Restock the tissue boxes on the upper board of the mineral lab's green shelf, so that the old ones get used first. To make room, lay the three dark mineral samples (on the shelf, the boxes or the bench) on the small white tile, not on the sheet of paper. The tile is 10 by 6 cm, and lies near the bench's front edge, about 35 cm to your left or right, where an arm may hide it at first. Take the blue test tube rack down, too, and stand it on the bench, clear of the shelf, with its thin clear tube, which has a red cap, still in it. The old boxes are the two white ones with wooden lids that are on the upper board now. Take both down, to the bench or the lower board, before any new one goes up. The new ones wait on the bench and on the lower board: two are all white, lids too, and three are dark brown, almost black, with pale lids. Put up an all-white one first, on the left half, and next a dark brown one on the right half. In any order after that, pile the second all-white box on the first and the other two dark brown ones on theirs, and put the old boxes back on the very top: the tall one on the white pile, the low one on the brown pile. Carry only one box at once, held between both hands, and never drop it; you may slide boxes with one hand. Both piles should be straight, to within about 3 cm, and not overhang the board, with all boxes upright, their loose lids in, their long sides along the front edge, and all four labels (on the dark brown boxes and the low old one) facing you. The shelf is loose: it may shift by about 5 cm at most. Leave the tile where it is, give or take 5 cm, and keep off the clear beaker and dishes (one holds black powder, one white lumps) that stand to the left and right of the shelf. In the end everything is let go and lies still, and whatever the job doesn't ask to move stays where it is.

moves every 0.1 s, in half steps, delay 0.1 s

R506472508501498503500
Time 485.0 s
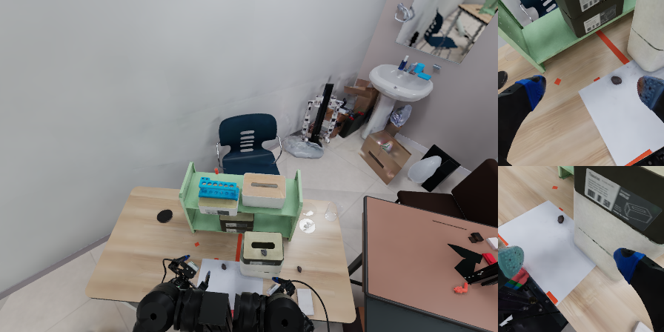C549 R516754317445544571577495563095e550700234 L454750337539545580583521448095e418711246

R510444519
R513418528505496504481
R512406532506496506481
R513420541505496504474
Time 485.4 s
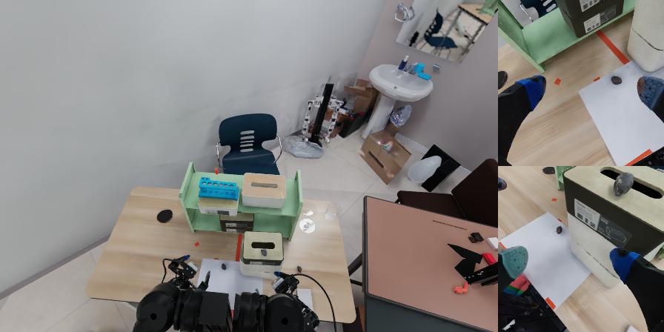C549 R519739322443540572578498563077e553697235 L454750337539545580583521448095e418711246

R513438547504494501483e544496533
R514460545504494501486
R511472540504496499493
R512486532
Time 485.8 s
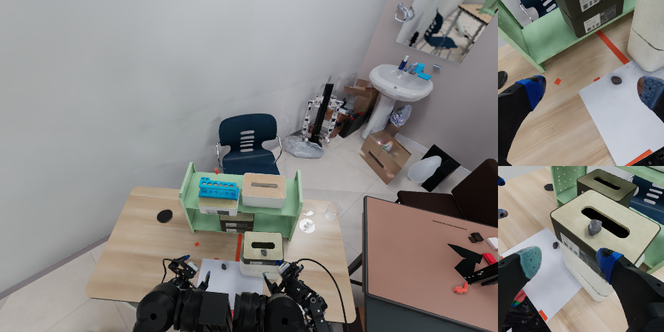C549 R521731329440538570576499565057e559696239 L454750337539545580583521448095e418711246

R511488527
R507492517
R505494515
R503496516
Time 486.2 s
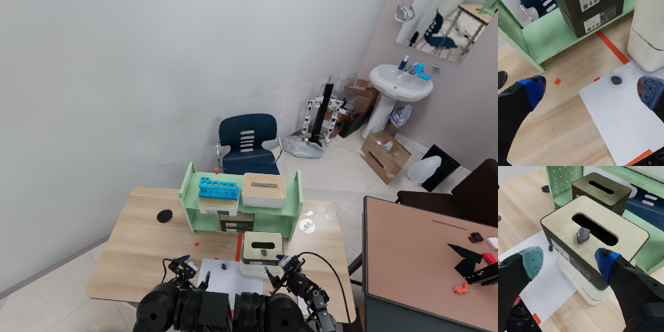C549 R522729333440538570575498566055e563697243 L454750337539545580583521448095e418711246

R504496518500500500500
R502496518
R503498516499498502500
R503498516
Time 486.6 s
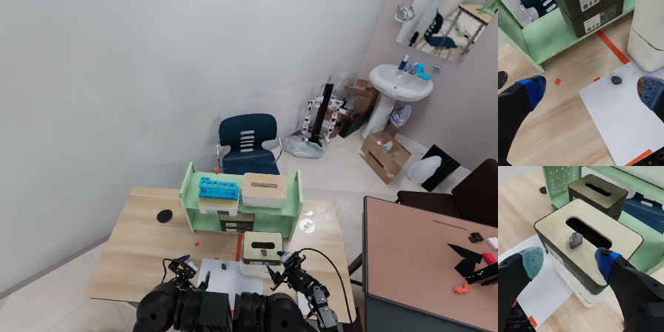C549 R523728336440538570575499566055e565697246 L454750337539545580583521448095e418711246

R503498510
R499498504
hold
hold
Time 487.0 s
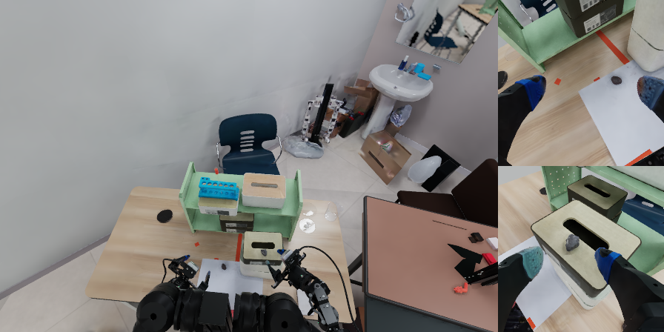C549 R523728337439538570575499566055e566697249 L454750337539545580583521448095e418711246

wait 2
R489512513
R479524522
R474530525
R474530525
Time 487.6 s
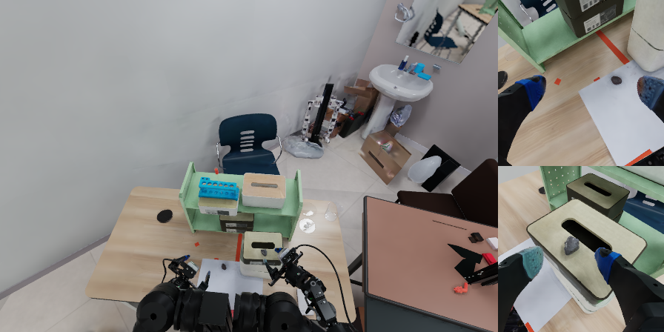C549 R521732340439538570575499566055e569698253 L454750337539545580583521448095e418711246

R485518514
R487514512
R488514517e507510528
R491510514e505506521
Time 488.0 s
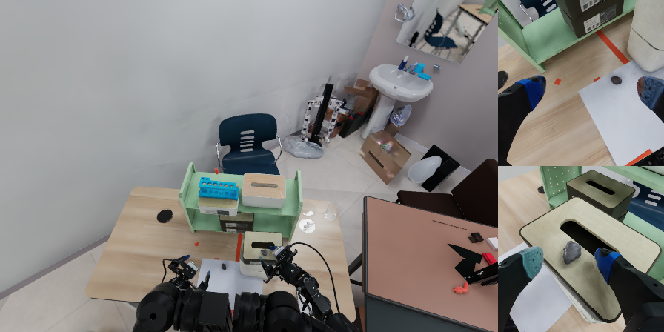C549 R517736344439538569575500566055e571700259 L454750337539545580583521448095e418711246

R498502506501500498460
R499500502501500498460
R498500499500500500460
R500500500500500500480
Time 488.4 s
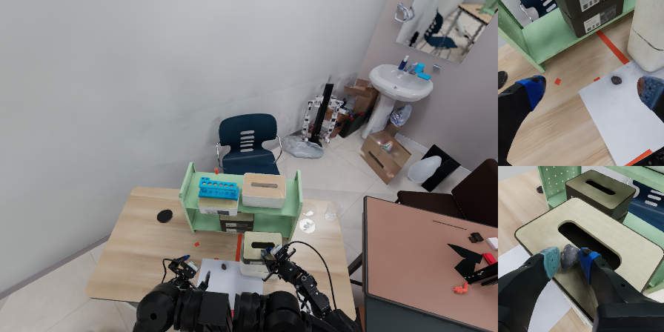C549 R516737345439538570575499566020e572700261 L454750337539545580583521448095e418711246

R500500500500500500482
R500500500500500500482
R500500500500500500482
R500478500
R500456500
R496464499
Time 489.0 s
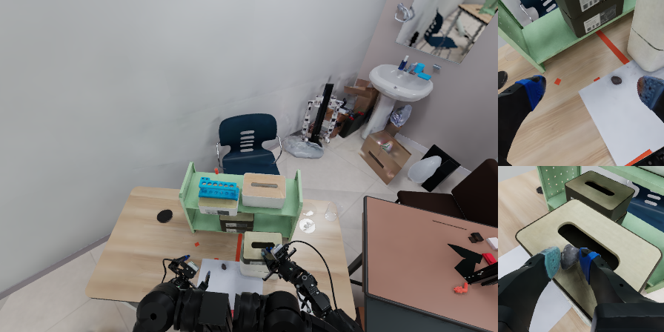C549 R517732345440538570575499566020e572699261 L454750337539545580583521448095e418711246

R497488497
hold
hold
hold
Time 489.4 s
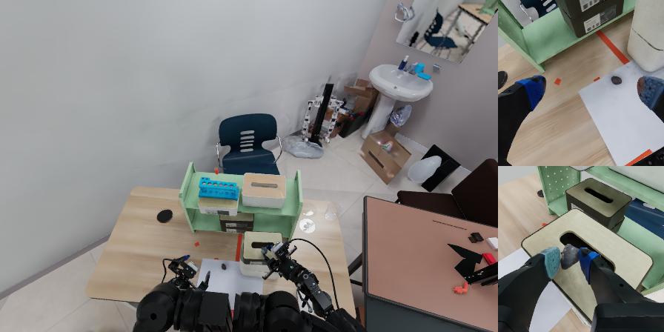C549 R517731345439538570575499566020e572697258 L454750337539545580583521448095e418711246

R504500476501506504490
R509498452504512508490
R516504438503516510490
R522508438501516509490
R533524448500518506490
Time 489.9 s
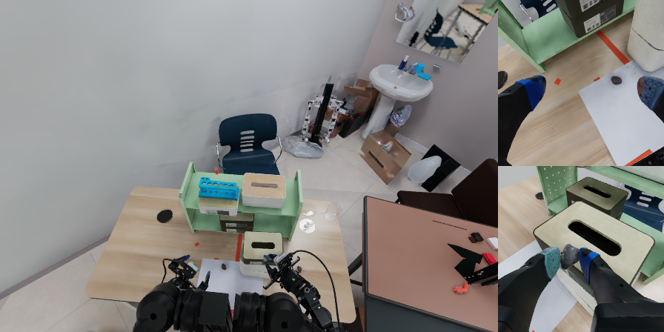C549 R520732335444534576581501559020e564697246 L454750337539545580583521448095e418711246

R539534457501518504490e436504437
R547548470497518501490e443518456
R549552481497518501490
R546554491500516500490
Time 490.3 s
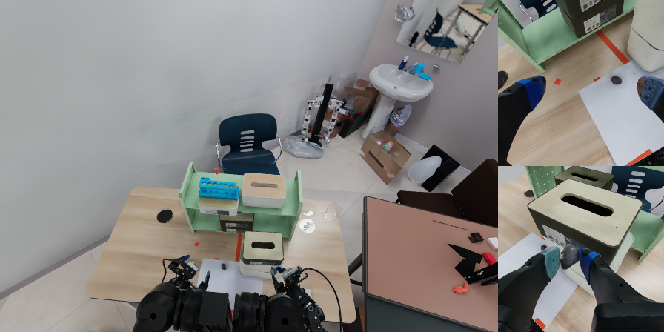C549 R527738328452533581586502550020e556697237 L454750337539545580583521448095e418711246

R546556495499516502490
R546558497497516501490
R546558497498514499490
R546558497498514499490
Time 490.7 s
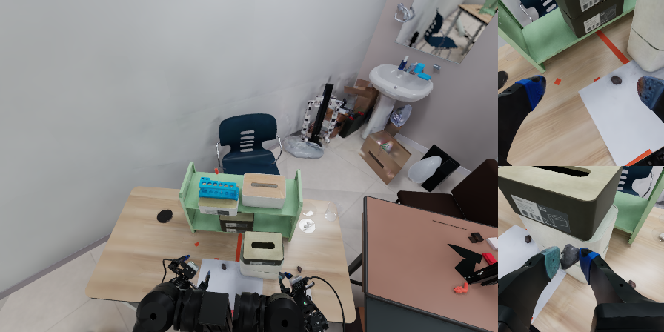C549 R536749327460534585591503542020e554701237 L454750337539545580583521448095e418711246

R546556497498516499490
R546556497499516497490
R546556495499516497490
R546556495498516499490
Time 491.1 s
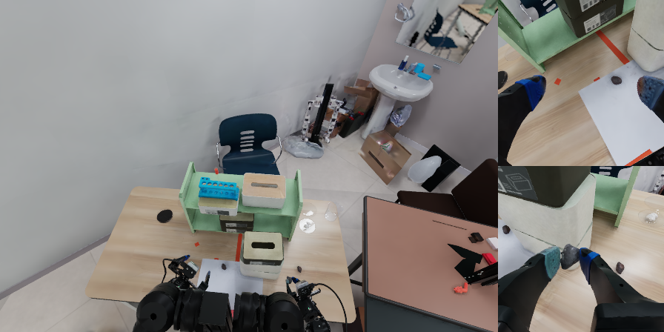C549 R545760326469535588595502533020e553707239 L454750337539545580583521448095e418711246

R544556495498516499490
R544556495499516497490
R547556493499516497490
R547556493498516499490
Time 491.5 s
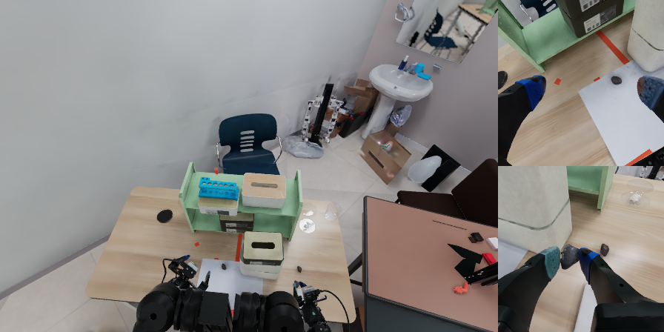C549 R556772325480537591598501521020e551714244 L454750337539545580583521448095e418711246

R544558495498518499490
R538560494498518499490
R534562495496518499490
R526560499496516499490
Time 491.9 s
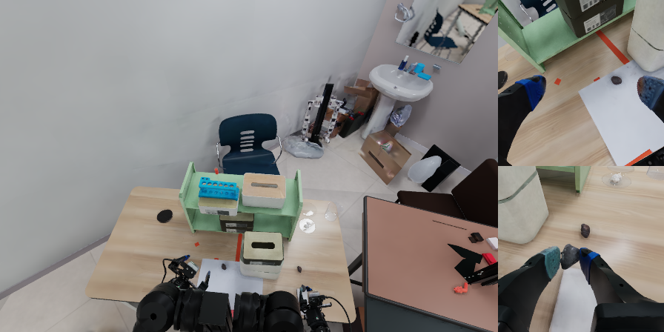C549 R564784324492538592600500509020e549720250 L454750337539545580583521448095e418711246

R515558499498514499490
R504550499500508500490
R498544499
R497526501500502500520
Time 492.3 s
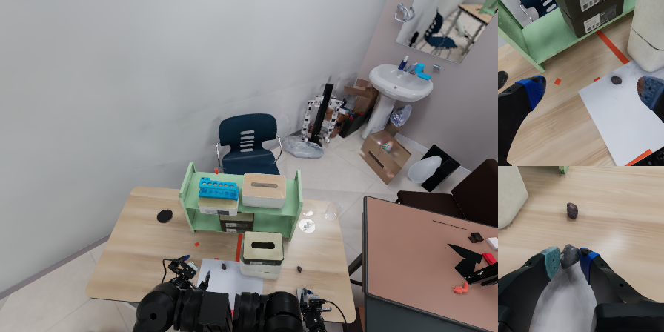C549 R567793323498539592600499503020e547726256 L454750337539545580583521448095e418711246

R497510501500500500520
R496502501500500500515
R497502503
hold
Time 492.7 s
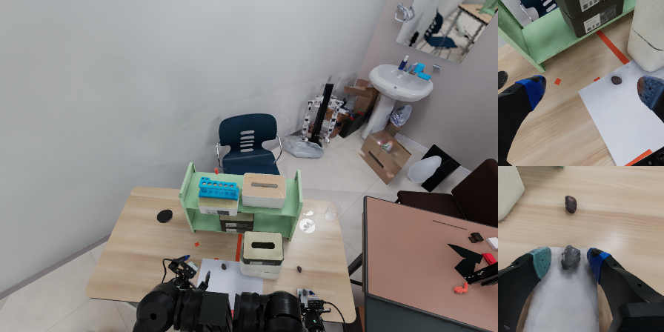C549 R567794323498539592600499502038e547727259 L454750337539545580583521448095e418711246

R496502501
hold
R498482495
R500464489
R502452484
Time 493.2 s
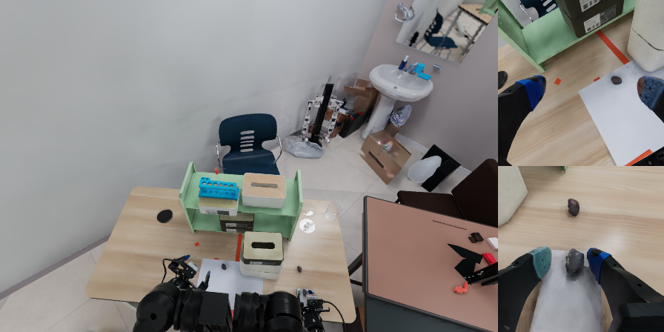C549 R565792323498539592600500502038e546726255 L454750337539545580583521448095e418711246

R503450484
R503468492
R501488496
hold
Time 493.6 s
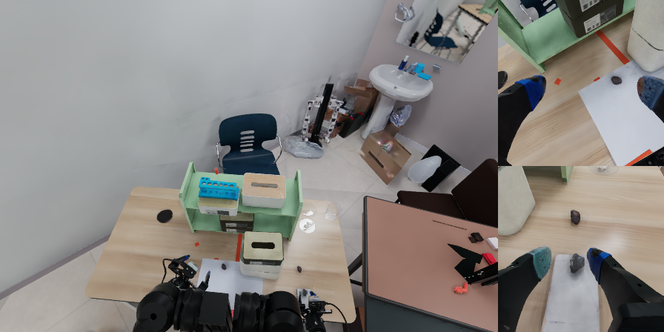C549 R565786321498538592600500502038e547721249 L454750337539545580583521448095e418711246

hold
R504500499
R504500499
hold
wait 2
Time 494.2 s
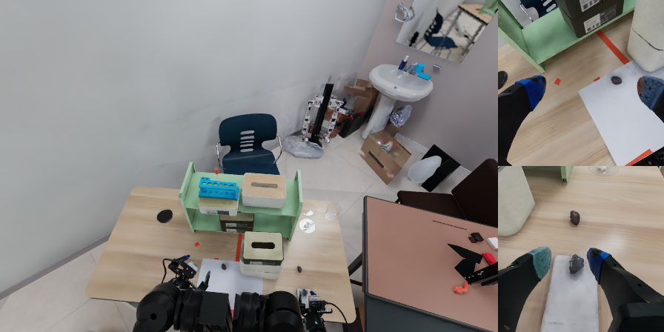C549 R566786321498538592600499502038e547721249 L454750337539545580583521448095e418711246

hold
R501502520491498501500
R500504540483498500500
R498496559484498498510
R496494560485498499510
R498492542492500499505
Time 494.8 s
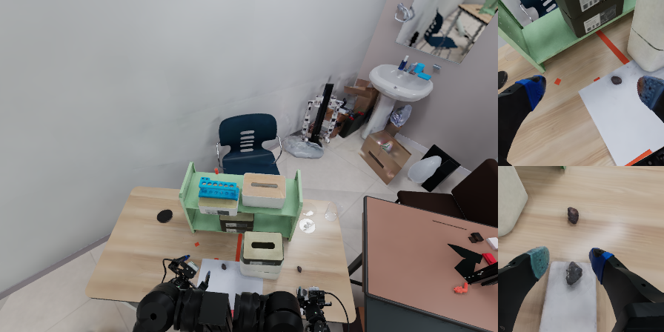C549 R566788329498552585600500503047e549721250 L454750337539545580583521448095e418711246

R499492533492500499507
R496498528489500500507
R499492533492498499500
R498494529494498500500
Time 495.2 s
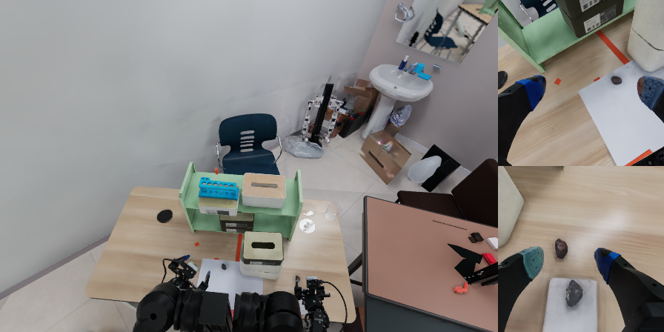C549 R566788333498558581600500503054e549722252 L454750337539545580583521448095e418711246

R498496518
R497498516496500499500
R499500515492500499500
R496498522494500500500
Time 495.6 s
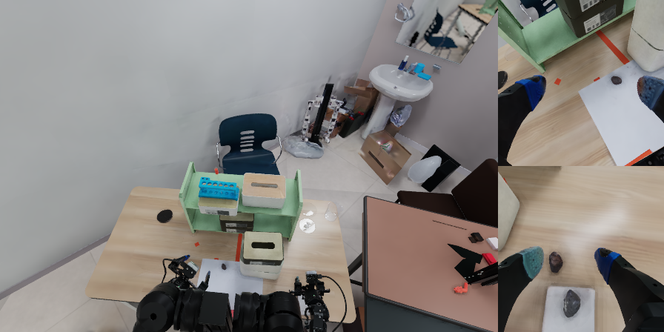C549 R566788337498563578600499503054e550723254 L454750337539545580583521448095e418711246

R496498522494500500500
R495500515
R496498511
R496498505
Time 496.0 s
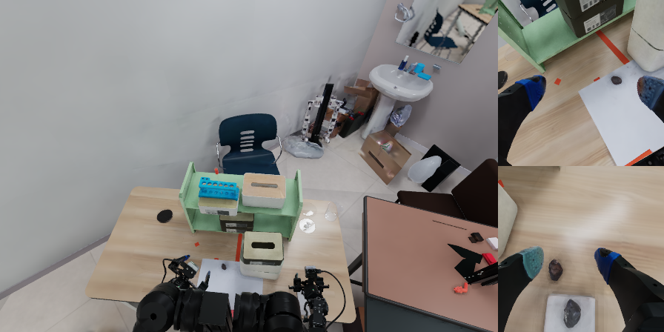C549 R566788339499565576600499502054e551724256 L454750337539545580583521448095e418711246

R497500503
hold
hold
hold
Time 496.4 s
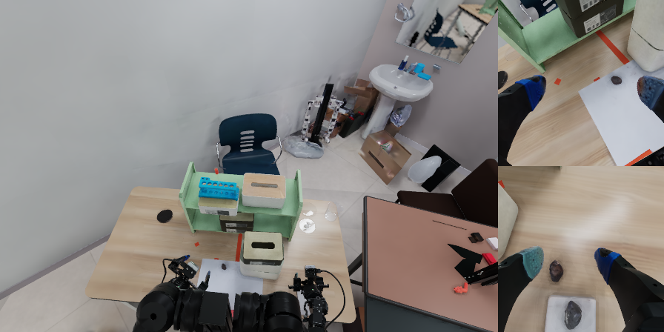C549 R566788339498565576600499503054e551724256 L454750337539545580583521448095e418711246

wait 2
R493502485500488500500
R487504470500478500500
R487512453496470499500
R484518443496466499500
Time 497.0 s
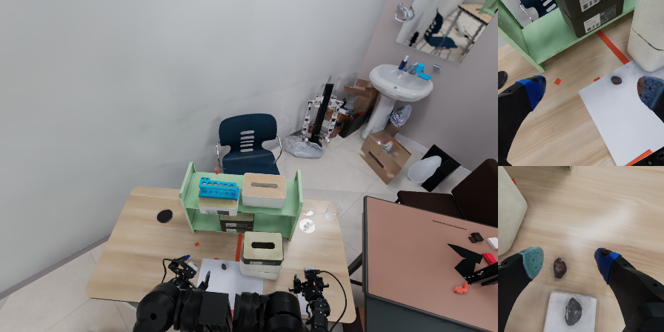C549 R563788336488564576599499516054e553722256 L454750337539545580583521448095e418711246

R489518460496472499500
R492520476496482501500
R490530503497492501500
R493540521e502520541
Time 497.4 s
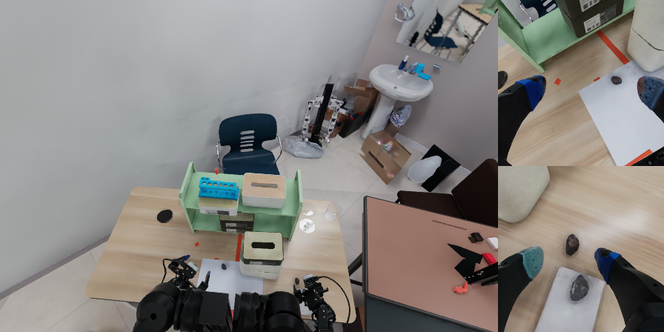C549 R561792331478566572595499530054e556720257 L454750337539545580583521448095e418711246

R495528520e505512534
R496526511
R497524516
R497518516
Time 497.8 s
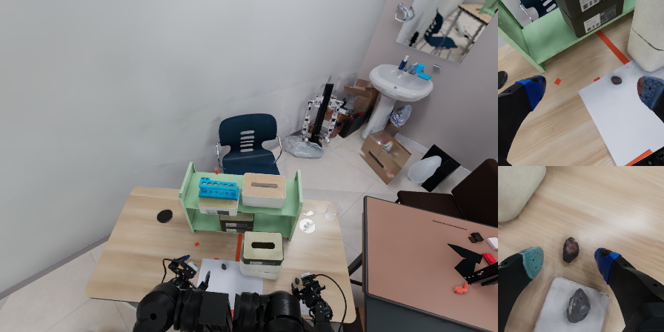C549 R560797335478566572595499530054e556723262 L454750337539545580583521448095e418711246

R494510504500500500460
R499504497500500500460
R499502497500500500461
R499502497500500500480
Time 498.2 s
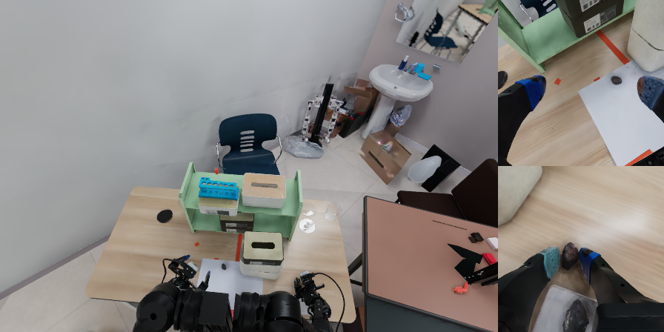C549 R560798336478565573595499530019e555724265 L454750337539545580583521448095e418711246

R499502497500500500483
R499502497500500500483
R497502497499500502483
R497480497
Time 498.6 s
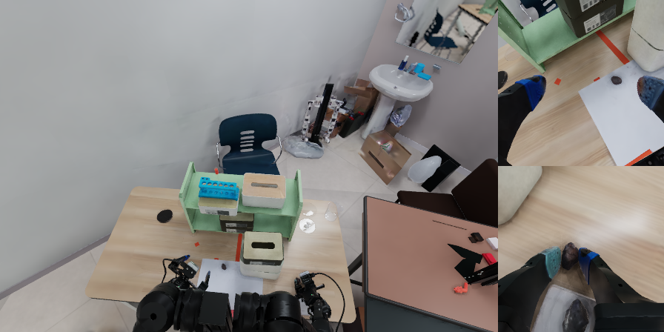C549 R560798336478565573595499530018e555724264 L454750337539545580583521448095e418711246

R498458499
R499464502
R504482506e514486496
hold
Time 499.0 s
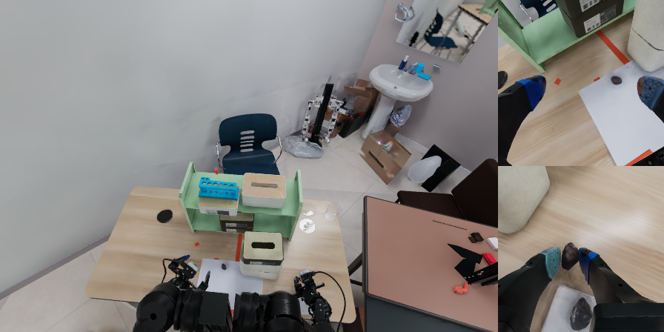C549 R559794336477565573595500530018e556722261 L454750337539545580583521448095e418711246

hold
R502496501
R504496501
hold
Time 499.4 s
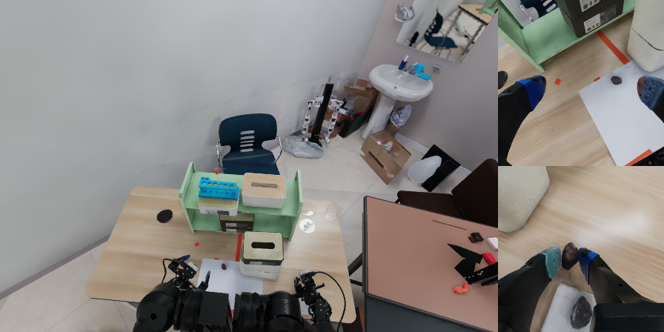C549 R559794336477565572595500530018e557721261 L454750337539545580583521448094e418711246

hold
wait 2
R507484481502502501490
R513466464504506501490
R517470451503506499490
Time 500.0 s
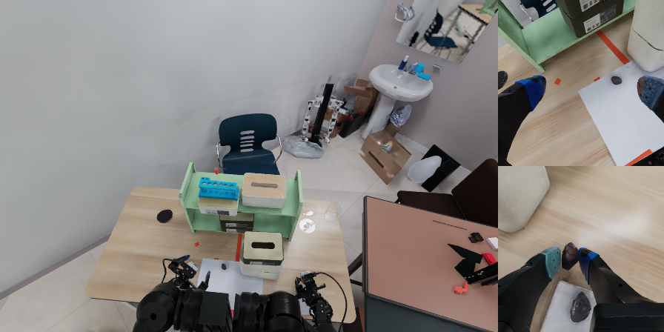C549 R561791332479565573596500528018e558718258 L454750337539545580583521448094e418711246

R514478450502506501490
R516490444500508500490
R516498442500510500490
R515508446498510499490
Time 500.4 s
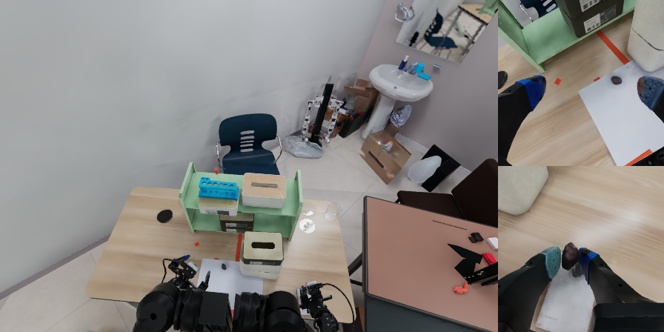C549 R564788322483564575597500523018e559713251 L454750337539545580583521448094e418711246

R513514452496510499490
R507522469496508499490
R502528482498506499490
R500532494
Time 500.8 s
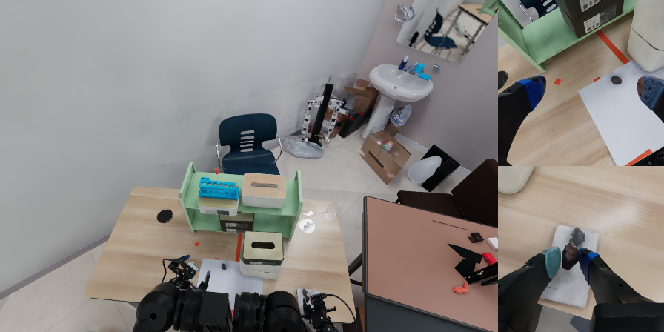C549 R566791315487566574598499518018e558712249 L454750337539545580583521448094e418711246

R500534500
R500522500499502502520
R497508501499502502520
R496502501500500500516
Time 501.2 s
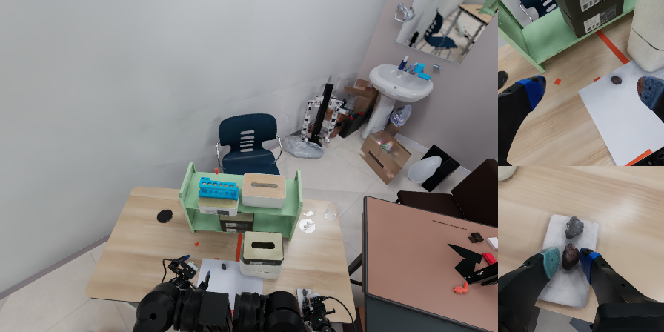C549 R567795315488566575599498517035e556715251 L454750337539545580583521448094e418711246

R496502501
R496502501
R496502501
hold
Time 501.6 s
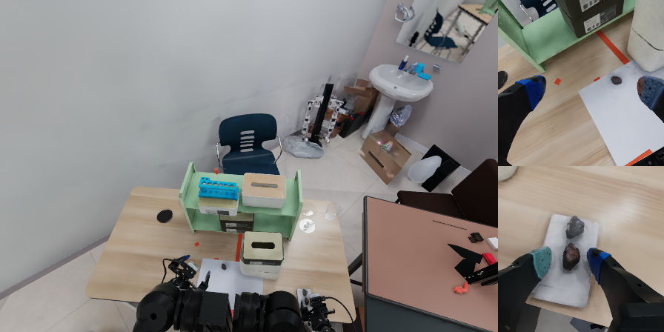C549 R567795315488566575599499517038e556715250 L454750337539545580583521448094e418711246

R499480497
R501460492
R503450486
R505448487
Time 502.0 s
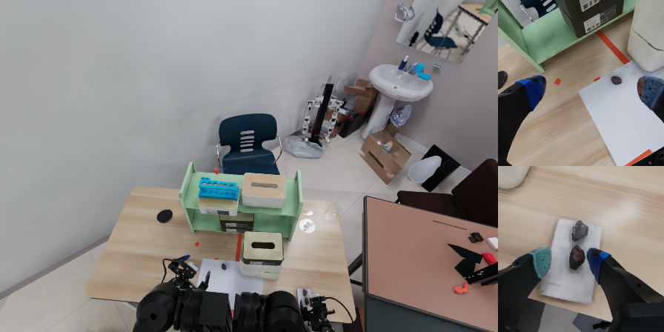C549 R566790314488565575599499516038e557712247 L454750337539545580583521448094e418711246

R501468492
R501490496
hold
hold
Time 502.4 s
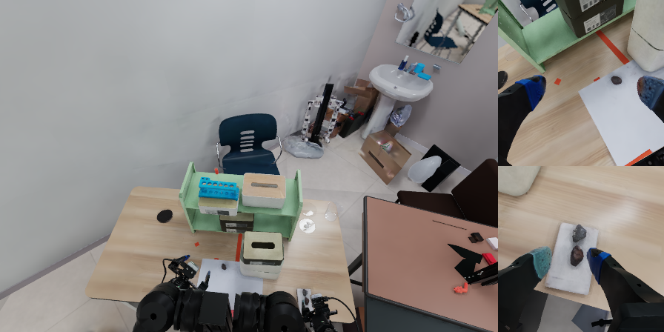C549 R566786313488565575599499517038e558707245 L454750337539545580583521448094e418712246

hold
L501486522501496498500
L502472543502490494500
L506444572507486492493
L508432586508482490493
L507418594511480487483
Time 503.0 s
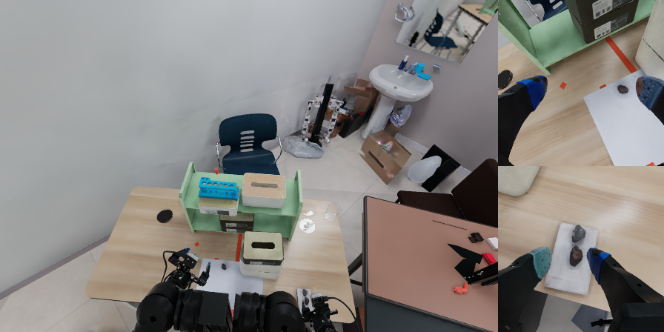C549 R566786313488565575599499517038e558707245 L453744348532545583588518456088e421720254

L505418593509480486486
L500410589509482486475
L500404583509482486481
L495396573507482486475
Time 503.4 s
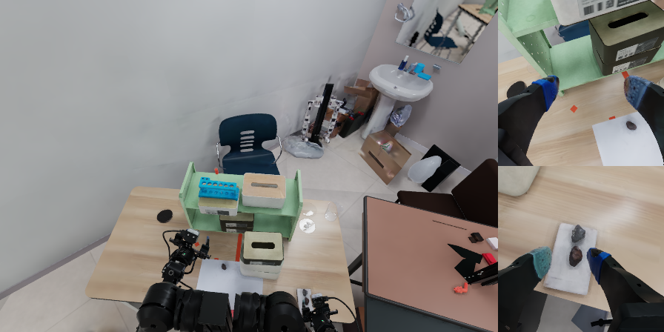C549 R566786313488565575599499517038e558707245 L452729365523541588595512470059e426731273

L499392563505482485484
L497394556507482487489
L500398553504484489500
L502428554500486489500
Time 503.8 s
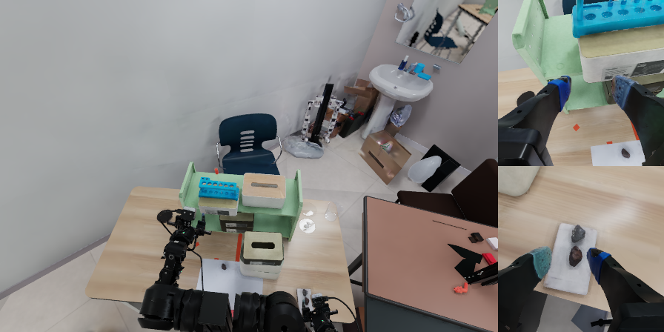C549 R566786313488565575599499517038e558707245 L451712374516538591598504481041e430734293

L505448557500486489500
L505480534498492495500
L504490512e496490518
Le490496503
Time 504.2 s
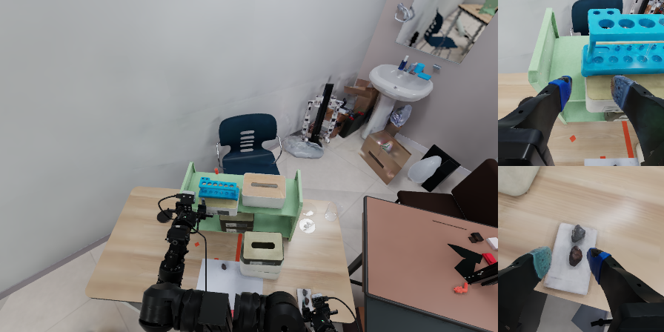C549 R566786313488565575599499517038e558707245 L451704382511538592599499489040e434730309

hold
hold
hold
L505504523498498499500
L509508546498496499500
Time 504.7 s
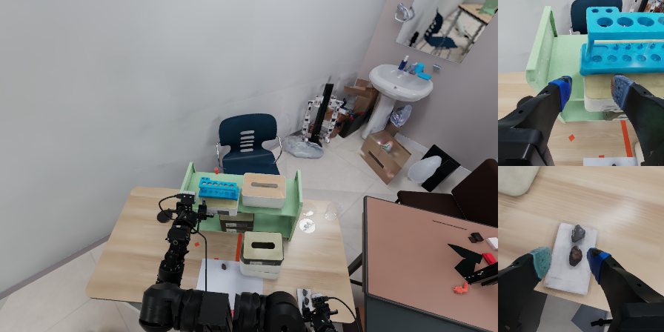C549 R566786313488565575599499517038e558707245 L452704384510539592599499489040e434730310

L508510554
L510510548501498498500
L506506530
L506504524
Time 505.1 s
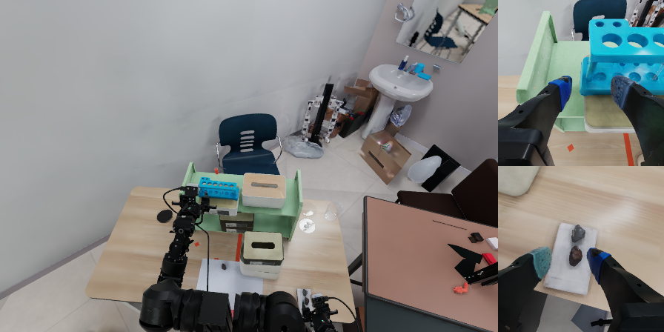C549 R566786313488565575599499517038e558707245 L453706392508539592600499491040e435728313

L506504525
L505504521
L505502510500500500460
L505498504500500500460e492496504
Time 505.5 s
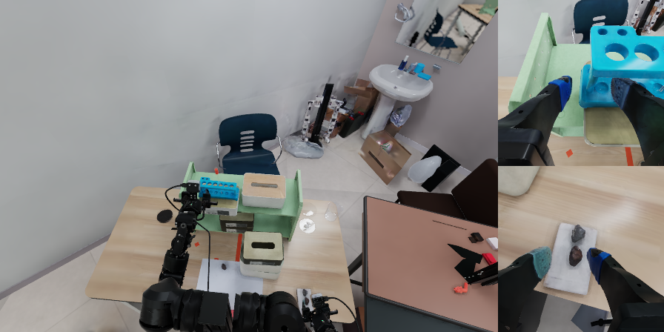C549 R566786313488565575599499517038e558707245 L453707396508539592600498492026e436727315

L504498501500500500474e492496504
L502498501500502500491
L500498500500500500492
L498498499500500500492
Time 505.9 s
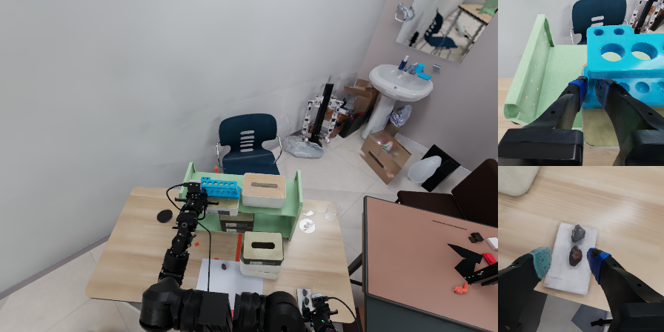C549 R566786313488565575599499517038e558707245 L454707396509539592600498491009e435727316

L499478497
L499458496
L500462500
L500478500
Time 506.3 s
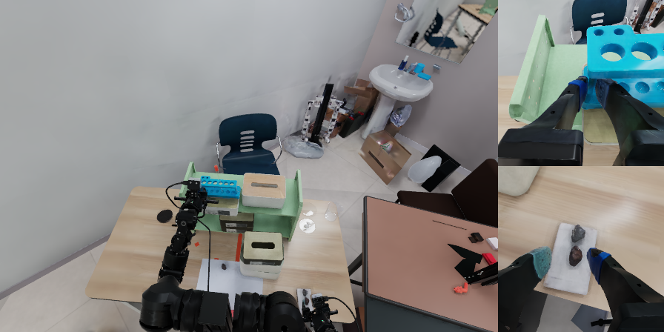C549 R566786313488565575599499517038e558707245 L454702396509540591600498491009e435725317

L498496499
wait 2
L478488484504498501492
L459480471506494500492
L443476465506492500492
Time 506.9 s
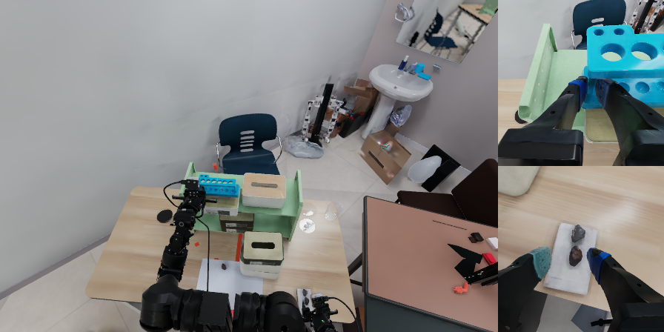C549 R566786313488565575599499517038e558707245 L450700394507537593600498493009e433725317

L443480463504492499492
L438480461506492500492
L440484460506492500492e452502468
L436490458506490500492e448500460
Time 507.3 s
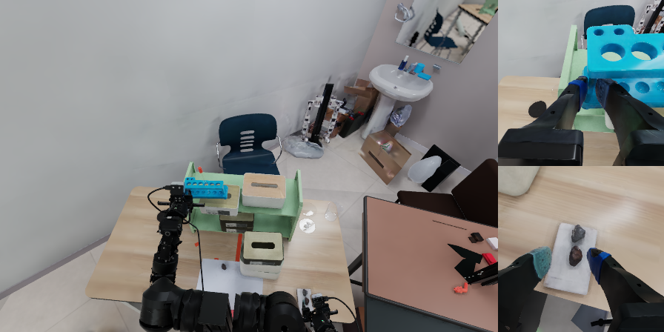C549 R566786313488565575599499517038e558707245 L439696386503534594600498498009e427726312

L436494458504490501492
L436500458504490501492
L438504459504488501492
L438512461502488501492e465504437
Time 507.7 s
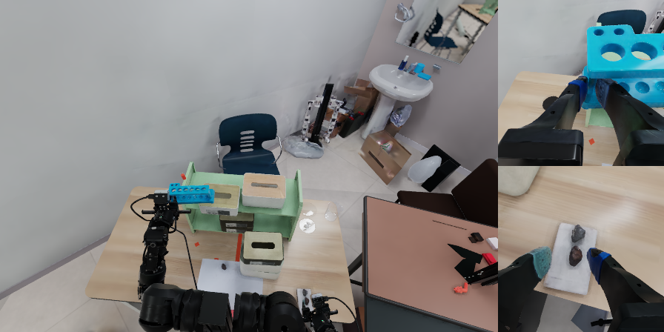C549 R566786313488565575599499517038e558707245 L426696378496532595600497505009e419727303

L438514461502490501492e465502430
L434522464501486503492
L438530465499486502492
L444538467498488499492
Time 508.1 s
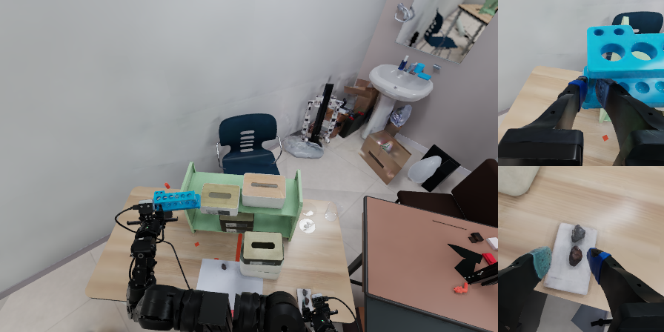C549 R566786313488565575599499517038e558707245 L415699372489531595599498512009e416728293

L445542470499488497492
L445548474498488499492e518510438
L447554477496488499492e518506443
L449562477494490498492
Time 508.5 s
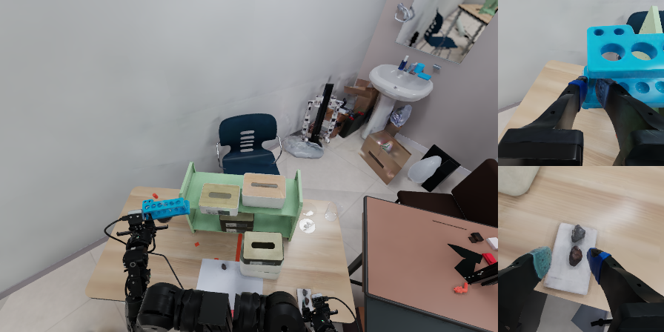C549 R566786313488565575599499517038e558707245 L403707366480530593598499521009e420731281

L452562479495490496492
L452566479495488496492
L454566481496488499492
L456568480494488498492
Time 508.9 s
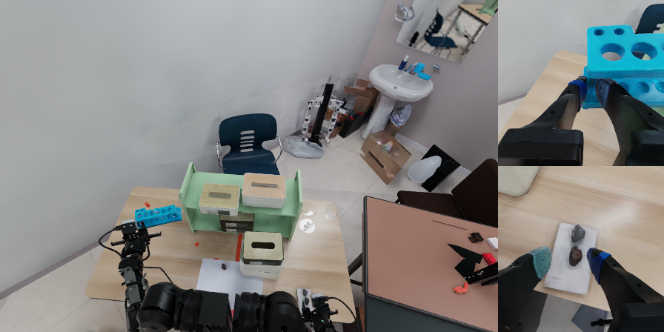C549 R566786313488565575599499517038e558707245 L396717363476531592596498526009e424732273

L459568479494490498492
L459568479496490499492
L459570479497488497492
L461570478497490497492
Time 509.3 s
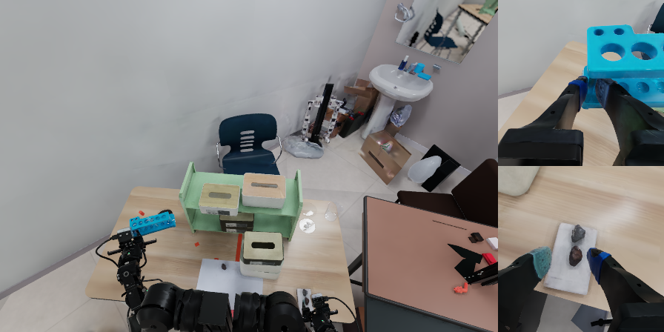C549 R566786313488565575599499517038e558707245 L387730359469533589594498534009e428732269

L462568476494490498492
L461570473494488498492
L463570474497490497492
L463570472497490497492
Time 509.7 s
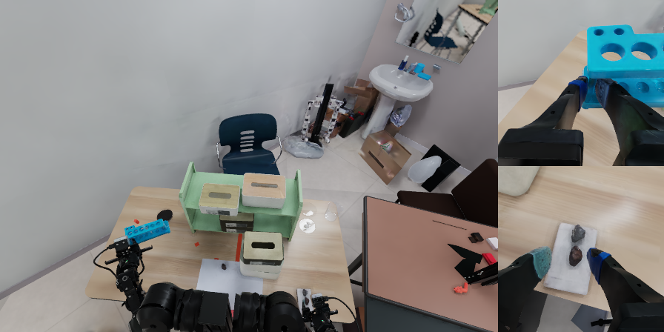C549 R566786313488565575599499517038e558707245 L380742355463534587592498540009e430732267

L464570470497488497492
L466570471497490497492
L468570471497490497492
L468570471496488499492
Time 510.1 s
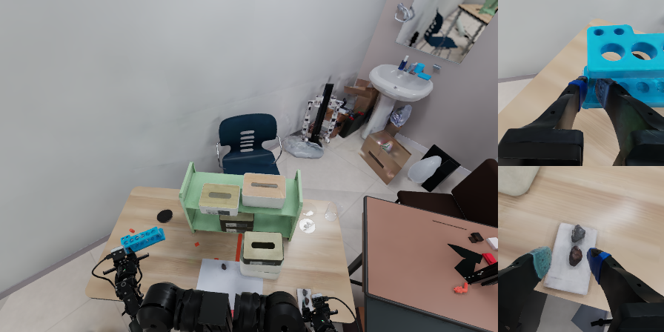C549 R566786313488565575599499517038e558707245 L373755350457536583589498546009e431733267

L470568472498488499492
L473566474499490497492
L476568472497490497492
L476568472499488497492
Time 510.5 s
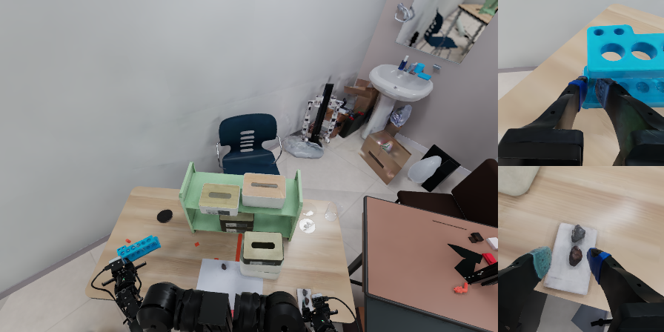C549 R566786313488565575599499517038e558707245 L367767344451537579585498553009e431733268

L478566473499488497492
L482566474499488497492
L486558480499490497492
L492544487499492497492
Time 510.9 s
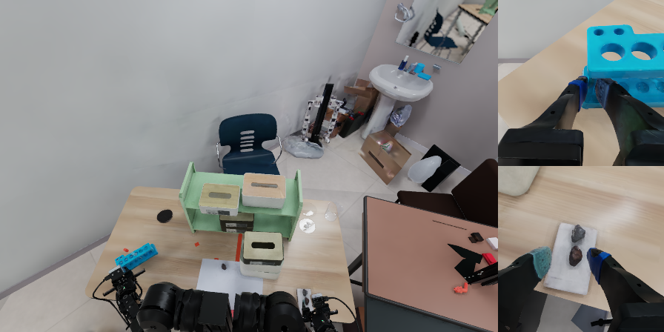C549 R566786313488565575599499517038e558707245 L363781339445538575580498560009e429734272

L496536492498494499492
L498530495
L499528497500496500492
L499522497
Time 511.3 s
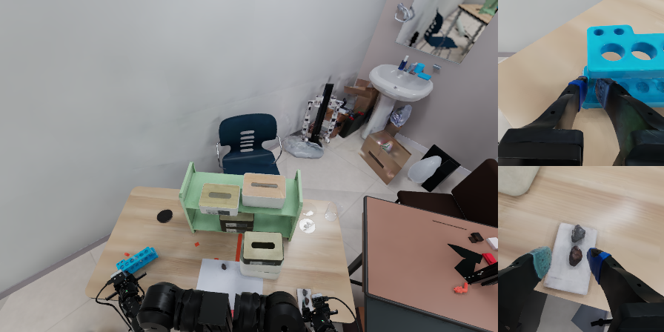C549 R566786313488565575599499517038e558707245 L362787337443538572578498563009e428734276

L500516500
L498514499
L499514502
L501516503
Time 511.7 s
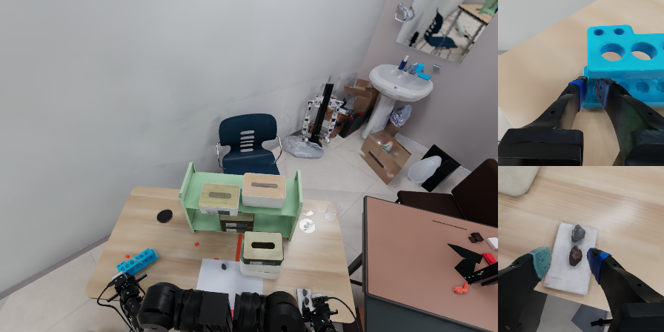C549 R566786313488565575599499517038e558707245 L362790336442538572577498564009e426734279

L501516503
L501510503
L501504503501500498532
L504502501501500498532
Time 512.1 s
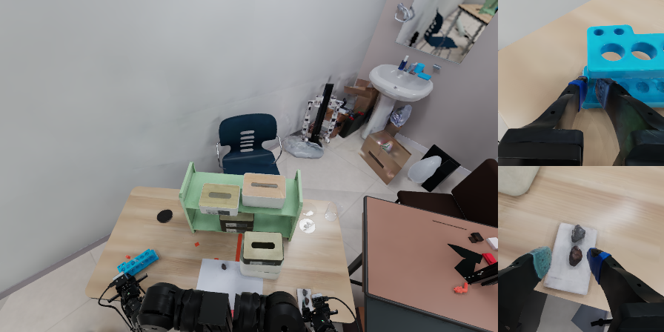C549 R566786313488565575599499517038e558707245 L362792337441538572577498564012e425734281

L504502501501500498523
L502502501498500499505
hold
hold
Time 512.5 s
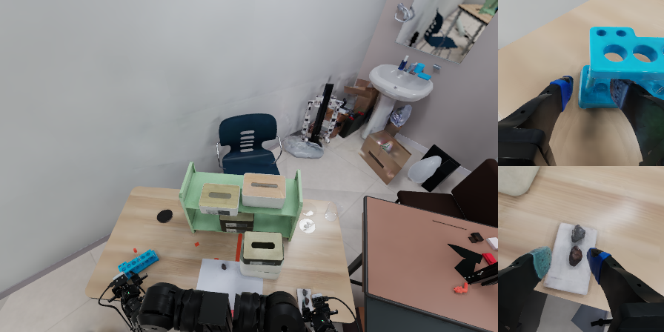C549 R566786313488565575599499517038e558707245 L362792337442538572577498564038e425734282

hold
hold
hold
hold
hold
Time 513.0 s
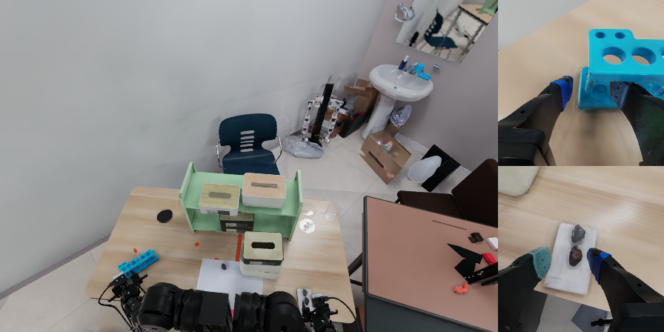C549 R566786313488565575599499517038e558707245 L362792337442538572577498563039e426734280

L515496482
L530492464
R497496501 L535494449
R494494504502500501500 L529492453500502500500
R481470517508496501500 L526486473497512501500
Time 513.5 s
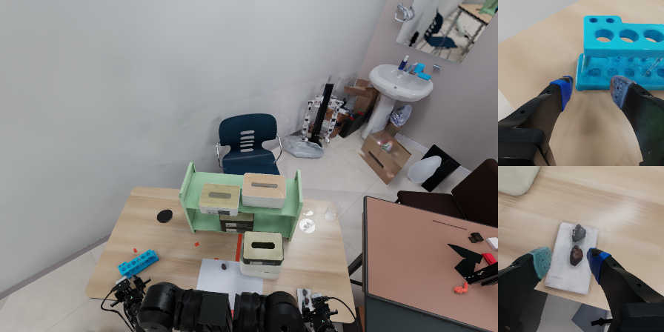C549 R566785313488565575599499517038e558706244 L368790331443538572578498563039e431734272

R469450527515494501500 L528484487493520502500
R472456524512494502500 L523486495495516502500
R470456525512494502500 L533482503495518502500
R467448528513494500500 L547478512493524502500
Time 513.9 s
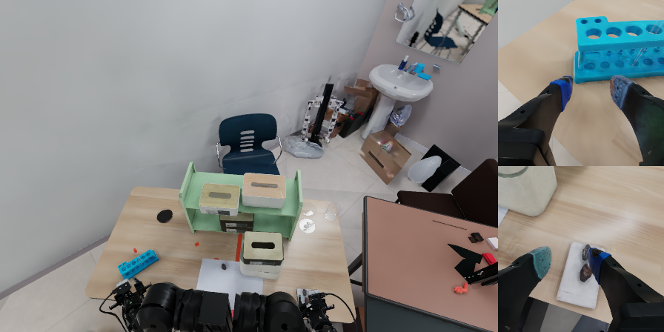C549 R560777317485559579598498520038e559703243 L372786329450540577584502554039e433732265

R467452527513494500500 L540476512495522502500
R460438530516494502500 L555464524495526502500
R449422535519492500500 L575450535492534504500
R440404536523490502507 L587436548496540505508e493476459
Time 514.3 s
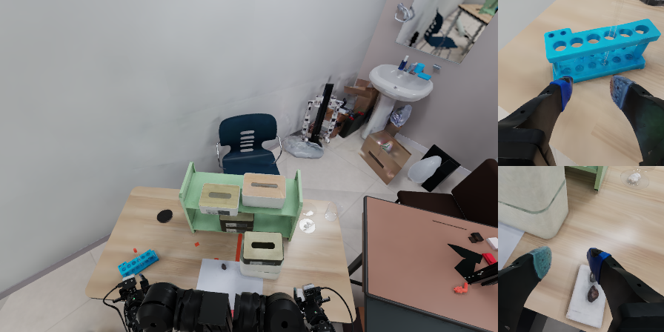C549 R554766322481552584597496524038e558700241 L381781334462543582592505540039e434730260

R441400530523490502507 L584430551495538507508e482476466
R440400525523492500509e468490470 L584434551494538506509
R440400525523492500505e460500469 L578426555497538508505
R440406532523492502508 L579430553497538508508
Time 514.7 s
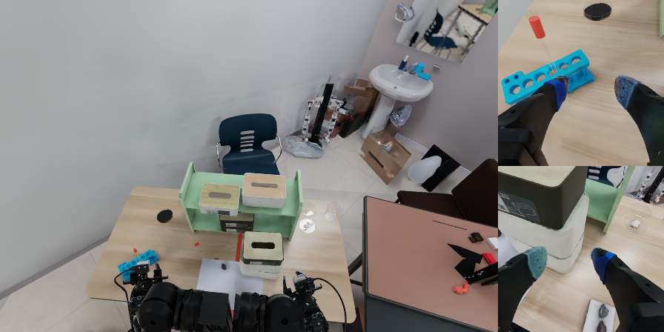C549 R542747328476538589595492530048e556697237 L398768344483546587598509515049e432727255

R439416535522490499506 L579430552495538509506
R444438537518490498507 L571438544497534508507
R450456539513492498500e491546514 L560442540500530506505
R467474527509494499500e488540511 L538466524501518504500
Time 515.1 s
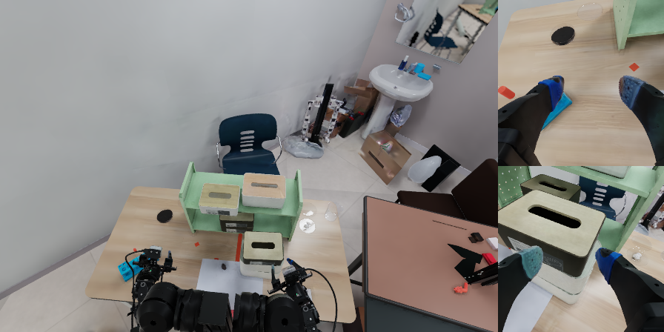C549 R530733336470528591593487535058e553700237 L413755354503550587598515488059e427726256

R465476532509494499500 L540464525501518504500
R458484540508494496500 L548462526498522506500
R468482531509494499500 L536464524502518505500
R465488532505494498507 L536466519501516504507
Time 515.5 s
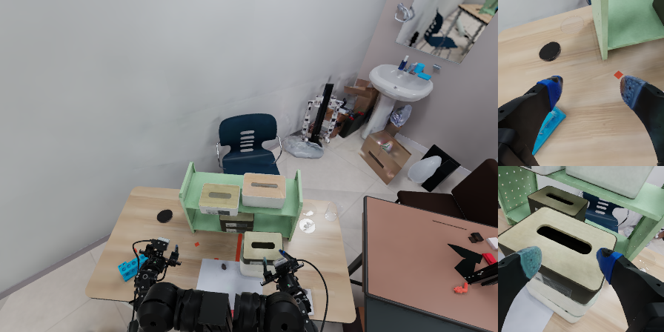C549 R523729342466523591591484538058e553709242 L420748358511550586596518477060e423727260

R455492541502494494507 L546464521498520506507
R445484548505492493506 L556448526502524505506e464496536
R443484548505492493500 L555450524502524505500e462494540
R443482546503492492500 L553452519502522507500
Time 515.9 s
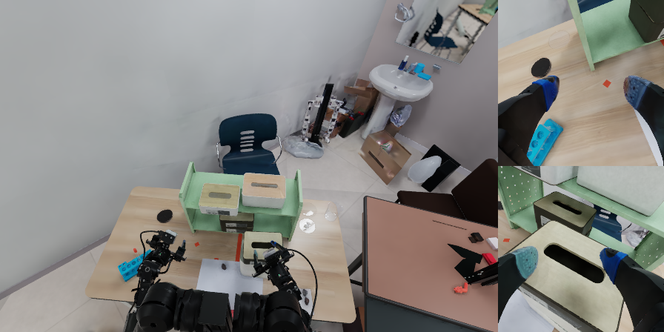C549 R513728350463526589588479542066e554718252 L430741362522553582591521463068e418727266

R442482545500494494500 L553450517502522507500
R442480543499496491500 L552448514502522507500
R439478540497496490500 L550448514502520507500
R440474536495496490500 L549450511502520507500
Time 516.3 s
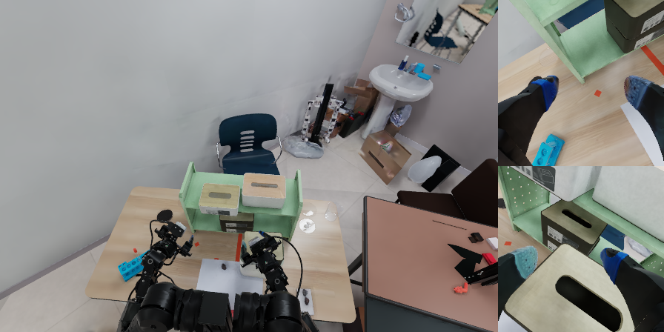C549 R504727357463530588586475545067e550727265 L439733364530554578584524451068e414726274

R446476532495496490500 L543456509502520507500
R460478524498496493500 L530466506502514505500
R468484518497498490500 L523474506502512505500
R471488517495498490500 L522478504501512504500
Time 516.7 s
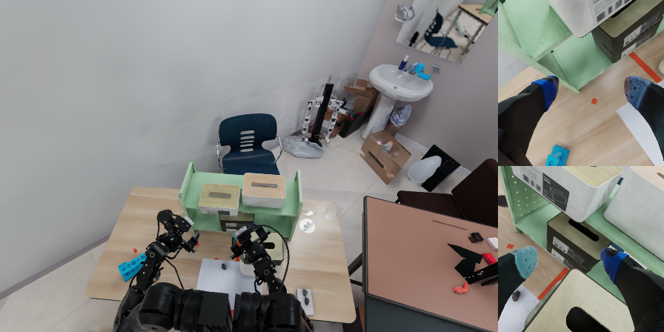C549 R494724363465538585583470548067e542733280 L447726366537556574576527441068e410725283

R471484515496498492500 L520478505501512504500
R478488513498498493500 L516482503501510504500
R481490510498498495500 L511486504501508504500
R487492508498500495500 L509490503501506504500
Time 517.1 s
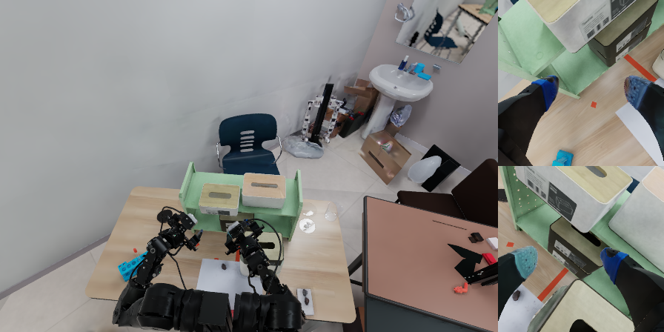C549 R490722365465542584581468549067e538734288 L450722366541557572572529437068e409724288

R486490510496500492500 L509492505501508504500
R486492510495498490500 L509492503498512506500
R485490512496498488500 L507492505497512508500
R491492507496500492500 L502494507498508506500
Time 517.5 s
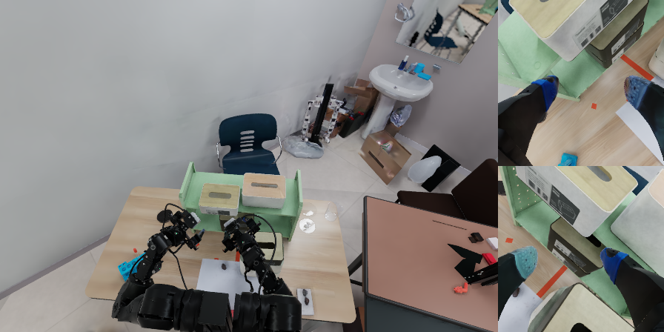C549 R488721366468547582579465551067e535733293 L453720367544558569566531432068e408722291

R494492504 L501498504e487486506
R497496501 L497502503e490490499
R497498501
R497496501
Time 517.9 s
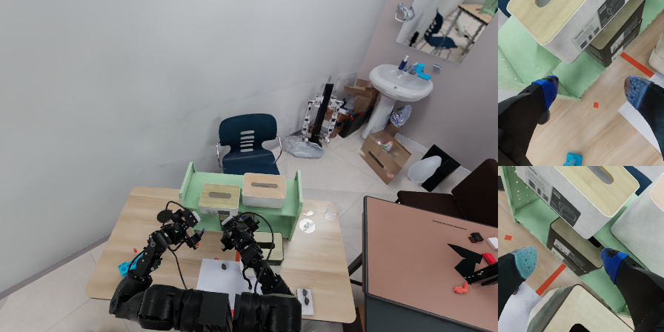C549 R488721367469549581578464551067e533733296 L453720367544560567563532430068e406720293

R497496501
hold
hold
hold
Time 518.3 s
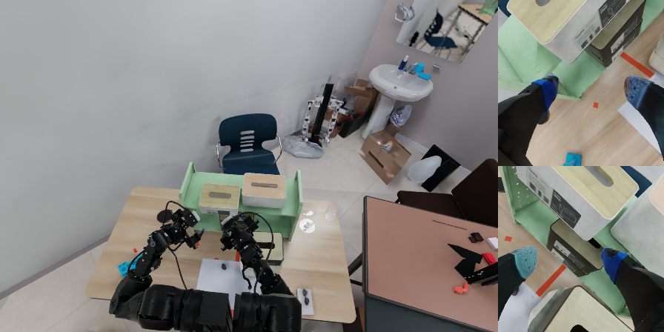C549 R487720367469549582578464551067e533733296 L453720367544560567564532430068e406720294

hold
R501504520 L503504522
R501506539 L505506546
R503506550 L505504563
R505506553 L508504567501502498500
R502506554 L509504565
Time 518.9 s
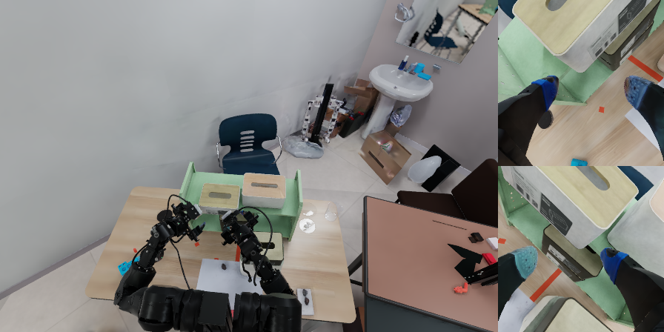C549 R488722376470549581577463551067e532731300 L453721378544560567563532429068e409719301

R501506551e507482534 L508504560e512486545
R495502538e508482531 L515500541e505484534
R491502526 L514500526
R476504513 L524498511
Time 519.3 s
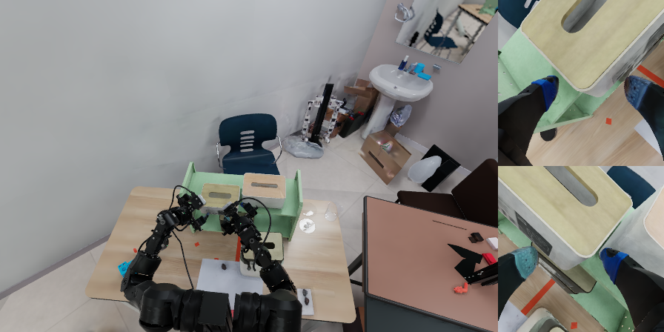C549 R487723384470549582577463551067e532729305 L455722386544560566563532429068e411718309

R469502504 L534500499
R467498497 L534498495
R473486492e504488518 L531488490501506498500
R474474491501494504500e509482522 L530476487501510496500e497490509
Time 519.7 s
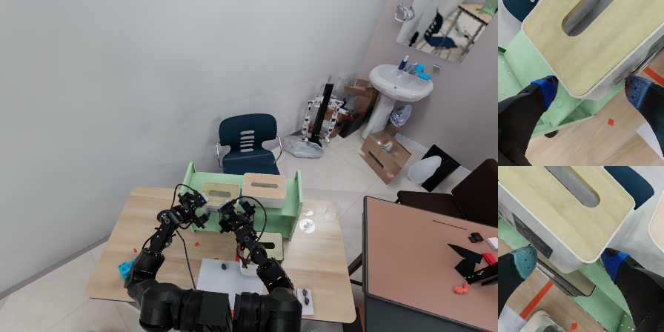C549 R485723385474551582579463548068e531727308 L456723388539562568566533433069e413718311

R477466492503492503500 L530464487502510494500e495486513
R475458493505490504500 L529456489505510493500
R477468494504490506500 L531466490505512493500
R475478493504490506500 L531478492505512493500
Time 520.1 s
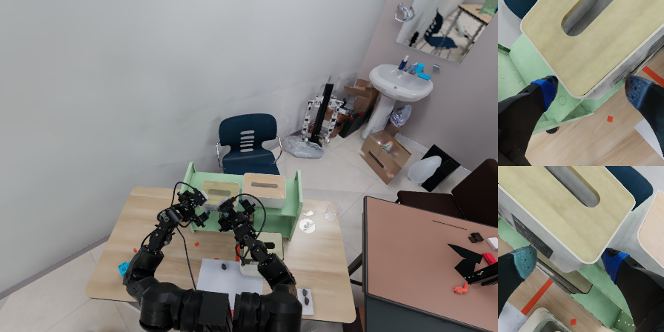C549 R485719385475551582579462548068e532725311 L456718387539562568566533433069e412716312

R475486493502490505500 L529486491505512493500
R475486493502492505500 L529486491505512493500
R475486493502492505500 L529486491505510493500
R475486493504490506500 L529488491503510492500
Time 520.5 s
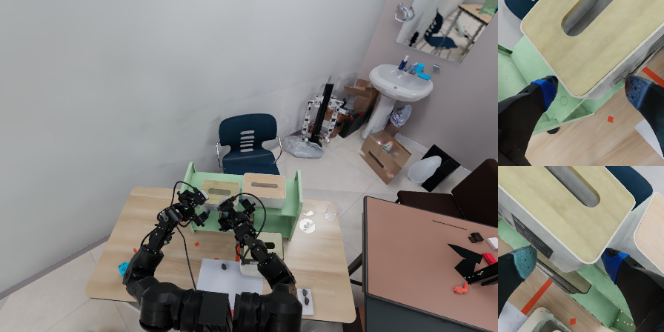C549 R485719385475552582579462548068e532725311 L456718387539562568566533433069e412716313

R475488493504490506500 L529488491503510492500
R477488494504492506500 L529488491503510492500
R477488494502492505500 L529490491503510492500
R477488494502490505500 L529490491503510492500
R475488493502490505500 L529490491503510492500
R477488494504492506500 L529490491503510492500
R477488494504492506500 L529490491503510492500
R475490493502492505500 L529490491503510492500
R475490493502492505500 L529490491502510494500
R477488494504492506500 L529490491502510494500
R466490471507490505500 L516490467506510494500
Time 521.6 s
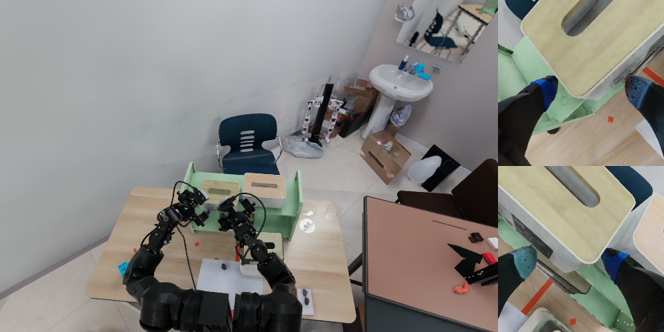C549 R485719385475551582579462548068e531726310 L456718387538562568566533433069e411716311

R456490450509490505500 L504492446509510493500
R450496433509488505500 L498496429509508493500
R449496429509488503500e503512480 L497498425508506494500
R449494429507488505500e503508486 L499498425506508494500
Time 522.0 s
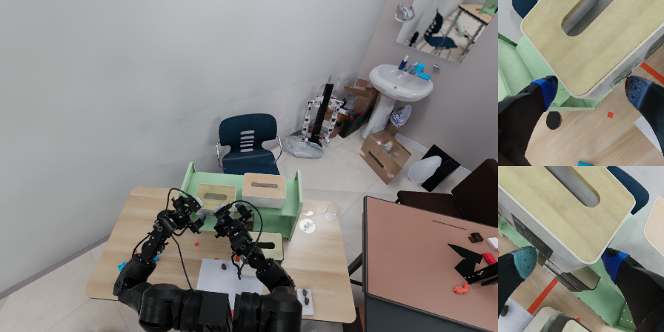C549 R481718377474547584579460546068e531727308 L452717379538558572567536435070e406716303

R454496433506486502500 L503498427506508494500
R455500435505486504500 L504502429504508495500
R454502437503486503500 L505506432501510496500
R453514441501486504500 L502516435499508496500
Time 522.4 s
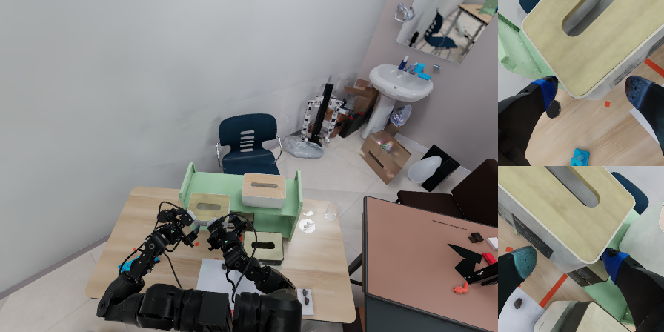C549 R476719366473544585578457547068e531729305 L447718368537556575569538438070e401715288

R449524446498484506500 L501524439499506496500
R447542458496482505500 L499544449498504495500
R500500500500500500500 L500500500500500500500
R500500500500500500500 L500500500500500500500
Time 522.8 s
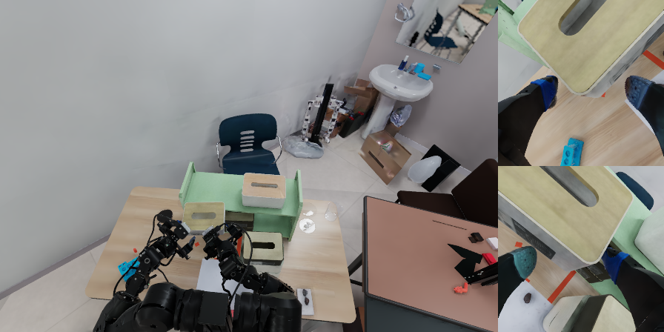C549 R472726359471549582575458551068e531731301 L443725359534559573571535439070e403716275

R500482511508502503500 L506484500511504500500
R492498497 L497508490
L504502495
L505500498
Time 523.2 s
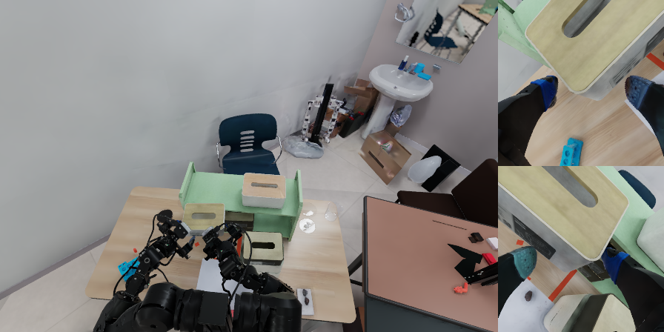C549 R473723361471546584576457549068e531731301 L443722360535555576571537440070e403716276

L503500497
R487494495504490506500 L519498494501504498500
R474492491507480509500 L535496491501508496500
R467508490506480508500 L525512490499506496500
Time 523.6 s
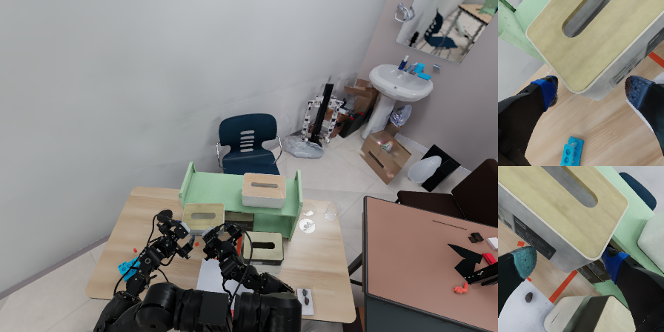C549 R472724361469545584575457550068e532731301 L443723360533555576571538441070e403717275

R458522492502482505500 L513524488500504494500
R452538487499482504500 L508538484498504493500
R450544486497480503500 L505546480498506493500
R448550484497480503500 L504550478498504493500
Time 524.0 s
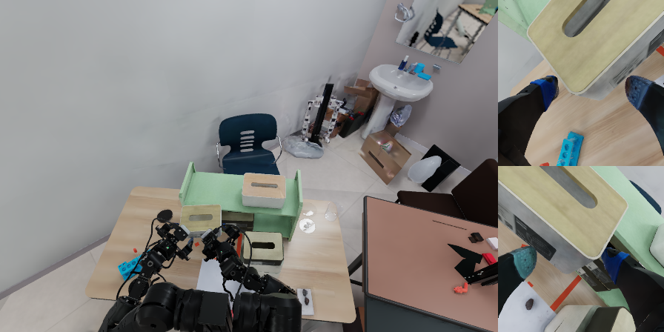C549 R468730362463543583573458554068e533732299 L438730360528555579574540446070e406718270

R445554481497480503500 L502552477496504492500
R447558481499480504500 L504558478496504492500e510492465
R449560482499480504500 L505560480499504491500e509492469
R454564481497482501500 L509568482497504490500
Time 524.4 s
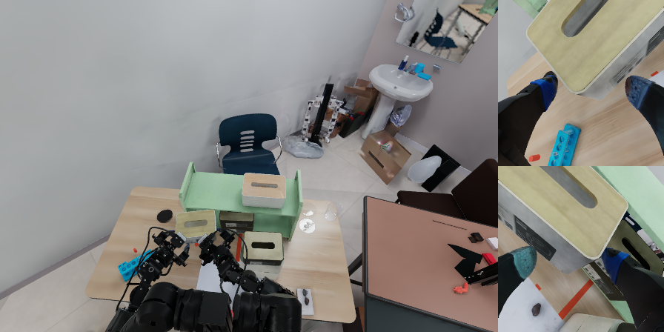C549 R463740362458543580569458559068e533733297 L434739358524556580577540449070e409719264

R456566480497482501500 L512568485497502490500
R458564481497482503500 L514568486498502493500
R460564481497482503500 L515568486498502493500
R461564478499482504500 L516568485498502493500
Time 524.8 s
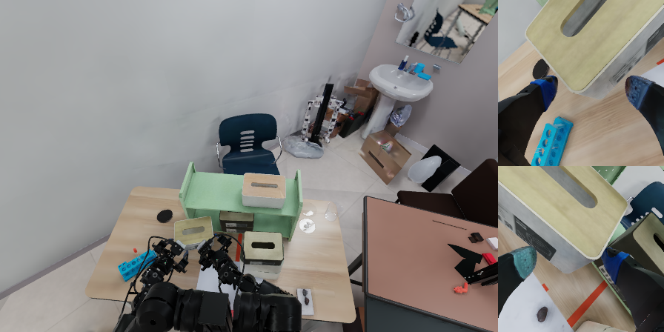C549 R459754361454544577565458563068e532733295 L430753355520557580579539452070e412719260

R461562478501482504500 L516566485501502492500
R463562474499482504500 L517566483501500492500
R461560471499484504500 L517566483500500494500
R464560470501484504500 L517566481501500496500
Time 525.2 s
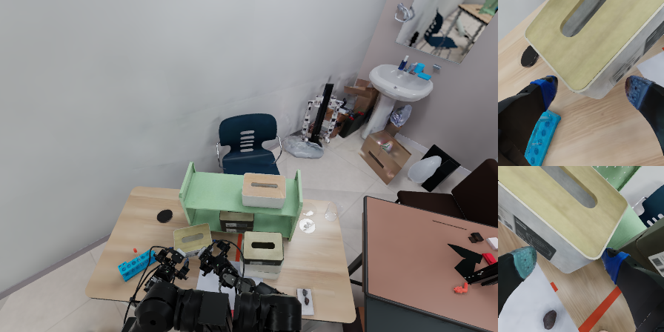C549 R457770360449545573561459568068e529734294 L428769352517557581582537457070e416722259

R465560468501482504500 L517566481501500496500
R468560465499482504500 L521566478502500494500
R468558465499482504500e464504487 L521564478501500496500
R470534470499486504500e471504487 L520538486
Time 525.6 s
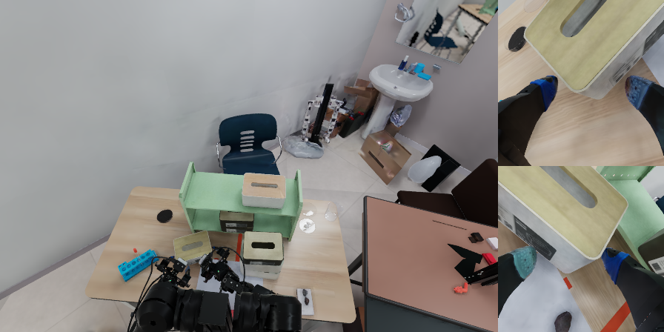C549 R455783357445544570557459571068e525735293 L427782347513556582584537461070e420724259

R473524475499490504500 L523528495501504496500
R471522481502490505500 L523526502505504498500
R473528482501490503500 L523534500503506497500
R474524484501490503500 L524530504503508497500
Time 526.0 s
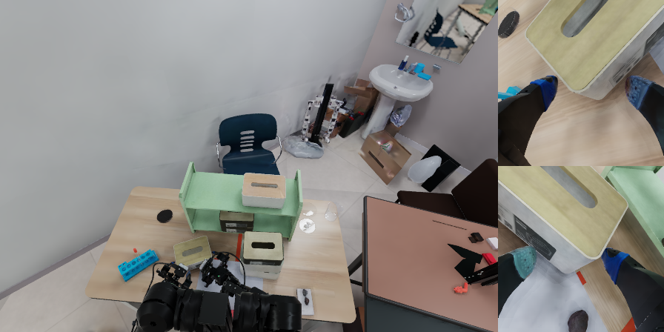C549 R455790355444545569556459572068e521735292 L427789345511557581585536463070e422726260

R472506488501490504500 L523512508503508497500
R484498490499492504500 L517502506503508499500
R491496490499492504500 L511500500503508499500
R496496492499492504500 L505500498501508498500
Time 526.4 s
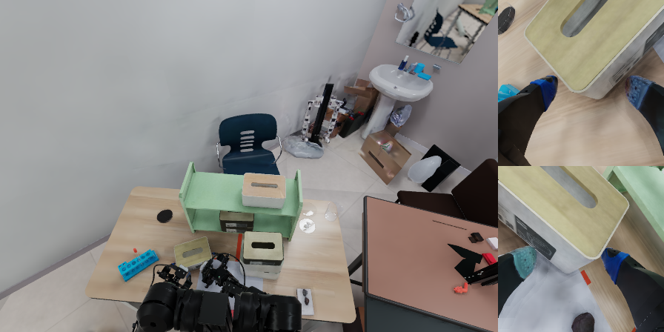C549 R454791355443544569556459572068e519734293 L427791345512556582585537463070e422727262

R496496494499494502500 L504500499501506498500
R499496496 L499500497
R505498498 L492500497
R508498501 L487502495
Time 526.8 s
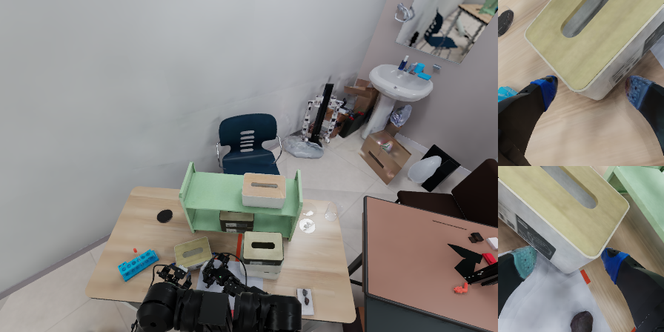C549 R455791355441544568555460573068e520735293 L427790345514555582585535462070e422727262

R512500502 L483504494
R510502501 L484504497
R510504501 L487506495
R510504501 L489506496
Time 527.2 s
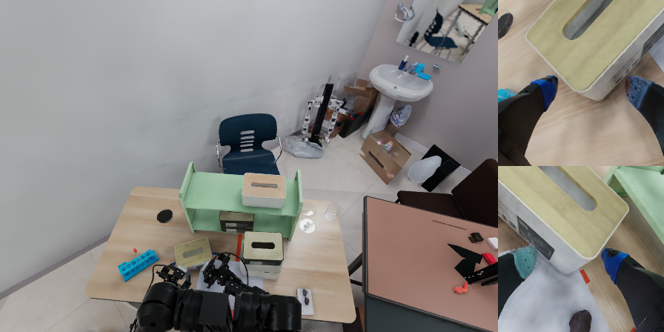C549 R455790355439543567554460574068e521735293 L427790345517554582585534460070e421727262

R510506501 L489504496
R510506501 L489504496
R510506501 L487506495498500506500
R508504501 L489506496
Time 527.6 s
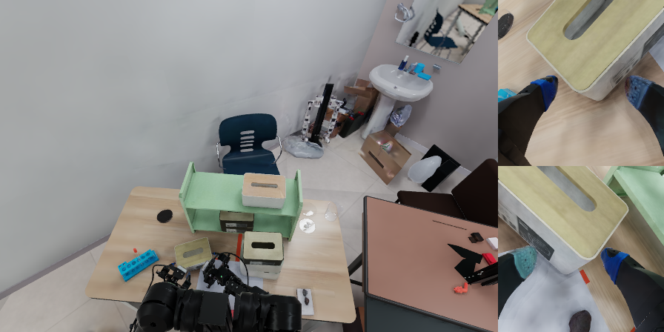C549 R455790355439543567554460574068e521735293 L427790345517554583585534460069e421727262

R504504499 L492506497
R504502501 L496502499
R504504501
R502502501
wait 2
R510500483 L504498478
R522498463 L510496455
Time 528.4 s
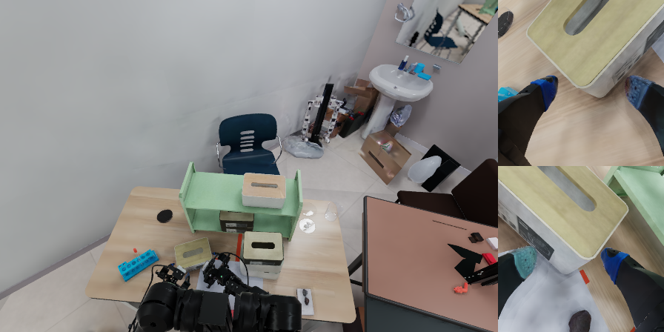C549 R456789355439542567554460574068e523735291 L426790344515555582584536460069e421726260

R528500446 L516496438
R525500443 L518492438
R517492453498496499500 L519492454
R513490462497496497500 L516490467501502496500
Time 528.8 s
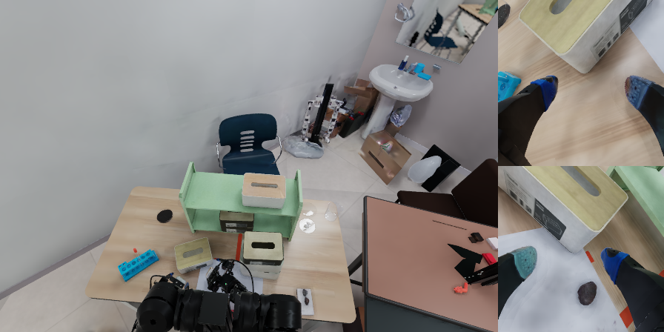C549 R461789347439543567553460574068e530736286 L427790333515556581584536459069e421722255

R508466473498496495500 L521478488504506495500
R503446473496496492500 L526472499506510496500
R498420482498494495500 L537458515508512496500
R493404489499494496500e530492481 L541450521506514496500
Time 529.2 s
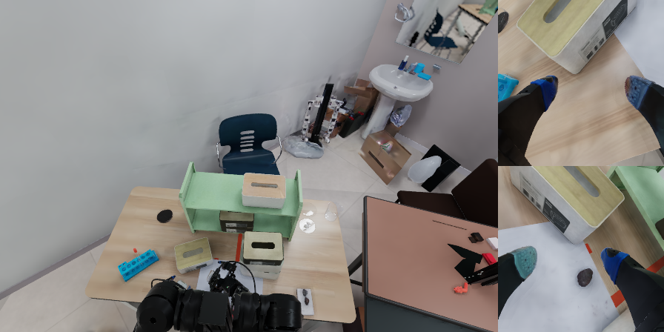C549 R464783342441548565550458576068e538734283 L431786331520554582583536457069e421719251

R494390498e522494485 L550440533506516494500
R498382506500500500500 L554436538507516492500
R511384517501500498500 L564430548509516493500
R518382526503502499500 L568426554509518493500
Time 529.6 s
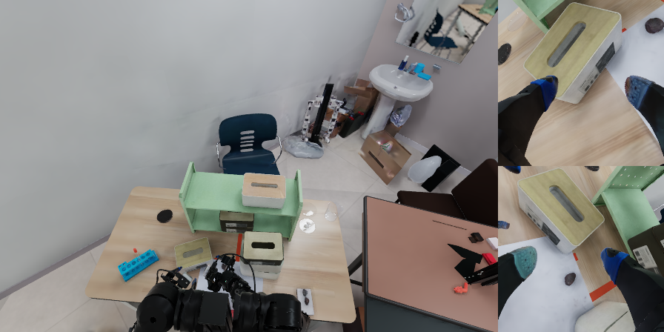C549 R464760342441552562545458578068e543732283 L441774338530551581579535449069e419719252

R538396537503506499500 L575422563510520491500
R547408540502506501500 L576422565512520489500
R555432541500508500500 L569430556512518491500
R555448537500508500500e518490509 L559440549509516493500
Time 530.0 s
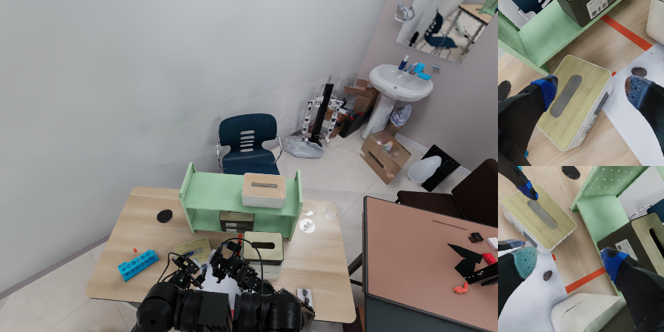C549 R473742350445552565549457576068e547730287 L454761349542545579574534442069e418722258

R554462532501508498500e518490502 L554448540508514494500
R554466532500508500500 L550448539508514494500
R556468533498508499500 L549450535506514494500
R558466533501510498500 L547448534509514493500
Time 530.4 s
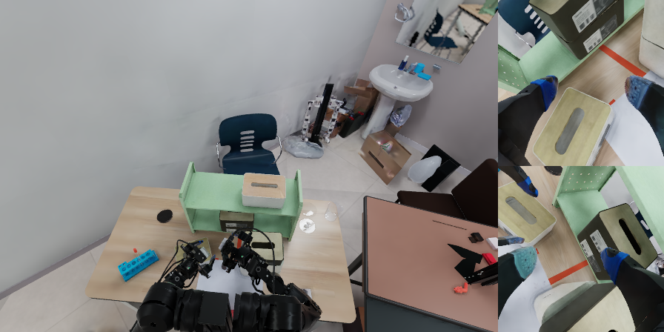C549 R484736356448554567553458574068e552728288 L463752356550541576569535436069e419727266

R559468532501510498500 L548448532509514493495
R558470529498510499500 L547450529508512494495
R560470528498510499500 L548448528506512494500
R560472528499510497500 L546446525506512494500
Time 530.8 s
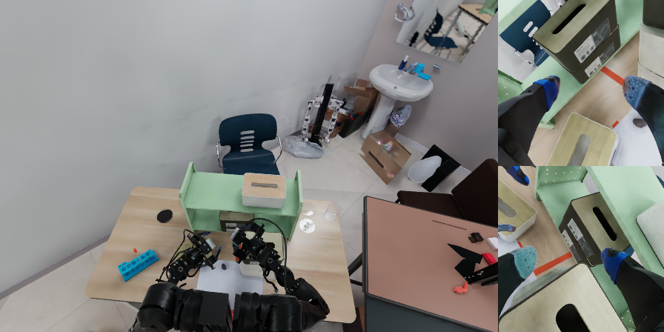C549 R495729362453554570557459571068e557724290 L471744362557537573564535432065e420730274

R563474527499510497500 L544444526508512494500
R565476527498510499500 L545446522508512494500
R568478524499512497500 L543446522506512496500e499504555
R567478522499510497500 L544446520506512496500e498500559
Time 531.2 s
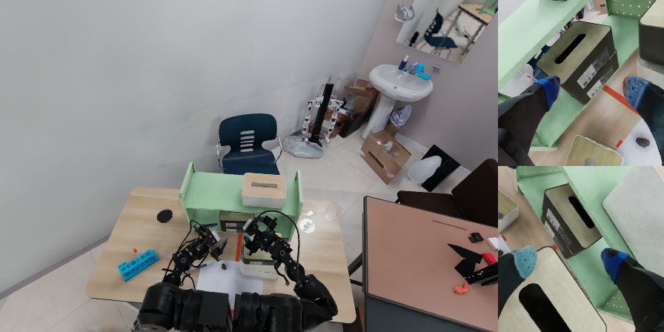C549 R508725367458555572562459567068e562719290 L478735366563534570561535429065e423732282

R565478519498510499500 L541446521509512499500
R569480520498510499500e517482493 L540448519508510496500
R567480520498510499500 L540448519506510496500
R566482517498510499500 L541452515506512496500e505492557
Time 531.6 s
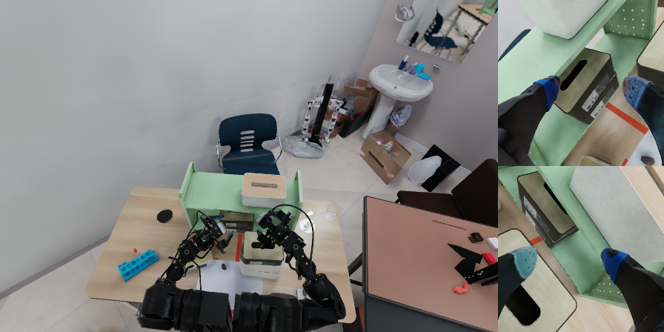C549 R519721370462556573565459565068e565715289 L484727370566531568557538427065e423732291

R543490511498506499500 L528468510505508498500e493488542
R536492511498506499500 L521474512502508501500
R535490510498506499500 L521476512500508500500
R541488510498508499500 L522470514504506499500
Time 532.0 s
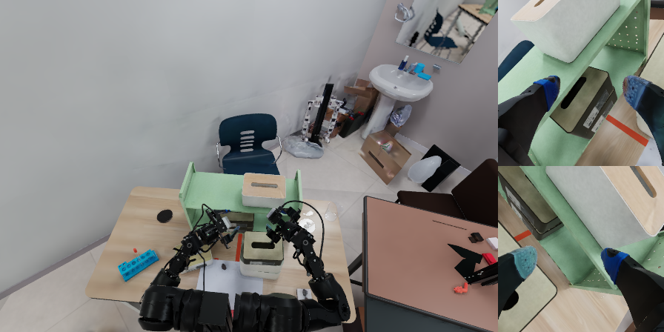C549 R528719373466558574567460562068e567713288 L489721372570529565553539425065e424731299

R528492506 L521480507503506499500
R523496508498504499500e511482498 L519484507503508499500e492486527
R518496509497504501500e511482500 L516486508501508498500e488484528
R516498508497506501500 L511486512502506501500
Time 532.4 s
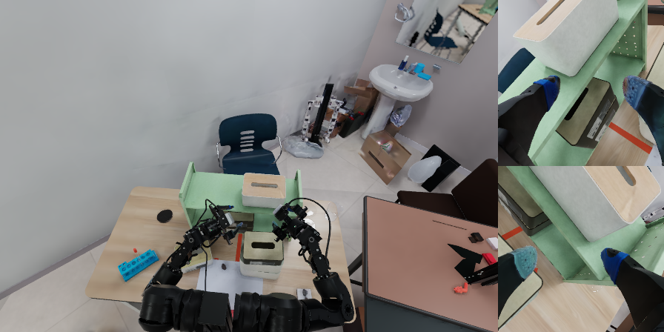C549 R534717374469558575569460560068e569710288 L493717374574528562550540423065e425729304

R513498507 L509488510503506499500
R513498507499504502500 L512490508503506499500
R514498507 L513490507500506500500
R513500505498504499500 L513488507500506500500e491482524
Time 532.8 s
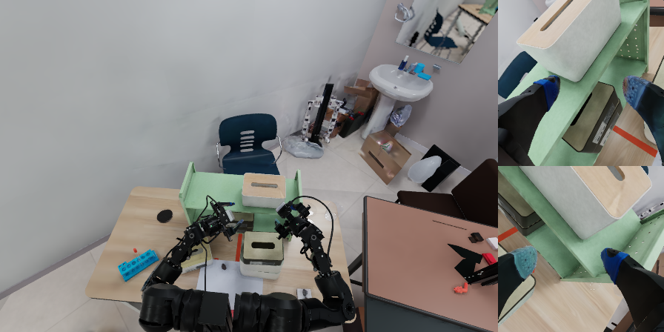C549 R537717376471559576571461558068e570709289 L493715377575527561548540422065e424728308

R508500503 L509492503e490486517
Re507490498 L503496503
Re507490498 L502496501
L504496499
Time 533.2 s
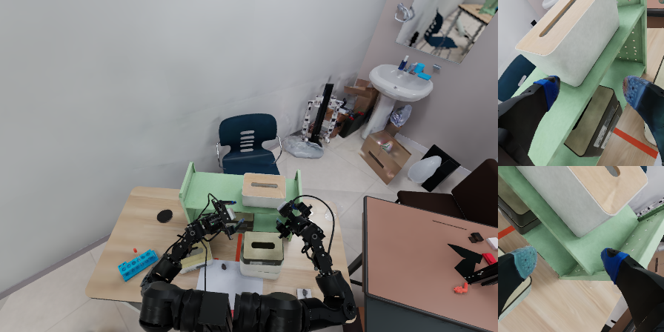C549 R538716376472559576572460557068e570708289 L495715377576528559547540421065e423726310

L503498499
L504496499
hold
hold
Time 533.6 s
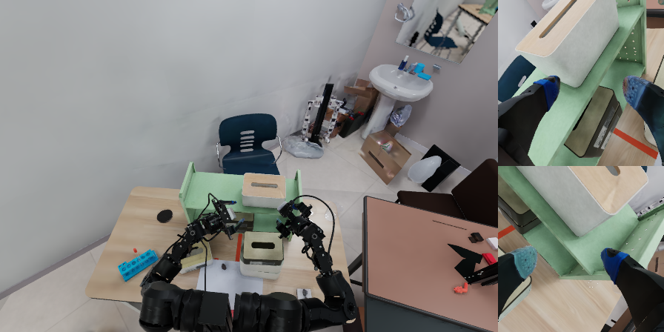C549 R538716376472559576572461557068e570708289 L495714377576527559546541421065e424726310

hold
hold
R500502519 L503502522
R499504538 L505504546
R497506550 L506506561
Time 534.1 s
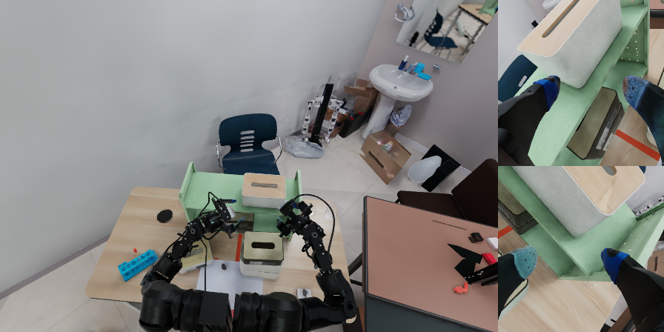C549 R538716380472559576572460557068e569708292 L495715382576527559547540422065e425725313

R498508552 L509508565
R498506552 L510508561e512470543
R496506552e485490541 L511508559e511468542
R492504540e490486533 L510504544
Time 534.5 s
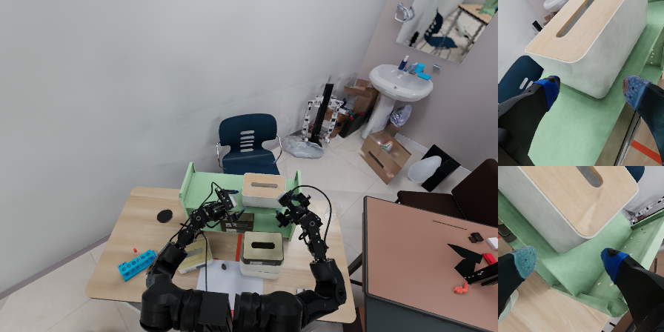C549 R538718390472559576572461557068e565709300 L497716393576527559546540421065e428721319

R490504528 L511502529
R473504511 L528502506
R461502503 L534502495
R468500499 L528500493e504494508
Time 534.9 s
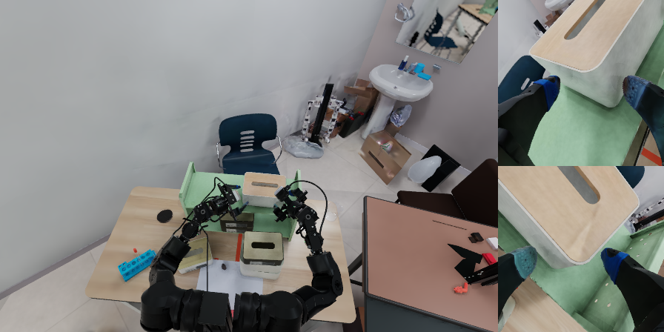C549 R536718394474559576573461556068e564708304 L499716397575527560548540422065e430718323

R475488498 L518488492e497488509
R474476495499492502500e506484508 L515476488
R473464497501492504500e507480509 L512466489
R477456498505492504500 L513456488503506497500
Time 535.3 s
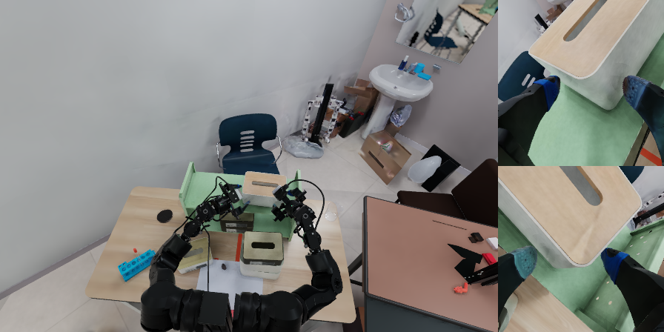C549 R536717393476562575574461555068e564707305 L500716398573530562549540422065e431717324

R477466500507492505500 L515460486506508496500
R477480500505492504500 L515472486506508496500
R477488498503492503500 L515480488504508495500
R477486498505492504500 L515480488504508495500
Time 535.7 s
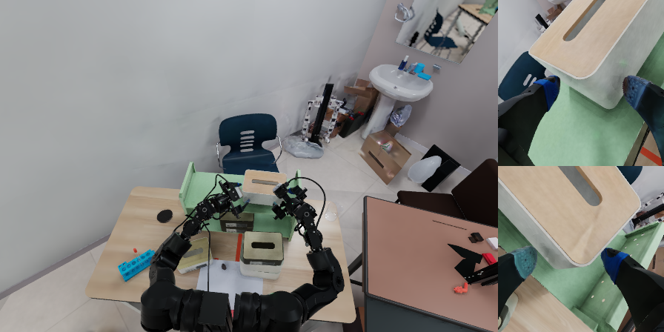C549 R536714393477562575573460555068e565705306 L500713398573531562549540423065e431716325

R477486498505492504500 L515482488504508495500
R475488499504492506500 L515482488504508495500
R477490500502492505500 L515482488504506495500
R479492499503492503500 L514486490503506497500
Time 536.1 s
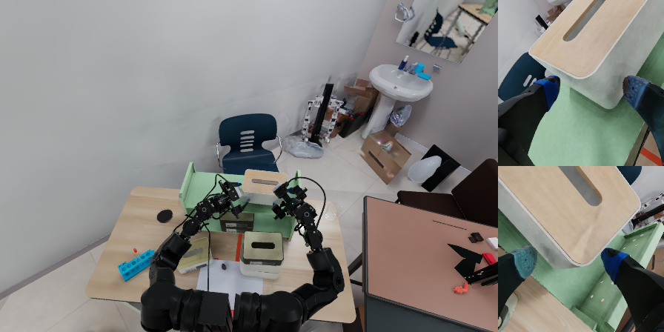C549 R536713393476561576573460555068e565705306 L500712398573530562549540423065e431716325

R479494499503494503500 L514490490503506497500
R479498499501494504500 L514494490501506496500
R480498497501494504500 L514494490501506498500
R480498497501494504500 L514494490501506498500
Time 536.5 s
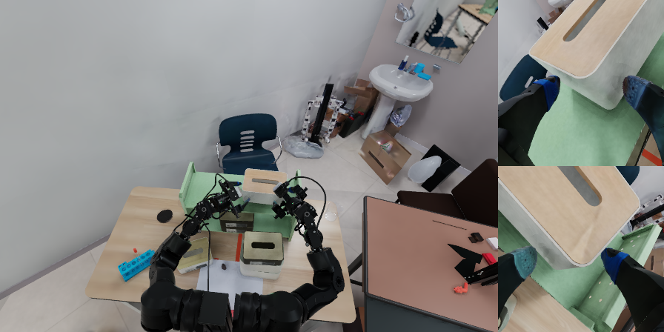C549 R536712394476560576574460554068e565705306 L500711398573529562549541423065e431716325

R480498497501494504500 L514494490501506498500
R480498497501492504500 L514496490501506498500
R480500497501492504500 L514496490501506498500
R480500497501494504500 L512496489501506498500
R480500497501494504500 L514496490501506498500
R480500497501494504500 L514496490501506498500
R480500497501494504500 L512496489501506498500
R458498487501490503500 L494496476503504497500
R436496477503488503500 L473494463503502497500
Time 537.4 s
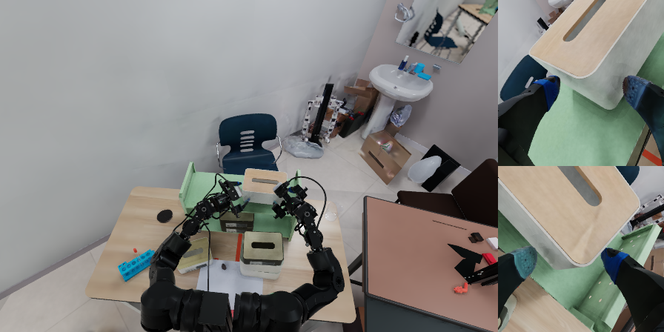C549 R535712393476560577573459554068e565705306 L499710397573528562549542424065e428716324

R418498469505486504500 L457496453503498497500
R413502465505486504500 L452500449503498499500
R414500461506486502500 L453500447505500498500
R417500460506486502500 L456500446505500498500
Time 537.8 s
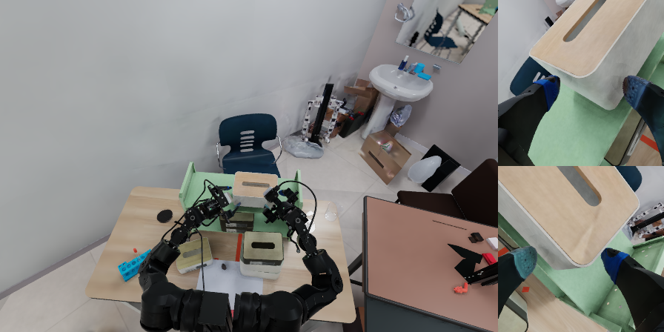C549 R523711388473557578572458556068e564707305 L487710390570526566553544427065e419718316

R417502458506484502500 L456502444503500497500
R416502455506484502500 L457504442503500497500
R419502454504484501500 L458504440505500498500
R419504452503484503500 L460504439505500498500
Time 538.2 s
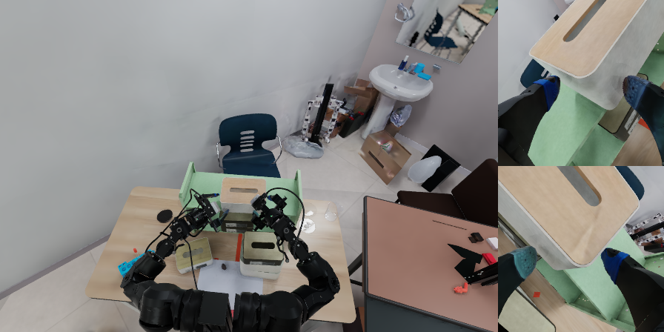C549 R512711381470554579569455557068e562710305 L475710381567523571556547432065e408717305

R422504451505484504500 L462504440504502499500
R423504449506484502500 L465506439503502499500
R428504451505484504500 L470506441503502499500
R432506452503484503500 L473506444503502499500
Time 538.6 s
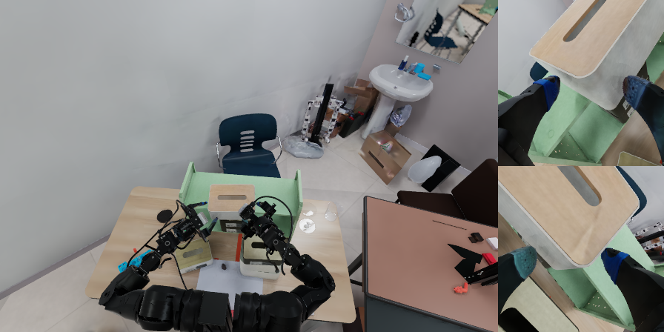C549 R501711373467551579566452558068e559713306 L465710372563520575559549436065e399711292

R438506454503484503500 L479506446503502499500
R440506455501486503500 L483508447
R442508454501486504500 L485508446502504501500
R442508454501484504500 L487506447
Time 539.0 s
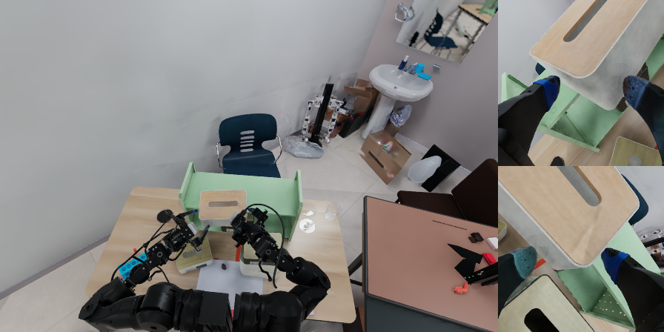C549 R494712367465550579564451559068e556715307 L458711365561518577563549440065e395704280

R442512449499484504495 L485512441500504500500
R438514446499484504495 L482514438499504502500
R437526446496482505500 L480526438496502501500
R435534449496482505506 L479534439496502501500
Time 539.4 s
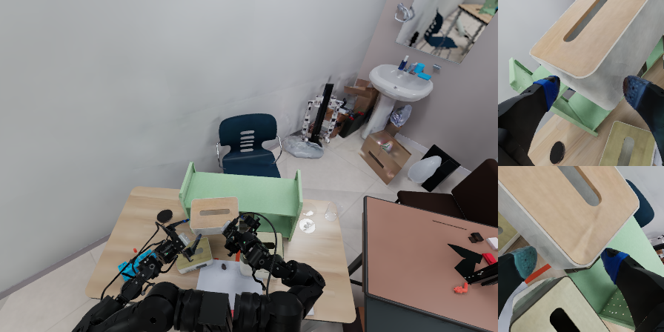C549 R487715361462550578561451562067e553718307 L451714357558518580565550442065e397702268

R436548458494482504500 L482546449494500500500
R438554465492482504500 L483554458494502498500
R441562475490484503500 L486562467492504497500
R443566480492484504500 L489566473491502497500
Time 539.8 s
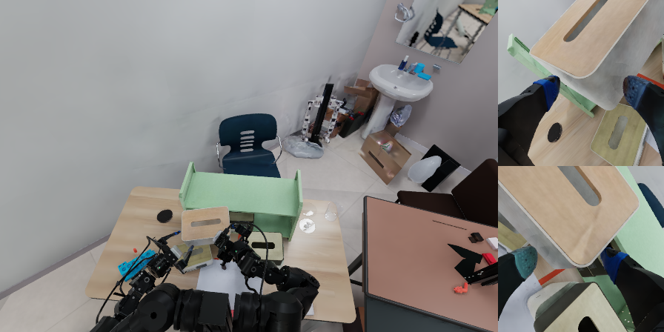C549 R478726356457553573557453568067e550722304 L442724349552520583569548445065e402702256

R445566482492484504500 L489566477492502499500
R444564484492484504500 L490564480492504499500
R445562489494484504500 L489564483494504498500
R445560489497484503500 L488562485496502499500
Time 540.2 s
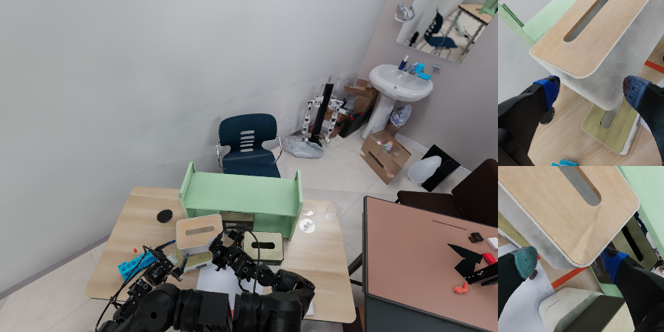C549 R471739355453557568553457573067e547725302 L436738347548524584572544447065e404704254

R445562489497484503500 L490564486496502499500
R445562489497484503500 L489564488496502499500
R445562489497484503500e460526481 L489566490496502499500
R445562489497484503500e457526478 L489566490496502499500
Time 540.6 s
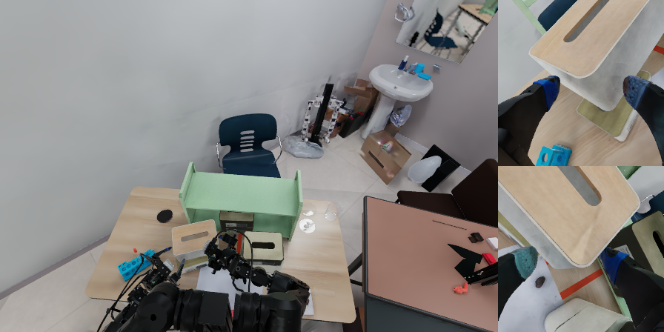C549 R465751356450558564548458577067e543727302 L430749346544526586575542449065e406708256

R445562487495486502500 L489566490498502499500
R446560485497484503500 L491564490498502499500
R457536485499488504500 L500540494
R466526482499490504500 L508532494497506501500
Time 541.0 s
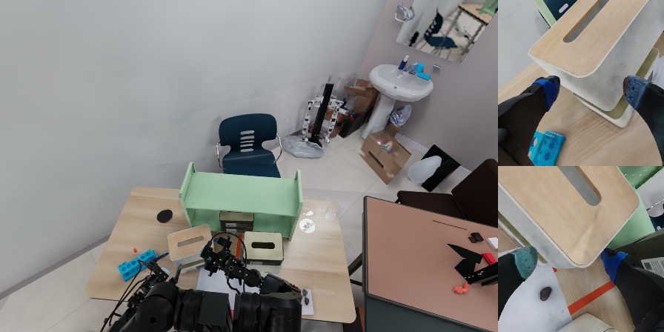C549 R459764357447560560544460580067e536731299 L425762345541528587577540451065e408714259

R468526482501490504500e476512483 L510532495499506502500
R473532482499490502500e476514479 L513538494499506502500
R474532478499492504500 L515536493500508500500
R475516481501492504500 L517520495502508501500
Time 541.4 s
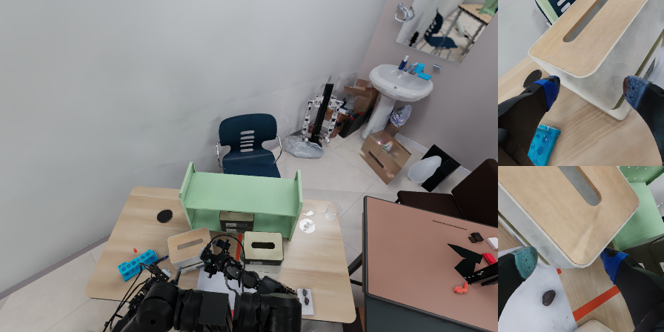C549 R458770357446560559543459581066e534732298 L424768345541528587577540451065e409717261

R485502484499492504500 L506506494501508503500
R494502487497492501500 L504502489501508503500
R501502490499492502500 L500504489499508502500
R499502491 L500506489497506501500
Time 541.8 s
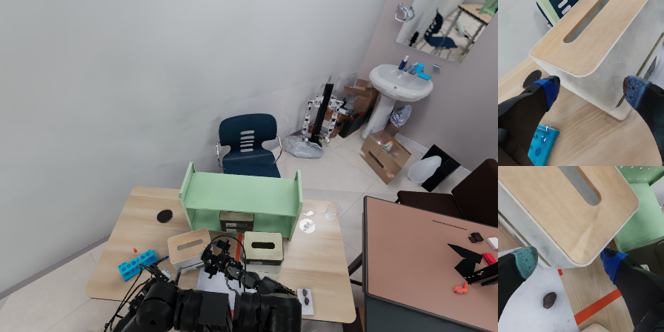C549 R458770357444559558542460582065e534732297 L424768344542526587578540451065e409718262

R504502495 L494506492499506504500
R510502497 L488506492498504506500
R515504499 L484508492498502506500
R520506505 L482508491
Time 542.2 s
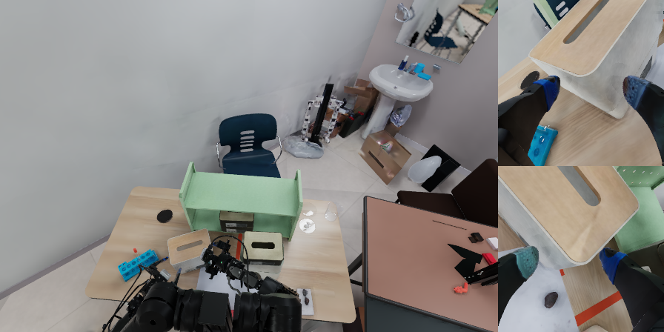C549 R458770356441558556541462583064e535732297 L424768344544525586577539450065e409717262

R518508504499502496514 L481510493495500507500
R517510506500504494500 L483512494495500507500
R517512506500504494494 L485512495495500507500
R519514507501504492487 L485514495495498509500
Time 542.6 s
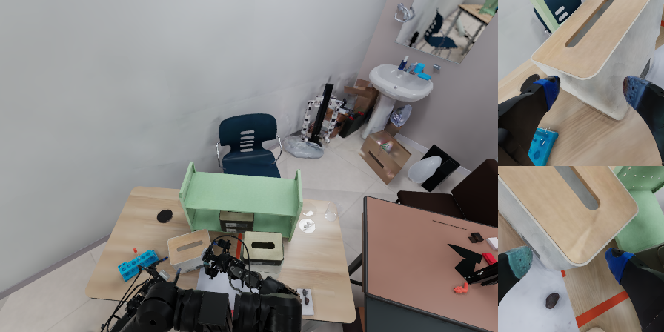C549 R458769356439558555540463584072e536732297 L424767343546523586577539449065e409717262

R519514507501504492492 L485514495495498509500
R520516505501504492500 L485514495495498509500
R514512503502504494500 L489510496496498505500
R510510501 L491508497
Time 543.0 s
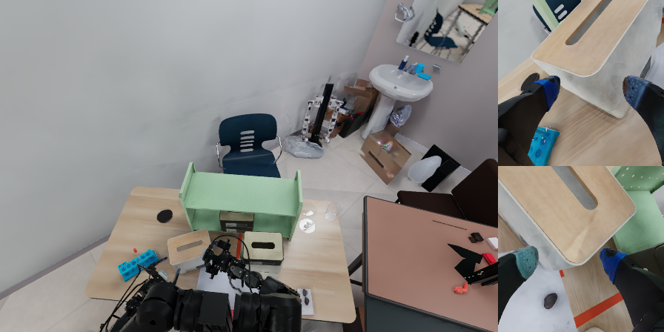C549 R458769356440557556540461583064e536732297 L423768343545525586576540449065e408717262

R508508501 L495506496
R506506500 L497504497
R503504499
hold
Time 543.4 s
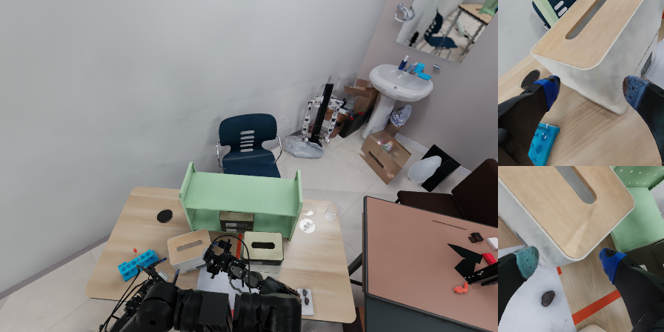C549 R459770357442558557541460582064e536732297 L422768343544526586576540449065e408717262

hold
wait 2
R509498482 L506498477
R517496464 L510496453
R521496448 L518494436
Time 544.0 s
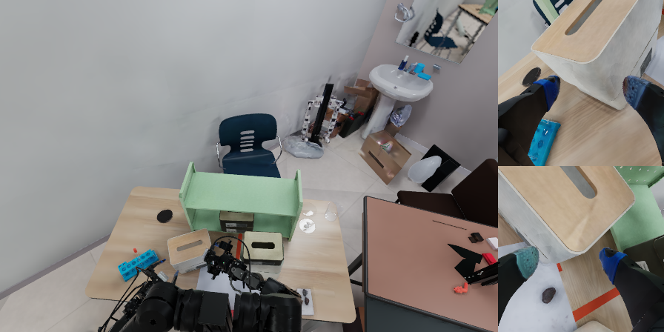C549 R462770354443559557541460582064e539732295 L422769339543528586575541449065e408715260

R517492447 L520492437
R513492458504502501500 L519494452
R511492470510504501500 L518494468501502498500
R512488472519510507500e507506450 L523492483501506498500
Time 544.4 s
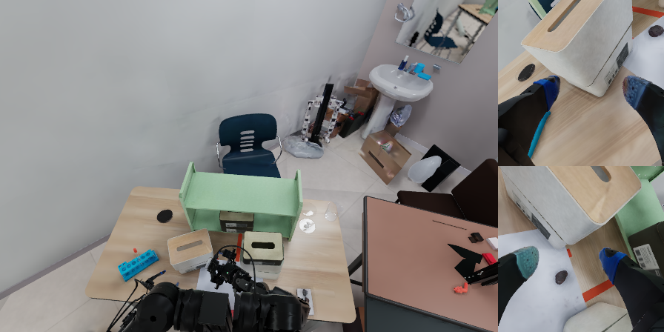C549 R465769347444557560542458580064e543732289 L424768329544528585575541448065e409711254

R516486472526516509500e506506436 L529490489501508498500
R522480461526518516500 L542488496501508498500
R532472458527516518500 L551488499501508498500
R540470455524516521500 L564486499501508496500
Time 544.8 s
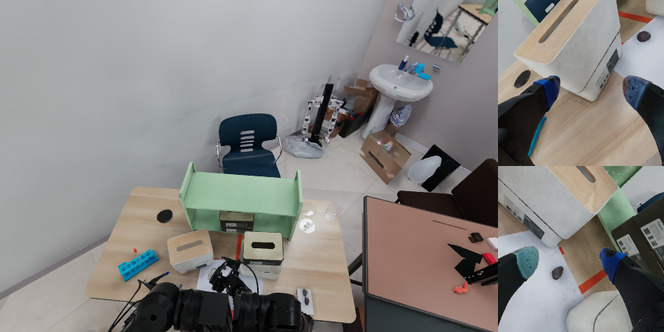C549 R471764340449537577556447563064e546731276 L431766328548528583572541444065e409710253

R542468453524514523500 L568484501499508496500
R546464459522516521500e511480427 L570482501499508496500
R551464463521520518500e502478422 L570480501502508494500
R557464471517526517500 L572478500502508494500
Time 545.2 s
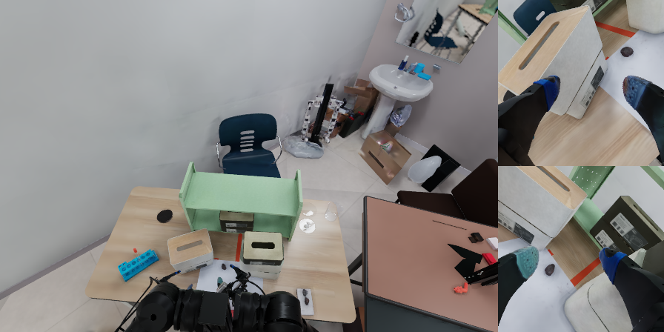C549 R481757332454515588571447546064e550727264 L443764328553528580569541440065e410710251

R559466477514526514500 L571478502501510496500
R564466482513524511500 L573474503502510494500
R567472486510522508500 L573474503502510494500
R571480491502520505500 L575470505502510494500
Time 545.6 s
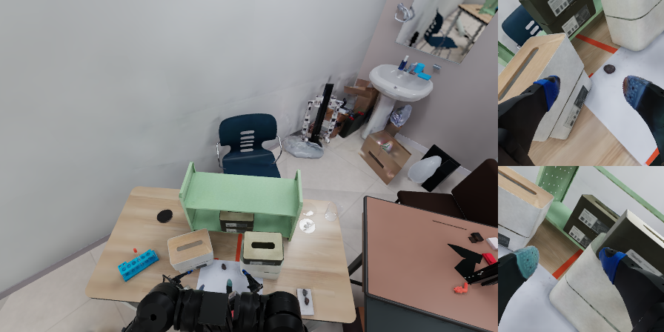C549 R494751327468504595581449529064e550721253 L456761327558529576565540435065e412711251

R572486494499516502500 L573468505502510494500
R572492496496506499500e524458475 L573468505504510495500
R573500496492498497500e531454479 L571468502501510496500
R573502496489492496500 L571466502502510494500
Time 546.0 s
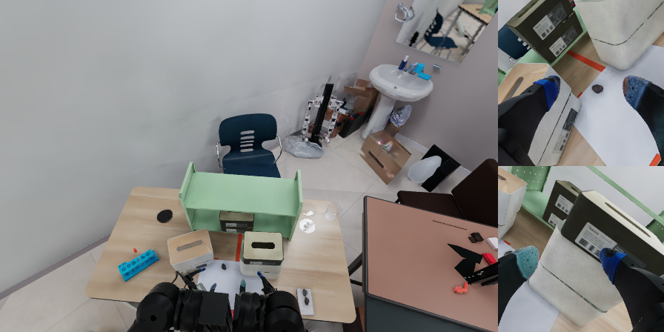C549 R506749326474506596583450525064e553715247 L467758327562529573561540432065e414713251

R572502494486488493500 L571464502502510494500
R567498492484480492500 L572464500502508494500
R565494491481476493500e552424516 L573460498502508494500
R537494496489486496500e522456499 L547472498501506496500
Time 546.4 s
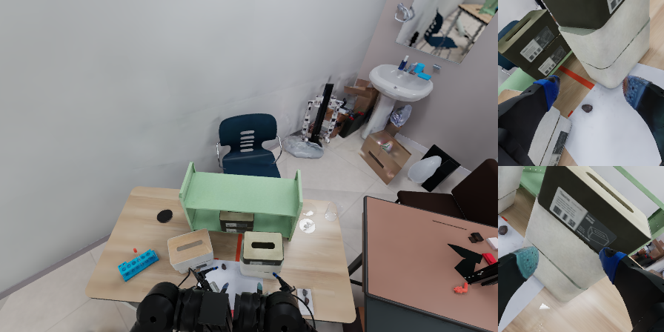C549 R523751324463520590576450543064e565701250 L481752327567529568557540428065e417717251

R531488496490490499500 L541472498501506496500
R531486492487484500500 L544474495501506498500
R529486496491484497500 L544470496502506494500
R519488494490488499500 L535476498502506494500
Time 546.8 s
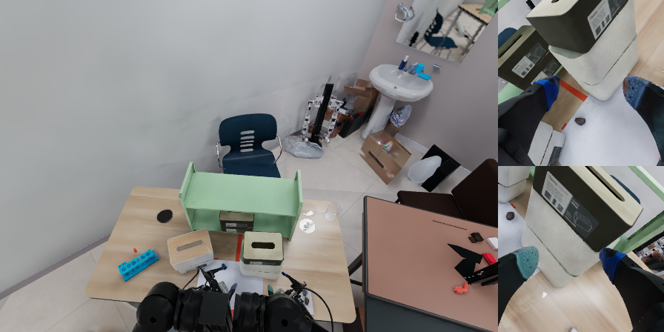C549 R529749324456528585571452552064e571691253 L489749326570528566554539426065e420719251

R517488493491488501500 L530480498503506497500
R512490496494490500500e479494458 L526480499e519508494
R515490499494494498500e465508439 L522482499e519506494
R517492500496496499500 L519484500501502498500
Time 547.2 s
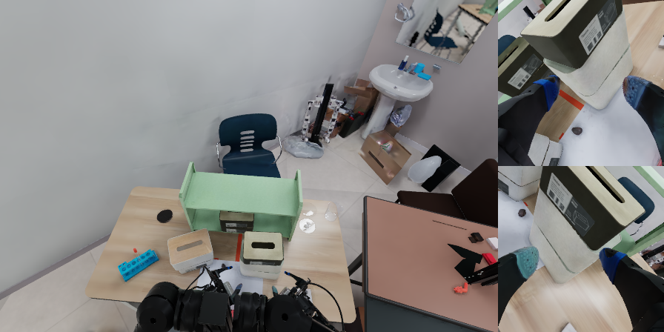C549 R531747322449532580566455560064e571687252 L492747325571527564552540425065e422720251

R516488503498496499500 L520486499
R507494498e478512471 L515486499
R510494501496496501500 L514486503501504496500
R511490506494492500500 L516486503503506499500
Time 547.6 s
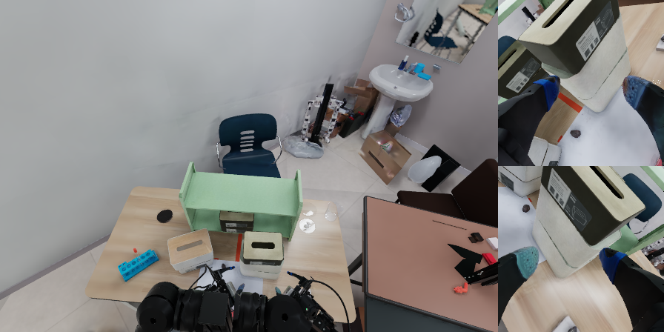C549 R533746322447536577564457564064e567688246 L495746324572528563551540424065e423721251

R510490508494490498500e493508491 L518484504503506499500
R506494502497494501500e491510490 L512486502
R506494506 L508488503
R503498503 L506490502
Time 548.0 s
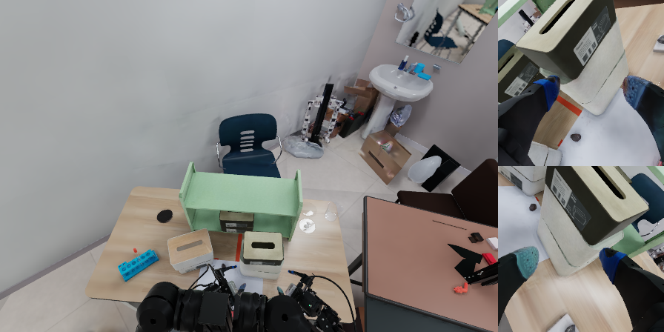C549 R534745322443539572560459569064e566688245 L496745325573529562549541423065e424722252

L506492502
L506492502
R501496503 L506492502
L504492501
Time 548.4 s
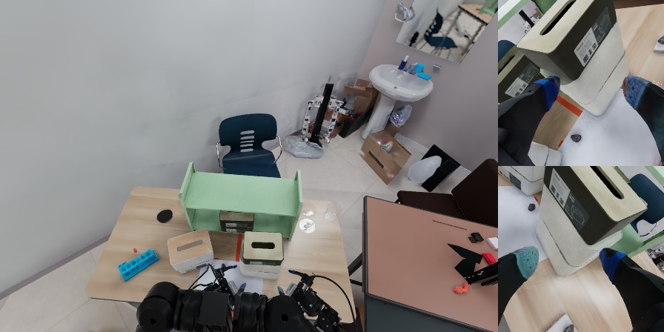C549 R535745322443538573560459569064e566689245 L497745325574528562549541423065e424722252

L504494501
hold
hold
hold
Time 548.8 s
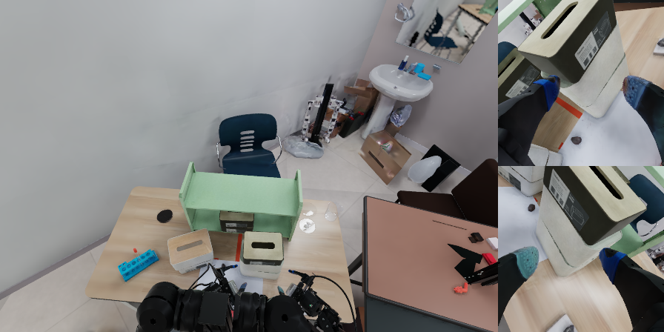C549 R535745322443538573560459569064e566689245 L497744325574527561549541423065e424723253

hold
R498502523 L501502520
R498504546 L504504542
R497504561e512540532 L503504556
R499506563e513542536 L502510560
R498502565 L503508558
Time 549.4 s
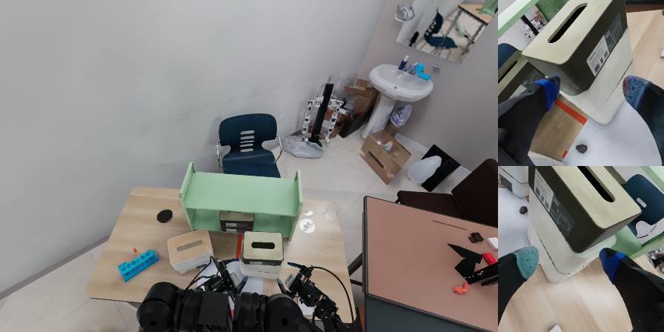C549 R535745333443537574561459568064e568694251 L499744334575527561549540422065e428728259

R498504559 L503508558
R493504542 L506506543
R490504528 L508506531
R475504510 L522508510
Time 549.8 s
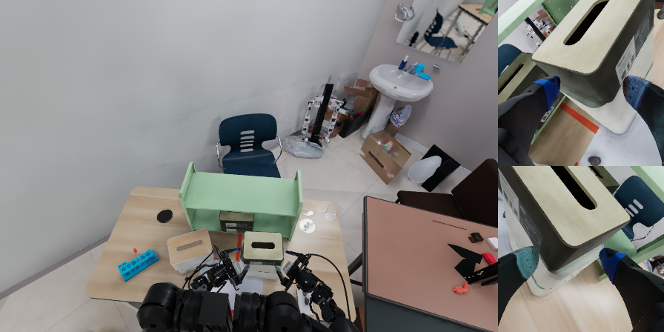C549 R533746342443537573561459568064e571699257 L500744343574527562549541423065e432732265

R470500502 L530506500
R472498496 L528506493
R470484489499494504500 L522494487
R471472485499490504500 L519482483497506497500e493502508
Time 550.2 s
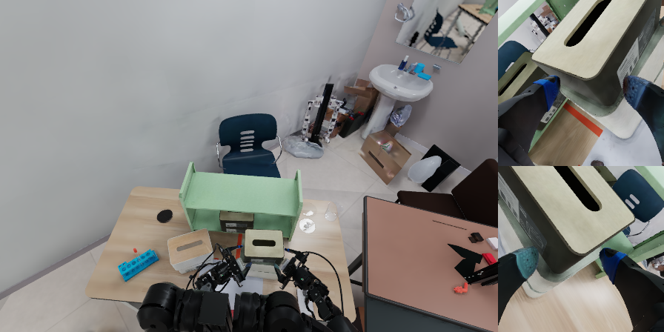C549 R533747344448540576562457565064e570700257 L502745345571528565552542426065e434733266

R471460487500488506500 L519470481499508497500e490502509
R470458489502488507500 L519460481501510496500
R472468490502490505500 L521470484502510494500
R472482490501490504500 L521484484500510494500
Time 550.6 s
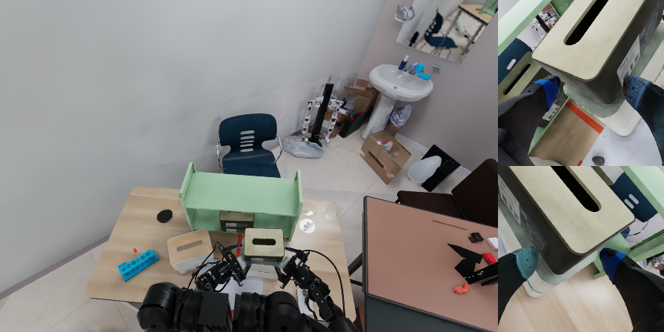C549 R533742344448539576562457565064e571698256 L501741345569530566552542426065e433733267

R472488490500490506500 L521490482500510494500
R472488490500490506500 L521490484500510494500
R472490490500490506500 L521490484500510494500
R472488490502488507500 L521490484500510494500
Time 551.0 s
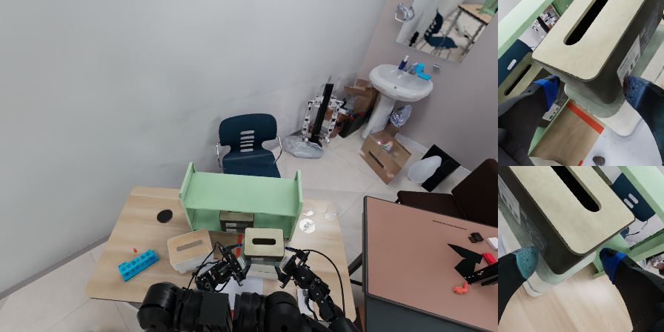C549 R533742344449540576562457565064e571697256 L501741345569530566552542426065e433733267

R472488490502488507500 L521490484500510494500
R472490488500490506500 L521490484500510494500
R472490488500490506500 L521490484500510494500
R472488490502488507500 L521490484500510494500
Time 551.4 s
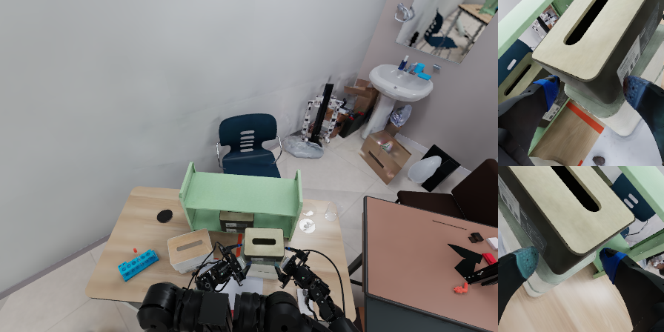C549 R533742344448540576562457565064e571697256 L501741345569530566552542426065e433733267

R472488490502488507500 L521490484500510494500
R472490490500490506500 L521490484500510494500
R472490490500490506500 L521488484500510494500
R472490490500490506500 L521490484500510494500
R472488490500488506500 L521488484500510494500
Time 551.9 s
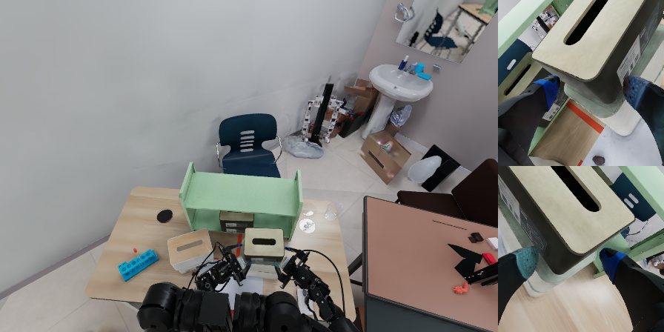C549 R533742344448540576563457565064e571698256 L501741345569530566552542426065e433733267

R472488490500488506500 L521488484500510494500
R449488495502486505500 L496488486503508492500
R426488499504484506500 L472486488503504492500
R407486499504478506500 L453484490505500493500
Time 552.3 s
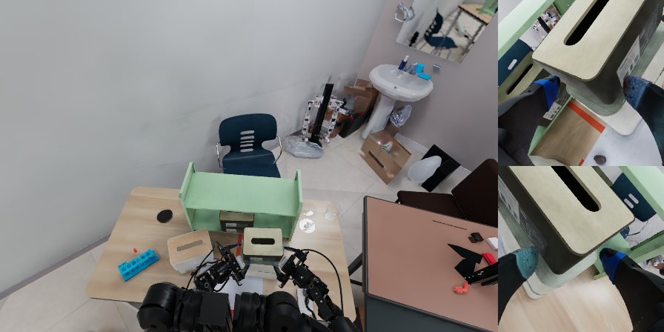C549 R530742344448540576562457565064e571699257 L499741345569530566553543426065e432733267

R404482502504478506500 L448484490505500493500
R402480501504478506500 L448484490505500493500
R402478501506480508500 L448484492504500495500
R402482501505480510500 L448486492502498494500
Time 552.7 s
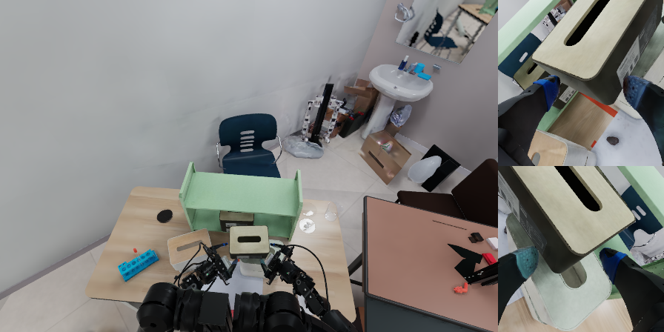C549 R517742347443539572557455569064e570705262 L485740346565528571557544431065e424728262

R400482500503480510500 L450486493504498495500
R401482499503480510500 L449486495504498495500
R403482499503478510500 L449486495504500495500
R403484497503478510500 L450488493503500497500
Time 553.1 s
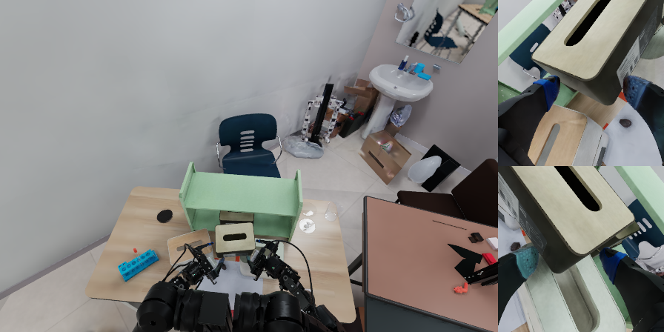C549 R501742351438538569552454572064e563718268 L470739347559527576562545436065e417722258

R403488497501478509500 L451492493501500496500
R405494494499480510500 L451500493501498496500
R403496493499480510500 L450504493501498496500
R403502491497478509500 L450508493499500496500
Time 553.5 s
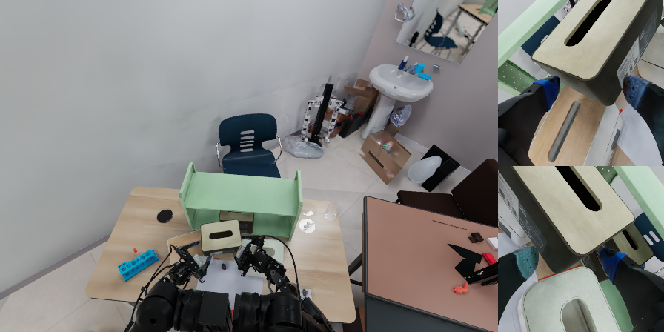C549 R487743354433538564547454576064e555726275 L456740347553527580566545441065e414717255

R403502491499478510500 L450510493499500496500
R406504490497480509500 L452512491499498497500
R405506485495480507500 L450514491497498497500
R405504485497480508500 L450512491497500497500
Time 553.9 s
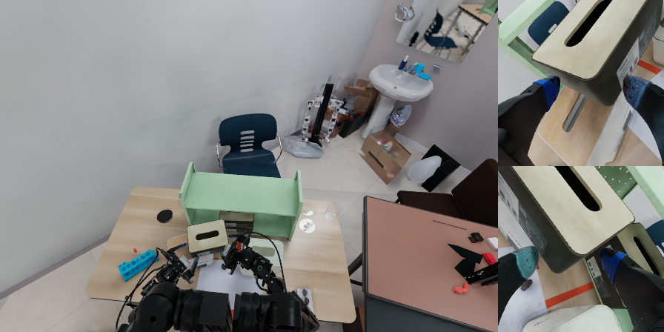C549 R475746356429538559542456579064e547731281 L445743347549528583570544444065e412714253

R405502485497480509500 L450510491499500497500
R406502484495480509500e458508540 L451510489499498497500
R409500482497480508500e461504539 L453508490499498497500
R432494482497484508500 L476502491
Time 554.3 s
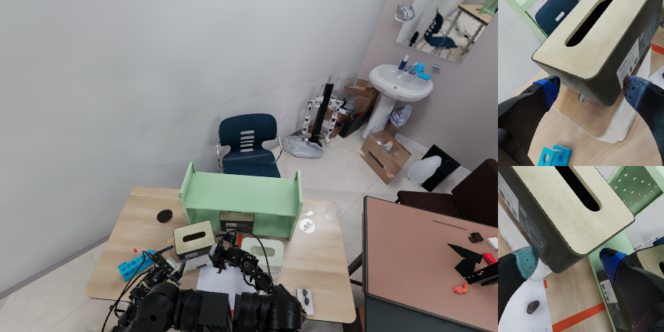C549 R460750357425540553536458583065e538734288 L430746346543529586574543449065e410711252

R452498481499486508500 L494508494499506496500
R458504481499488508500 L502514494501508496500
R464512481499490508500 L505520498501506496500
R473512482499490508500 L513520498503508497500
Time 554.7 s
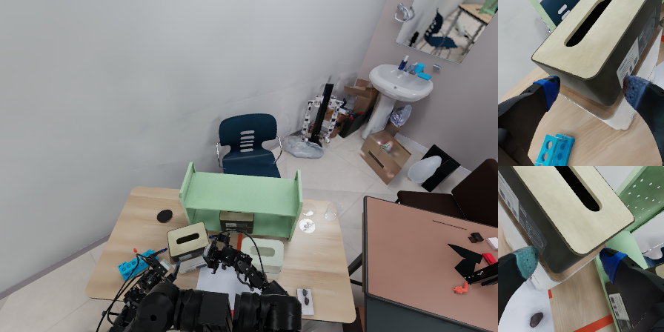C549 R456753356424540551534458584065e535734291 L426750346542530586575542449065e410711253

R476502483499492508500 L517510500503508497500
R485500482499492504500 L510502495501508498500
R493498485499492504500 L503502491499508497500
R498498487499492504500 L500502489499508497500
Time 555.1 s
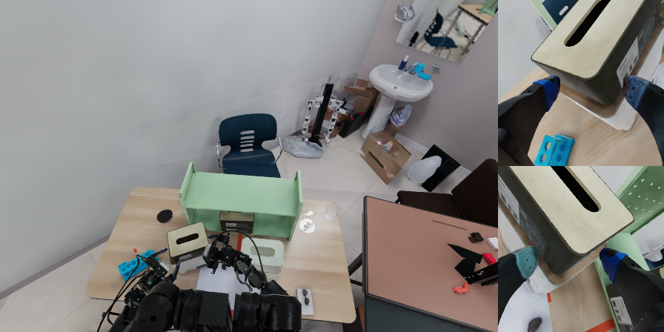C549 R455754357422537551535458584065e535734291 L426751346543528586575542449065e410712254

R498500489497492503500 L498500493
R501500492 L494502494
R506500496 L490502492
R511500500 L486500493
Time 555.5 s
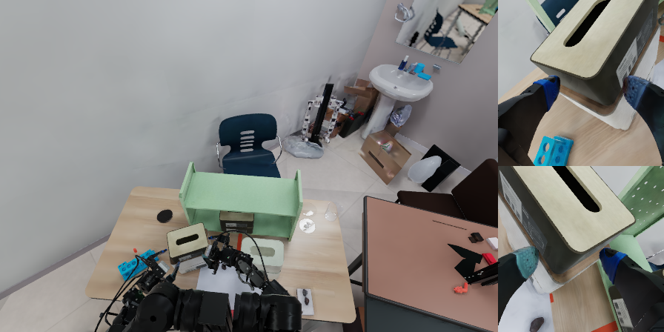C549 R455753356420537548532460586064e536733291 L426751345545527585574541447065e409712254

R512498502 L485500495
R510500501 L487502495
R508500503 L493504495
L494504498
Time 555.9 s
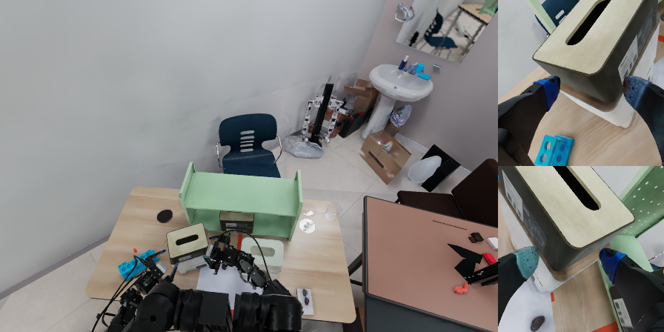C549 R456753356419537546531460586064e537733291 L425751344546527584574541446065e409711254

L494502498
L494502498
L496502499
L496502499
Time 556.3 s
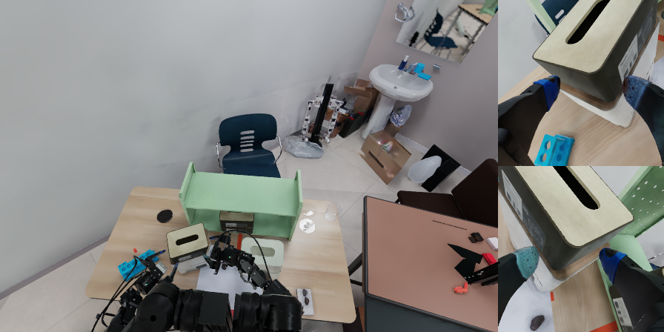C549 R457753356419537547532460586064e537733291 L424751344546528584574541446065e409711254

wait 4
R509500480 L504498478
R519496460 L510496455
R523500442 L516496442
R523498440 L517496440
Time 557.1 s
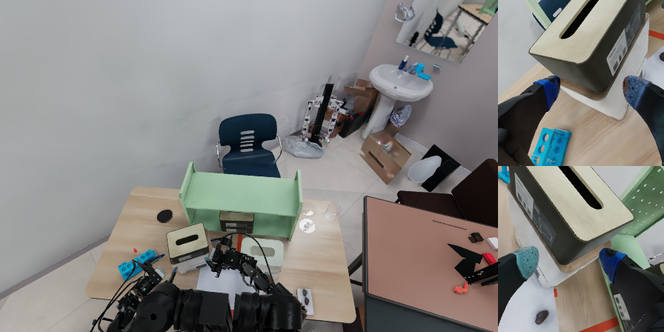C549 R460752350419536546531460586064e541733287 L425752337546529584573541445065e410707250

R523498449499504502500 L516496450499500502500
R522498455501506503500 L516496461
R538498460504508508500 L533500478497502503500
R550496467504512512500 L549508488494504504500
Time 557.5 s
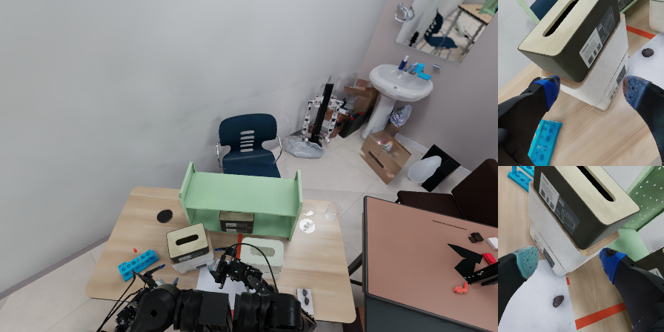C549 R464751342420534549535460585064e547731279 L428752329546531583572542444065e413703245

R561500473503514510504 L563510495495504502500
R562498475501512509500 L569512497495504502500e530518487
R565498479501512509505 L573510498496504501500e531522490
R565498479502512507500 L571506504496504501500
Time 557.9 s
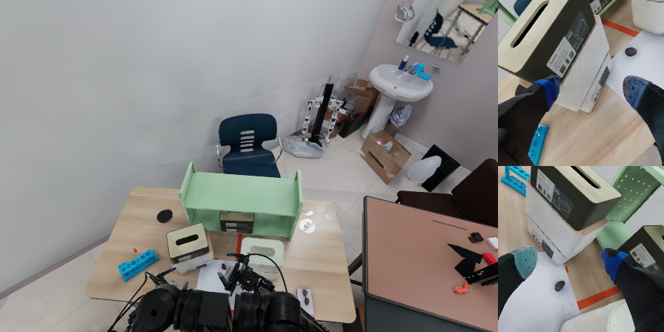C549 R478750337423525558547461579068e557724269 L441755327548538579568541439065e417705243

R564502474502512507500 L569506503496504501500
R563502473502512507500 L569502503497504501500
R563506472501514504505 L567502503497504501500
R563508472501514503505 L564500504497504501500
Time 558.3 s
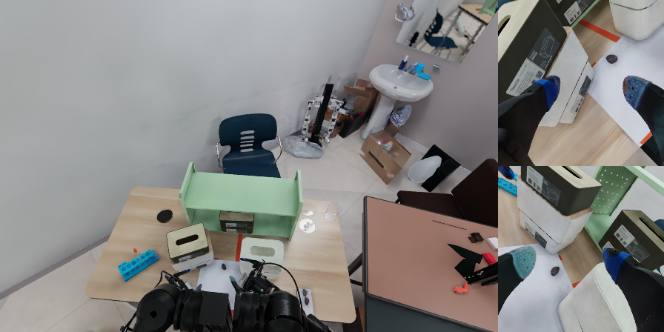C549 R492749333427520566556461573072e563715263 L454759326550544575564539434065e421708242

R562512469499512502505 L562498505496504501500
R564518470499514502500e512464472 L562496505496504501500
R564524470497514501500e508470473 L562496505496504501500
R564526470497514501500 L563498503496504501500
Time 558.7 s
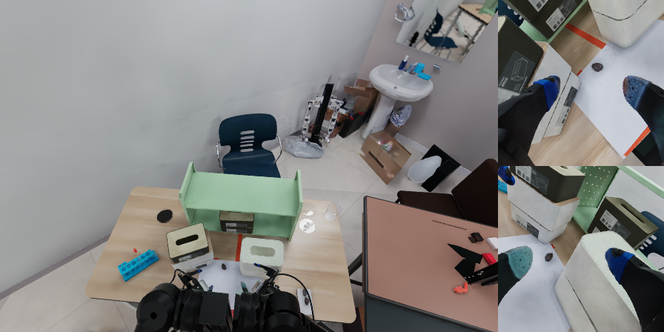C549 R504750327433516572564463567077e567708258 L465760326550549571561538431065e424711242

R564526474497514501500 L561496503498504499500
R566528477496514501500 L561494503498504499500
R567528479496512499505 L559494502496504501500
R564528482498512499505 L556492503496504501500
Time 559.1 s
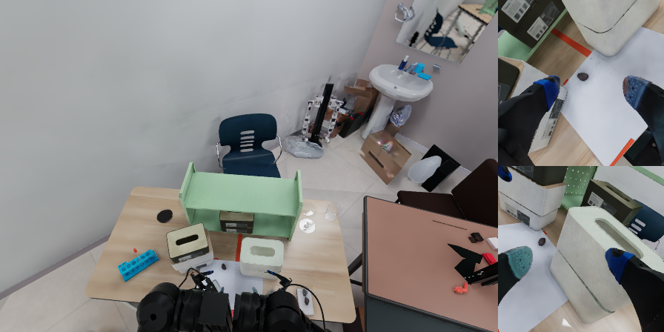C549 R517754324439515578570464562079e568704256 L476761325551554567558536427065e429715243

R542520489499508497500 L537490505
R535518491496508499500 L530490506501502498500
R534514493497508501500 L530494504499502502500
R537518492496508499500 L532492505e502516513
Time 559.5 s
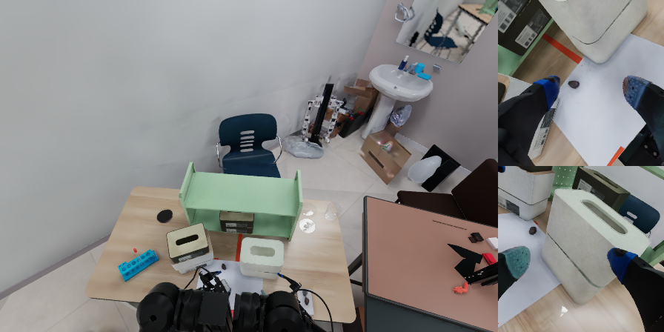C549 R525757323444516582574464557081e568703255 L482761325552556565556535425065e432718244

R530514494498506499500 L527492503500500500500e495514515
R523512495497506501500 L521494506500502500500
R520512497497508501500 L517494506499502502500
R515508499499508502500 L514494509
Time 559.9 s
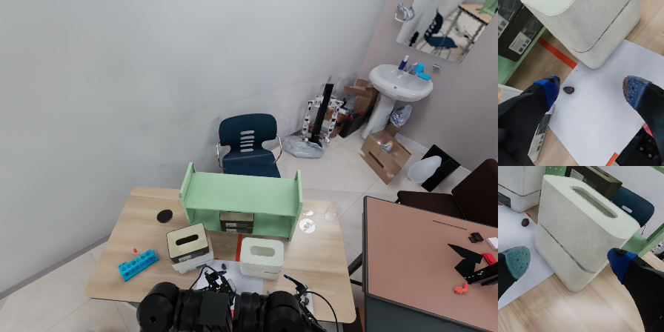C549 R530758322447516583576465555081e568703255 L485761325552558563555535424065e432720246

R513508498499506502500 L516494508498500499500
R515508499497506501500 L516494508497500501500e498514516
R517508500497508501500 L516492508e493516519
R509506499 L513490507
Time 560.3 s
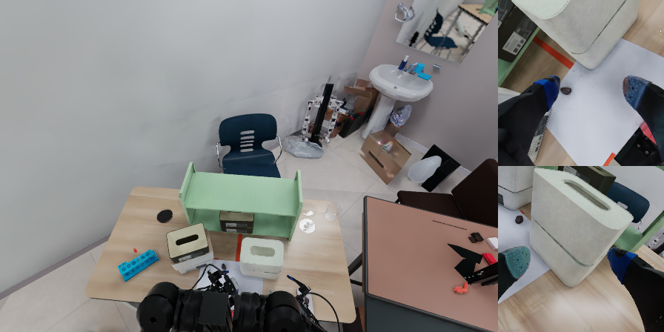C549 R533759323451516586578465551081e568704255 L488762325551560561554533422065e433721247

R503506497 L504492506
R499504496 L502494505
R499504496 L502494505
R499502497 L502494505
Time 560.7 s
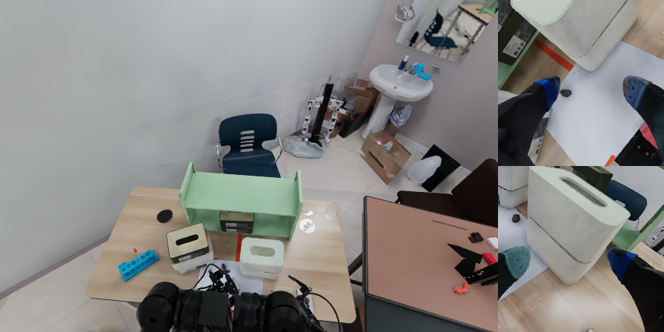C549 R534760323452516586579466551081e567704254 L489761325551560562554534423065e433722248

R499502497 L502494505
L502496505
L501496503
hold
hold
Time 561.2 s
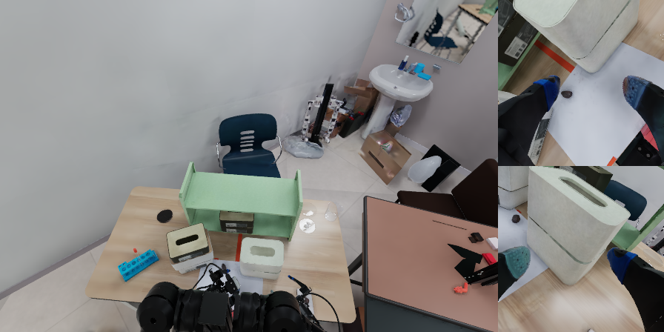C549 R534760323452516586579466551081e567704254 L489761326551559562554534423065e433723249

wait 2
R501504520 L509502522
R502506543 L518504545
R504504561 L527504561
R503504563 L527508563e519546566
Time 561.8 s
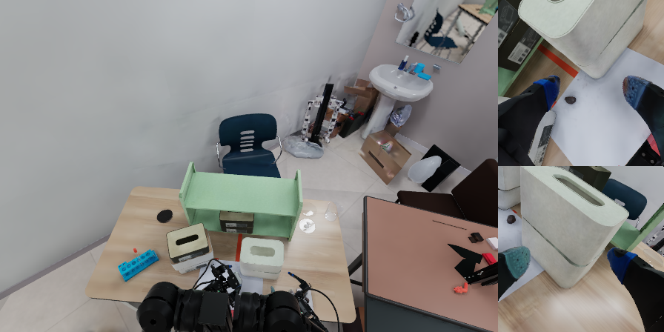C549 R534761329452516586580466550081e566707256 L492761332551559562554534423065e436727254

R502506560 L525508562e511540572
R502506560 L525506562
R496504547 L518506545
R492502535 L518504532
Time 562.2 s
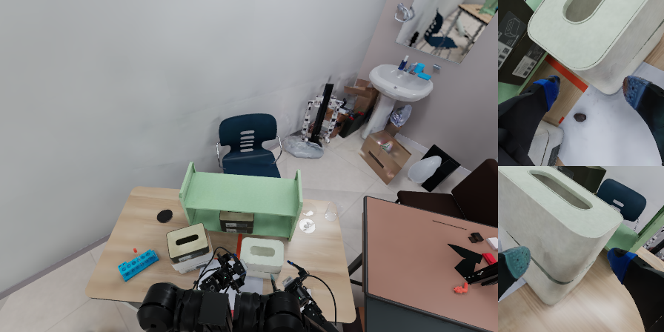C549 R534762340452516586580466550081e565712260 L496761344551559563554535423065e439734265

R476500515 L526506509e499512533
R466500505 L534504499e495510532
R468498499 L528502493
R474484495501494503500 L520488490498508499500
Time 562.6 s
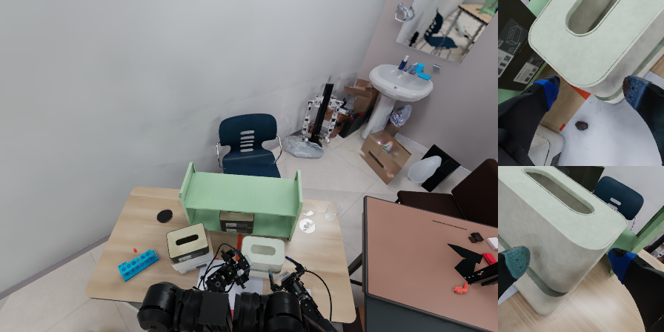C549 R533763343456517588581464547082e564713261 L499762346547559565557536426065e440735270

R476470491501492503500 L520476486497508497500
R476458491501490503500 L522466487498508495500e490504517
R480452497505492504500 L525454490501508492500e486504522
R479464499505492504500 L526462492505510493500
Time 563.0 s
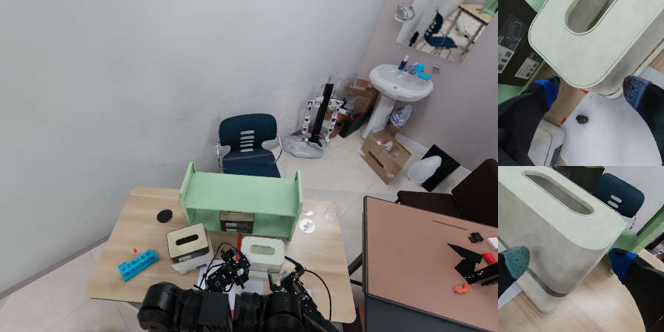C549 R532759342456520587580465548082e566711260 L498759345545563563556535425065e439736271

R479478499505492504500 L525474494505510491500
R480486497505492504500 L527484490503510492500
R480486495505492504500 L527484490503510491500
R480488495505492504500 L526484492501510490500
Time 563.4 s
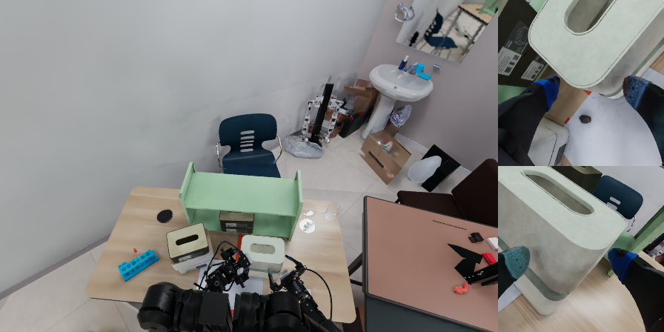C549 R532758342456519588580465548082e567709260 L498758345545563564556536425065e438736273

R480486497505492504500 L527484490501510490500
R480488497503492503500 L524486492501510492500
R480488497503492503500 L524486492503510492500
R480490495503492503500 L524488492501510492500
R480490495503492503500 L525488490501510492500
R480490495503492503500 L524488492501510492500
R480490495503492503500 L524488492501508492500
R480490495503490503500 L525488490501508492500
R480490495503490503500 L525488490501508492500
R480490495503492503500 L525488490501508492500
R480488497503492503500 L525488490501508492500
R480490495503492503500 L524488492501508492500
R466468507503492503500 L509466503501510492500
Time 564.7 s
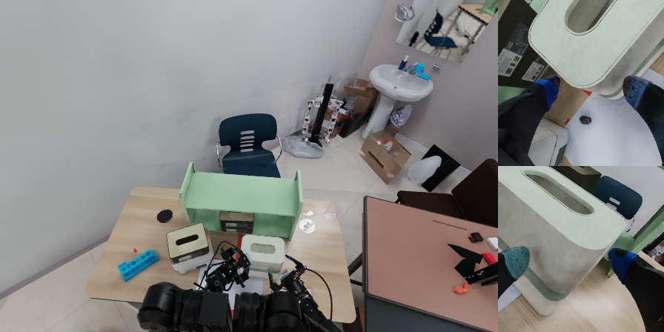C549 R532757343456519588581465548083e567709260 L498758346545562564556536425065e438736273

R449446518503494503500 L493446514501512492500
R434418530505494504500 L481420529503512492500
R430410530505494504500 L476412532503512492500
R432402529507494505500 L478406531505510491500e476500568
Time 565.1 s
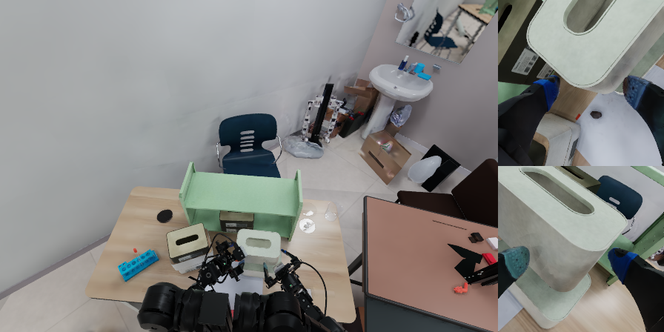C549 R525748348458521588581466547083e568708261 L491748351546565561554534423065e436736280

R436404526507494505500 L482406527505510491500e468496578
R442404520509492505500 L486410522505512491500
R444406514509492505500 L490412516507512492500
R445406510509492503500 L490412509507510492500
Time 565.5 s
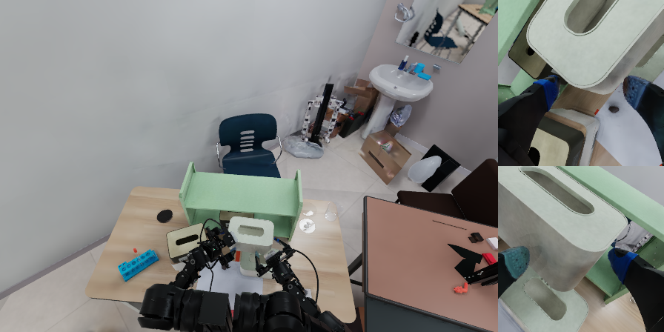C549 R517734353460521589583466545083e569708264 L483733356547564560553534422065e432735293

R446402508511490504500 L491408507510510491500e460472575
R447404511514488503500 L492410510512510489500e448462575
R449408512514488503500e488532528 L492414512513508492500
R450422522514486503500e477544541 L493428521511506493500
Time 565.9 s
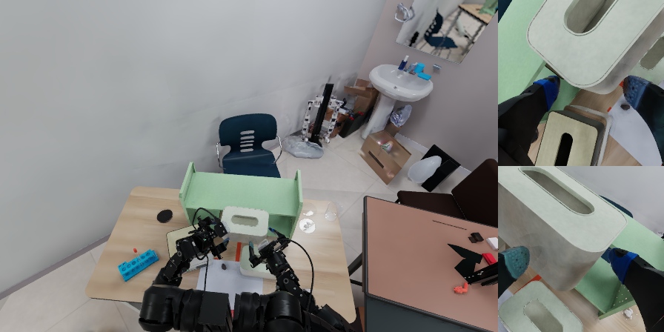C549 R512720356460518590582464544083e569710268 L478720360548562563554536424065e426730303

R450430533514484503500 L494438530509504493500e468460548
R450454546509484503500 L492462540503504492500e459458538
R450468552505484504500 L493476550502506494500
R451480555503486503500 L494486553500506494500
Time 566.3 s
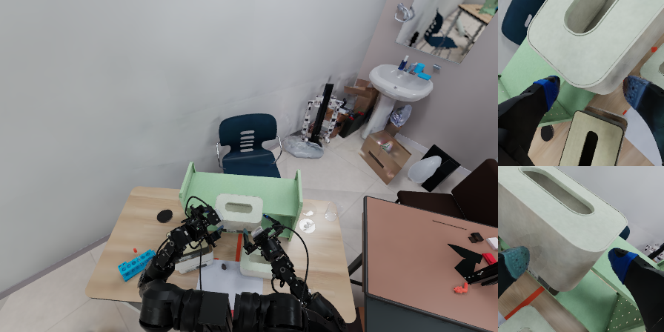C549 R506711367457514589581462545083e562719280 L472710369545558567556540428065e420723312

R449484554501486504500 L491488554498506493500
R444490555499488504500 L487492555496506492500e466460518
R443490554499488504500 L485492554496506492500e460456518
R439492553499488504500 L481494553498506495500
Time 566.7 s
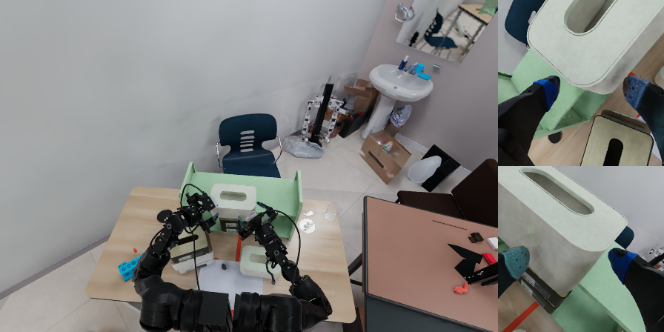C549 R499710380455516588580463547083e555723293 L465710381545560567558538427065e417717316

R439492553499490504500 L481494553498508495500
R438492550499490504500 L479494552496508492500
R438490550499490504500 L479492552496506492500e487464519
R451500529499492504500 L493502531498506493500e482472508
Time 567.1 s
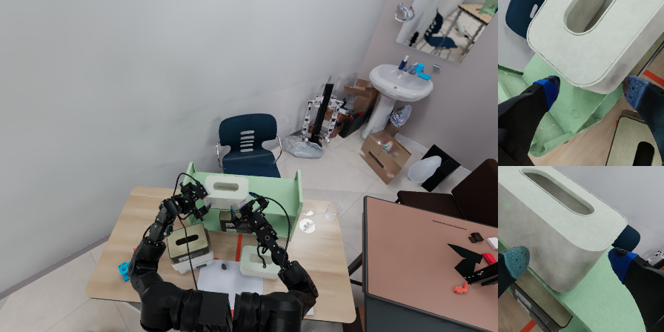C549 R493711390454518587580464549083e548724303 L458711391544562565557536426065e414713318

R462510510501492504500 L504512514500506494500
R473520497503492503500 L515522501500508494500
R477526494501492503500 L517524495502508494500
R493516491499492504500 L499514497502508494500e479490486
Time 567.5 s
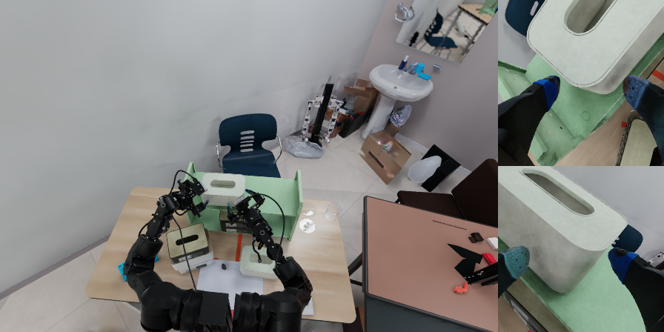C549 R490715394454517587580465549083e545724306 L456715396545561565558536427065e411709318

R510502491499492502500 L479502499500506494500e469478485
R512498491499492502500 L472504488
R514500496e503504491 L472502484
R510504501e498506493 L475500462
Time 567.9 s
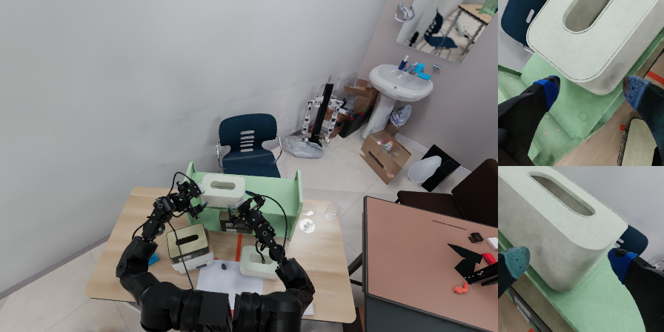C549 R490715392449516584577465553082e546724304 L454715393551560562555534423065e407707314

R509506503 L480496444
R501504503 L482496438e452472445
R499504504 L482498438e452464443
R482504508 L484500462
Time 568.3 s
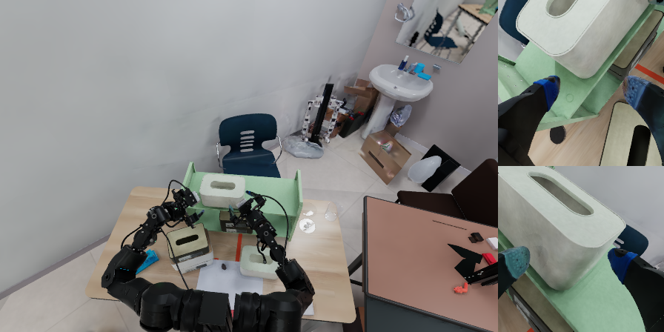C549 R490714392449515584577465553082e545725305 L452714381551559563555533424065e400705307

R467506514 L490502486
R457504514 L491498501
R460506511 L490498503
R473506510 L490498505
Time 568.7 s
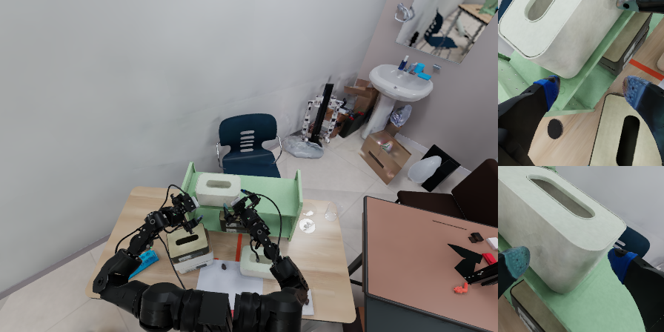C549 R484714394449515585578465553082e541725307 L452714379551560562554533423065e398703303

R480506510 L488498504
R480506508 L490500503
R483506507 L493502502
R485506505
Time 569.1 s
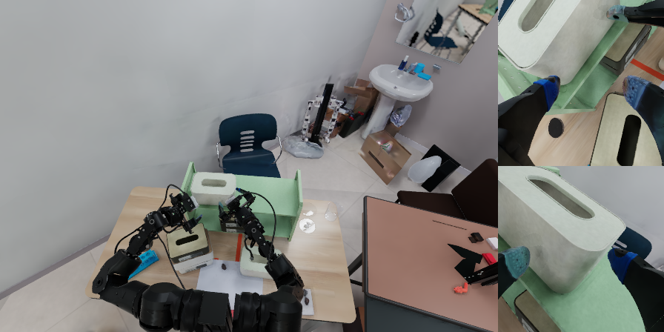C549 R479714396449515585578466553082e537725309 L452714379550560563555534424065e398703303

R487506506
R488506504
R499506502 Le496488501
R507506498 Le496488501
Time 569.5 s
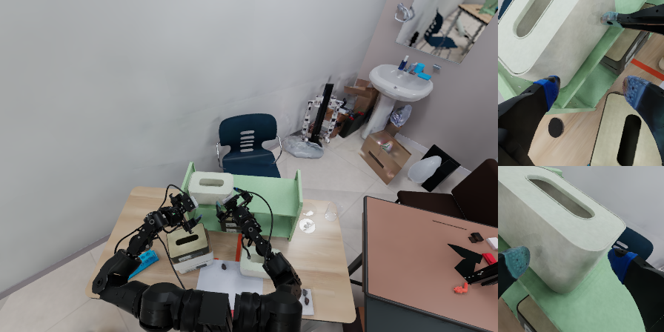C549 R477714396449515585578465552082e536725310 L451714379550560563556534424065e398702303

R509508499
R506504500 L504496501
R506506502 L504498501
R504506501
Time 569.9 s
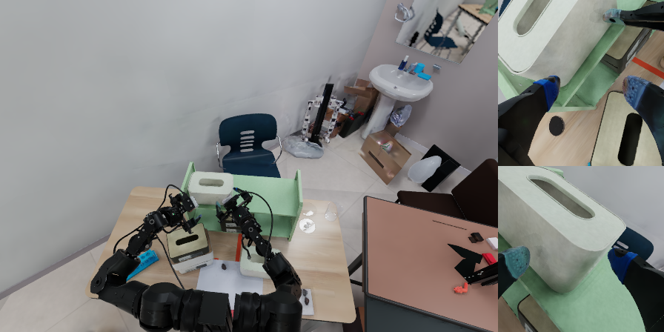C549 R477714396449515585577465553082e536725310 L451714379549560563556534424065e397701303

R504508501
R506506502
R506506502
R504504501
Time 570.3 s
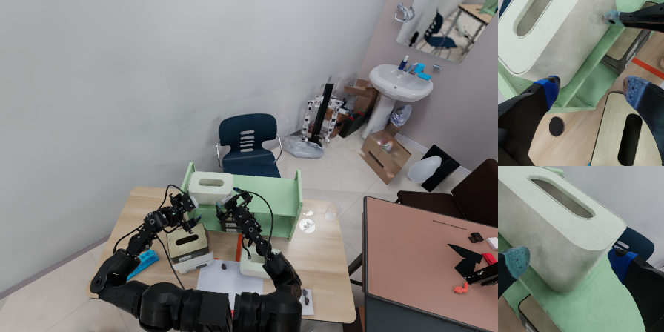C549 R477714396449515584577466553082e536725310 L451714379549560563556534424065e397701303

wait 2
R502500477
R502498454
R498494440
R497492437
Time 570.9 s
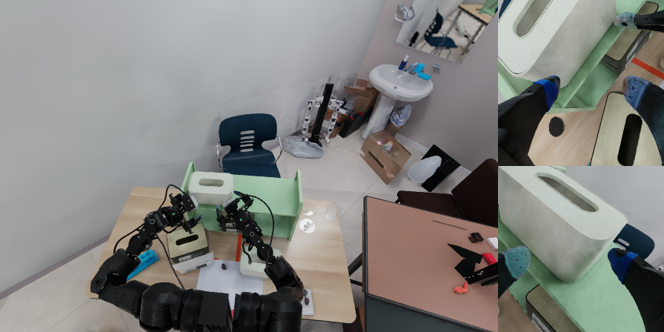C549 R478714389449516585578466553082e538727306 L451714379549560563556534424065e397701303

R497496444 L497508501503496499500
R496498452504498501500 L496516505506492496500
R493514455505494504500 L494538500510484491500
R490530452505492504500 L495548496514476486500
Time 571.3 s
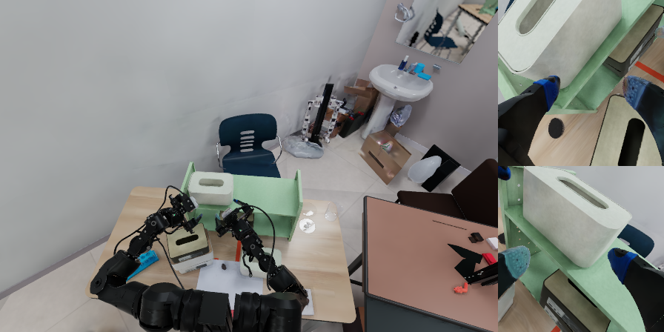C549 R478714379448514584577466554082e541729299 L450716381547553570563535431065e396702300

R486546450502492501500 L495554479514476486500
R484548450501492503500 L495550466513478488500
R482546449503490503493 L489546454510478489500
R483546447501492503493 L485544446510478489500
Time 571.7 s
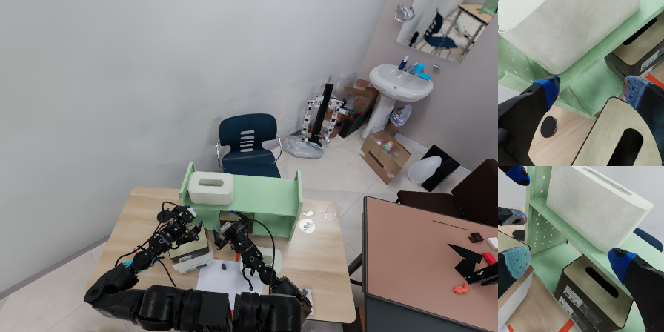C549 R475723370443511581575466557079e544731290 L448725376538540584578534448065e394702291

R483542452501492503492e501508456 L482540438508480494500
R483538452501492503495 L481538434506482496500
R486534457502494501494 L484528431505486498500
R487534459500494500500 L485526429503488499500
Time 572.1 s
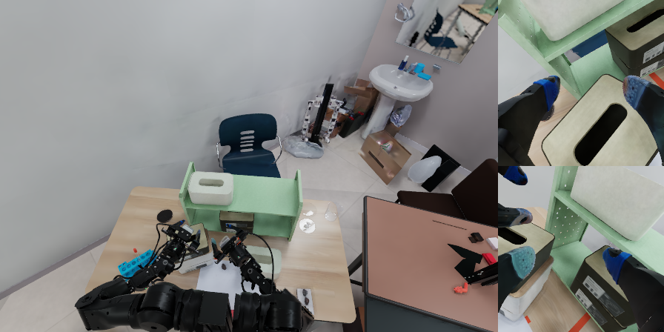C549 R472731360439509578572466561070e545732283 L443731365526531591586534463065e392697284

R486530463500494500495 L488520428502492501500
R487530466502494501500 L490520426499492502500e498482463
R487530466 L489520428499492502495e506498443
R487534466500496500500 L485524429496490501495
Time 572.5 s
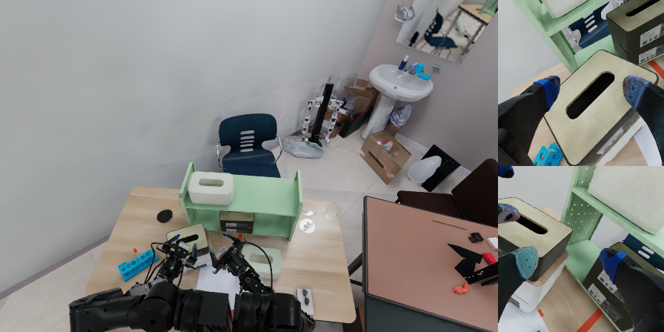C549 R469736354436508576570466563065e545732279 L441734351520528594588537470063e392693278

R485532465500494500500 L482530430495492502500
R486532467 L481530434495494502500
R486534467500496500495 L475538438492492504500
R484532469499494502495 L471544445492492506500e525498437
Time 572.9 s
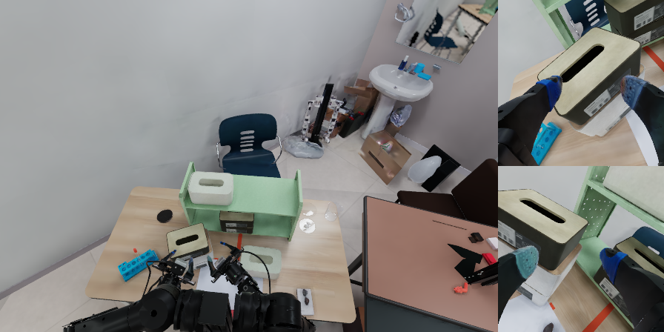C549 R467742347433508574568466565063e545732276 L438739339516530594589537473061e394692266

R490520481 L480532465495496502500e524502445
R490516486 L482528474495496502500
R488512485504498501500 L483526477496498505500
R487514483 L484530473494498504500e524502462
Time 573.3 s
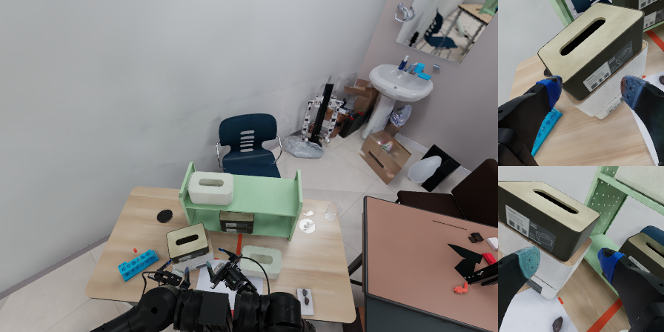C549 R465746344432507573567466566061e544732274 L434744333512532594589538475061e398693258

R489514488 L487526476495498502500e529506455
R491508490 L484522486495496502500
R490506492502496501500 L488518492
R491506495 L490514492495500502500e522504474
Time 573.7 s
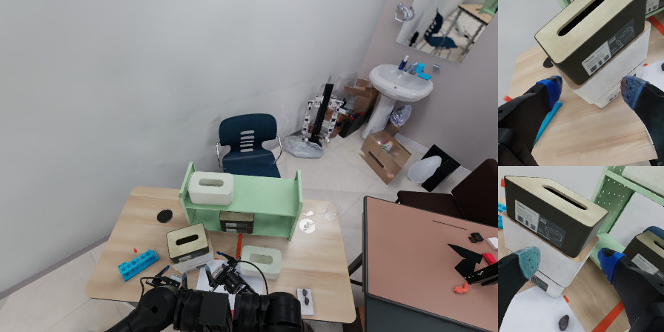C549 R464749342431507572566466567061e543732273 L432748330511535593589539475061e402694252

R492504497 L490514492e527506467
R491502497 L486514493495496502500
R491502497503498503500 L488518492495498502500
R493500495 L491512495
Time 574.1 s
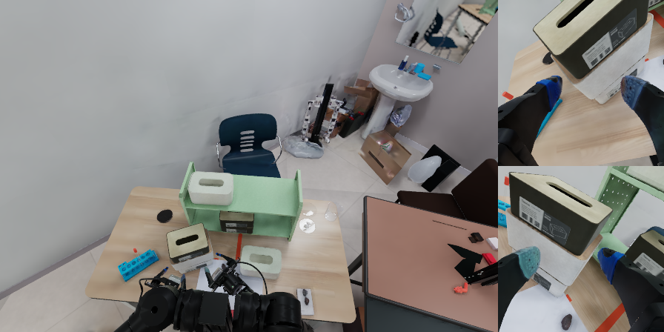C549 R463750341430507571565466567061e543733273 L431750329510537592589539474061e405695249

R496500499 L495508496e514504486
R496496501 Le514504486
R496496501 L496502499
R496496499
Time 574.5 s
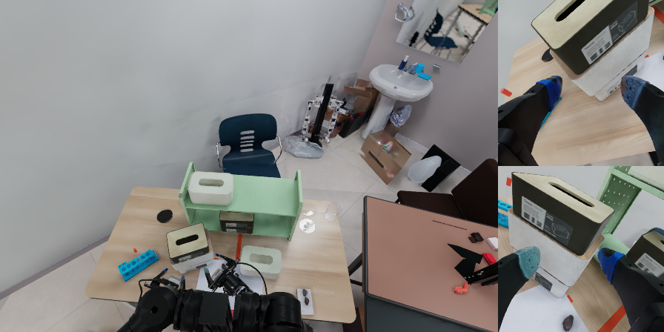C549 R463751341430507571565466567061e543733273 L430751329510538592589538474061e406695248

R496496499
hold
hold
hold
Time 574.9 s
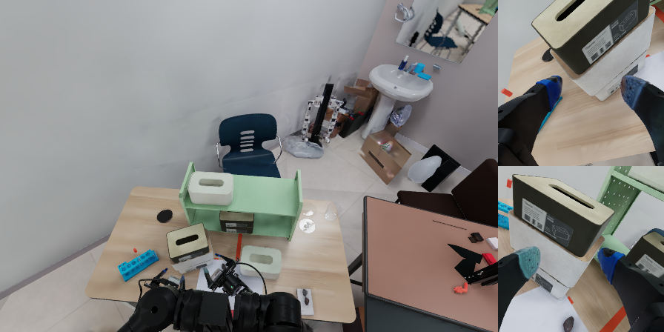C549 R462750341430506571565466567061e542733274 L430751329510538592589539474061e406696248

hold
R491504520 L491504524
R481506540 L483510549
R478506556 L478506567
R477506558 L480504567504504501500
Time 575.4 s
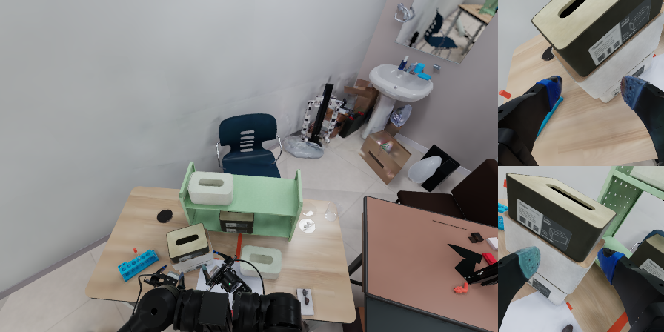C549 R459751346429505571565466568061e538734278 L427753335510539592589538474061e405699251

R479506546 L491500556
R482502534 L497500544
R475502510 L520498526
R470500496 L533500514
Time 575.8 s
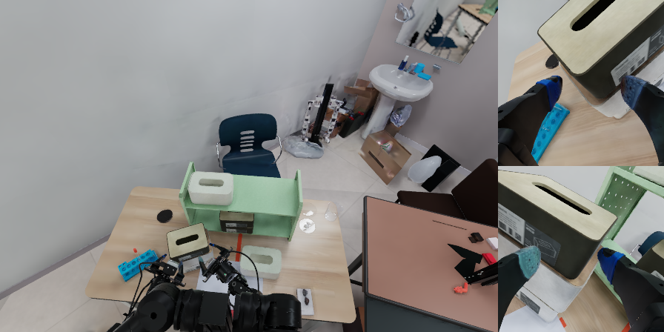C549 R455752353430505571566465567061e533736283 L426754344510539592588539473061e404704255

R472500488 L531496507
R478488484 L528482504
R480476480498492499500 L530470500501508496500
R480466478499492502500 L527458501504508495500
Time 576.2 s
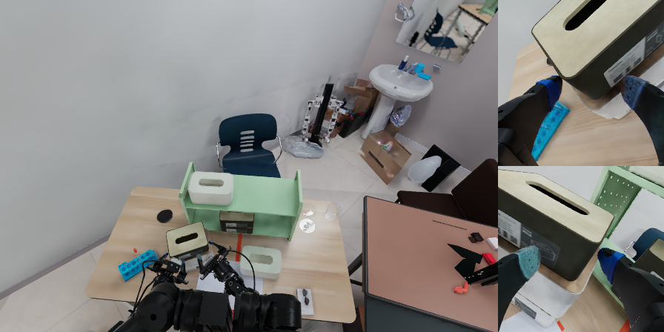C549 R454752354434507575568465564061e531736283 L427754345505541591588541477061e404706256

R481460481501490503500 L527452503506510496500
R481470483503490503500 L528462504506510496500
R481482483503490503500 L528474504506510496500e502498494
R480488484501490503500 L526480505506510496500e504502495
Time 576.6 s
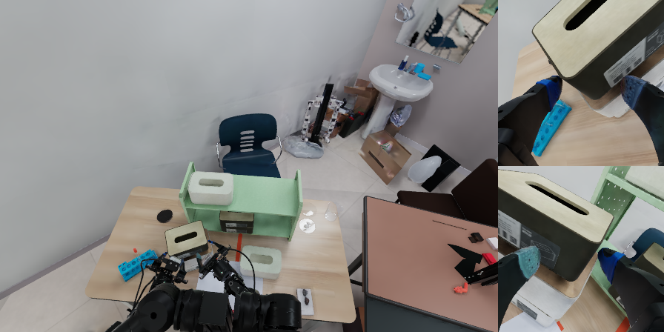C549 R454748354434508575568465564061e533736282 L427750344505542591589540477061e403703256

R481488483501490503500 L528480506508512496500
R481488483501490503500 L528480506508512496500
R481488483503490503500 L528482504508510496500
R480490484501490503500 L525484502506510496500
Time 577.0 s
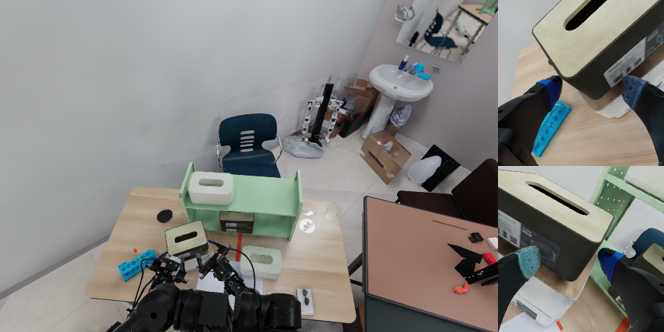C549 R454748354434508575568465564061e533736282 L427750344505542591589540477061e403703255

R480490484501490503500 L525484502506510496500
R480492484501492503500 L524484504506510496500
R480492484501492503500 L526484505506510496500
R480490484501492503500 L526484505506510496500
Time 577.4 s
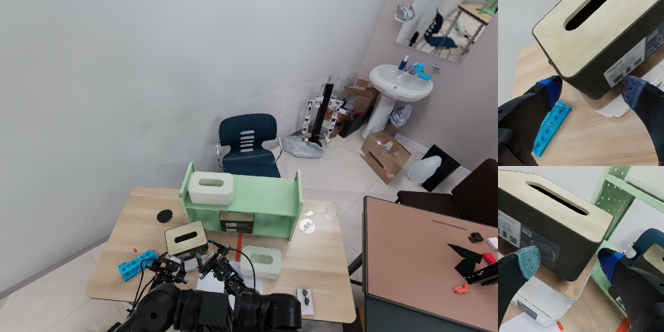C549 R454747354434508575568465564061e533736282 L427750344505542591589540477061e403703255

R480490484501492503500 L526484505506510496500
R482490485501492503500 L526484505506510496500
R480490484501492503500 L526484505506510496500
R480490484501492503500 L526484505506510496500
R480490484501492503500 L526484505506510496500
R506484483505496504500 L549478507510516497500
R530478481507502505500 L569470510511520498500
R547472481509506505500 L588464510512524496500
R552470480509508503500 L591462511514526496500
R554468481511508504500 L594460510514526496500
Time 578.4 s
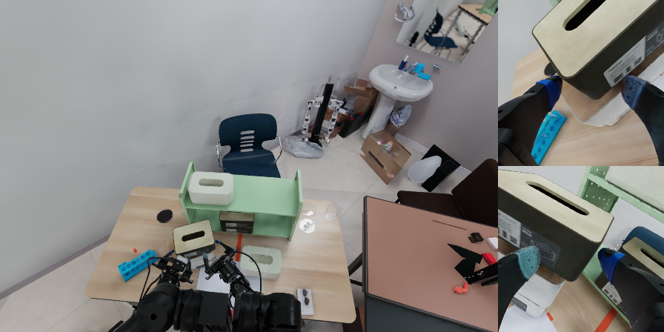C549 R466744353440503580574463556061e539734278 L437747346513538592585543471061e404707257

R551468482511508504500 L594458510514526496500
R550466484511508504500 L594456510515526495500
R550464484509508503500 L597456509515526495500
R550464484509508503500 L597456507513526494500
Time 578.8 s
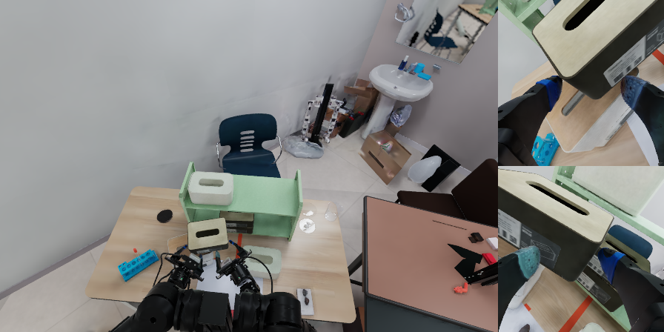C549 R480739352450497587580460545062e547731272 L451741348522532592581547464061e405713261

R548464485511506504500 L595456506513528494500
R545462486512506502500e521480465 L594454506513528494500
R545460486510506501500e517480464 L592454503513526494500
R545456486511504500500 L593450501511526493500
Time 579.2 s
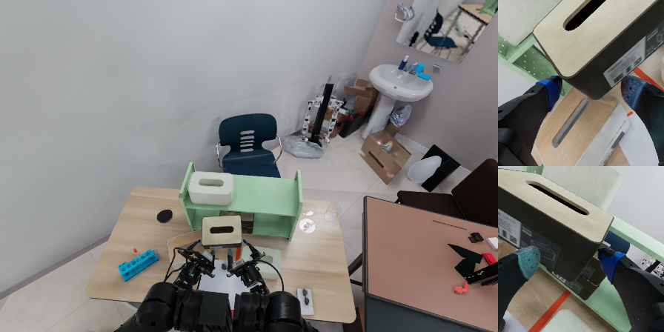C549 R493733351461492592585459533062e552726266 L464735351532526591576550459061e410720266

R543456488513504500500 L591450501511526493500
R539454493511502500500 L588446504510524495500
R537454496508500501500 L587448506508522494500
R535454508506498500500e515482486 L584450513505520493500
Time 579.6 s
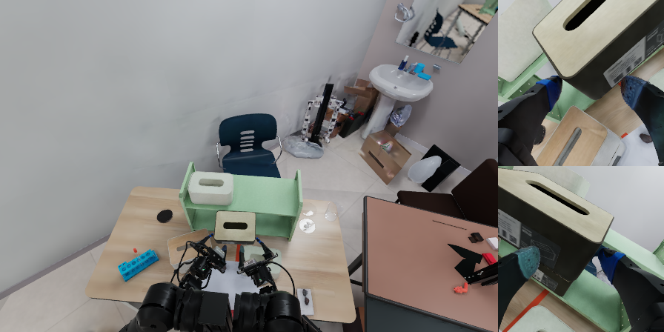C549 R504727352468487594587458524062e557722263 L475729354539522589573552455061e416727272

R532458518503498499500e511488493 L582454521503520492500
R529464532 L578462532500518494500
R526470539498494499500 L575468540496516494500
R519474547495492496500 L569470546494514494500
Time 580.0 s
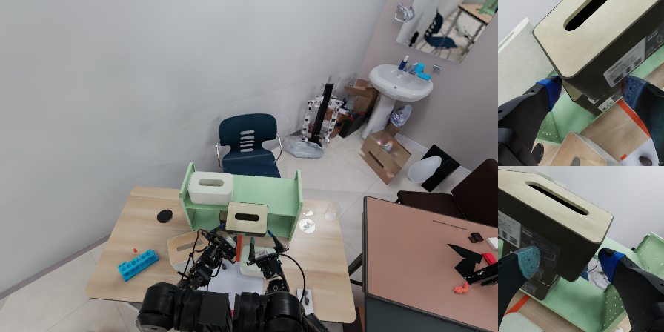C549 R516720359473488595589460520062e560720264 L487722362543523587571551451061e428734285

R515476552494490498500 L564474548494512494500
R511480557494488498500 L558476552493510495500
R511484559492488497500 L557480554491510495500
R508486560490490499500 L555482554491510495500
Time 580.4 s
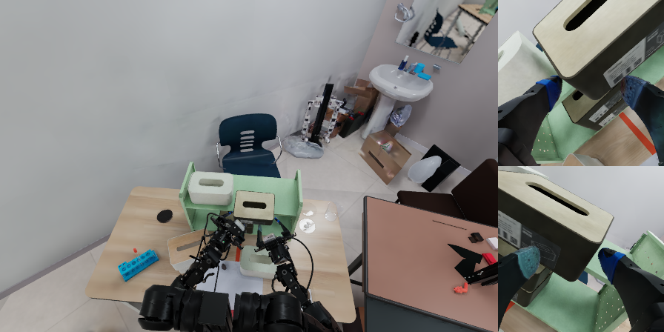C549 R522717371472494596589461524062e562720272 L493719375543529586571548448061e438735299

R508488560489490500500 L555484556489510494500
R508488560489490502500 L555484556487510495500e527466578
R507490558489490502500 L554486551487508495500e519460577
R498492535493492502500 L542486530495508496500
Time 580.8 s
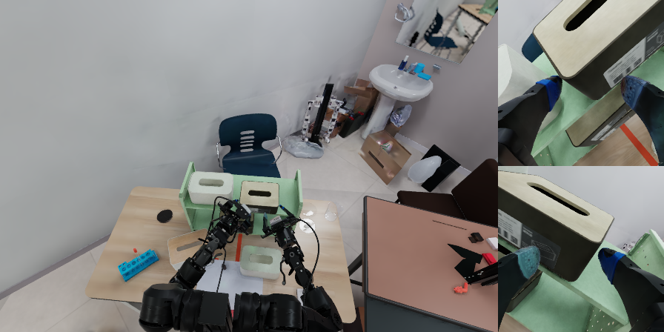C549 R528716384470503595588463529062e562720281 L499719387543537582571542444061e444731310

R490504517496492501500 L533496514497508497500
R487514512495492502500 L531508507498508495500
R487522508497492503500 L531516503498508495500e491490514
R483524500501494503500 L527518495500508494500e481492510
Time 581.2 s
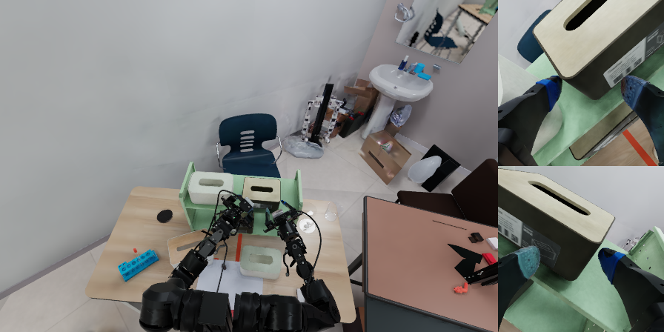C549 R530719388470506595588464530062e561721285 L501722391543540581571541443061e444728315

R479516494501492503500 L522508491503508497500
R487504493501492504500 L513498492501508496500
R496498494499492502500 L507496492499508496500
R502498494499494502500 L503496492499508496500
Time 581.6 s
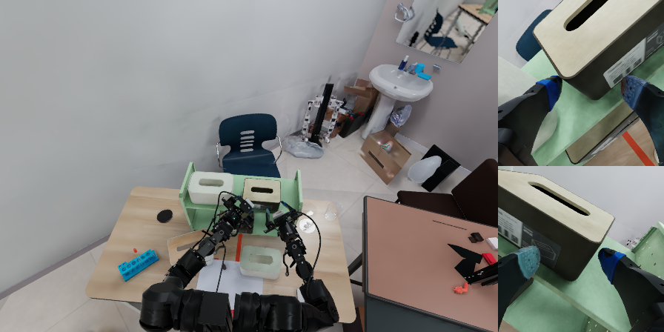C549 R529721388468505595588464531062e561721285 L500723391543539581571541443061e441727316

R503498497e498504495 L505496493499506496500e483492507
R511500498 L501494496e480492508
R515500499 L496496499
R521500501 L489496500
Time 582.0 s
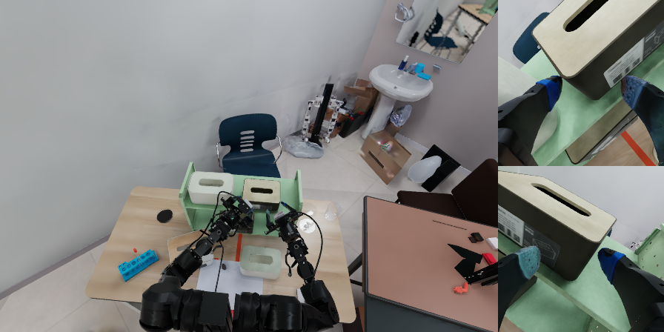C549 R529721387465504594587465534061e561721285 L500723391546538580570540441061e439726317

R523500502 L489496500
R519500500 L491500501
R518500502 L493504502
R514502503 L496504501
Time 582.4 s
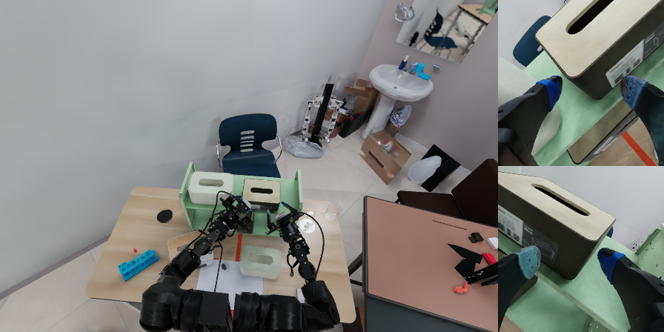C549 R530721387464504593587465535061e561721285 L499722390548537580569540440061e438726317

R514502503 L495504502
R512500502 L495504502
R512500502 L495504502
R510500501 L495504502
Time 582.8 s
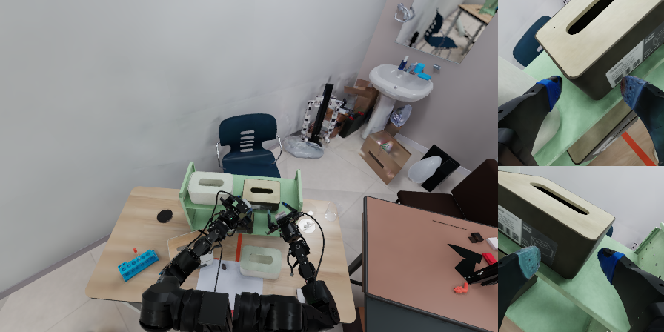C549 R530721387465504593587465534061e561721285 L499722391548537580569540440061e437726317

R506500500 L497504501
R504500499
hold
hold
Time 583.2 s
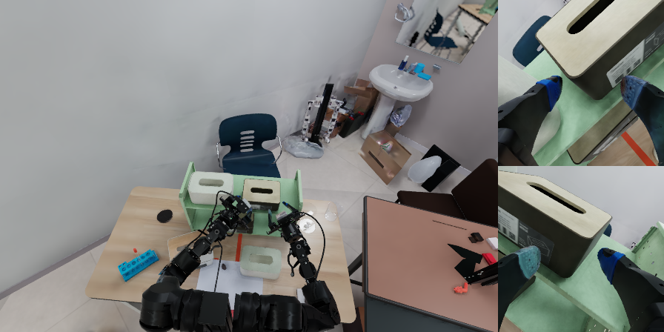C549 R531720387465504594587465534061e561721284 L499722391548537580569540440061e437726317

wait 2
R503498480 L495498477
R504496459 L491494452
R502496452 L493494442
R499494455501496498500 L494494447
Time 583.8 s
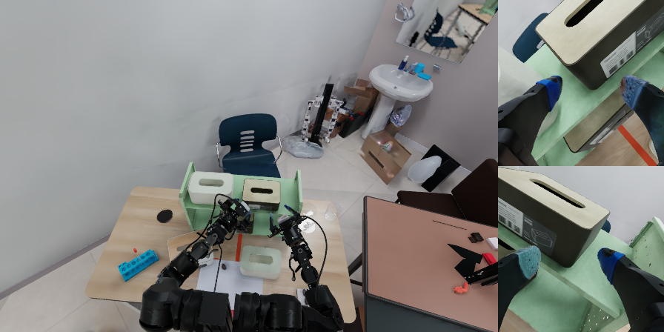C549 R533721382467505594588465533061e563719280 L498721386547538580570539440061e435727314

R498510457498492495500 L497516450501504498500
R498528457494488494500 L498532453500506494500
R498548457491490495500 L500554453498506495500
R500556458493490495500 L499558455497504497500
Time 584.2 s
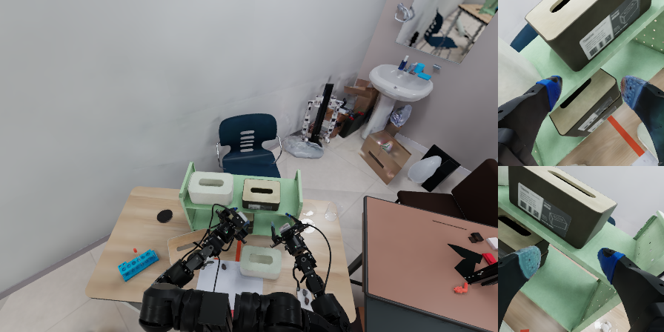C549 R533725373462509592585464539061e567714272 L496726376550536579570538439061e431731306

R500562458492490493500 L501564456
R504566459490492492500 L500562458497504497500
R500562458491492495500 L499564455495504496500
R501564456491492495500 L495564454
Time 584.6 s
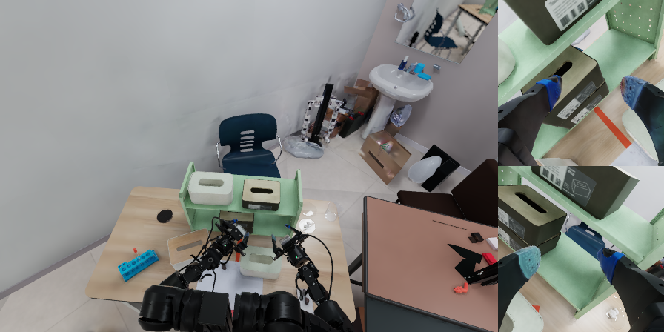C549 R533735366458514589581462544061e568712268 L496736369553535577569535437061e427732298

R502562452489492494500 L496564452494502498500
R503562450489492494500 L497564450494504498500
R503558450490490492500 L494562451496504501505
R505558449490492492500 L495562449494504500505
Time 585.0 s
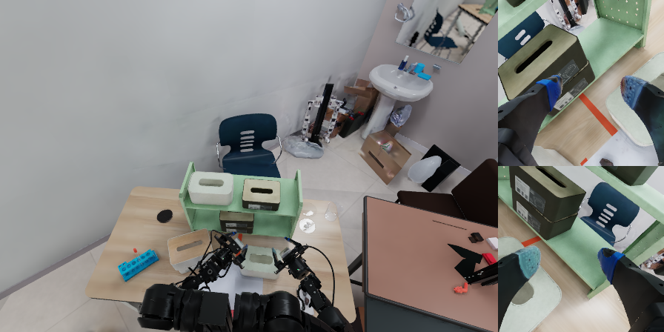C549 R534747357453522586577462551061e568710265 L495747360555536576569532435061e423733289

R505556449489492494500e495498483 L495560449494502498506e493498455
R504556446489492494500 L494562447496502499500e495498454
R506552447489492494500 L492562446494502500500
R504552446489492494500 L493558449494502500500
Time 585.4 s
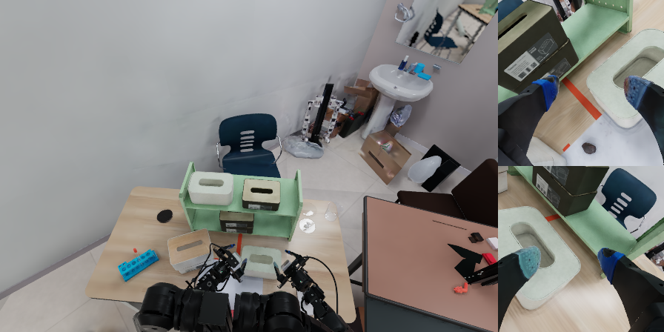C549 R535758347450530581572462558061e568709262 L494758351557537574568530433067e421732282

R505554444489492494500 L492556444
R503554444491492497500 L493556442496504501500
R503552444491492497500 L491556442494504500500
R502550446491494497500 L490552445
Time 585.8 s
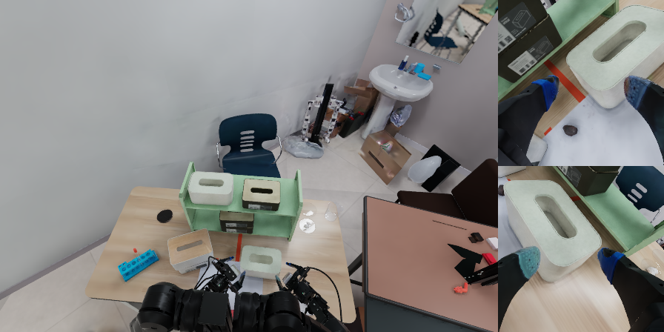C549 R536768336447537576566463565061e568708261 L493768341558538572567527431067e421731276

R500532464492496497500 L494536462
R498528470494496498500 L497530467496502499500
R497526471497496497500 L497522471
R498530470494496498500 L495528466
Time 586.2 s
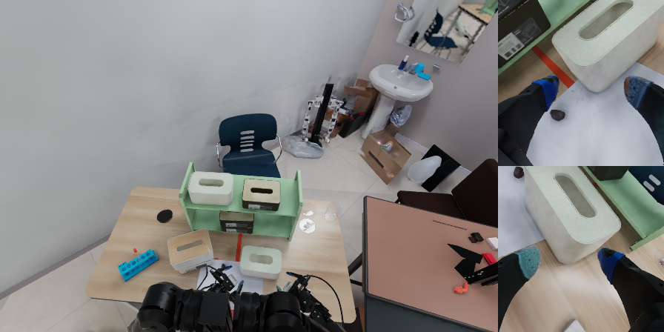C549 R537775328446543572563464569061e567709260 L491776334559538571567526430067e420730273

R496522475496496501500 L498522470
R496512486 L502514482
R495510490498496499500 L503510486
R495512490496496499500 L503510486499502497500
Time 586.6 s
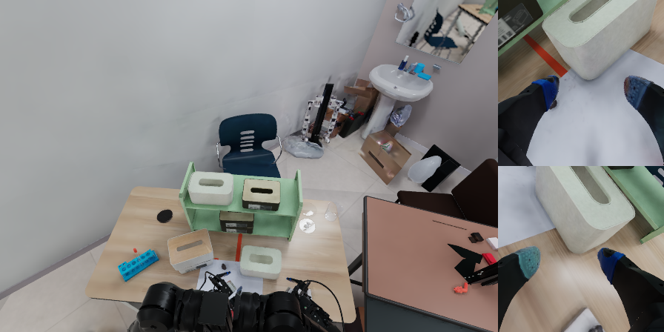C549 R538779325445545570561465571061e566710259 L490779330559539571566526430067e420730271

R495514490496496499500 L503512484
R494512492496496499500 L503512484
R495512490496494499500 L503510484497502497500
R495512490496494499500 L502512484
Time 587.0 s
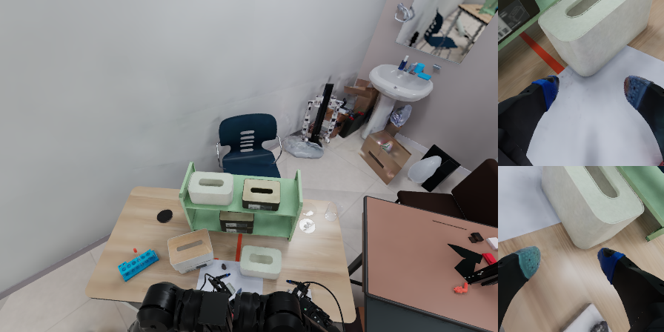C549 R538781323444548568559465573061e566710259 L489781329560539570566526429067e421730271

R498508495 L502508488
R494502498 L503506491
R494500500 L506500494
R494500500 L506500494
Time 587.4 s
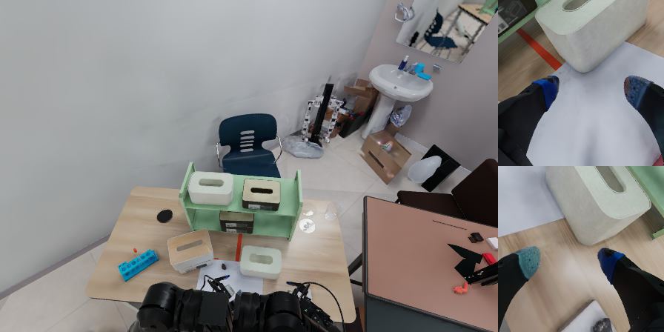C549 R538782322444550566558466574061e566710260 L489782328560539570566525429067e421730271

R494500500 L506500494
R494500500 L506500494
R496500501 L504500495
hold
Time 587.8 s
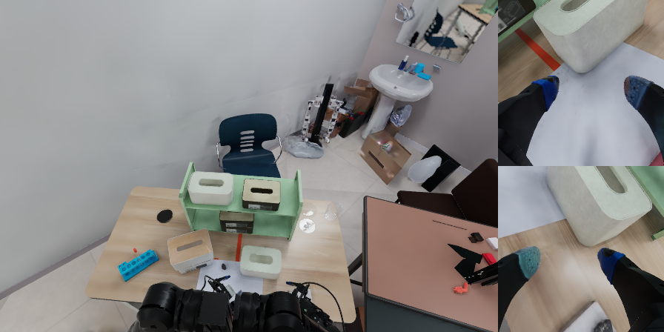C549 R537782322443549566557466574061e566710260 L490782327560539569566524429067e421730271

hold
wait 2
R501502522 L512502521
R501504545 L521504542
R503504563 L527502563
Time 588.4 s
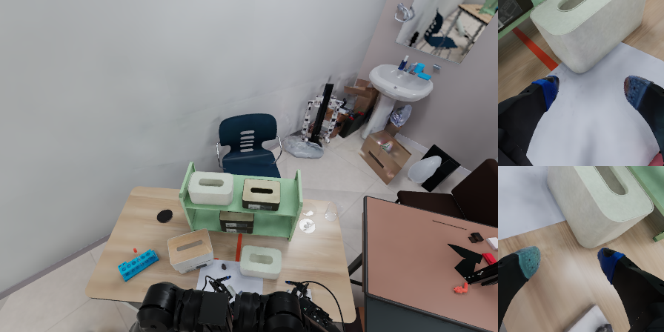C549 R537782326442548566557467575061e565712262 L492783329561539569566523428067e423731272

R505508563501504498500 L527502567503502499500
R504508561 L524504564
R503506558 L519504566
R499504544 L516502550
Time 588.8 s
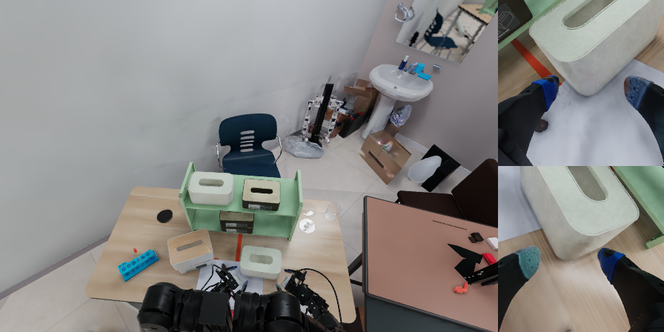C549 R537784338443548567558466574061e564717267 L498784340562539568565523427067e428734279

R497502533 L514500539
R481504512 L522500516
R471502504 L530500504
R473498499 L526498499
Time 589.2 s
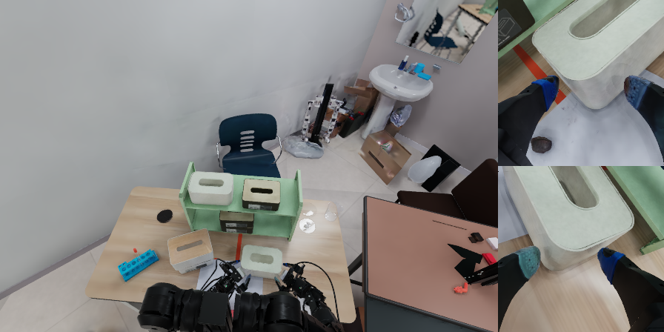C549 R536784343446550568559464573061e563719269 L500784345559539570567524430068e432736282

R475486493 L522484493
R474472491499496508500 L521470488500508500500
R475460493501494509500 L519460488501508498500
R479454499504496508500 L523448489505510493500
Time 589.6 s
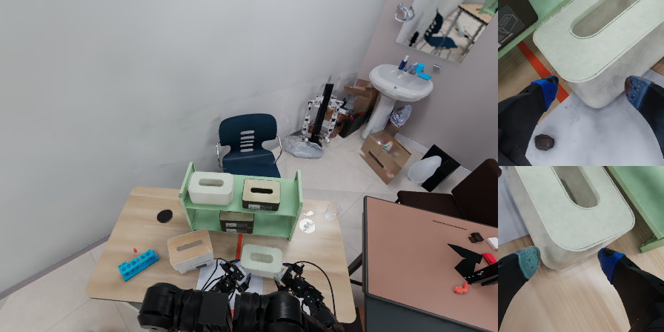C549 R536782341447552567559466573061e564717268 L499783345557543570568525431069e432736282

R480466501504496506500 L524456494505510491500
R479480499502494505500 L524470494505510493500
R480488497502496507500 L524478492504508495500
R480488497502496507500 L525478494505508493500
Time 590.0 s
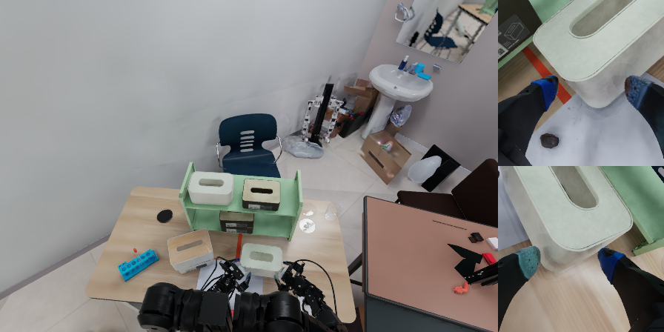C549 R536779342447552568559465573061e565715267 L499780345557543570567525430069e430735281

R480488497502496507500 L525478494505508493500
R481488500504496508500 L525478494505508493500
R481490500504496508500 L524480492505508493500
R479490499502496507500 L524480492505508493500
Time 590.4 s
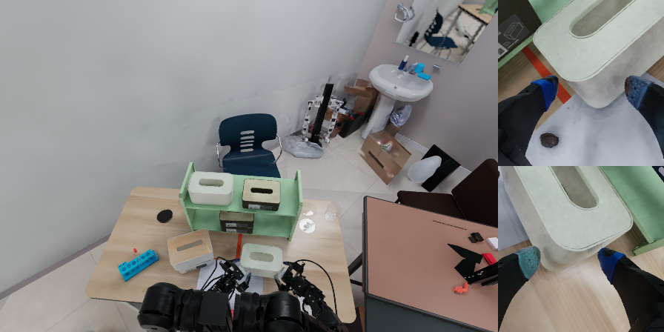C549 R536779342447552567559465573061e565715267 L499780345557543570567525430069e430735281

R480492497502496507500 L524480494505508493500
R482492498502496507500 L522482493505508493500
R482492498502496507500 L522482491505508493500
R482492498502496507500 L522482493505508493500
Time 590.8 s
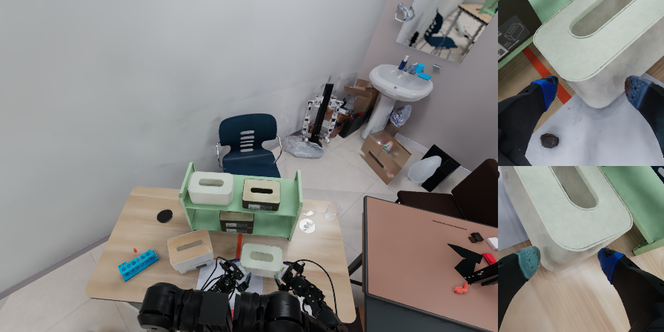C549 R536779342447552568559465573061e565715266 L499780345557542570567525430069e430735281

R480492497502496507500 L522484493504508495500
R480494497502496507500 L522484491504508495500
R480492497502496507500 L522484491504508495500
R480494497502496507500 L522484491502508494500
R480494497502496507500 L522484491502508494500
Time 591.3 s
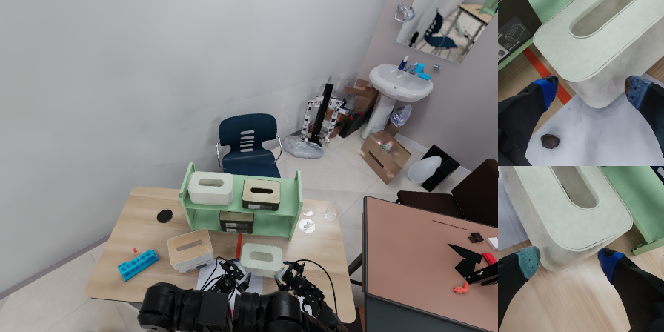C549 R536779342448551568559465572061e565715266 L500780345557542571567525431069e430735281

R480492497502496507500 L522484493502508494500
R480494495500496506500 L522484491502508494500
R480494497500496506500 L522484491502508494500
R466470505500494506500 L509462499502506494500
R453446513500494506500 L495440507502506494500
R441420523502492507500 L481414517503506492500
R434410525501492509500 L476404519500506494500
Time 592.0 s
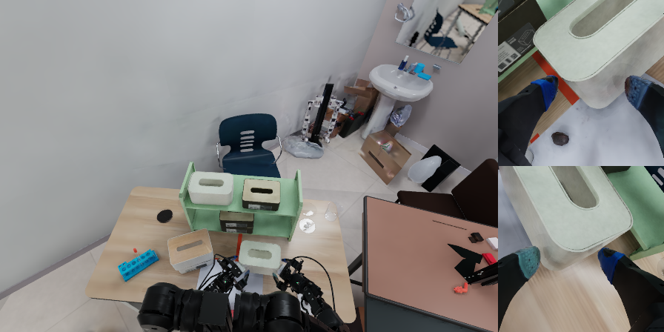C549 R532772345448553567559466573061e567713266 L495772348556543571568525431069e425733281

R431406522501492509500 L474400518500506494500
R429408519500492506500 L472402518500508494500
R430410518500492506500 L474408514500510494500
R431408516504492508500 L474408514502508494500
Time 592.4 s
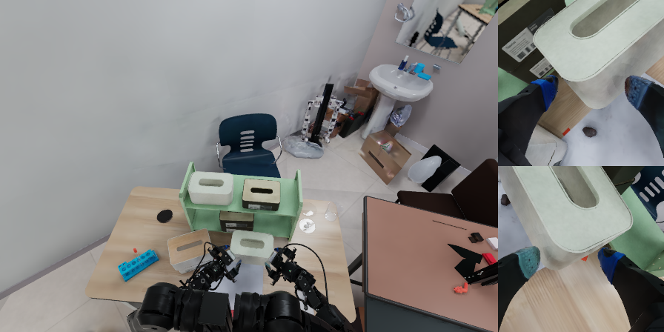C549 R522757350448555566559467574061e569710267 L486757352556545570568523431069e416729283

R434408513503494510500 L476406513505510493500
R435408511503494510500 L478408509505510493500
R436406507503494510500 L481408506504510495500e473476510
R439406504503494510500 L483406505504510495500e475478510
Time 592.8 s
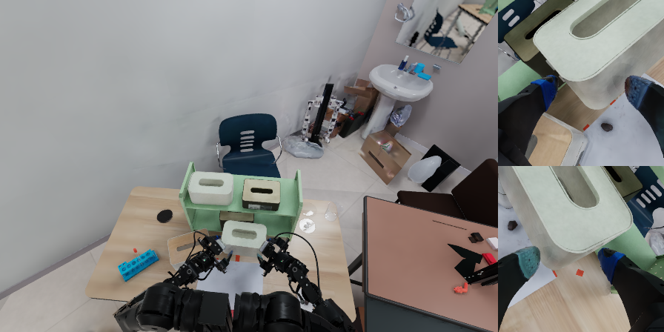C549 R514742353449555566560468573061e569711271 L478742356556545570568523430069e408723285

R442404501505494510500 L487406502504512495500
R445406499505494510500 L487408500504512495500
R446408502505494510500e483524549 L491410501504512495500
R450410503505494510500e481524559 L492410504504512495500
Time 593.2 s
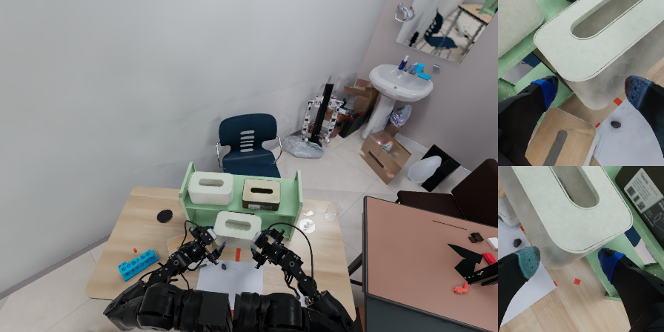C549 R508727355451555568562467571061e567714279 L472727359557544569568522430069e404718288

R452408504505492510500 L495410502503512497500
R454408505505492510500 L497408503505512498500
R456406505507490509500 L497406501508510496500
R456406505507488509500 L496406499510508495500
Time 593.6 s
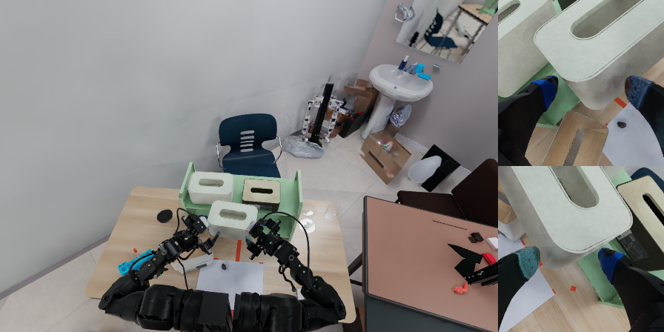C549 R504712358452553569563467570061e564715292 L468711362558544569567522429069e401713295

R453404507508486507500 L494404498510506495500
R452404509508484507500 L494402498510506495500
R448408520508484507500e484444579 L490406509510504495500
R443416529508484507500e485436573 L484414520510504495500
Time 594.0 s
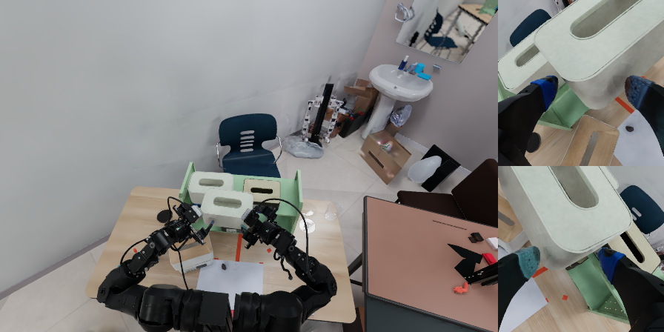C549 R499694363450550571561463570061e560709308 L463694365556539573569526433069e400708301

R442438539506484506500 L485436531508504494500
R443458546502484507500 L484456539504506495500e513494534
R444476550500486506500 L486474544499508496500e518500534
R445480553500488506500e472470537 L489478549500508494500
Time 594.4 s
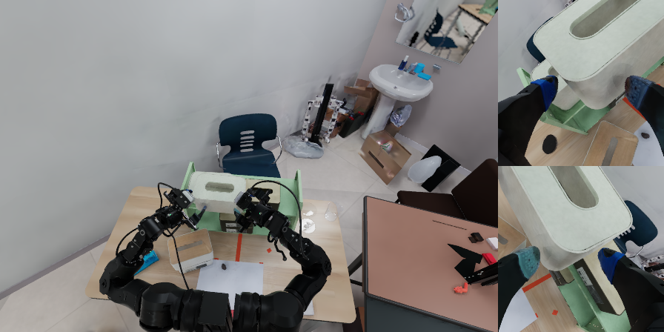C549 R493687372447548571559460571061e556701318 L457686374554537575571529435069e401705307

R447488553497488508500e472470530 L490486552500508494500
R451492555498488506500 L491490554500508494500
R450496557497490508500 L491492556498508493500
R450498557495490507500 L493494557498508493500
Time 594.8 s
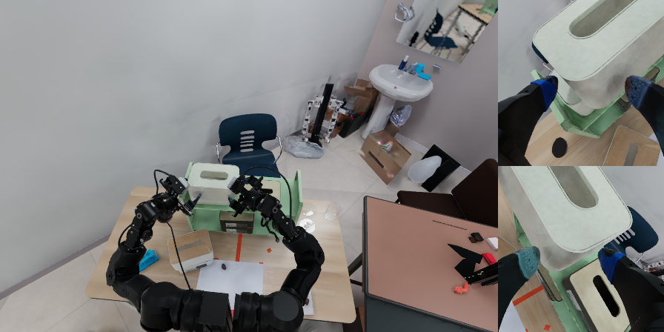C549 R486686387446548569557461572061e549697324 L450687388553539575571529435069e404705313

R450498557495492507500 L493492557499508491500
R454498552498492506500 L496492554499508491500
R462494529498492506500 L504488531499508491500
R471502509498492506500 L513496511501508490500
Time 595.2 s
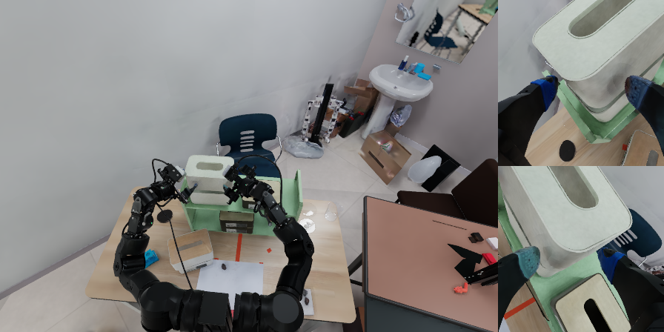C549 R482688398445550568557463573061e543694328 L446689399553541574571527435069e407703318

R474510501500492506500 L516504503503508491500
R476522496500492506500 L518516498503508492500e491502488
R476526491498492506500 L517520493500506494500e486500485
R476514489497492508500 L516508491500506494500
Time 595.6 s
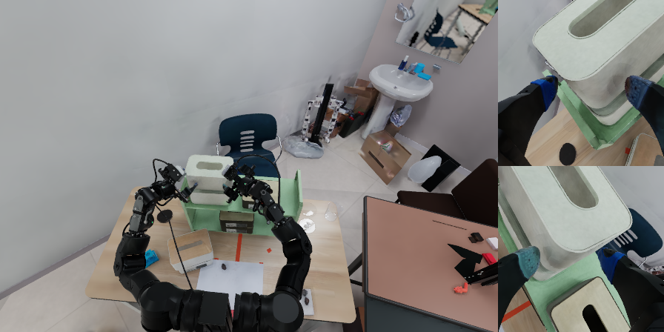C549 R482692400445549568557462573061e542695328 L445692400553539575571527435069e407704318

R485502488498492506500 L509496493500508494500
R494500487498492506500 L503494492500508494500
R498500489498492506500 L498494495500506494500
R497500490496494505500 L497494497499504496500
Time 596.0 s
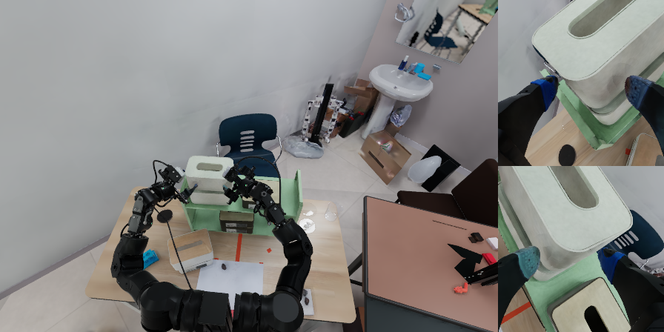C549 R482692399443548567556462574061e543696328 L445693400556538574570527433069e406703316

R502502494 L492494497e486484493
R506502494 L487496500e483482490
R512502496 L480496501
R515504499 L478496503
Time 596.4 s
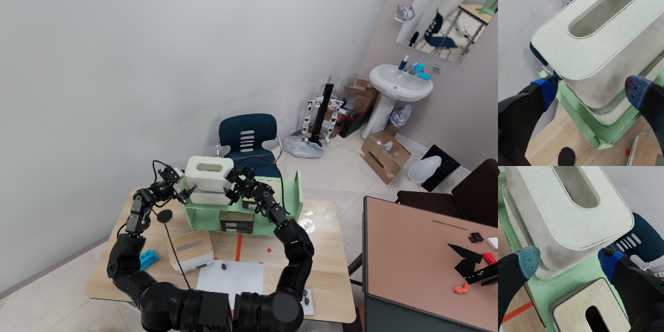C549 R482692397441547565554463576061e543696327 L445693399558538572568526431069e404701316

R514504503 L480496501
R511506504 L487496502
R511506504 L487496502
R511506504 L486496504
R511506504 L486496504
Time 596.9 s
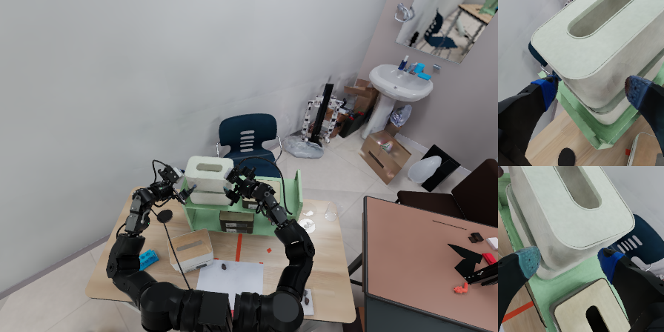C549 R482692397440547565553463576061e544696327 L445692399559537571567526431069e404701316

R511506504 L487496502
R509506503 L489498502
R508506503 L492500504
R508504503 L495500502
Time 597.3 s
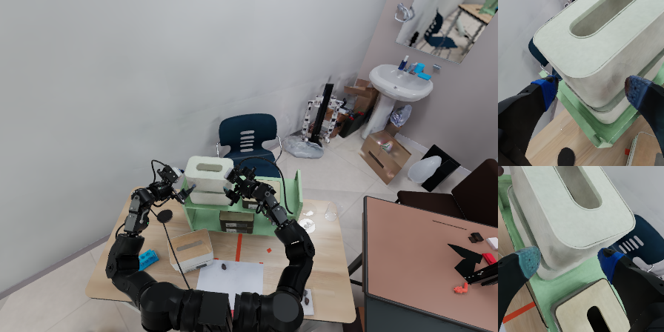C549 R481692397439547564554464577061e544697327 L444692399559537572568525431069e404701315

R506502502
R506500502
hold
hold
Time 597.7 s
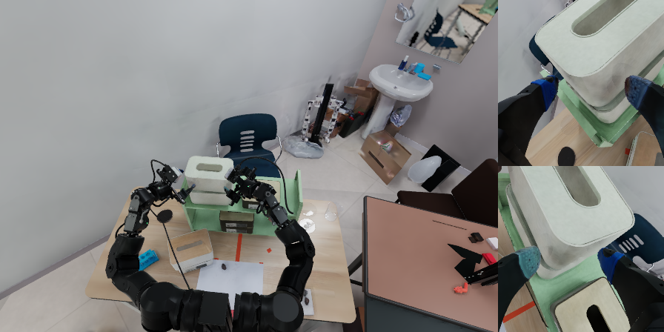C549 R482692397440547564554465576061e544697327 L444692399559537572568525431069e404701315

hold
hold
R500498477 L495498477
R500496451 L491496454
R498492435 L489496441
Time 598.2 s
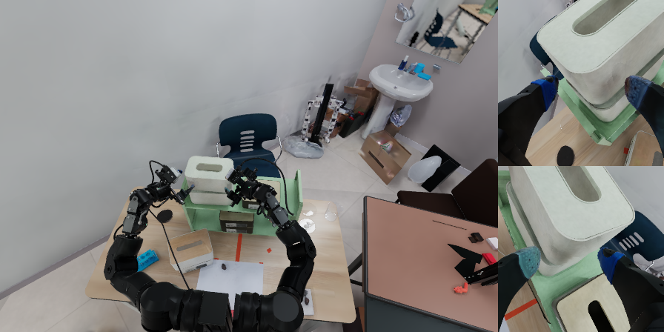C549 R483692395441548565555465576061e546697326 L442691397558537573569525432069e402700313

R497492431 L492500438
R499504444501500503500 L496500452
R496516458499500504500 L500502470
R498544470492500504500 L503504486
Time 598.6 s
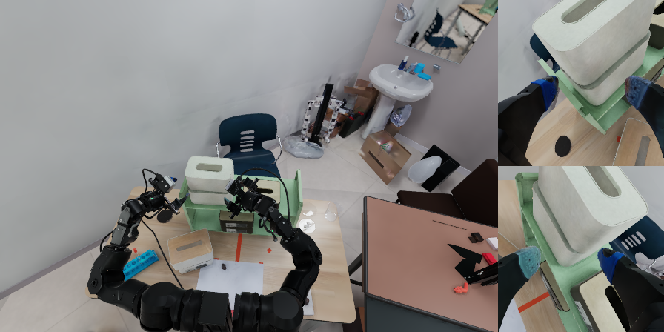C549 R483693383440547565556466576061e550702321 L440690387558537573569525432069e396698304

R498560476492502504500 L502504494
R497572480492502504500 L503502497
R493574478492500504500 L503502497
R495574479492500504500 L503500497
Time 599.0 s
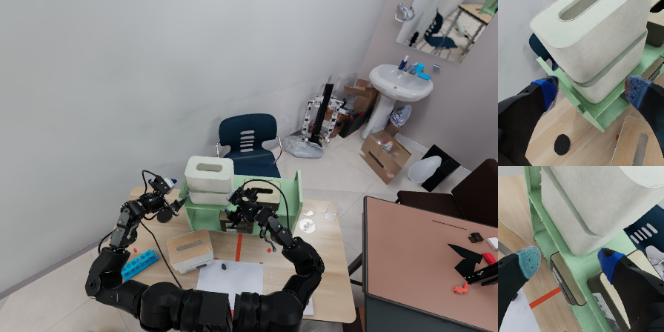C549 R483705379440549563558472577061e553708316 L440691386558538573569525432069e396697303

R497574478493502502500 L503502497
R496572475493502502500e498540465
R494572475493502502500e496540464
R492570474492502504500
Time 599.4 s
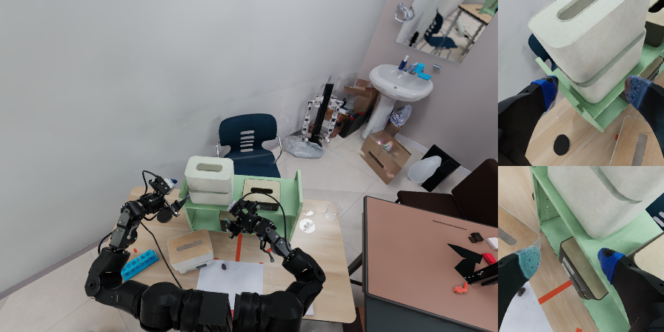C549 R484719375441552562560476576061e554714310 L440691386558538572569525432069e395697302

R493566472492500504500
R496570471491502501500
R496570471491504501500
R492570468492502504495
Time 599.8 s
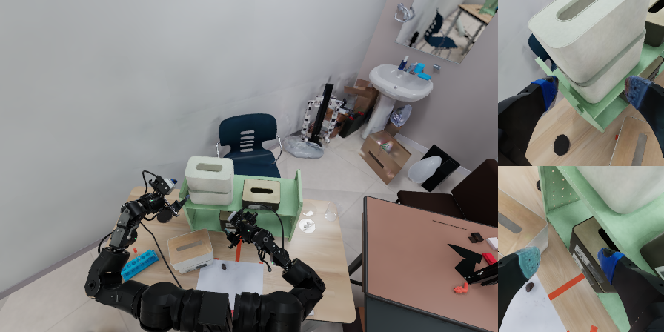C549 R483732371441554561562481576061e554720303 L440691386558538572568525432069e395697302

R494570468491502501495
R496572469491504501500
R496568469493504502500
R496572464491504501500
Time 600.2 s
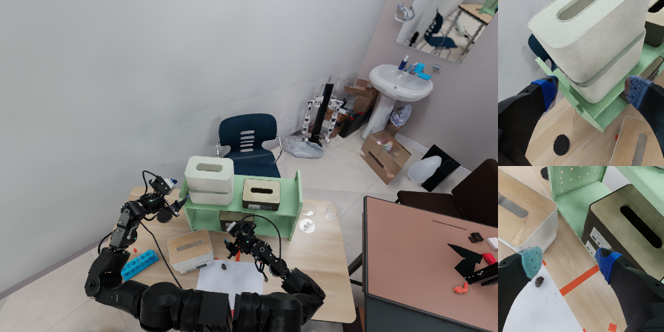C549 R482747364442556559564487575056e554724296 L440691386558538572568525432069e395697302

R497570467492504499500
R496570464492504499500e487520466
R494568464491504501500e486520463
R491566461492506504500
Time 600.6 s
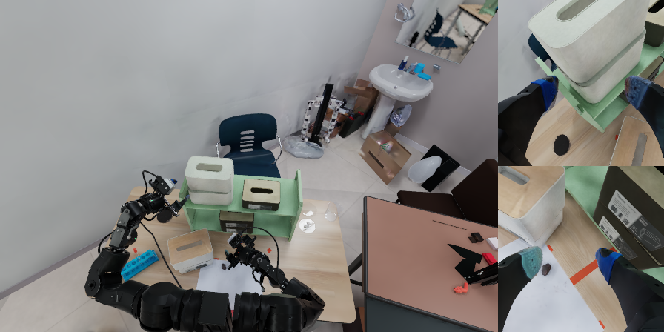C549 R482760358444560558566490574056e553726291 L440691386558538572568525432069e395697302

R494562464495506502500
R491564459493504502500
R491562459493504502500
R493538472
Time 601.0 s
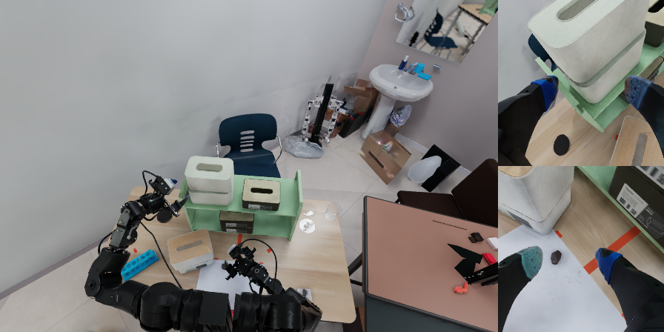C549 R482774351446561558570494571056e551729285 L440691386558538572568525432069e395697302

R494532476496502501500
R490532480497502501500
R492536476496502501500
R492526482
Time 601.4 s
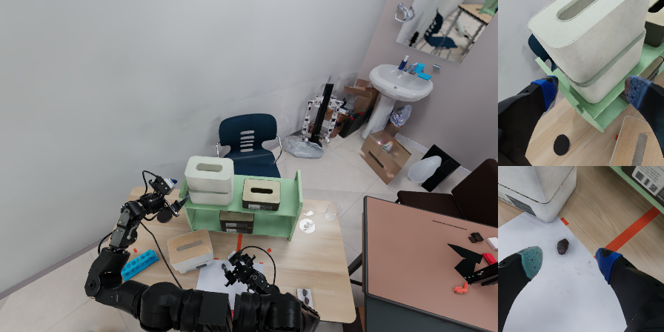C549 R482780347448563557571496570056e549730282 L440691386558538572568525432069e395697302

R491518490498502499500
R489518494497504501500
R487518493
R489516494
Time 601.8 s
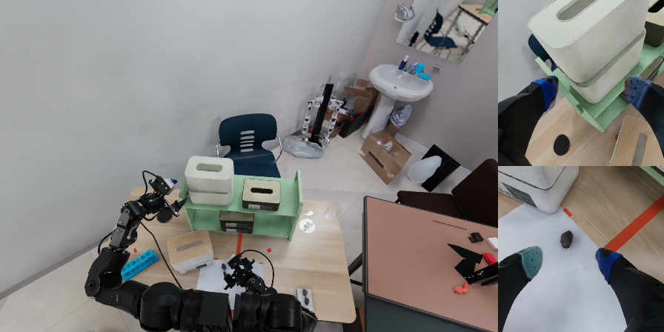C549 R482784345449565557573497568056e547731282 L440691386558538572568525432069e395697302

R489512494499502502500
R489512494
R489512494499502502500
R491510495
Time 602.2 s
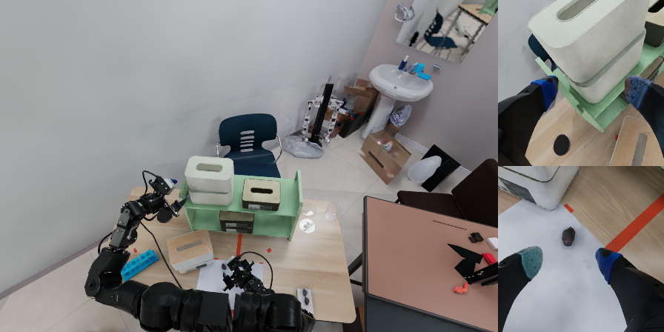C549 R481787345450565557574498567056e546732281 L440691386558538572568525432069e395697302

R492502497
R492498497
R492498499
R492498499
R492496499
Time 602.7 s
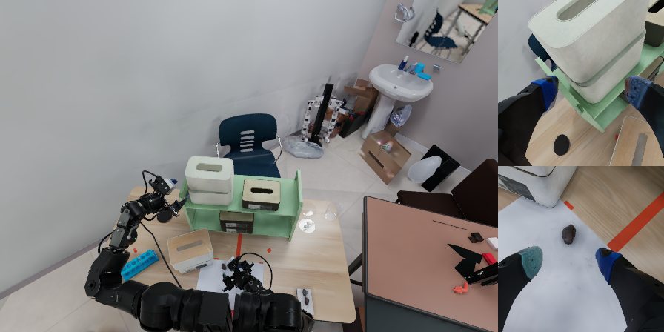C549 R481788344450565557575499566056e545732281 L440691386558538572568525432069e395697302

R494498498
hold
hold
hold
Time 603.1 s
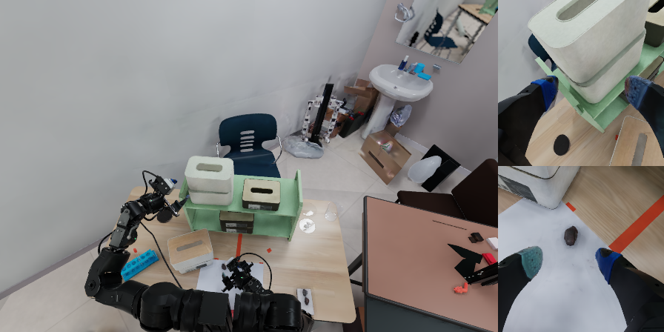C549 R480788344450565557574499567056e544732281 L440691386558538572568525432069e395697302

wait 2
R490516511
R479534522
R477542528
R481540529
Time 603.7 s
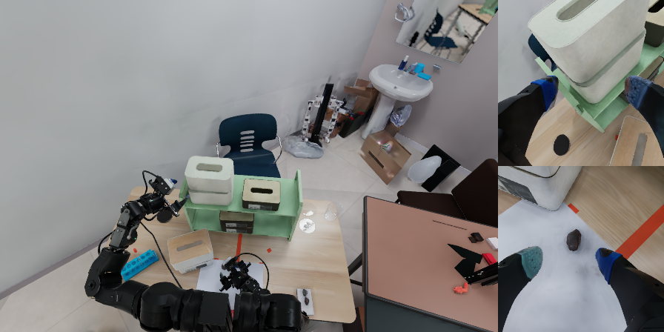C549 R477792346449564557575500567056e540734283 L440691386558538572568525432069e395697302

R491528520
R492522516
R494522517
R493514513
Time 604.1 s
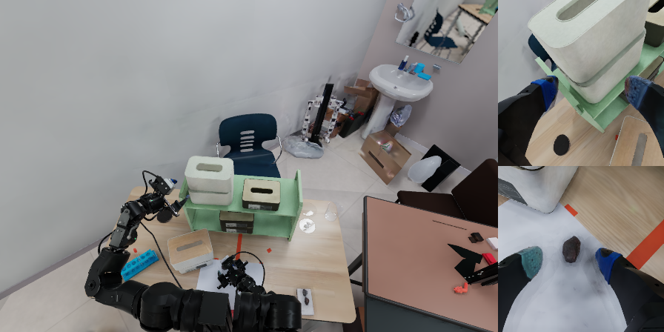C549 R473798350449565557575499566056e534735287 L440691386558538572568525432069e395697302

R499506508499500497460
R502502505501500498460
R501498504500500500460
R503500503500500500478
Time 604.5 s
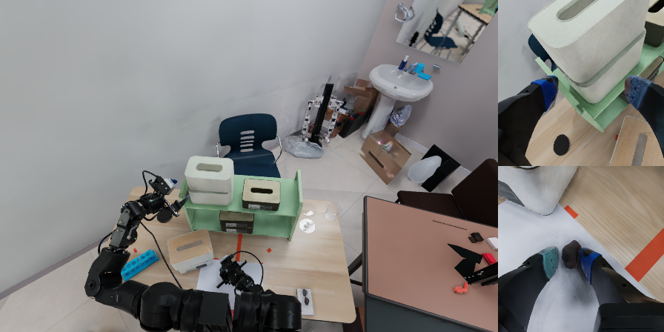C549 R473799351450565557575499566021e532735288 L440691386558538572568525432069e395697302

R502500505500500500481
R503500503500500500481
R503500503500500500481
R502478501
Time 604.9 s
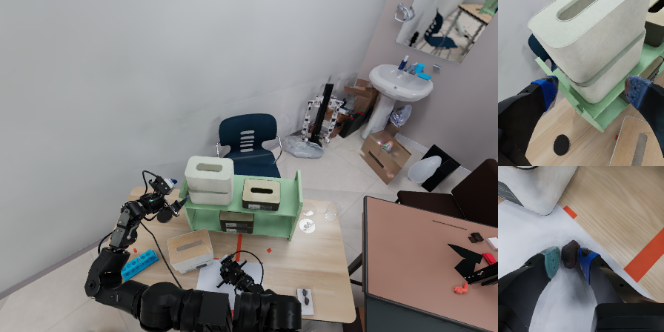C549 R473799351450565557574499567020e533735288 L440691386558538572568525432069e395697302

R502456501
R497464501
R499488497
R502502494
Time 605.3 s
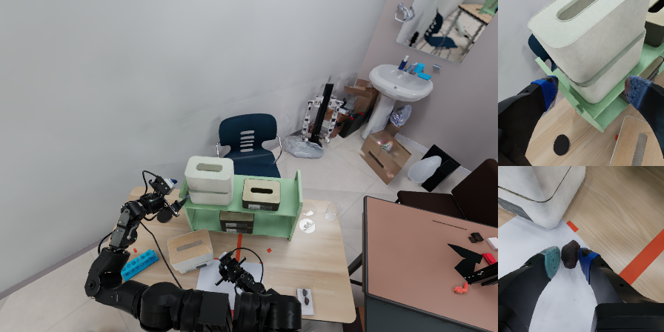C549 R472793352448564557574499568020e535734288 L440691386558538572568525432069e395697302

R504504495
R503502497
R503502497
hold
hold
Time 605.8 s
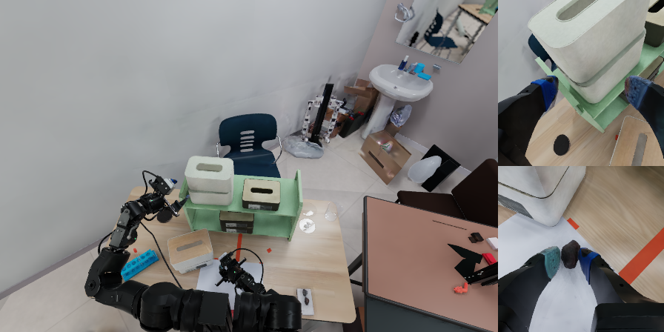C549 R472793351449564557574499567020e537734286 L440691386558538572568525432069e395697302

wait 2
R524502492500506500490
R547502483499510502490
R564504476499514502490
R562498475503514503490
R561498473503514503490
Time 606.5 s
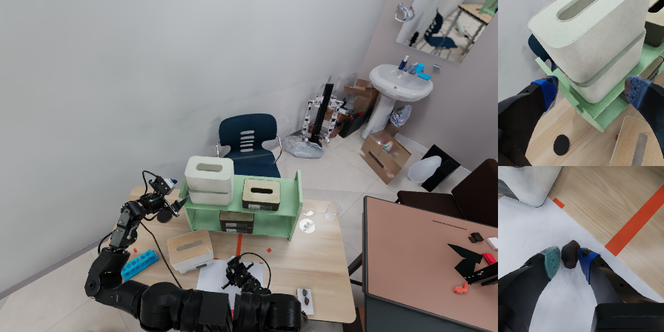C549 R482794347453564560579500561020e541733282 L440691386558538572568525432069e395697302

R561500471501514503490
R563498473501514503490
R563498473501514503490
R563498473502514501490
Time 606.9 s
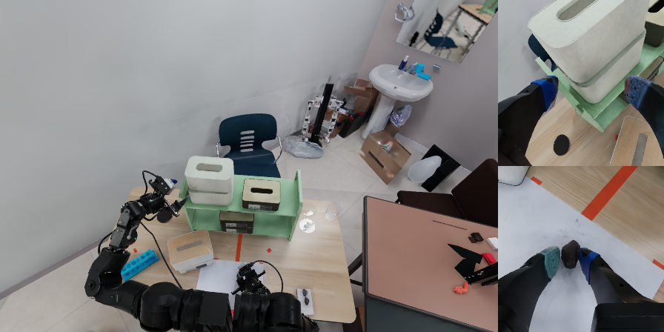C549 R497794341459563566586501551020e549730274 L440691386558538572568525432069e395697302

R561498471500514500490
R561498471499514502490
R563498472502514501490e518478462
R564500470502514501490e514478460
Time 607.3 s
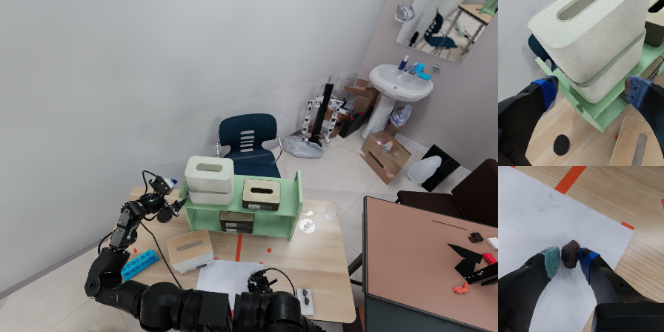C549 R511794336467563570591501542020e555725267 L440691386558538572568525432069e395697302

R560500468500514500490
R562498469500516500490
R559496470500516500490
R561496466500514500490
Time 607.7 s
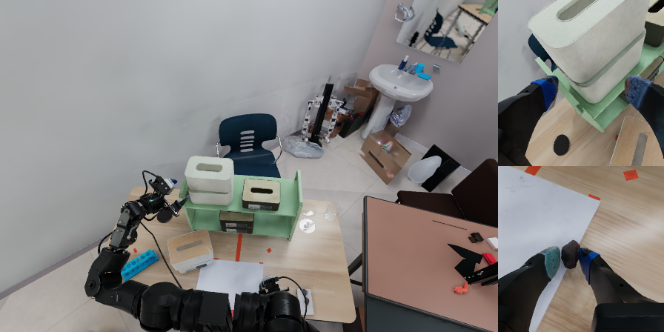C549 R522794330473563573594502533020e557721261 L440691386558538572568525432069e395697302

R561496466500514500490
R563496467499514497490
R561496466499516497490
R561494466500516500490
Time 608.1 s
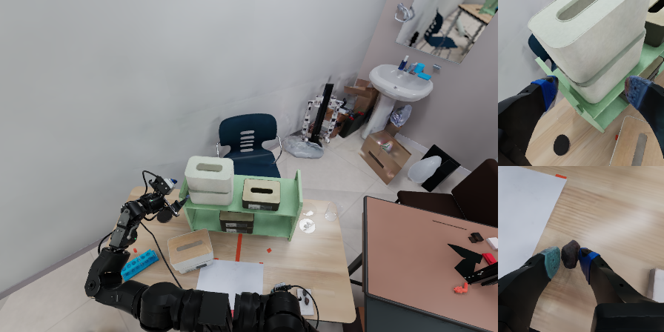C549 R536793323483564575598501521020e561715257 L440691386558538572568525432069e395697302

R561494466500514500490
R565496468499514497490
R565496466499514497490
R563496465499514497490
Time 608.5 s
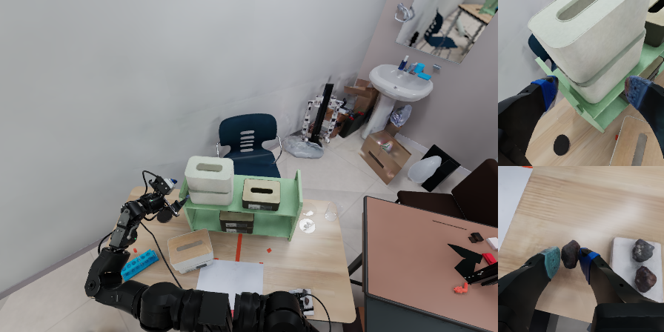C549 R549791316492564577600501509020e564710254 L440691386558538572568525432069e395697302

R565496466497514497490
R557498471498514499490
R549498477500512500490e496490486
R539500480498512499490e495494485
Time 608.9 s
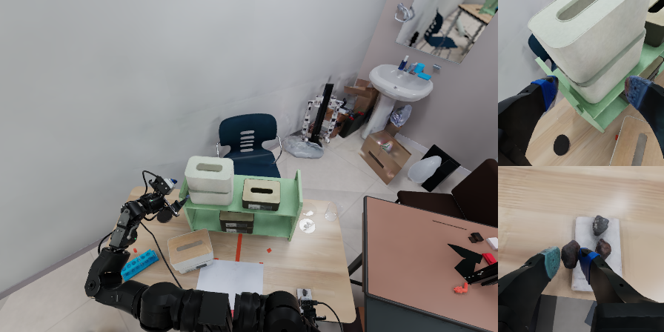C549 R560791311500565576600500500020e565706253 L440691386558538572568525432069e395697302

R538500482499514497490
R522508485500514500490
R517514487500514500490
R506524494501508503490
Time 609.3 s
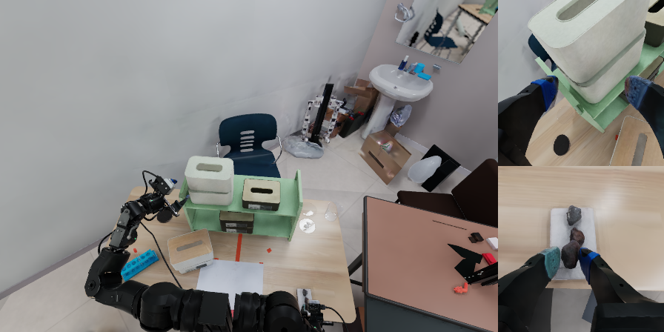C549 R566792308507566575600499492020e564706251 L440691386558538572568525432069e395697302

R503530503
R499522504503500499520
R497508501500500500520
R495502502500500500516
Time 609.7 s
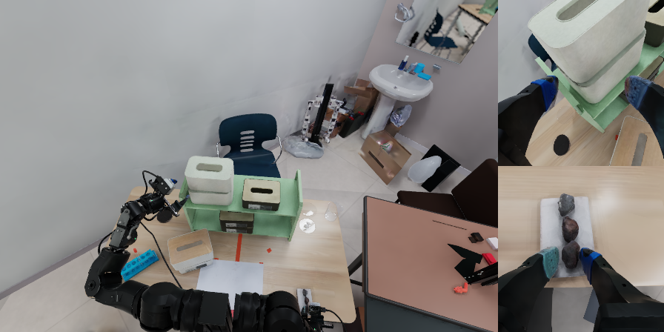C549 R567796307509566575599499489029e561710251 L440691386558538572568525432069e395697302

R497500503
hold
hold
hold
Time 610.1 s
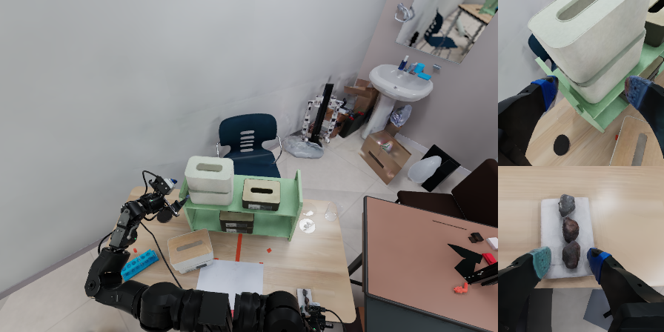C549 R567796308509565575599499489038e562709251 L440691386558538572568525432069e395697302

R497480497
R497462490
R501452485
R500450487
R498468493
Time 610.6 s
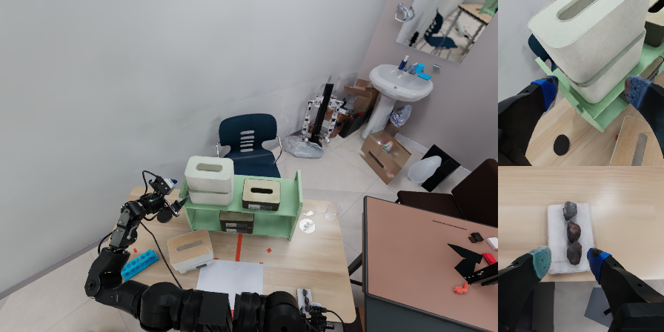C549 R567788305509566575599499489038e564704250 L440691386558538572568525432069e395697302

R497488497
hold
hold
R504500499
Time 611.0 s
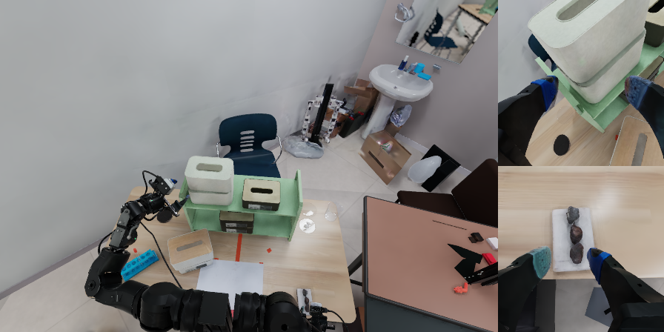C549 R566786305509565575599500489038e566701249 L440691386558538572568525432069e395698301

R504500499
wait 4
R476498506506492500500 L507514498503498497500
R452496515510484501500 L514528496508498494500
R434496523512480502500 L523544489508498494500
R429494528515480501500 L524548485509496493500
R426492529518480502500 L526552480508496494500
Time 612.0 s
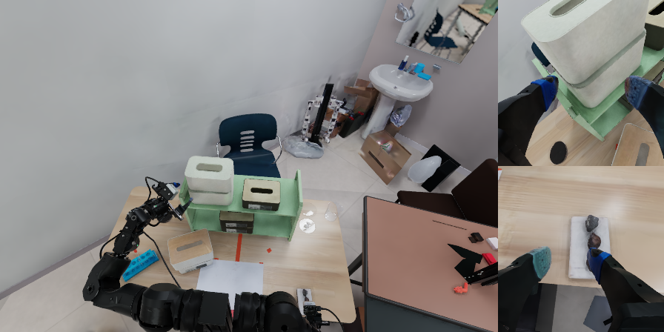C549 R556785309499560580600499503038e565703250 L444696385558528577572527436069e394699297

R427492527516480503500 L526556475506496496500
R427492527514480503506 L523556472506498496504
R427492527516480502506 L518558468506496494500
R425490526516480503508 L510564467506494496500
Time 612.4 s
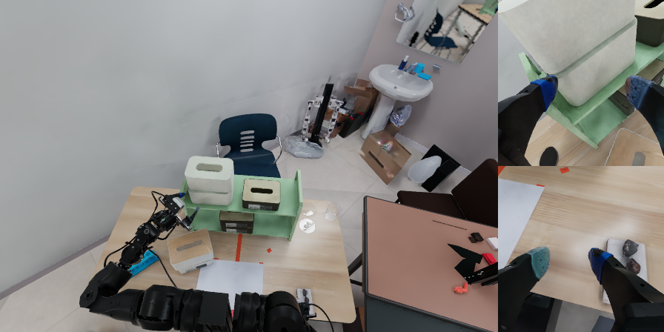C549 R544783313487552585599499515042e562707250 L447705381556522580575528440071e394701292

R425490524514480503505 L509568463504496495500
R429490526515480501508 L501568462504496495500
R427488525516482502506 L495566460501494496500
R430488524515482501508e476528502 L489564458501492496505
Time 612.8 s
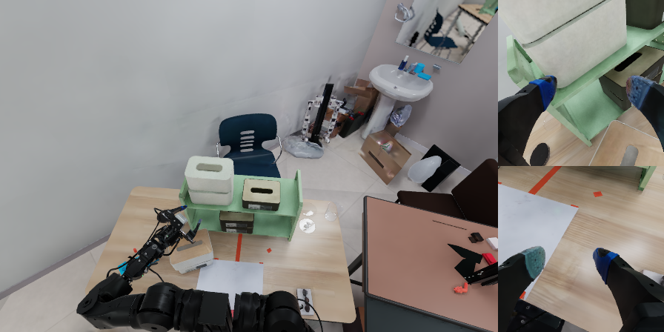C549 R527781319473541587595497531053e559713251 L447719373553517583578530445072e394702284

R431490522515482501506 L489562458503494497505
R435490521514482503508 L486562455501492496500
R434490523515482501506 L479562452501490496500
R433490521513480500508 L479562446501492498500
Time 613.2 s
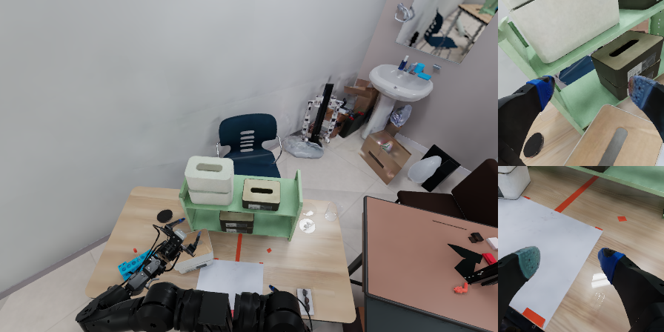C549 R515778322461532586590493543063e555718253 L445729364550511586581530449076e395704277

R433488521513480500506 L479558446500490500500
R437488522513482500508 L480554444500490500500e517510453
R436488520513482500506 L478552441499490497500e519510452
R434488519513482500507 L475550440501490498505
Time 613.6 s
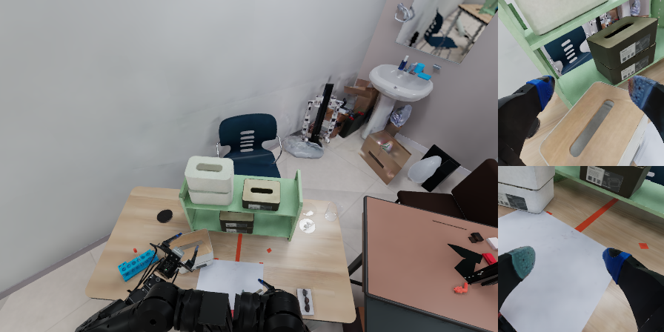C549 R502776326450525583584488553074e552722256 L442739353545509589584530454076e397705269

R434488519513482500505 L476546443502490501505
R434486519513482500507 L477550441499490502500
R434486519513482498505 L479552439497490501500
R434486519513482498500 L478556443497490501500
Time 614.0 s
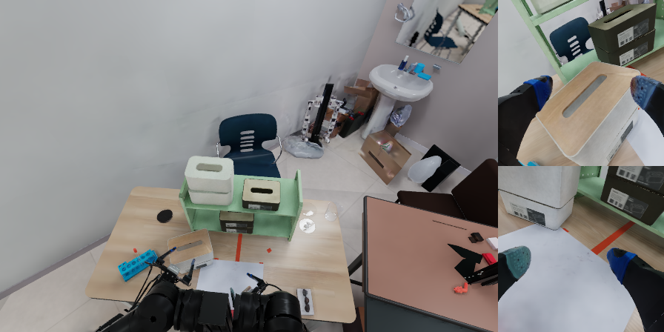C549 R489773329440518578576482562082e549727261 L438747342540507591586532460081e401706262

R433484516513482500500 L479558446498490499500
R433484516513480500500 L480560448497490501500
R437484516513482498500 L483558453497490501500
R459488513509488499500 L487540472499494502500
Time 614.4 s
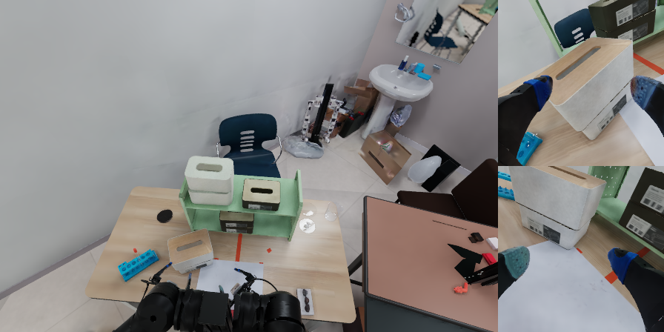C549 R478770332432512572569477569082e545730265 L435756333535507593588531465081e405709257

R464490513507490498500 L490532481499494502500
R461492514508488496500e479512516 L491530484502494501500
R459488515509486499500 L494532481500494500500
R469492515508490501500 L493526485
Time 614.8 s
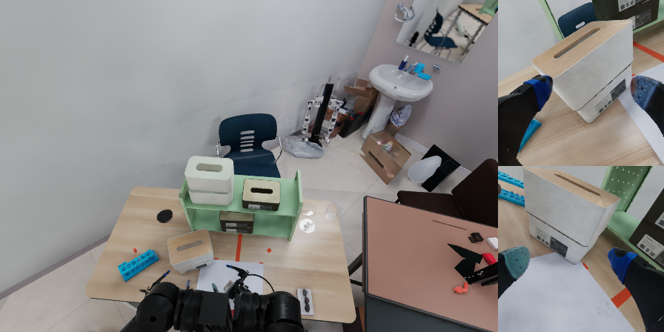C549 R471768333426509567563473573082e542732268 L432762329531507595589532468081e408712256

R483496511506494500500 L497516490
R482494508504494499500 L499514496500496500500
R482494508505492498500 L501510498
R483494513507492498500 L501510498
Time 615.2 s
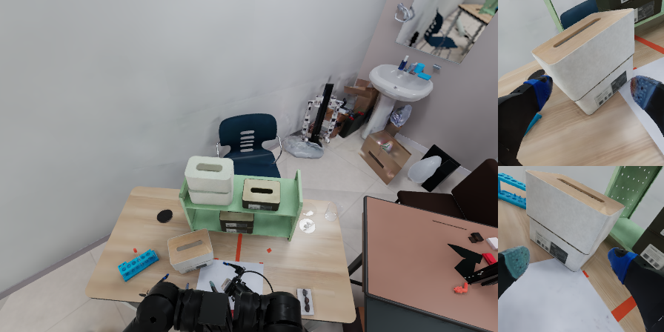C549 R467768336423507564559469575082e540733272 L431765327529507595590532470081e411714255

R485496512507492498500 L499508497500498500500
R483496511507492498500 L499510497
R484494509504492499500 L501508498501496498500
R487494506502494501500 L500506500
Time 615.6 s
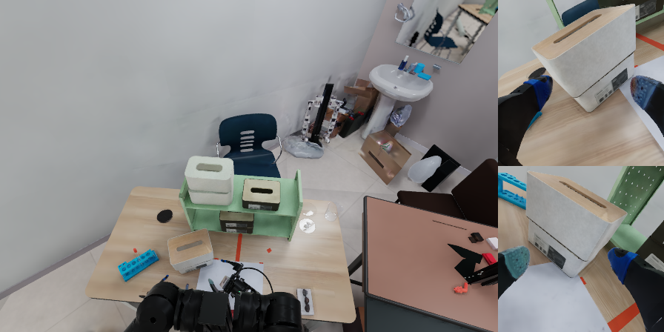C549 R466768338421507561555466576082e539734274 L430767326528507596590533472081e411715255

R493496502 L503504499
R494498500
R494498500
R493496502
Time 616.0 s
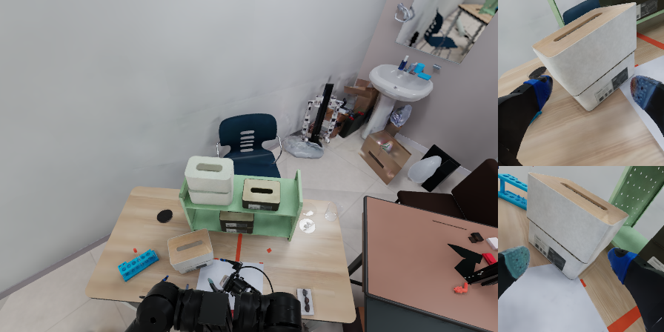C549 R465768338420507560555466577082e539734275 L431767326527507596590533472081e412716255

R496496501
hold
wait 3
R490502522 L494502523
R481504542 L486506544
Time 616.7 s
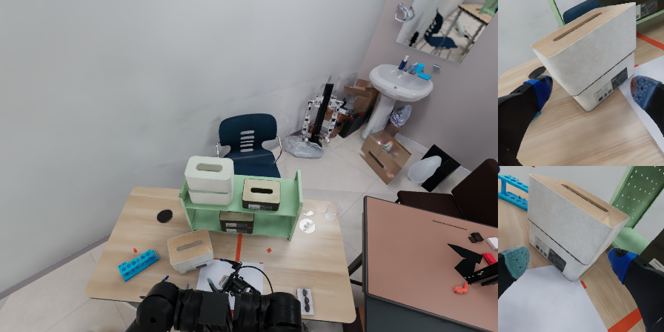C549 R464767338420506559554466577082e538734276 L431767327527506596591532473081e412716256

R477504560 L481506559
R480508561 L479506560
R481508559 L479506560
R481506555 L480504557
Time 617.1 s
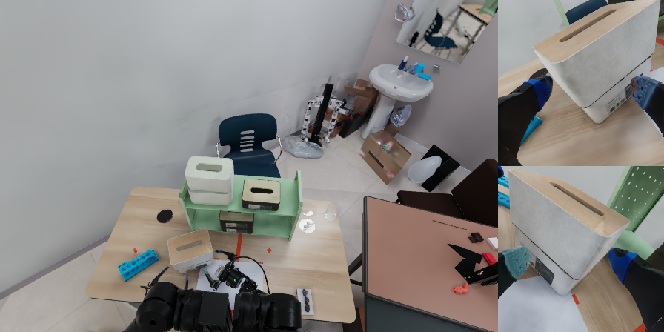C549 R458768350419506558553465577082e531735285 L427769339526506596591532473081e412720262

R483504541 L490504545
R485504529 L499502533
R479504505 L519502519
R473502492 L530502511
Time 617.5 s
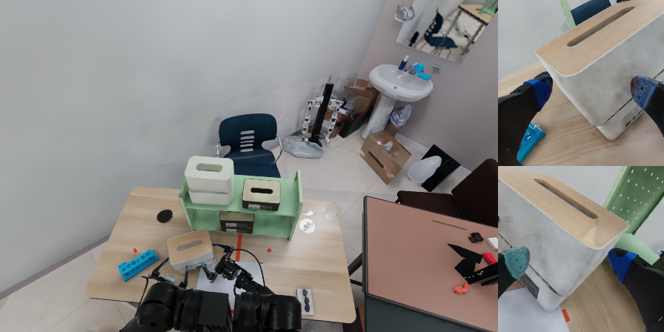C549 R455769356420506559554465577083e526735290 L426769345526506596591532474081e412722266

R475500487 L528500506
R479486482 L525486502
R480474478499492502500 L523474500501506498500
R479462476501490504500 L522464497501508498500
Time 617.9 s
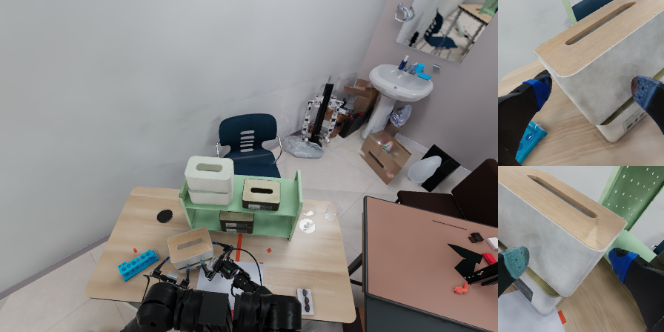C549 R455769357423509563557465574084e526735290 L427769346522509597592533476082e412722265

R478454479502490505500 L522454499505510498500
R475462481504490508500e514498503 L521462501507510498500
R477476481502490507500e506498506 L523476502507510498500
R476488479503490503500 L521484501504508499500
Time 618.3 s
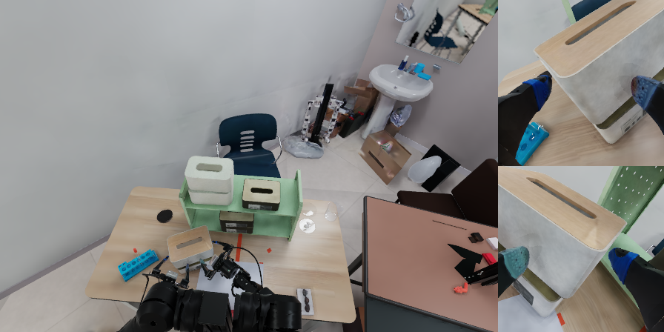C549 R455765357423508563557465574084e529735289 L427766346522510597592532476082e410719263

R477486481503490503500 L521484501506508500500
R477486481502490505500 L521484501507510498500
R475486481502490505500 L521484501507510498500
R477488481502490505500 L521486501504508499500
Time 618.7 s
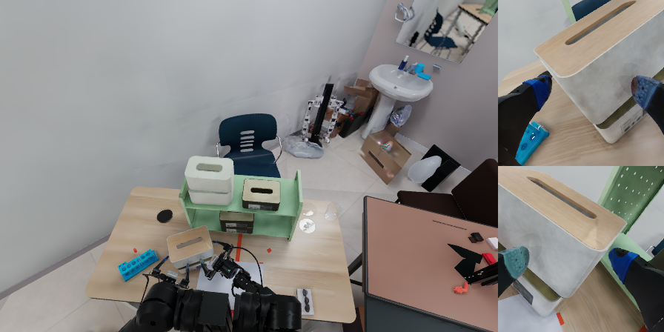C549 R455764357423508563557465574084e529735289 L427765346522509597592532477082e410719263

R477488481502490505500 L521486501504508499500
R477488481503490503500 L521486501505510498500
R477488481501490503500 L518486502505510498500
R477488481501490503500 L518486502505510498500
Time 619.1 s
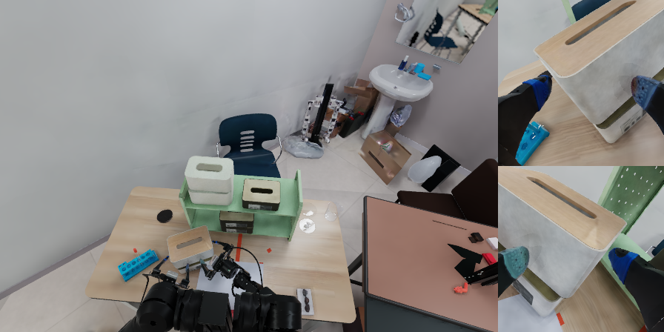C549 R455764357423508563557465574084e529735289 L427765346522509597592532477082e410719263

R477488481502490505500 L521488501505508498500
R477490481502490505500 L521488501505508498500
R479490482501490503500 L521488501504510499500
R477490481501490503500 L518488502504510499500
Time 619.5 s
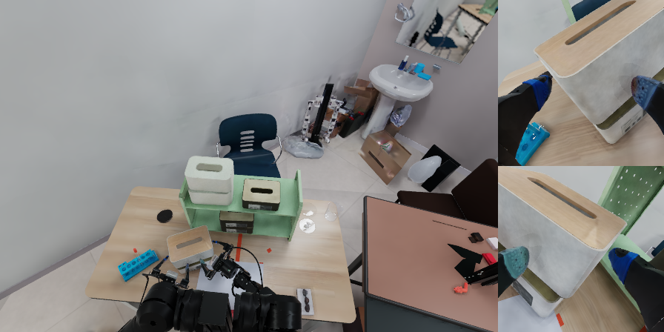C549 R455764357423508563557465574084e529735289 L427765346522509597592532476082e410719263

R477490481501490503500 L521488501505508498500
R477490481501490504500 L521488501505508498500
R477490481501490504500 L519488500504508499500
R500474477502496505500 L540472501506514500500
R523458472505500504500 L562456499509520499500
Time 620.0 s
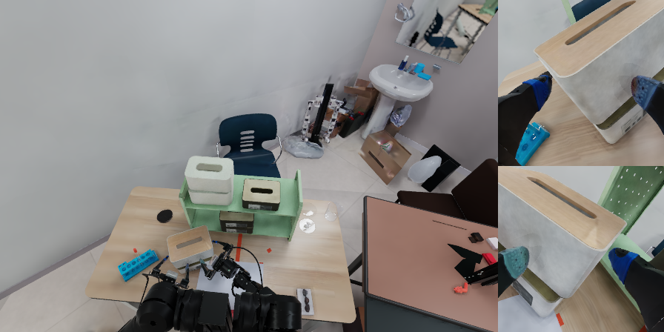C549 R456763357423508564557464574084e532735287 L428764346522509597591533476082e409718263

R543444469506506506500 L581442499511524500500
R547440468506508506500 L588436497511524500500
R553430470508508507500 L594428499511526500500
R557424471508508507500 L597422501511526498500
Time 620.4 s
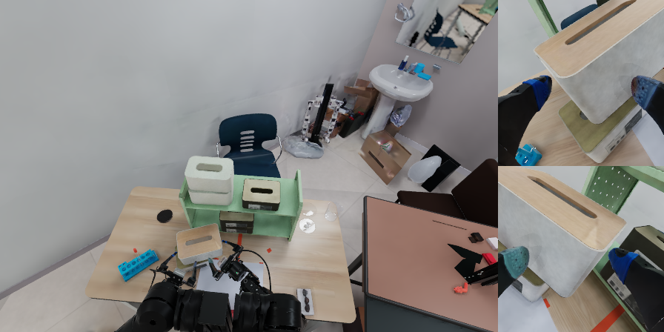C549 R468755355430505571564462567084e541733281 L439756346531506595588535469082e408716263

R559416477510508508500 L603414503511528498500
R561412479509508505500 L604408505511528498500
R561404484511508504500 L605398508514530496500
R559400483511508504500 L604394505516530497500
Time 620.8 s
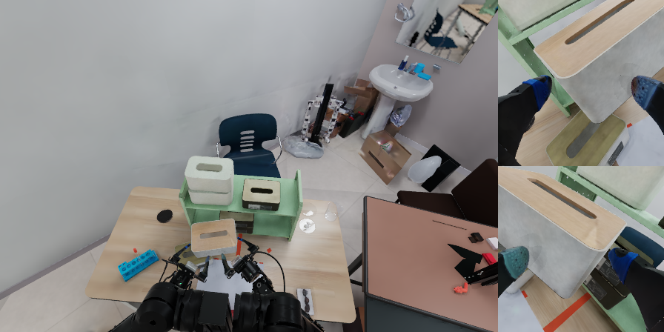C549 R487738353440500580573459554084e553727272 L457740350543502590583537459083e406716266

R557400482511508504500e543458462 L600392504516528497500
R554400481511506504500e542454466 L599390501516528497500
R550398486512504502500 L595388502516528497500
R546396489515504501500 L592388503516528497500
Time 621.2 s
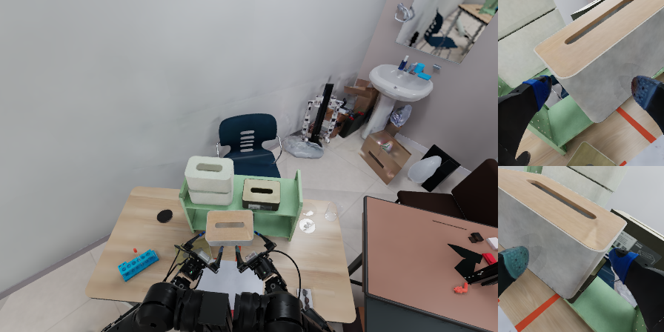C549 R502720353451494587580458542084e562718266 L472722353554497584578541452083e407720273

R539400497515502499500 L587392507517526495500e541548557
R533408503513500498500 L581398512515526495500e550548569
R526412511512500496500 L572404517514524496500
R520416516510498495500 L565408519514522496500
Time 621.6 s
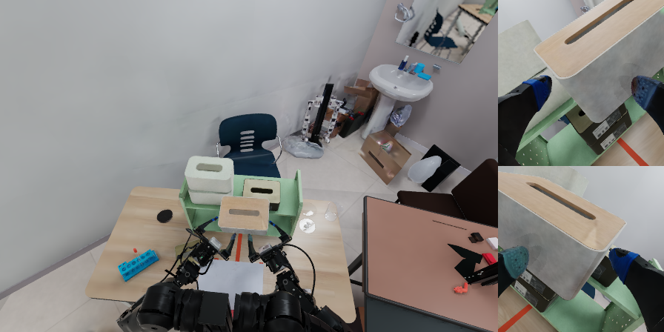C549 R514702357460487591584456531084e569710267 L484705360561491579573544448083e415727286

R514416520510496495500 L560406523512522496500
R509416522508496494500e507498528 L555406524510522495500
R501416522508496494500e504504537 L545408522510518497500
R493418521508494494500 L538412520510516497500
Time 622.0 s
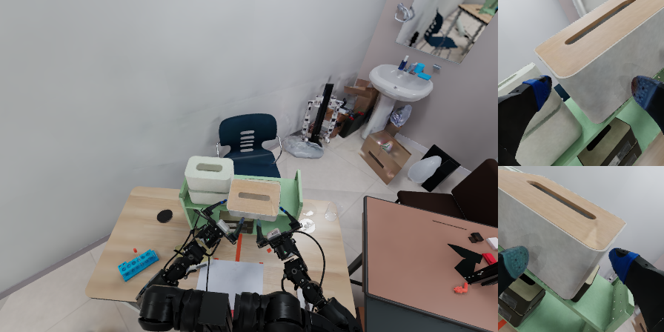C549 R520689363464484592585454525084e571707271 L491691367565488575571546446083e422729301

R483428517506492496500 L526422516508516496500
R477438517501490496500 L521434512503514497500
R469448516499490497500 L513442511503512499500
R464450517501490498500 L506444513503512499500
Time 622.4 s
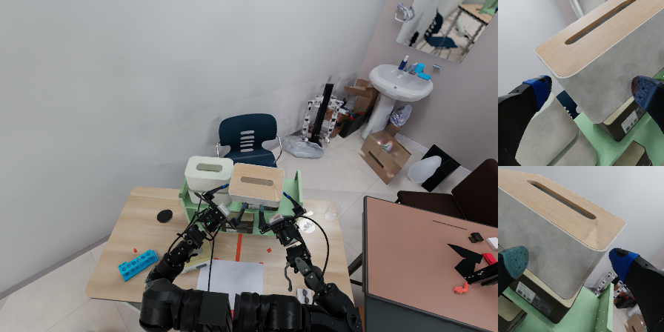C549 R521675369466483593585453523084e570708284 L492676375567486573570546445083e427724315

R451456523498488499500 L494450517498510499500
R442462526496486501500 L485454518496510501500
R430468528494484500500 L472462520496508501500
R423476530492484499500 L465468521496506501500
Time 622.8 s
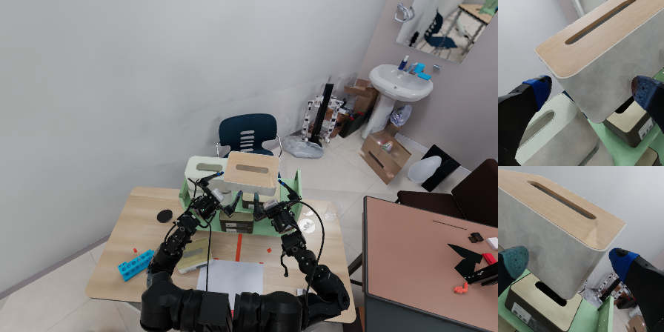C549 R516668376466485593585454524085e566709297 L486670381566489574570544444083e427719321

R419484531489482500500 L458478521494506500500
R415490529489482500500 L457482521494506500500
R413494529489484500500 L455486520493504502500
R414496527489484500500 L455488518491504501500
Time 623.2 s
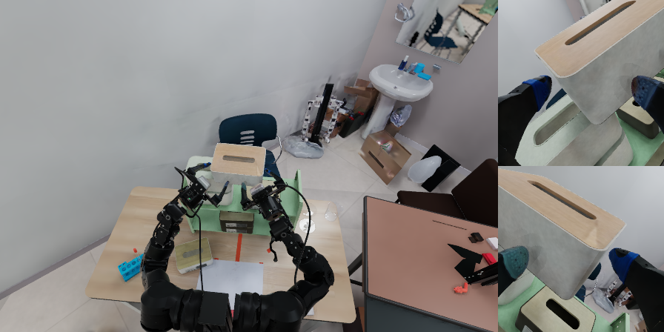C549 R503665385462492592585457532085e556707313 L473667389564495577572540443083e421714322

R413496524489484502500 L453490517491504501500
R412498522489484502500 L452492517492506499500
R410498519489486502500 L452492517492506499500
R410500519489486502500 L452494515490506499500
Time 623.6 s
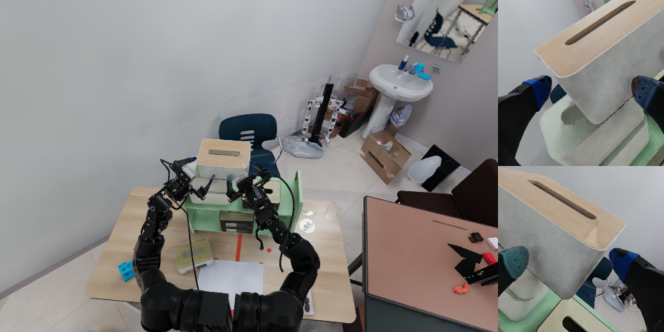C549 R490665392458499591584461538085e546704323 L460667395561502579573537442083e416709322

R410500519489486502500 L450492514492506499500
R414500516489486502500e437482528 L455492512492506497500
R439496506493488502500 L478490503497508497500e473474492
R456506497495488502500 L497500497499508497500e475484487
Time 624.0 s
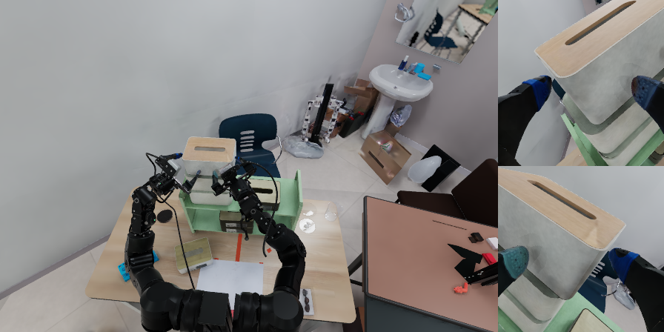C549 R478666397456505590583464543085e537701328 L448667399559508580574533442083e412705321

R463514495497490503500 L505508493501508498500
R469524493499490502500 L509520493501508496500
R474528489499492502500 L516526491501510496500
R479518488499492504500 L520516490501510496500e486500485
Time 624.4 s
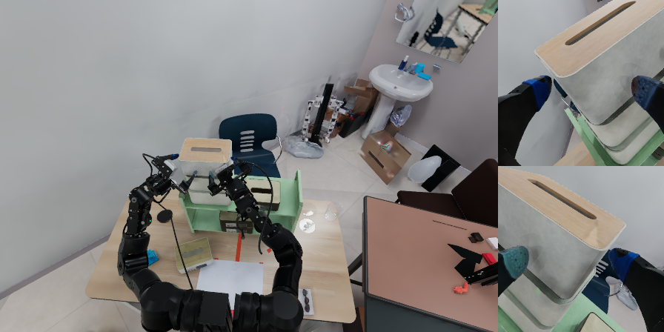C549 R476670398456506589583465544085e536702328 L446671400559508580575532442083e408704319

R488506487499490502500e513498498 L512502489503510499500e481488487
R498502489499490502500e518494498 L506502489500510500500
R503500491497492501500 L501500492498510499500
R503500492 L502500494499506497500
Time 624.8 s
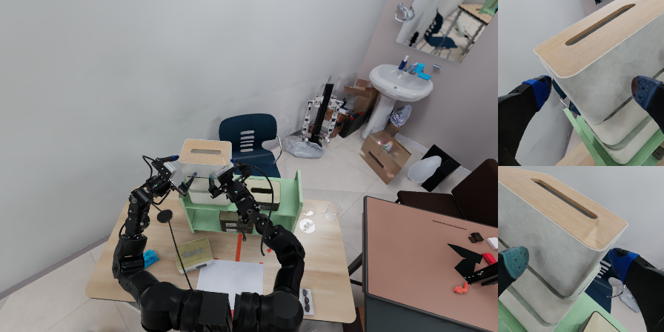C549 R476671397452505588581465546084e537703327 L446671399561507579573533440083e406703317

R508500496 L499500497
R513500498 L492502497e483484490
R519500500 L488500498e479480486
R519500500 L487502500
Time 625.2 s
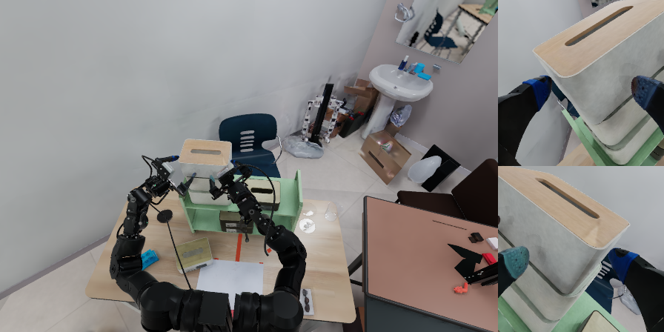C549 R476671396450506586580464549084e539703327 L445671399563506578572533439082e405702316

R515500501 L491502501
R515504505 L493502502
R514504507 L493504502
R514504507 L493504502
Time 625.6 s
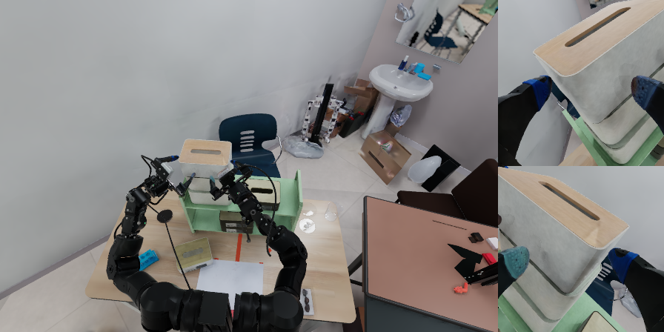C549 R476670395449505586579464549083e539703327 L445671399563506577572533439082e404701315

R513504507 L493504502
R513504507 L495504502
R511504506
R508504503
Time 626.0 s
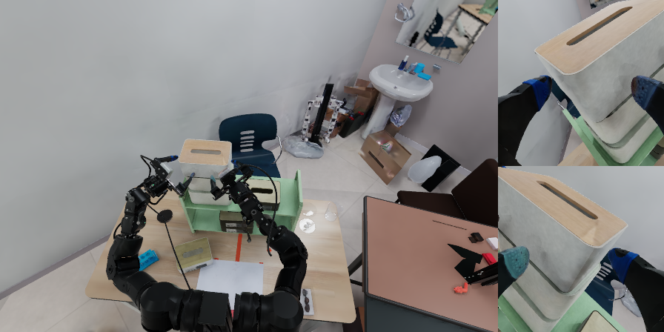C549 R477670396449505586580465549083e539703327 L445671399563506577572532439082e404701315

R504502501
hold
hold
hold
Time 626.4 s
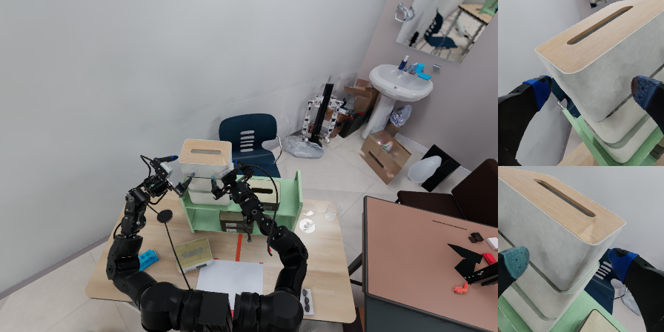C549 R477671396450505586580465549083e540703326 L444671399563506577572532439082e403701314

R500498477 L495498477
R502494454 L493496453
R499492438 L492492440
R499492436 L494496439
R502502448 L499504449503500503500
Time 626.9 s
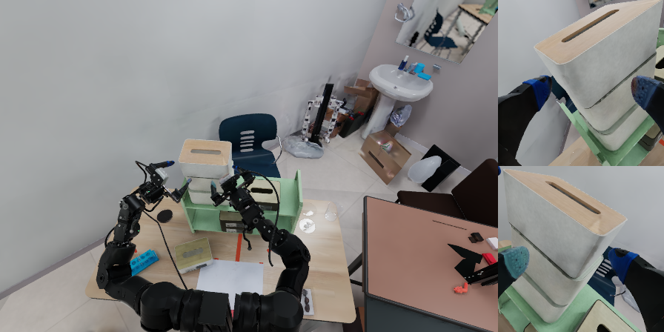C549 R478670386450506586580466549083e542705324 L442670389563507577572531439082e398700306

R503510461504496499500 L508512460e474480448
R510538478500494500500 L521536471501498503500e482488455
R515558486500494500500 L528556480
R520572492498496499500 L538570484
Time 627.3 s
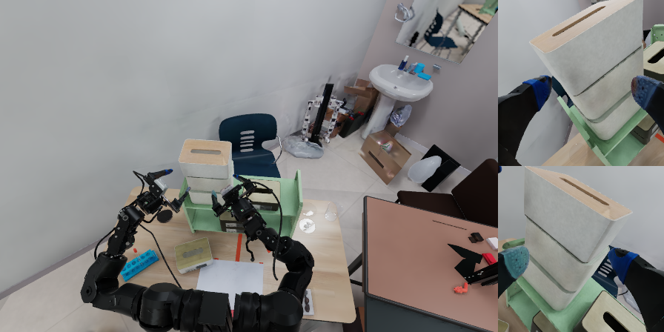C549 R480676381448505585579466551083e546709320 L444676383561506579573534440082e394698298

R516572491499496497500 L535566485500500500500
R516570491499496497500 L534564487
R514570490497494497500e518536449 L534566487500500500500
R517572489497496497500e516532448 L531566490
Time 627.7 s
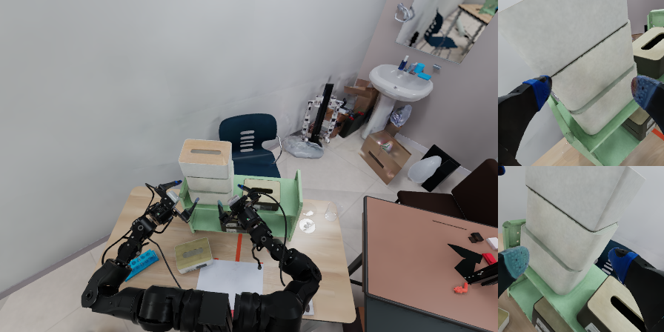C549 R483690379445506583577466554083e552716310 L450688381560506580573536442082e395702294

R519568490498498499500 L531568490
R519568488496496499495 L529568491499500497494
R515568486496496499495 L529570491499500497494
R519568488497498497495 L527568490499498497494
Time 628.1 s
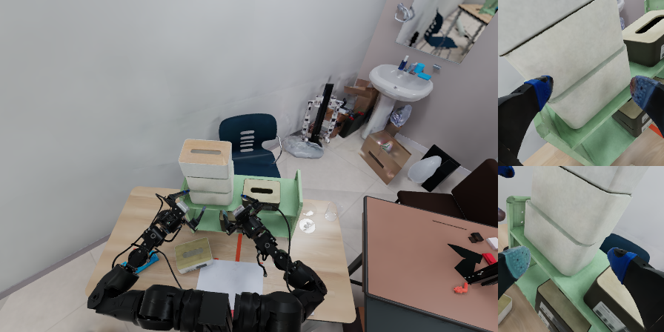C549 R487702377443506582576467556079e556720301 L455702380560507580573537442077e397708292

R518570485495496496500 L524568492
R519570483495496496500 L522570491
R519570483 L520570490499496497500
R521572484495498496500 L519570488498496499495
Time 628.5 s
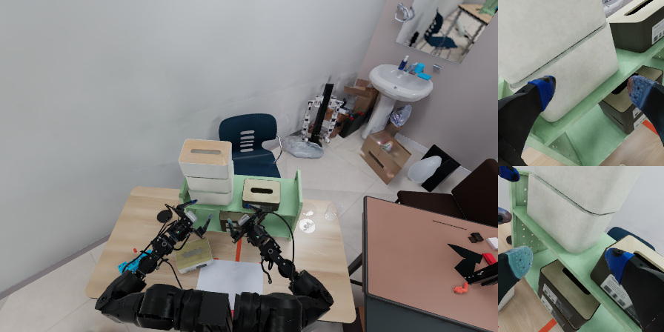C549 R491714374442508581575467558077e559720293 L459715378559507581574537443074e401714290

R521572484495496496500 L522570487498496499495
R522570485495496496495e503506467 L520570486498496499495
R522572485495498496495e500506470 L522570485
R525570490496500499495 L520568486499496497500e534536482
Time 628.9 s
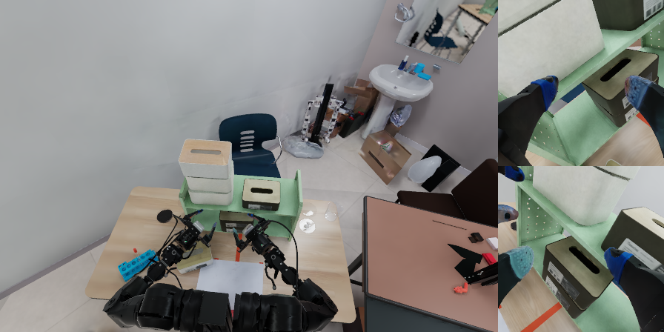C549 R495728371440511579573468560072e561721287 L463728376558507581574537444068e405720288

R525568490497498497500 L520570486e536536483
R527574490495498496500 L522570487498494499500
R526570492495498496500 L521568488
R515546495 L516540491
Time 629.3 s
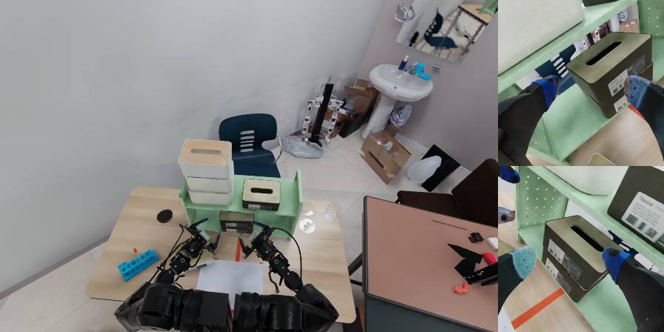C549 R500740370440513579573468561070e561721284 L468742373555507583575538446068e411725286

R512538496 L511536493500496500500
R512536496498496499500 L512534496
R515546495 L515540493
R508530496 L510526497
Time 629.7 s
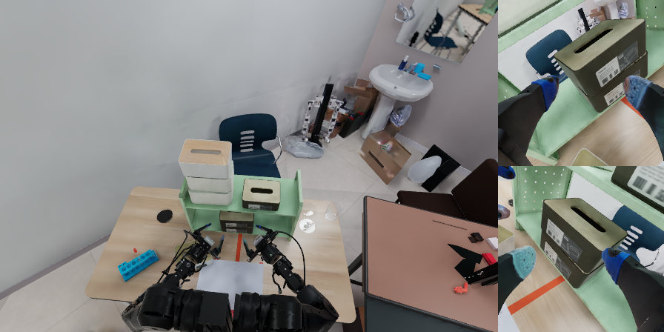C549 R503746370439515578572468562070e561721284 L469748372554508584576538447068e414728286

R503524499 L509520499503496499500
R502522501498496499500 L510514501504496499500
R502520501 L510514501
R501514503 L508510503503496499500
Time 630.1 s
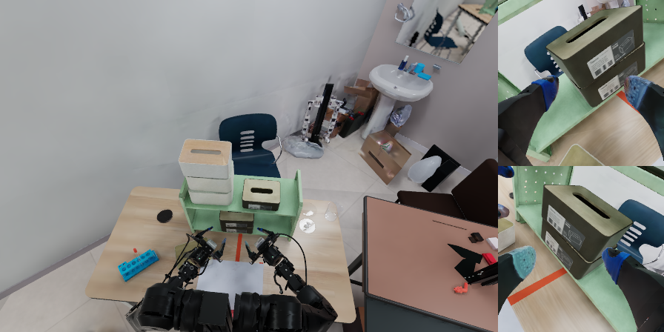C549 R505752369439516577571469563070e560722284 L471753372553508584577538448068e417730286

R499512502 L508508503
R499512502 L510508501504498499500
R501512503500496500500 L508510503
R499508502 L506506502
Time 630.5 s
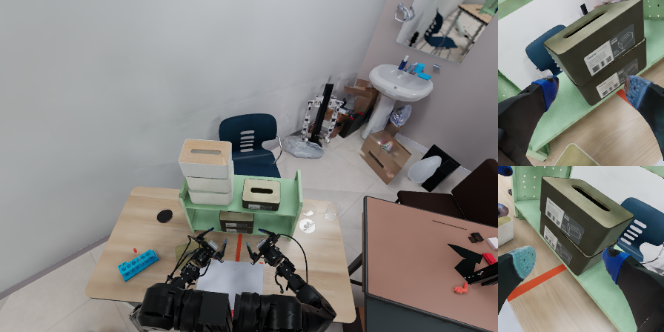C549 R506754370439516577571469563070e559722284 L471756372551507586578539450068e419731286

R497502501 L504498501
R494500500 L504494501
R492498499 L506492502
R492498499 L504492501
R494498500 L504492501
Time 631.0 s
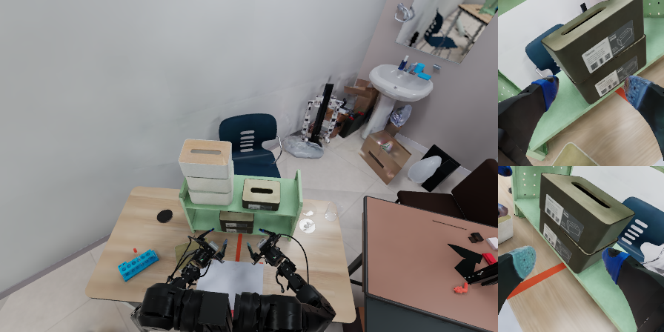C549 R507755370438517577571469564070e559723285 L472757372551508586578539450068e420731286

R496498501 L504496501
L504496501
hold
hold
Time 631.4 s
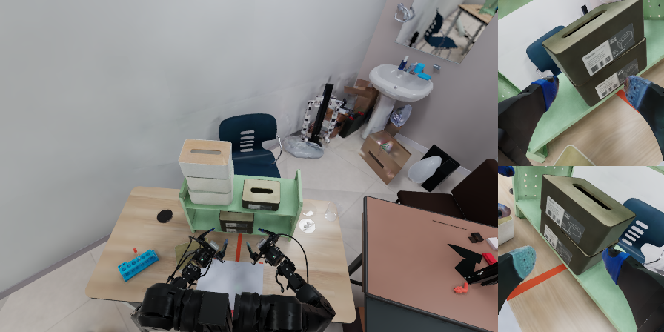C549 R506755370438516576570469564070e559723286 L472756372551507586578539451068e420731287

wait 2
R498502523 L500504517
R497506544 L501506534
R499504561 L501506545
R502508565 L502506547
R503508563500504500500 L504506548
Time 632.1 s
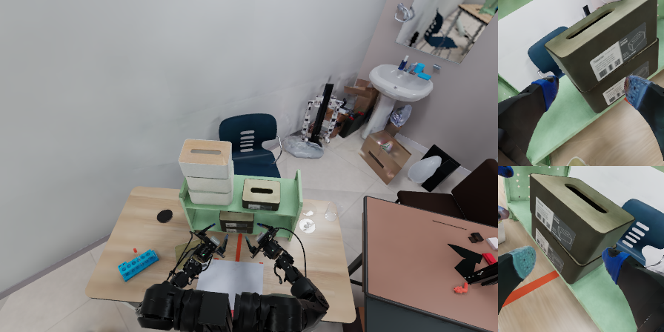C549 R505756380437516576570469565070e554724293 L472757380551506586578540451068e423732292

R503508558 L504506548
R501506534 L503506529
R499502521 L506504519
R494504517 L511506517
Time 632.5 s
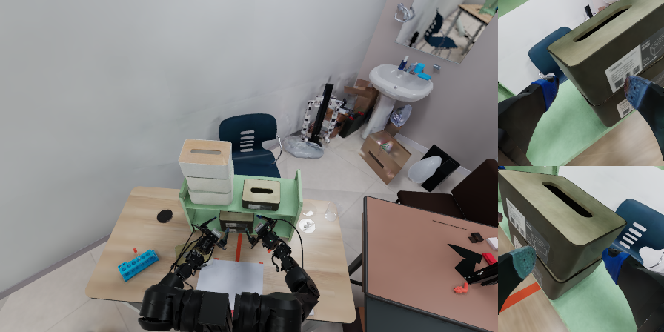C549 R505756388438516577571469563070e549725300 L473758386550506586578540452068e427732298

R481502510 L524502511
R476500502 L528500499
R476502496 L528502493
R477502494 L522504493
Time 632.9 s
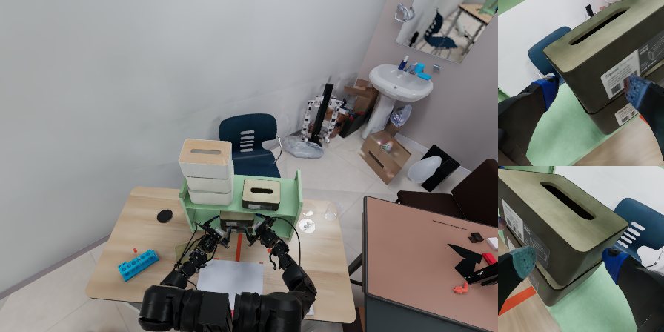C549 R504757391441517579572467561070e548725301 L476757388549505587579540453068e429733299

R476484489 L520488490497506501500
R477466488499494504500 L519470490497508501500
R477468488501492504500 L519472490501508498500
R476480489502492505500 L519480490503508497500
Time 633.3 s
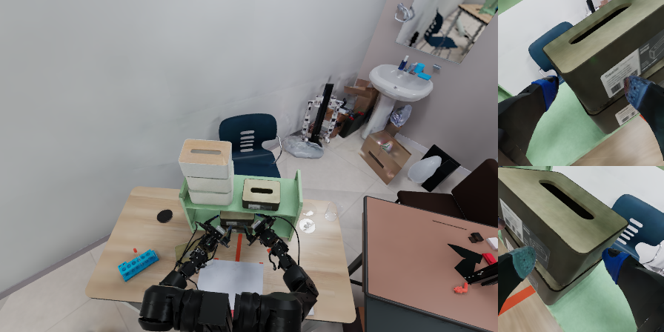C549 R504754390442518579573468561070e549725300 L476755388548508588579540453068e428733299

R476492489501492504500 L519490490501508496500
R476490489501492504500 L519490490501508496500
R476490489501492504500 L518490492503508497500
R476492491502492505500 L520490492503508497500
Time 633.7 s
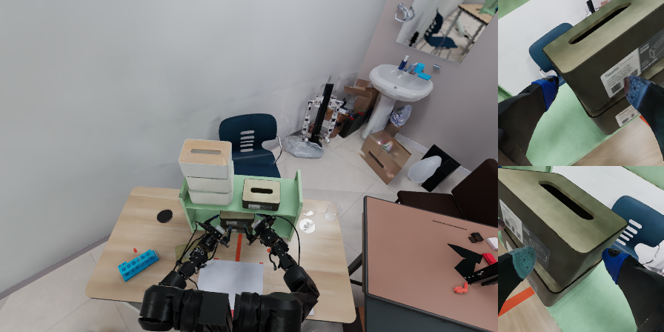C549 R504754390442518579572468561070e550725300 L476755388548508588579539453068e428733298

R477494492501492504500 L518494492501508498500
R479496493501494504500 L518494492501508498500
R477496492501494504500 L517494493501508498500
R477496492501494503500 L517494493501506498500
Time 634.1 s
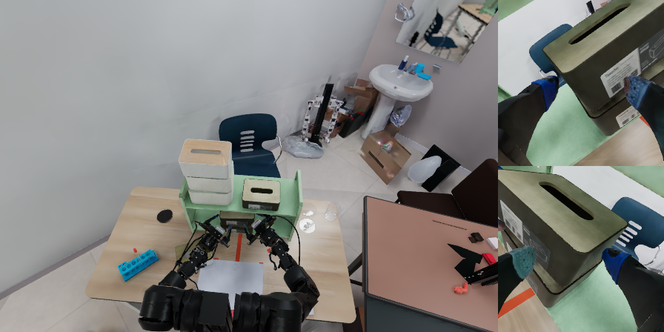C549 R504753390441518579572468561070e550725300 L476755388548508587579539453068e427733298

R479494493501494503500 L518494492501506498500
R479494493501494504500 L518494492501506498500
R477494492501494504500 L517494493503508499500
R477496492501494503500 L517496493503508499500
R477496492501494503500 L517496493503506499500
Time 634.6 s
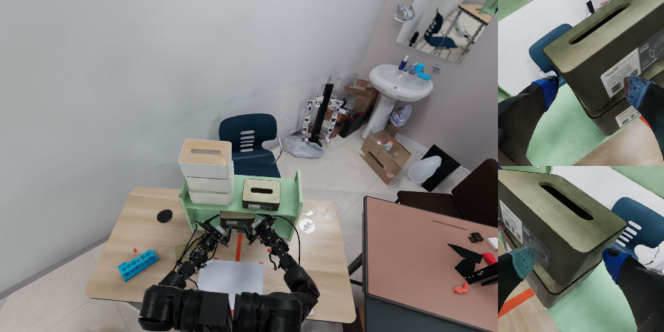C549 R504753390442518579573468561070e550725300 L476755388548508587579539453068e427733298

R479496493501494503500 L517496493501506498500
R477496492501494503500 L517494493501506498500
R480492467501494503500 L520492469503508499500
R480490442 L521490446503508499500
R481490423501494504500 L524488428503510499500
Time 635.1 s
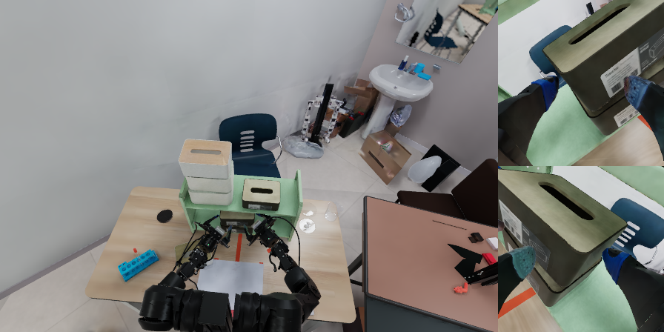C549 R504752388442517580573467560070e551725297 L476754386548507587579540453068e426733296

R482488419501496504500 L524486421501510498500
R482480419 L524480421503510499500
R483478417501496503500 L526478422503510497500
R482474419 L526476422503512497500
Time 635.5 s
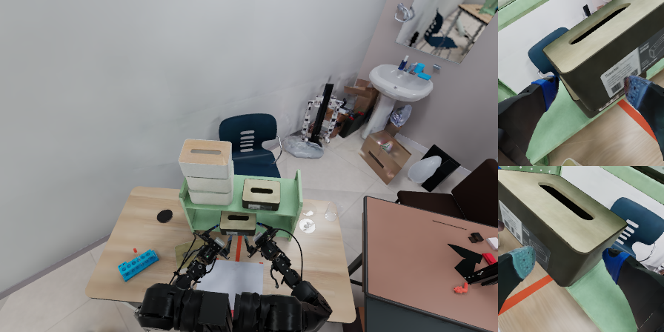C549 R505750373444516582575466557070e559723285 L477751371550506586578540452068e421731286

R480474419501494503500 L524474421503512499500
R481460421503494503500 L525458424503512499500
R483448422503494503500 L527448425503512497500
R486424438505494504500e528460457 L530424439508514496500
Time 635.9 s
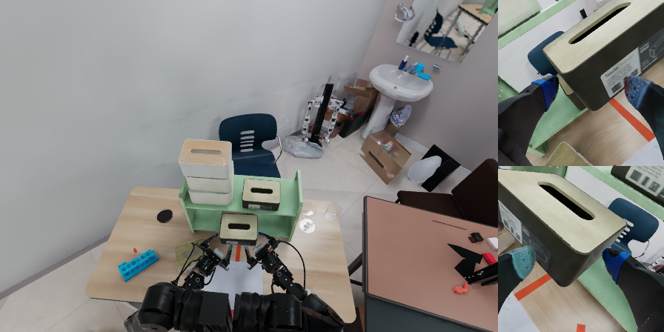C549 R506745361447515583576465555071e564718276 L478746360551506586577541451068e416729279

R487408448505494504500e529454466 L530408451508514496500
R485388465512496502500 L530388470511516498500
R483380477512494502500 L528380480514516496500
R490378492514496503500 L536378496516518497500e503506520
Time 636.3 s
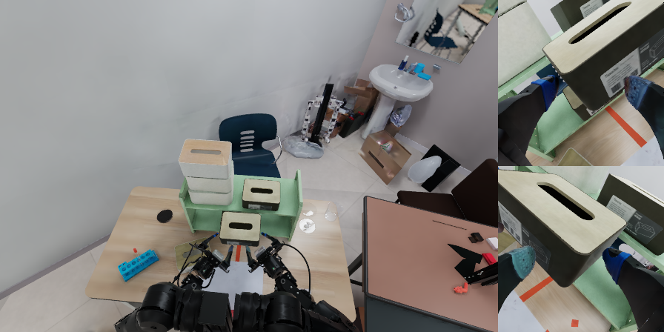C549 R508725355450511586578463550071e571708271 L480727355553501585576543451068e412726278

R495380502515496499500 L540380506516520497500e516518538
R504402514513494498500 L547400517512520496500
R510418520511492498500 L554416521510518495500
R513446528505492498500 L558444529505516498500
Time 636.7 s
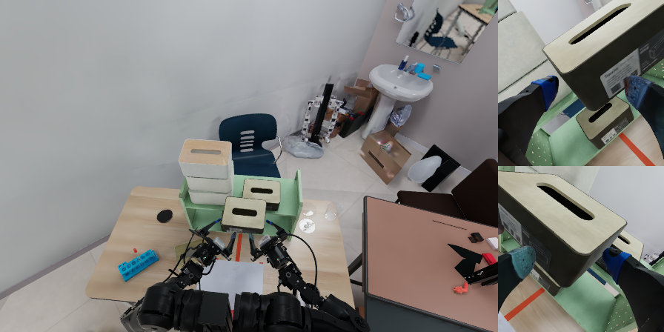C549 R512706360454505589581461544071e574702274 L485708361557495582575546451069e416729286

R517460536501490496500 L560458534503514499500
R517476542496488499500 L561476539498512499500
R517480547496488499500e488530528 L559480542496510501500
R516488550494488500500e485536537 L559488544492510499500
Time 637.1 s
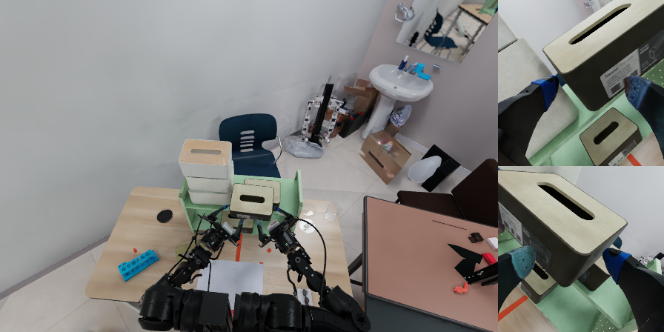C549 R519700370453507588580460546071e574703278 L492702371556496582575545451069e426731299

R513490552493486502500 L558490546492508499500
R511492553490486503500 L553494547490508499500
R510496555488486504500 L553496549489506500500
R508496556487486506500 L551494548489504500500
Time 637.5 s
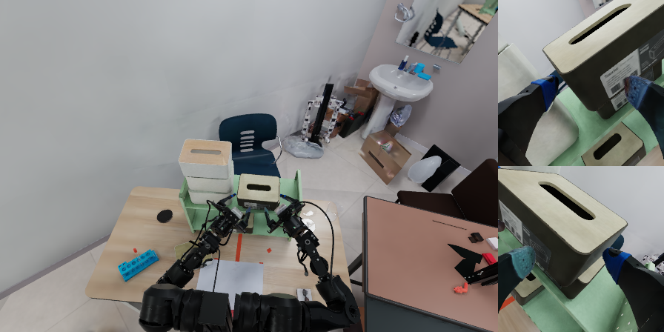C549 R526699383450512586578463551071e571707287 L498701383555501584576542450069e435730310

R506496553487486506500 L548496545487504500500
R496496530492488506500 L537496526492506499500
R489504513496490505500 L530504511496508499500
R485514507496490505500 L526514505496508499500
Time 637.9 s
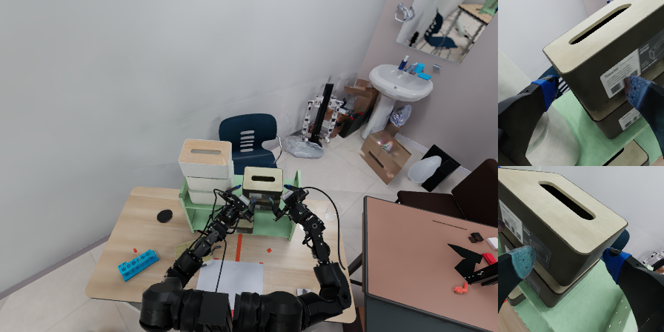C549 R529700391448517584577466554071e568708295 L502701391553506585576541450069e440727316

R482524502497490503500 L523524500497508497500e494494506
R480526497499490504500 L522526493499508497500e486496504
R477516492501490504500e505494498 L518518492500508500500
R486506491500490506500e510486497 L509510493498508499500
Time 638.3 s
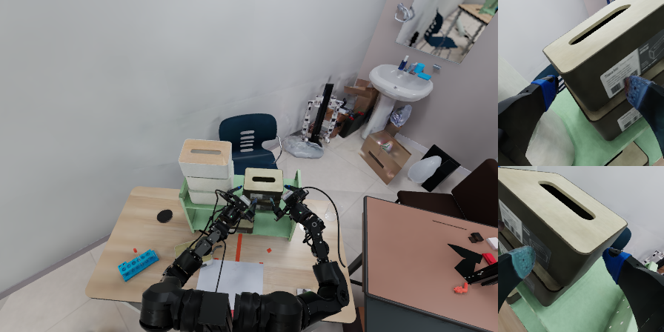C549 R530704393448517583577467555071e567709296 L502705392552506585577540450069e439727316

R493502489499490504500 L503506491498508499500
R499502491497492503500 L498506493498508499500
R500502494 L500504494497506497500
R506502496 L497502497
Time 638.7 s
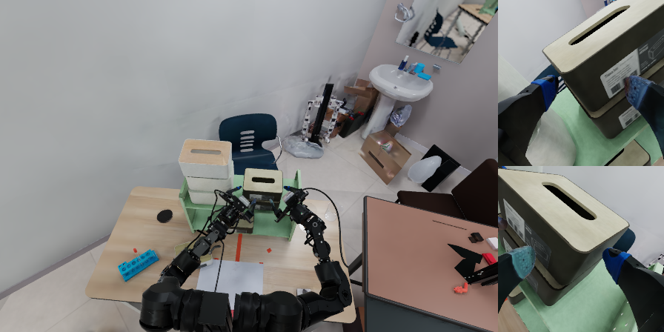C549 R530704392444516581575468558071e569707296 L502705392555506584575540448069e437727316

R511502498 L492502499
R517502500e510482495 L485504501e480496501
R521504501e513480494 L482504502e480496501
R520504503 L486504504
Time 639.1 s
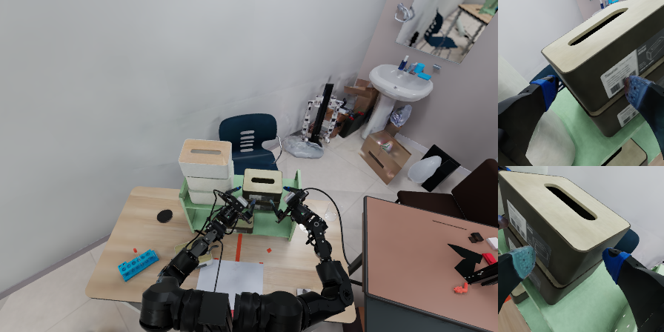C549 R530704391441515579573469561070e569706296 L501705391557505582574539445068e436726316

R520504505499506497500 L489506507
R518504504499506497500 L489506507
R518502504498506499500 L489506507
R518502504498506499500 L489506507
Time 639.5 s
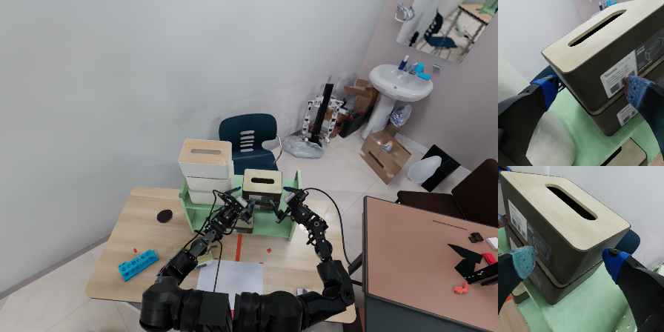C549 R530704391440515579573469561070e570705296 L501705391558505582574539445068e435726316

R518504504498506499500 L489506507
R516502503498506499500 L492504506
R512502502 L494504504
R508500503 L496504505
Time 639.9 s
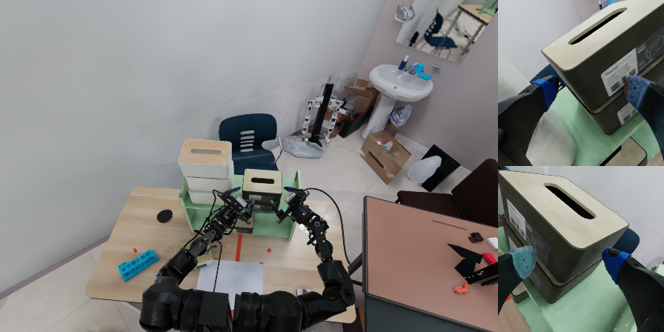C549 R530704391441515579573469560070e570704295 L501705391557506582574539445068e435726316

R504500501 L497504503
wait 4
R502498475 L495500483
R502496452 L492498468
R499496436 L493494455
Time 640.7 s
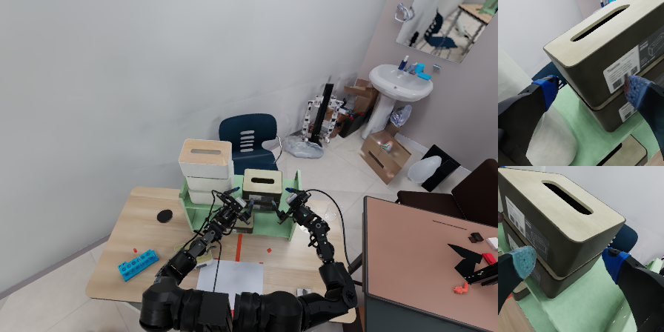C549 R532704388443516581575470559070e572703292 L500705390556506582575538446068e434726315

R494494434 L491494452
R492506446 L489502458
R488516457501496498500 L491512465503502497500
R480540467 L487540472
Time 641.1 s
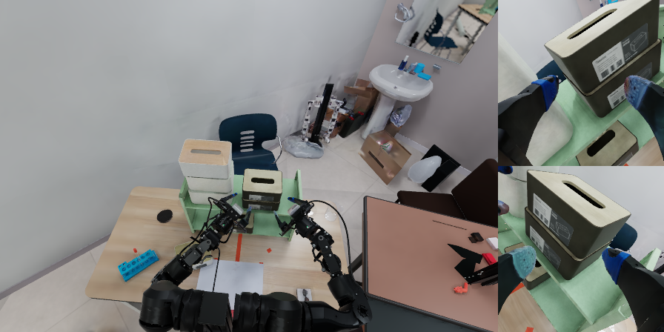C549 R532704376443516580574469559070e576697282 L497705381556505583575538446068e430729309

R475558474498494499500 L484562473501500498500
R470572477496494501500 L479574476
R471572479496496501500 L480574478496500499500
R469572480 L477574481
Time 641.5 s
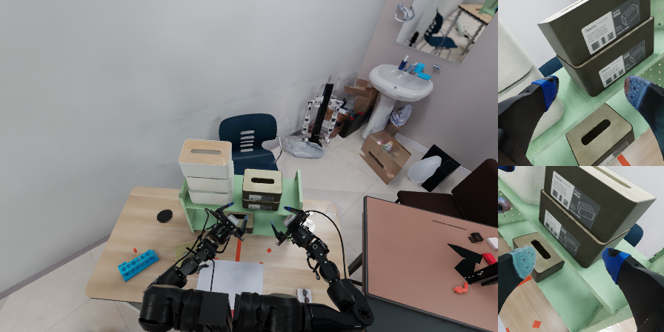C549 R528716372442518579573468561070e576697279 L493716377556503583576537447068e425731301

R470570483 L477574481498498499500
R471570485496498501500 L476576483498498499495
R471572487 L478578484496498501495
R469570491496498501500 L477576488
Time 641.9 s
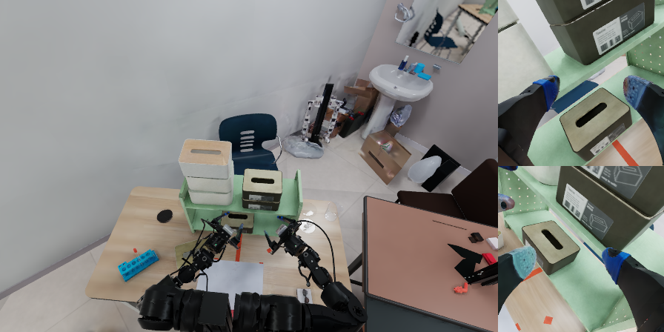C549 R523730369441519578572468562070e573704280 L488730374555502584578536448064e422731294

R470572494 L476574489496498501500
R472570496 L474576495e507506475
R472572496496500501500 L473578497496498501500e509508480
R469572497 L472576501494496500500
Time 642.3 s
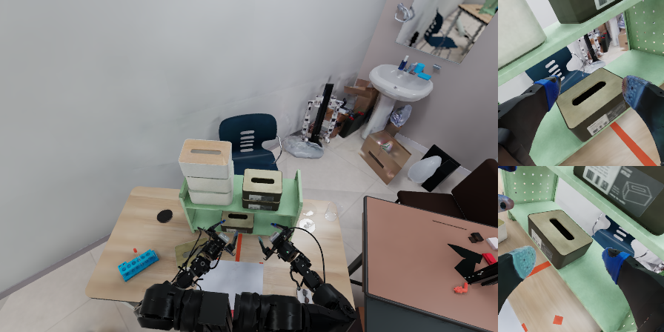C549 R518744369441521578572470563070e569712282 L483744374554504584578536449063e422732290

R470568500496500499500e464548506 L475574499494498500500
R468570499e460546505 L474572501496498499500
R470566500496502499500 L474572501496496501500
R481542500 L485546499
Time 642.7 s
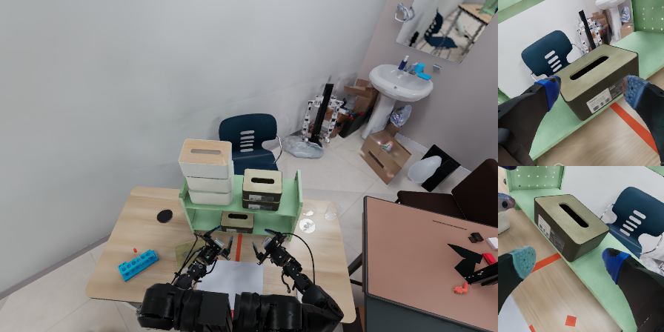C549 R512757369442524578572470563070e563719284 L477758374552506585579535449063e423733289

R482534498 L487534500
R481536500 L487530502499500496500
R477538498498500499500 L485538501
R483526500 L491526501
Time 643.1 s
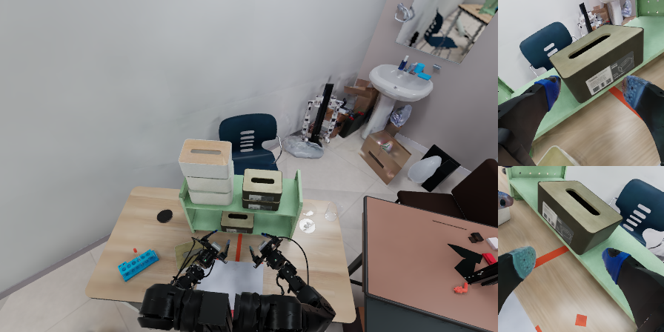C549 R510764368442525578572470563070e559723285 L474764374551507586579534450063e425733290

R488518504 L495520502499498497500
R488516504 L497516503
R486514504500500500500 L499514504
R488512504 L499512504
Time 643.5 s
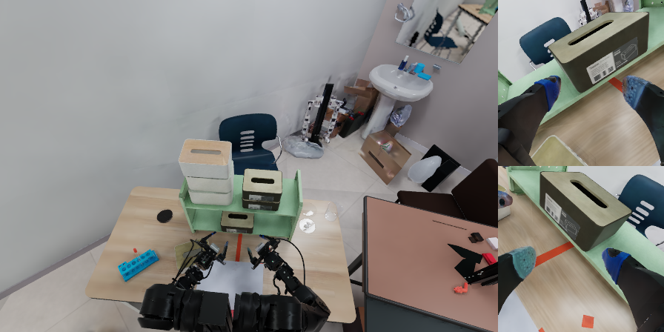C549 R508768369443526578572470563070e556725286 L472769374550507586580534450063e427734291

R488510504 L499510504
R488510504 L499510502
R488510504501500498500 L499510502499498497500
R490504503 L502506501
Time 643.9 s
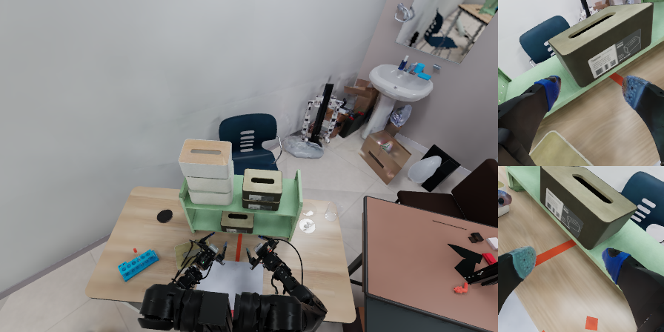C549 R507771369444527578572470563070e554726287 L470771374550508586580534451063e428734292

R491500501 L504500501
R494498500 L506496502
R494498500 L506496502
R494498500 L506496502
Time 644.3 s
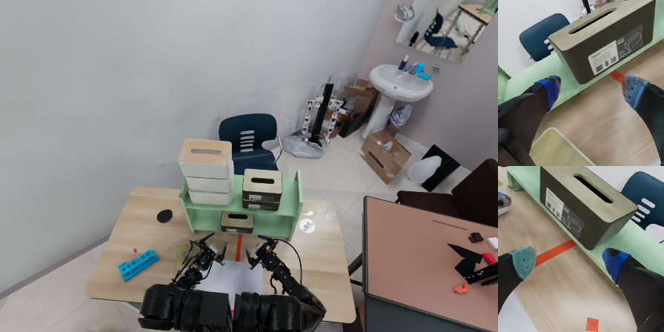C549 R506771370444527578572470562070e553727287 L470772374550508587580533451063e428734292

R494500500 L506496502
R496500501 L504496501
hold
hold
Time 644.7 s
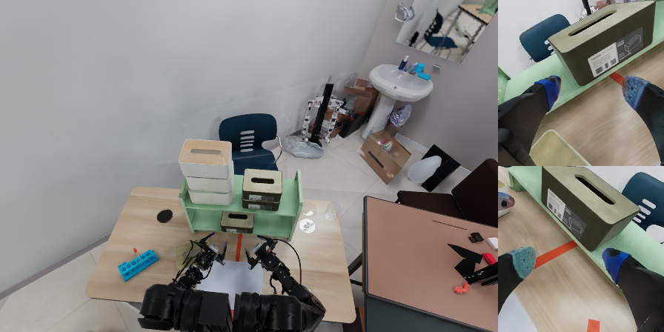C549 R506771370444527578572470562070e553727288 L471772375549507587581533451063e429734293

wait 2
R498502523 L504502514
R498504546 L505506527
R499502563 L503506539
R502506565 L504508542
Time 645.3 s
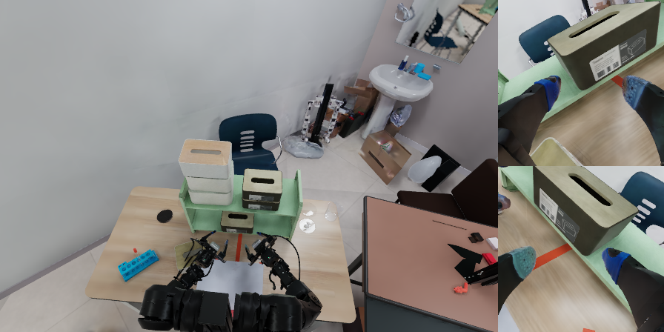C549 R505772377444527578572470562070e549727294 L472772379550507586581532451063e432734297

R502508560 L506508543
R503508558 L508508543
R498506542 L509506535
R494504530 L513504524
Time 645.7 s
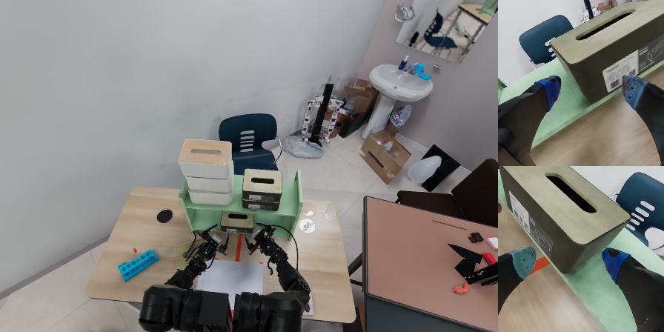C549 R505773389444527578572469562070e542727303 L473773387549506587582532452063e438733304

R480504510 L525506507
R470502500 L534504495
R473498497 L529502491
R475486493 L520490492
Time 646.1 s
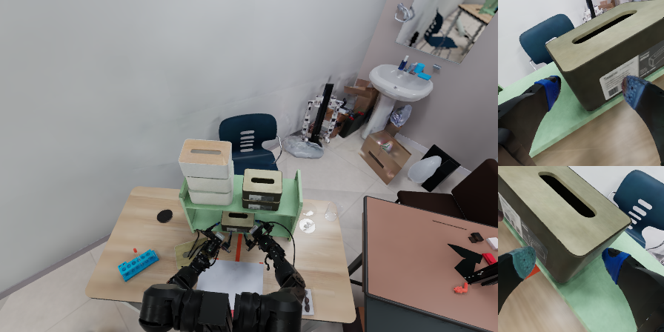C549 R504773391446528579573468561070e540726306 L475773389547507588582532453063e441732307

R476474491500494506500 L520476492502506501500
R476462489502492507500 L519466490503508499500
R475458493504494508500 L520460492504508499500
R475468493504494506500 L520470492505508498500
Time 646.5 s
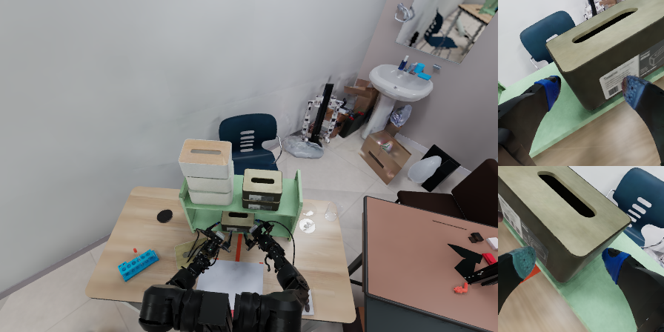C549 R504770390447530580573468560070e543726304 L476771388546509588582532453064e437733304

R475480493502494505500 L520484492505508498500
R475490493502492507500 L520490492503506499500
R475490493502492507500 L520492492503506499500
R475492493502492507500 L517490493504508499500
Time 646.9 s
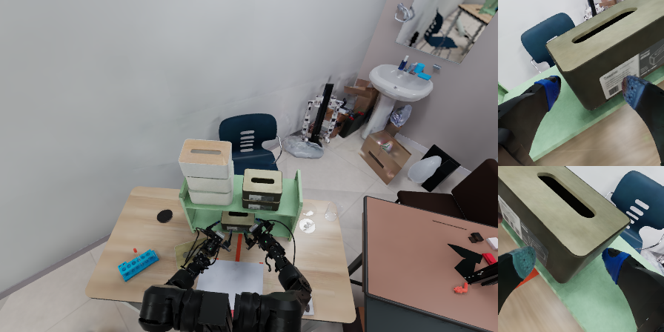C549 R504769390447529580573468560070e544726303 L476769388546509588582532453064e436733303

R473490492502494505500 L517490493504508499500
R475492493501494504500 L517492495504506499500
R476490496501494504500 L517494493503506499500
R479492494501494504500 L519494494503506499500
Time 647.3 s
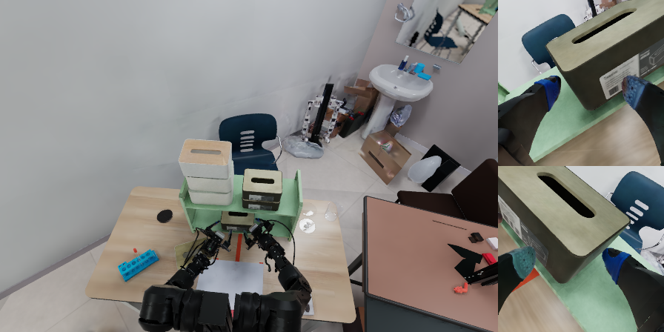C549 R504768390447529580573468560070e544726303 L475769388546508588582533454064e436733302

R479492494501494504500 L519494494503506499500
R479492494502492505500 L519494494501506498500
R479492494502492505500 L519496494501506498500
R479494493501494504500 L519496494501506498500
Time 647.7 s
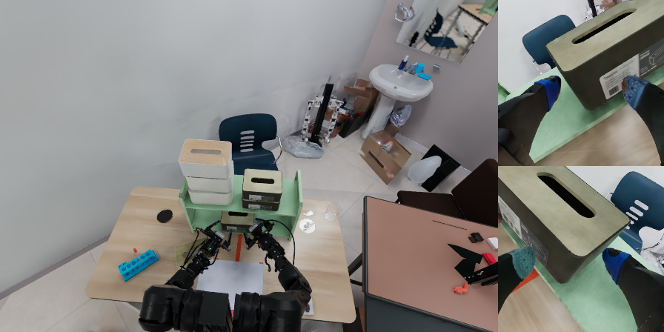C549 R504768390447528580573468560070e544726303 L476768388547508588582533454064e436733302

R477494494501494504500 L517496493501506498500
R479494494501494504500 L517496495
R479494494501494504500 L517496495
R479494494501494504500 L517496495501506498500
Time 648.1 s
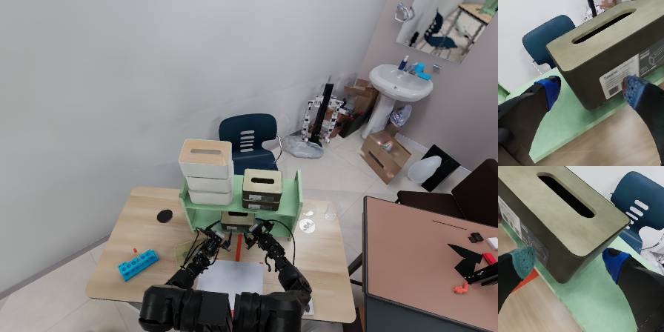C549 R504768390447529580573468560070e545726302 L476768388547508588582533454064e435734301

R479492494501494504500 L517496493501506498500
R478484473504492506500 L516488472503506499500
R476474449507492505500 L518478449505506498500
R475470432507492505500 L517472434507506498500
R474468429505492504500 L517470429507506498500
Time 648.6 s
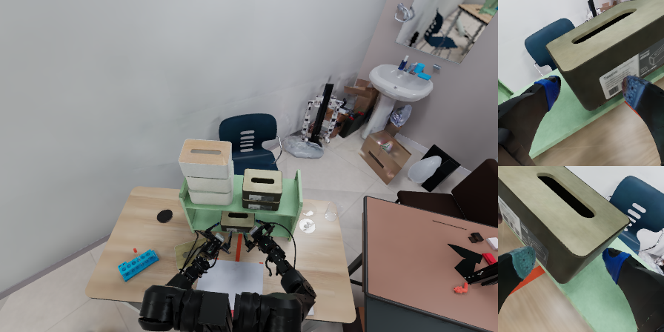C549 R504765384447526581573466559071e549726296 L476766382546505589583534455064e431734296

R476460430507492505500 L519464430507506498500
R475458427507492505500 L517462428507506498500
R476452425507490505500 L519456424507506498500
R476448424507490505500 L519452424505508498500
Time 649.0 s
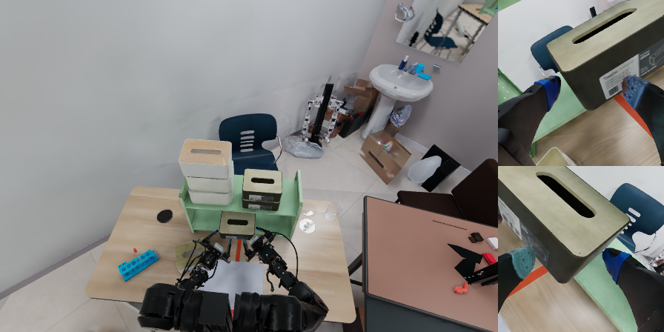C549 R504758372448523582573463557071e557724286 L475758369545501589583536458064e425733285

R478438424509490505500 L522442425507508498500
R478432424509490503500 L522436425507508498500
R480418431509490503500 L524422432507510498500
R480408438509488503500e533460461 L525414437509510499500
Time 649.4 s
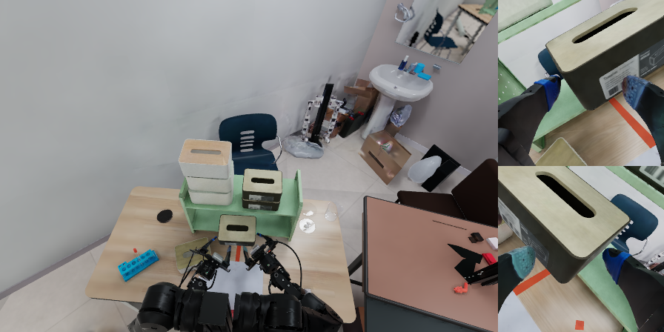C549 R504746360448519583574460555071e564717277 L476746358544497590583538460064e419730276

R481394453511488504500e530458470 L526400452511510498495e482482466
R482388462512488502500 L526394463511510498495e489486473
R480380478516486503495 L528386480514512496500
R480380491516486502495 L526386492513512498506
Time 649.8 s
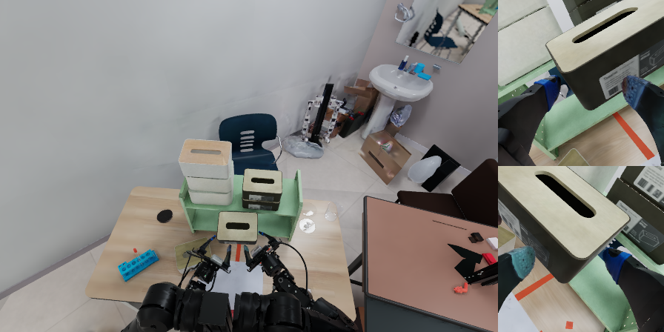C549 R505725356448513585573456552071e570709274 L477726353542490590584540465064e416728272

R484382497515488501500 L532386501515514499500
R490380499515490501506 L537384505515516499500
R497394497513490500500 L545398505511518500500
R501402496511490500500 L547408504508518501500
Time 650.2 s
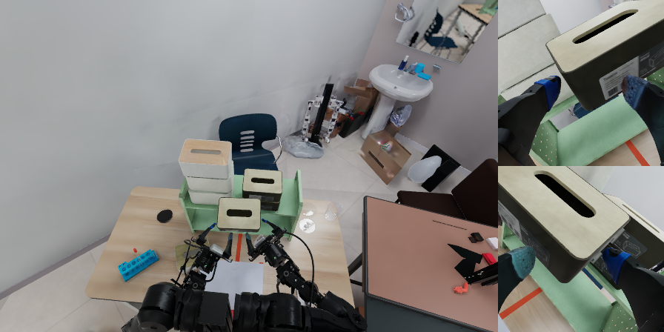C549 R508704359450506586575453547071e574702275 L480705356543482588585542467063e419730279

R506420502505492498500e509474505 L552426510504518501500
R507430509503492497500e504486506 L556438516501518503500
R514446520501490498500 L561454526497518503500
R518456526497490497500 L565464532493518502500
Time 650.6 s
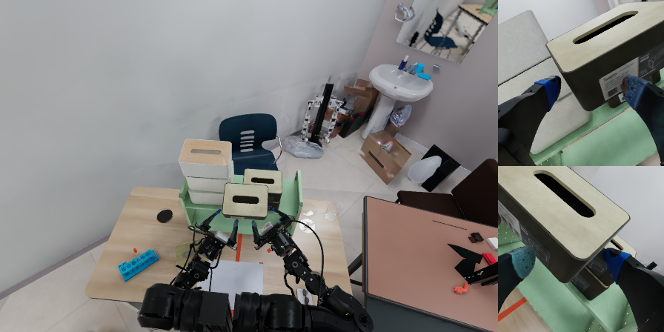C549 R514690364451504587576453545071e575699278 L486690362546480587584543466063e428733292

R520470535491492497500 L567478539488516504500e564498576
R518472538489490500500 L565484544486516504500e561488573
R516478544488488504500 L564490548484514503500
R513482547486488504500 L560494551482512504500
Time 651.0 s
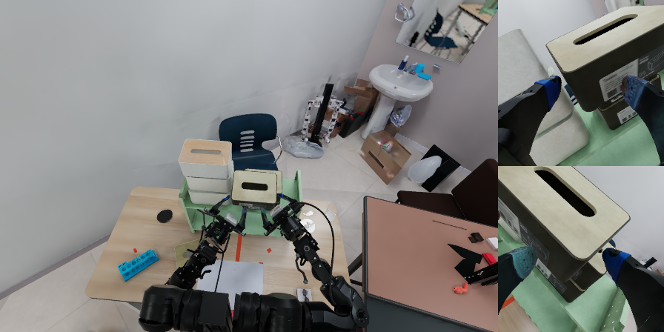C549 R522685374453512587576455547070e574701286 L494685372548486587583540461063e439732306

R510486550483488505500 L555498554478512503500
R506486553483486507500 L553500555478510503500e521454571
R503486552480484508500 L549502554478508503500e511450570
R497486550481484510500 L544500550479508505500
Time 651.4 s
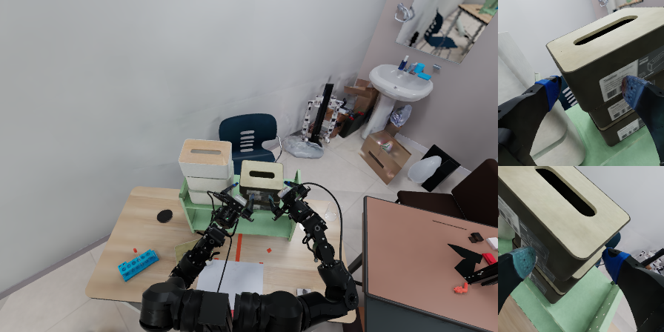C549 R529685387452524584575462554070e571702297 L500683385547498588583536456063e446726318

R487486525490486509500 L532504529484508503500
R481494510495488509500 L528514512487508500500
R478504507495486509500 L524526509487508500500e485482518
R478514503497488509500 L522536504490508499500e474488512
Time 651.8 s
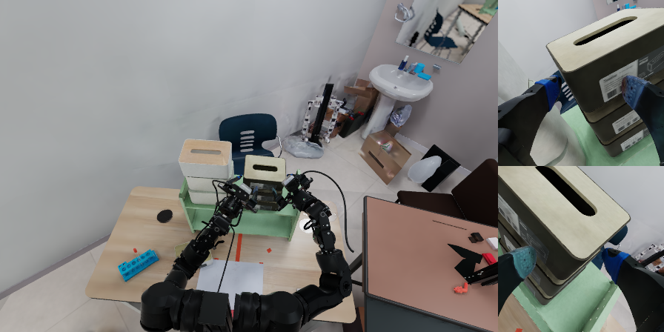C549 R531686392451529582575467557069e568701303 L503684391547504588583533455062e447721323

R474516495501488509500 L518540498495508502500
R472506490504488508500 L517534493494508500500
R483500490502488507500e509490493 L508524494494508500500
R489498488500488506500e512484491 L499524496491508501500e473494505
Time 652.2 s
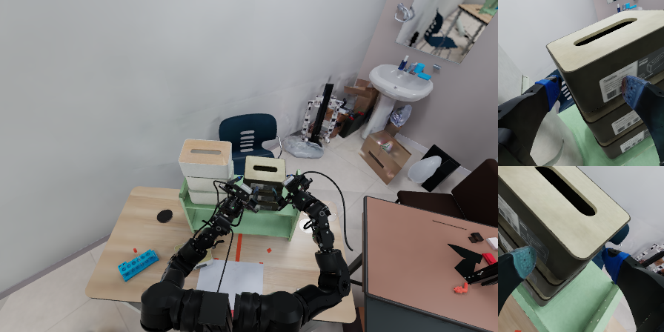C549 R531688393450527582575467557069e568701303 L503686391547503588583533455062e443720324

R495500490496490505500 L495522496490508503500e468492506
R496500492498492506500 L499516497495506502500
R504500495498496506500 L496510499
R510498495 L492510499
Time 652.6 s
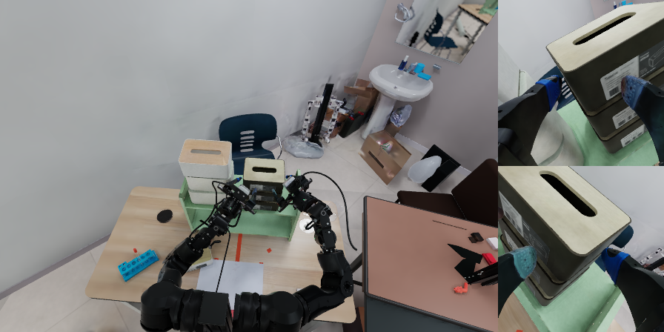C549 R530688392446527580573467560068e569700302 L502688391549505587581534452061e440719325

R514498496 L487510502494502500500
R520498499 L482508504494500500500
R519498500e512482489 L483510505494498498500
R518498502e512482489 L485510505494498498500
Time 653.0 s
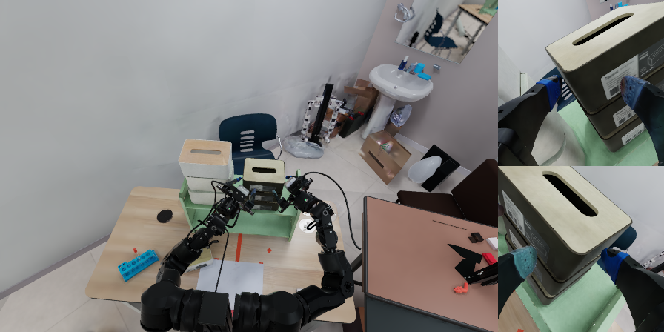C549 R530688391443526578571469563068e570699302 L501687390551505586580535451060e438719324

R520500503 L487510506494498498500e487494502
R520500503497506501500 L487510506494498498500e486494504
R520500503497506501500 L489510507494496500500
R520500503497506501500 L489508507494496498500
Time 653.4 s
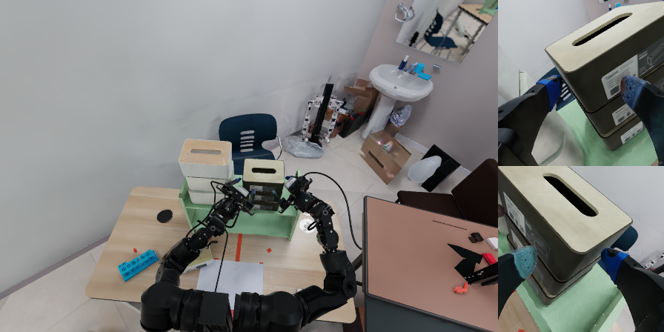C549 R530688391443526578571469563067e571698301 L501688390552505585580534450060e437719324

R516500503 L491508507494496498500
R514498503 L492508506
R509500503 L494506506
R506500502 L494504504
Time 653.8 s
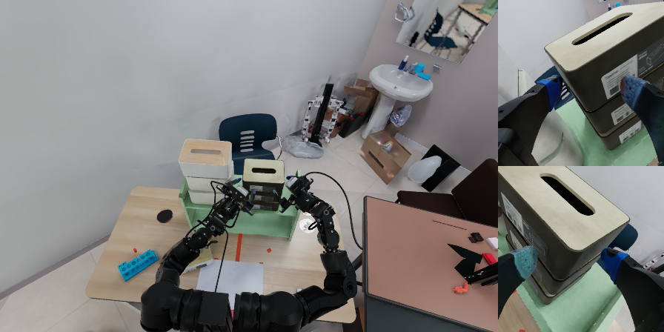C549 R531688391443526578572469563067e571698301 L501688390552506585580532450060e437719324

R504500501 L497502503
hold
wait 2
R502498477 L496500488
R502496452 L492498474
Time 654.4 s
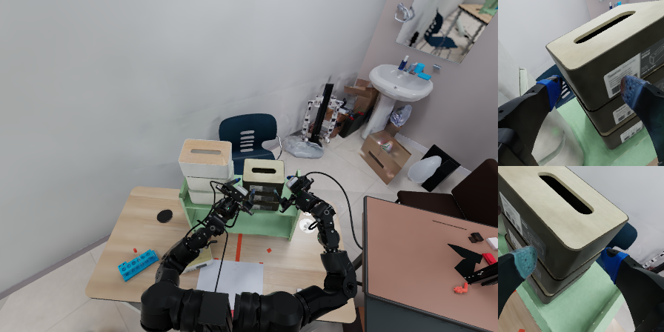C549 R532688390444526578572470562067e572697298 L500688390550507586581532450060e437719324

R499496438 L493492461
R495498437 L491496459
R492500446502496501500 L492502463499502502500
R489506458501494498500 L492508468
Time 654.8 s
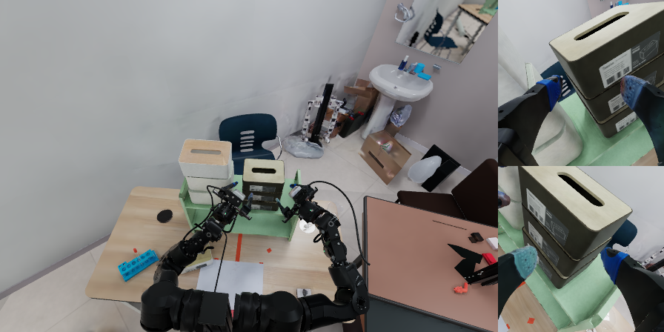C549 R533687380444527579572469562067e575694290 L498687384550506586581532450060e435720323

R475526470499488497500 L485530469497504503500
R463538478500486500500 L477550469496504505500
R457550483498486499500 L471562473494504504500
R457554485496488499500 L473562474495502502500
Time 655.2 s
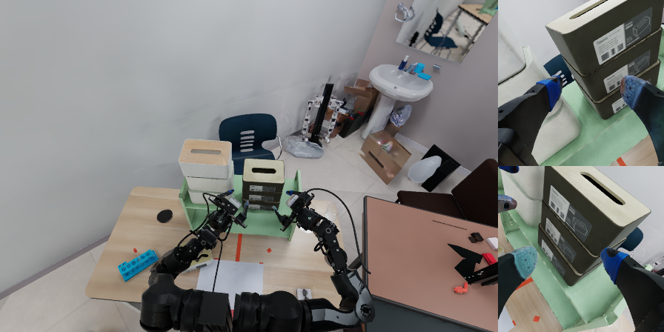C549 R528692374439527574567468567067e576693285 L493695379551510585579533448060e428723316

R456554486498488499500 L473566475494502504500
R452556487497488501500 L473564475494502504500
R452558485496490501500 L470564477494500504500
R452556485497490501500 L473564475494500504500
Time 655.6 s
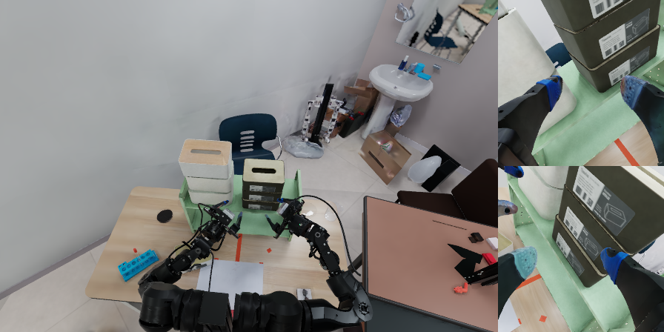C549 R520703372435529570563468571067e576696285 L488708374552515584578533446060e420726306

R455556484497490501500 L470564477494500504500
R455558482497490501500 L468562476494500504500
R457558483497490501500 L469562474492500504508e473498444
R458558481497490503500 L470562472492500504500e475496444
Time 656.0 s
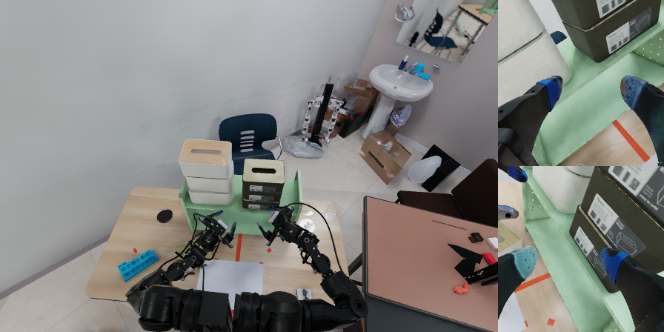C549 R513714370431530566558467575067e574700286 L481720370551519584577533446060e413725297

R460560481495492502500 L468562470492502506500
R462562480496494501500 L466562471492502506500
R461560480497494501500 L466562471492500506500
R461562478497492503500 L466564469491498507500
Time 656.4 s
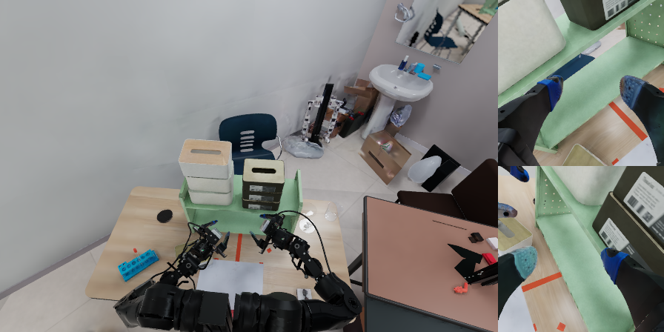C549 R506725366429531563554468578067e572705287 L475731365551524582575533443059e407722288

R461562478495492502500 L465562466491500507508
R464562476496494501500 L463560466492500506500
R462560476497494501500 L462560465492498506500
R462560476497494501500 L464560464491498507500
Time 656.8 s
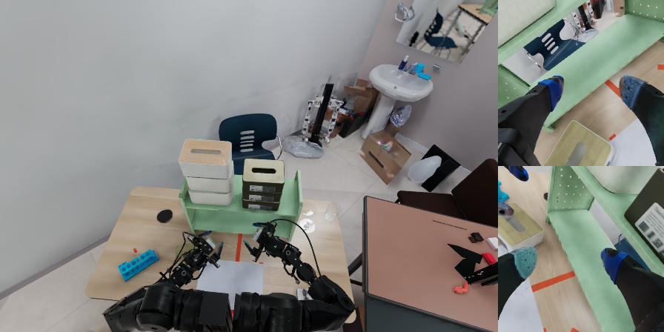C549 R499737362426532559551469580067e569710287 L469742359550530581575533442057e403718282

R462560476497494501500 L462558463491500507508
R461558473497496501500 L463556461492500506500
R461558473496496501500 L461556461491500507500e491480471
R459556471495494502500 L462556459491500507500
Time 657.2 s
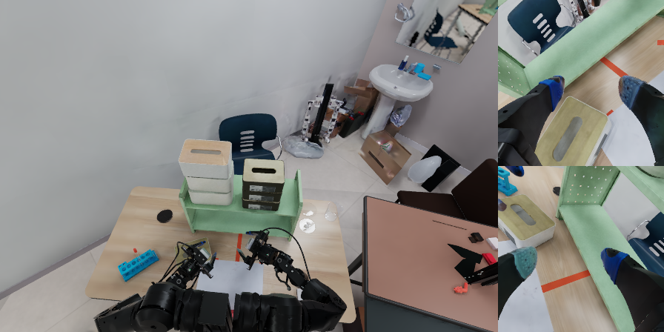C549 R493747359425533557548469582067e566715287 L462751353548535580574534441056e400714278

R461554473e469536491 L460554458491500507500
R459556471497496501500e467536490 L460554458491500507500
R458554470 L458550462492498506508
R461552473498496499500 L457552461492498506500
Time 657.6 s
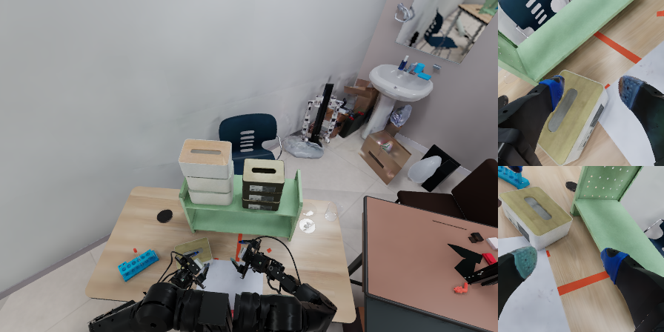C549 R486758354423534555546470583067e560721286 L455761346547541578572534439056e399710274

R459556466496496499500 L455552460491500507500
R460554469498496499500 L453552460491500507500
R457552466 L454550462492500506500
R458552468497496501500 L454550462492500506500
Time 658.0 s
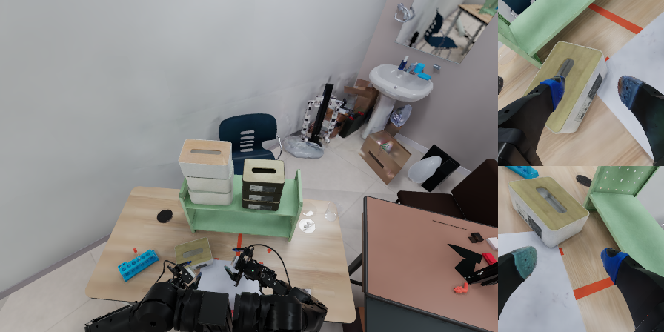C549 R478769348423535553544470585067e553727286 L445771338544547577571534439055e398708272

R457552466496496501500 L455550460490500505500
R460550469 L455550460490498505500
R472530477 L471532473492500504500
R475526481498498499500 L477528475492500504500
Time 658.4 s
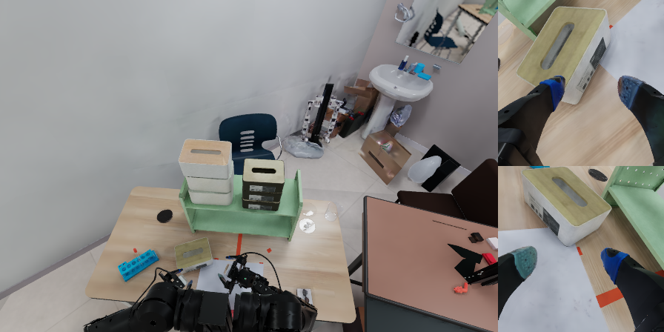C549 R471778343422537551542471586067e547730286 L436779333541552575570535437055e398708271

R474528482 L479528476493500502500
R471528479498496499500 L475532474493500502500
R479520482 L486522480
R483514488 L488518485494500500500
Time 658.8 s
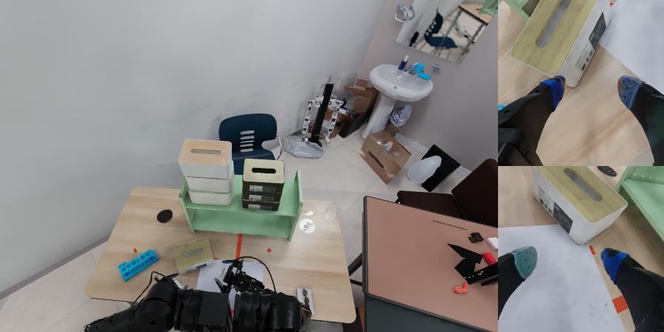C549 R468783341422538550541471586067e544732286 L432783330540555573569535436055e398708271

R483512490 L489516488493500502500
R481512487 L491514490
R483510490500496500500 L493512491496500501500
R484510490 L494512492
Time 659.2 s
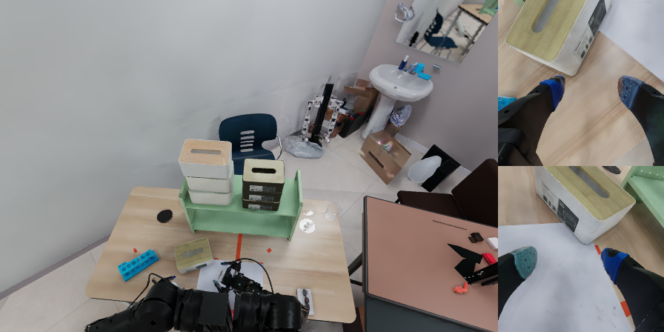C549 R466786340422539550541471586067e541733287 L429786329539557572569534436055e398708271

R486508491e481506493 L494512492494500498500
R484508492e482506491 L494512492
R487504495 L498508493498502499500
R491502495 L502506494
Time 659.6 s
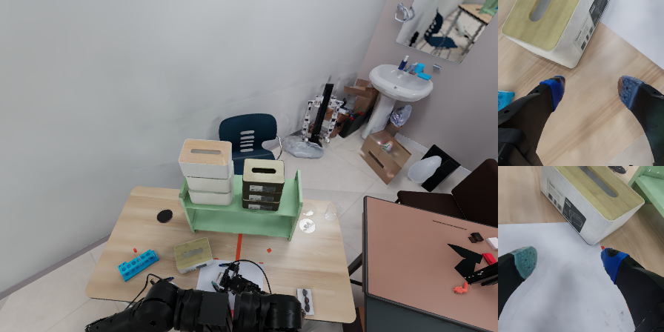C549 R465788339422539549539470587067e539734286 L426788328539559571568533435055e399709271

R495498496 L506502496
R493496495 L508502496
R493496495 L508502496
R493498495 L508502496
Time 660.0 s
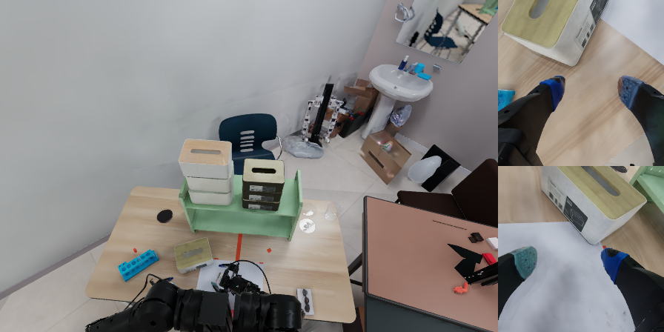C549 R464788339422539549539470587067e538734286 L426788328539559570568533435055e399709271

R495498496 L506500496
R496496499
hold
hold
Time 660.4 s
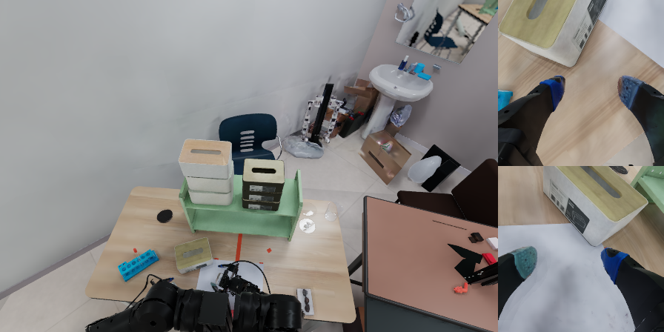C549 R464788338421538548539471587067e537734286 L426788328539559570568533435055e399709271

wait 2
R492502523 L494502521
R485506543 L490506541
R479504565 L483506560
R481504570 L482506564499496502500
R481506565 L482506564
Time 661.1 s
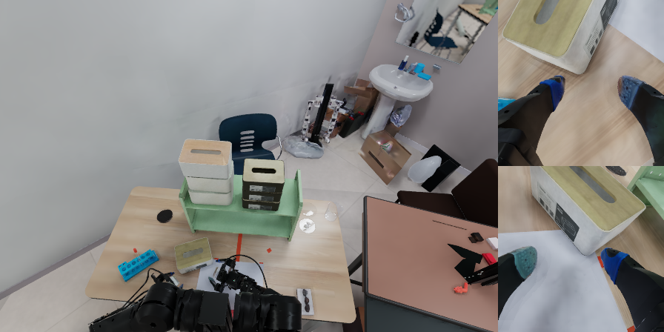C549 R460789347421538548539471587067e530734293 L425789336540560569568531434055e400712274

R480504561 L485504560
R482504545 L491504548
R485502531 L498502535
R478502507 L517502519
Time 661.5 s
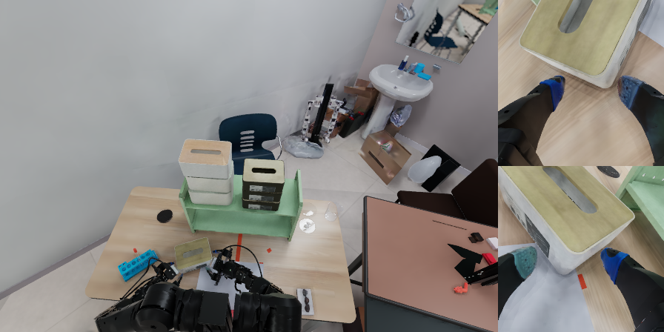C549 R455790356421538548539471587067e522732300 L424790346539560570569531435055e401715278

R472500494 L526502511
R474498491 L527500508
R481486489 L526484505
R481474487499494504500 L525470502504504495500
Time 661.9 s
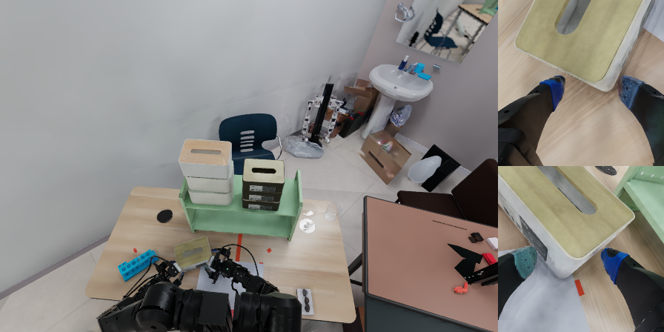C549 R454790358424540551542469585067e520732300 L424791347535563570570533436055e401715279

R480464484500492506500 L524458504505506493500
R475456487500492506500 L518456509506504494500
R474464489502494507500 L517466510506504494500
R475476487501492509500 L519478507505504493500
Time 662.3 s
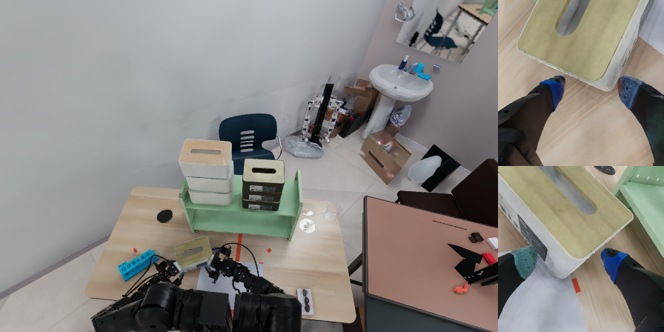C549 R455786357425541551541469586067e525733299 L425787346536563569569532435055e399712278

R473484486499492508500 L520486505504504495500
R475484487499492508500 L519486507505504493500
R474482489502494507500 L521484507506504494500
R474482489502494507500 L521484507506504494500
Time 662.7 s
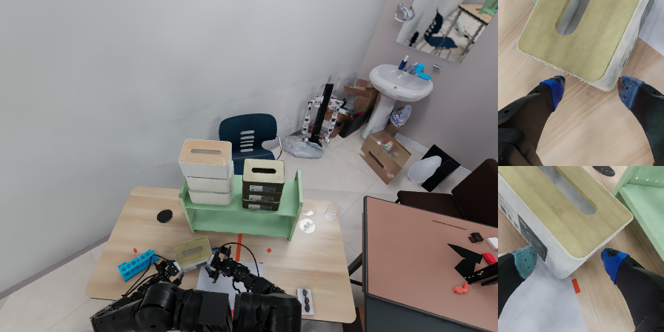C549 R455786357424541551541469586067e525733298 L425787346535563569569532435055e399712278

R477484488500494506500 L519486507505504493500
R478488486500492506500 L520488505505504493500
R478490486500492506500 L520488505505504493500
R478490486498492506500 L520488505504504495500
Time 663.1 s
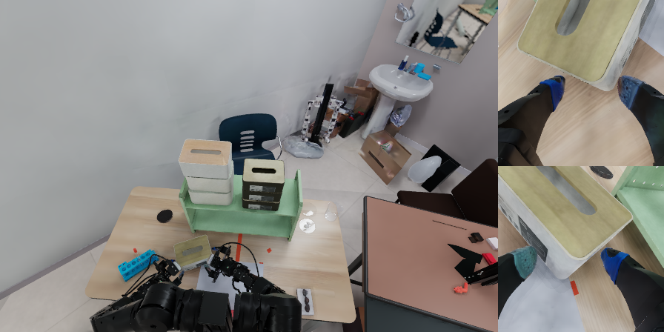C549 R455785357424540551541469585068e525733298 L425786346535563570569533436055e399712278

R478490486499494504500 L518490504504504495500
R477490488499494504500 L520488505504504495500
R478490486501492504500 L520488505505504493500
R478490486501492504500 L520488505505504493500
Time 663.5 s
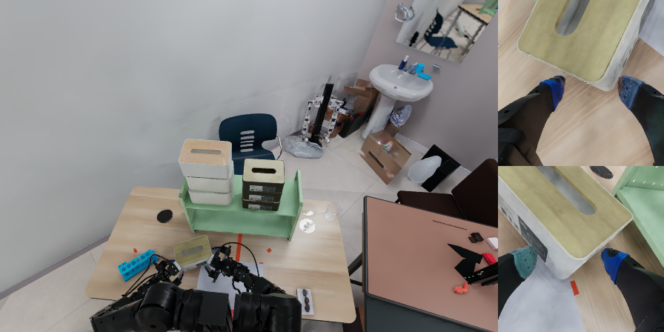C549 R455785357424540551542469586068e525733298 L425786346535563570569533436055e399712278

R478490486501492504500 L518490504505506493500
R478490486501492504500 L520490505505506493500
R478490486501492504500 L517490506504504495500
R478490486501492504500 L517490506504504495500
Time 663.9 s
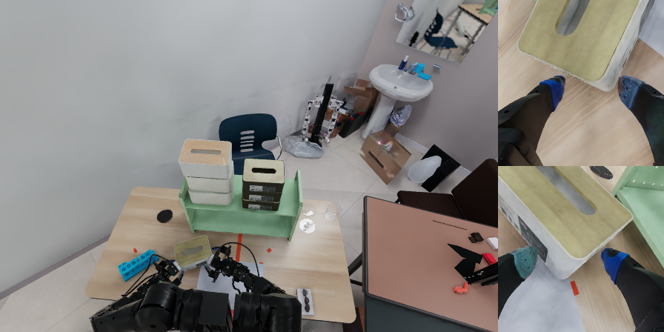C549 R455785357424540551542469586068e526733298 L425786346535562570569533436055e399712278

R478492486501492504500 L517490506504504495500
R498474489499496504500 L538472513502508494500
R517456493499500504500 L557456520502512494500
R531442496500502506500 L570440523505514491500
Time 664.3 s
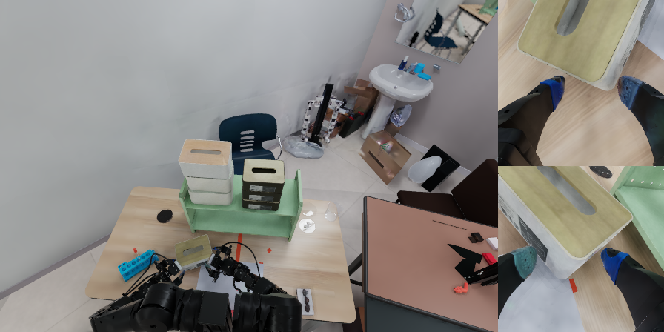C549 R458783358425541552543469585068e530733297 L428784347536563568568532434055e398710278

R532440494500504506500 L571438521503514491500
R532434492500504506500 L574434520503514492500
R537430492498504506500 L576430519503514492500
R539424491498504506500 L581422516503516492500
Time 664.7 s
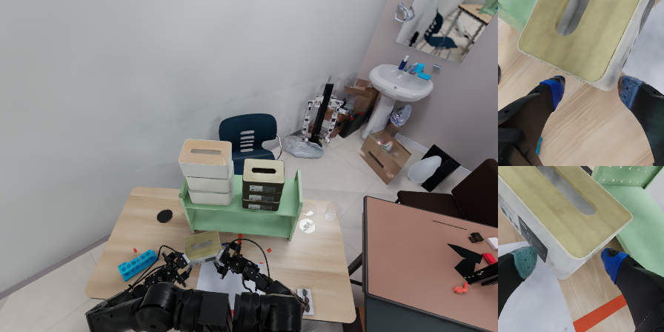C549 R470772359430542557549470582068e542731292 L439774351541563566564531430055e396707280

R539420491500504506500 L582418514503518492500
R541414487500504506500 L583410511503518492500
R542408483500504506500 L585406507503518492500
R541402481500504506500 L584398502501518492500
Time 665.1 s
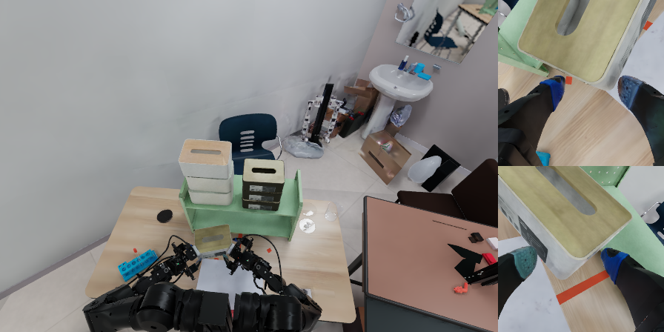C549 R483758359435542563555470578068e554726286 L451759353546564562558531425055e395705284

R540398478500504506500 L583394500501518492500
R533394478500504506500 L577390498503520491500
R528396476500502506500e534470476 L572390496505518491500
R520398480502500507500e525474483 L565392498505516491500e514524533
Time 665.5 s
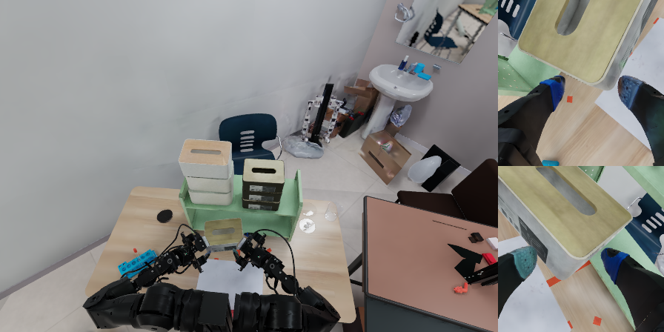C549 R494740358440543568562470573068e563719282 L462741354550565558553530421055e396706289

R515402482502500507500 L560394498503516491500
R508406488502498505500 L555400501503516491500
R505410491502496505500 L550404503506514489500
R504414495502494505500 L547406504506514489500
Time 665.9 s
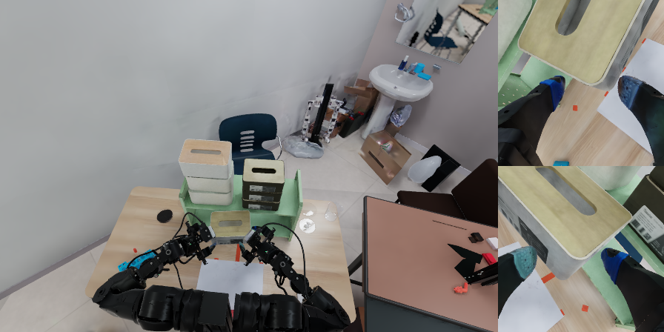C549 R500725358444542571566470569068e567715281 L468727356551565556550530419055e399709296

R502418494502492505500 L545410503504512489500
R502416494505494504500 L545410503506512489500
R500416494505494504500 L546412502503512491500
R501412490505494504500 L545410499505514491500
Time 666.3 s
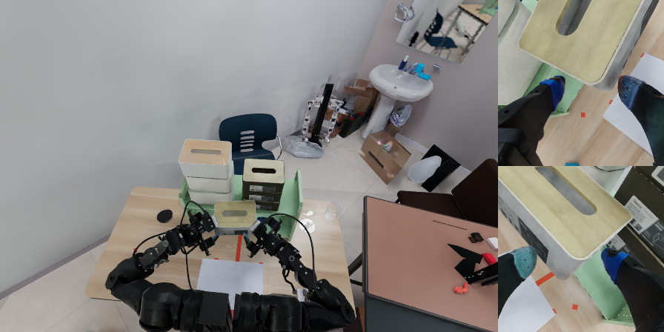C549 R504710359445540573568470567068e569710285 L472711359553563557548533419055e404708309

R500410487508494503500 L546408495506514489500e521450565
R500412483508494503500 L546410491505514491500e518440557
R499414478508492503500 L545412488505516493500
R501414479509494503500 L546414489505516491500
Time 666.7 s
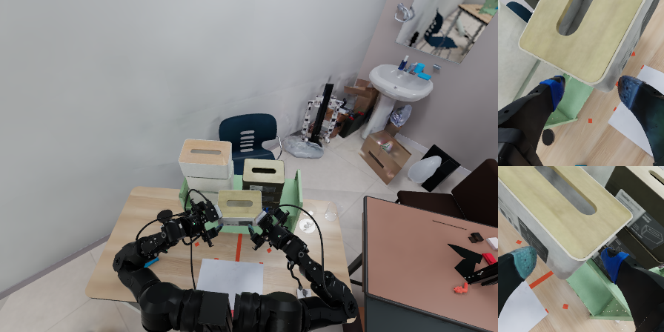C549 R508694360448538577570467564068e571706291 L476694360555560558546536419055e408700321

R502416482509494505500e496484535 L546416489505516491500
R507414487507494505500e493482542 L553414495505516493500e527428537
R510412497507494505500 L556412503505516493500e529420532
R514420514507492505500 L559420519503516492500
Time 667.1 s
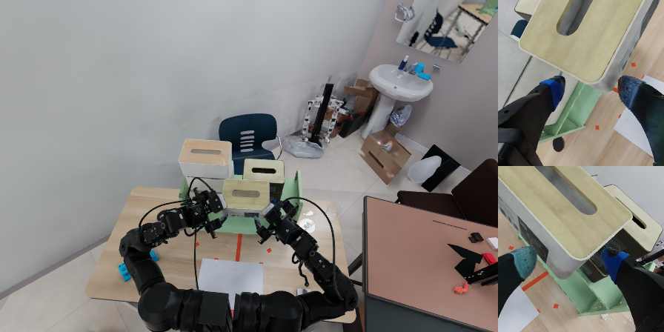C549 R514678360452534581572464559068e571701297 L482678361558557558543539419055e414689329

R515434529502492505500 L559434532500514494500
R511456540496490505500 L557456544496512494500
R509468546496490505500 L553468549495512496500e535458515
R507484551496490505500 L550482552493510495500e532464511
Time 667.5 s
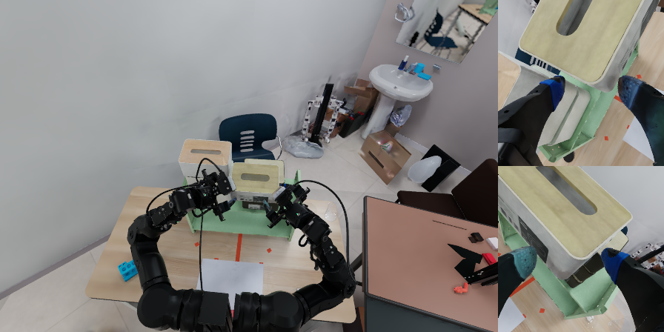C549 R522666369453533582573463557068e569696305 L490667372560556557540540418055e423679334

R504490554495488507500 L547488553493508495500
R503496558494490506500 L546496557491508495500
R500498559494490506500 L544498556491508495500
R499500557495490507500 L542500555491506495500
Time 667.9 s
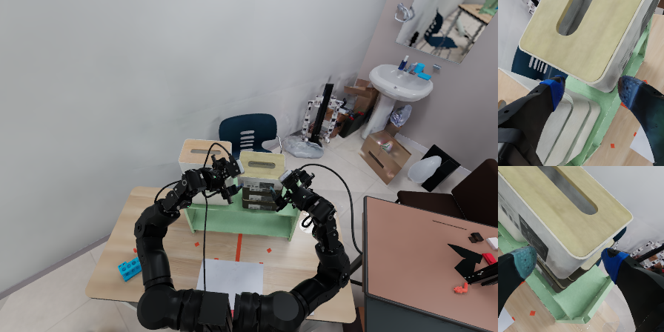C549 R527667382453536581573464558068e566694311 L495667385560558555539538416055e430675336

R498500554495490509500e485478524 L541502551492506493500
R489496530497490508500e493480513 L533498527494506494500
R484498515500490506500 L528502512496506494500
R485504514501490504500 L526506509498506493500
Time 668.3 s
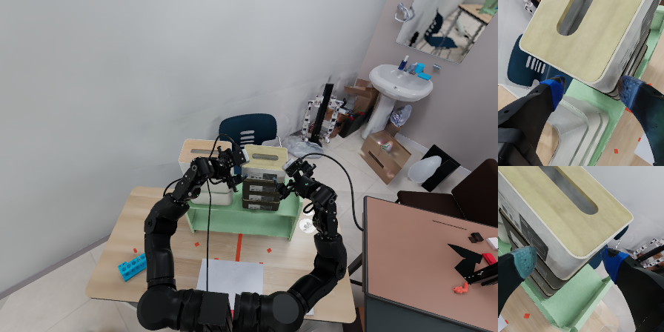C549 R530669391453538580573467559068e564692314 L498669394560560553539536415055e435673338

R483516507500490506500 L525520502496506492500
R479520499500490506500 L522528493496506494500
R477510492500490506500 L521518488496506494500
R488498492502492505500 L513504488498508493500
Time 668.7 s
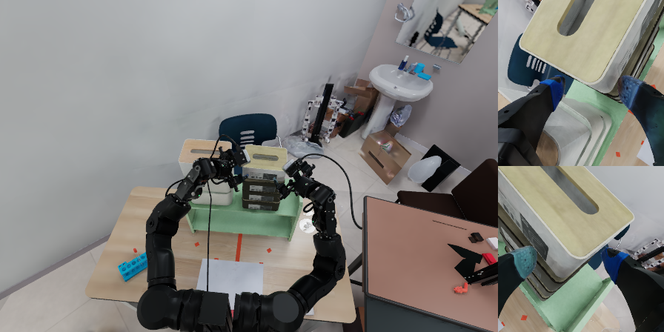C549 R530673393452538579573467560068e564693314 L499673396559560554540536416055e436675338

R496496492501492504500 L505500487498508495500
R501496492501492504500 L501500490496508494500
R502496494499494504500 L503500492495506496500
R506494496 L498500495495502496500
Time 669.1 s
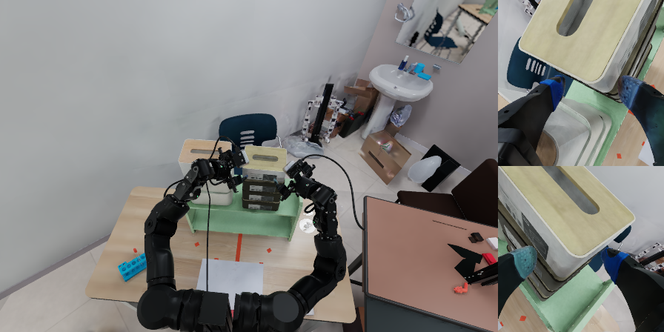C549 R530673392449537578571467562068e564693313 L498672395562559552538536415055e434676338

R512496496e512490489 L492502497495502496500
R516498497e513490488 L487502500
R522498499 L484504503
R522496499 L487506502
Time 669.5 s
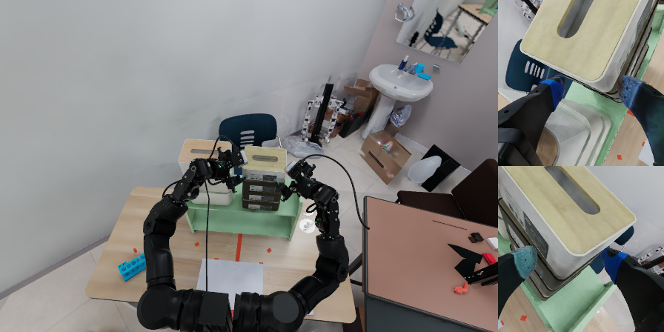C549 R530673392446536576569467565067e565692312 L498672395564558551536536414055e434676338

R517498500499506504500 L491506501
R515498499499506504500 L490508503
R515498499 L490510503
R515500501 L490510503
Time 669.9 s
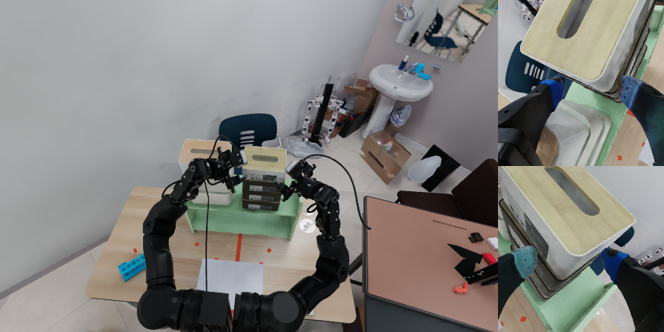C549 R530672392446535576569467565067e565692312 L498671394564557551536536414055e433676337

R515500501 L490508503
R513500500 L492508506
R510500501 L492506506
R506500500 L494504504
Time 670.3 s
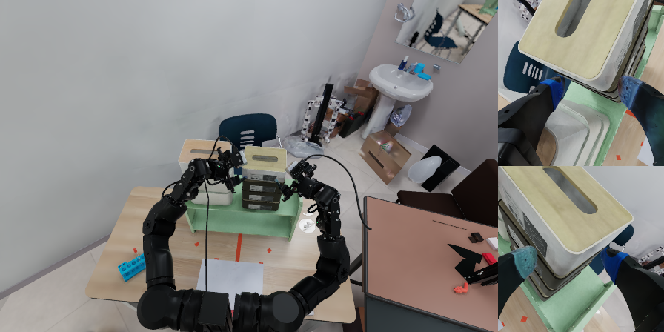C549 R531672392446535577570468564067e566692312 L498672394565558550536535413055e433676337

L495504502
L495504502
L495504502
L497504503
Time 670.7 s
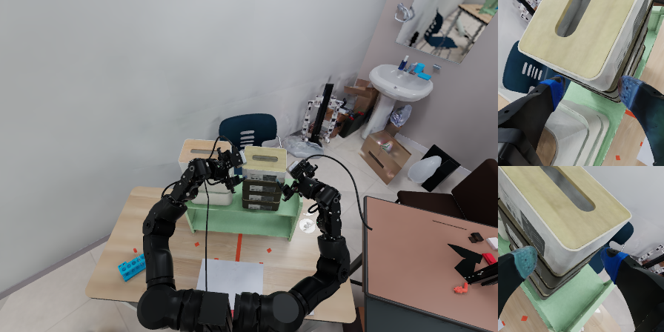C549 R532672392447536577570468564067e566692312 L498672394565558550536534413055e433676337

L497504503
L497502503
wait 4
R501498479 L496500482
R500496458 L493498461
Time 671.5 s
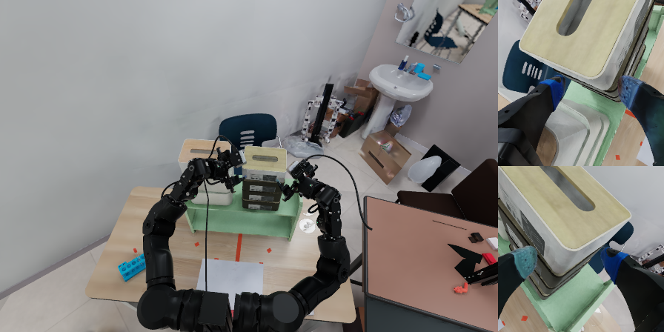C549 R532672390447535577571469564067e567692310 L497672394564558550537534414054e432676337

R501496445 L492498446
R497498442 L496494441
R501498445 L496492441
R501498449 L500486441503504497500
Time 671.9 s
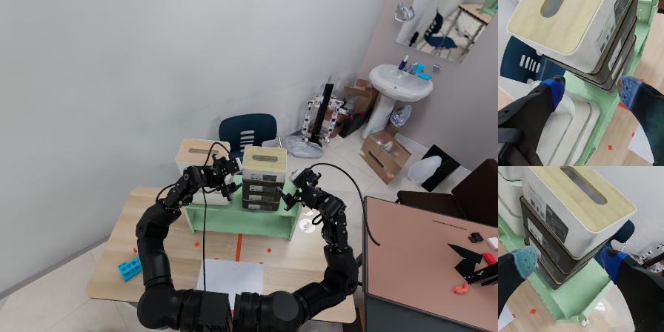C549 R533670379447535577571469563067e571693303 L493673385562560551539533414054e427678336

R499500472 L506486460505506498500
R500500487499498497514e498506499 L508486467505506498514
R501498492499498497509e496506505 L503486467501506496513
R499494491500498500516 L503484463502506494526
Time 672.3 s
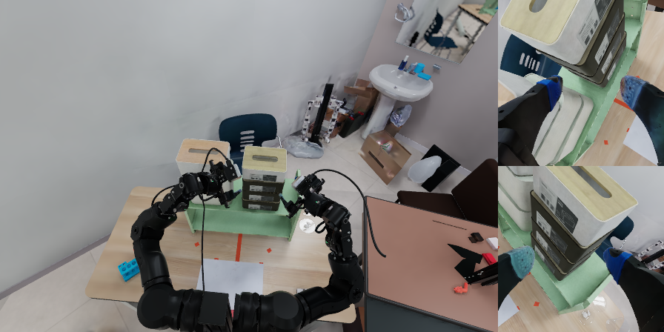C549 R534669375448536577571468563078e573693299 L492672378562560550538533414066e424679335

R501496492500498500512 L501484467503504497519
R500498494500498500507 L505488474503506497510
R502498494500500500507 L506486477503506497510
R502498494500500500506 L506484477503504497509e487488493
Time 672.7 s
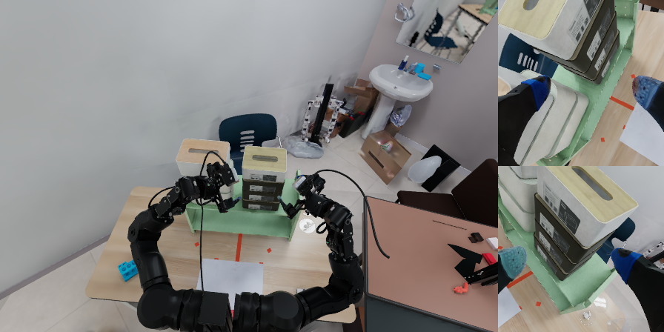C549 R534669374447536577571469564090e573693299 L491671375562560550538533414087e422678334

R502498494 L507486475503504497505e487488493
R502498494 L504486476505504498500
R502498494 L506486477505506498500
R502498494 L507486479505506498500
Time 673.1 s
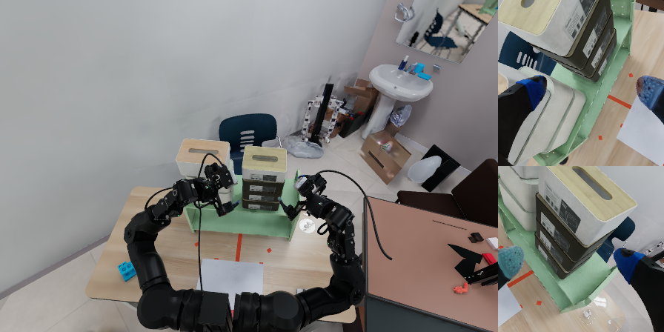C549 R535668373447536577571469564095e573692298 L490671372562560550538533414093e420677333

L508486484503504497500
L509486486503504497500
L508488488504504495500
L510488489504506495500
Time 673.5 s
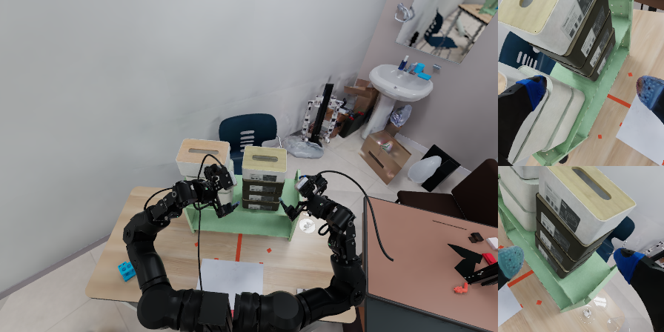C549 R535668372447536577571469564095e573692298 L490670371562560551538533414093e420677333

L510488491503506497500
L506492494
L506494496
L503496497
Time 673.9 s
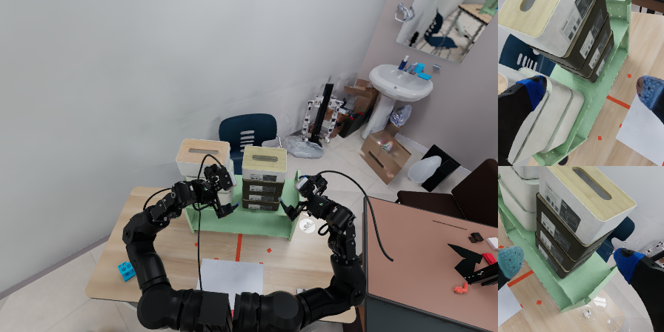C549 R535668372447536577571469564095e573692298 L490669371563559550538533414093e420677333

hold
hold
hold
hold
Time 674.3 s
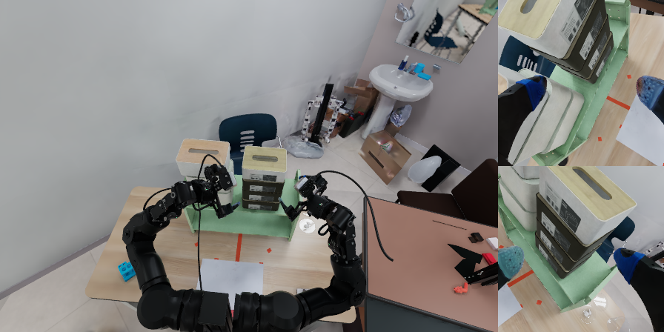C549 R535668372447536577571469564095e573692298 L490669370564559550538533413093e420677333

hold
hold
hold
hold
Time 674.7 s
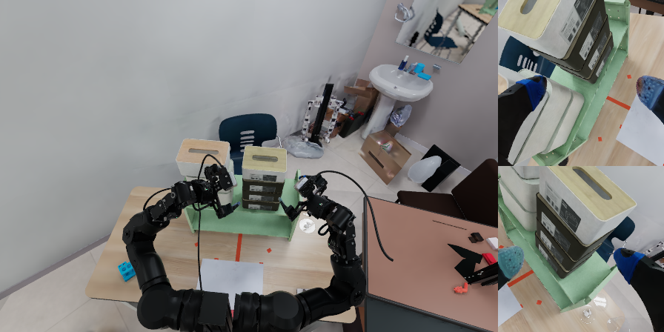C549 R535668372447536577571469564095e573692298 L490669370564559550537533413093e420677333

hold
hold
hold
hold
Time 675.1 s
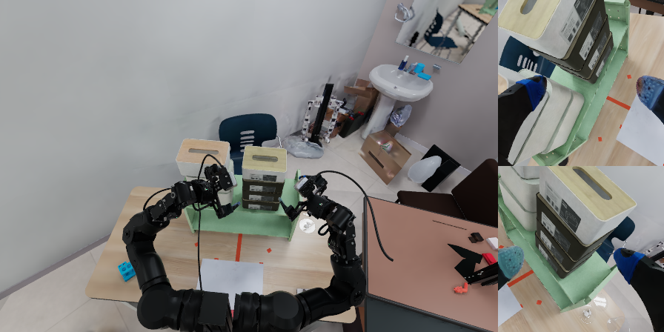C549 R535668372447536577571469564095e573692298 L490669370564559550537533413093e420677333

done
